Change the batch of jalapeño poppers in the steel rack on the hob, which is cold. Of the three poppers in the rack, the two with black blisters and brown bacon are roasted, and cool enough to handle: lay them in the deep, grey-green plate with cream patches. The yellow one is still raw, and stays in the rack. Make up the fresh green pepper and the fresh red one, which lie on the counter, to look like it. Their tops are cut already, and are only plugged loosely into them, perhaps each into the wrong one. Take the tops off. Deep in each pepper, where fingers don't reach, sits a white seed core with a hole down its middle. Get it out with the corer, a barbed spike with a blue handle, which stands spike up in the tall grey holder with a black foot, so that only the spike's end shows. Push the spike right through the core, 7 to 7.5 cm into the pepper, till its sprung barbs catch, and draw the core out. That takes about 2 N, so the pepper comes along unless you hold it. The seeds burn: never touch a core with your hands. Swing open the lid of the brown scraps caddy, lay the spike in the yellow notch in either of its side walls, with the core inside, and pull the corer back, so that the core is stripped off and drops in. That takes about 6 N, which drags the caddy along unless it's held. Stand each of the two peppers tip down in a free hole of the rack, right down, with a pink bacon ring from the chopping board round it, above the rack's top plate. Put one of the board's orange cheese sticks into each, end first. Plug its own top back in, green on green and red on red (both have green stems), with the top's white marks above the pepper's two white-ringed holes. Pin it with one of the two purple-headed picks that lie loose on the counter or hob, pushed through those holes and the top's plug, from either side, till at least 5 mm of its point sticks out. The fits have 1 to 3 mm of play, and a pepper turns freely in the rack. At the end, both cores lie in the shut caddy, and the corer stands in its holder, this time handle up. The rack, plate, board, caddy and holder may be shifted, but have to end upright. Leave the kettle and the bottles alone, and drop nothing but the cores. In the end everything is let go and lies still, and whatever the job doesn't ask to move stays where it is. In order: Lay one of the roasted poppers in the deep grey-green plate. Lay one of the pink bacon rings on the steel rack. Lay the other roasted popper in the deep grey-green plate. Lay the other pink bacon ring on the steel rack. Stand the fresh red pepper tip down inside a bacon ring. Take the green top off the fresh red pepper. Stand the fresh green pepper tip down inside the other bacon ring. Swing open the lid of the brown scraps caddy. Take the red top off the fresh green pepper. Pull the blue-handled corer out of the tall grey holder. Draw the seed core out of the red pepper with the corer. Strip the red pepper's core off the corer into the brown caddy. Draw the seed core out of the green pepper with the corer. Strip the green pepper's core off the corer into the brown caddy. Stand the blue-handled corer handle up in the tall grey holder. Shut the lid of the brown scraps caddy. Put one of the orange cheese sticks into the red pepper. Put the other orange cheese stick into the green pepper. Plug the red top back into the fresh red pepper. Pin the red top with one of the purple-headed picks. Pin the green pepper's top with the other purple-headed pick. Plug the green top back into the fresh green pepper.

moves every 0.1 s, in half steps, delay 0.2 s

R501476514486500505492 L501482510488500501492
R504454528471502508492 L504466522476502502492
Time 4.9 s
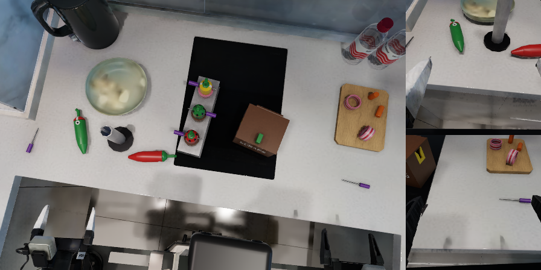C580 R584682223511529595599501488101 L417684238503531595600501496101

R501446540469504518484 L514464527477512508484
R497452540476508526484 L524478522479520512484
R499466540476510528484 L528484520483524511484
R505468544478514528484 L526480522485522511484
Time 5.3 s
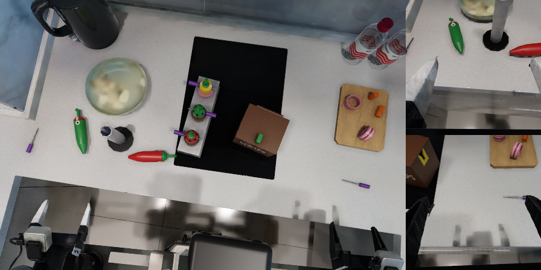C580 R583674229506548588598512486082 L420678241508544589599505488081

R500474546480512530489 L530484524485526511484
R504480546480514530495 L524486526485522511485
R512486547480516528500 L528486526485526509491
R528492548480524526500 L530486528487526509500
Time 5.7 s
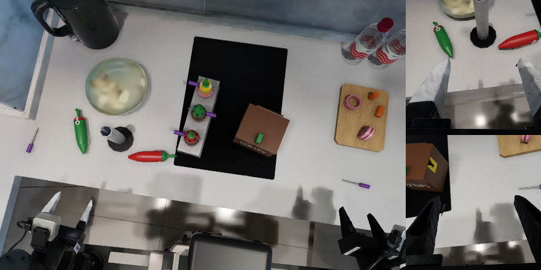C580 R582669238500561580592531477067 L425674245518553583595512471057

R522498546480520528500 L532488530487528507500
R522500546480520528500 L532490530487528507500
R522502546480520528500 L527492532489526509500
R524506546482520527500 L529494532489526507500
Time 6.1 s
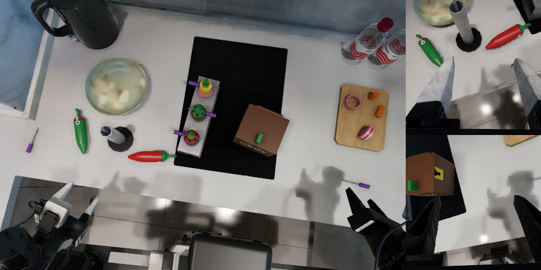C580 R586668247498571570580544459066 L432671250531560573586514451054

R526508546482520527500 L531498532488526505500
R528510546482520527500 L533498534488528505500
R530512548482522527500 L533500534488528505500
R532514546482522525500 L535502535490528505500
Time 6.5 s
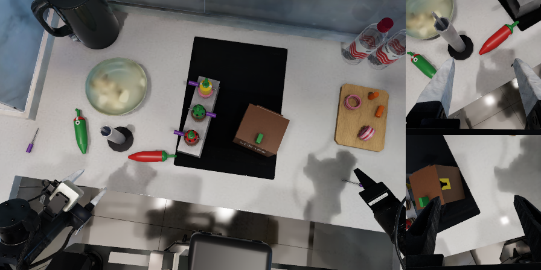C580 R589669256490578561563552443066 L437669256541567562575515435054

R531516544482522525500 L535506535490530503500
R533518544484522527500 L537508535490530501500
R535522541484524527500 L535510537490528501500
R539524539482524525500 L537512535490530501500
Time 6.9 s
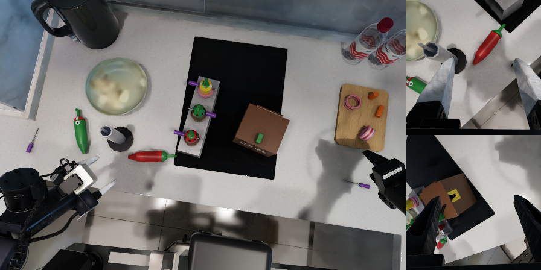C580 R594672265483583554543555429066 L444669262551571549559513421054

R539526535484524525500 L537514535492530501500
R539528535484524525500 L537516537492528499500
R541530531484524525500 L539520537492528497500
R543532533484524525500 L539522537492530497500
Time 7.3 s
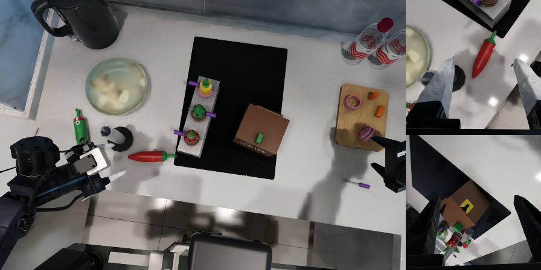C580 R602678273474585546517551416066 L452671269561572533539509408054

R544534529484526523500 L541526535492530495500
R544536527484526523500 L541528535492528495500
R544536523484526525500 L541532533494528494500
R544538523484526525500 L543534533493528492500
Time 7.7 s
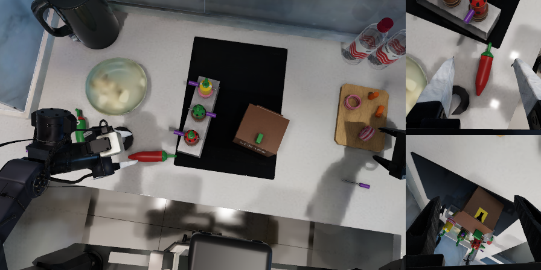C580 R608684278467584542496544410066 L459674275568571519522505403054

R546540519484526525500 L543538533493528490500
R545540517486526523500 L545542533493528489500
R547542514486526523500 L544548529493528489500
R545542513486526525500 L544550527493528489500
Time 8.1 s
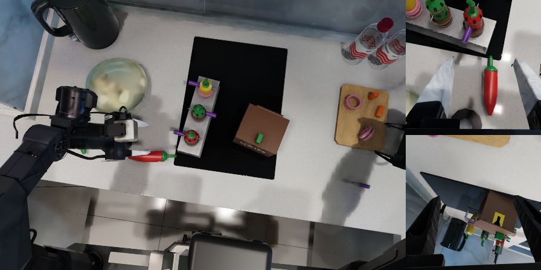C580 R616691282459582540472530409066 L467679281575566503502502400054

R545544509484526525500 L544552525493526487500
R545544507486526523500 L544554523495522486500
R530526504491516513500 L529540514495514492500
R526522500493514511500 L527534506496510494500
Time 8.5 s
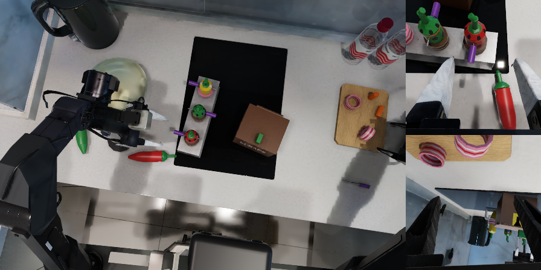C580 R623699285451578540452514413066 L475687286580559488484501401054

R524522502491516513500 L530528504498508494500
R526524500493516513500 L530528504500508494500
R518518499495510508500 L520520502500506496500
R506518502496506504500 L512514501
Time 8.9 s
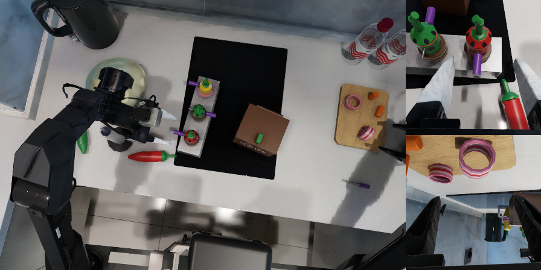C580 R627704285448575541443505418066 L480692286581556482478499402054

R500514506 L510508501
R496512506500502502500 L510506499
R494512504498502504500 L510506497500502498500
R496514504 L510506497
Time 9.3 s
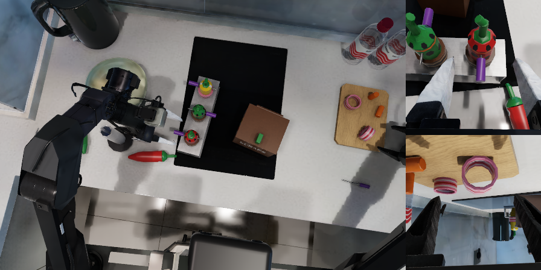C580 R628708286447575541440501420066 L482694287581555481477500403054

R496514504498502502500 L508508497
R494516504496504504500 L508508497
R496510502 L506508498
R498504500 L504506498
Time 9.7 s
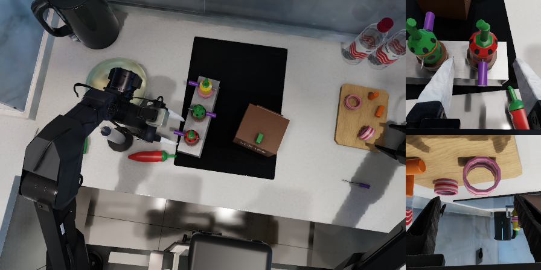C580 R627709287447574541439500421066 L483695287581555481476500403054

L502504498
L502504498
L502504498
L502504500
L502504500
L502502500
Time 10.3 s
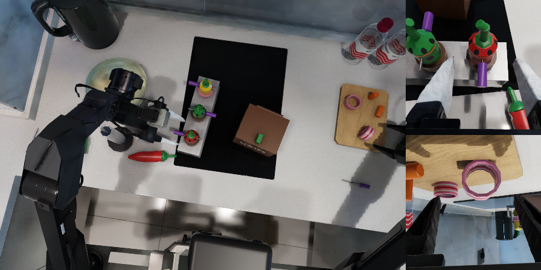C580 R627710287446574541439499421066 L483695286581555480476500403054

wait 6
R490516507 L516518495
R483530511500500498500 L525530492498502500500
R475532510 L527532486
R482520505 L515522491
R488512505 L511516493
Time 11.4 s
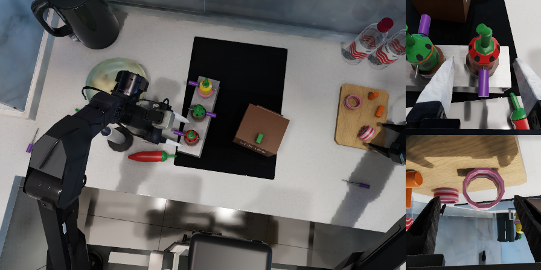C580 R624716289446574541438498421066 L487699286581554479476500403054

R492514507 L512514495
R490516505 L512514495
R490514505 L510514495
R492512505 L508514495
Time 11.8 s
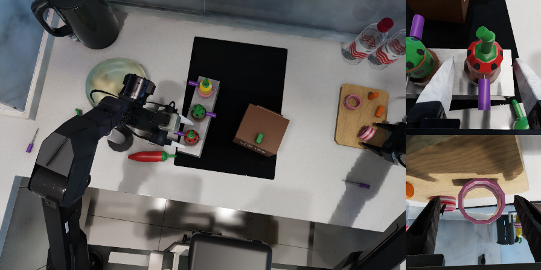C580 R622718290446574541438499421066 L490702285581554479475500403054

R492512505 L510512495
R492514505 L510512495
R494512502 L508510495
R496506502 L502506496
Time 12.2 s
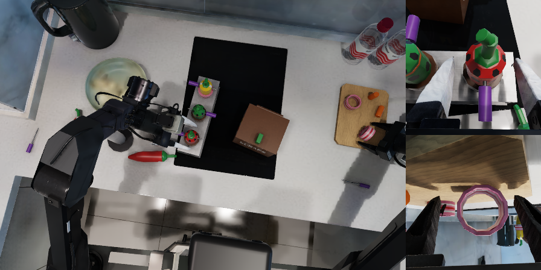C580 R621720291447574541438499421066 L492703284581554479475500403054

L500504498
hold
hold
hold
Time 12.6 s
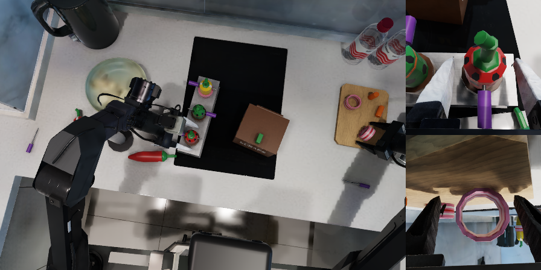C580 R621721291447574541439499421066 L492704284581554479475499403054

R500500498500500498492 L498500500500500502492
R500500498500500498492 L498500500500500502492
R500500498500500500484 L500500500502500500484
R500496502502500500484 L500500498500500500484
R500496502502500500484 L500494500500500500484
R500498500500500500484 L500492500500500500484
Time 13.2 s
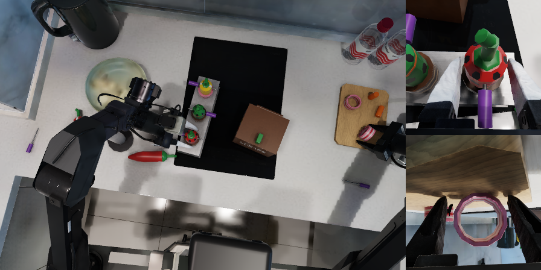C580 R621722291447575540438499421047 L492704284581555479475499403034

R504492500500500500484 L500478502502500500492
R506484500502502500492 L500466500500500500492
R506470502502502500492 L500444502502500498492
R502456502502500500492 L500428502
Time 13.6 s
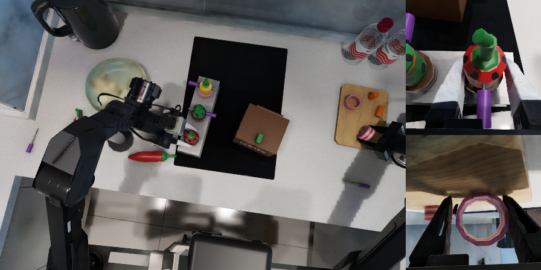C580 R621721291447575540438499421044 L492703284580556479475498403034

R504440502 L502418504
R506430502 L502414504
R506452504 L502444502
R506480504 L502472502
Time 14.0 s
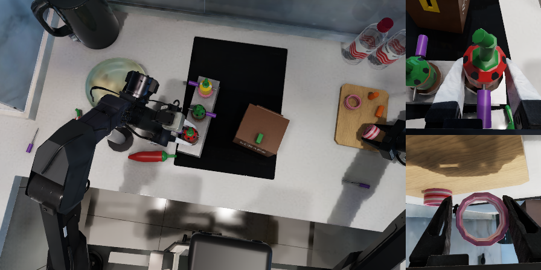C580 R620712291446574540438498421044 L491691284580555479476498403034

R504496500 L500492500
R502500500 L500494500
L500494500
L500494500
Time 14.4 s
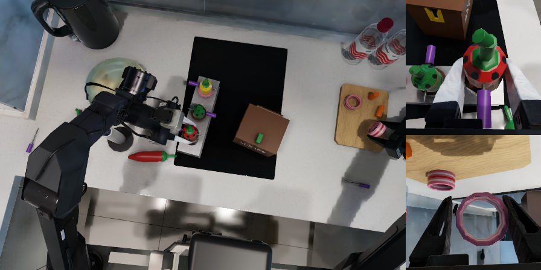C580 R621708291447574541438500421044 L492688284581555479476499403034

L500494500
L500494500
L500494500
L500494500
L500494500
L500494500
L500494500
L475490518509498511490
L450488534518496523490
L458484533515496515490
L455492536515496517490
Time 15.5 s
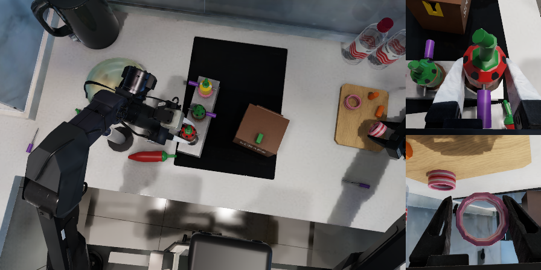C580 R621708291447574542438500421044 L488688286576563482476502403034

L445502540518498527490
L437506547520496531490
L438506549520496531490
L437510547518498531490
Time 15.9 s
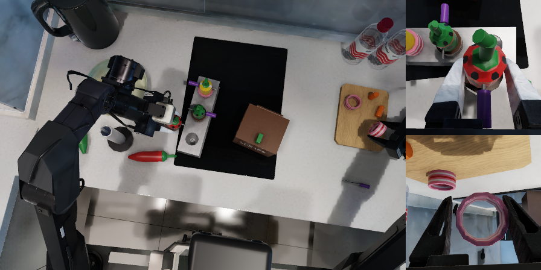C580 R621708291447574542438500421044 L477688293563577492476510403034

L437514547520498531490
L460510529511498517490
L460512525511500517490
L447516534516500525490
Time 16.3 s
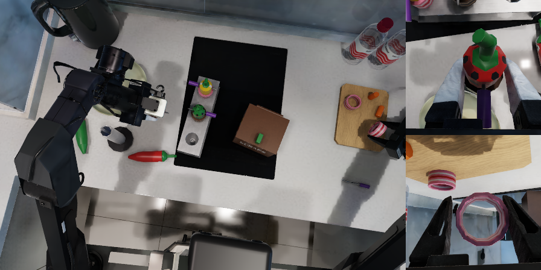C580 R621708291447574542438500421044 L467691301547588502475516404034

L460510527511498517490
L458514525512498519490
L444520530516500527490
L460514521511500517490
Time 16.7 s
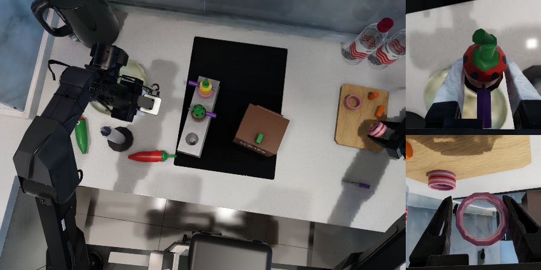C580 R621708291447574542438500421044 L458694306534594510472520406034

L457516519510498519490
L444522526516500527490
L458516521512500519490
L453518516510498519490
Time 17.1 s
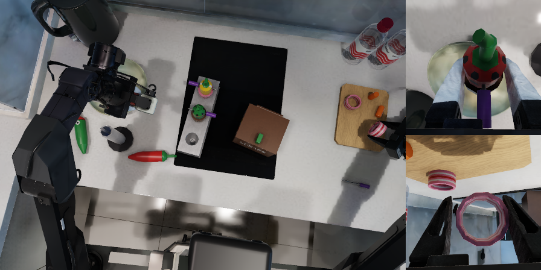C580 R621708291447574542438500421044 L449699311517597519467524408034

L444522524514498527490
L455520516510498521490
L455522514510498519490
L445524516512498525490
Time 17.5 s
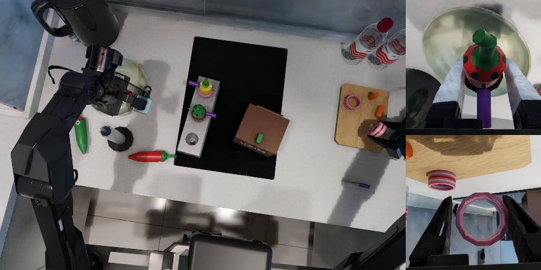C580 R621708291447574542438500421044 L440703315502597525465525410034

L455518510508496519490
L472522506505498512490
L479528508505498510490
L476532504503498510490
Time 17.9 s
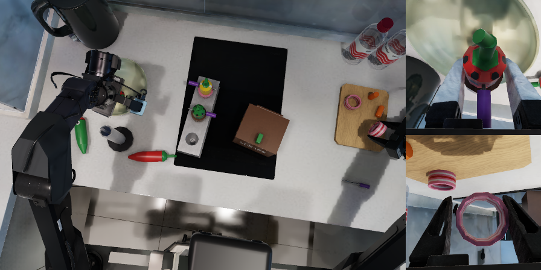C580 R621708291447574542438500421044 L433708317490594531463525411034

L482520501500500506490
L490518501
L494516502
L494516502
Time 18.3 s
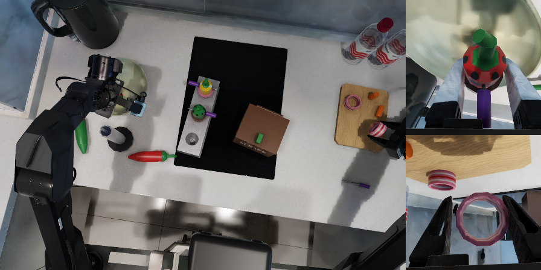C580 R621708291447574542438500421044 L431713317486594532462524411034

L494518498
L494514500
L494514502
L494514502
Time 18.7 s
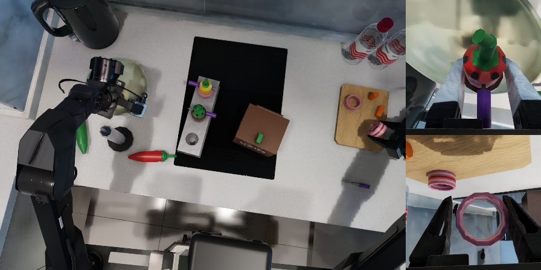C580 R621708291447574542438500421044 L431716317486594532462525411034

L494510500
L494504500
L494498502
L494498502
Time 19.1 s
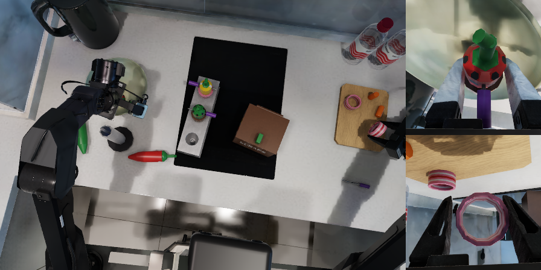C580 R621708291447574542438500421044 L431719317486594532462524411034

L494498502
L494498502
L494498502
L494498502
L494498502
L494498502
L494498502
L494498502
L496498502
L496498502
L496498502
L496498502
L496498502502498500521
L496498502502498500521
L498472500502500500514
L500446500
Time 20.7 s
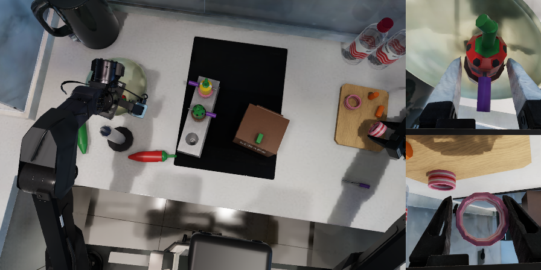C580 R621708291447574542438500421044 L431718318486593533462526411052

L508434501500500496500
L516438503499500490500
L532462494490500479500
L541476491486500471500
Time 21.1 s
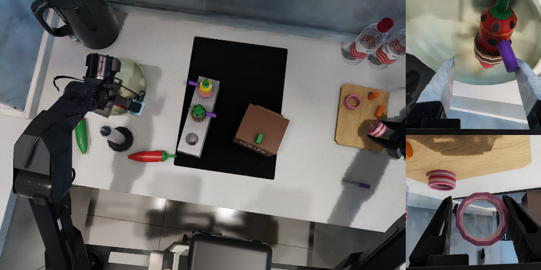C580 R621708291447574542438500421044 L431708317488594532463525411054

L545484490484498469500
L547492488482498469500
L551494488481500467500
L551492490481500465500
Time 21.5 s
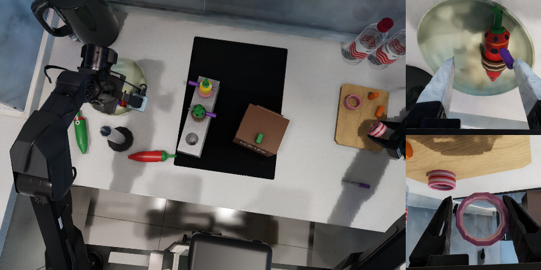C580 R621708291447574542438500421044 L441704315510597521468524408054

L551492488481500467500
L549492488481500467500
L551494486481500467500
L553494488481500467500
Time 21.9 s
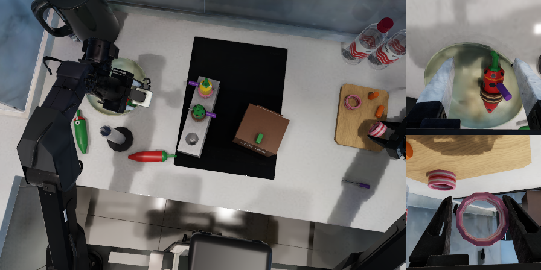C580 R621708291447574542438500421044 L453701312535593509473519406054

L553494488479502466500
L553494488481500467500
L551496488481500467500
L553492484481502465500
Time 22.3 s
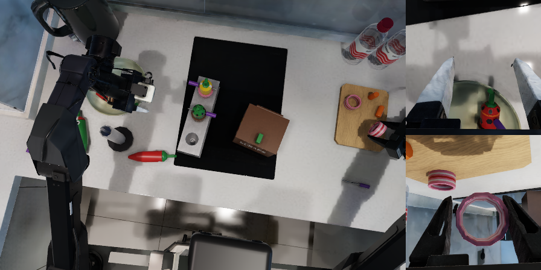C580 R621708291447574542438500421044 L464698310557582498477514404054

L553494486479502468500
L555496484479502468500
L553498486482500469500
L545498486484500475500
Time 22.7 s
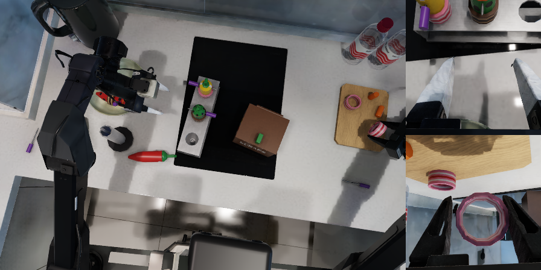C580 R621708291447574542438500421044 L475695307576564488479507403054

L533498487486502481500
L527502492493502489500
L524508494496500494500
L521506490496502494500
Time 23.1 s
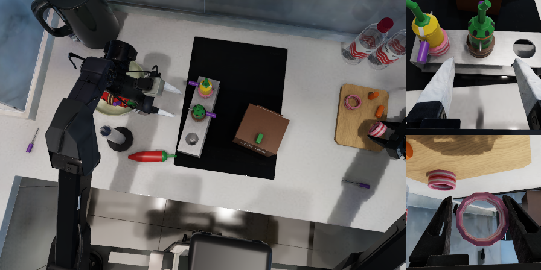C580 R621708291447574542438500421044 L482694306584551483479502402054

L519502490
L518502495498500496500
L518504495
L515502493498500496500
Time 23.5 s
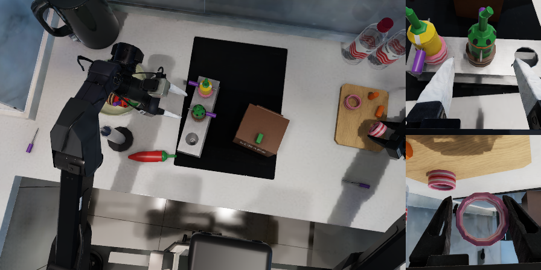C580 R621708291447574542438500421044 L486696305586548482479500402054

L512500495
L506500494
L504498496
L502498498
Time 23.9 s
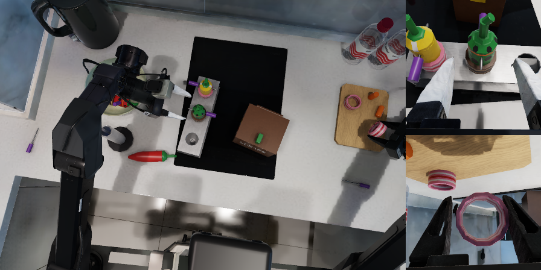C580 R621708291447574542438500421044 L487696304586547482479500402054

hold
hold
L516512495
L527524492500496500500
L531528488
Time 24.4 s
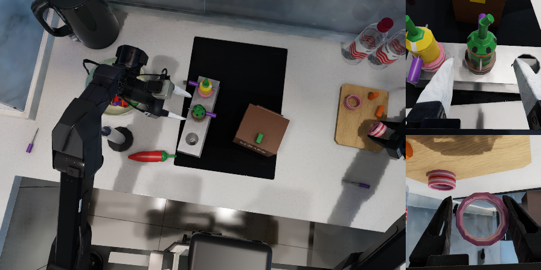C580 R621708291447574542438500421044 L488696305587547482480500402054

L517516487
L514510495500498502500
L514512497
L515512493
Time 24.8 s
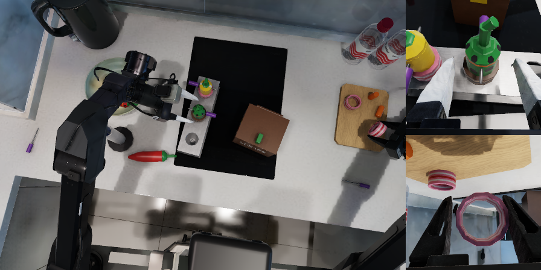C580 R621708291447574542438500421044 L492701303587547484482500402054

L511512493
L512512495
L512512495
L512512495
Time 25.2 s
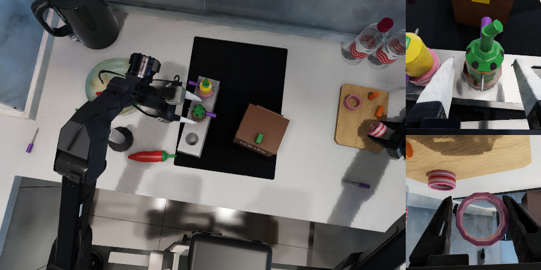C580 R621708291447574542438500421044 L495702303587547484482500402054

L508510495
L504508496
L502506496
L502504498
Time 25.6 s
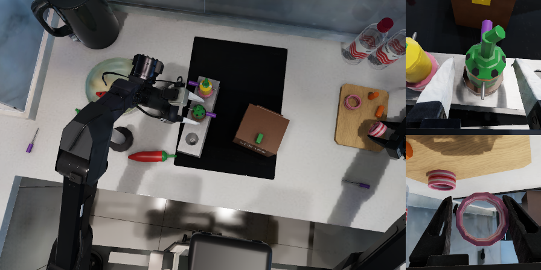C580 R621708291447574542438500421044 L496703302587547485482501402054

L502504498
hold
L500504498
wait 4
L500502498498500500492
L500502498498500500492
L500500500500498500484
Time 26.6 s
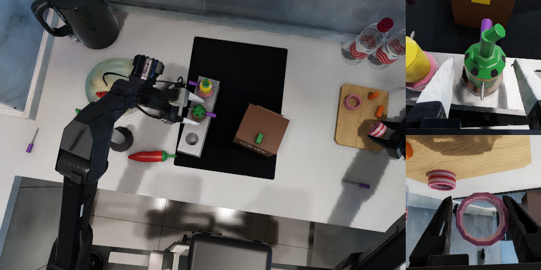C580 R621708291447574542438500421044 L496704302587547484482500402051

L500500500500500500484
L500496498500500500484
L500490500500500500484
L500476502502500500492
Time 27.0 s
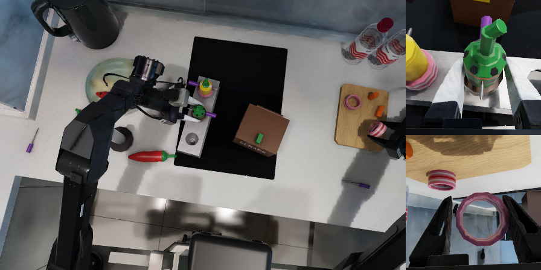C580 R621708291447574542438500421044 L496704302587547484483499402034

L502464502502500500492
L502442502502500498492
L502424502
L502414502
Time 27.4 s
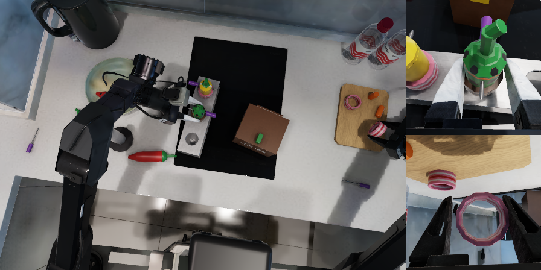C580 R621708291447574542438500421044 L496701302586548484483498402034

L502412502
L502442502
L502472504
L502492500
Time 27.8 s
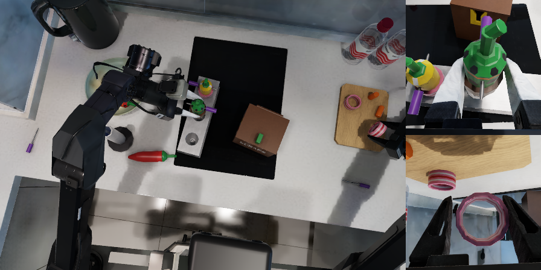C580 R621708291447574542438500421044 L496687302587548485483500401034

L502496500
L502496500
L502494498
L502492498
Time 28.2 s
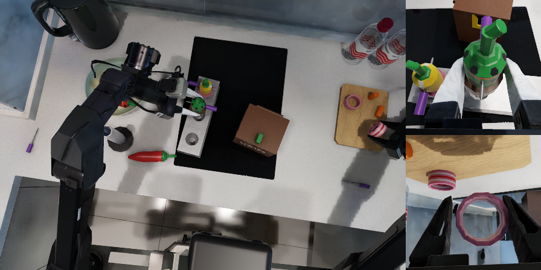C580 R621708291447574542438500421044 L496687302586548485483499401034

L502492498
L500492500
L500492500
L502492500
L502492500
L500492500
R472490502503490490490 L500492500
R444482504506480479490 L500492500
R444478506507482483490 L502490500
R442472509511482483490 L502490500
R440476505510478477490 L500492500
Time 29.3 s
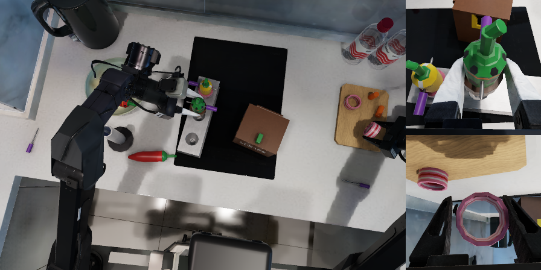C580 R614706292450577539446508416044 L496687302586548484483499401034

R448484502505482486490 L500492500
R444480504507482485490 L500492500
R440478507510480477490 L500490500
R446482504507484485490 L500492500
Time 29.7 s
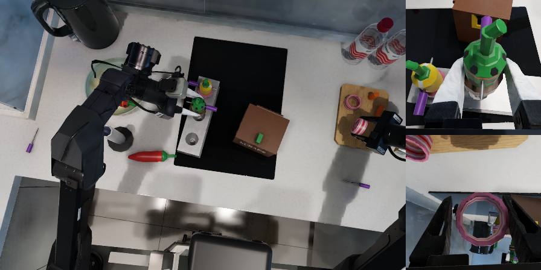C580 R606703293457582538457518412044 L496687302586548484483499401034

R444478504509482483490 L502492500
R442482505510478475490 L502492500
R446486502507482487490 L500492500
R444482504509482485490 L500492500
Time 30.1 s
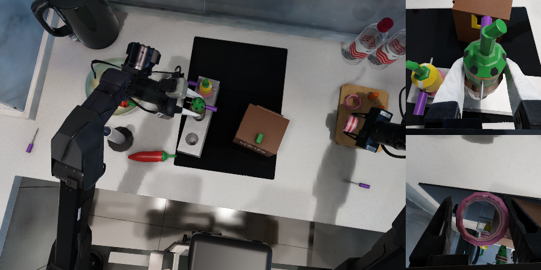C580 R595700294465586537472528408044 L496687302586548484483499401034

R440484507510480477490 L502492500
R444486504507482487490 L502492500
R446484504507482485490 L491492509506498504490
R442486505508478475490 L479494518513496509490
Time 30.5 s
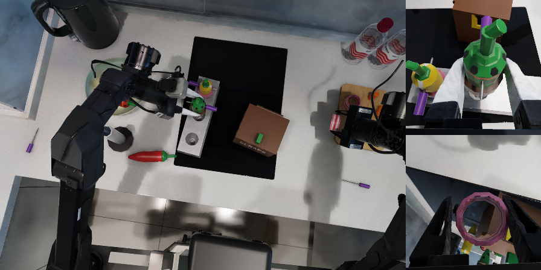C580 R584697295469587538487536407044 L496687302586548484483499401034

R446490504507482485490 L483488515510498505490
R444486504509482487490 L475486520513496509490
R440490505510478477490 L464490531519494517490
R446490502507482487490 L474490522515494511490
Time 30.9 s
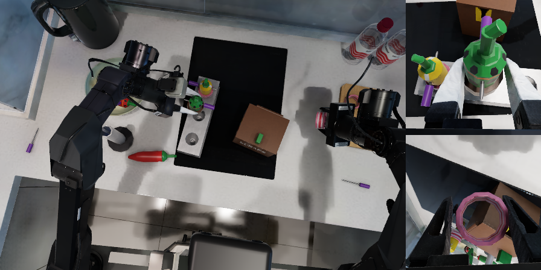C580 R577695296478589539502540409044 L494687304583554489484504401034

R444490504507482487490 L474488522515496509490
R440492507510480477490 L464492527517496517490
R444492506507482485490 L473492520513496511490
R444494504507482485490 L470492522513494511490
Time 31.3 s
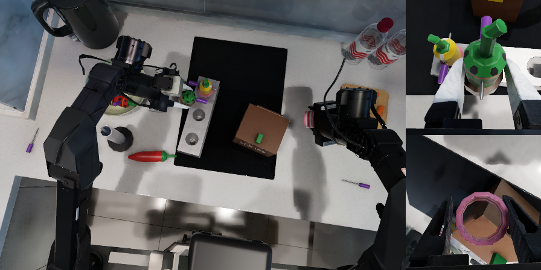C580 R566694297485590541521544412044 L487688309576565498486513402034

R440494509510478477490 L460496525518494519490
R416496507510472477490 L450498530520494523490
R416498509512472475490 L450494532520496521490
R416498509512472475490 L448496530520496521490
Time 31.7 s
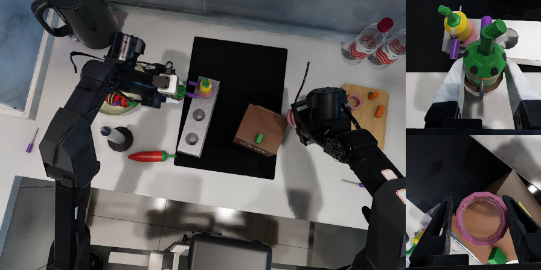C580 R555692298492589545539545419044 L480689314567574507487521403034

R416500509510474475490 L448504528518494523490
R416502509510474475490 L446508526518494525490
R416506509510472475490 L446508524518496523490
R416508507510472475490 L444510522516496523490
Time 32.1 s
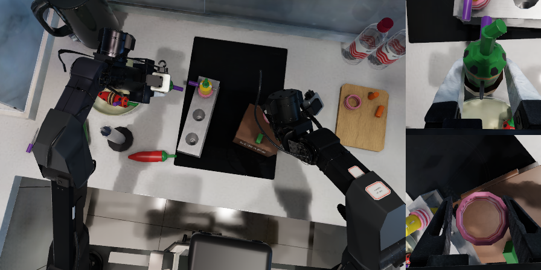C580 R541692300501586552561541432044 L470691319553583518485530406034

R418508506512474475490 L440512523516496525490
R416510507512474475490 L442514523516496525490
R416512507510474475490 L441516521514496525490
R416514509510474475490 L439518521514496525490
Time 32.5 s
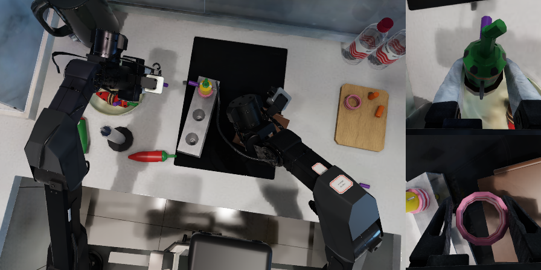C580 R526694302507581559580531448044 L459696323537589528481536409034

R418514506510474475490 L437518521514494525490
R448510502507484487490 L461508511509496515490
R448510504507484487490 L463508511507498515490
R440512507510480477490 L451514518512498521490
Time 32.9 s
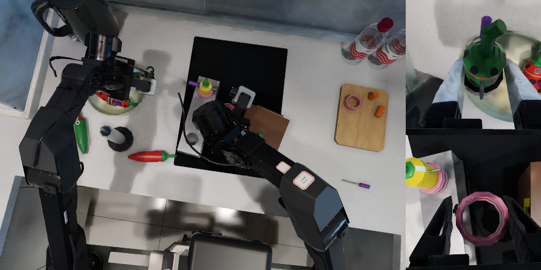C580 R512697302509576564591520464044 L449701326521592534477539411034

R450506506509486487490 L463508515509496515490
R444518498505484488490 L467516509505496514490
R444516504509482481490 L467520513505498516490
R452508506507486487490 L475518508503498510490
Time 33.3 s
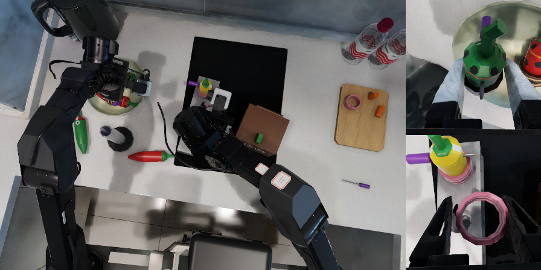C580 R504699304511571569597509476044 L442704329510591540474541413034

R460522499503490492490 L482524505502498506490
R472524502505492492490 L485524507504500506490
R476522502506492494490 L486524505
R486524499 L490520503
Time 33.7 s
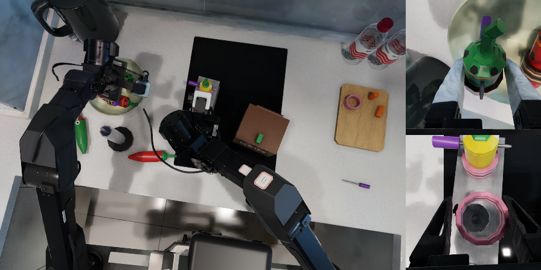C580 R496702305511567574599502484044 L439709330504591541472541413034

R494524496 L494514502
R500522498 L496510502
R500518498 L496508502
R500518498 L496508502
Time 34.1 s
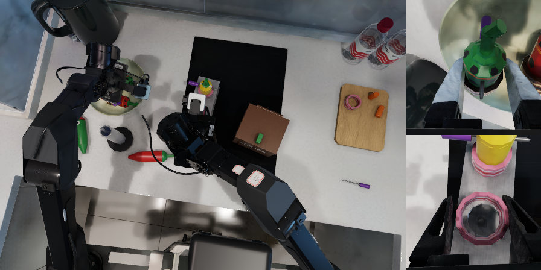C580 R494706305510566575599501486044 L438713330504591541471540413034

R502518500 L496508502
R502520500 L496508502
R502514500 L498504504
R500508500 L496500504
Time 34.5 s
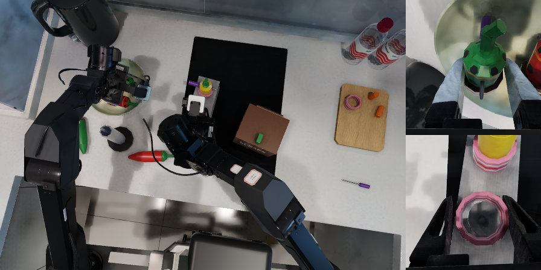C580 R494709305510565575599501486044 L438715330504591541471540413034

L496496504
L496494502
L496494504
L496492504
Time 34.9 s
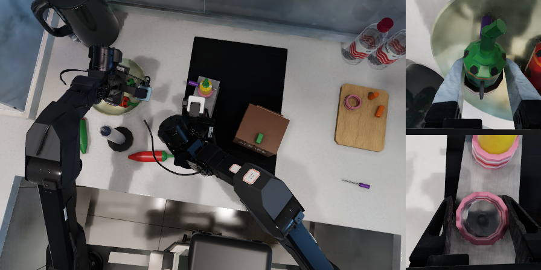C580 R494710305510566575599501486044 L438716330504591541471540413034

L496492504
L496492504
L496492504
L496494504
L496494504
L496494502
L496494502
L498494504
L498494504
L496494502
R500498498498500498523 L496492502502500500522
R500496498498500498523 L498488504502500500522
R497472488500500500515 L498464504502498500514
R494448478 L502444502
R517442483 L509438491500498500500
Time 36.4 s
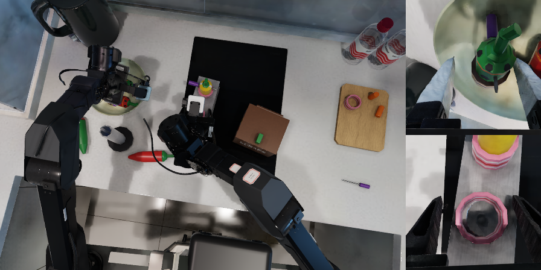C580 R494710305511567574599499486065 L438715330503591541471540413055

R536440497500500502500 L512444479498496500500
R563460507 L521468462494494500500
R575476512496502500500 L526486454492492501500
R575486510494504498500 L526496450490494501500
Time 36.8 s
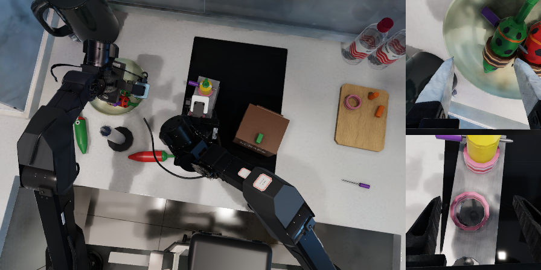C580 R500699303510567574599500487065 L439705327501592540475539411055

R575486510 L526500446488494503500
R575488508496502500500 L526502444488492503500
R581486506 L530500442488494501500
R552490504 L519500462492498501500
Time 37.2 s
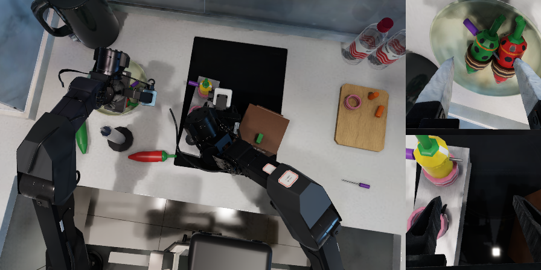C580 R514698305511570571599499486065 L443705317497594533480532407055

R550492500 L517500463492496501500
R560494501498500500500 L520502452490492503500
R580498500496502498500 L528504442488492503500
R554494502 L519502462492496501500
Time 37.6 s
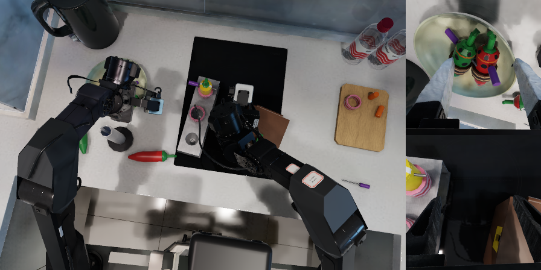C580 R525697306511570570599499486065 L447705309495596527485526405055

R550492500 L517500463492498501500
R560498499498500500500 L520502452490492501500
R582504498 L528502442486492503500
R554498500 L517502463492498503500
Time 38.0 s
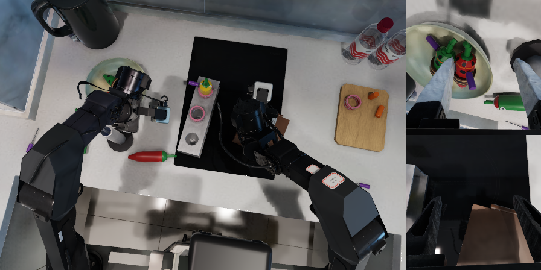C580 R536696307511571569599499486065 L451705301493597521490521403055

R550498498 L517502465492498501500
R560502497498500500500 L520502452490492501500
R582508496 L528502442488492503500
R554500500 L517502463492498503500
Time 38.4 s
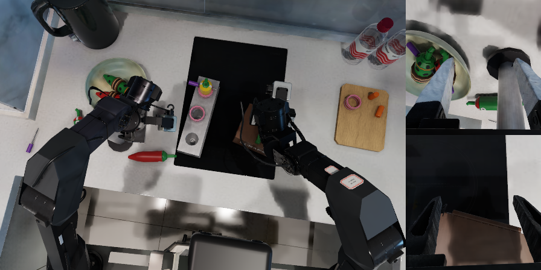C580 R550697307511572568599498485065 L456706291491599514496514401055

R550502498 L517502465492498501500
R558506497498500500500 L518502452490492501500
R580512496 L526504442488494503500
R554504498 L517502463492498503500
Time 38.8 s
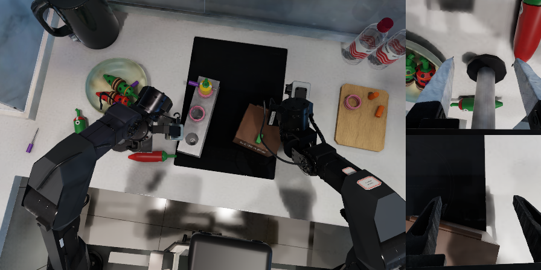C580 R559698307511573568599498485065 L459706285490599509500509400055

R552506496 L512508469492498501500
R558510497498498502500 L511516467492496501500
R580514496 L515520461490496503500
R554506496 L512512471492498501500
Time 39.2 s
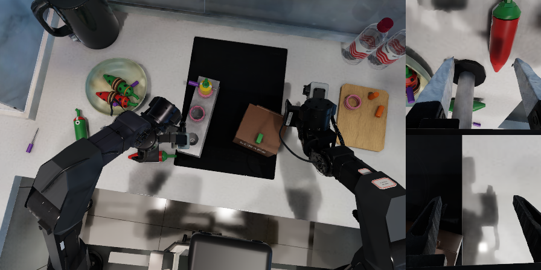C580 R570700307510573567599499486065 L461707278489599504503504400055

R550510496 L507514483
R558514497 L501518488
R578520496 L503522486496498502500
R552512494 L503516488
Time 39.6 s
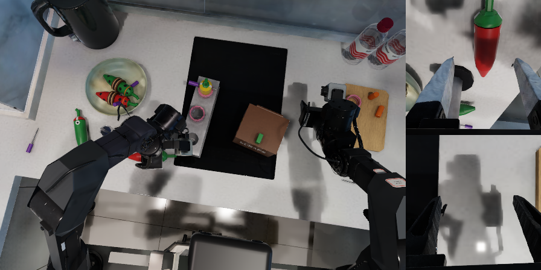C580 R581702307510573568599499486065 L463710274489599501504502400055

R550512496 L504508494
R558516497 L500504498
R578522496500502500500 L500502498
R550516494
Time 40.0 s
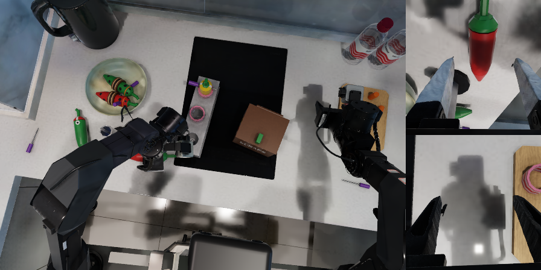C580 R592703307510572568599499486065 L463711273488599500504500400055

R550516496
R550514500
R560516499500502500500
R548512500
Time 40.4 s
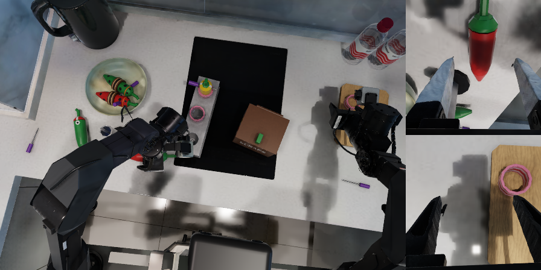C580 R603707306510573568599500486065 L463711273488599499504500400055

R528504502
R519508509
R515510513
R517514511
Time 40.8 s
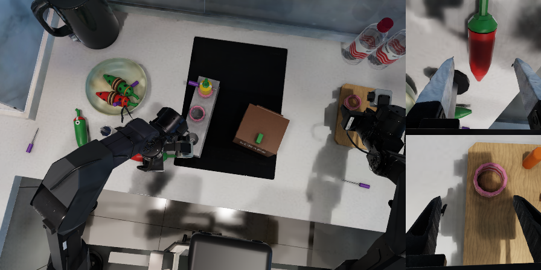C580 R609708307510572568599500486065 L463712273488599499504500400055

R513512509
R511508509
R511506509
R511508509
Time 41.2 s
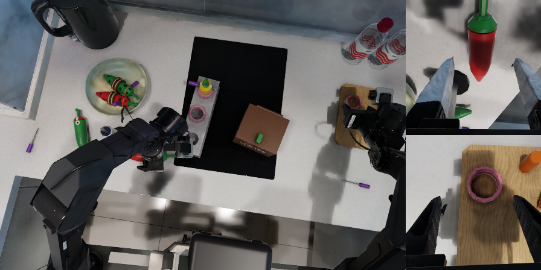C580 R612711308510573568599500486065 L463712273488599499504500400055

R511508507
R506504504
R502500502
R500498504
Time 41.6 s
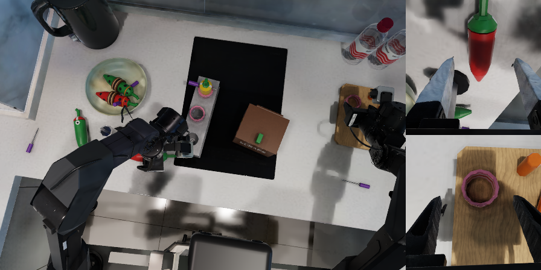C580 R614713309510573568599500486065 L463712273488599499504500400055

hold
hold
hold
hold
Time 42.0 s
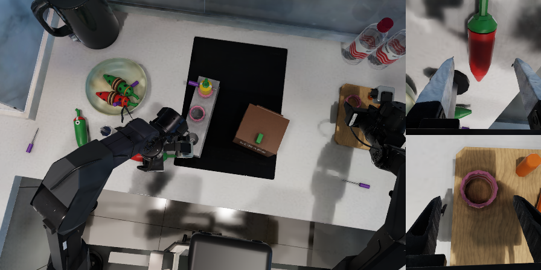C580 R614712310510572568599500486065 L463712273488599499504500400055

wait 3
R499516510 L498520500
R500530520 L498538498
R500538520 L494542496
R497526512 L494528498
R499516512 L492522501
R499514514 L494520502
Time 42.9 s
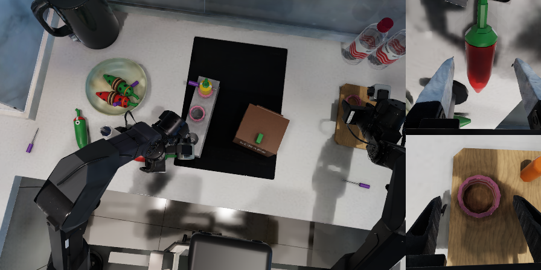C580 R614719313510573568599500486065 L464718272488599499504500400055

R499512514 L494520500
R499514510 L494518500
R501514508 L494516500
R499512510 L494516500
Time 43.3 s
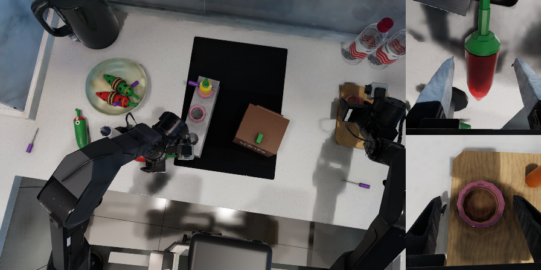C580 R614721315510573568599500486065 L464722272488599500504500400055

R499512510 L494516500
R499508508 L494512500
R498504504 L494506502
L496502502
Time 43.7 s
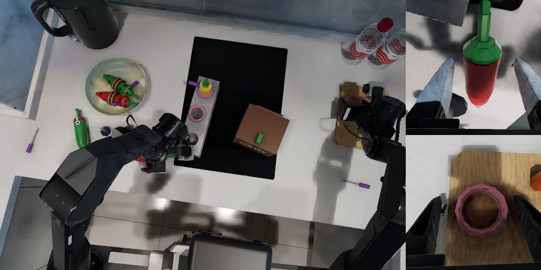C580 R615723317510573568599500486065 L463724272488599499504500400055

L496500502
hold
hold
hold
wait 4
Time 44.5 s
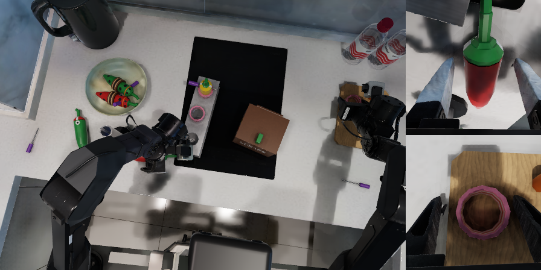C580 R615723317510573568599500486065 L463725272488599499504500400055

hold
R500500500500500502492 L500500500500502500492
R500500500500500502492 L500500500500502500492
R502500500500500500484 L500500500502500500484
R502500498500500500484 L500500500502500500484
R502498498500500500484 L502496502500500498484
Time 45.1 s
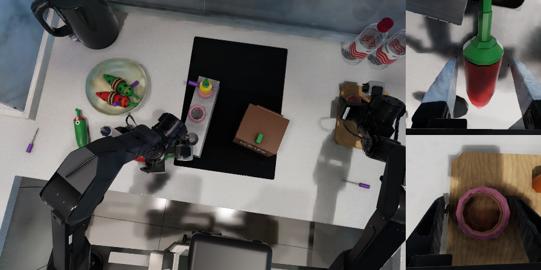C580 R615723317510572568599500486053 L463725272488599499504500400042

R502496498500500500484 L506492502502500498484
R504480498500500500484 L504476504502500500484
R504468496498500500492 L502462504502500500492
R502440500500498500492 L502438506504498498492
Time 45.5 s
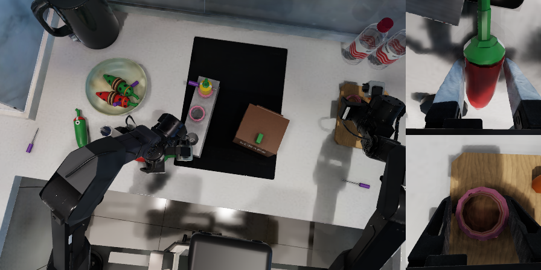C580 R614723317510573568599500486045 L462724272488599498503499400034

R502422504502498500492 L504422506504498498492
R504444504 L506444506
R506476502 L509476507
R504498498 L504494502
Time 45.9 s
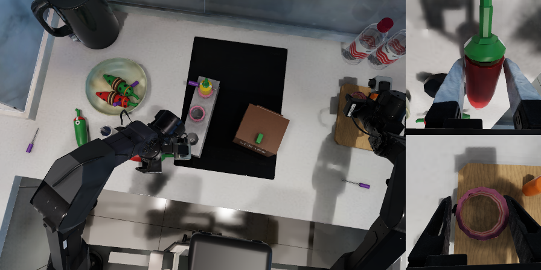C580 R614710317509572569599500486045 L462713273489599500504500400034

R504508494 L504498500
R504506494 L504496502
R504504496 L504496502
R504504496 L504496502
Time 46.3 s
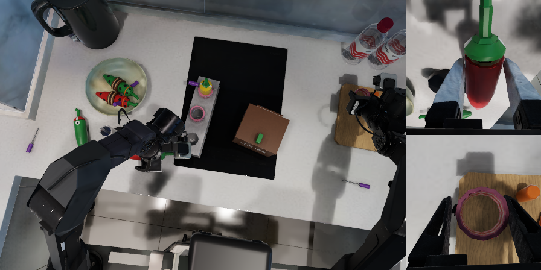C580 R614710318509572569599500486045 L462713273489599500504500400034

R504504496 L504498500
R504504496 L504498500
R504504496
R504504496
hold
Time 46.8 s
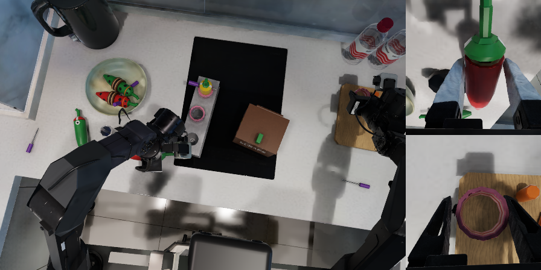C580 R615710318509572569599500486045 L462713273489599500504500400034

hold
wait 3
L502488496503498486490
L503478492506496469490
L499468490507494461490
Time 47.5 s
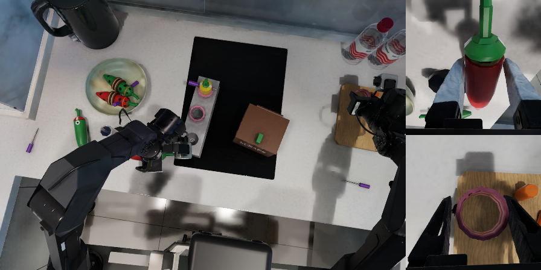C580 R615710317509572569599500486045 L464713272492600500505501400034

L495466492509492461490
L498468494509492463490
L500468494509492463490
L504468500509494463490
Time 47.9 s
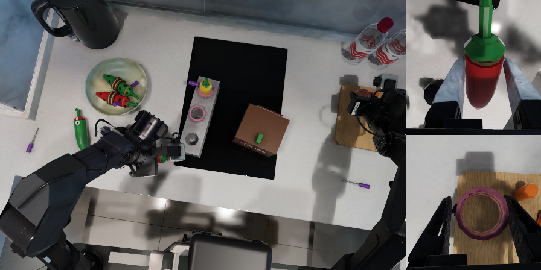C580 R615710317509572569599500486045 L465707270519598504509503400034

L504470502509494463490
L509470507509492461490
L511470509509492463490
L515470517509492463490
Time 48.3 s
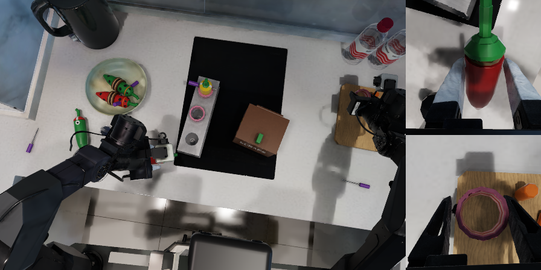C580 R615710317509572569599500486045 L468702270545589510514504401034

L520470521509494463490
L522474528507494463490
L525474532505494463490
L529476540505494463490
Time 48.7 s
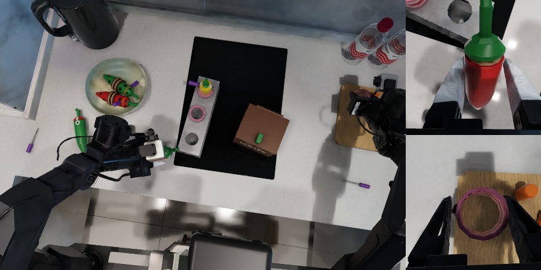C580 R615710317509572569599500486045 L473695274567573517519505402034

L533476544507494463490
L536476547507496465490
L538476549505496465490
L525486536504498478490
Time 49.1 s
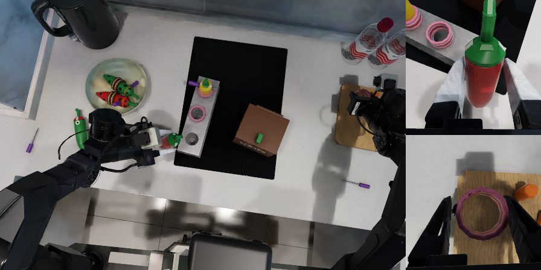C580 R615710317509572569599500486045 L481688282583551522524504403034

L525488536504498480490
L536478545504498472490
L531478540506500477490
L527486536505500482490
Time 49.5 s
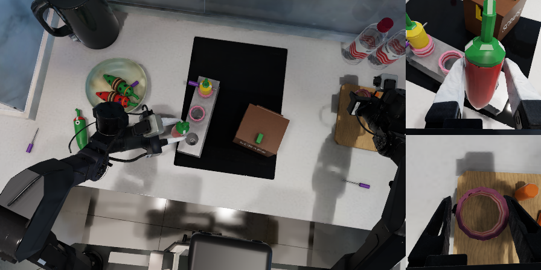C580 R615710317509572569599500486045 L487684290590534526527500404034

L529486534502498480490
L527484532505500482490
L522488524505500486490
L516490521505500490490
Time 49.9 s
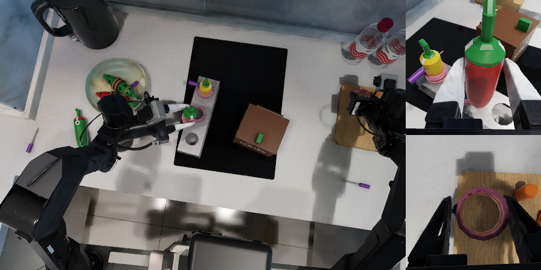C580 R615710317509572569599500486045 L492681297594522527528498404034

L513498515503500492490
L511504513502500494490
L511508511502500494490
L509508511502500494490
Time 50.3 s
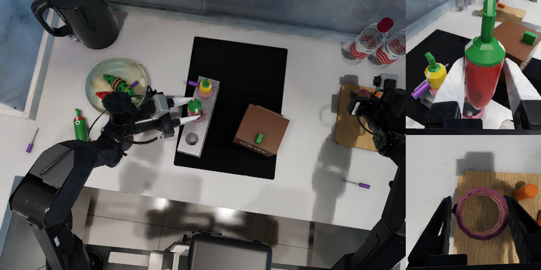C580 R615710317509572569599500486045 L495681301595516528529498404034

L509508509504500494490
L509506509504502494490
L506504506
hold
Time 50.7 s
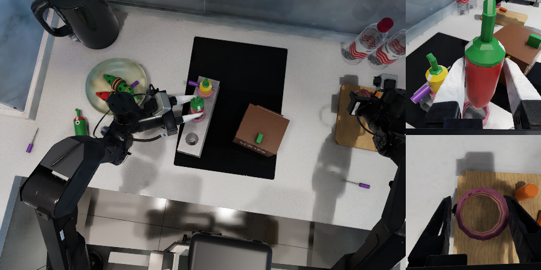C580 R615710317509572569599500486045 L496683303595512528529497404034

hold
L500494500
L500494500
L500496500
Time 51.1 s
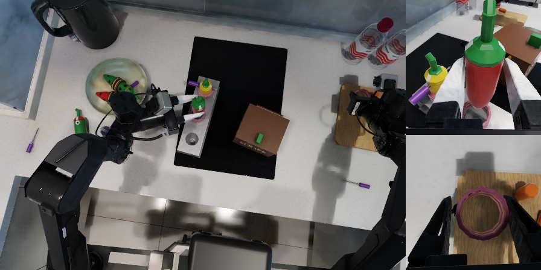C580 R615710317509572569599500486045 L497683303595512528529497404034

hold
L500496500
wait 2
L494528500498500502490
L492554501496500504490
L492554501496498504490
L492560501494498504490
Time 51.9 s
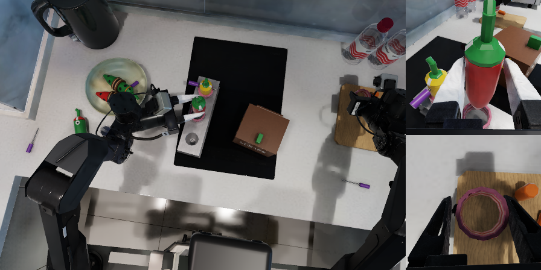C580 R615710317509572569599500486045 L497684303596510527528499404034

L494554500
L494548500
L496540498
L496534498
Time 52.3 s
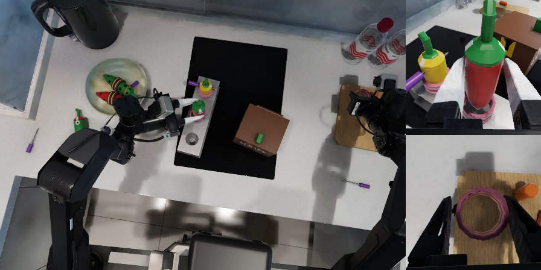C580 R615710317509572569599500486045 L496694303595512528528497404034

L496528500
L496528500
L496526498
L498528498
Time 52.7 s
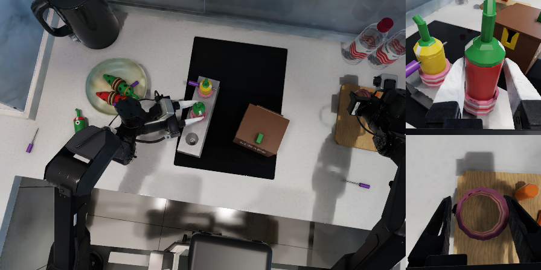C580 R615710317509572569599500486045 L496697303595512528528498404034

L498526498
L496524498
L496518498
L496510500
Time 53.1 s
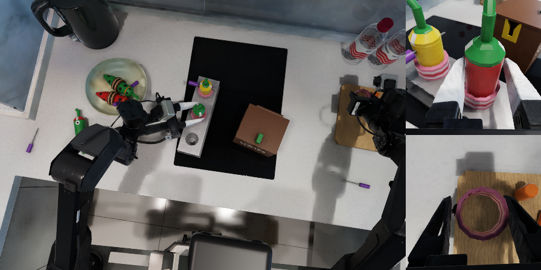C580 R615710317509572569599500486045 L497701303595513528528497404034

L496508500
L496506500
L496506500
L496506500
L496506500
L496506500
L496506500
L496506500
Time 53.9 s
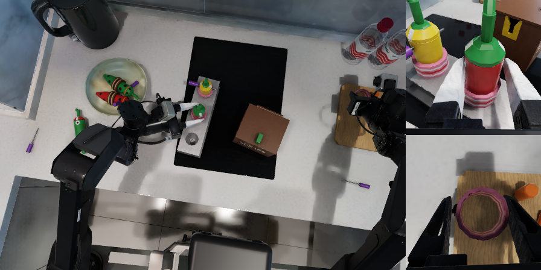C580 R615710317509572569599500486045 L496702303595513528528497404034

L498504500
hold
hold
L500498500500500502514
L502494500498500506513
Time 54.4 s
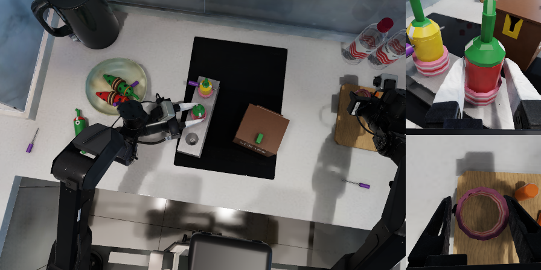C580 R615710317509572569599500486045 L496702303595513528528497404034

L504484502497500514509
L504474502498500522500
L504456504498502528500
L508448499497502532500
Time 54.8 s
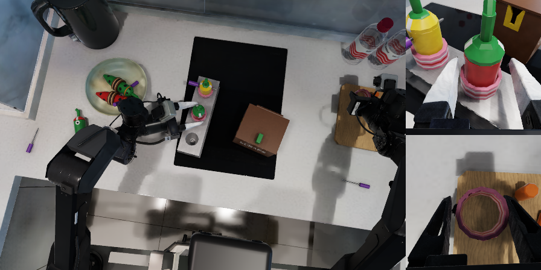C580 R615710317509572569599500486045 L495703303592528527529497404046

L510444501497502532500
L510446499497502532500
L508462499497502518500
L510476499
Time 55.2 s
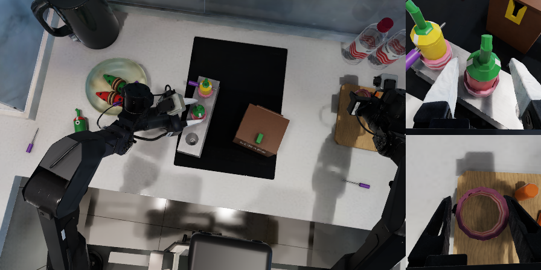C580 R615710317509572569599500486045 L495697303583549525529500404046

L506492500
L504502498
L504500498
L504500498
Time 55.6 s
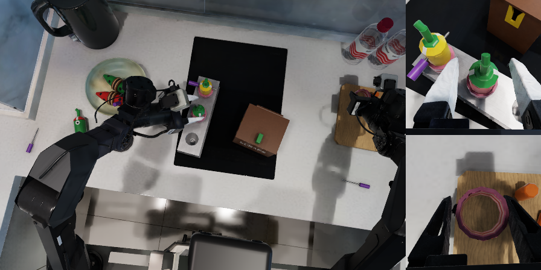C580 R615710317509572569599500486045 L496693303583550525529501404046

L504500498
L504500498
L504500498
L504500498
L504500498
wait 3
L502500500500500500492
L502500500500500498492
L502500500500500498484
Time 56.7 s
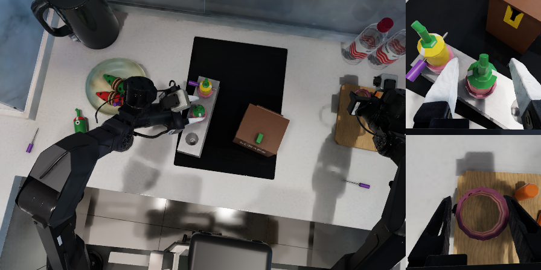C580 R615710317509572569599500486045 L496693303583550525528501404041

L500500500500500500484
L500500500500500500484
L500500500500500500484
L498500500500486500487
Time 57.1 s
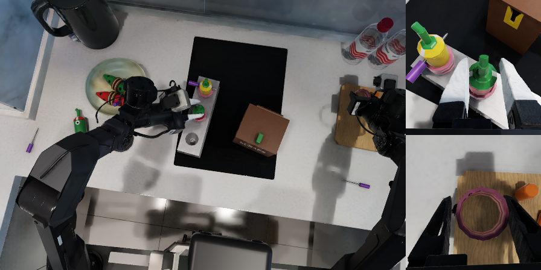C580 R615710317509572569599500486045 L496693303583550525528501404020

L498502502500474500490
L500502494498468500493
L498500494498466500493
L500498494500468500495
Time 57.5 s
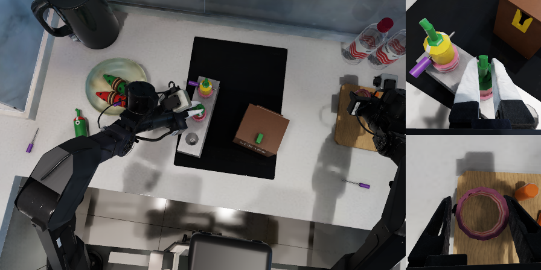C580 R615710317509572569599500486045 L496693304578550538543501410008

L500500494500472498493
L502492494500486498493
L500486496
L498472500
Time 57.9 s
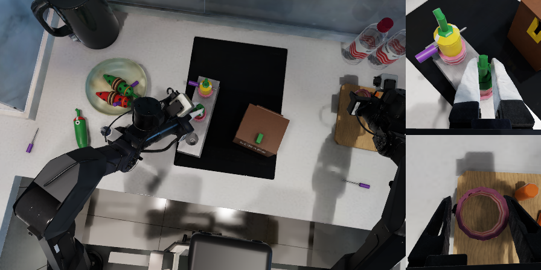C580 R615710317509572569599500486045 L496693304570549552559501419008

L500462500
L500444502
L500436502
L500454502
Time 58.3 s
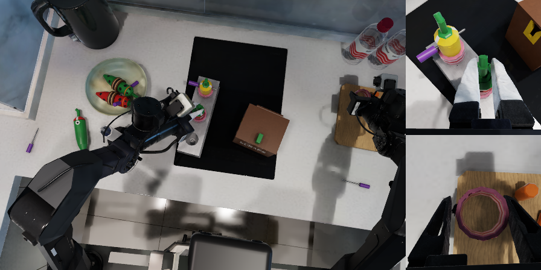C580 R615710317509572569599500486045 L496688303570551551559501419008

L500476502
L500494500
hold
hold
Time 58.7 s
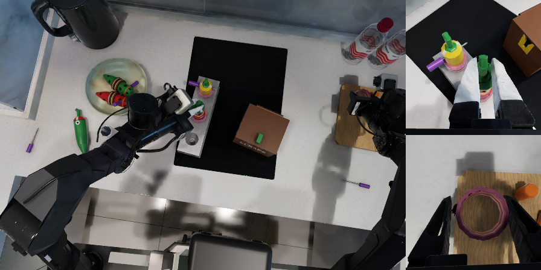C580 R615710317509572569599500486045 L496682303570549552559501419008

hold
L506508473500508498493
L514518445500518498493
L515528433500520500493
L513526433502520500493
L513524431502524498493
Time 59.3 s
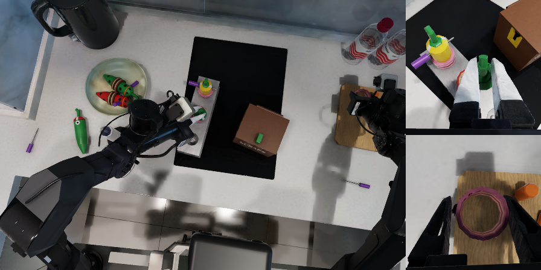C580 R615710317509572569599500486045 L498686296574549545552500415008

L511524435500522500493
L507530437500520500493
L509534435500520500493
L507540437500520502493
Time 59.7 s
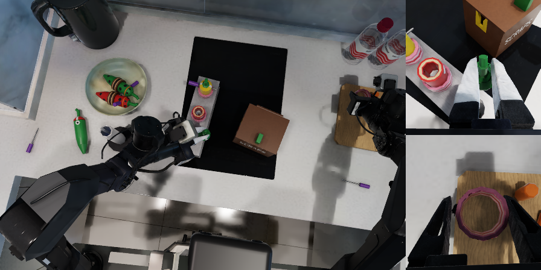C580 R615710317509572569599500486045 L501691283581548534538501408008

L509542439500520502493
L507548437498520502493
L505548441498520502493
L505550441498520502493
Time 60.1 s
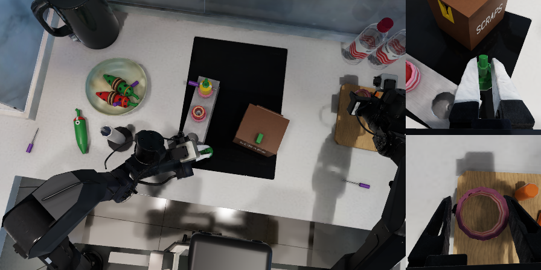C580 R615710317509572569599500486045 L503697271585548523525502403008

L506550443498520502493
L504546448496518502493
L503544460498512502493
L502538472500508502493
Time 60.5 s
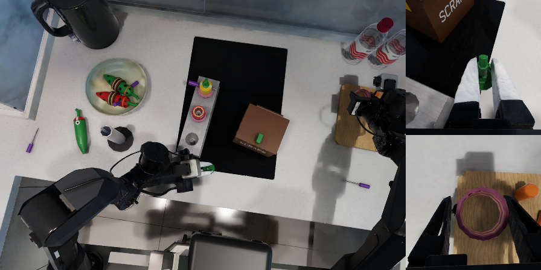C580 R615710317509572569599500486045 L504707261587549511512502401008

L500536474498508502493
L499526482498506502493
L499522490
L498518496
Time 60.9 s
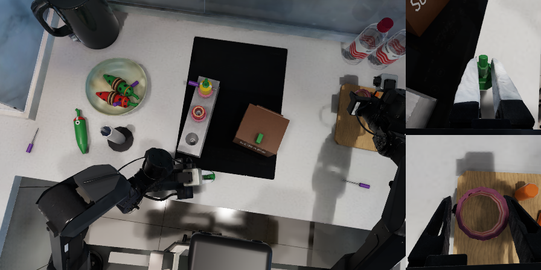C580 R615710317509572569599500486045 L504712257586550507508501400008

L498518496
L496520498
L496520498
L496520498
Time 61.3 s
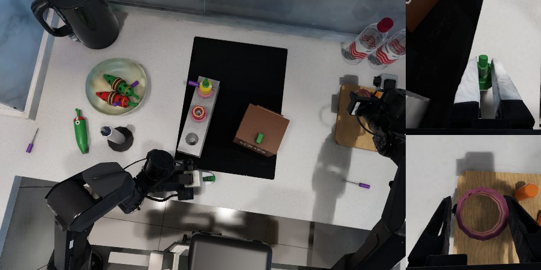C580 R615710317509572569599500486045 L505715256587549506507501400008

L496514500
L494508500
L496502502
L496500502
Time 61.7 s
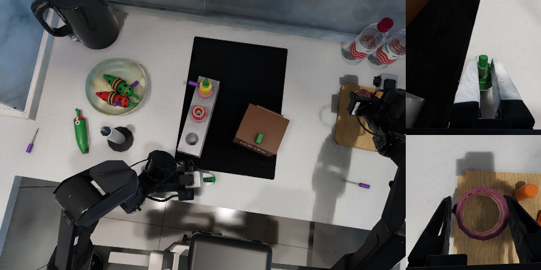C580 R615710317509572569599500486045 L505717256587550506506501400008

L496500502
L496500502
L496500502
L496502502
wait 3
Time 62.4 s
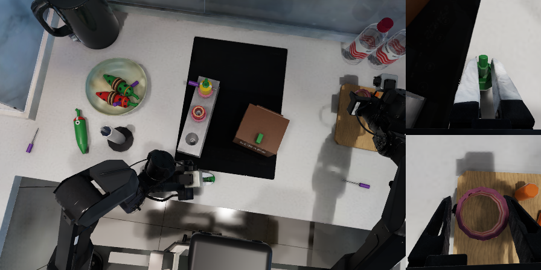C580 R615710317509572569599500486045 L505718256587550506506501400008

L498500500500500500537
L498498500500500500537
R471492494498502502490 L486476499500498500526
R443484488494504504490 L474454498500498500507
R421480484492500507490 L467442511498494500500
R419468488494498504490 L466442523496490502500
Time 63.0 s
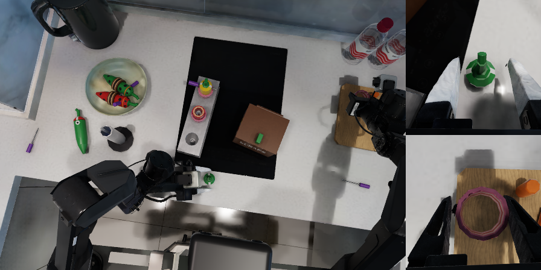C580 R611711315510575566599501484045 L502715255586551506507500400043

R441476491 L474454522498490502500
R441480489496500502490 L475454534494484504500
R434478483494502502490 L465456543489480509500
R439480487494498502490 L469458541492482507500
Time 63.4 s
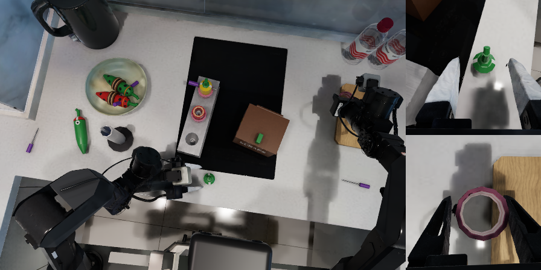C580 R599706313509577563598503482045 L496708258583555508513495401044

R439476489496498502490 L469454545492480507500
R435476487 L461458545487478509500
R439478491498498502490 L467462541490480507500
R437476491 L467460543490480507500
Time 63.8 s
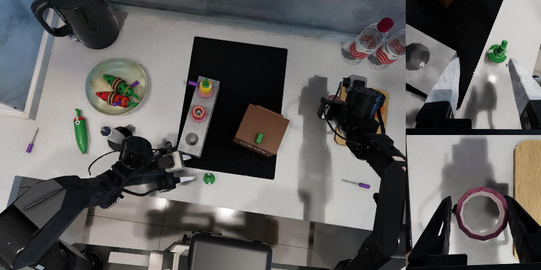C580 R587704310509580559598503481045 L488702266577562513527487405044

R435478487496500500490 L461462541487478509500
R441480489 L465466539491480509500
R437478491 L465466539491480509500
R433480487498500500490 L457468539485478511500
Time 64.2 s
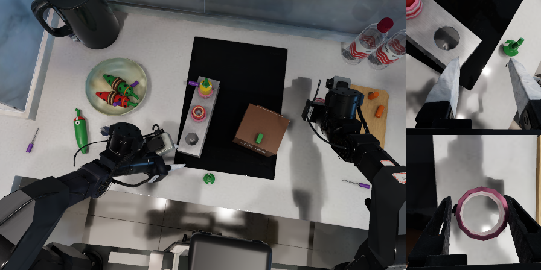C580 R575700307508581557598503481045 L480695273570569518542481411044

R437484489 L465472537491480509500
R437484491 L463474535490480507500
R431488485498500500490 L456480533485478509500
R437490487 L462482533487482509500
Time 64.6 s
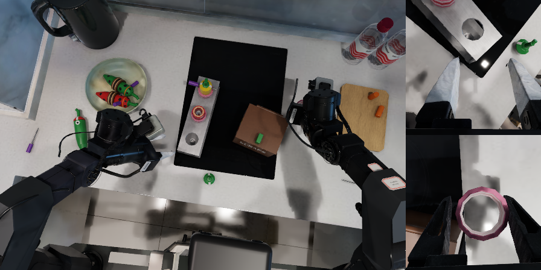C580 R565698304509582556598502480045 L474692279564575520553476419044

R435488489 L462482531489482509500
R433492485500498498490 L454486532483478511500
R437494489 L460490527487480511500
R435496489 L460492529489480511500
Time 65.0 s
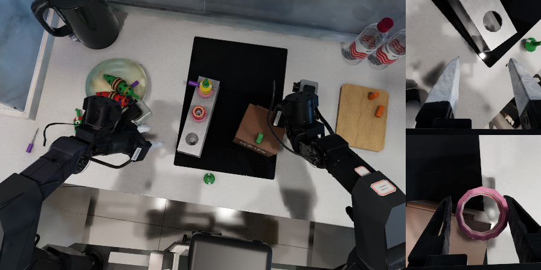C580 R553695301510582556598502480045 L465688284555581520566473430044

R431494485500500498490 L452494526483478511500
R437496487 L458494525487482509500
R435498489502496498490 L458498523487482509500
R431498487 L450502522483478511500
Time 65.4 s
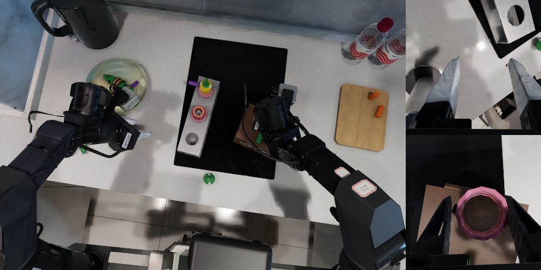C580 R541695299510583555598501481045 L457686289547586519576472442044

R437500487 L456502522487480511500
R435502487502496500490 L456506522487480511500
R431502485504498498490 L449508518483478511500
R437502487 L455508518487482509500
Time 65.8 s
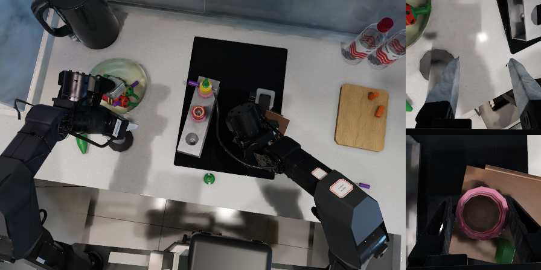C580 R531695297512582556598500480045 L448687292538591516585473455044

R435506485504496498490 L453512516487482509500
R433506485506498498490 L447516514483478511500
R437506485 L453514514485482511500
R437510485504494500490 L453518512485482511500
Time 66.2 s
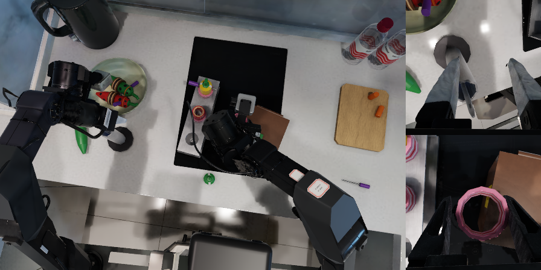C580 R519696294513580559598499480045 L438689295529595510592475471044

R433508485506496500490 L445522510483478511500
R441506487 L453522510485482509500
R436510483506496500490 L450526508485482511500
R432510481510496499490 L444528506483478513500
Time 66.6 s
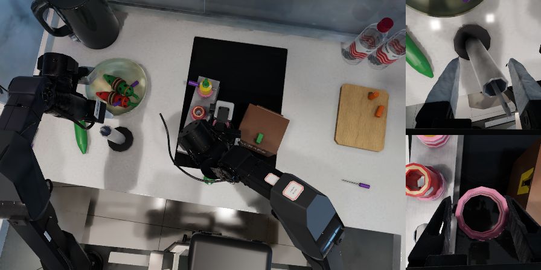C580 R507698291512578561599499483045 L429692297521598503597479485044

R440508483506496500490 L450524506485482509500
R444514482506496500490 L450530506485482509500
R447516484508498501490 L440534505483478513500
R457514487506498502490 L450530502485482511500
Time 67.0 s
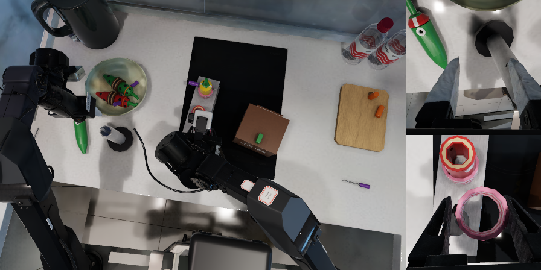C580 R497700288512575565599498485045 L419697298514599495599486499044

R467516489 L454532502487484509500
R479518494504498500490 L456530499487484509500
R484518495 L456528499487484509500
R487514493 L470522500490488507500
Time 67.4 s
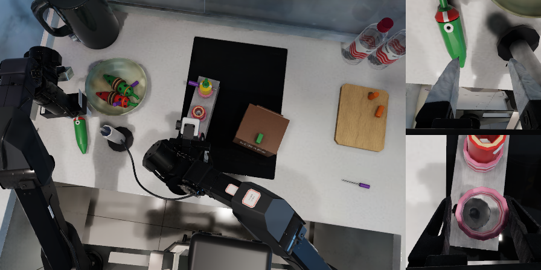C580 R491704286511573567599499485045 L409703298508599487599494512044

R492516495 L482524499494492504500
R496516498 L488522497496496502500
R500516498 L490520495496496502500
R500514500 L492516497
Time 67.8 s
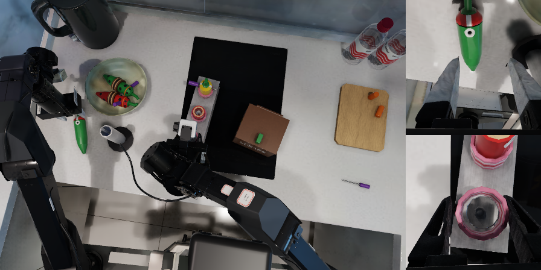C580 R489707286511573568599499485045 L405707298506598482598498518044

R500510500 L494516496498496502500
R500510500 L492516497
R502512500 L492514497498498502500
R502512500 L492512499498498502500
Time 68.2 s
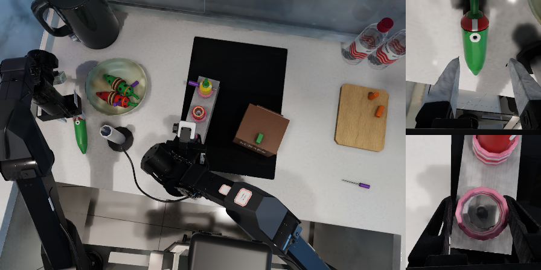C580 R489708286510572568599499486045 L403710297505598481598499519044

R500508500 L496508498
L498504498
hold
hold
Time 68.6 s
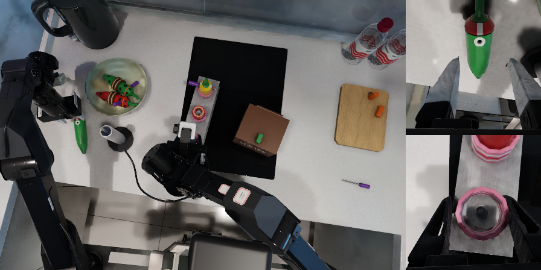C580 R489710285511572568599499486045 L402712297505598480598499520044

hold
R500496500500500502515 L498500500500498502514
R498494500500500502515 L500500500500498502514
R499472490502500500511 L500500500500500500507
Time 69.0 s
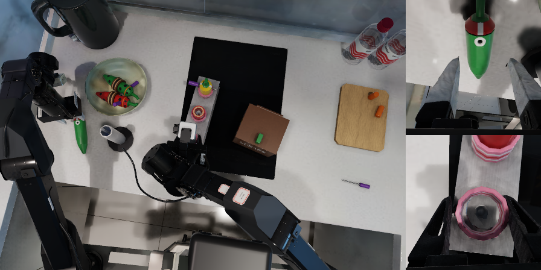C580 R489710285511572568599499486049 L402712297504598480598500521050

R498450480
R510442475508500501500
R522442476516500503500
R550462476522502498500
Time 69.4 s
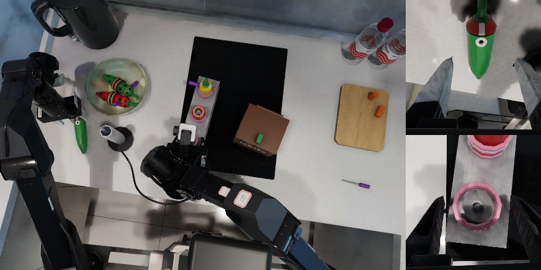C580 R490705283511571569599498485059 L402712297504598480598500521057

R564478473526502496500
R552490478518502497500
R554492478516506497500
R561484483522510496500
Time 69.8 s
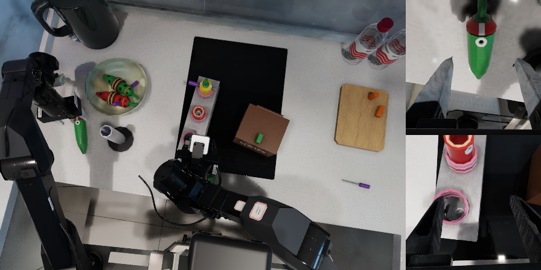C580 R500699279514559579599499483059 L402712297504598480598500521057

R559490481518508495500
R561490479518510497500 L502508500
R569486479520514496500 L504516498
R563490479516512497500 L506516496
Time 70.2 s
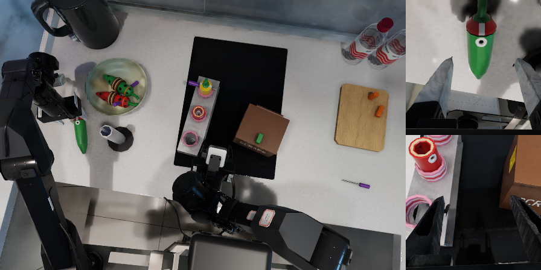C580 R511696277521547586597499477059 L402712297504598480598500521057

R557492482514512497500 L504522494
R555492486512512497500 L504526496
R549494488510512497500 L504526494
R541494491508510497500 L504520494
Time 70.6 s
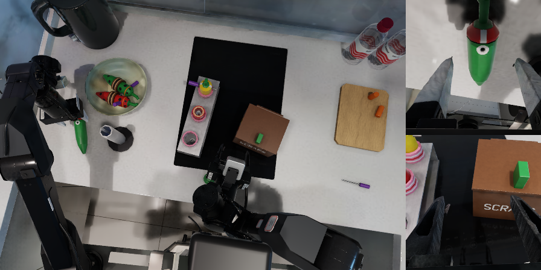C580 R522694273529537588595500469059 L402717296504598480598500521057

R526496494504506500500 L504512498
R520502500502504500500 L504512498
R519502507502504500500 L506516498
R519504509 L506518496
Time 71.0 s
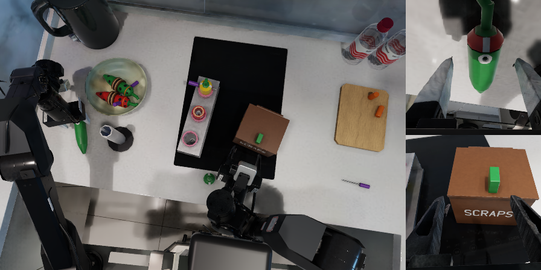C580 R528693272534533588593500464059 L402720295504598480598500521057

R515502509502504498500 L506516496
R515502507 L504514498
R515506507 L506514498
R515506507502502500500 L506514498
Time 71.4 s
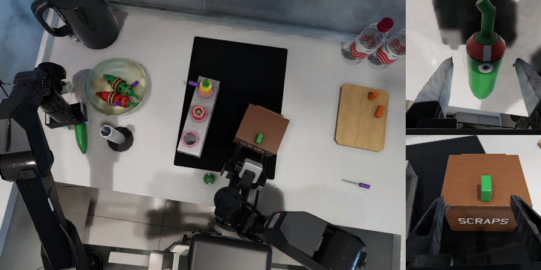C580 R531692274536531588592501461059 L402723295504598480598500521057

R508504503 L506510498
R504504500 L504504498
hold
hold
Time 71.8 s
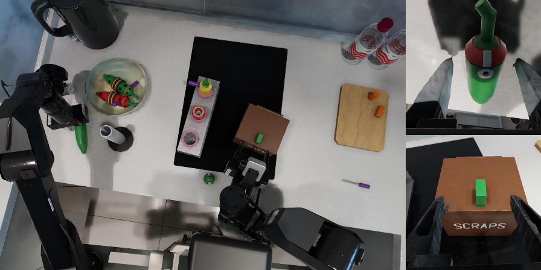C580 R533693275537531588592502461059 L402725294504598480598500521057

hold
hold
hold
hold
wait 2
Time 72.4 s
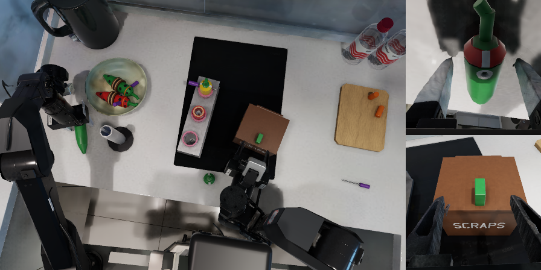C580 R533693275537531588592501461059 L403725294504598480598500521057

R500500500500500500492 L500500500498500500492
R500500500498500500492 L500500500498500500492
R500500500498500500484 L500500502500500500484
R498498500500500498485 L500500502500500500484
R501498510502502502491 L500496500500500500484
R503504516 L498492502500500500484
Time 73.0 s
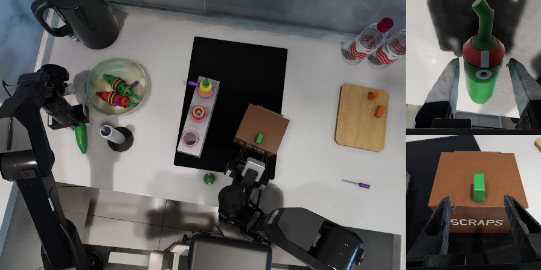C580 R533694275537532587592499461041 L403725294504598480598500521037

R512512529 L498476502500500500484
R515518535 L496466502502500500492
R514516527 L496472502502500500492
R510510519 L496470502502500502492
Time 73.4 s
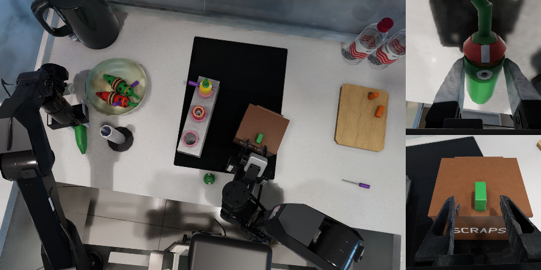C580 R535696279537531587592501461039 L403723294504598479598500521033

R505508516 L498470502
R505508514 L498470502
R503506512 L496474504
R503504510 L496478502
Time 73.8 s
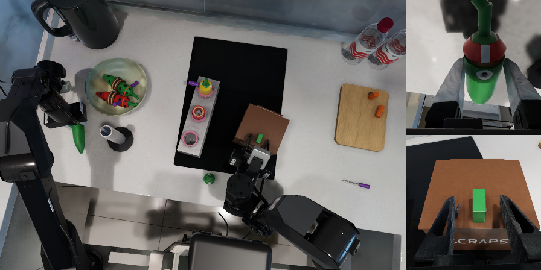C580 R537698282537531587592501460039 L403718294504598479598500521033

R501504510 L498478502
R503504510 L498478502
R503504510 L496478502
R501502508 L496484502
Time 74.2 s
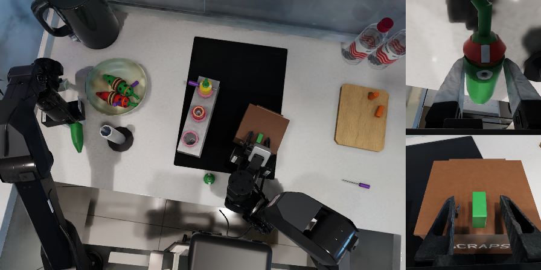C580 R537699284537531587592500460039 L403715294504598479598500521033

R498500504 L496490500
L496494500
L496494500
L496496500
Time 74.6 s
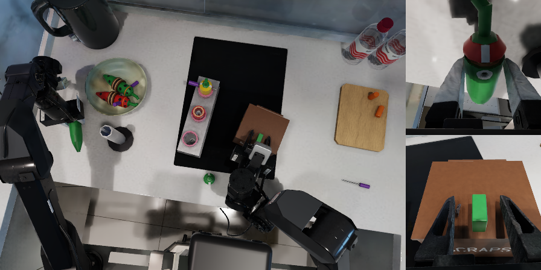C580 R538699285538531587592501460039 L403714295504598479598500521033

L496496500
L496496500
L496496500
L496496500
L496496500
L498496500
hold
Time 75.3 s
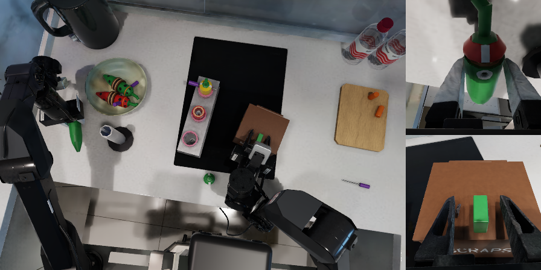C580 R537699285538531587592501460039 L403713295504598479598501521033

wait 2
R500500500500502500492 L515488513513508491490
R500500500500502500492 L530480528527514484490
R500500500500500500484 L537470533533516483490
R500500500500500500484 L539468533531516484490
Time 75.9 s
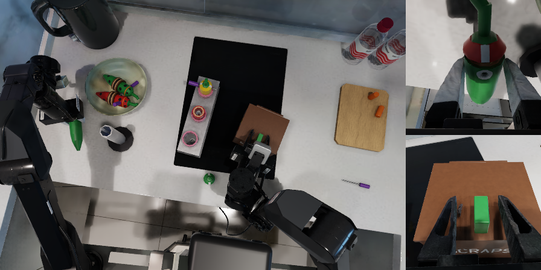C580 R537699285538531587592501460032 L405712297508599488598494516033

R502500500500500500484 L543466533531516484490
R500500500500500500487 L545468535531518484490
R500502498500500500490 L549466530529520484490
R500502498500500500491 L551466530529520486490
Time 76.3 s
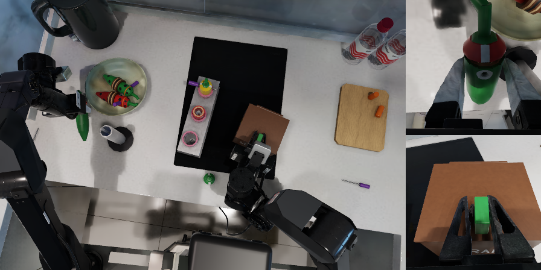C580 R537699285538531587592501460012 L413706304520598507598480502033

R502502498500500498495 L554466526529522486490
R502502500500500498495 L556466522529522484490
R500502500500500500495 L558468518529522484490
L561470513529522484490
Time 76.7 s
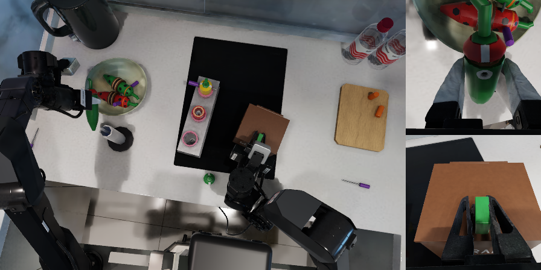C580 R537699285538531587592501460012 L422699310532592523594471483033

L565470507529524484490
L564470503527524484490
R502500498 L566472499527524484490
R502498498498500502490 L570472495527524486490
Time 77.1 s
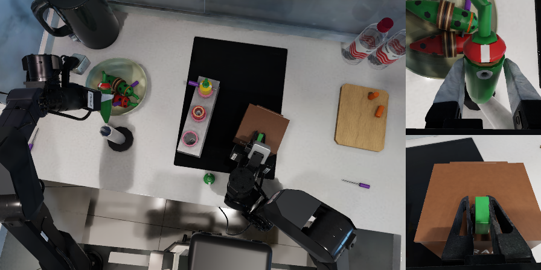C580 R537699285538531587592501460012 L436693313548580535585466460033

R502488502487500507490 L571474486527524486490
R502480504477500512490 L573474482527526484490
R502474506473500512490 L572478474527526484490
R505470510471500512490 L572480472527526484490
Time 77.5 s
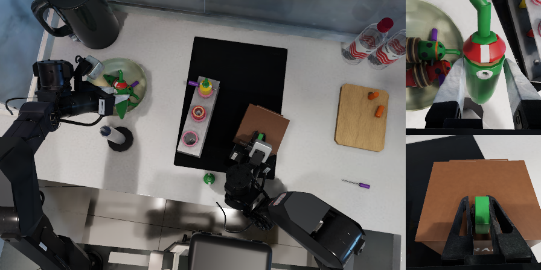C580 R537698285537539584592501460012 L447688312561569539575467443033

R505470512471500512490 L572482466525526484490
R507470513473500512490 L571482464525526486490
R505478510485500507490 L546490474515518491490
R505480512487500507490 L546490472515518491490
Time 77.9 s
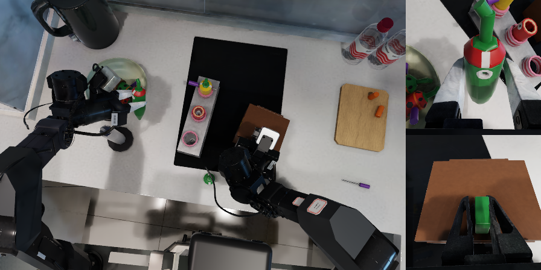C580 R538694286532559574592500460012 L461685306574555539560473425033

R505480512479502512490 L557486465521522486490
R505482512485502509490 L546492468513516489490
R507482513485502507490 L546494466513516491490
R507482513479500510490 L555492462519522486490
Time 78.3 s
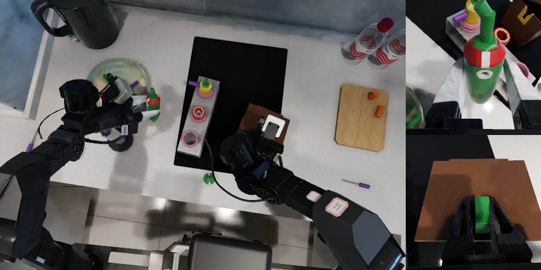C580 R538691288528569566592500460012 L470683301582546535549477416033

R507484513487500507490 L548494466513520489490
R507484513487502507490 L544498467513518491490
R507484513481502510490 L551494460519520488490
R507484515487502507490 L543498463513518491490
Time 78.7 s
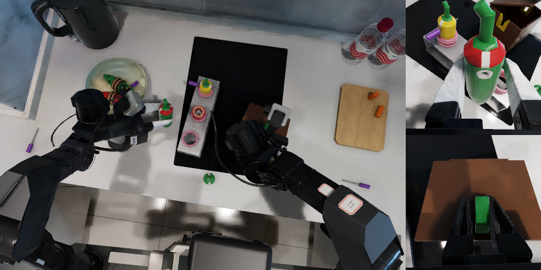C580 R539689289525578557592500461012 L477680296588536531538485409033

R507488515489502507490 L536500467511516491490
R507490513487502507490 L534498471513514491490
R507488513489504507490 L536498469511514491490
R505490512492502505490 L530500474508512493490
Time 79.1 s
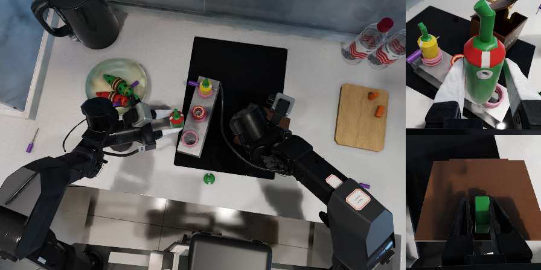C580 R540687291520586547592500461012 L485679290593527525528493404033

R505492510 L519502482504508496490
R505492510494502504490 L513508487504508496490
R507492510492502505490 L511512489504506498490
R507492511494502504490 L511516487502504498490
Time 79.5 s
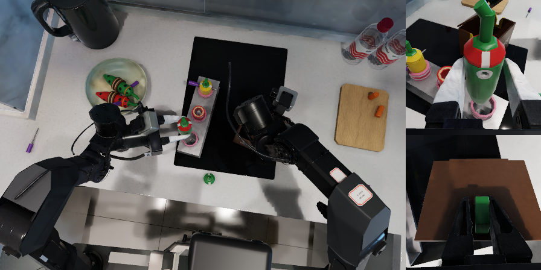C580 R540687292518589542592500460012 L489679287595522521522496403033

R505492510494502504490 L511518487502506498490
R505492510492502505490 L511516489502506498490
R505492512494502504490 L511516489502504498490
R505494510 L509512489
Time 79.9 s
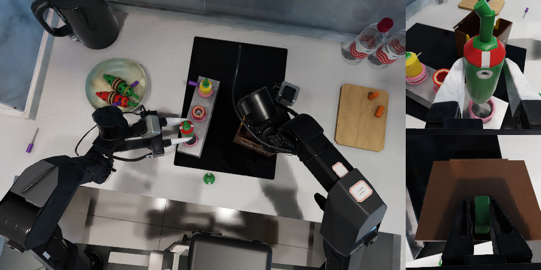C580 R541686293515592536592500460012 L490681286596521519520498402033

R504496506 L505508492
R504496504 L504502496
R504496504 L504500496
R504496504 L504500496
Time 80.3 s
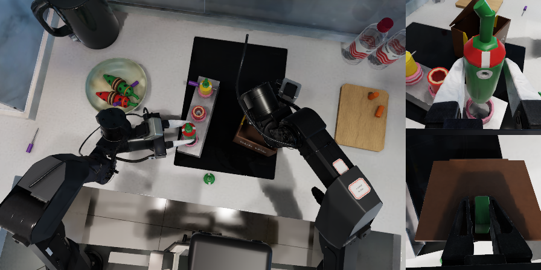C580 R541685293515593534592500460012 L491683285596521518519498402033

R504496504 L504500496
R502496504 L504500496
R502496504 L504500496
R502498504 L504500496
R502496504
R504498504
R504498504
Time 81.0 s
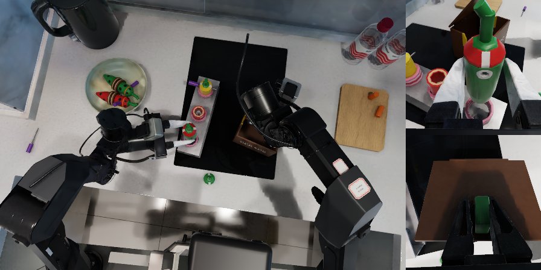C580 R541685293515593534592500460012 L491683285596520518518498402033

R502496504
R502496504
R500496502500500500523 L496530500
R500494502502500500523 L492558503502500500490
R500494502502500500517 L492558501
R498484496512500495500 L494556502
R498474494521500490500 L498542504
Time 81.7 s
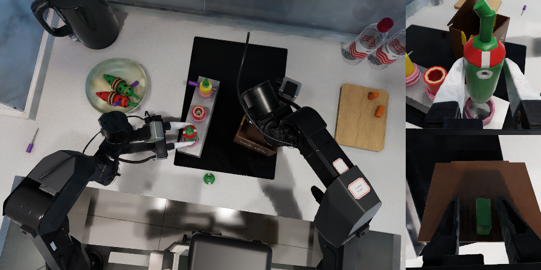C580 R541685294515593535592501460033 L491690284597520517518499402033

R493472487519498492500 L498544504
R495476488514500497500 L498536502
R497488492510500497500 L498530502
R498492494506500498500 L498524502
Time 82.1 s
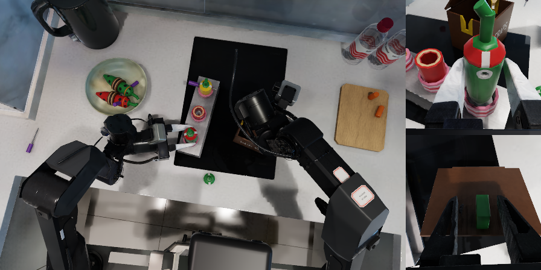C580 R541681293520587545591500460034 L492697285597520517518499402033

R498494494504498498500 L496522502
R500492496506500500500 L496520502
R500492496 L496518502
R500490496504500498500 L496518502
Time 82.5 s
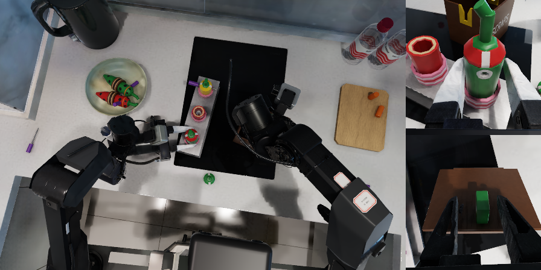C580 R540681293522585549591500460034 L492701285597520517518499402033

R498492498506500498500 L496518502
R498494498 L496514502
R500496498 L496508500
R500496498 L496504500
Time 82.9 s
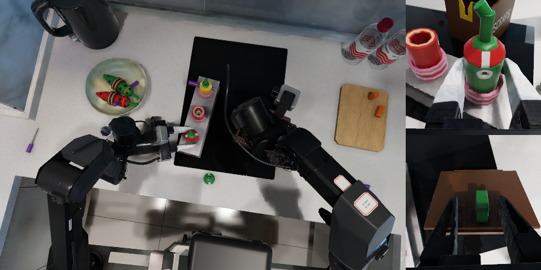C580 R540680293523583551591500460034 L492703285597519517518499402033

L496502502
hold
hold
hold
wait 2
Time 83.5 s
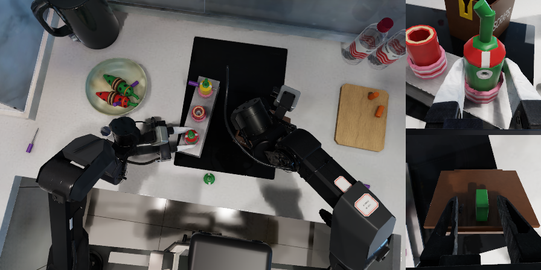C580 R540679292522583551592500460034 L492703285597520517518499402033

hold
hold
hold
hold
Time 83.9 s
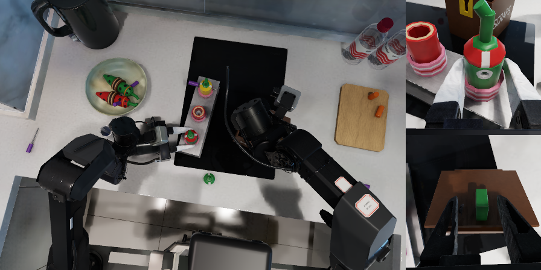C580 R540679292522583551591500460034 L491704285596520517518499402033

R483490489508490499500 L500498500502498502514
R466480481516480499500 L500496500502498502513
R450482474518476501500 L496472498499500514509
R440492479518476501500 L492450495494500527500
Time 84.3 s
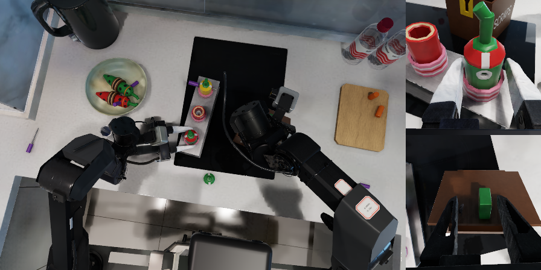C580 R537677291520580557594502465034 L491703285596520518518500402045

R432504481518476499500 L490418501498500526500
R426512482516476499500 L490406503504502524500
R453512484508484497500 L494438500503500514500
R455512485510486497500 L478446500503492510500
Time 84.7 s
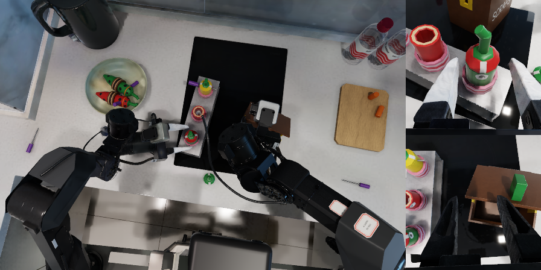C580 R524675288509571570598506482034 L488695284590541516518499402046

R441512485514482497500 L460456497497486514500
R449514484510484497500 L466460497499490510500
R456512481508486497500 L458456501506484502500
R456508481510486497500 L442464497504478498500
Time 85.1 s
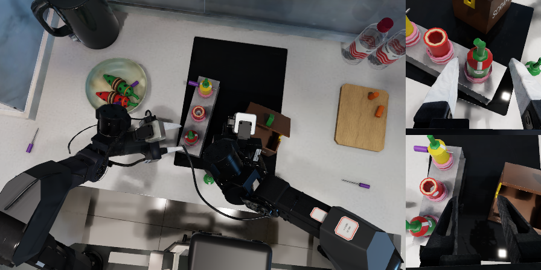C580 R514677285502565576600506493034 L483686283586547521524500403046

R450508478510484497500 L429468491500474498500
R469508484506490498500 L456474495502484500500
R469510482506490498500 L455476493504484500500
R460510477510486497500 L441478491502476498500
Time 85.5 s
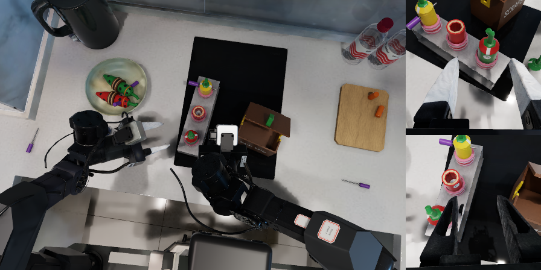C580 R506677282496559581600505502034 L471680283582546534537501407046

R449512470512482497500 L427474488500472498500
R468514478506490496500 L455478493504482498500
R471520484504492496500 L453486492502480498500
R465524485506490498500 L439494489500476498500
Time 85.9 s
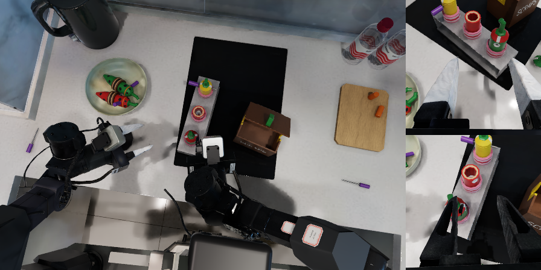C580 R499679278490554584599503510034 L461676282577545546550502413046

R460528481506488498500 L431492487500474500500
R469534492502490496500 L431494487502472500500
R477532508502494498500 L427500486502468498500
R483528513 L433504487500472498500
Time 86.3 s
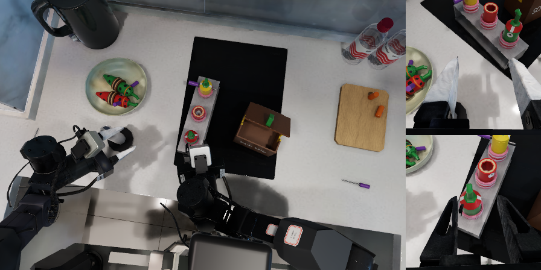C580 R493682275485551585599502516034 L449676280569544557563501423046

R493522511 L441508489500474500500
R497510508 L447508492500476500500
R498504506 L455510491500480500500
R498502506 L463508495500484500500
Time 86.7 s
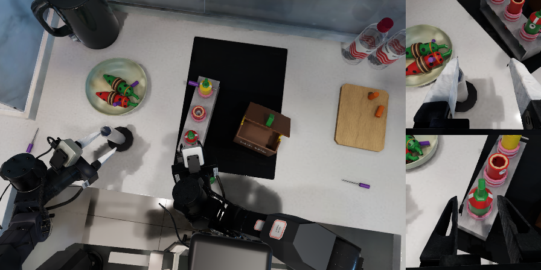C580 R491687276484551585598500518034 L437677278558544569576500435046

R500500506 L469508494500488500500
R500500506 L482504497500492500500
R500500506 L490508503498494500500
R500500506 L495510508498494500500
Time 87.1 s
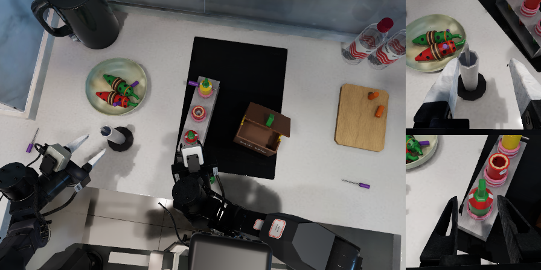C580 R491686277484551585598501518034 L432678277552543573581501442046

R500500504 L495512510498494498500
R500500504 L497514508498494498500
R500500504 L497516508498494498500
R500500504 L499516508
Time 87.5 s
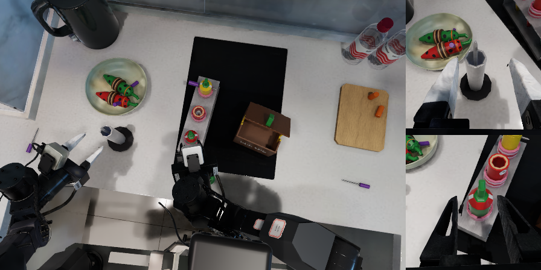C580 R491686277484550585598501518034 L430679279549543576584501445046

R500502504 L500512504
R500500504 L502508500
L502504500
hold
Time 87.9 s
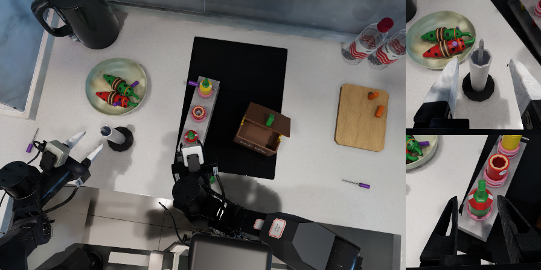C580 R491686277484550585598501518034 L429681280548543576584501446046

hold
hold
hold
hold
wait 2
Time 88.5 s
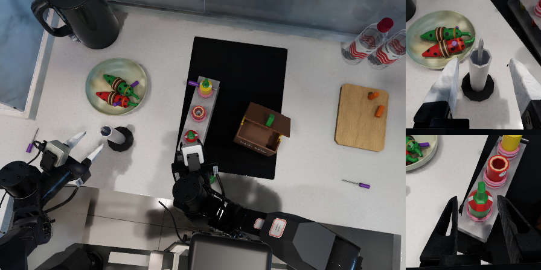C580 R491686277484550585598501518034 L430681280548543576584500446046

R497516514 L509512511498498500492
R498526524 L514522521498498500492
R500530526 L518526521498502500494
R499520516 L511522513
R499512514 L511516511
R497510514 L509512513
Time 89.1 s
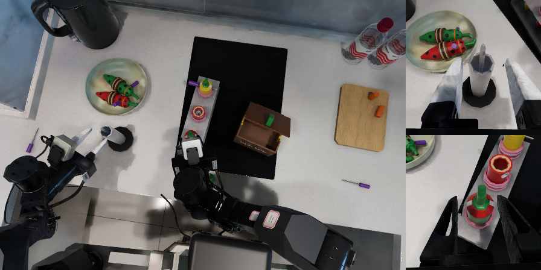C580 R490691281484551585598500518034 L432684284547544577585501447037

R499512514 L509512511
R499510512 L507512511
R499510512 L507510511
R499508512502500500500 L507510511
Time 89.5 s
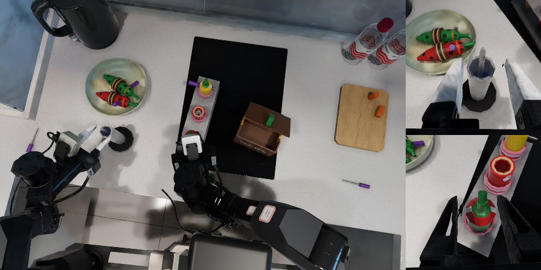C580 R490693284484551585598500518034 L434687286547544577585501447037

R499510512 L507508511
R498506506 L505504508
L502502504
hold
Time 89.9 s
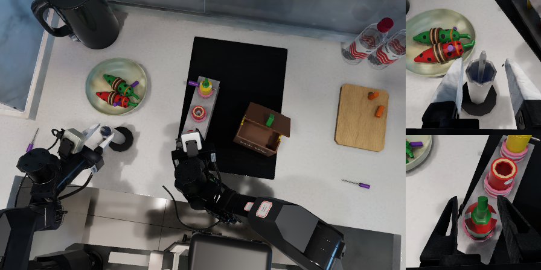C580 R490695286484550585598500518034 L435689287547545576585500447037

hold
hold
R500498500500500500466 L500498502502500500463
R500500500500500500466 L500498502502500500463
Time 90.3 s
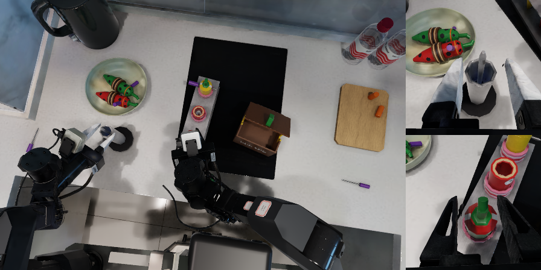C580 R489695286484550585598500518027 L435688288547544576585500447029

R500500500500500500480 L500500500500500500479
R500500500500500500492 L500500500500500500495
R500500500500500500492 L500498498500500500495
R500500500500500500492 L498496498500500500495
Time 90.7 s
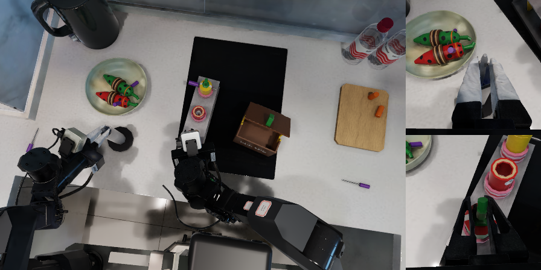C580 R489695286484550585598500518009 L435688288547544577585501447005

R500498498500492500492 L498484498
R500498498500484500492 L498476498
R502502498498482500492 L498454500
R504504498498482498492 L500436502
R502496496498490498492 L500420502
R502488494 L498412502
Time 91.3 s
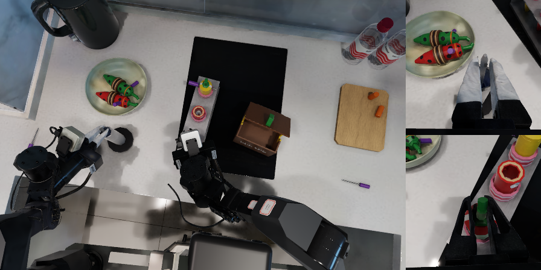C580 R488694286474550582595500530009 L435683287547546575585499447005

R500484496 L498426500
R498476498 L498428500
R498472498 L498430500
R498472498 L498426502
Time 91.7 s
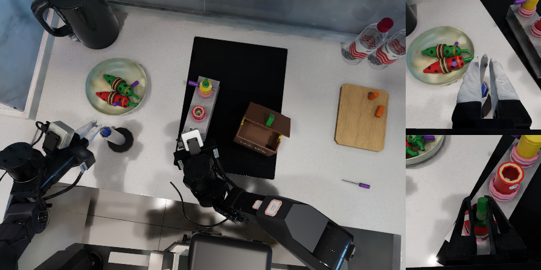C580 R489693286474552582595499531009 L435670287548545575585499447005

R498480498 L498450502
R498470498 L498438500
R498456498 L498414500
R498460500 L498426500
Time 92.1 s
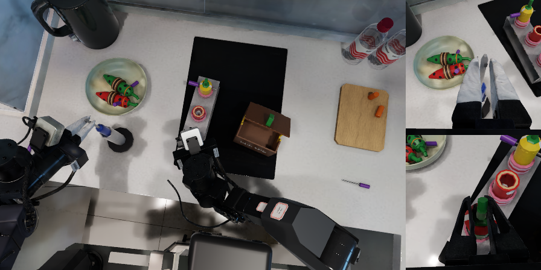C580 R489689286474552581595498531009 L435660287548546575585498447005

R498478500 L498464500
R498496498 L498496498
L498502498
hold
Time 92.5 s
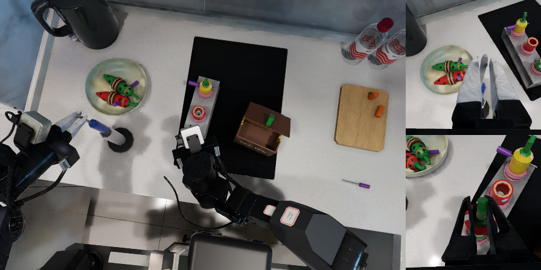C580 R489683286473550582595500531009 L435650288548543577585500447005

hold
R472512496502504502492
R443524494504506504492
R425536492502506502492
R447528492
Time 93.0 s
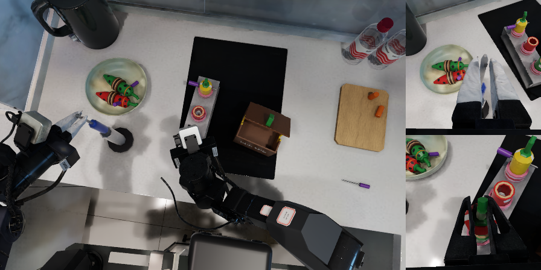C580 R485684286475549584596501528009 L435650288548543577585500447005

R454532498500504500492
R456544501500506500492
R446550504500506502492
R462546499
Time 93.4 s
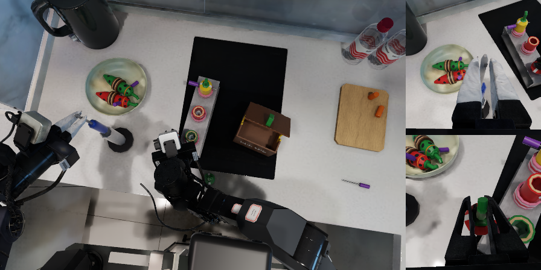C580 R475691286479548585597501524009 L435650288547543577585500447005

R466546499498502498492
R464552499498506498492
R456556499500506500492
R467544495
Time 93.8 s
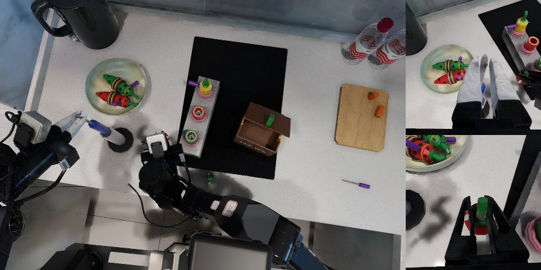C580 R467700286482549585598501520009 L435650288547543577585500447005

R477548492498502496492
R482544495
R480536498498502500492
R484532495
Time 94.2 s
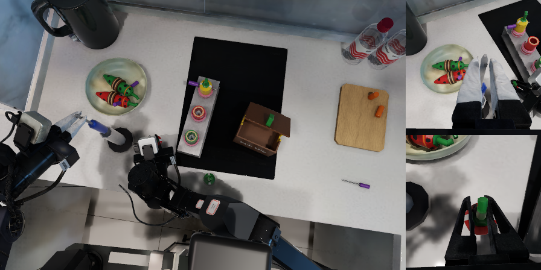C580 R462711285484551585598499519009 L435650288547543577585500447005

R490526497
R496524498
R500520500
R502516504
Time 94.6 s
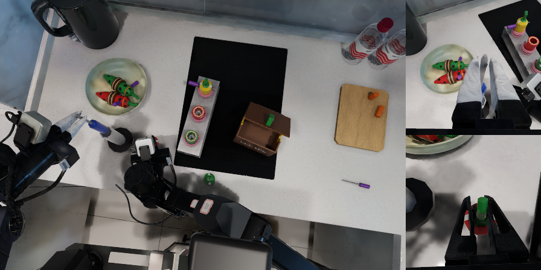C580 R460715284485551585598499518009 L435650288547543577585500447005

R502516504
R502518504
R504522504
R502516502
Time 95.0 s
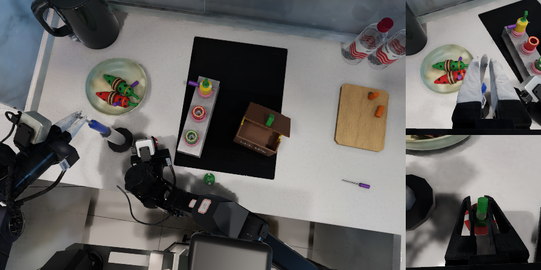C580 R459718285484551585598501518009 L435650288547543577585500447005

R504508502
R502502502
hold
R502502502
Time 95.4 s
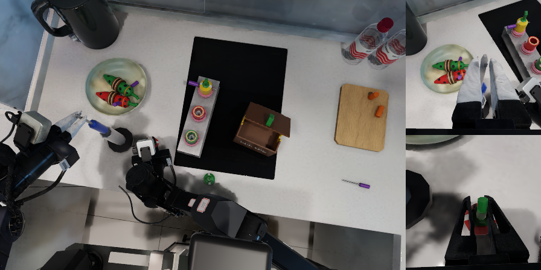C580 R459719285485551585598500518009 L435650288547543577585500447005

R504502502
R504502502
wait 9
R498498498500502500536 L500500502
R498498498500502500536 L502500502
R499472484500500502527 L521492508495498484496
R500450470500500502508 L541484513490496471496
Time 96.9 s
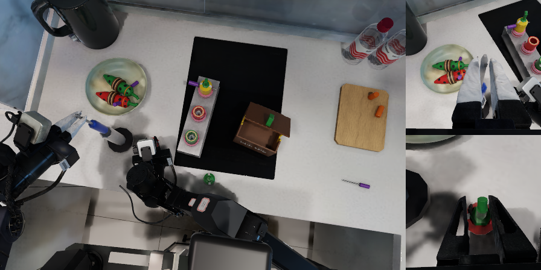C580 R460719285485551585598500518036 L435650288547543577585500447005

R504434480501502510500 L555482516489498467496
R506422496501502518500 L560480517491500467496
R521430518502506526500 L560486517492500469496
R535438531502510532500 L557490516490500469496
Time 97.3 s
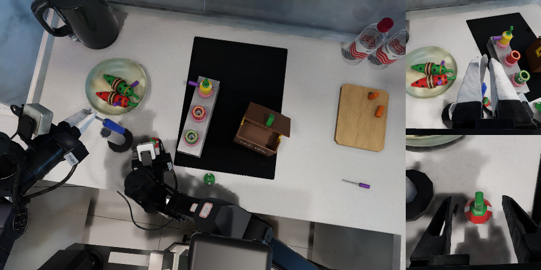C580 R461711281484551585599504516043 L443648290553539575585476452005

R530458528502510522500 L541494509492502479496
R532458520500510522500 L541496511494500478496
R535446517500510532500 L551492516492496471496
R527464510500506522500 L541496509494500480496
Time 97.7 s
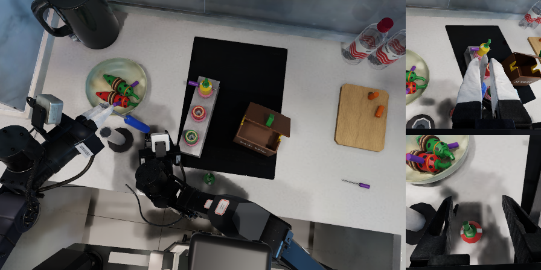C580 R467701287481547586597522510043 L451645293558533574579458456005

R533456511502508524500 L541504509492502481496
R539450507500510532500 L549500514488498471496
R551448506501512536500 L561500515487498467496
R555440508503514538500 L563506515487498467496
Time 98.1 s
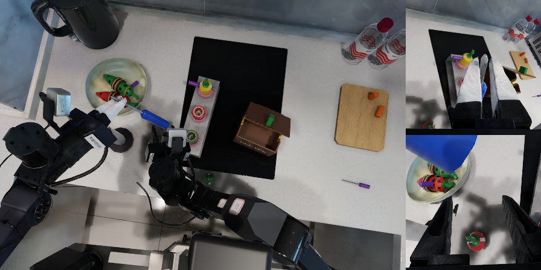C580 R473693288476544587591540504043 L460644296562526574571442460005

R554440504503514538500 L563508515487498467496
R552444500503512536500 L563510515487500467496
R554446502503512536500 L563512515487500467496
R556446502503512538500 L561514515485498467496
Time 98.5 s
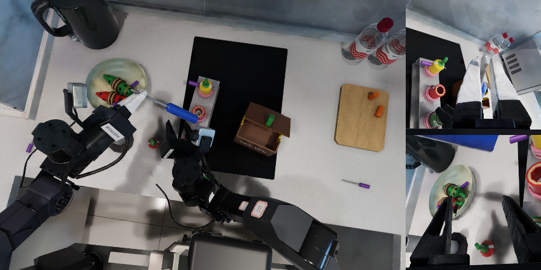C580 R484682289474536590577563497043 L471644299566516574555423468005

R556446504503512538500 L561514515485498467496
R556446504503514536500 L561510515487498467496
R558444503503514536500 L561512515487498467496
R558444503503512538500 L561514515487498467496
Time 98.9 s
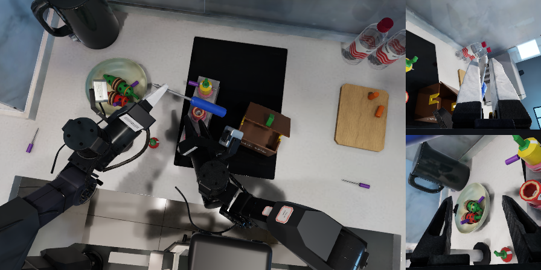C580 R495672290474528592557581492043 L481645303566507575535409477005

R536464503502508522500 L541508509492498481496
R536464503502508522500 L541506509492498481496
R546456502502510532500 L547500512490496469496
R534470503502508520500 L539496509496500478496
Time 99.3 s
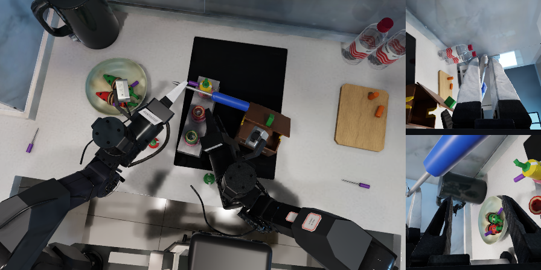C580 R503664291475521595538592489043 L489648306564502576519403486005

R538458503504508522500 L541508509493500483496
R546452504504510532500 L543502513490496473496
R536468503504508522500 L535494507496500480496
R538462503504510524500 L518500501500502494496
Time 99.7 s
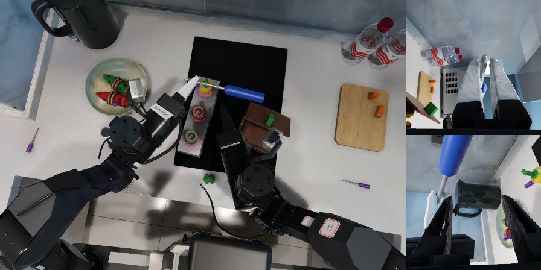C580 R511658292478517596521597488043 L497648308562495578502400492005

R542460505502510530500 L506500500
R532470503504506520500 L502492498
R523474518503506514500 L502492498
R516482531501506514500 L502492498
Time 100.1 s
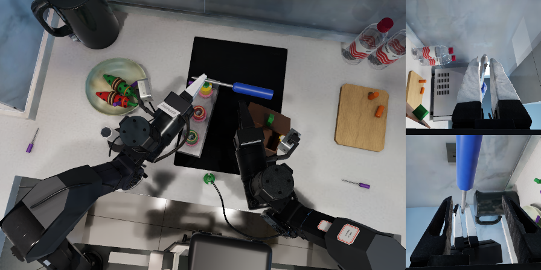C580 R519651293481511598505599489043 L499649309562495578501400493005

R512486527501504510500 L502492498
R502494524 L502492498
R496498524 L502492498
R496500524 L502492498
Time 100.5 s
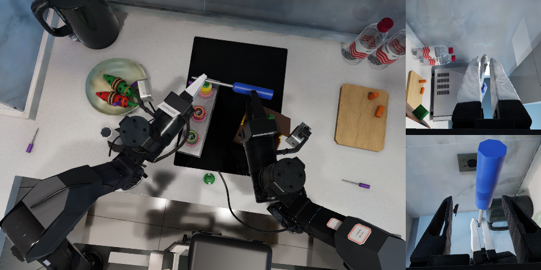C580 R521648297483509598498599490043 L499649309562495578501400493005

R496498520 L502494500
R497496518 L500494500
R497496518
R497498518
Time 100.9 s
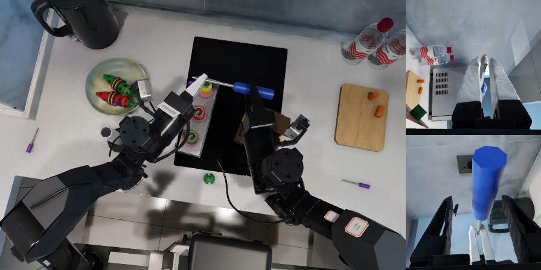C580 R521648301483510598498599490043 L499649309562494578500400492005

R495500516
R497498510
R498498506
R498496502
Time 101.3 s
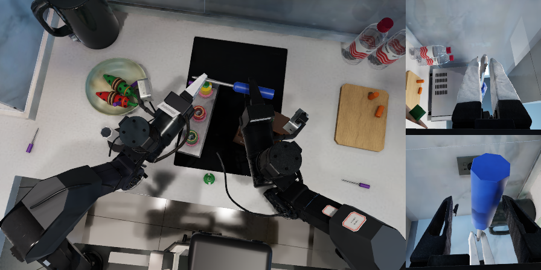C580 R521649304483510598498599490043 L499648308563494578500400492005

R498496502
R498496502
R498496500
R498496500
R498496502
R498496500
R498496500
R498496500
R498496500
R498496500
R498496500
R502496500500500502460
R508498497500500500460
R506500498500500500471
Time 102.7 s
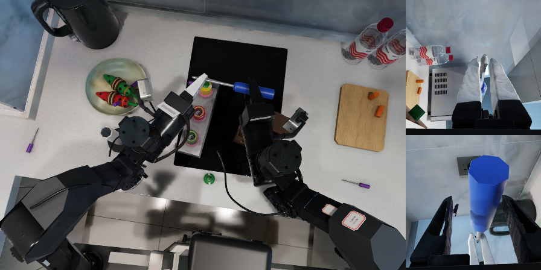C580 R521649304483510598497599490029 L499648308563494578499400492005

R504502500500500500480
R502502500500500498480
R502504500500500498480
R502504500
R502504500
R502504498
R502504498
R502504500
R502504500
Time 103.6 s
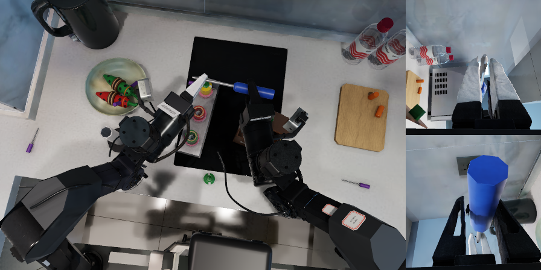C580 R521649304483510598497599490021 L499648308563494578500400492005

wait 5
L500500500500500500540
L498500498500500500540
L482502479500500500534
R500496500 L467508458500500502514
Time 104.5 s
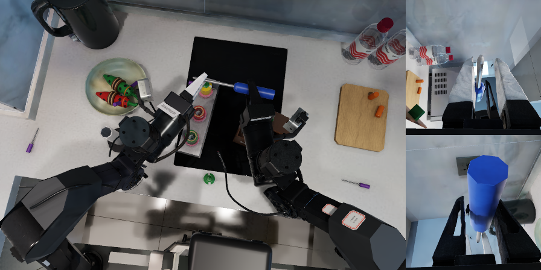C580 R521650304483510598498599489021 L499648308563493578499400492035

R500496500 L465516459501502510500
R500496500 L469518466503504514500
R500496500 L480524481508508523500
L487534493510510531500
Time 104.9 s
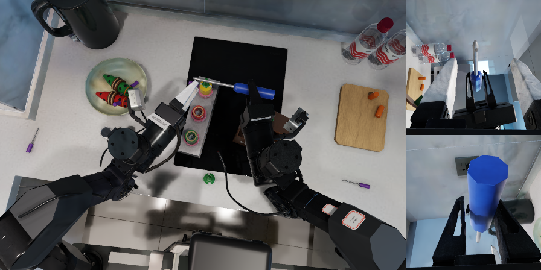C580 R521650304483510598498599489021 L494648301564494577502401490049

R496498498500500498490 L492542501511512533500
R492500499 L494546502511514535500
R488502499499496488490 L492546505513514535500
R482502499500494478490 L492544505513514533500
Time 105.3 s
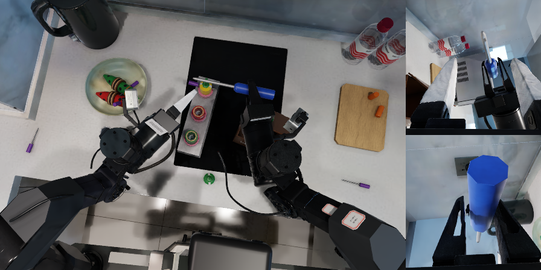C580 R521650304483511598499599489021 L493653300572500570522405478049

R478502500500494472490 L492544505512514531500
R472504500500492468490 L492542505514516531500
R470506500500492468490 L492544507514516531500
R472508500500492468490 L492546507514516529500
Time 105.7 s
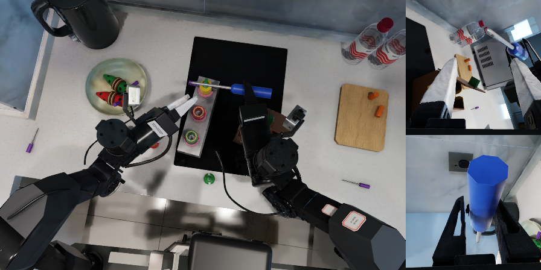C580 R518650304482514597520597490021 L492660300578509562539416462049

R472506500499492466490 L492546505514518529500
R472504500499492466490 L492548505514520529500
R472504500500492468490 L492546507514520525500
R472506502500492468490 L492548507516520525500
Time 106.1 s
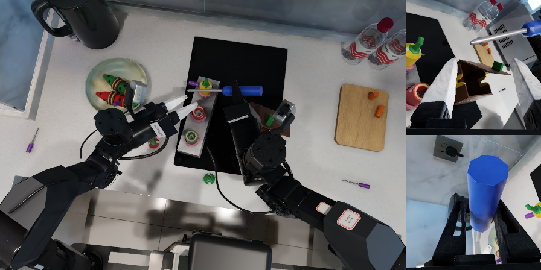C580 R514652304481520596546589491021 L491666300584517552548431446049

R472506502499492466490 L492550505516522525500
R472506500497492466490 L492550505516524523500
R470504500498492468490 L490550507518524519500
R470502500500492468490 L490552507518524519500
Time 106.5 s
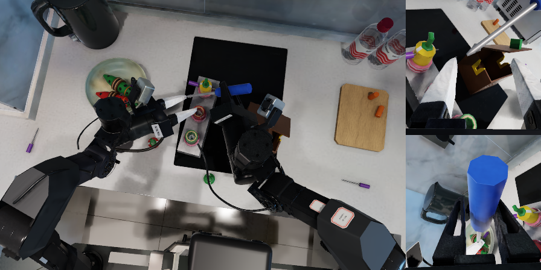C580 R509655304482526595567574493021 L490674301588524540547449428049

R472504500499492466490 L490556505517524517500
R472506500499492466490 L492554505517526515500
R470506500500492468490 L490556505517526513500
R470506500500492468490 L490556505519526511500
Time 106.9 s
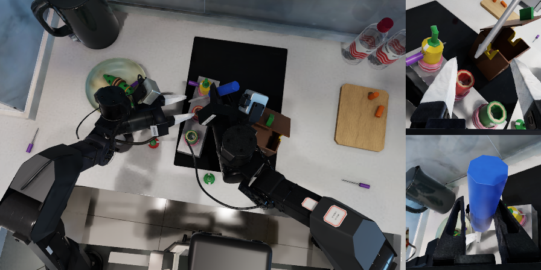C580 R505656304484531594584553496021 L489682301592528527536467413049

R470506500499492466490 L490558505519526507500
R472506500499492466490 L490560505518526505500
R472506498499492466490 L490562505520524502500
R470506498499492466490 L492560505520524498500
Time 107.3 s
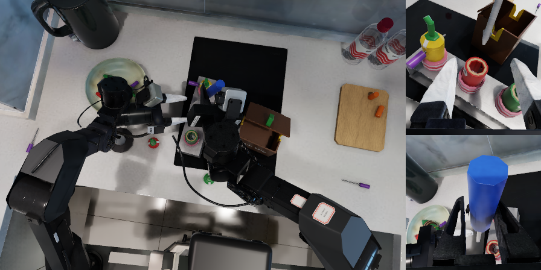C580 R500658305488535593595530501021 L488690302595529514518486403049

R470510500500494470490 L510556501516520497500
R474512500500494474490 L522550502510512497500
R482510499499496484490 L520534498504508500500
R490510499500498494490 L524522496
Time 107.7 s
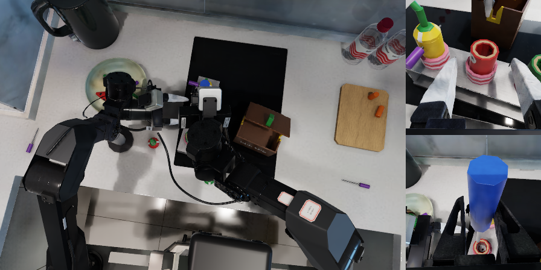C580 R496660305493538592600506505021 L488699303596526505506499400049

R494512500 L526514498
R496516500500500498490 L526512496
R498516500 L520512496
R498514500502500498490 L518514497
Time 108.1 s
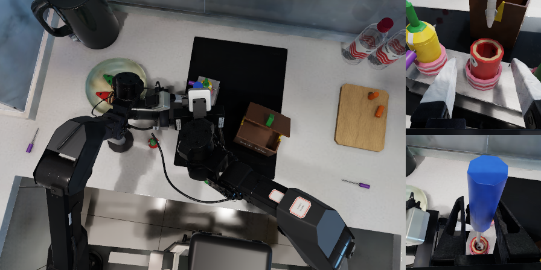C580 R495663305493539592600503506021 L493700303597526503503501400049

R498512500502500496490 L518512497
R500514500 L518512497
R500514502 L516512497
R500510502 L510510497
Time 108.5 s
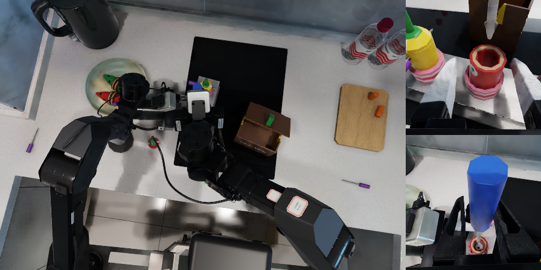C580 R494665305494538592600501506021 L496702303597526503503501400049

R498504502 L506508498
L502506498
L502506498
L502506496
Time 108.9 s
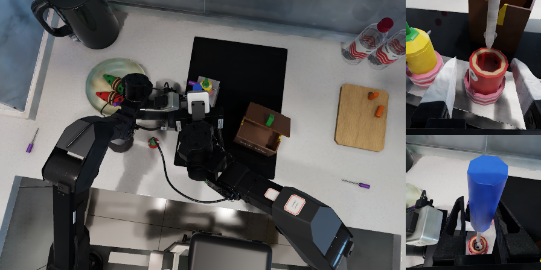C580 R495666305494539592600501506021 L497702303597526503503501400049

L502506496
L502506496
L502506496
L502506496
L502506498
L502506498
L500504498
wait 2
R500516498 L500502500500500500460
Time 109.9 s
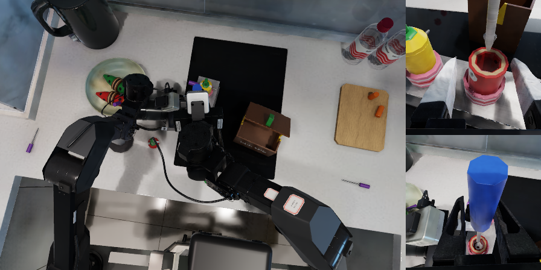C580 R494666305494539592600501506021 L497703303597526503503500400049

R498534498500498498490 L500502500500500500460
R500556496 L500502500500500500465
R500568498 L500502500500500500467
R502568498 L500500500500500500467
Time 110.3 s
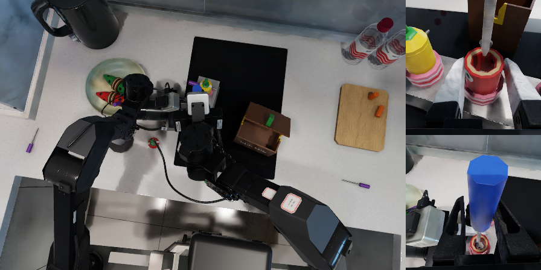C580 R494670305494537593600501506021 L497703303597526503503500400034

R502564498 L500500500500500500467
R504560498
R502558498
R500554496
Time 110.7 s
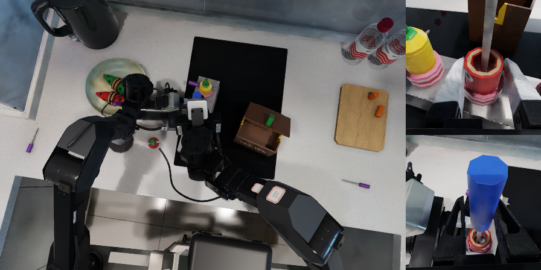C580 R494681305494538593600500506021 L497703303597526503503500400034

R498552496
R498532496
R500516496
R498490496
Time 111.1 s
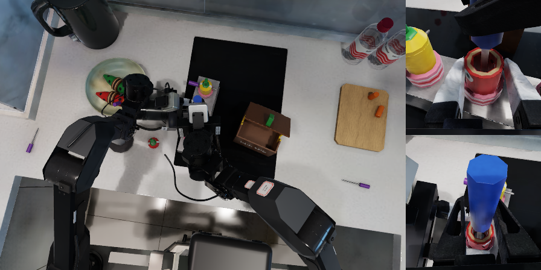C580 R494689305494538592600500506021 L497703303597526503503500400034

R495472492
R498458494 L500502498
R496440494
R496434496 L496500500
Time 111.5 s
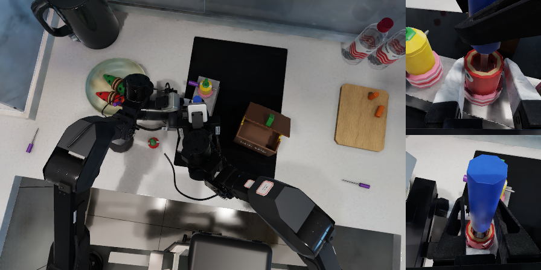C580 R494687305495539592600498507021 L497703303597526503503500400034

R496436496 L492500499
R496446496 L492500497
R498456496 L494502496
R498462496 L496502498
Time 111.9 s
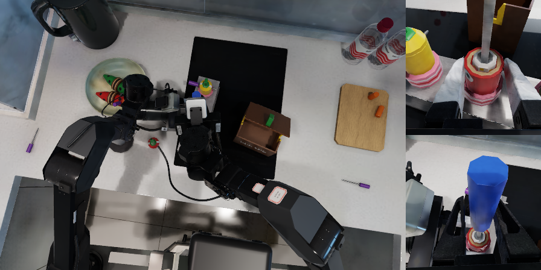C580 R494677305494540592600498507021 L497703302597525503503501400034

R498470498 L496502498
R498476498 L496502498
R500480498 L496502498
R500480496 L496502498
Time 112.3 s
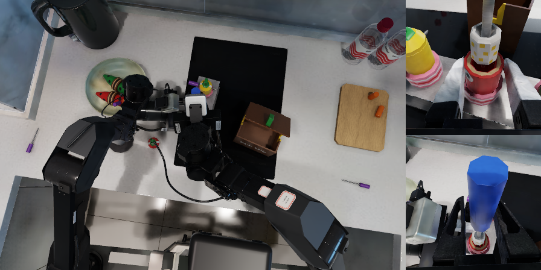C580 R494671305494539592600499507021 L497703302597525503503501400034

R500478498 L496502498
R500478498 L496502498
R500486498 L498502498
R500492496 L498504498
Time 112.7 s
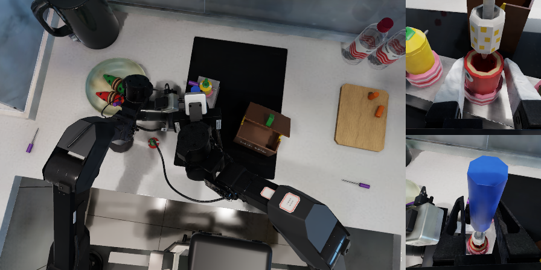C580 R494668305494539592600499507021 L497703302597526503503501400034

R500496496
R498496496
R500498498
hold
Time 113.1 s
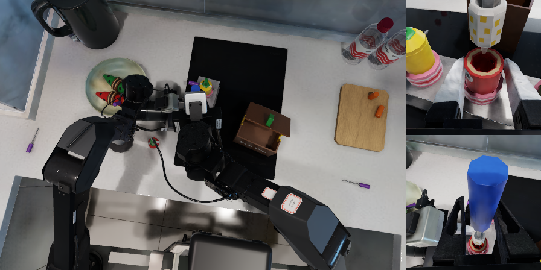C580 R494667305494539592600499507021 L497703302597526503503501400034

hold
R508480493498504506490 L498500498500500500514
R515462491497506512490 L498500498500500500513
R533470487498512522490 L478486500498500500511
R549492484497518532490 L458468503
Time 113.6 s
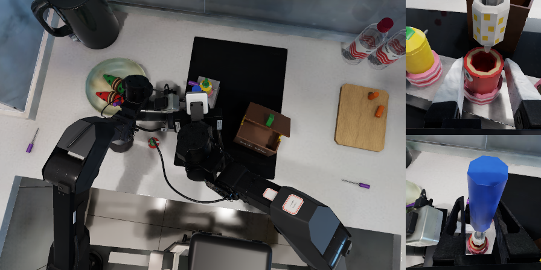C580 R495666304495541591600502505021 L497703302597526503503500400045

R556520474492518531490 L452460508
R558530467490518529490 L458458507506498500500
R557532463490518529490 L480474506
R559526463492518531490 L494486504
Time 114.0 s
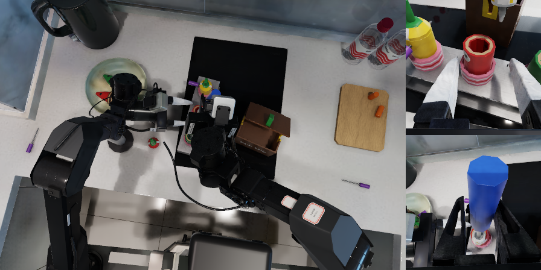C580 R506667298497544590595529489021 L488698301596526502503499400046

R563528461492518531490 L512486501504496500500
R563530461492518529490 L520484496502492502500
R540520475495512516490 L518484497502494502500
R540520475495512516490 L531472490502486504500
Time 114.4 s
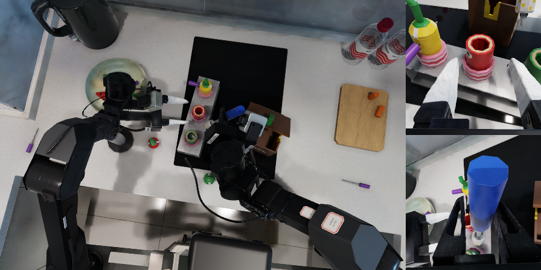C580 R516672292498547588585547476021 L488698301596528506507497400046

R550526470494516529490 L543468487499472508500
R563534465490518529490 L552464476499470508500
R563532465490520529490 L552466476501470508500
R560530467492520531490 L548474478499470508500
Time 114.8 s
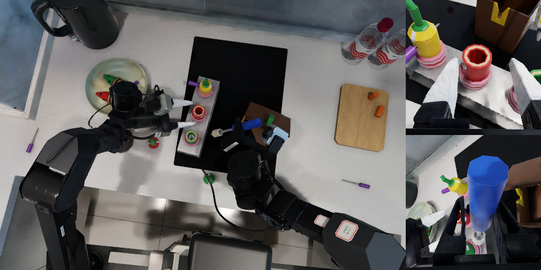C580 R524676287499551586572560465021 L494695300591535522525495403046

R558530469492518531490 L548480478496470506500
R560532473492520531490 L546484478497470508500
R560532477492520531490 L546488476497470508500
R559532479490520529490 L548488478496470506500
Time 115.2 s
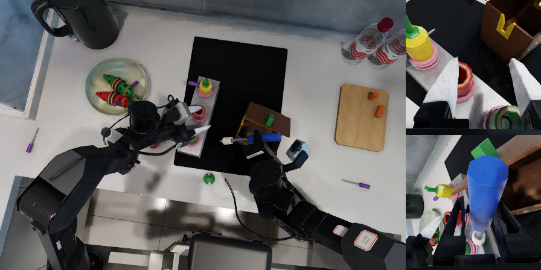C580 R535682281498555583550573453021 L501694297579544542549494413046

R557530482490520529490 L551490480497470508500
R555528486492520531490 L553492480497470508500
R555528488492522531490 L555488480496470506500
R556528492492522531490 L554496476496470506500
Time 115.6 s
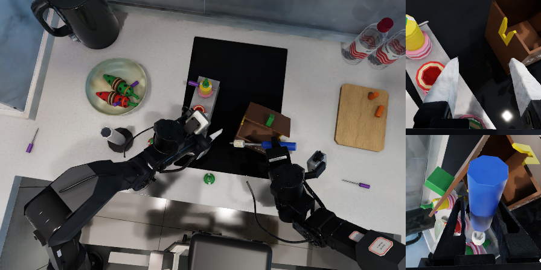C580 R545688278495560580525578443021 L507694293563552558570496429046

R554526494492522531490 L554498478496470506500
R554526496492522529490 L556508476494470506500
R554526498492522529490 L558514475494470506500
R552526500492522529490 L555526488496478506500
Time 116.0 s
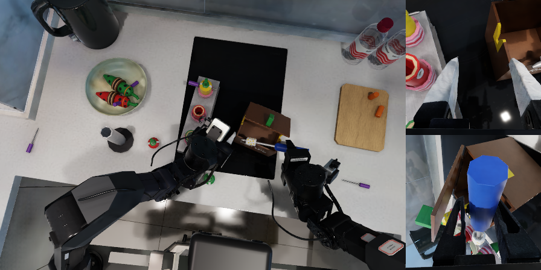C580 R555694277492563577494577436021 L516696289540559570587499451046

R548524502492518525490 L548530500498488504500
R534518503495512514490 L533524507500492502500
R525514508496508506490 L523516514
R515514511498504504490 L518510519
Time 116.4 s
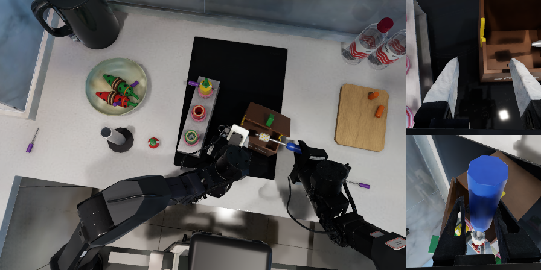C580 R562696278490564576477573435021 L522702288532562572591501458046

R513514511 L514508519
R511510511498504502490 L512506519
R511508509 L511504517
R509506509500502504490 L511504515500498498500
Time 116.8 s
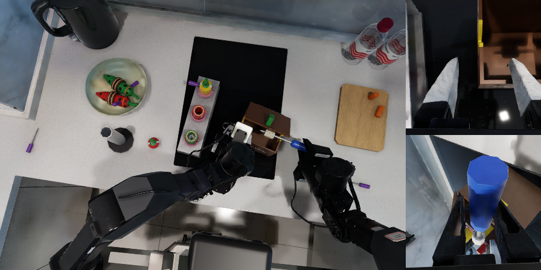C580 R565699279491565575474571435021 L524704291531562572591501459046

R509508509 L509504515
R509508509 L509504515
R506506506 L509502511
R502502504 L506498506
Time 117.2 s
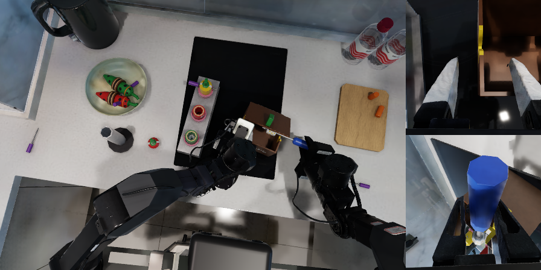C580 R566700281490565575472571435021 L525706293531562572592501460046

L506496504
L506496502
L506496502
L504496502
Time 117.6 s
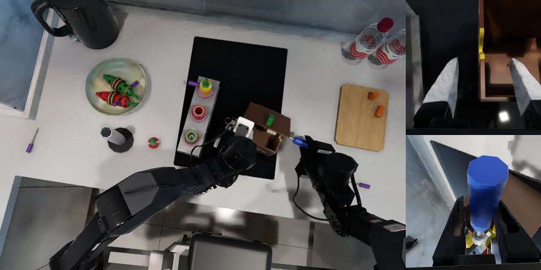C580 R566700282490565575472571435021 L525706294531562572592501460046

L504496502
L506494504
L506492504
L506494504
L506494504
L506496502
L506496502
L506494502
R496514498 L506494504502500496460
R492528495 L508494503504498496460
R493544490 L508492505504498496469
R497548490 L508492503502500498489
R511538487 L506492502
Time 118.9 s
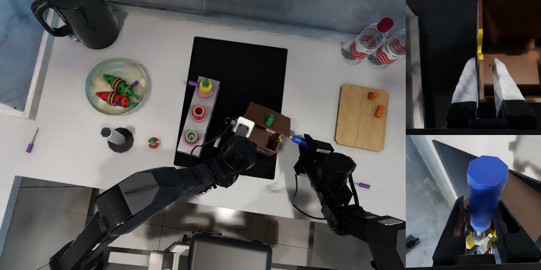C580 R566704282490564577472572437021 L525706294531562572592501460004

R523528482 L506494502
R538516477 L506494502
R546506474 L506494502
R533502481 L506492504
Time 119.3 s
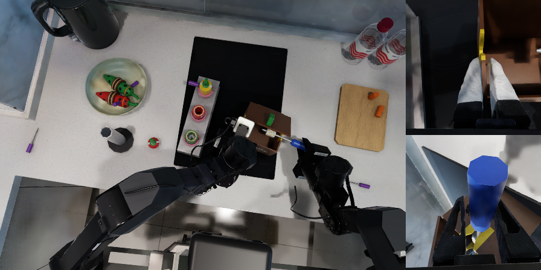C580 R569709280489565576472571435021 L525706294531562572592501460004

R529502482 L504492504
R535502481 L496492506504496498497
R541502481498506498490 L493492509504496498497
R531502488498506498490 L489494511502494498497
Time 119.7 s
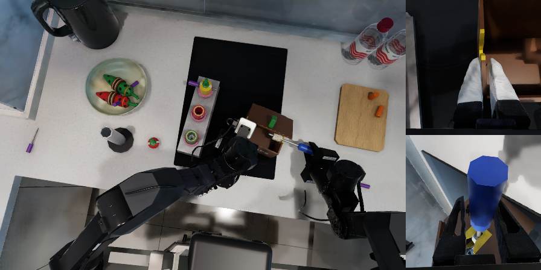C580 R575709277488565575472570435021 L527706293533562571591500458004

R519502488 L491496511
R519502488 L493496511
R519502488 L495494508
R517502489 L495494508
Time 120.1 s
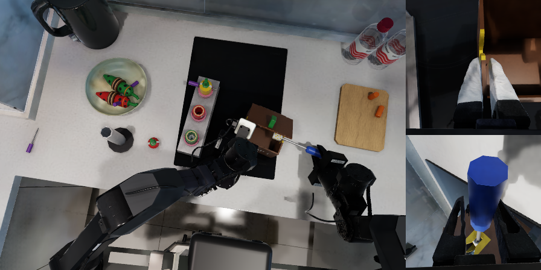C580 R579709276489565575471570435021 L527706293533562572591499459004

R515500489 L495494508
R515500489 L497494508
R511502489 L497494508
R505502492 L497494508
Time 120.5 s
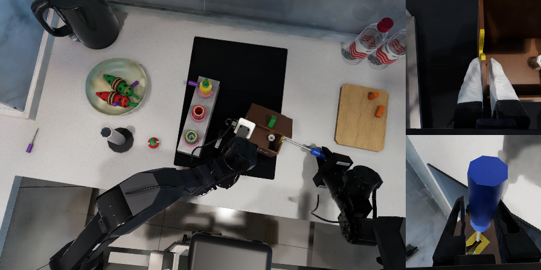C580 R582709275490565575471570435021 L526706293533562572591500459004

R502502496 L497494508
R500502496 L497494508
R500502496 L496494506
R500502496 L498496504
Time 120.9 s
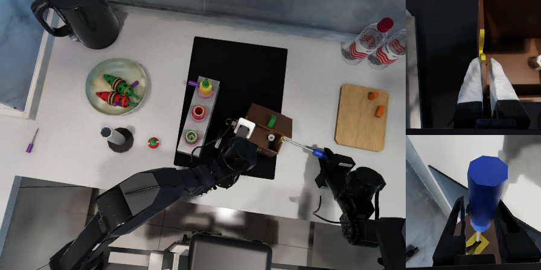C580 R583709274490565575471570435021 L526706293532562572591500459004

R500502496
R500502496
R500502496
R500502496
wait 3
R506476496 L500498498502500500540
R511450491500498498490 L502496498502500500540
R504428500507494487490 L496480478500502498535
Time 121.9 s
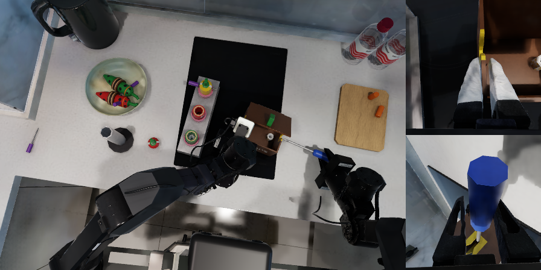C580 R583710273489567573471569433021 L525706294531561573592500461014

R492424507511488481490 L491466457500504500516
R470432506512482477490 L484450455502510498505
R460436505512478475490 L485442459502518494500
R450442504512476475490 L470444480503522492500
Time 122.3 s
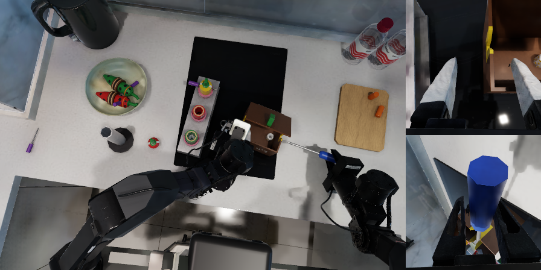C580 R582697272492565576485574435021 L522701290532560573592500460050

R450444506512476473490 L461446493507524489500
R444450506512474473490 L454460502507524489500
R442454509514476475490 L452472500507526489500
R438458507512476475490 L454484496507526491500
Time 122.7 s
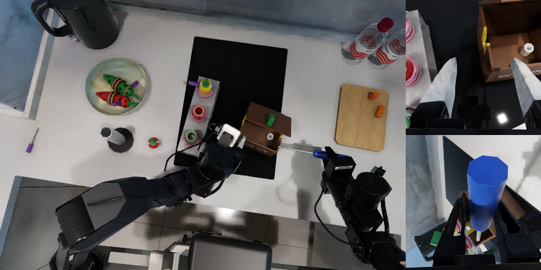C580 R574687273493561579512579440021 L516691288547556568584496445050

R436462505512476473490 L451492494507526491500
R435462509512474473490 L453496492507526491500
R431468509510474475490 L451498494509526491500
R429468512512476475490 L453500492509526491500
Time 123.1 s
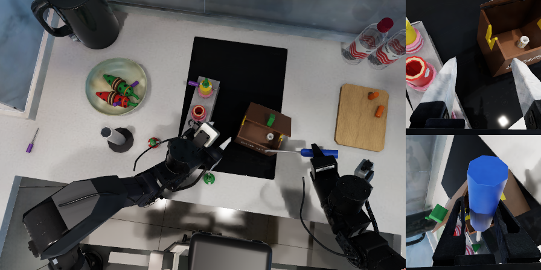C580 R561679273492556582541577451021 L506689287566547559569494428050

R425470512512476475490 L451502494507526491500
R421470512512476475490 L453504492507526491500
R421470514512476475490 L451504494509524491500
R419472514510478475490 L453512492508526493500
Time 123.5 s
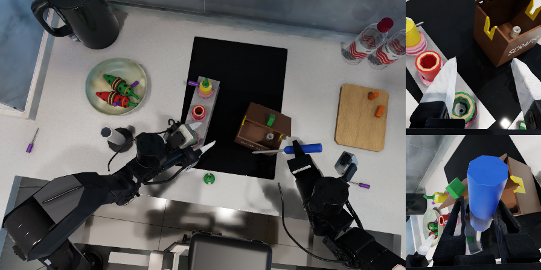C580 R550674275490552585560571464021 L498689286578540549555494417050

R421474514510480475490 L455518493508526493500
R444484508507486485490 L472516496504514496500
R444486508507486485490 L471528494504514496500
R435482513508482477490 L467534489506524494500
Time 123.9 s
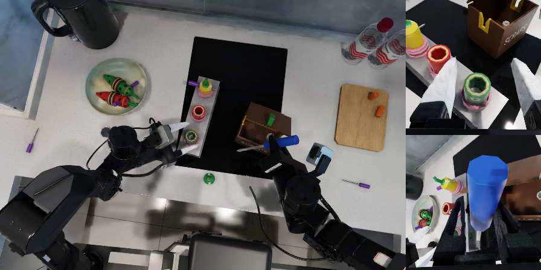C580 R537671277487548586576561477021 L490690285586533539542497410050

R445482512507486485490 L468534497502514498500
R445486510505486486490 L482538501502510498500
R435484513508484477490 L492540497506516496500
R443482512509488485490 L494538498502512498500
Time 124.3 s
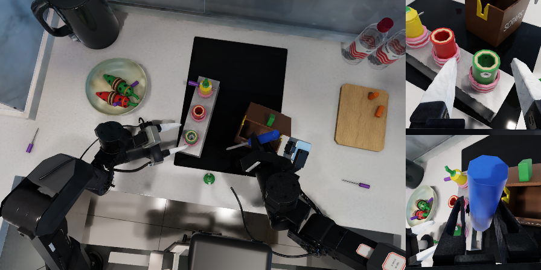C580 R528668279485547587586550488021 L485694284592527530531500405050

R441488511507486485490 L510536501498506500500
R433484513508484477490 L528528500500508498500
R445484512507488485490 L528518500502508498500
R441488511507486485490 L536518499
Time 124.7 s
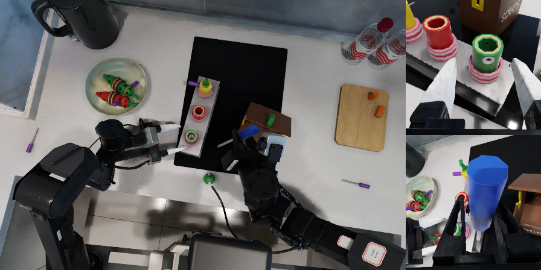C580 R516664282482543588593537500021 L485700285593526526526501404050

R433488511508484477490 L542514501
R442486509507488485490 L536510497
R440492509507488483490 L522506494
R437492511508484477490 L510502495
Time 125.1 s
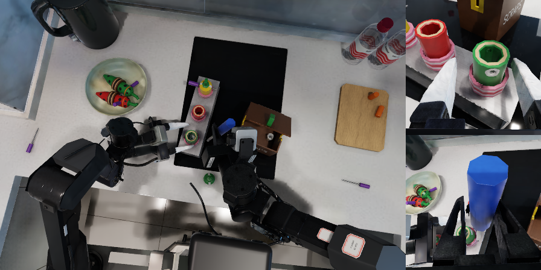C580 R505663284479542589596525511021 L490703286593526524525501403050

R446488508507488487490 L508500495
R454496504505490488490 L508500495
R456500503505488484490 L508500495
R458498503505490488490 L508500493
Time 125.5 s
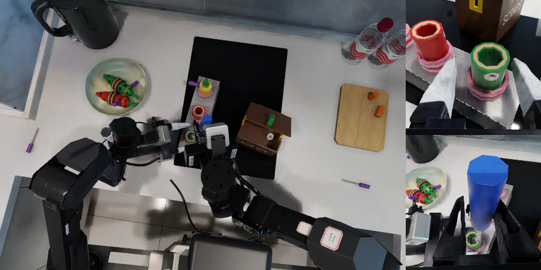C580 R496662286477540589597510521021 L491703286593526524525501403050

R472500500503494492490 L508502493
R482508499502496496490 L508502493
R488514501 L508502493
R492516501502498498490 L508500493
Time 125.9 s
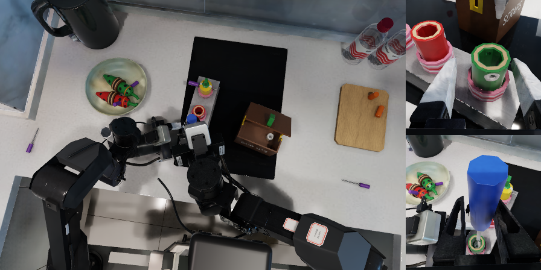C580 R491662287476540588597502526021 L491703286593526524525501403050

R492516501 L508500493
R492520499500498496490 L506500496
R494518500 L506500496
R494514500 L506500496
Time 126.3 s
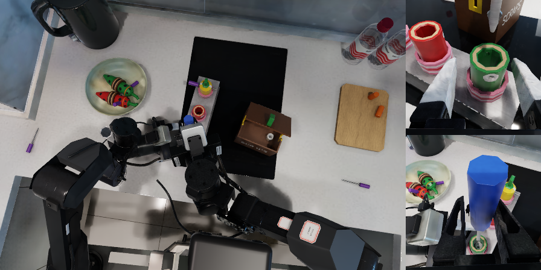C580 R489665287475540588596501527021 L491703286594526524525501403050

R496510500 L506500496
R498506500
hold
hold
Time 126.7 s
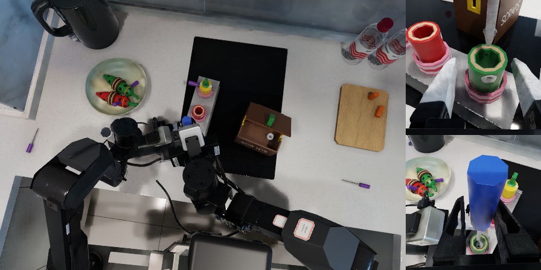C580 R489666287475540588596500527021 L492703286594526523524501403050

hold
R500518500 L498500498498500500460
R502534500 L498502498498500500460
R504554498 L498502498498500500465
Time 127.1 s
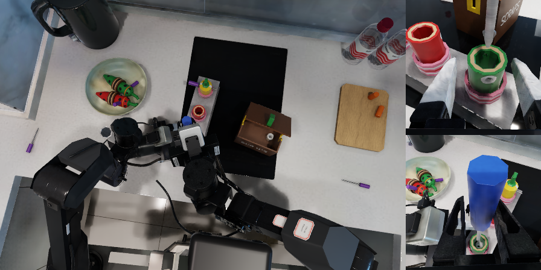C580 R489667287475539589596501527021 L492703286594526523524501403035

R502562498 L498502498498500500467
R502562498 L498502498498500500467
R500560498 L498502498498500500467
R500558500
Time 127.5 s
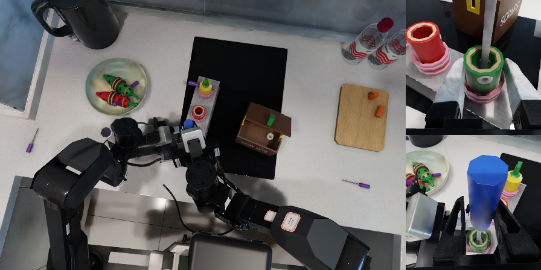C580 R489677287475539588596501527021 L492703286594526523524500403034

R500556500
R500550498
R500548496
R500530498
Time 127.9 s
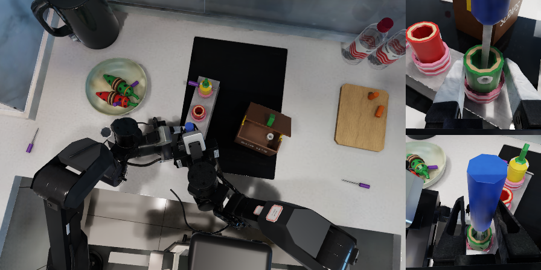C580 R489686287475539589596501527021 L492703286594526523524500403034

R500514498
R498488496
R498468494
R498454496
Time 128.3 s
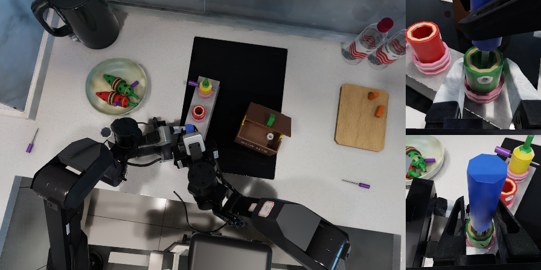C580 R489689287475539588596501527021 L492703286594526523524500403034

R498440496
R496432498 L500502500
R496432500 L502500500
R498436500504500504490 L502500500
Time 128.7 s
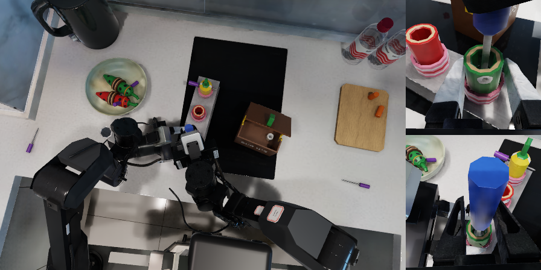C580 R489683286476543587596498528021 L492703285594525522523500403034

R498440502506502506490
R498444502505502508490 L500506500
R496444502505502508490 L500510500
R498454502504500506490 L500506498
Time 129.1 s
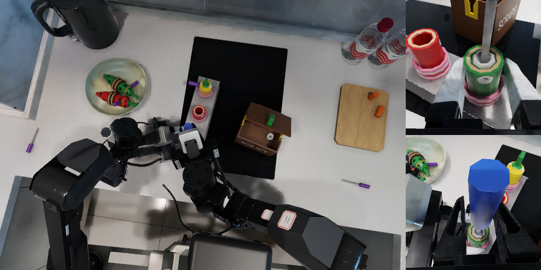C580 R489676286476543587596497528021 L492702285594525523523501403034

R498470500
R498480498
R496480498
R496476498
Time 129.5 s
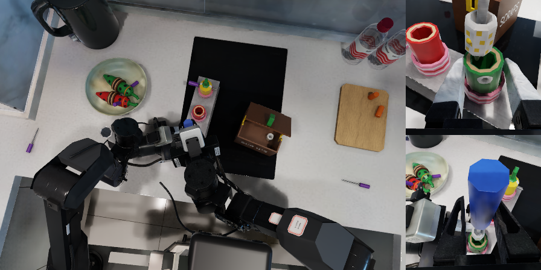C580 R489670287475540588596499528021 L492703285594526523524500403034

R498482498
R498488498
R498492498
R498494498
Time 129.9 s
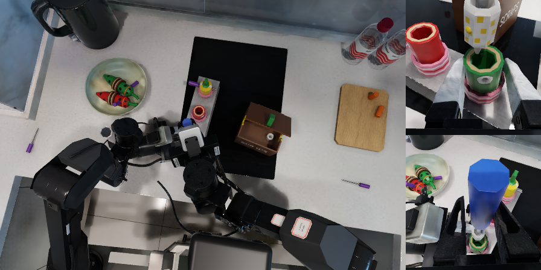C580 R489668287475540588596499528021 L492703285594526523524500403034

R498494498
R498494498
R498494498
R498494498
R498494498
R498494498
R498494498
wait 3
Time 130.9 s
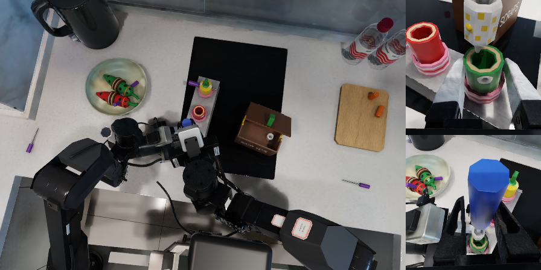C580 R489667287475540588596499528021 L492703285594526523524500403034

hold
R508482499498504506490 L498500502502500500514
R514464499497506510490 L496498502502500500513
R530474500495512518490 L476484496500498500511
R544494499492518527490 L453470494
R552520494490518527490 L448464498
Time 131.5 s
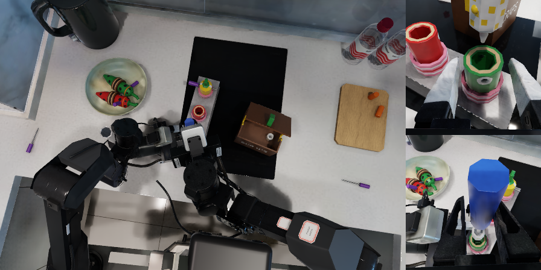C580 R491663286476540588597508523021 L491703284594526522523498403045

R556530492488518525490 L454466502
R559528489488518527490 L474480500
R559526489490520527490 L488490505
R561526487490520527490 L496496504
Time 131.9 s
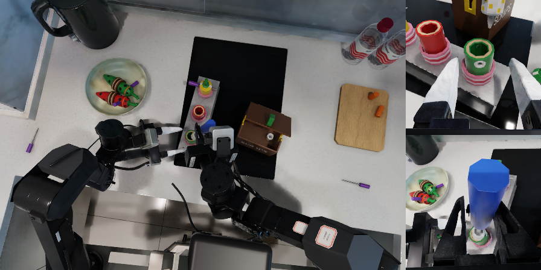C580 R501666284479542588595529509021 L484697283594526523524499403046

R559530485488518525490 L496500504
R561528485488518525490 L496500504
R561528487488520527490 L496500504
R561528487488520527490 L496500504
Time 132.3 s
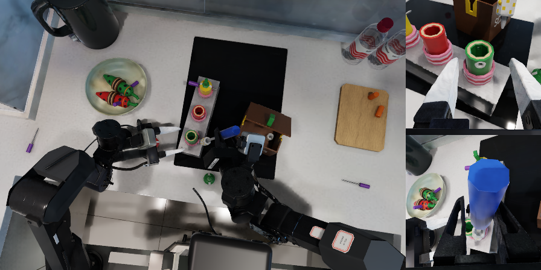C580 R512671282482545587587549493020 L484697283594525523524499403046

R561530487490518525490 L496500504
R561528487490518527490 L504492506500496502500
R561530489488520527490 L515486507498492504500
R560530491488520527490 L535474509494480506500
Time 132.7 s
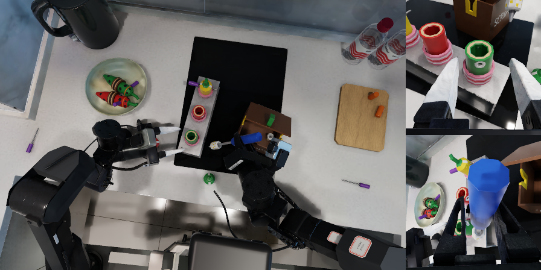C580 R523676279484549586573565477020 L483697283593527524525499403046

R558528491490520527490 L553462510493472509500
R558530491488520525490 L561464505493472509500
R558530491488520525490 L559470505493472509500
R556528494488520525490 L557482506493472509500
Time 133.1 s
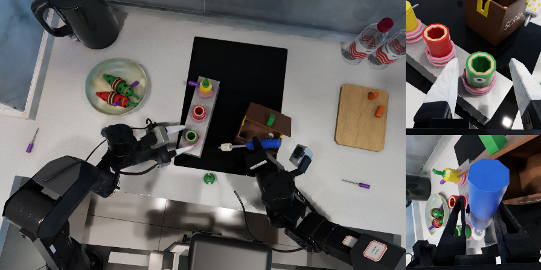C580 R533681277485552584554576462020 L491694284585536539543494410046

R556528494488520527490 L559490507493472511500
R554528496488520527490 L561492507493470511500
R554528498488522527490 L561492505493470509500
R552528498490522527490 L562496503491472511500
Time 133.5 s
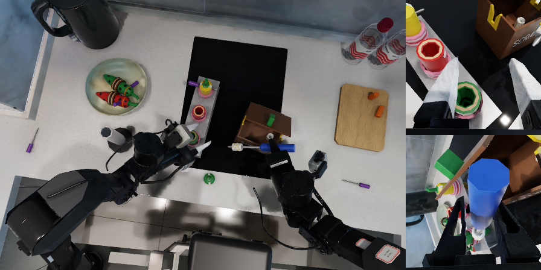C580 R544686276485557581528581448020 L502692287568547556566494425046

R550526498490522525490 L562498503491472511500
R550528498488520525490 L562500501495470510500
R548526500488520527490 L560506499495470510500
R550526500488522527490 L560518495493472511500
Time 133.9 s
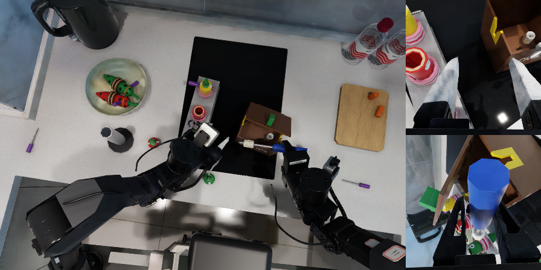C580 R551690276484560579507580441020 L511692287551554566581495441046

R548526500488522527490 L556524496495472510500
R545524507490518521490 L545534507497480508500
R537520509491514515490 L533538515496488506500
R529516510493512513490 L520534521498490504500
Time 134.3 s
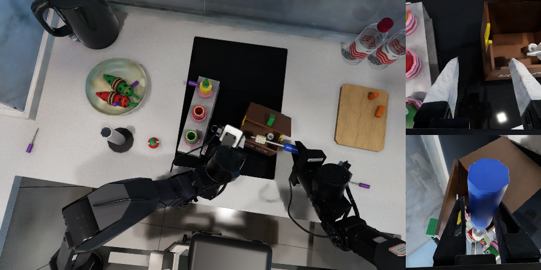C580 R560694277483562576483575436020 L521696286535560572590499457046

R516512505496508506490 L509518517500494502500
R513512509 L503514518
R511512511498502502490 L502512522
R513514511 L504510524
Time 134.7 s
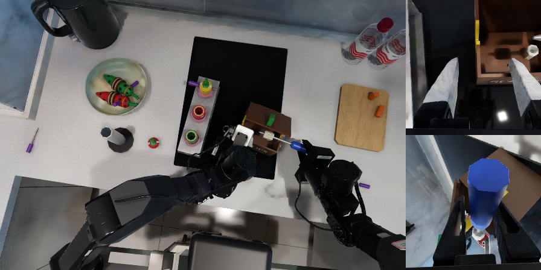C580 R563696278483563576476572435021 L524701288531562572592500460046

R511510511498502502490 L504510522
R509510511 L504510520
R509510511500502502490 L504508520
R509508511 L504508520
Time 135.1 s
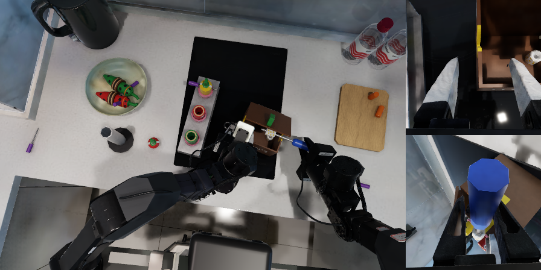C580 R565698280483564575474571434021 L525703291531561573592500461046

R509506507 L501506516
R504504504 L499502512
R502502502 L499500508
L499498508
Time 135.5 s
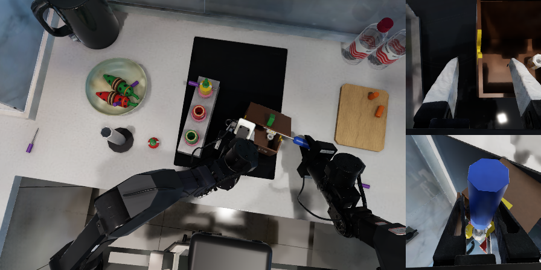C580 R566699282483563575473571435021 L526704293531561573592500461046

L499498508
L499498508
L497498508
L496498506
L497498508
L499498508
L497498508
L497498508
L497498508
L497498508
R500518500 L497498508500498500460
R498534498498500502490 L495498510500498500460
R499550492 L497496510502498500469
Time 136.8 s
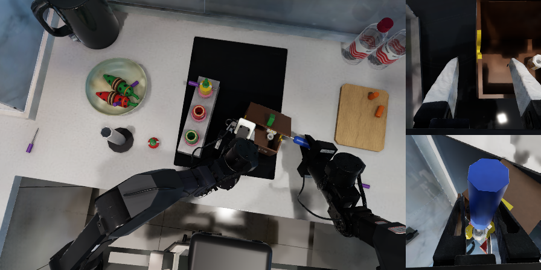C580 R566698283483562577473572436021 L526704293531562572592500461031

R501548492 L497496510502498500489
R509540491 L499496508
R515534489 L499498508
R533520483 L499496508
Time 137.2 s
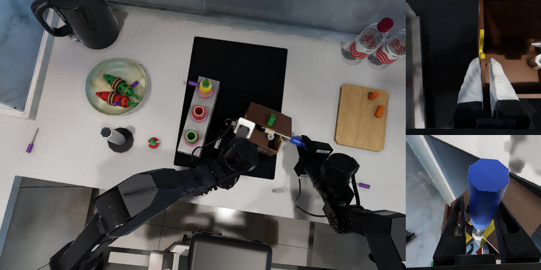C580 R566707282482563576472571435021 L526704293531562573592500461004

R546506478 L499496508
R552502476 L499500508
R544500478 L497502508
R541502483 L493504509
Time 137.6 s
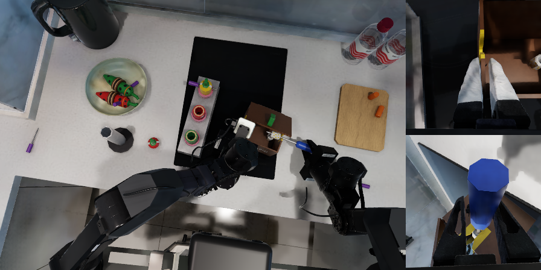C580 R572709279480563575473570434020 L526704293532562572591500459004

R533502489500506496490 L485502515502494502497
R531502490500506496490 L481504518500492502497
R521500490 L485504515500494502497
R521502488 L485504515500494502497
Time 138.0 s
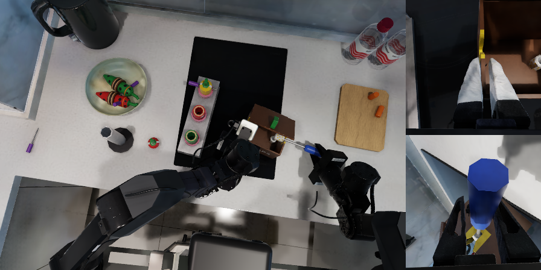C580 R578710277481563575473570434021 L528704292533561572591499459004

R519502488 L485502515
R517502491 L487502515
R517502491 L487502515
R513502491 L487502515
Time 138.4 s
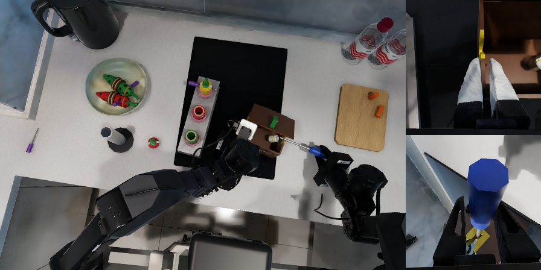C580 R581710276481563575473570434021 L527704292533561572591499459004

R508502493 L487502513
R502502494 L487502513
R500502496 L489500513
R500502496 L489502513
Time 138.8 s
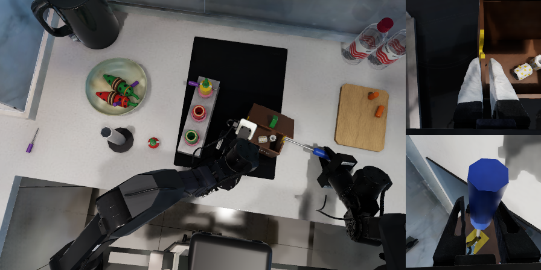C580 R583710275482563575472570434021 L527704292533561572591499459004

L489500513
L489500513
L489500513
L487502513
L487502513
L489502513
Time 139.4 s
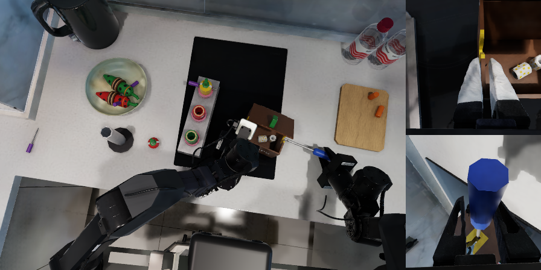C580 R583710275482564575472570434021 L527704292533561572591499459004

L489502513
L489500513
L489500513
R508474495 L489496513502496500540
R515448493500498498490 L489494511502496500540
R514426497507494489490 L485480489500496500529
R508424499513492483490 L481464467500498500510
R494434494512486479490 L485450461500508500500
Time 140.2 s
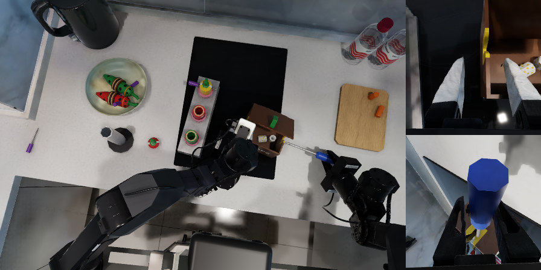C580 R584703273482565574476570433021 L525705293530562573592500461042

R483442493512482475490 L491450463498514502500
R474448496514482475490 L488454481496522504500
R470454496514482475490 L491456491492530507500
R466462497512480475490 L490458497492530507500
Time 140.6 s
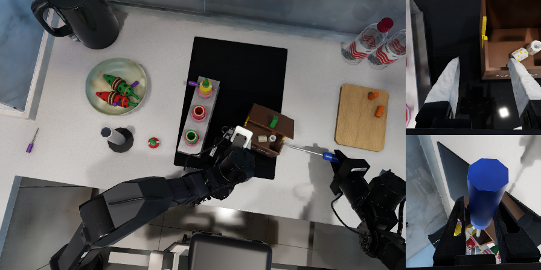C580 R582692271485561577496578437021 L523697285536564568587502452044

R464466499512480475490 L490456501494532506500
R460472501514480475490 L492454501494534504500
R458474501514480475490 L492454501494532502500
R456478501512482473490 L492456501496532500500
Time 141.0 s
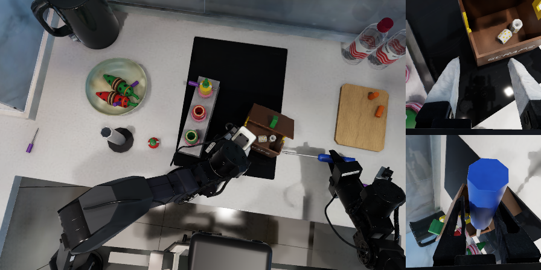C580 R576686270486558581523581446021 L522691280549572549569503427044

R454482500510482473490 L492456499496534498500
R450484500510480475490 L492458499496534498500
R450486500510480475490 L492456501498532498500
R450486500510480475490 L492456501498532494500
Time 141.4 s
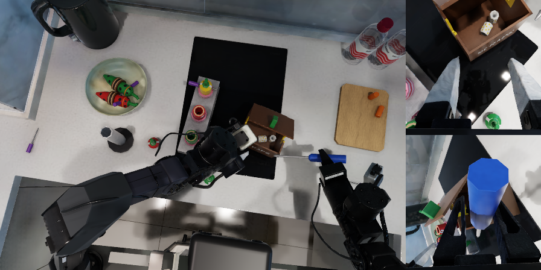C580 R568682270488554583546577456021 L522684277560574531546499411044

R450486500510480475490 L492458499495534492500
R452486500508480473490 L492460499497532492500
R450486498508480473490 L494462500497532492500
R450484498508482473490 L494464496497534490500
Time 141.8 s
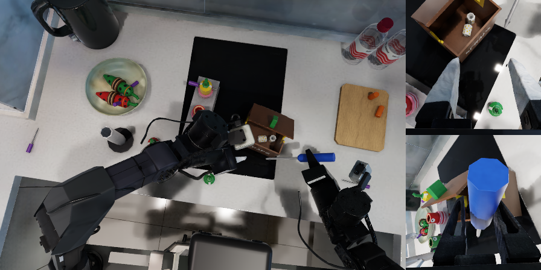C580 R561680270488551585564570467021 L521678275568572513524495403044

R450482498510482475490 L494462500499532486500
R450482498508480475490 L494468498497530486500
R450484496508480473490 L494466498497530484500
R450480496508482473490 L494464496498528480500
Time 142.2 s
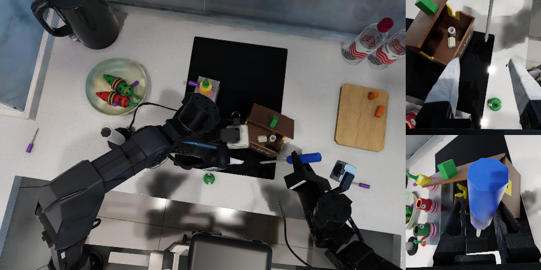C580 R553677269488549586580556479021 L520670271575565492497492400044

R450480496508482473490 L494466498498526480500
R449480494508482473490 L494466496498528478500
R449482492506482473490 L494466498500526476500
R447482490506482473490 L496470496500522476500
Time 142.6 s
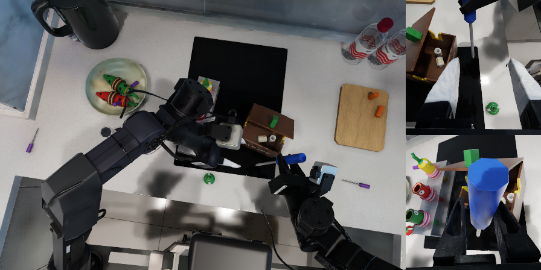C580 R544674268488546588592538492021 L520662268581552473472492404044

R447482490506482473490 L498470494498520474500
R445484490506482473490 L513482487498516478500
R449486490506484475490 L523496486501510486500
R463490493503488486490 L521500488501506492500
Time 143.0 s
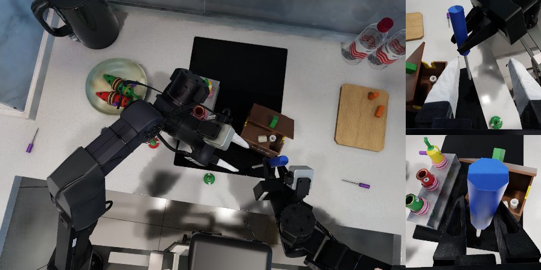C580 R534671265487545588599516506021 L520656265583537459457498410044

R473492494501492490490 L521506486
R480494496501494490490 L521508490
R480494496501494492490 L519508490
R482496495502496494490 L516506495
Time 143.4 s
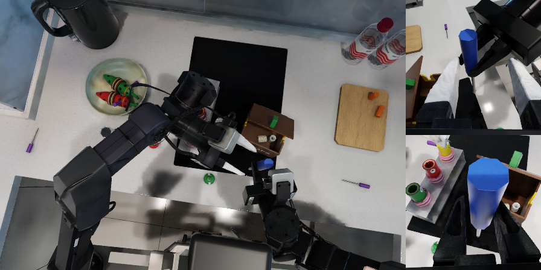C580 R530670264486545588599508512021 L524656263583535457454499411044

R484496497502496494490 L514506497
R486496497502496494490 L514508495
R486494497502496496490 L514508495
R486496497502496496490 L514506495
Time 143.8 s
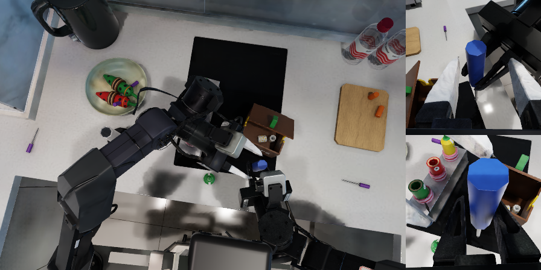C580 R528669264486545588599502514021 L527657261583534457454499411044

R490496499 L510504497
R492498499 L504504500
R494496500
R496498500 L500500504
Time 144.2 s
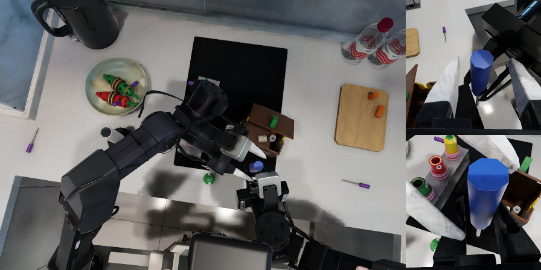C580 R527669263486545588599500516021 L528658260583534456454499411044

R496498500 L500498504
L500498504
hold
hold
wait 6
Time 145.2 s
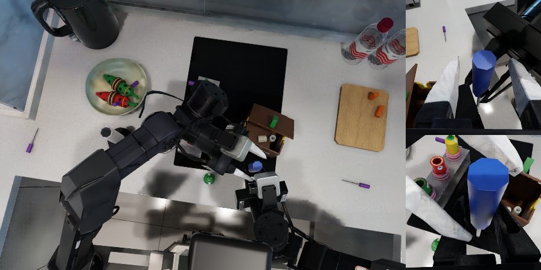C580 R526669263485545588599500516021 L529658260583535457454499411044

L498500500502500498460
L494500502502498498460
L494502500500500500471
L496502500500500500480
L496502502500500500480
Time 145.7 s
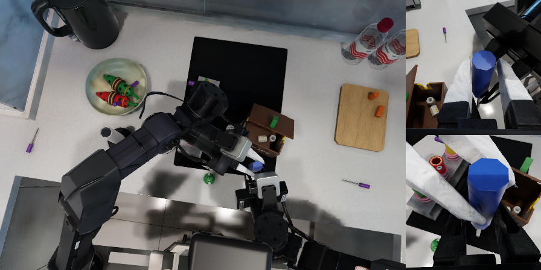C580 R526669263486545588599500516021 L529658260584534457454500411021

L496500502500500500480
hold
hold
L496502502
L496502502
L496502502
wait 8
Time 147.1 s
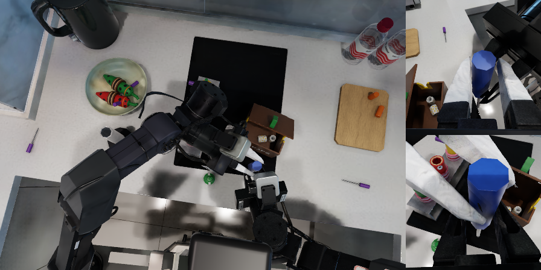C580 R526669263486545588599500516021 L528659260583534457454500411021

R502498500500500500536
R502498500500500500536 L500500500
R504486476500500500528 L496498500500498500490
R508474453500500500510 L494496496500496500490
R504470452 L468490506500488500490
R503474460 L445484514500480500490
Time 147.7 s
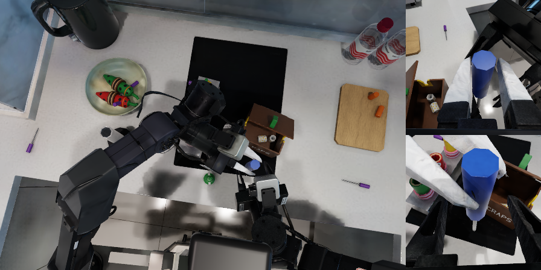C580 R527667258487545588599499515055 L526659261585534459457499410021

R505490490496500500500 L429478522502476498490
R507502515492502501500 L427474520504476498490
R510506529492506499500 L431478519502478498490
R519512543486512499500 L433478519502478498490
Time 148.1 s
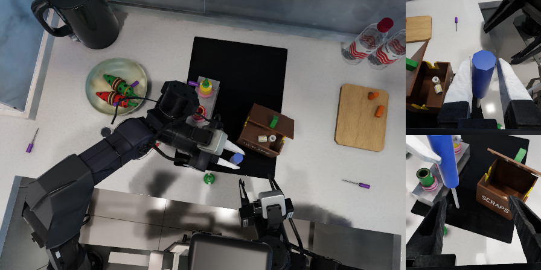C580 R528665256486547587599500516056 L515658266589535472470499404021

R524518556480516500500 L431482519502476498490
R527520564480518498500 L433480517502476498490
R527518562480518498500 L433480519502478498490
R527516558480520500500 L431480519502478498490
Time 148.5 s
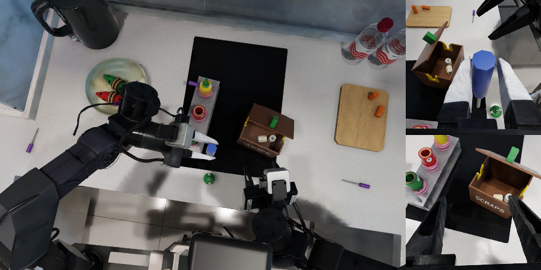C580 R532668265493558581600501508056 L501655271593535487487499401021

R524514556480520500500 L433482519500478500490
R522516554480518500500 L433480519500478500490
R522516552480518502500 L433480521502476498490
R522514550482520501500 L433484521502476498490
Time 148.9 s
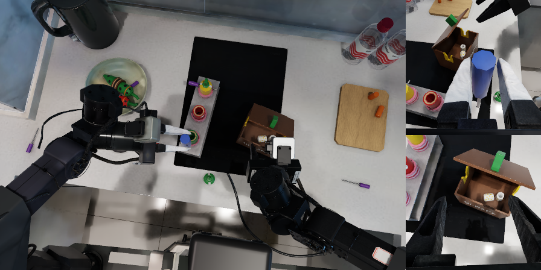C580 R536671275502569572600502495056 L488653276594535502503499400021

R520514549482520501500 L435484519502476498490
R518514547480520502500 L433484521500476500490
R520514547482520501500 L435484521502478500490
R518514547484520503500 L434484523502478500490
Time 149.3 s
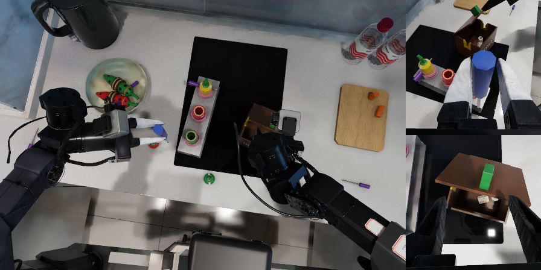C580 R540674284510579561598501482056 L474650281592535519520500402021

R517514543482522503500 L432486523500476498490
R517514543484520503500 L434486523500476498490
R510516529488516503500 L435488521500476500490
R505520516490514503500 L434488523500476500490
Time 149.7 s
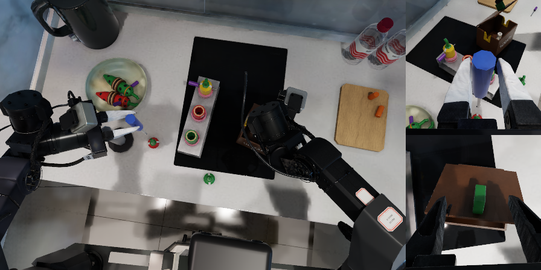C580 R543677292516586549595501468056 L460648286588534534536500407021

R502520506490512503500 L436486523502478500490
R493524489500508498500 L433494517500480500490
R484530471508504495500 L431502513500480500490
R476542454513498493500 L452506508500486500490
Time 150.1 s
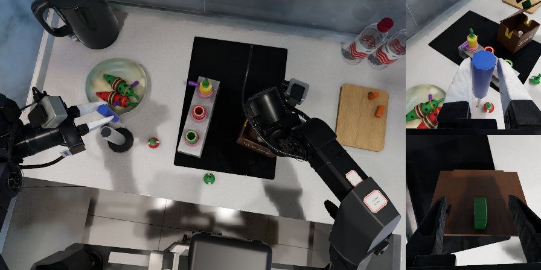C580 R544681294519588544591500459056 L447646290581534548551500414021

R480540453519498490500 L478508502
R485548457517498491500 L496502498
R487550467515498491500
R492540475511498493500
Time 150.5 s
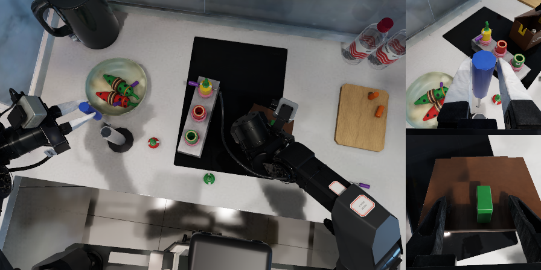C580 R540688287524580555591501459056 L440647291578534553557500417021

R494534480508498493500 L504500500
R497528488508498495500 L504500500
R497526490508498495500 L504500500
R499520492
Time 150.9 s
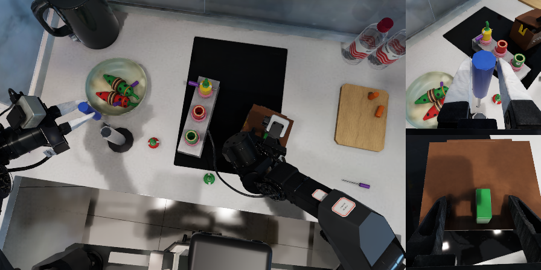C580 R539695284527574561591501459056 L440647291578534553556500417021

R498516494502498498500
R498516496504500498500
R500518496504500496500
R498520494504498496500
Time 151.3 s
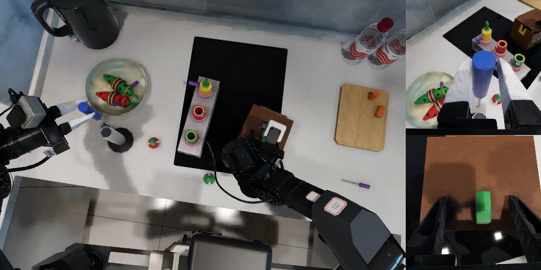C580 R539698283528571564591501459056 L440647291578534553556499417021

R498516494
R500510494
R500504498
R500504498
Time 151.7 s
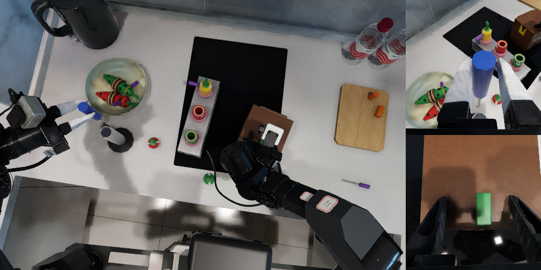C580 R539700283529570566591501459056 L440647291578534553556500417021

R500504498
R500504498
R500504498
R500504498
R500504498
R500504498
R500504498
hold
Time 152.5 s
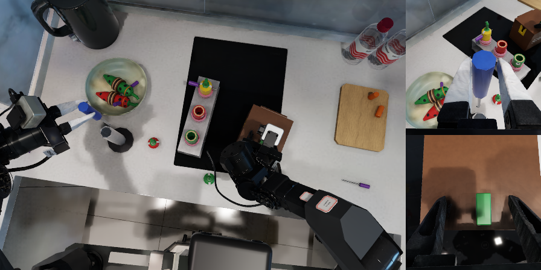C580 R539700283529569566591500459056 L440647291578534553556500417021

hold
R500502498500500500488
R500500498500500500488
R497476490500500500493
R493452483
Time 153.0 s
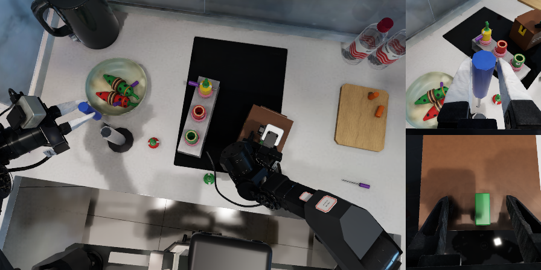C580 R539700283530569566591500459046 L440647291578534553556500417021

R497442490496490496500
R506436504496486494500
R521446512493480489500
R531458518491476485500
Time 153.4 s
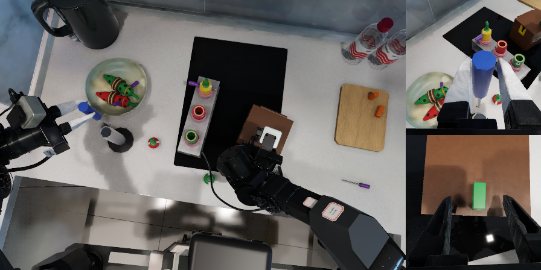C580 R539694279529571564594493466045 L440647291578534553556500417021

R540468521491476483500
R542472519491476483500
R545478517491476483500
R547482516491476483500
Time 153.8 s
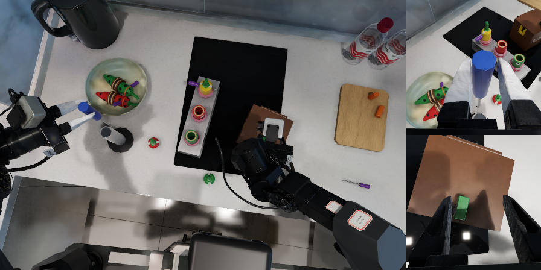C580 R545689282526574563596476488045 L440647291578534553556500417021

R549488514489476483500
R551490514489476483500
R553492514490476481500
R553494514490476481500
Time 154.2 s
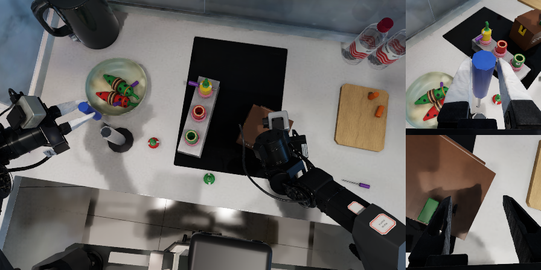C580 R553688284523577560592463513045 L440647291578534553556500417021

R553498512489474483500
R555498512489476483500
R557498512490476481500
R555500512490476481500
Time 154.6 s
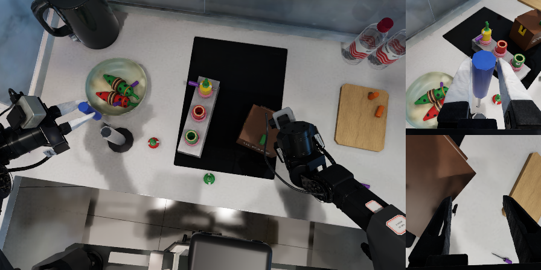C580 R562689286521580556580453536045 L440647291578534553556500417021

R555502512488476481500
R555502512488474481500
R557502512488476481500
R557500514488476481500
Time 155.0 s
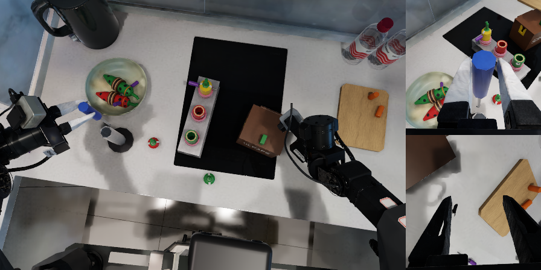C580 R572692288521582553562447558045 L440647291578534553556500417021

R555500514490474481500
R555502514490476479500
R555502514488476479500
R553500514488474481500
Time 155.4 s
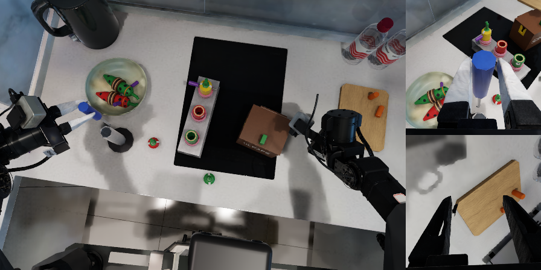C580 R582693290523584550540446574045 L440647291578534553556500417021

R553500514488474481500
R553500514488474481500
R553502514490474481500 L491500493
R555500514490476479500 L481500485
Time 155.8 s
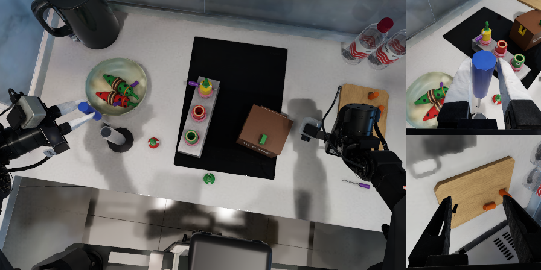C580 R591695292524585546514450586045 L440647291578534553556500417021

R553500514488476479500 L473512484
R551500516488474481500 L471522486
R553504514488474481500 L483540491
R555504514490474479500 L494552496
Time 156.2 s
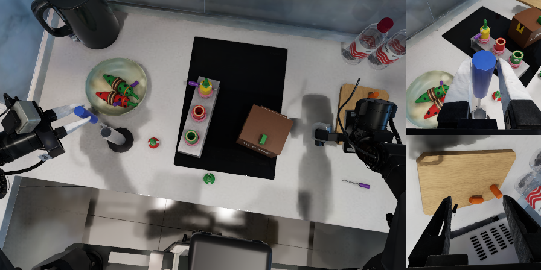C580 R601697294527586543488459590045 L437648288579533552555501416021

R553504516490474479500 L498566498
R549502516490474481500 L500576498
R535498513497486488500 L500558498
R537500513497486486500 L500558498
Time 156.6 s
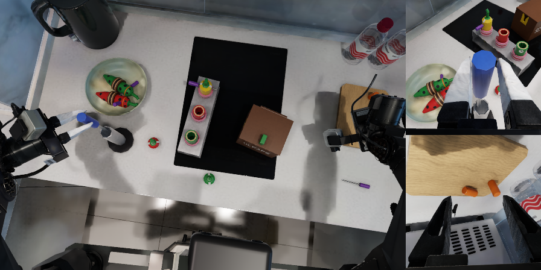C580 R610700296531586540463472589045 L436659288578533553556502417021

R543504515492476481500 L498566500
R553512516490474479500 L500572496
R555514516490474481500 L500572498492498499490
R553516516490474481500 L500558498
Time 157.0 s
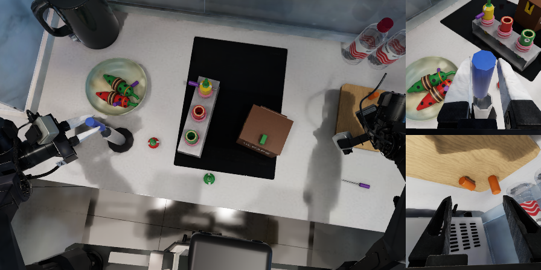C580 R618703298534585540446484582045 L436671288578533553556502417021

R547514514493478483500 L500546498
R535510511495486486500 L500536500
R527508512499492492500 L500528500
R521506514502496496500 L500522500
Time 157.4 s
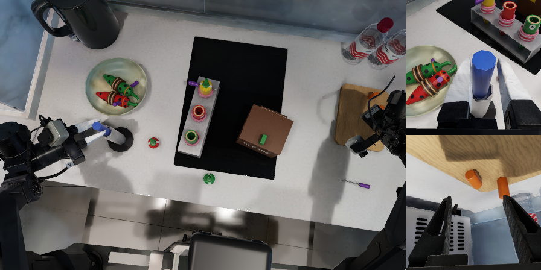C580 R626708300537584539431497572045 L436680287578534552556500417021

R519506513502498496500 L498518500
R515504511 L498516500
R513502511502498496500 L498514500
R513500511 L500512500
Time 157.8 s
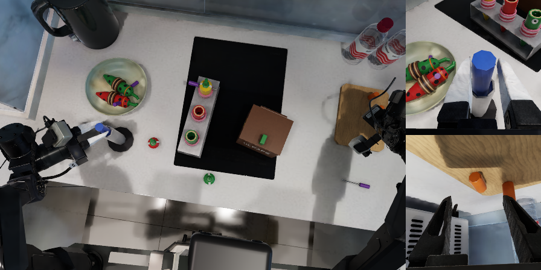C580 R628711301537584539429499571045 L436682287578534552556500417021

R515500511 L500512500
R515498511502498496500 L500512500
R511494507 L498508500
R507490508 L498506500
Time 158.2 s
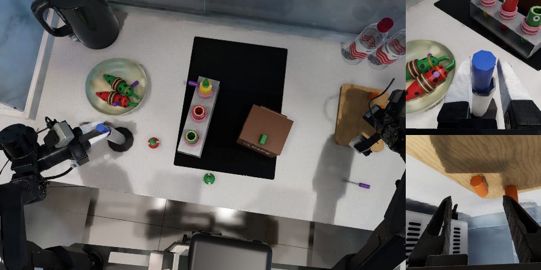C580 R630713302538584539428501569045 L436684287578534552556500417021

R506488506
R504488506
R504490506
R504488506
R504488506
R504488506
R504488506
R504488506
R504492504
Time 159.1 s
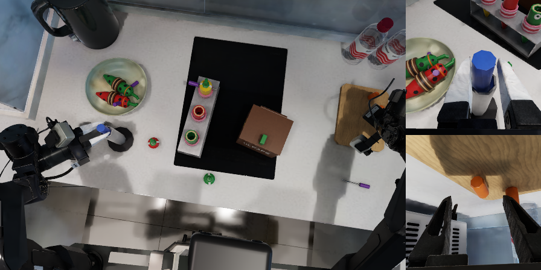C580 R630713302538584539428501569045 L436685288578534552556500417021

R504494502
R502496500
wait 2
R504506504 L498496500502500500520
R507514508 L496494500502500502520
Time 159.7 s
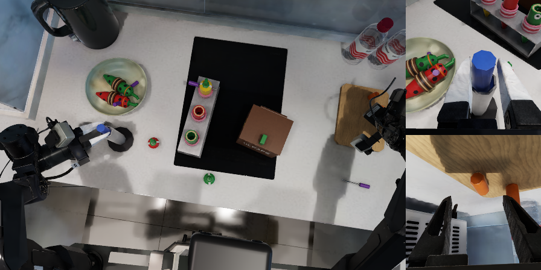C580 R631713303538584539428500569045 L436685287578534552556500417021

R509522513 L487482493502500502515
R511530513502500500500 L479474488
R511528511 L477466490
R509520507 L483474493
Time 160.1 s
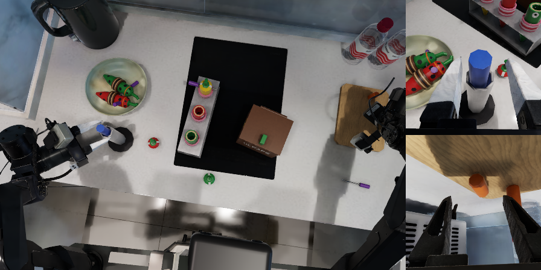C580 R632715305539583541428500569045 L434683286578535552556499417039

R506518506 L488480495
R507516508 L490484497
R507514508 L490484497
R504514506 L490484497
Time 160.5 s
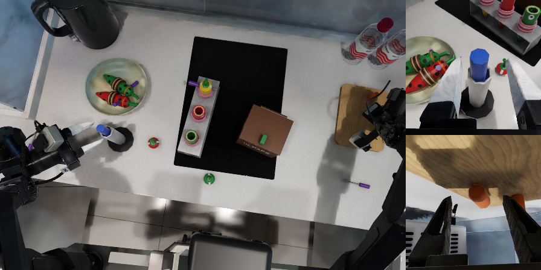C580 R633719306539583541428500569045 L431680284578535552556499417039

R504514506 L490484497
R507514508 L490486497
R504510506 L494488498
R502504502 L496492500
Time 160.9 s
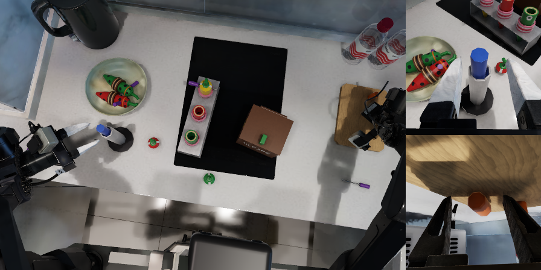C580 R634722307539583541428500569045 L430678283578535552556499417039

L498494502
L498496502
hold
hold
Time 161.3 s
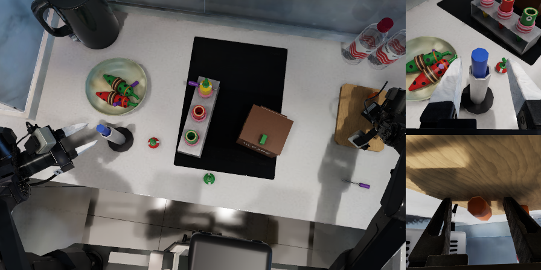C580 R635723307539583541428500569045 L429677283578535553556500417039

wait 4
R500500500500500500492
R500500500500500500492
R500500500500500500484
R500500500500500500484
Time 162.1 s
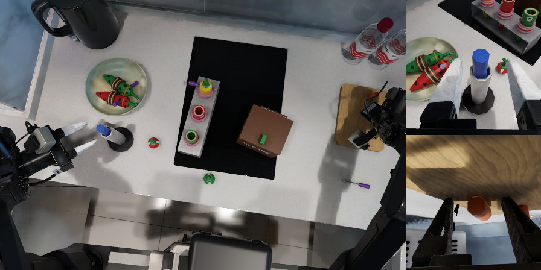C580 R635723307539583541428500569038 L429677283578535553556500417039

R500498500500500500484
R500494500500500500484
R500480500498500500487
R500464500500500500488
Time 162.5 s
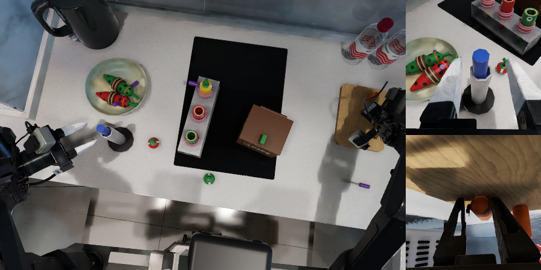C580 R635723307539583541428500569019 L429677283578535553556500417039

R502442502502500500492
R502422502502500500492
R502444504502500500492
R500476504
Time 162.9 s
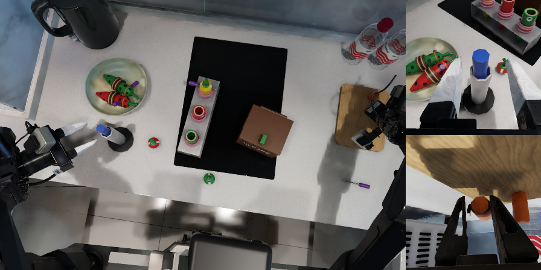C580 R635712307538583540428500569019 L429677283578535553556500417039

hold
R500506496
R498504498
hold
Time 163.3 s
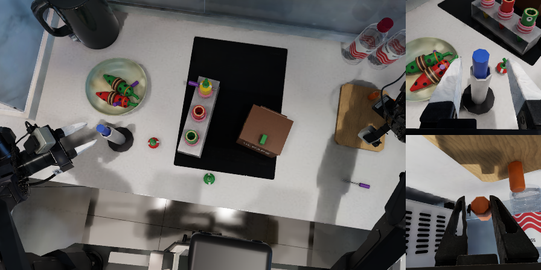C580 R635709308539582542428499569019 L429677283578535553556500417039

R500504498
R500504496
R498504498
hold
R475492484499506508490
R449482470495512518490
R437476465494512521490
R436466473498512520490
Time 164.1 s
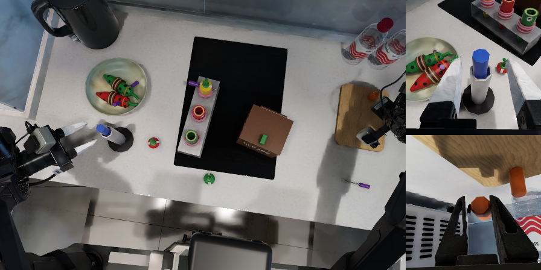C580 R631710304535586537432497573019 L429677283578535553556500417039

R433468469498514522490
R442472470495512518490
R440472471495512518490
R436472471496516522490
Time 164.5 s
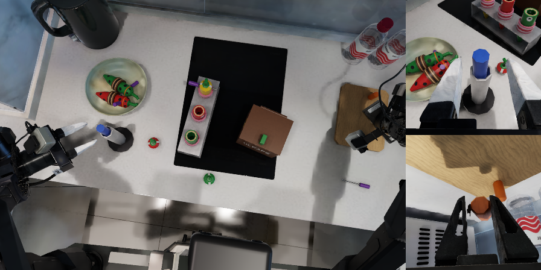C580 R620704298526591533441489580019 L429677283578535553556500417039

R442472476498512520490
R442470478499512518490
R436472475498516520490
R442476476497510518490
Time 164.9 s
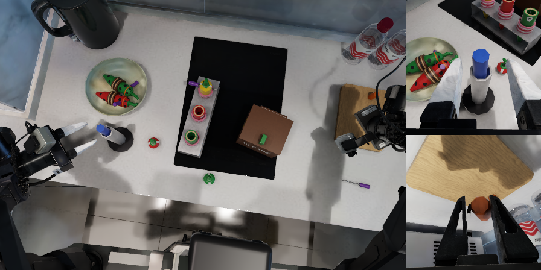C580 R609699293516595528453483586019 L429677283578535553556500417039

R442476478498510520490
R436476477496516522490
R442478480495512518490
R441478485498512520490
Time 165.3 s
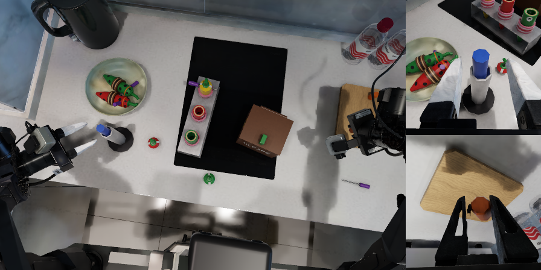C580 R597695288504597524466479592019 L429677283578535553556500417039

R432478483498516522490
R443480486497510518490
R441482485497510518490
R433482485496516522490
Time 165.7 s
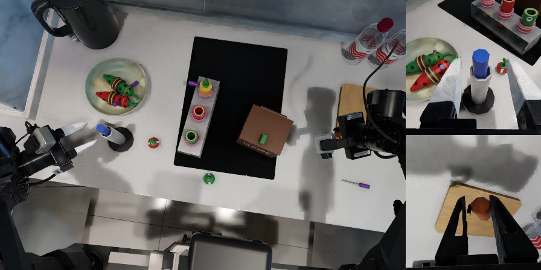C580 R585691285493597522478477595019 L429677283578535553556500417039

R441486487495510518490
R443488488495510518490
R433486491496516524490
R443486492497510518490
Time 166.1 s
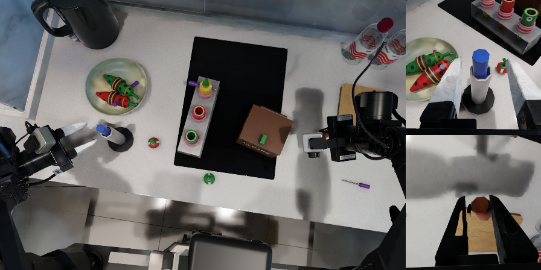C580 R574689283482596521493477597018 L429677283578535553556500417039

R441490495497510518490
R430490497496516524490
R443492494497510518490
R444494496497510518490
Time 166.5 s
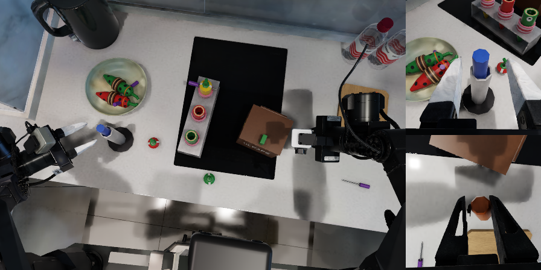C580 R562686283469593522508480598018 L429677283578535553556500417039

R432494499496516522490
R442496501497510518490
R440498501497510518490
R432500505496516522490
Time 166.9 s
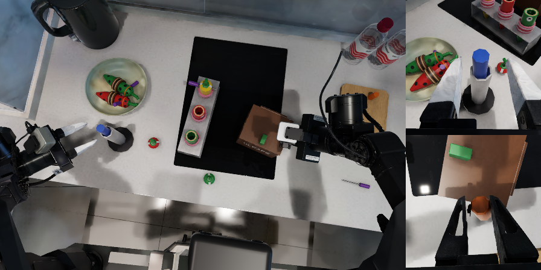C580 R550685283459588523519483597018 L429677283578535553556500417039

R440500503495510518490
R440502505495510518490
R431502509496514522490
R440504505497510518490
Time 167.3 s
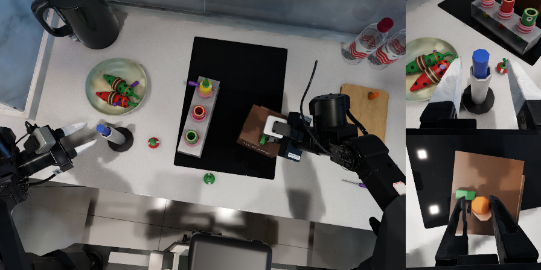C580 R539683285450582528533489594018 L429677283578535553556500417039

R440508507495510516490
R433506513494514521490
R439506511495510518490
R439510511495510518490
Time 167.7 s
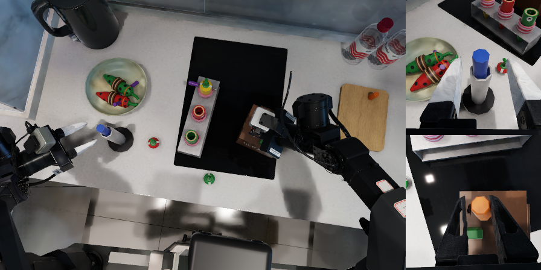C580 R527683288441575532544497590018 L429677283578535553556500417039

R431508517496516520490
R439510513497512518490
R443512510497510516490
R447510514495510516490
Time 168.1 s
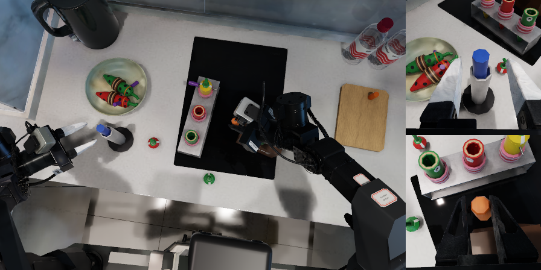C580 R515684292435566536553505585018 L429677283578535553556500417039

R449508512497508514490
R459508509497508510490
R474504504498504506490
R480508502498502504490
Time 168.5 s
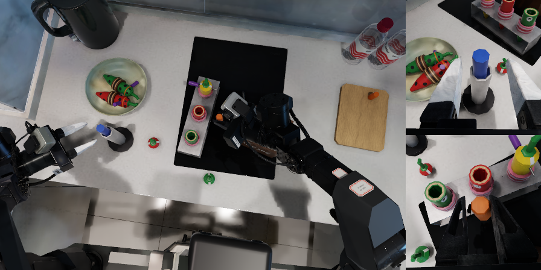C580 R506685295431561540558513580018 L429677283578535553556500417039

R482512505498504506490
R480516504
R484518499498502502490
R484514499498502504490
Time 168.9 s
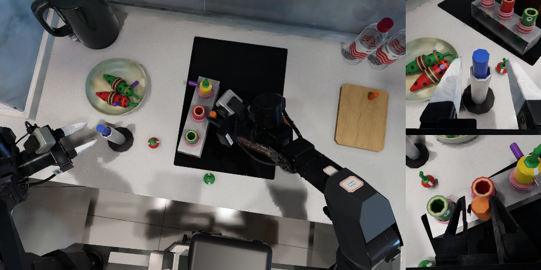C580 R503686297430558542559515579018 L429677283578535553556500417039

R486512499498502504490
R486514499498502504490
R488512499
R492510497
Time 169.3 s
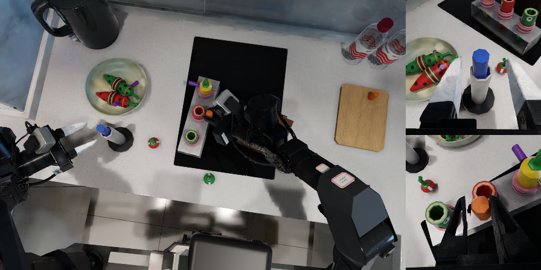C580 R501688297429556543561517578018 L429677283578535553556500417039

R496504496
R496500496
R496500496
R496502496
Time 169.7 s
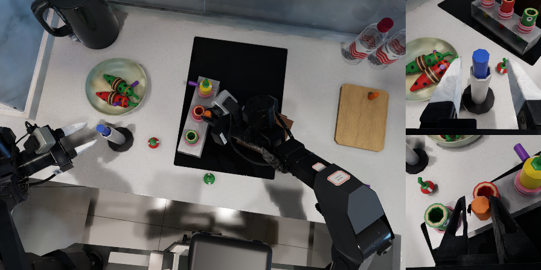C580 R500689297429556543560518578018 L429677283578535553556500417039

R496500496
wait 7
R489504511
R478508522498500498490
R472512528
R474512526
R483508517
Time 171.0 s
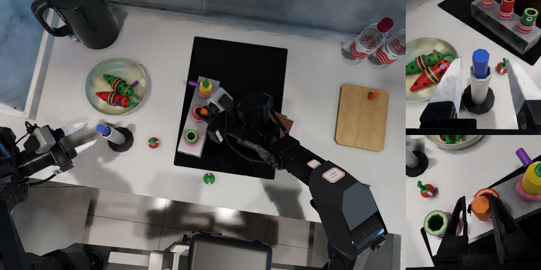C580 R497690300429557542560518578018 L429677283578535553556500417039

R495512508
R500518504
R502520504
R502518502
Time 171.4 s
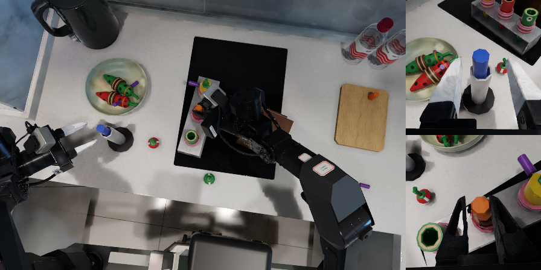C580 R495692302429556542560518578018 L429677283578535553556500417039

R504516502
R504514502
R504518502
R504522500
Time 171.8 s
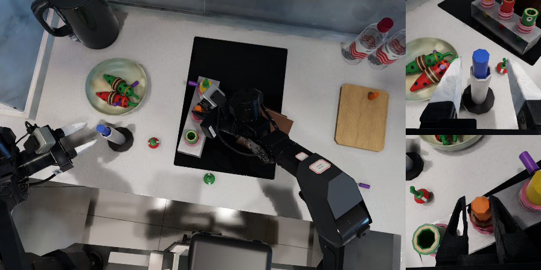C580 R494695302429557542560518578018 L429677283578535553556500417039

R504516502
R504510502
R502502502
hold
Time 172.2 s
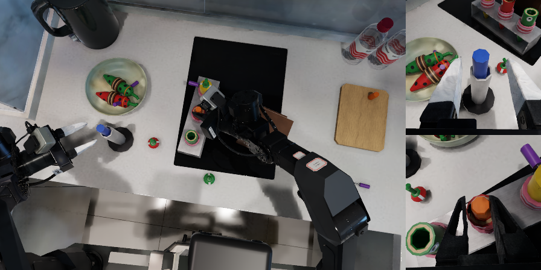C580 R494697302429557542561518577018 L429677283578535553556500417039

R504502502
R504502502
R502502502
R502502502
R504502502
R504502502
R504502502
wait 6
R500498500500500498527 L518492497496488500500
R500496498500500498527 L538482493492476503500
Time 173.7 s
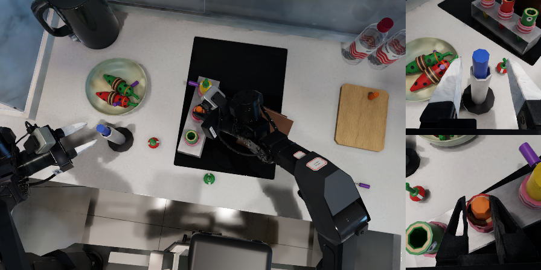C580 R495697302429557542560518578022 L429677284576535554558499419039

R510474493500500500518 L549474486496478504500
R521454486 L547470486498478504500
R543448491502502500500 L539478489498476504500
R564458497504504498500 L539482487498478502500
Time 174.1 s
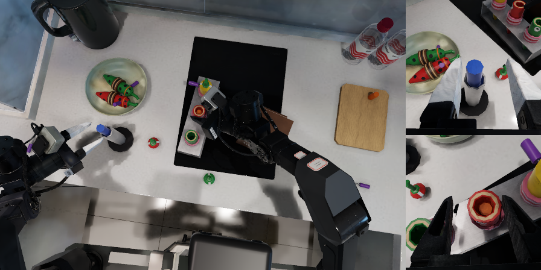C580 R496696301430559540560519577043 L434674284564541565572496431039

R576486502500506496500 L533490487498480502500
R577504504498506494500 L531496490498484502500
R577510506500506494500 L527500490498486500500
R577512504498506494500 L525506490498486500500
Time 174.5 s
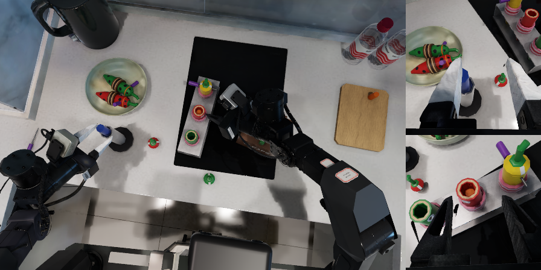C580 R510689302432558545563515576043 L439673283550544574584497445039

R579512504498508494500 L523512490498486500500
R579506504500508496500 L525516490496486500500
R552504502 L519512492496492500500
R552508504498504496500 L521514492498494500500
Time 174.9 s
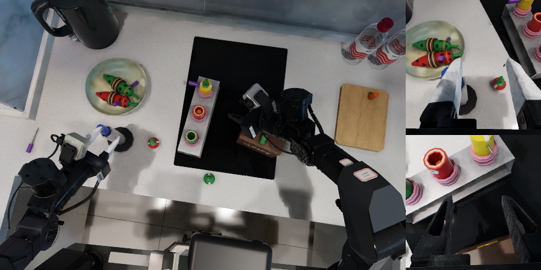C580 R524692302435561546566514574043 L442674282539546580590498457039

R562508503498504496500 L518520495498486500500
R579508506500508496500 L525530490494486500500
R552506504500506496500 L519522490494494500500
R550506502498506496500 L521524490496494500500
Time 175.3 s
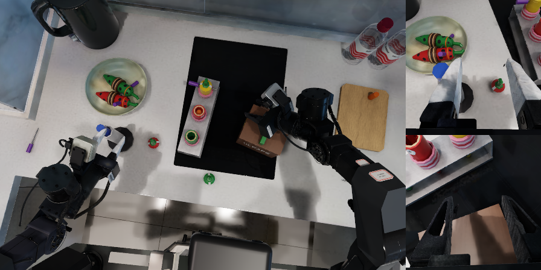C580 R536694303438562548568513572043 L445676282530546583594498467039

R560506503500506498500 L517530491498484500500
R579508508500508496500 L525540488496486502500
R552506504500506496500 L521532488494494502500
R550506504498506498500 L519532490494492502500
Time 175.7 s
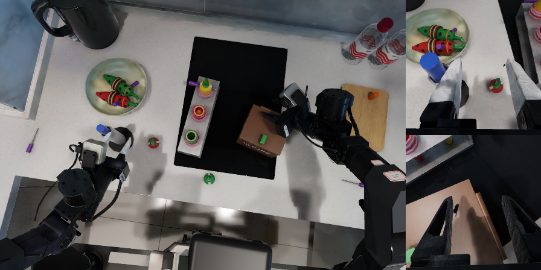C580 R548695304441564550571511570043 L448681281521547586597498477039

R561506505500504498500 L517536491496484502500
R579510508500508496500 L525546486496486502500
R553506508500506498500 L521538486496494502500
R551506506500506498500 L519538486496492502500
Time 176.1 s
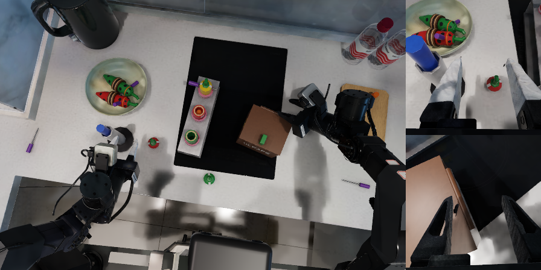C580 R559696305444565551573510568043 L450686280512548587599498487039

R563508507500506498500 L519540486496484500500
R579510508500508498500 L527550484494486502500
R553506506500506498500 L521538488496494504500
R553506506500506498500 L521536488498492502500
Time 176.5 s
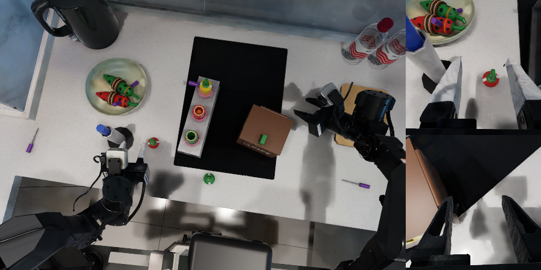C580 R571698306446565554575509565043 L453693278503549587600498498039

R561506507500506498500 L521540486498484500500
R579510510500510498500 L529552482496486502500
R553508506500506498500 L523536488496492504500
R553508506500506498500 L519534490496494504500
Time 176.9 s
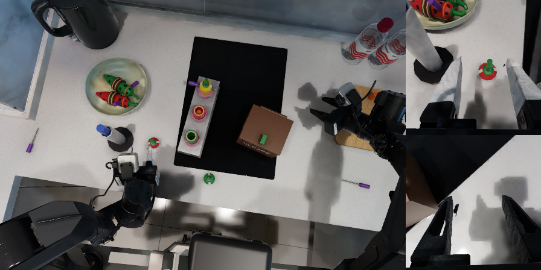C580 R582699307449565556578508562043 L456700276494550586600498508039

R561506507500506498500 L516532495500490500500
R579510508500510498500 L520540494498490502500
R552508504500506500500 L514530495498494504500
R552508504500506498500 L510522503498498502500
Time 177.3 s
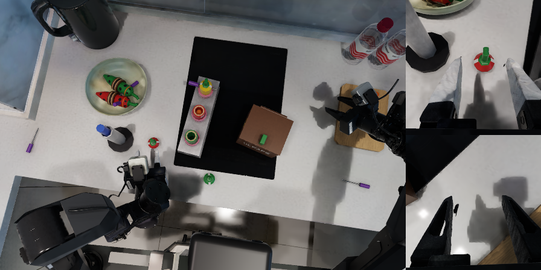C580 R594700308452566558580506559043 L459706275487551585599499516039

R563506507502506498500 L505520508498496500500
R579508510502508498500 L503522514
R555508506500506498500 L501516510500496500500
R550508504500506498500 L500510504
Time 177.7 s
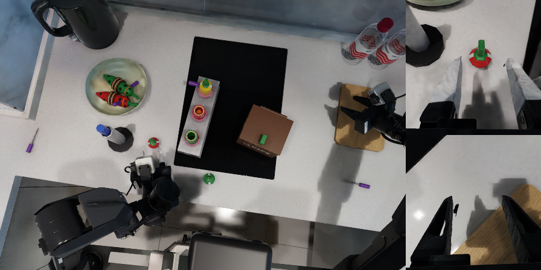C580 R605702309455566560583505556043 L461709276485551585598500517039

R561508505502506500500
R579508508504510498500
R554510504500508498500
R546508504500506500500
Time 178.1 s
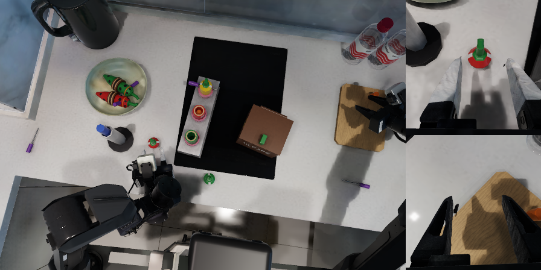C580 R617703310458565563585503552043 L461711276484552584598501518039

R549506508502504500500
R557504508504506498500
R548510504502506498500
R532506503
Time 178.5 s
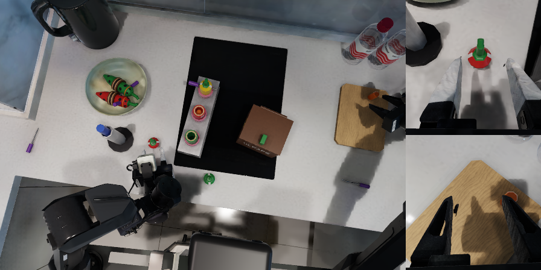C580 R627705311461565566587502549043 L461711276484551584598500518039

R521508508
R513510513500502498500
R507512513
R505510514
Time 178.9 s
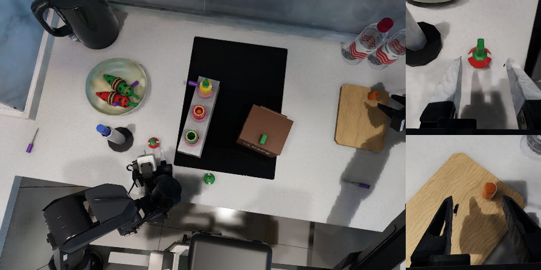C580 R631706312463565566588501548043 L461711276484551584598500518039

R507510513502502500500
R505510512
R503512512
R501508508
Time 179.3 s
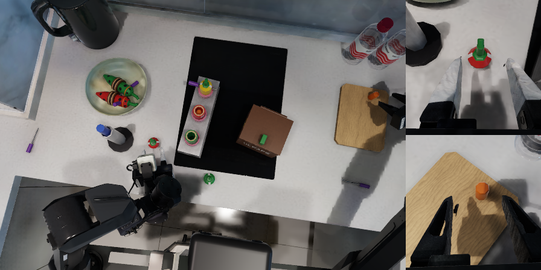C580 R633708314464564567588501547043 L461711276484551584598500518039

R498504506
R498500504
R498498504
R496500502
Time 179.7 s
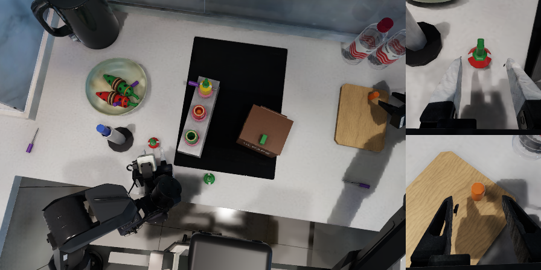C580 R634709315464564568588500547043 L461711276484551584598500518039

R496500502
R496500502
R496500502
R496500502
R496500502
R496500502
R496500502
R496500502
R496500502
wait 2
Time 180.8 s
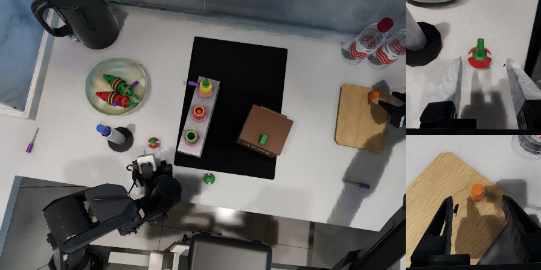C580 R634709315464564568588500547043 L461711276484551584598500518039

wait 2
R495516510 L497512512
R489528519 L494524525
R486534521 L490530525
R491524513 L491522515
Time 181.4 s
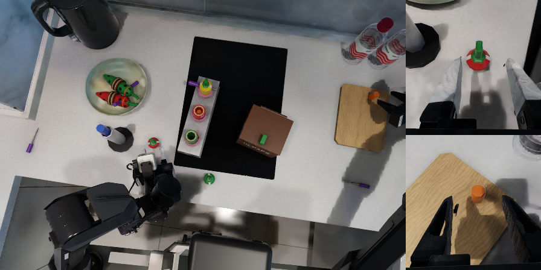C580 R633711316464564567588501547043 L461712279485551585598499518039

R495516512 L495518512
R497514512 L495516514
R495512512 L495514514
R495514510 L495512512
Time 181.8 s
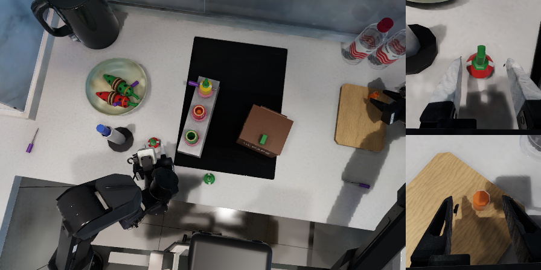C580 R631715319464565567588501547043 L460716282484551584598500519039

R495514510 L497512512
R497512510 L497512510
R497512510 L497512510
R498508506 L497508508
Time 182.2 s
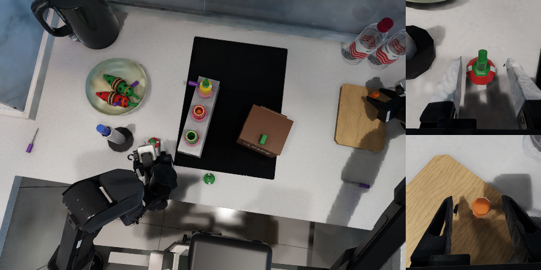C580 R630718321463565567588501547043 L460718284484551584598500519039

R498504504 L498504504
hold
hold
hold
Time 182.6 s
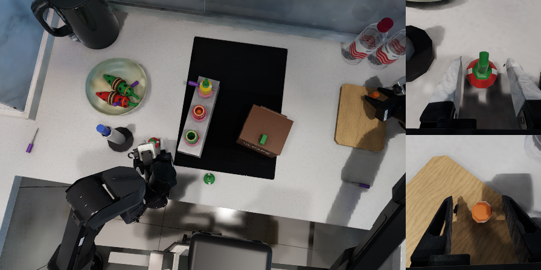C580 R630719321463565567588501547043 L459719285484551584598500519039

R500500500498502500492 L500500502498500500492
R500500500498502500492 L500500502498500500492
R500498500500500500484 L498498500500500500484
R500498500502500500484 L498498500500500500484
R502494500502500500484 L498496500500500500484
R502494498500500500485 L500492498502500500488
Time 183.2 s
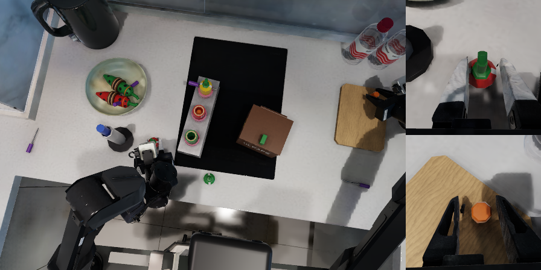C580 R630719322464565567589501546021 L460719285484552584598501519016

R504478496500500500488 L500478498502500500490
R504464496500500500489 L500464498500500500493
R504438500500500500493 L500438500500500498493
R504418502502500500493 L504420504502500496495
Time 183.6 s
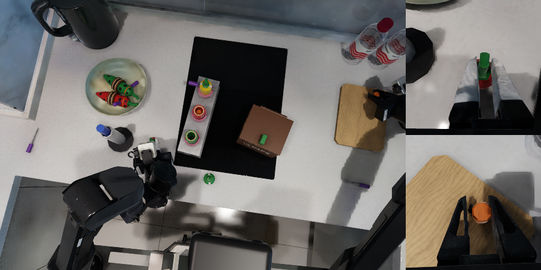C580 R629718321464566566589503546016 L459717285483552584598502519008

R506440504504500498493 L504440504506500496493
R506472502 L504470504506500496493
R504494498 L502496498
R504504496
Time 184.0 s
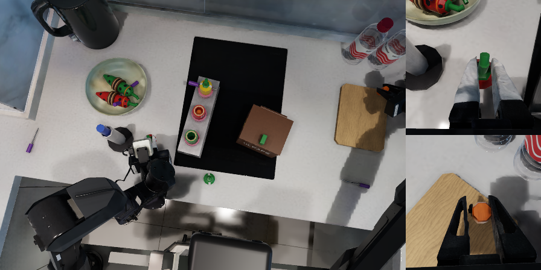C580 R630705322464564568589500546016 L459706285484551585598499519008

R504504496
R504504496
R504502498
R504502498
R504502496
R504500498
R504500498
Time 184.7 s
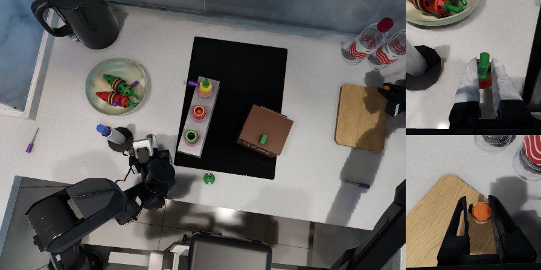C580 R629707322464565567589501546016 L459706285484551585598499519008

R504500498
R504498498
R504498498
R474490498500496500490
R446480498498492500490
R426474500496488500490
R446474502498490498490
R450476496498492498490
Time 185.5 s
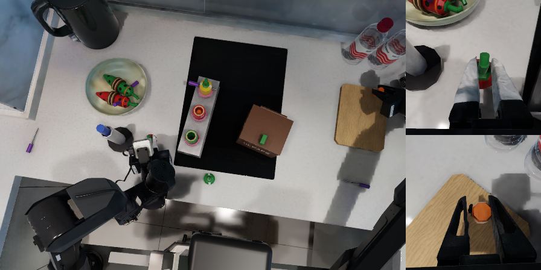C580 R622705322461566564587503550017 L459706285484551585598499519008

R441478491498492500490
R427478488498490500490
R451484494500492500490
R453480490500492500490
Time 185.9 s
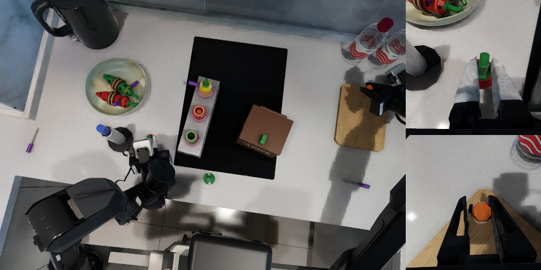C580 R611702320458568560584504554017 L459706285484551585598499519008

R445482484498492500490
R426484480496490502490
R449484488500492500490
R453484486500494500490
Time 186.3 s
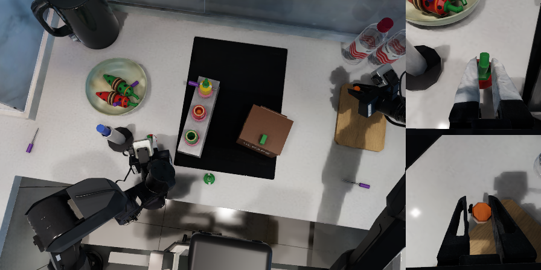C580 R598698318454568557580504560017 L459706285484551585598499519008

R442486480498494500490
R426486476498490502490
R451486486500492500490
R455488483500494500490
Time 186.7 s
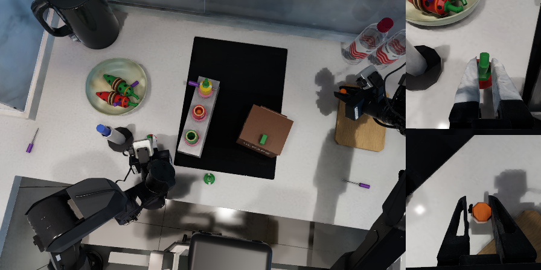C580 R589696315452568555578505563017 L459706285484551585598499519008

R442490478500494500490
R426490472498490502490
R450488482500492502490
R454490481500494500490
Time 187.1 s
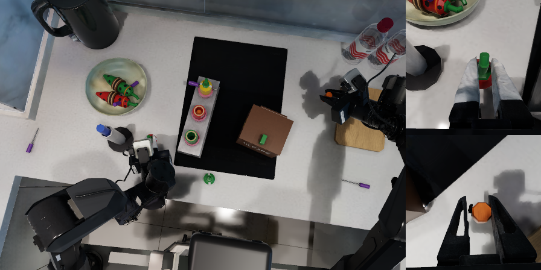C580 R578694312449569552575505566017 L459706285484551585598499519008

R444492478500494500490
R425490470498490502490
R450490482500494500490
R452492482500494500490
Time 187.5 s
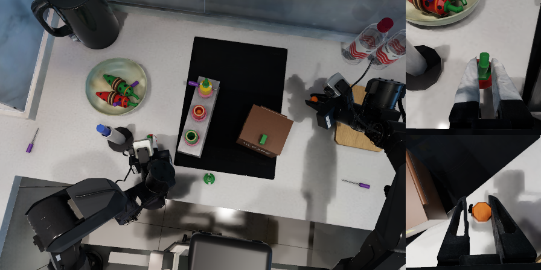C580 R567693308447569549572506569017 L459706285484551585598499519008

R442494476500494500490
R427492470500490502490
R452492480502492502490
R454494479502494500490
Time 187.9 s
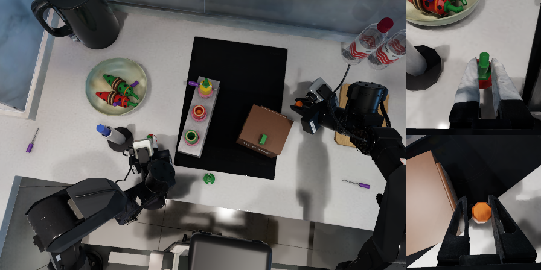C580 R557691304445569547569506572017 L459706285484551585598499519008

R444496476500494500490
R425494468500490502490
R452496480500494502490
R452496480500494502490
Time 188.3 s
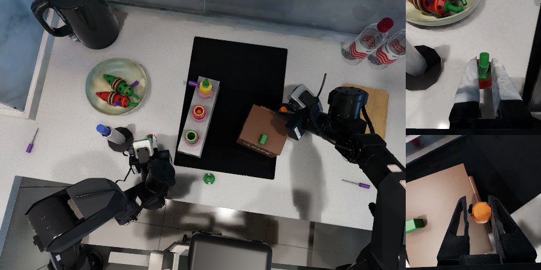C580 R546690300443569546566505575017 L459706285484551585598499519008

R444496476502494500490
R425494468502490502490
R452496478502494502490
R454498479502494500490
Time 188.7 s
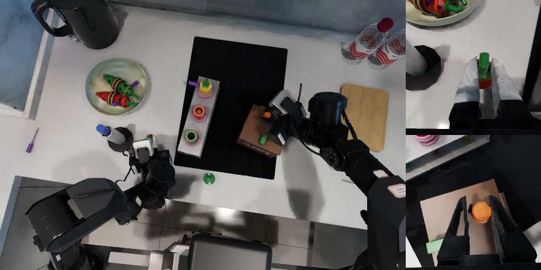C580 R535690296441568544563505577017 L459706285484551585598499519008

R444500476500496500490
R425498470502492502490
R452500478502492500490
R454500478500492500490
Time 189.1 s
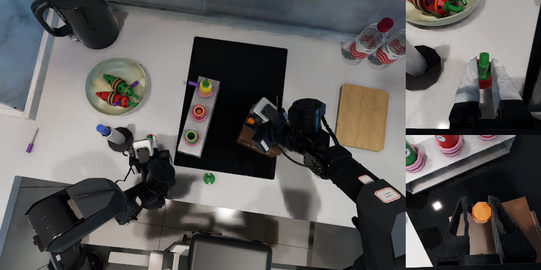C580 R524689292440567543561504579017 L459706285484551585598499519008

R444498476502494500490
R425494470502492502490
R452500478
R454500481502494500490
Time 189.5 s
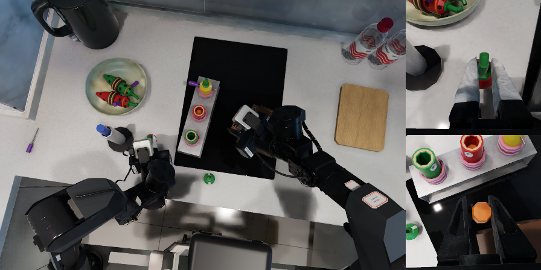C580 R514687288438566542558503581017 L459706285484551585598499519008

R451496484
R442494476502494502490
R454494481504494502490
R471494490
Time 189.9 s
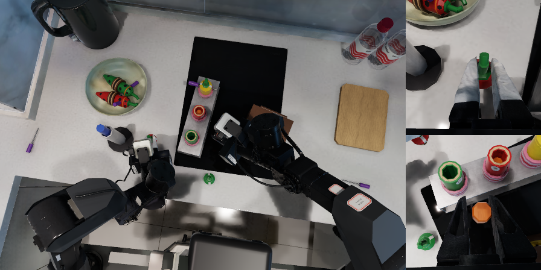C580 R504688283437566541555502583017 L459706285484551585598499519008

R477502492
R479506494
R481508493500496500490
R483508493
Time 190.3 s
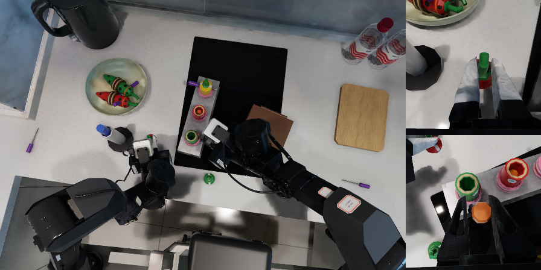C580 R499688282436565541555501584017 L459706285484551585598500519008

R486508495
R486506495
R488506495
R490506495502498500490
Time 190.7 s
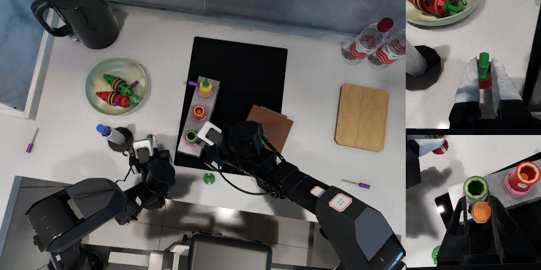C580 R497689281436565540554501584017 L459706285484551585598500519008

R494504496
R498504498
hold
hold
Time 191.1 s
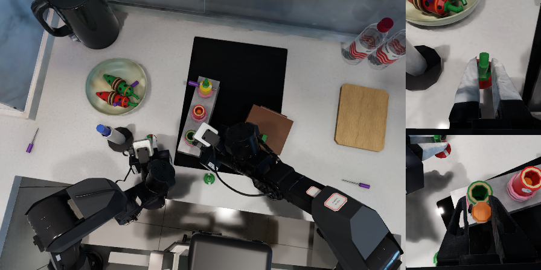C580 R495689281435564541553501585017 L459706285484551585598500519008

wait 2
R487504507498500498490
R473506516496500496490
R466506523
R468506523498500496490
R481504514
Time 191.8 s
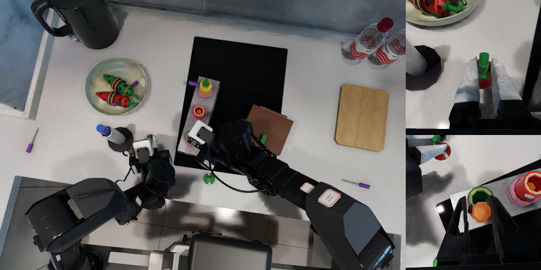C580 R491691283436566539553501585017 L459706285484551585598500519008

R491510509
R498518504
R500518504
R502514502
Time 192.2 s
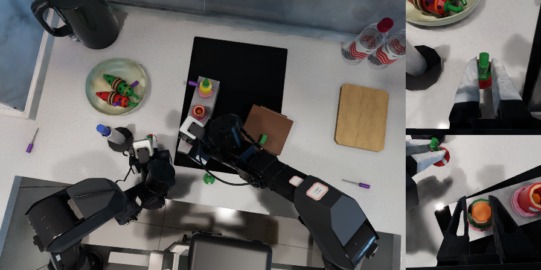C580 R488692285437567539553500585017 L459706285484551585598500519008

R504514502
R504514502
R504518502
R504520502
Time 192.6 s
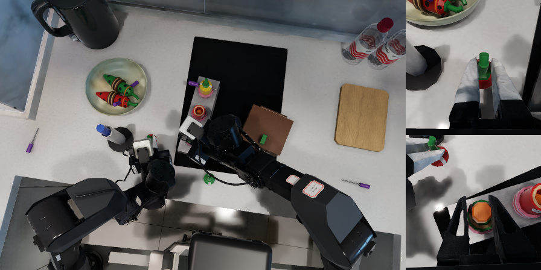C580 R488695285437567539553500585017 L459706285484551585598500519008

R504514502
R502506502
hold
hold
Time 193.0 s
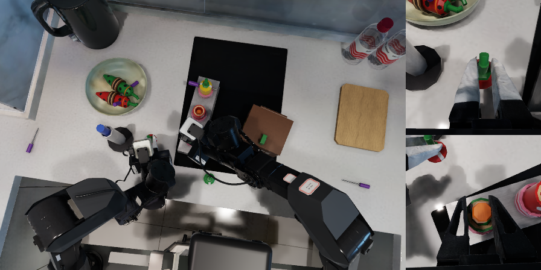C580 R488697285437568539553501585017 L459706285484551585598500519008

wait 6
R502500500500500500520
R502498498500500502520
R510474493500500502514
R519452486
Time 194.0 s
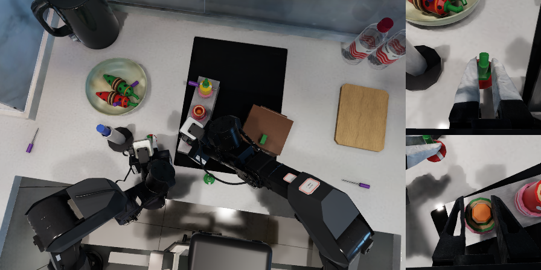C580 R488697285437567539553501585033 L459706285484551585598500519008

R541446487500498500500
R559452487500496500500
R575476488498496496500
R579492486498496494500
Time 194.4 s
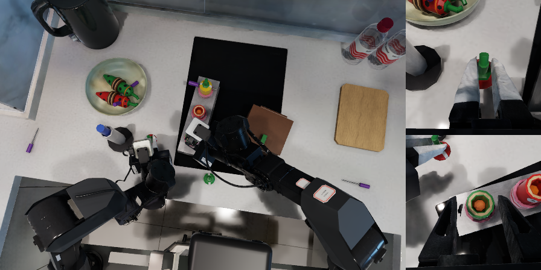C580 R495690283436567537551501586035 L459706285484551585598500519008

R575498486498496496500
R573500486498496496500
R577500486498496496500
R577500484498496496500
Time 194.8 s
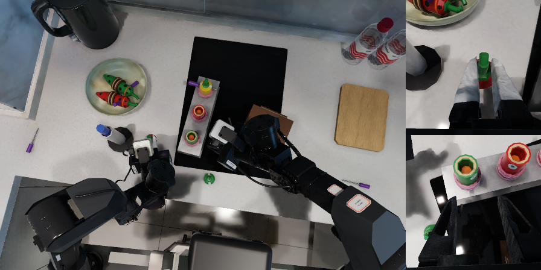C580 R509689280436569534547501588035 L459706285484551585598500519008

R579500484498496498500 L506494504498508500493
R577500484496496498500 L513490509498516500493
R579502484496498496500 L513484511502518498493
R577502484498498496500 L513482511502518498493
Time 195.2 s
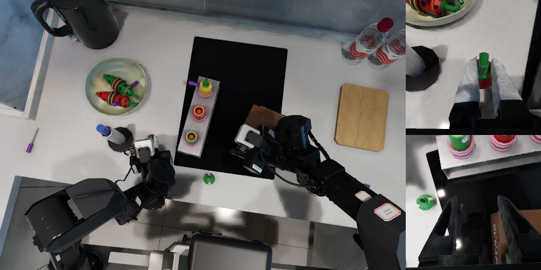C580 R524689277435571529543502590035 L462706285489552585599501512008

R577504484 L511484509500518500493
R577506484498498498500 L513482511502516498493
R577506482498498496500 L513482513502516498493
R577506484498498496500 L513482513502518500493
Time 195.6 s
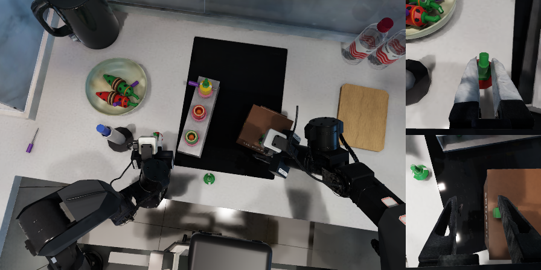C580 R538689274435571527539501592035 L465703287501552585600501498008

R575506484 L513480513502518498493
R577510486496500498500 L513480513502516498493
R577510486 L513480513502516498492
R575510488498500498500 L515480515502518498492
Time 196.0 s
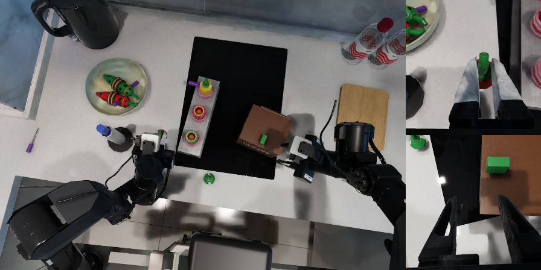C580 R553691271435573524536501593035 L469701288514552584599501484008

R575514488 L513480515502518500492
R575516486496500498500 L513480515502516500492
R575514486 L515480513502516498492
R573514488496500498500 L515480513502518498492
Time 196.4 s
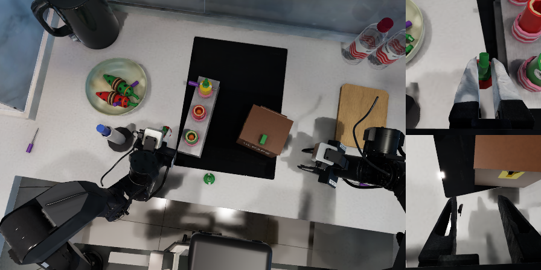C580 R567693268436573522533501594035 L473698290526552581595501470008

R573516488 L513480515502518498492
R573518486498500500500 L513480515502516500492
R573520484 L513480515502516500492
R573520484496500500500 L515478515500518498492
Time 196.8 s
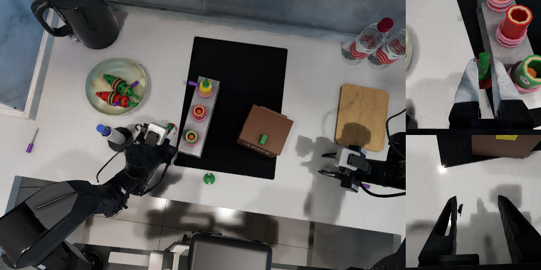C580 R581696265436574520530500595035 L477695292537552577590500457008

R573520484 L513478515500518498492
R548514492 L505484514502508498492
R545514488498502498500 L507486511502508500492
R557516484 L513486511502516500492
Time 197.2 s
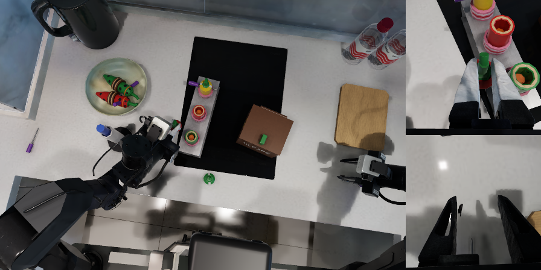C580 R594700262435574519531502595035 L480692294546552572584499446008

R571520480498500498500 L515480515502518498492
R571526478496500500500 L513480515502516500492
R568524477498498502500 L513482515502518500492
R570522476 L515484515500518500492
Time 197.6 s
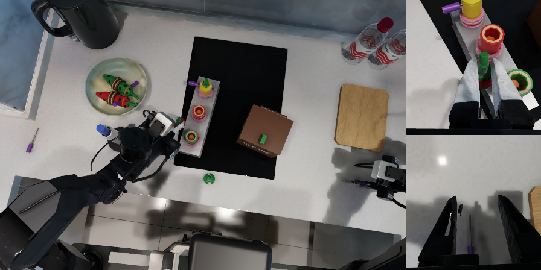C580 R607704258435574518527501596035 L484690295557552564575500434008

R568524475 L513484515500516500492
R560522475 L513484513502516498492
R550518476498500500500 L509488513502514500492
R541514481 L507492511500510500492
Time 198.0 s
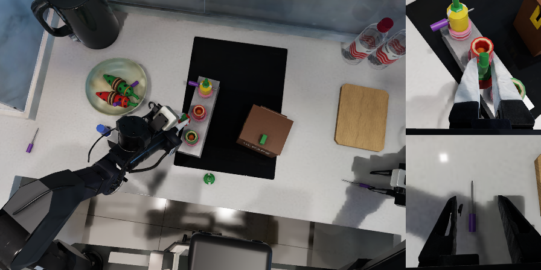C580 R618708254435574517527501596035 L487686296564551557567500425008

R523510490 L503494510
R514514495 L501502508500502500492
R510516495 L500506506500504500492
R511518493 L500508506
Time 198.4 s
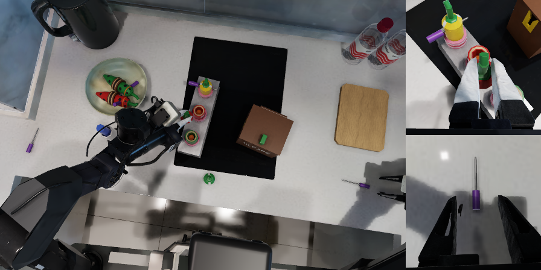C580 R624710251435574517527501596035 L488685297567551554563500422008

R511516493 L500508506500502500492
R510514495500498498500 L500506506
R508512497 L500504506502502500492
R508512497 L500504506
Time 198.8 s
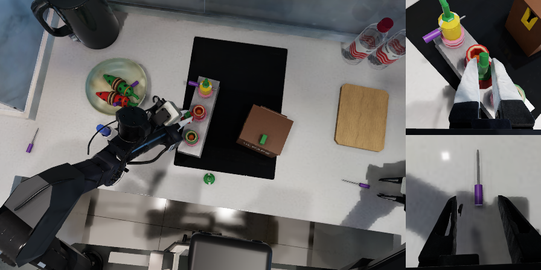C580 R625713250435574517526502596035 L489687297568552552561499421008

R510512495 L501502508502502500492
R508508497 L498502506
R504504500 L498500506
L498500504
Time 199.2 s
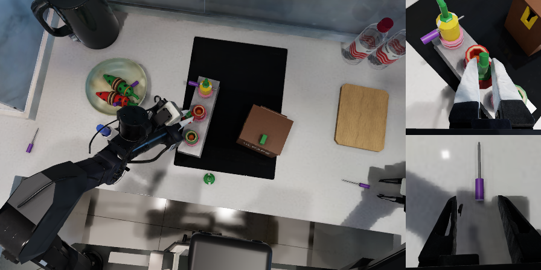C580 R627715249435574516526502596035 L490688298569551551560500420008

L498500504
L498500502
L498500502
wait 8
L515502511
L530504520
R492506503 L538506523500502500492
R484514505502500500500 L540510521
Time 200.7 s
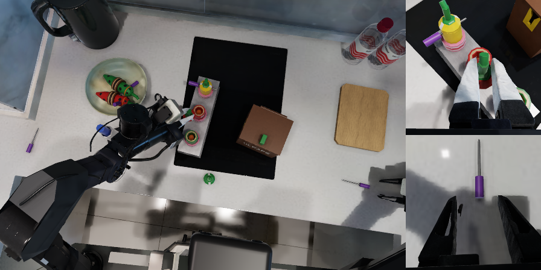C580 R627715249435574516526502597035 L491688301569550552560501420008

R474522506 L525516514
R472526506 L512520505
R474522506 L504520500
R482514501 L502510500
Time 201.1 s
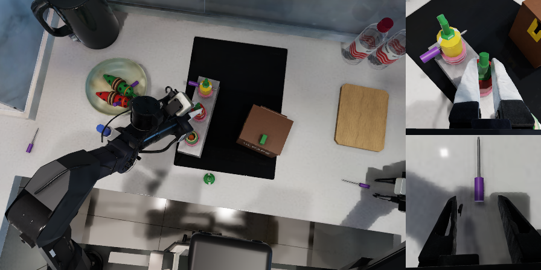C580 R624720250436575517526501597035 L496690304569551551559500419008

R486510501 L502510498
R488510503 L502510498
R486512503 L502512496
R486512501 L502512496
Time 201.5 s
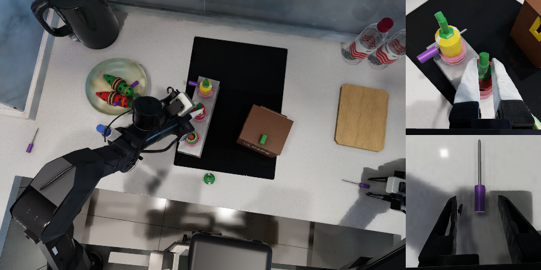C580 R622723251436575517526501597035 L496692304569551551559501419008

R486512501 L502510496
R486512501 L502510498
R488506501 L502508498
R492502501 L500506498
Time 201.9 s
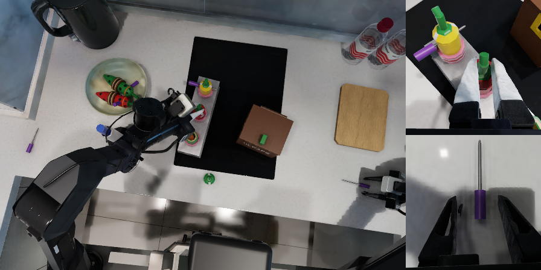C580 R620726251436575517526501597035 L496693304569551551559501419008

R496498500
hold
hold
hold
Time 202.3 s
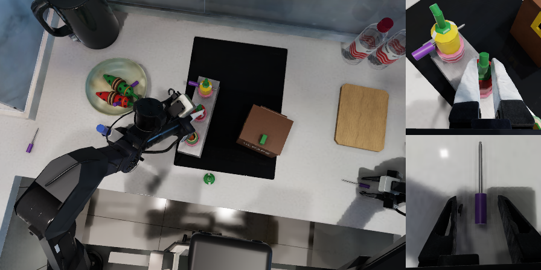C580 R620726251435575517526501597035 L496694304569551551559500419008

hold
R498500500500500502492
R498500500500500502492
R498500500500500502484
R498500500500500500484
R500498498500500500486
R502496498500500500489
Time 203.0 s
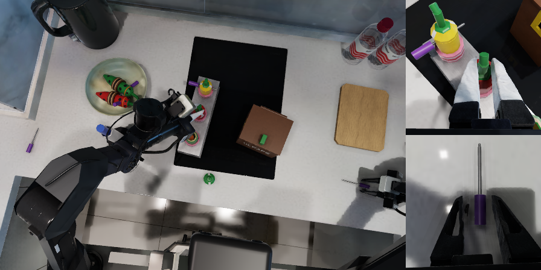C580 R620726252435574517526501597016 L496694304569551551559500419008

R502482498498502500491
R502468498498500500492
R504472500500500498495
R504476500502500498495 L502498500
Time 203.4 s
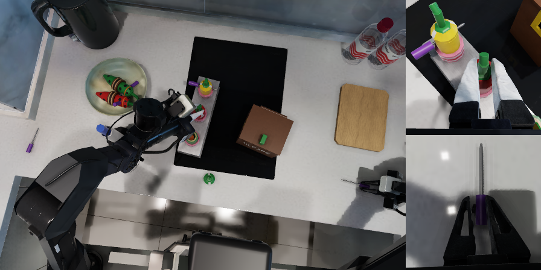C580 R619723251434573516526502597010 L496694304569551551559500419008

R502476498 L502496500
R504476498 L502496500
R504480500 L502496500
R504484500 L502496500
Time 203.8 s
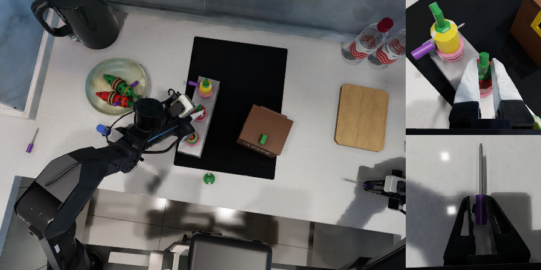C580 R619718251434574517526501597010 L496694304569551551559500419008

R504484500 L502496500
R504484500 L504496500
R504484500 L504496500
R502488498 L502496500
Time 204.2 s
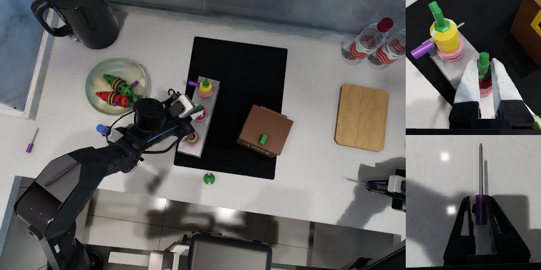C580 R619715252434574517526501597010 L496694304569551551559500419008

R502494498 L502496500
L502496500
L502496500
L502496500
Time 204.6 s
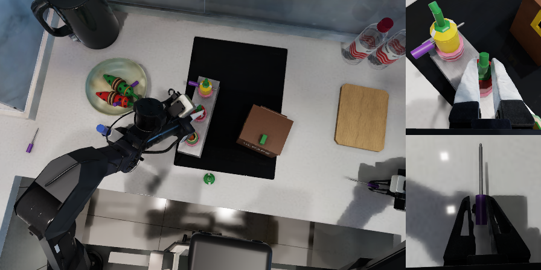C580 R620714251435574517526501597010 L496694304569551551559500419008

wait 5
R472490506500502500491
R445480510500506500491
R427472514502504502491
R450482508
R450484506500502500491
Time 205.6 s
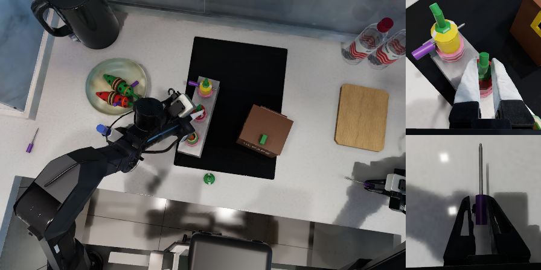C580 R612711253435574519530501595010 L496694304569551551559500419008

R438482509500506500490
R422476508502504502491
R422472508504504502491
R424476508502504502490
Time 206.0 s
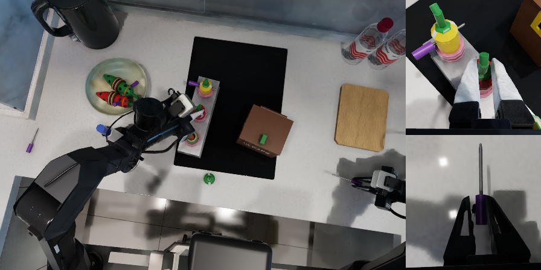C580 R601707254436574521534502594010 L496694304569551551559500419008

R424476508502504500490
R422478508502504500490
R422478508504504500490
R424480506504504500490
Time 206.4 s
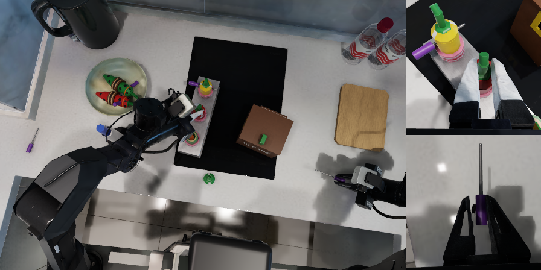C580 R587703256438574525540502592010 L496694304569551551559500419008

R424480506504504500490
R422480506504504500490
R420480506504502502490
R420482508504502502490
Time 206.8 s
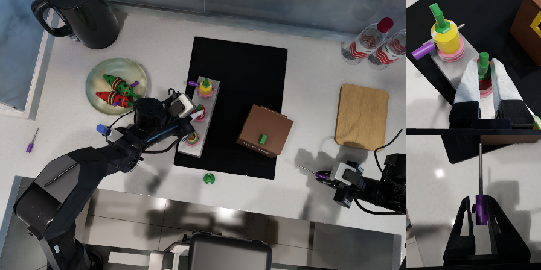C580 R573699258440574530546502589010 L496694304569551551559500419008

R421484510504504502490
R420484508504504502490
R420486508504506502490
R419488512504506504490
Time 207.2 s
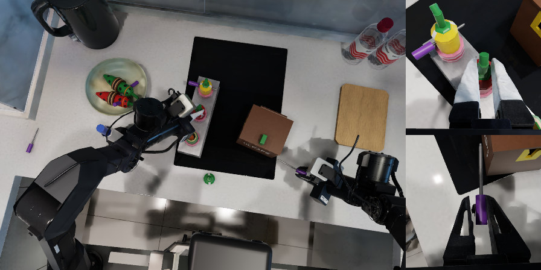C580 R559696261442574534551501586010 L496694304569551551559500419008

R417488511504504504490
R419492514502506502490
R419496516502508504490
R419496518502508504490
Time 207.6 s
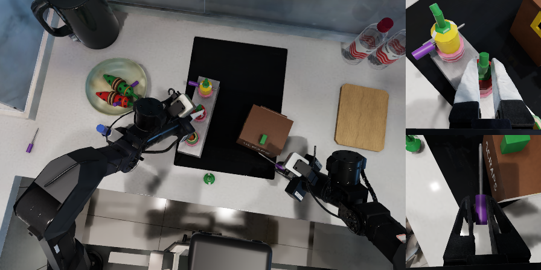C580 R543693265445572542560499580010 L496694304569551551559500419008

R447500510
R447502516502504504490
R440506527502514504490
R422506530502512504490
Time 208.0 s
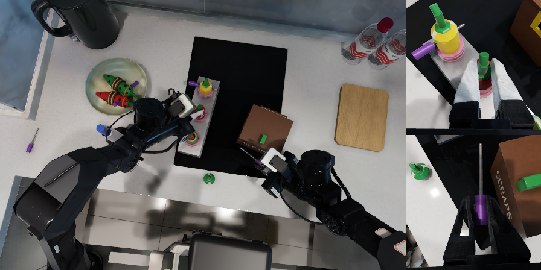C580 R534693268447572545565500576010 L496694304569551551559500419008

R424514530502514504490
R430514532504514504490
R440516525502512504490
R451512520500510504490
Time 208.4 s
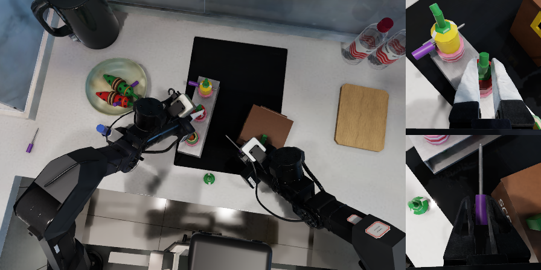C580 R522696274452570553574499568010 L496694304569551551559500419008

R463512519500506502490
R469512516502504502490
R475512514
R479510510500502502490
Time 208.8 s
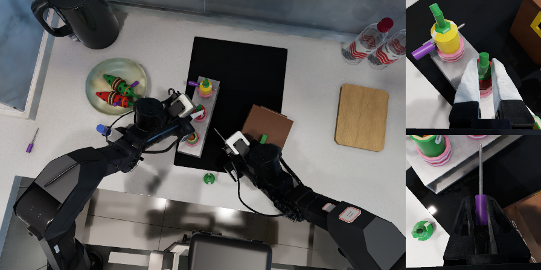C580 R515698278455569556578499563010 L496694304569551551559500419008

R483508511
R483506509
R483506509500502502490
R483506509
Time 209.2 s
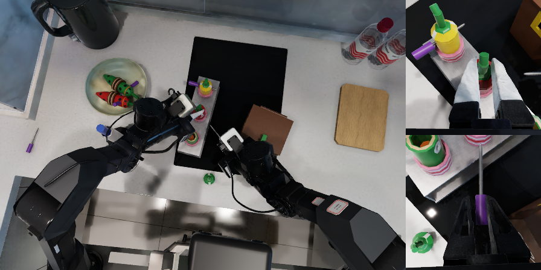C580 R512700280456569557579500562010 L496694304569551551559500419008

R485506507502502502490
R490502503
R492500499
R496500498
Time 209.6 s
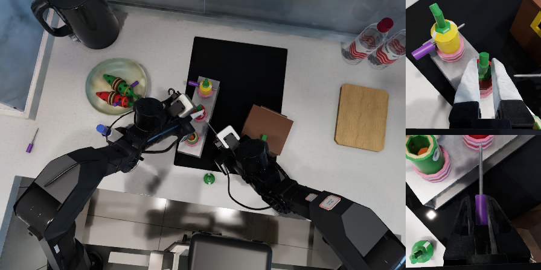C580 R511701282456569558580499561010 L496694304569551551559500419008

R496500498
R496500498
R496498500
R494498500
R496500498
R496500498
R496500498
R496500498
R496500498
R496500498
R491500509
R487502517500500504490
R489502519
R491504515
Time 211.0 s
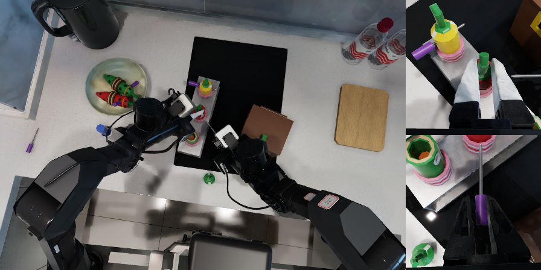C580 R509701283456568559580500561010 L496694304569551551559500419008

R491500515
R489500515
R489502515
R489502513
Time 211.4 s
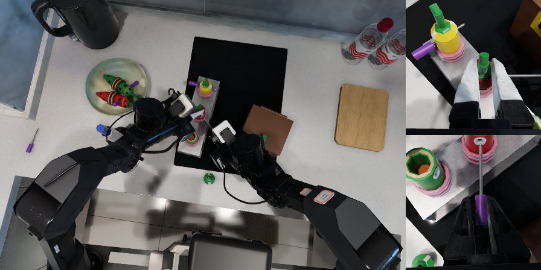C580 R508701286455567559580500560010 L496694304569551551559500419008

R491502511
R494500506
hold
hold
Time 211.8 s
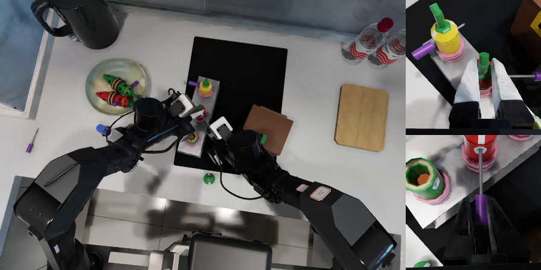C580 R506701288455567559580500560010 L496694304569551551559500419008

hold
R491500511
R484500521502500502490
R487500517
R489502515
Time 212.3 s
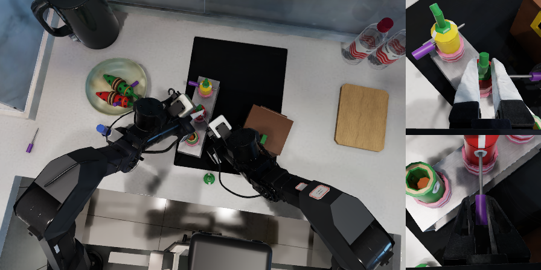C580 R505701289455567559580500560010 L496694304569551551559500419008

R489502517
R487500517
R493500511
R493500511502500502490
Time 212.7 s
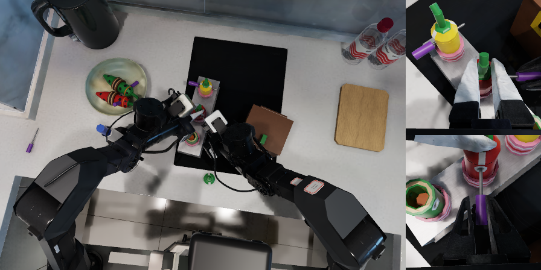C580 R502701292455567559580501560010 L496694304569552551559500420008

R491500513
R491502513
R491500513
R493498511
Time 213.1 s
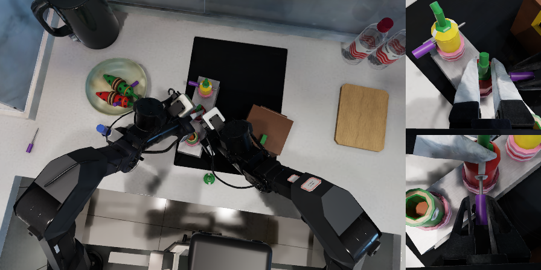C580 R501702294454566560580501560010 L496694304569552551559500420008

R496498506
hold
hold
hold
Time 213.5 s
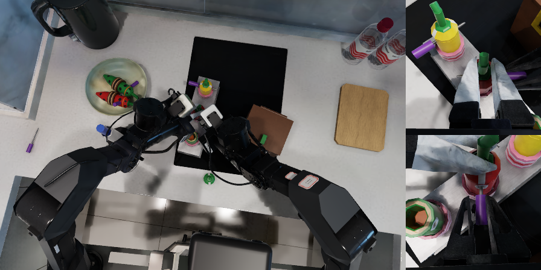C580 R500702295454566560580501560010 L496694304569552551559500419008

R500498502502500500524 L500500500500500500528
R500496500502500500524 L498498500502500500528
R505476490502500500518 L487478491500500500520
R510456479 L475456486
R514452473500494500500 L455444487500496500500
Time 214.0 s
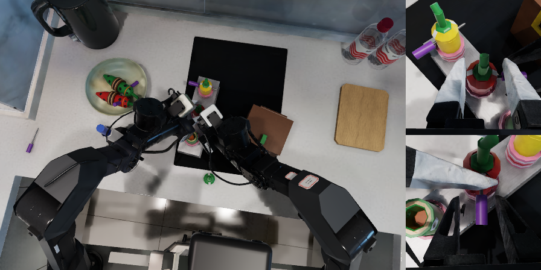C580 R500701295454566560580500560033 L496693303569551551559500419035

R514460471498488498500 L443444490502494500500
R510484479498492496500 L456468497
R509498483498492496500 L450478502500492500500
R506508477498486496500 L436484501496490502500
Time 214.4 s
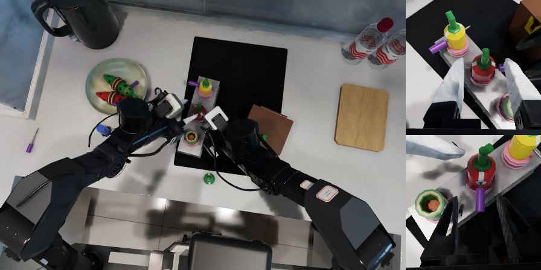C580 R503692292452565559577500563033 L488682301569550553561501421035

R510512475496484494500 L422484504496488504500
R512514477496484494500 L422472506500488502500
R510508479498482496500 L420478504500488502500
R510512475496482496500 L418482502498486502500
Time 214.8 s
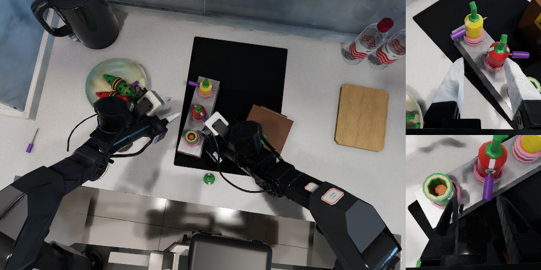C580 R504694287448568552570499572033 L476679302565552555565499424035

R509512483496490496500 L444490500498490502500
R509512483498488498500 L446492500498490502500
R508512477498482498500 L434494497498490502500
R512514475498482498500 L418496498496486502500
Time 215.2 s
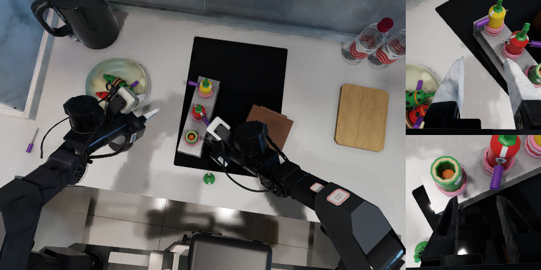C580 R504696284443569544561499579033 L465676302561552559570499428035

R509510483498490498500 L442494499498490502500
R511510483498490498500 L444498496500490502500
R508512477498484500500 L433502491498490502500
R512516475496482500500 L417502490496486502500
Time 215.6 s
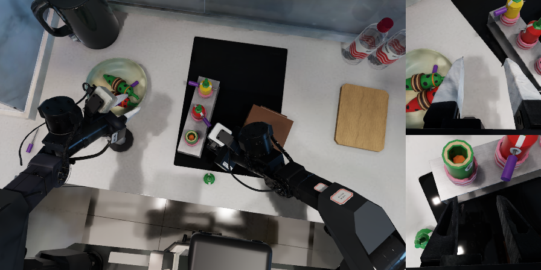C580 R506697281439570538552499585033 L453675302558553562574499432035

R509512483498488498500 L443500494498490502500
R509510483498490498500 L443506492498490502500
R508512477498484502500 L435510487498490502500
R512516473498482502500 L419514484496484504500
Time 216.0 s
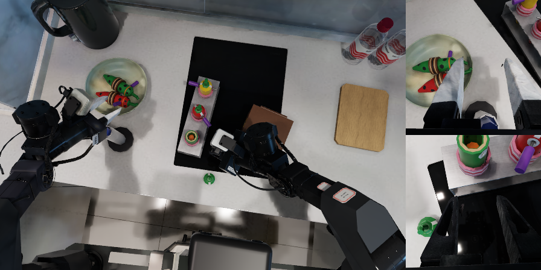C580 R507699277435570531543500590033 L442675300554554564577498436035

R511514483498490500500 L445510488498490502500
R509512481498490500500 L447514488498490500500
R508512475498484502500 L436520483496490500500
R512518473496482502500 L422524480496486502500
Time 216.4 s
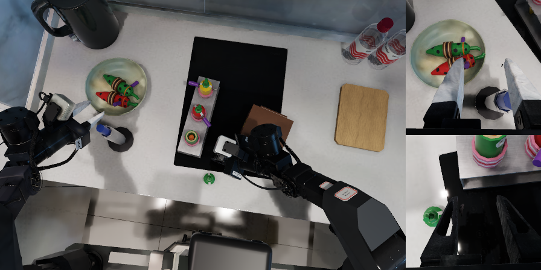C580 R508701273431568524533501594033 L430677298549555567581498442035

R511514481498488502500 L445518488498490502500
R509514481498490502500 L449522484496490502500
R508514475498486506500 L438524481498490502500
R510516475498484506500 L426532476496486502500
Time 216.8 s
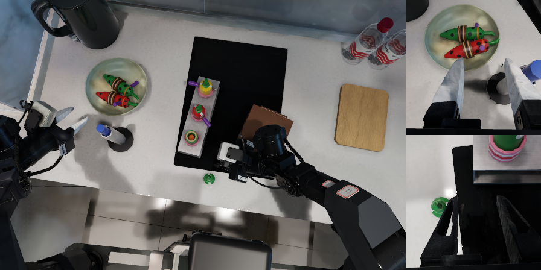C580 R509703269427567516523502597033 L419679295545556569584499446035

R509512483500490502500 L449524484496490500500
R509512481500490504500 L452526482496490500500
R508514473499486508500 L442530476498490500500
R512518473499484508500 L430538471496488500500
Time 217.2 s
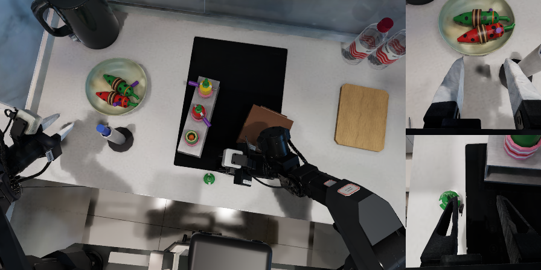C580 R510703266423563509513502599033 L409683292541557571587500451035

R509516481498490504500 L452530480496490500500
R509516481498492504500 L454530479496490500500
R506514475501488508500 L446534474498492500500
R508518473499488508500 L433540469496488500500
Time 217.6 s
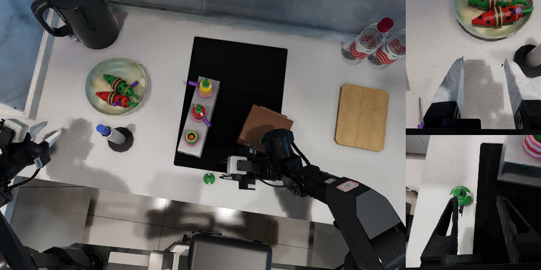C580 R512705262419558502504502600033 L399688288537558573589500455035

R505516482498494504500 L454534478494490498500
R497516486498496504500 L456532477496492498500
R489516485500492506500 L448536472498492500500
R486522479500492504500 L435544465496488498500
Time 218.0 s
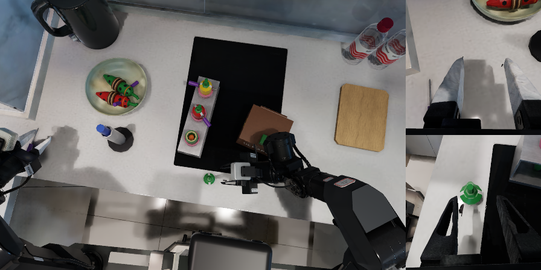C580 R512707259416554498498501600033 L389694284533559574591501459035

R491518483 L458534475496490496500
R493510487 L458532475496490498500
R493506492 L449534470498492500500
R491508493 L437542465498488500500
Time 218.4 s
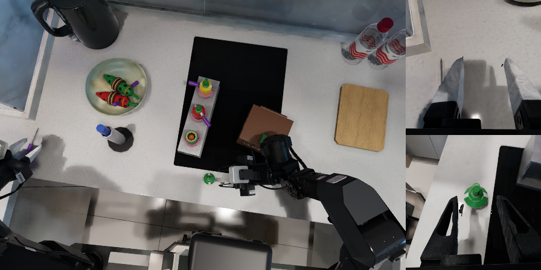C580 R510710257415552496495500600033 L380700279529560575593500463035

R495508492 L458534475496490496500
R497506492 L460530477498492498500
R500504494 L456530477498494500500
R500502494 L454532476498492500500
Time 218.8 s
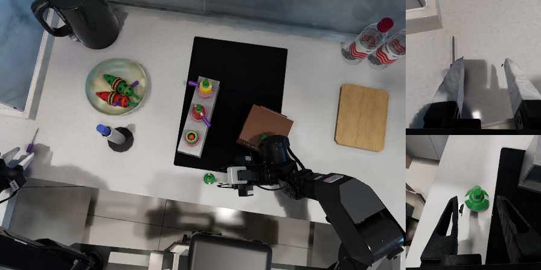C580 R510711257415552496495500600033 L372706274526560575595500468035

R500504494 L464530479498492498500
R500504494 L473522484
R500504494 L481520493
R500502494 L486520501
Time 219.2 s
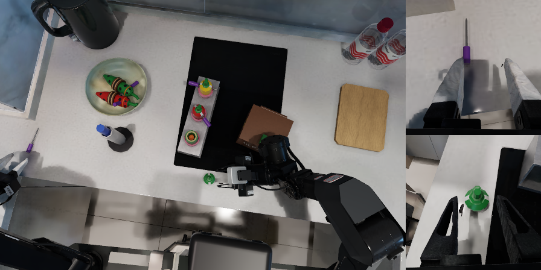C580 R510711257415552496495500600033 L365711270523561576596500471035

R500502494 L490520503
R500502496 L494518502498496498500
R498502496 L494518502
R498502496 L496518502
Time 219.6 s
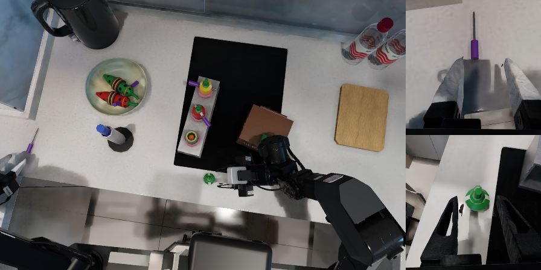C580 R510711257415552496495500600033 L362714271522561576596500473035

R500502496 L498520500
L500516500
L502510498
L502506498
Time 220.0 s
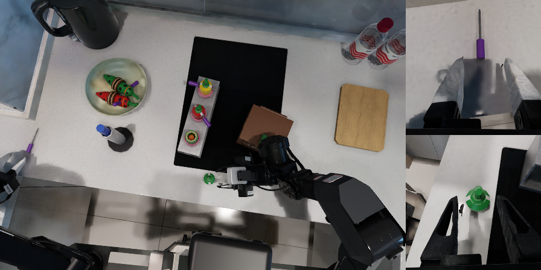C580 R509711257415552495495500600033 L361716272521561576596500473035

L502504498
L502504498
L502504498
L502504498
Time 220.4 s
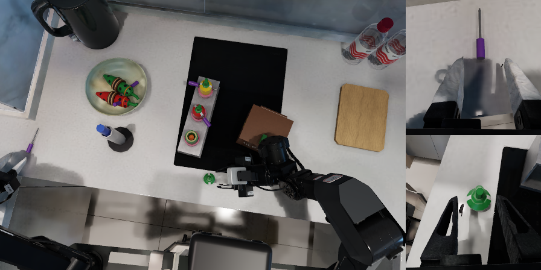C580 R510711256415552495495501600033 L362716271521561576596500473035

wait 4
R484512499500498500507 L503514512
R474524500500498500507 L506526522
R472528498 L510530523
R482518499 L507522513
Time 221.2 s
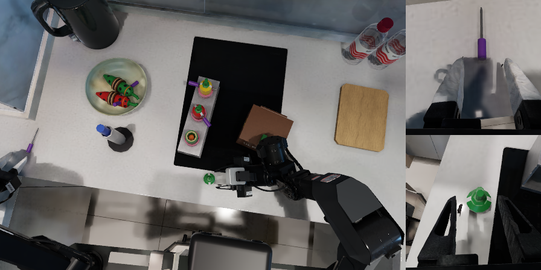C580 R507713256415552494494501600039 L362719274521561576596500474035

R484510501 L505516512
R484510503 L505514512
R484510503 L505514512
R486510503 L505514510
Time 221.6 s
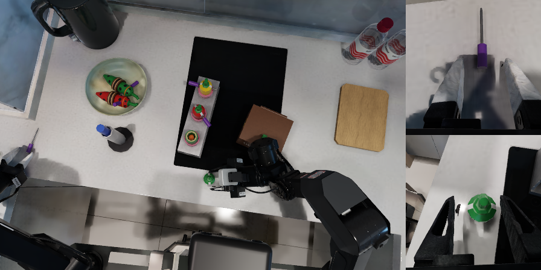C580 R504716255415553494494501600039 L363722277521561576596500473035

R488508503 L503514508
R488508503 L505514508
R486508503 L505512510
R490506505 L502508506
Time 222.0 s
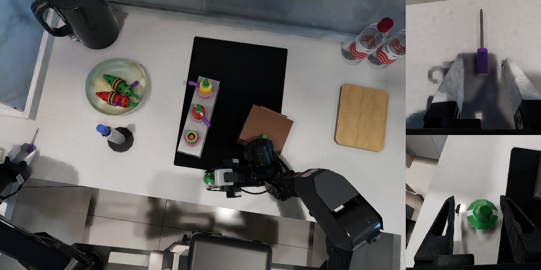C580 R502718255415553494494501600039 L363725279521561576596500473035

R496500504
R498498504
R498498504
R498498504
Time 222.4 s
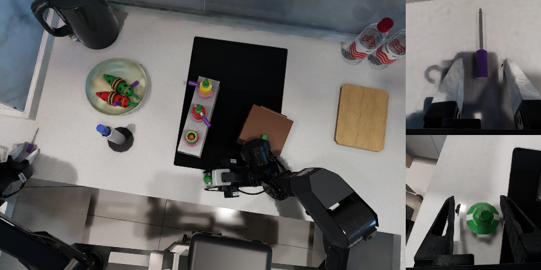C580 R501719255415553494494501600039 L364726279522561576596499473035

R498498504
R498498504
R498498504
hold
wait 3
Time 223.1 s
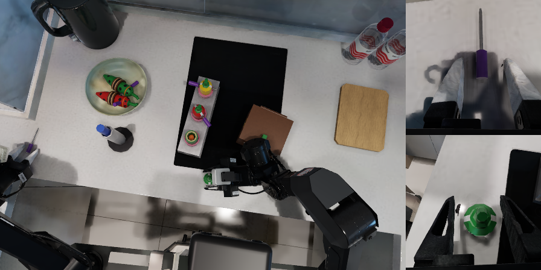C580 R500719256415552494494501600039 L364726279522561576596499473035

R502500500500502500492 L500498500500498502492
R502500500500502500492 L500498500500498500492
R500500498500500500484 L502500498498500500484
R502502496500500500484 L502500500498500500484
R502498498500500500484 L500496500500500500486
R502496496500500500487 L498492500502500500490
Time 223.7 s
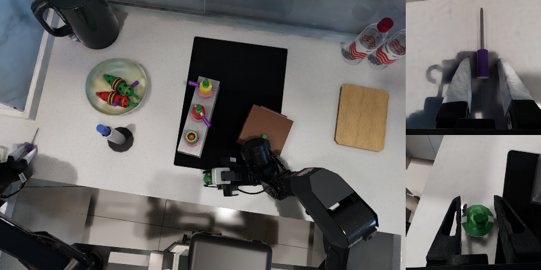C580 R500719257415552495495500600020 L364726279521562576597500474015

R502480496500500500489 L498476500502500500492
R502468496498500500492 L500462500500500500493
R500442498500498500493 L496438502500500502495
R500426500502498500495 L494422504502500504495
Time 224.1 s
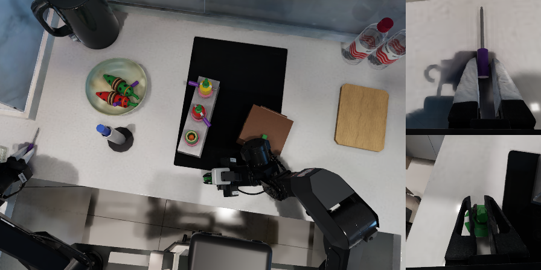C580 R501717256415552495495502600009 L364724279522562575597498474009

R498444504504500502495 L494442506504500506492
R498474504 L494472504
L498494500
R502504498
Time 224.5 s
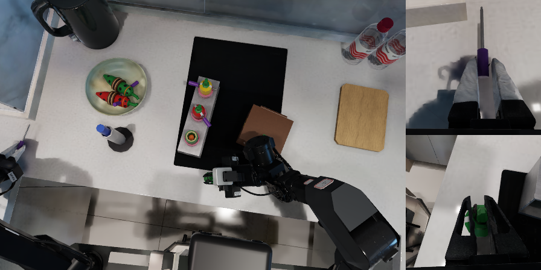C580 R500706256415552496495500600009 L364713279520561576596501474009

R500502498
hold
hold
hold
hold
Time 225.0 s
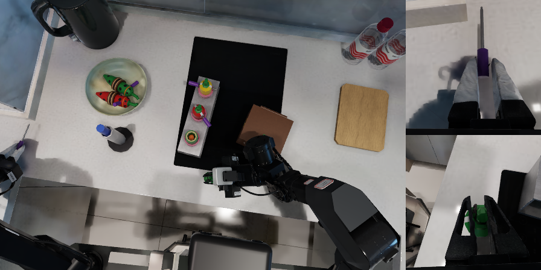C580 R500707256415552495494500600009 L364713279520562576597500474009

hold
R498494504500510500492 L529498490498508500491
R495488510500520500492 L559498481498514500492
R495484510502522502492 L575494478498516498492
R496486506502514502492 L557496484498512498492
R496486506502516502492 L557494484498514500492
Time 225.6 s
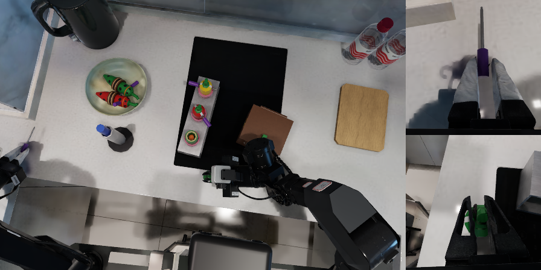C580 R499706258415553505507502600008 L372713276526562574594501466009

R495486512500522500492 L569494479498518500492
R493480511502524502492 L580492476496520498491
R494486506502514502492 L551494486498512500492
R496488504502512502492 L551492486498514500492
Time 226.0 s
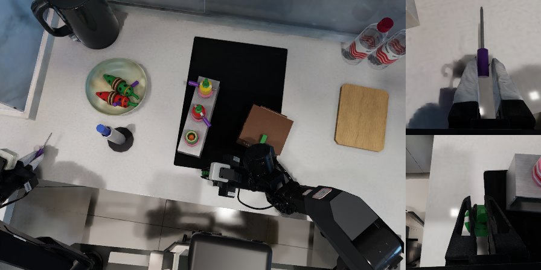C580 R499704261417553517521502598009 L383712272533564570590501457009

R497486510500520500492 L565492481498520500492
R493480511502524500492 L579492478498524498492
R494484506502514502492 L551494486498516498492
R494486504502512502492 L551492486498514498492
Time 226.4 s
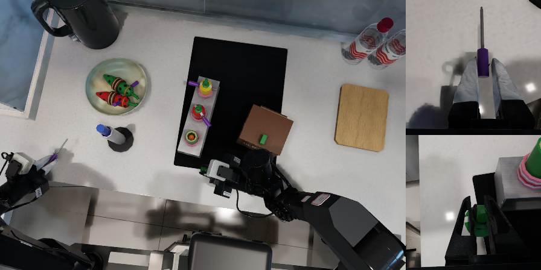C580 R498701263421553529535501594009 L394711269541565565584501446009

R495486510500522500492 L565490485498520500492
R491480511502524500492 L581488482498524500492
R494484504502512502492 L551492488498516500492
R494484506502512502492 L551492490500516500492
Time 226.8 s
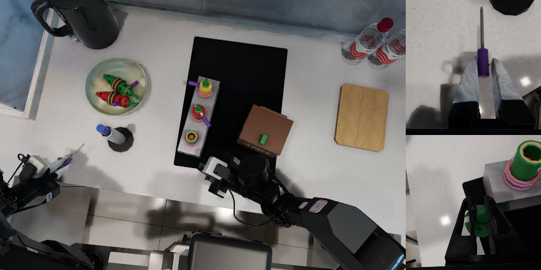C580 R497699265426554540548501588009 L405709267549565558577500436009

R495484514502522502492 L563488489500518498492
R491478515502524502492 L579484488500522498492
R491480513502524502492 L580482492500522498492
R489480513502524500492 L580482492502522498492
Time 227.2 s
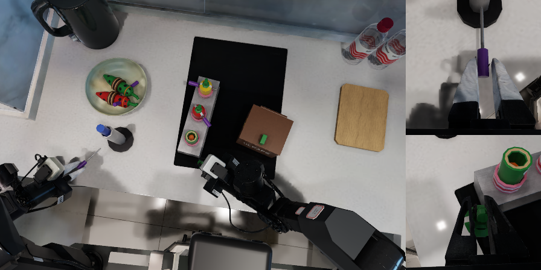C580 R496697267432554550560501580009 L416707265556565552569498428009

R489482511500522500492 L580482492502522498492
R489480513500522502492 L580482494502522498492
R491482515502524500492 L580480498504522498492
R489480515502524500492 L580480498504522498492
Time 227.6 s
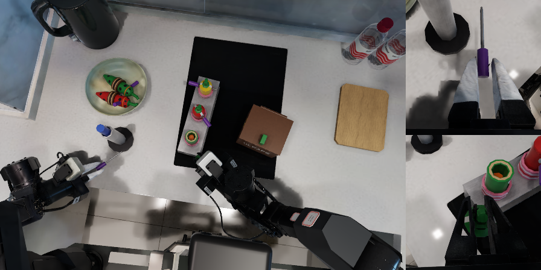C580 R495693271442553562573500568009 L431704264563564544559497419009

R487482513500524500492 L578480502504522496492
R489480513500524502492 L579480508504522496492
R489480513502522502492 L577480512504520496492
R489482515502524500492 L574482524506524494492
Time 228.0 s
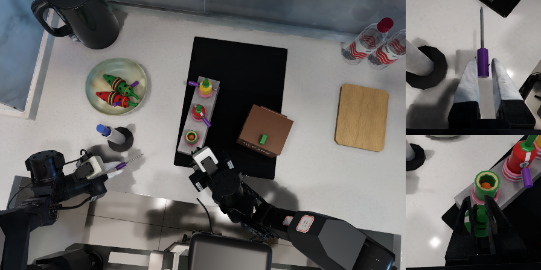C580 R494690274455553572585500553009 L446701265569562536548497412009

R489484513500524500492 L565488531506524494492
R489484511500518500492 L552496530502520494492
R491486509500512500492 L540500521502514496492
R495496508502510502492 L527508518500510498492
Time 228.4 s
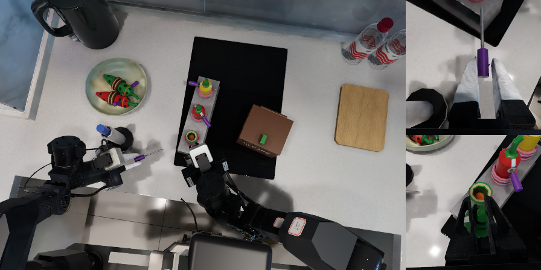C580 R493687276468553579593500538009 L458697270576558528535499406009

R496504506502508500492 L520512519500506498492
R496508502500506500492 L516512519500504498492
R496504502500506500492 L513512513500504498492
R498502504 L513508511
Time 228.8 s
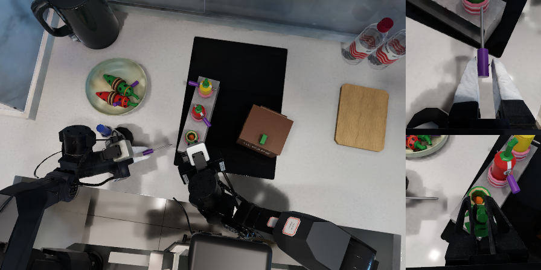C580 R492687277473552581595499532009 L462699274578557525531499405009

R496502504500504500492 L513508511502504500492
R498502504 L513508511
R498502502500504500492 L511508511500504498492
R500502502 L509506507
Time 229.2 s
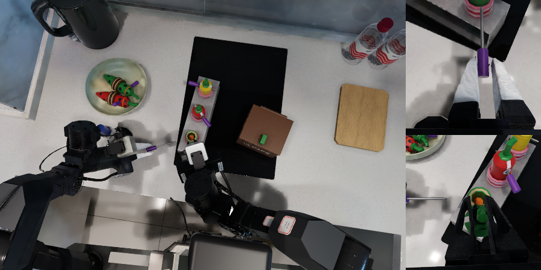C580 R492688278476552582596500529009 L464700277579556524529500404009

L506504504
L504502500
hold
hold
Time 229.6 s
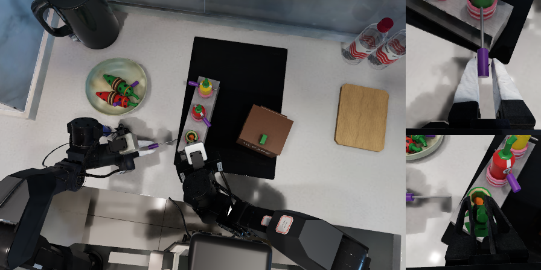C580 R492688278476552582596499528009 L464701278580556523528499404009

hold
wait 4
R495502518
R491506537502502502492
R496506530
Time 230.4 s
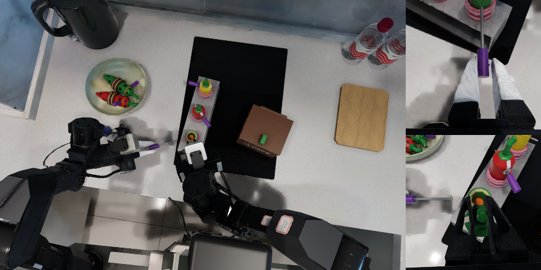C580 R491688278476552582596500528009 L465701277580556522528499404009

R498510526
R494506529
R496504528
R499512516
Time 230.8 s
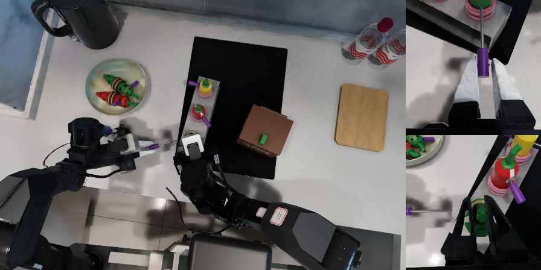C580 R489689285476551583596501527009 L465701277580556522528499404009

R500520506500502500492
R500522502
R502520500
R502520500
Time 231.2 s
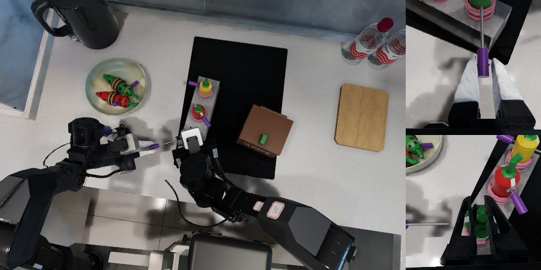C580 R489691287477551583596501527009 L465701277580556522528499404009

R504520500
R502518500
R504512500
R502506500
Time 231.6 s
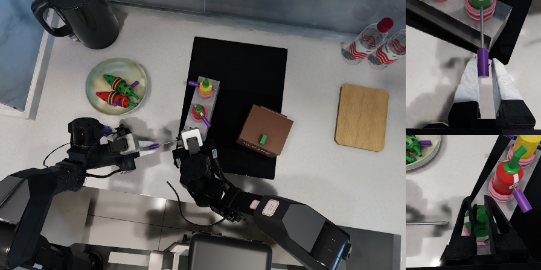C580 R489694287477551583597501526009 L465701277580556522528499404009

R502506500
R502506500
R502506498
R502506500
R502506500
R502506498
R502506498
R502506500
R502506500
R502506498
R502506498
R502506498 L508504501
R502504498 L516508503500500498492
R502504498 L516508501
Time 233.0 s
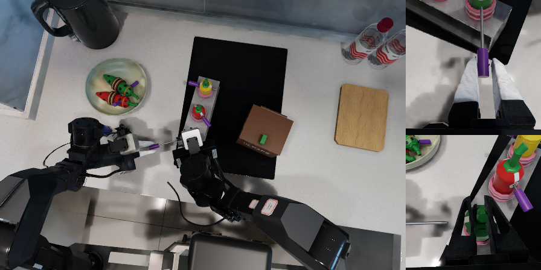C580 R489694287477551583597501526009 L465701278580556523528500404009

R500502498 L512506501
L512504501
R498500498 L514500505
R498498500 L514500505
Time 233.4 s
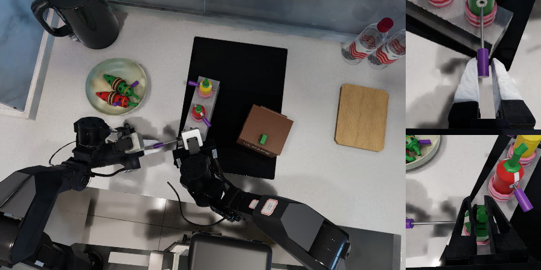C580 R489694287477551583597501526009 L468702278580555523527499404009

L513498507
L506498504
hold
hold
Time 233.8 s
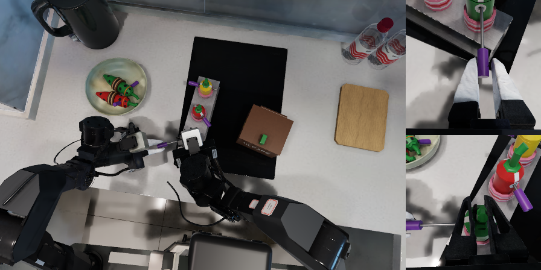C580 R489694287477551583597501526009 L470702279580555522527499404009

hold
L515498507
L527498512
L523498508
L521500506
L521500508
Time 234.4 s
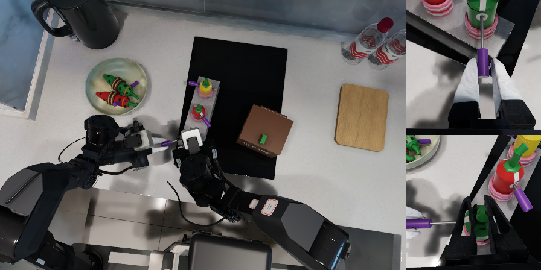C580 R489694287477551583597501526009 L474701280580555522528499404009

L523498506
L514500505
L512500505
L512500505
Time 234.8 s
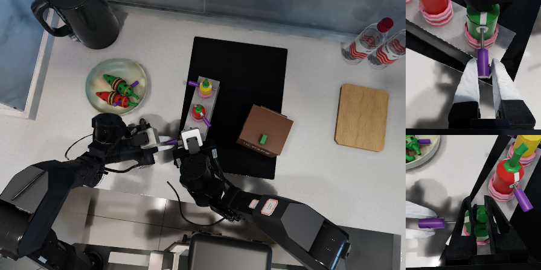C580 R489694287477551583597501526009 L477701281580555522527499404009

L514498505
L514498505
L514500505
L510500505
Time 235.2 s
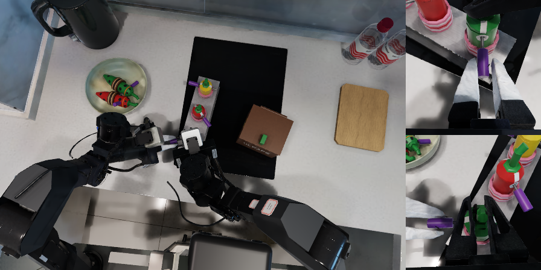C580 R489694287477551583597501526009 L480701282580555522528499404009

L504500504
hold
hold
hold
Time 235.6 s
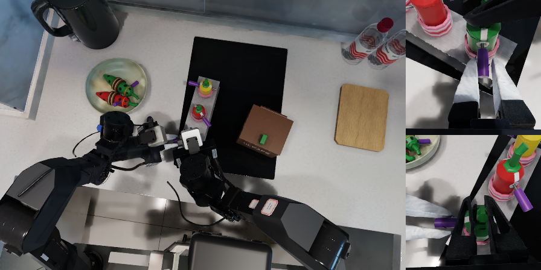C580 R489694287477551583597501526009 L481701282580555522527499404009

R498496498502500502536 L498496502502500500526
R498492498502500502536 L496494502502500500526
R501472486500498502527 L484474499502500500518
R508452473500498500508 L473454494
R520440470 L463436495
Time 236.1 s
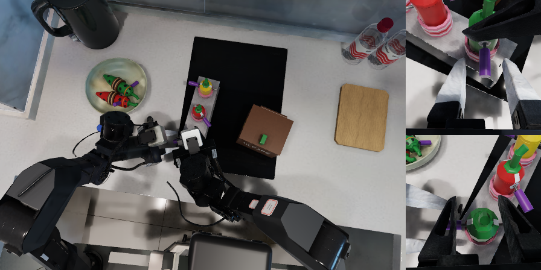C580 R489694286477551583596500527042 L480701282580556521527498404033

R528440476 L459432495
R531462486 L466446497
R525480492 L476462500
R520490494 L484476499
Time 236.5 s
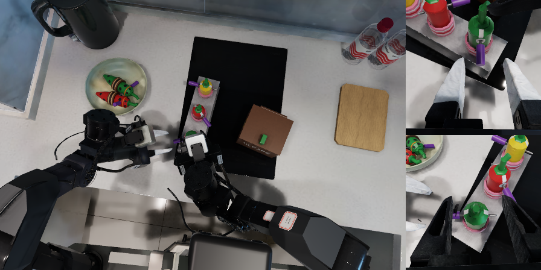C580 R493683282476550583596501527043 L474690280581555522527499404033

R518494497 L486484497
R516494497 L486486497
R516494499 L486486499
R516490499 L488486499
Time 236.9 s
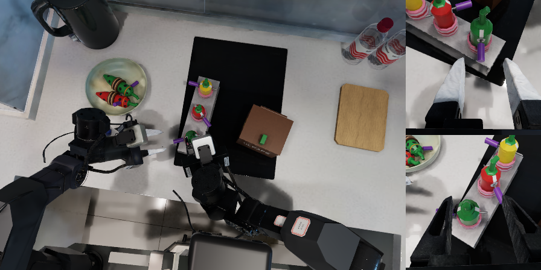C580 R496682281476551583596501527043 L472687280581555522527499404033

R516492499 L488486497
R510496499 L492490499
R506500500 L494494500
L496498500
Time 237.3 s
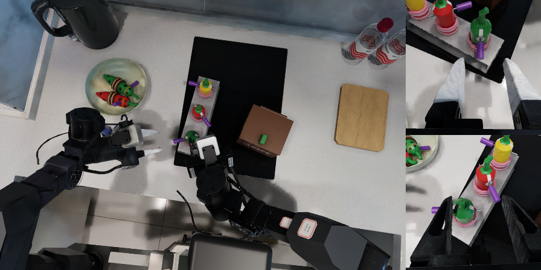C580 R498681280476550583596501527043 L470684279581555522527500404033

hold
hold
hold
hold
hold
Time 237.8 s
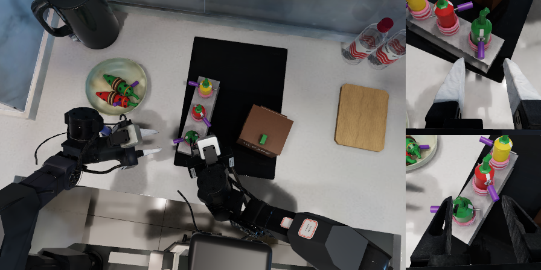C580 R498681280476551583596501527043 L470684279580555523527500404033

hold
hold
hold
hold
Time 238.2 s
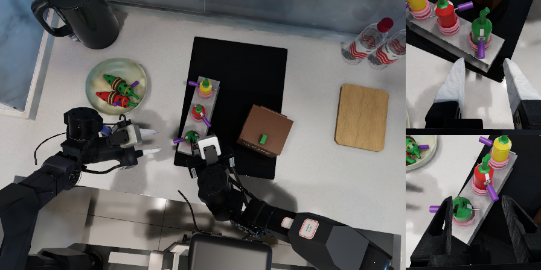C580 R498681280476551583596501527043 L470684279580555523527500404033

hold
hold
hold
hold
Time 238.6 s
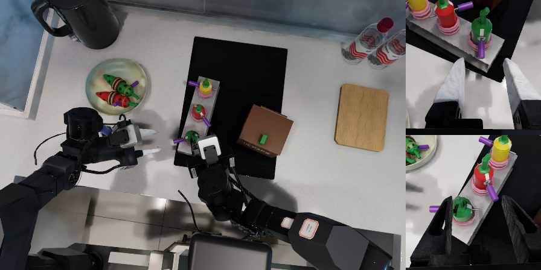C580 R498681280476551583596501527043 L470684279580555523527500404033

hold
hold
hold
hold
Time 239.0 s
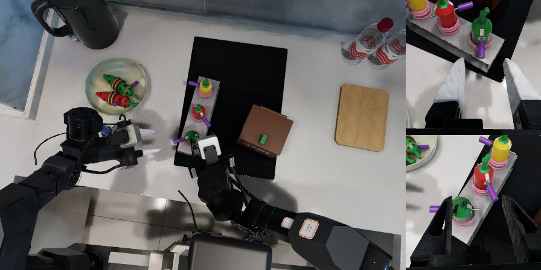C580 R498681280476551583596501527043 L470684279580555523527500404033

done
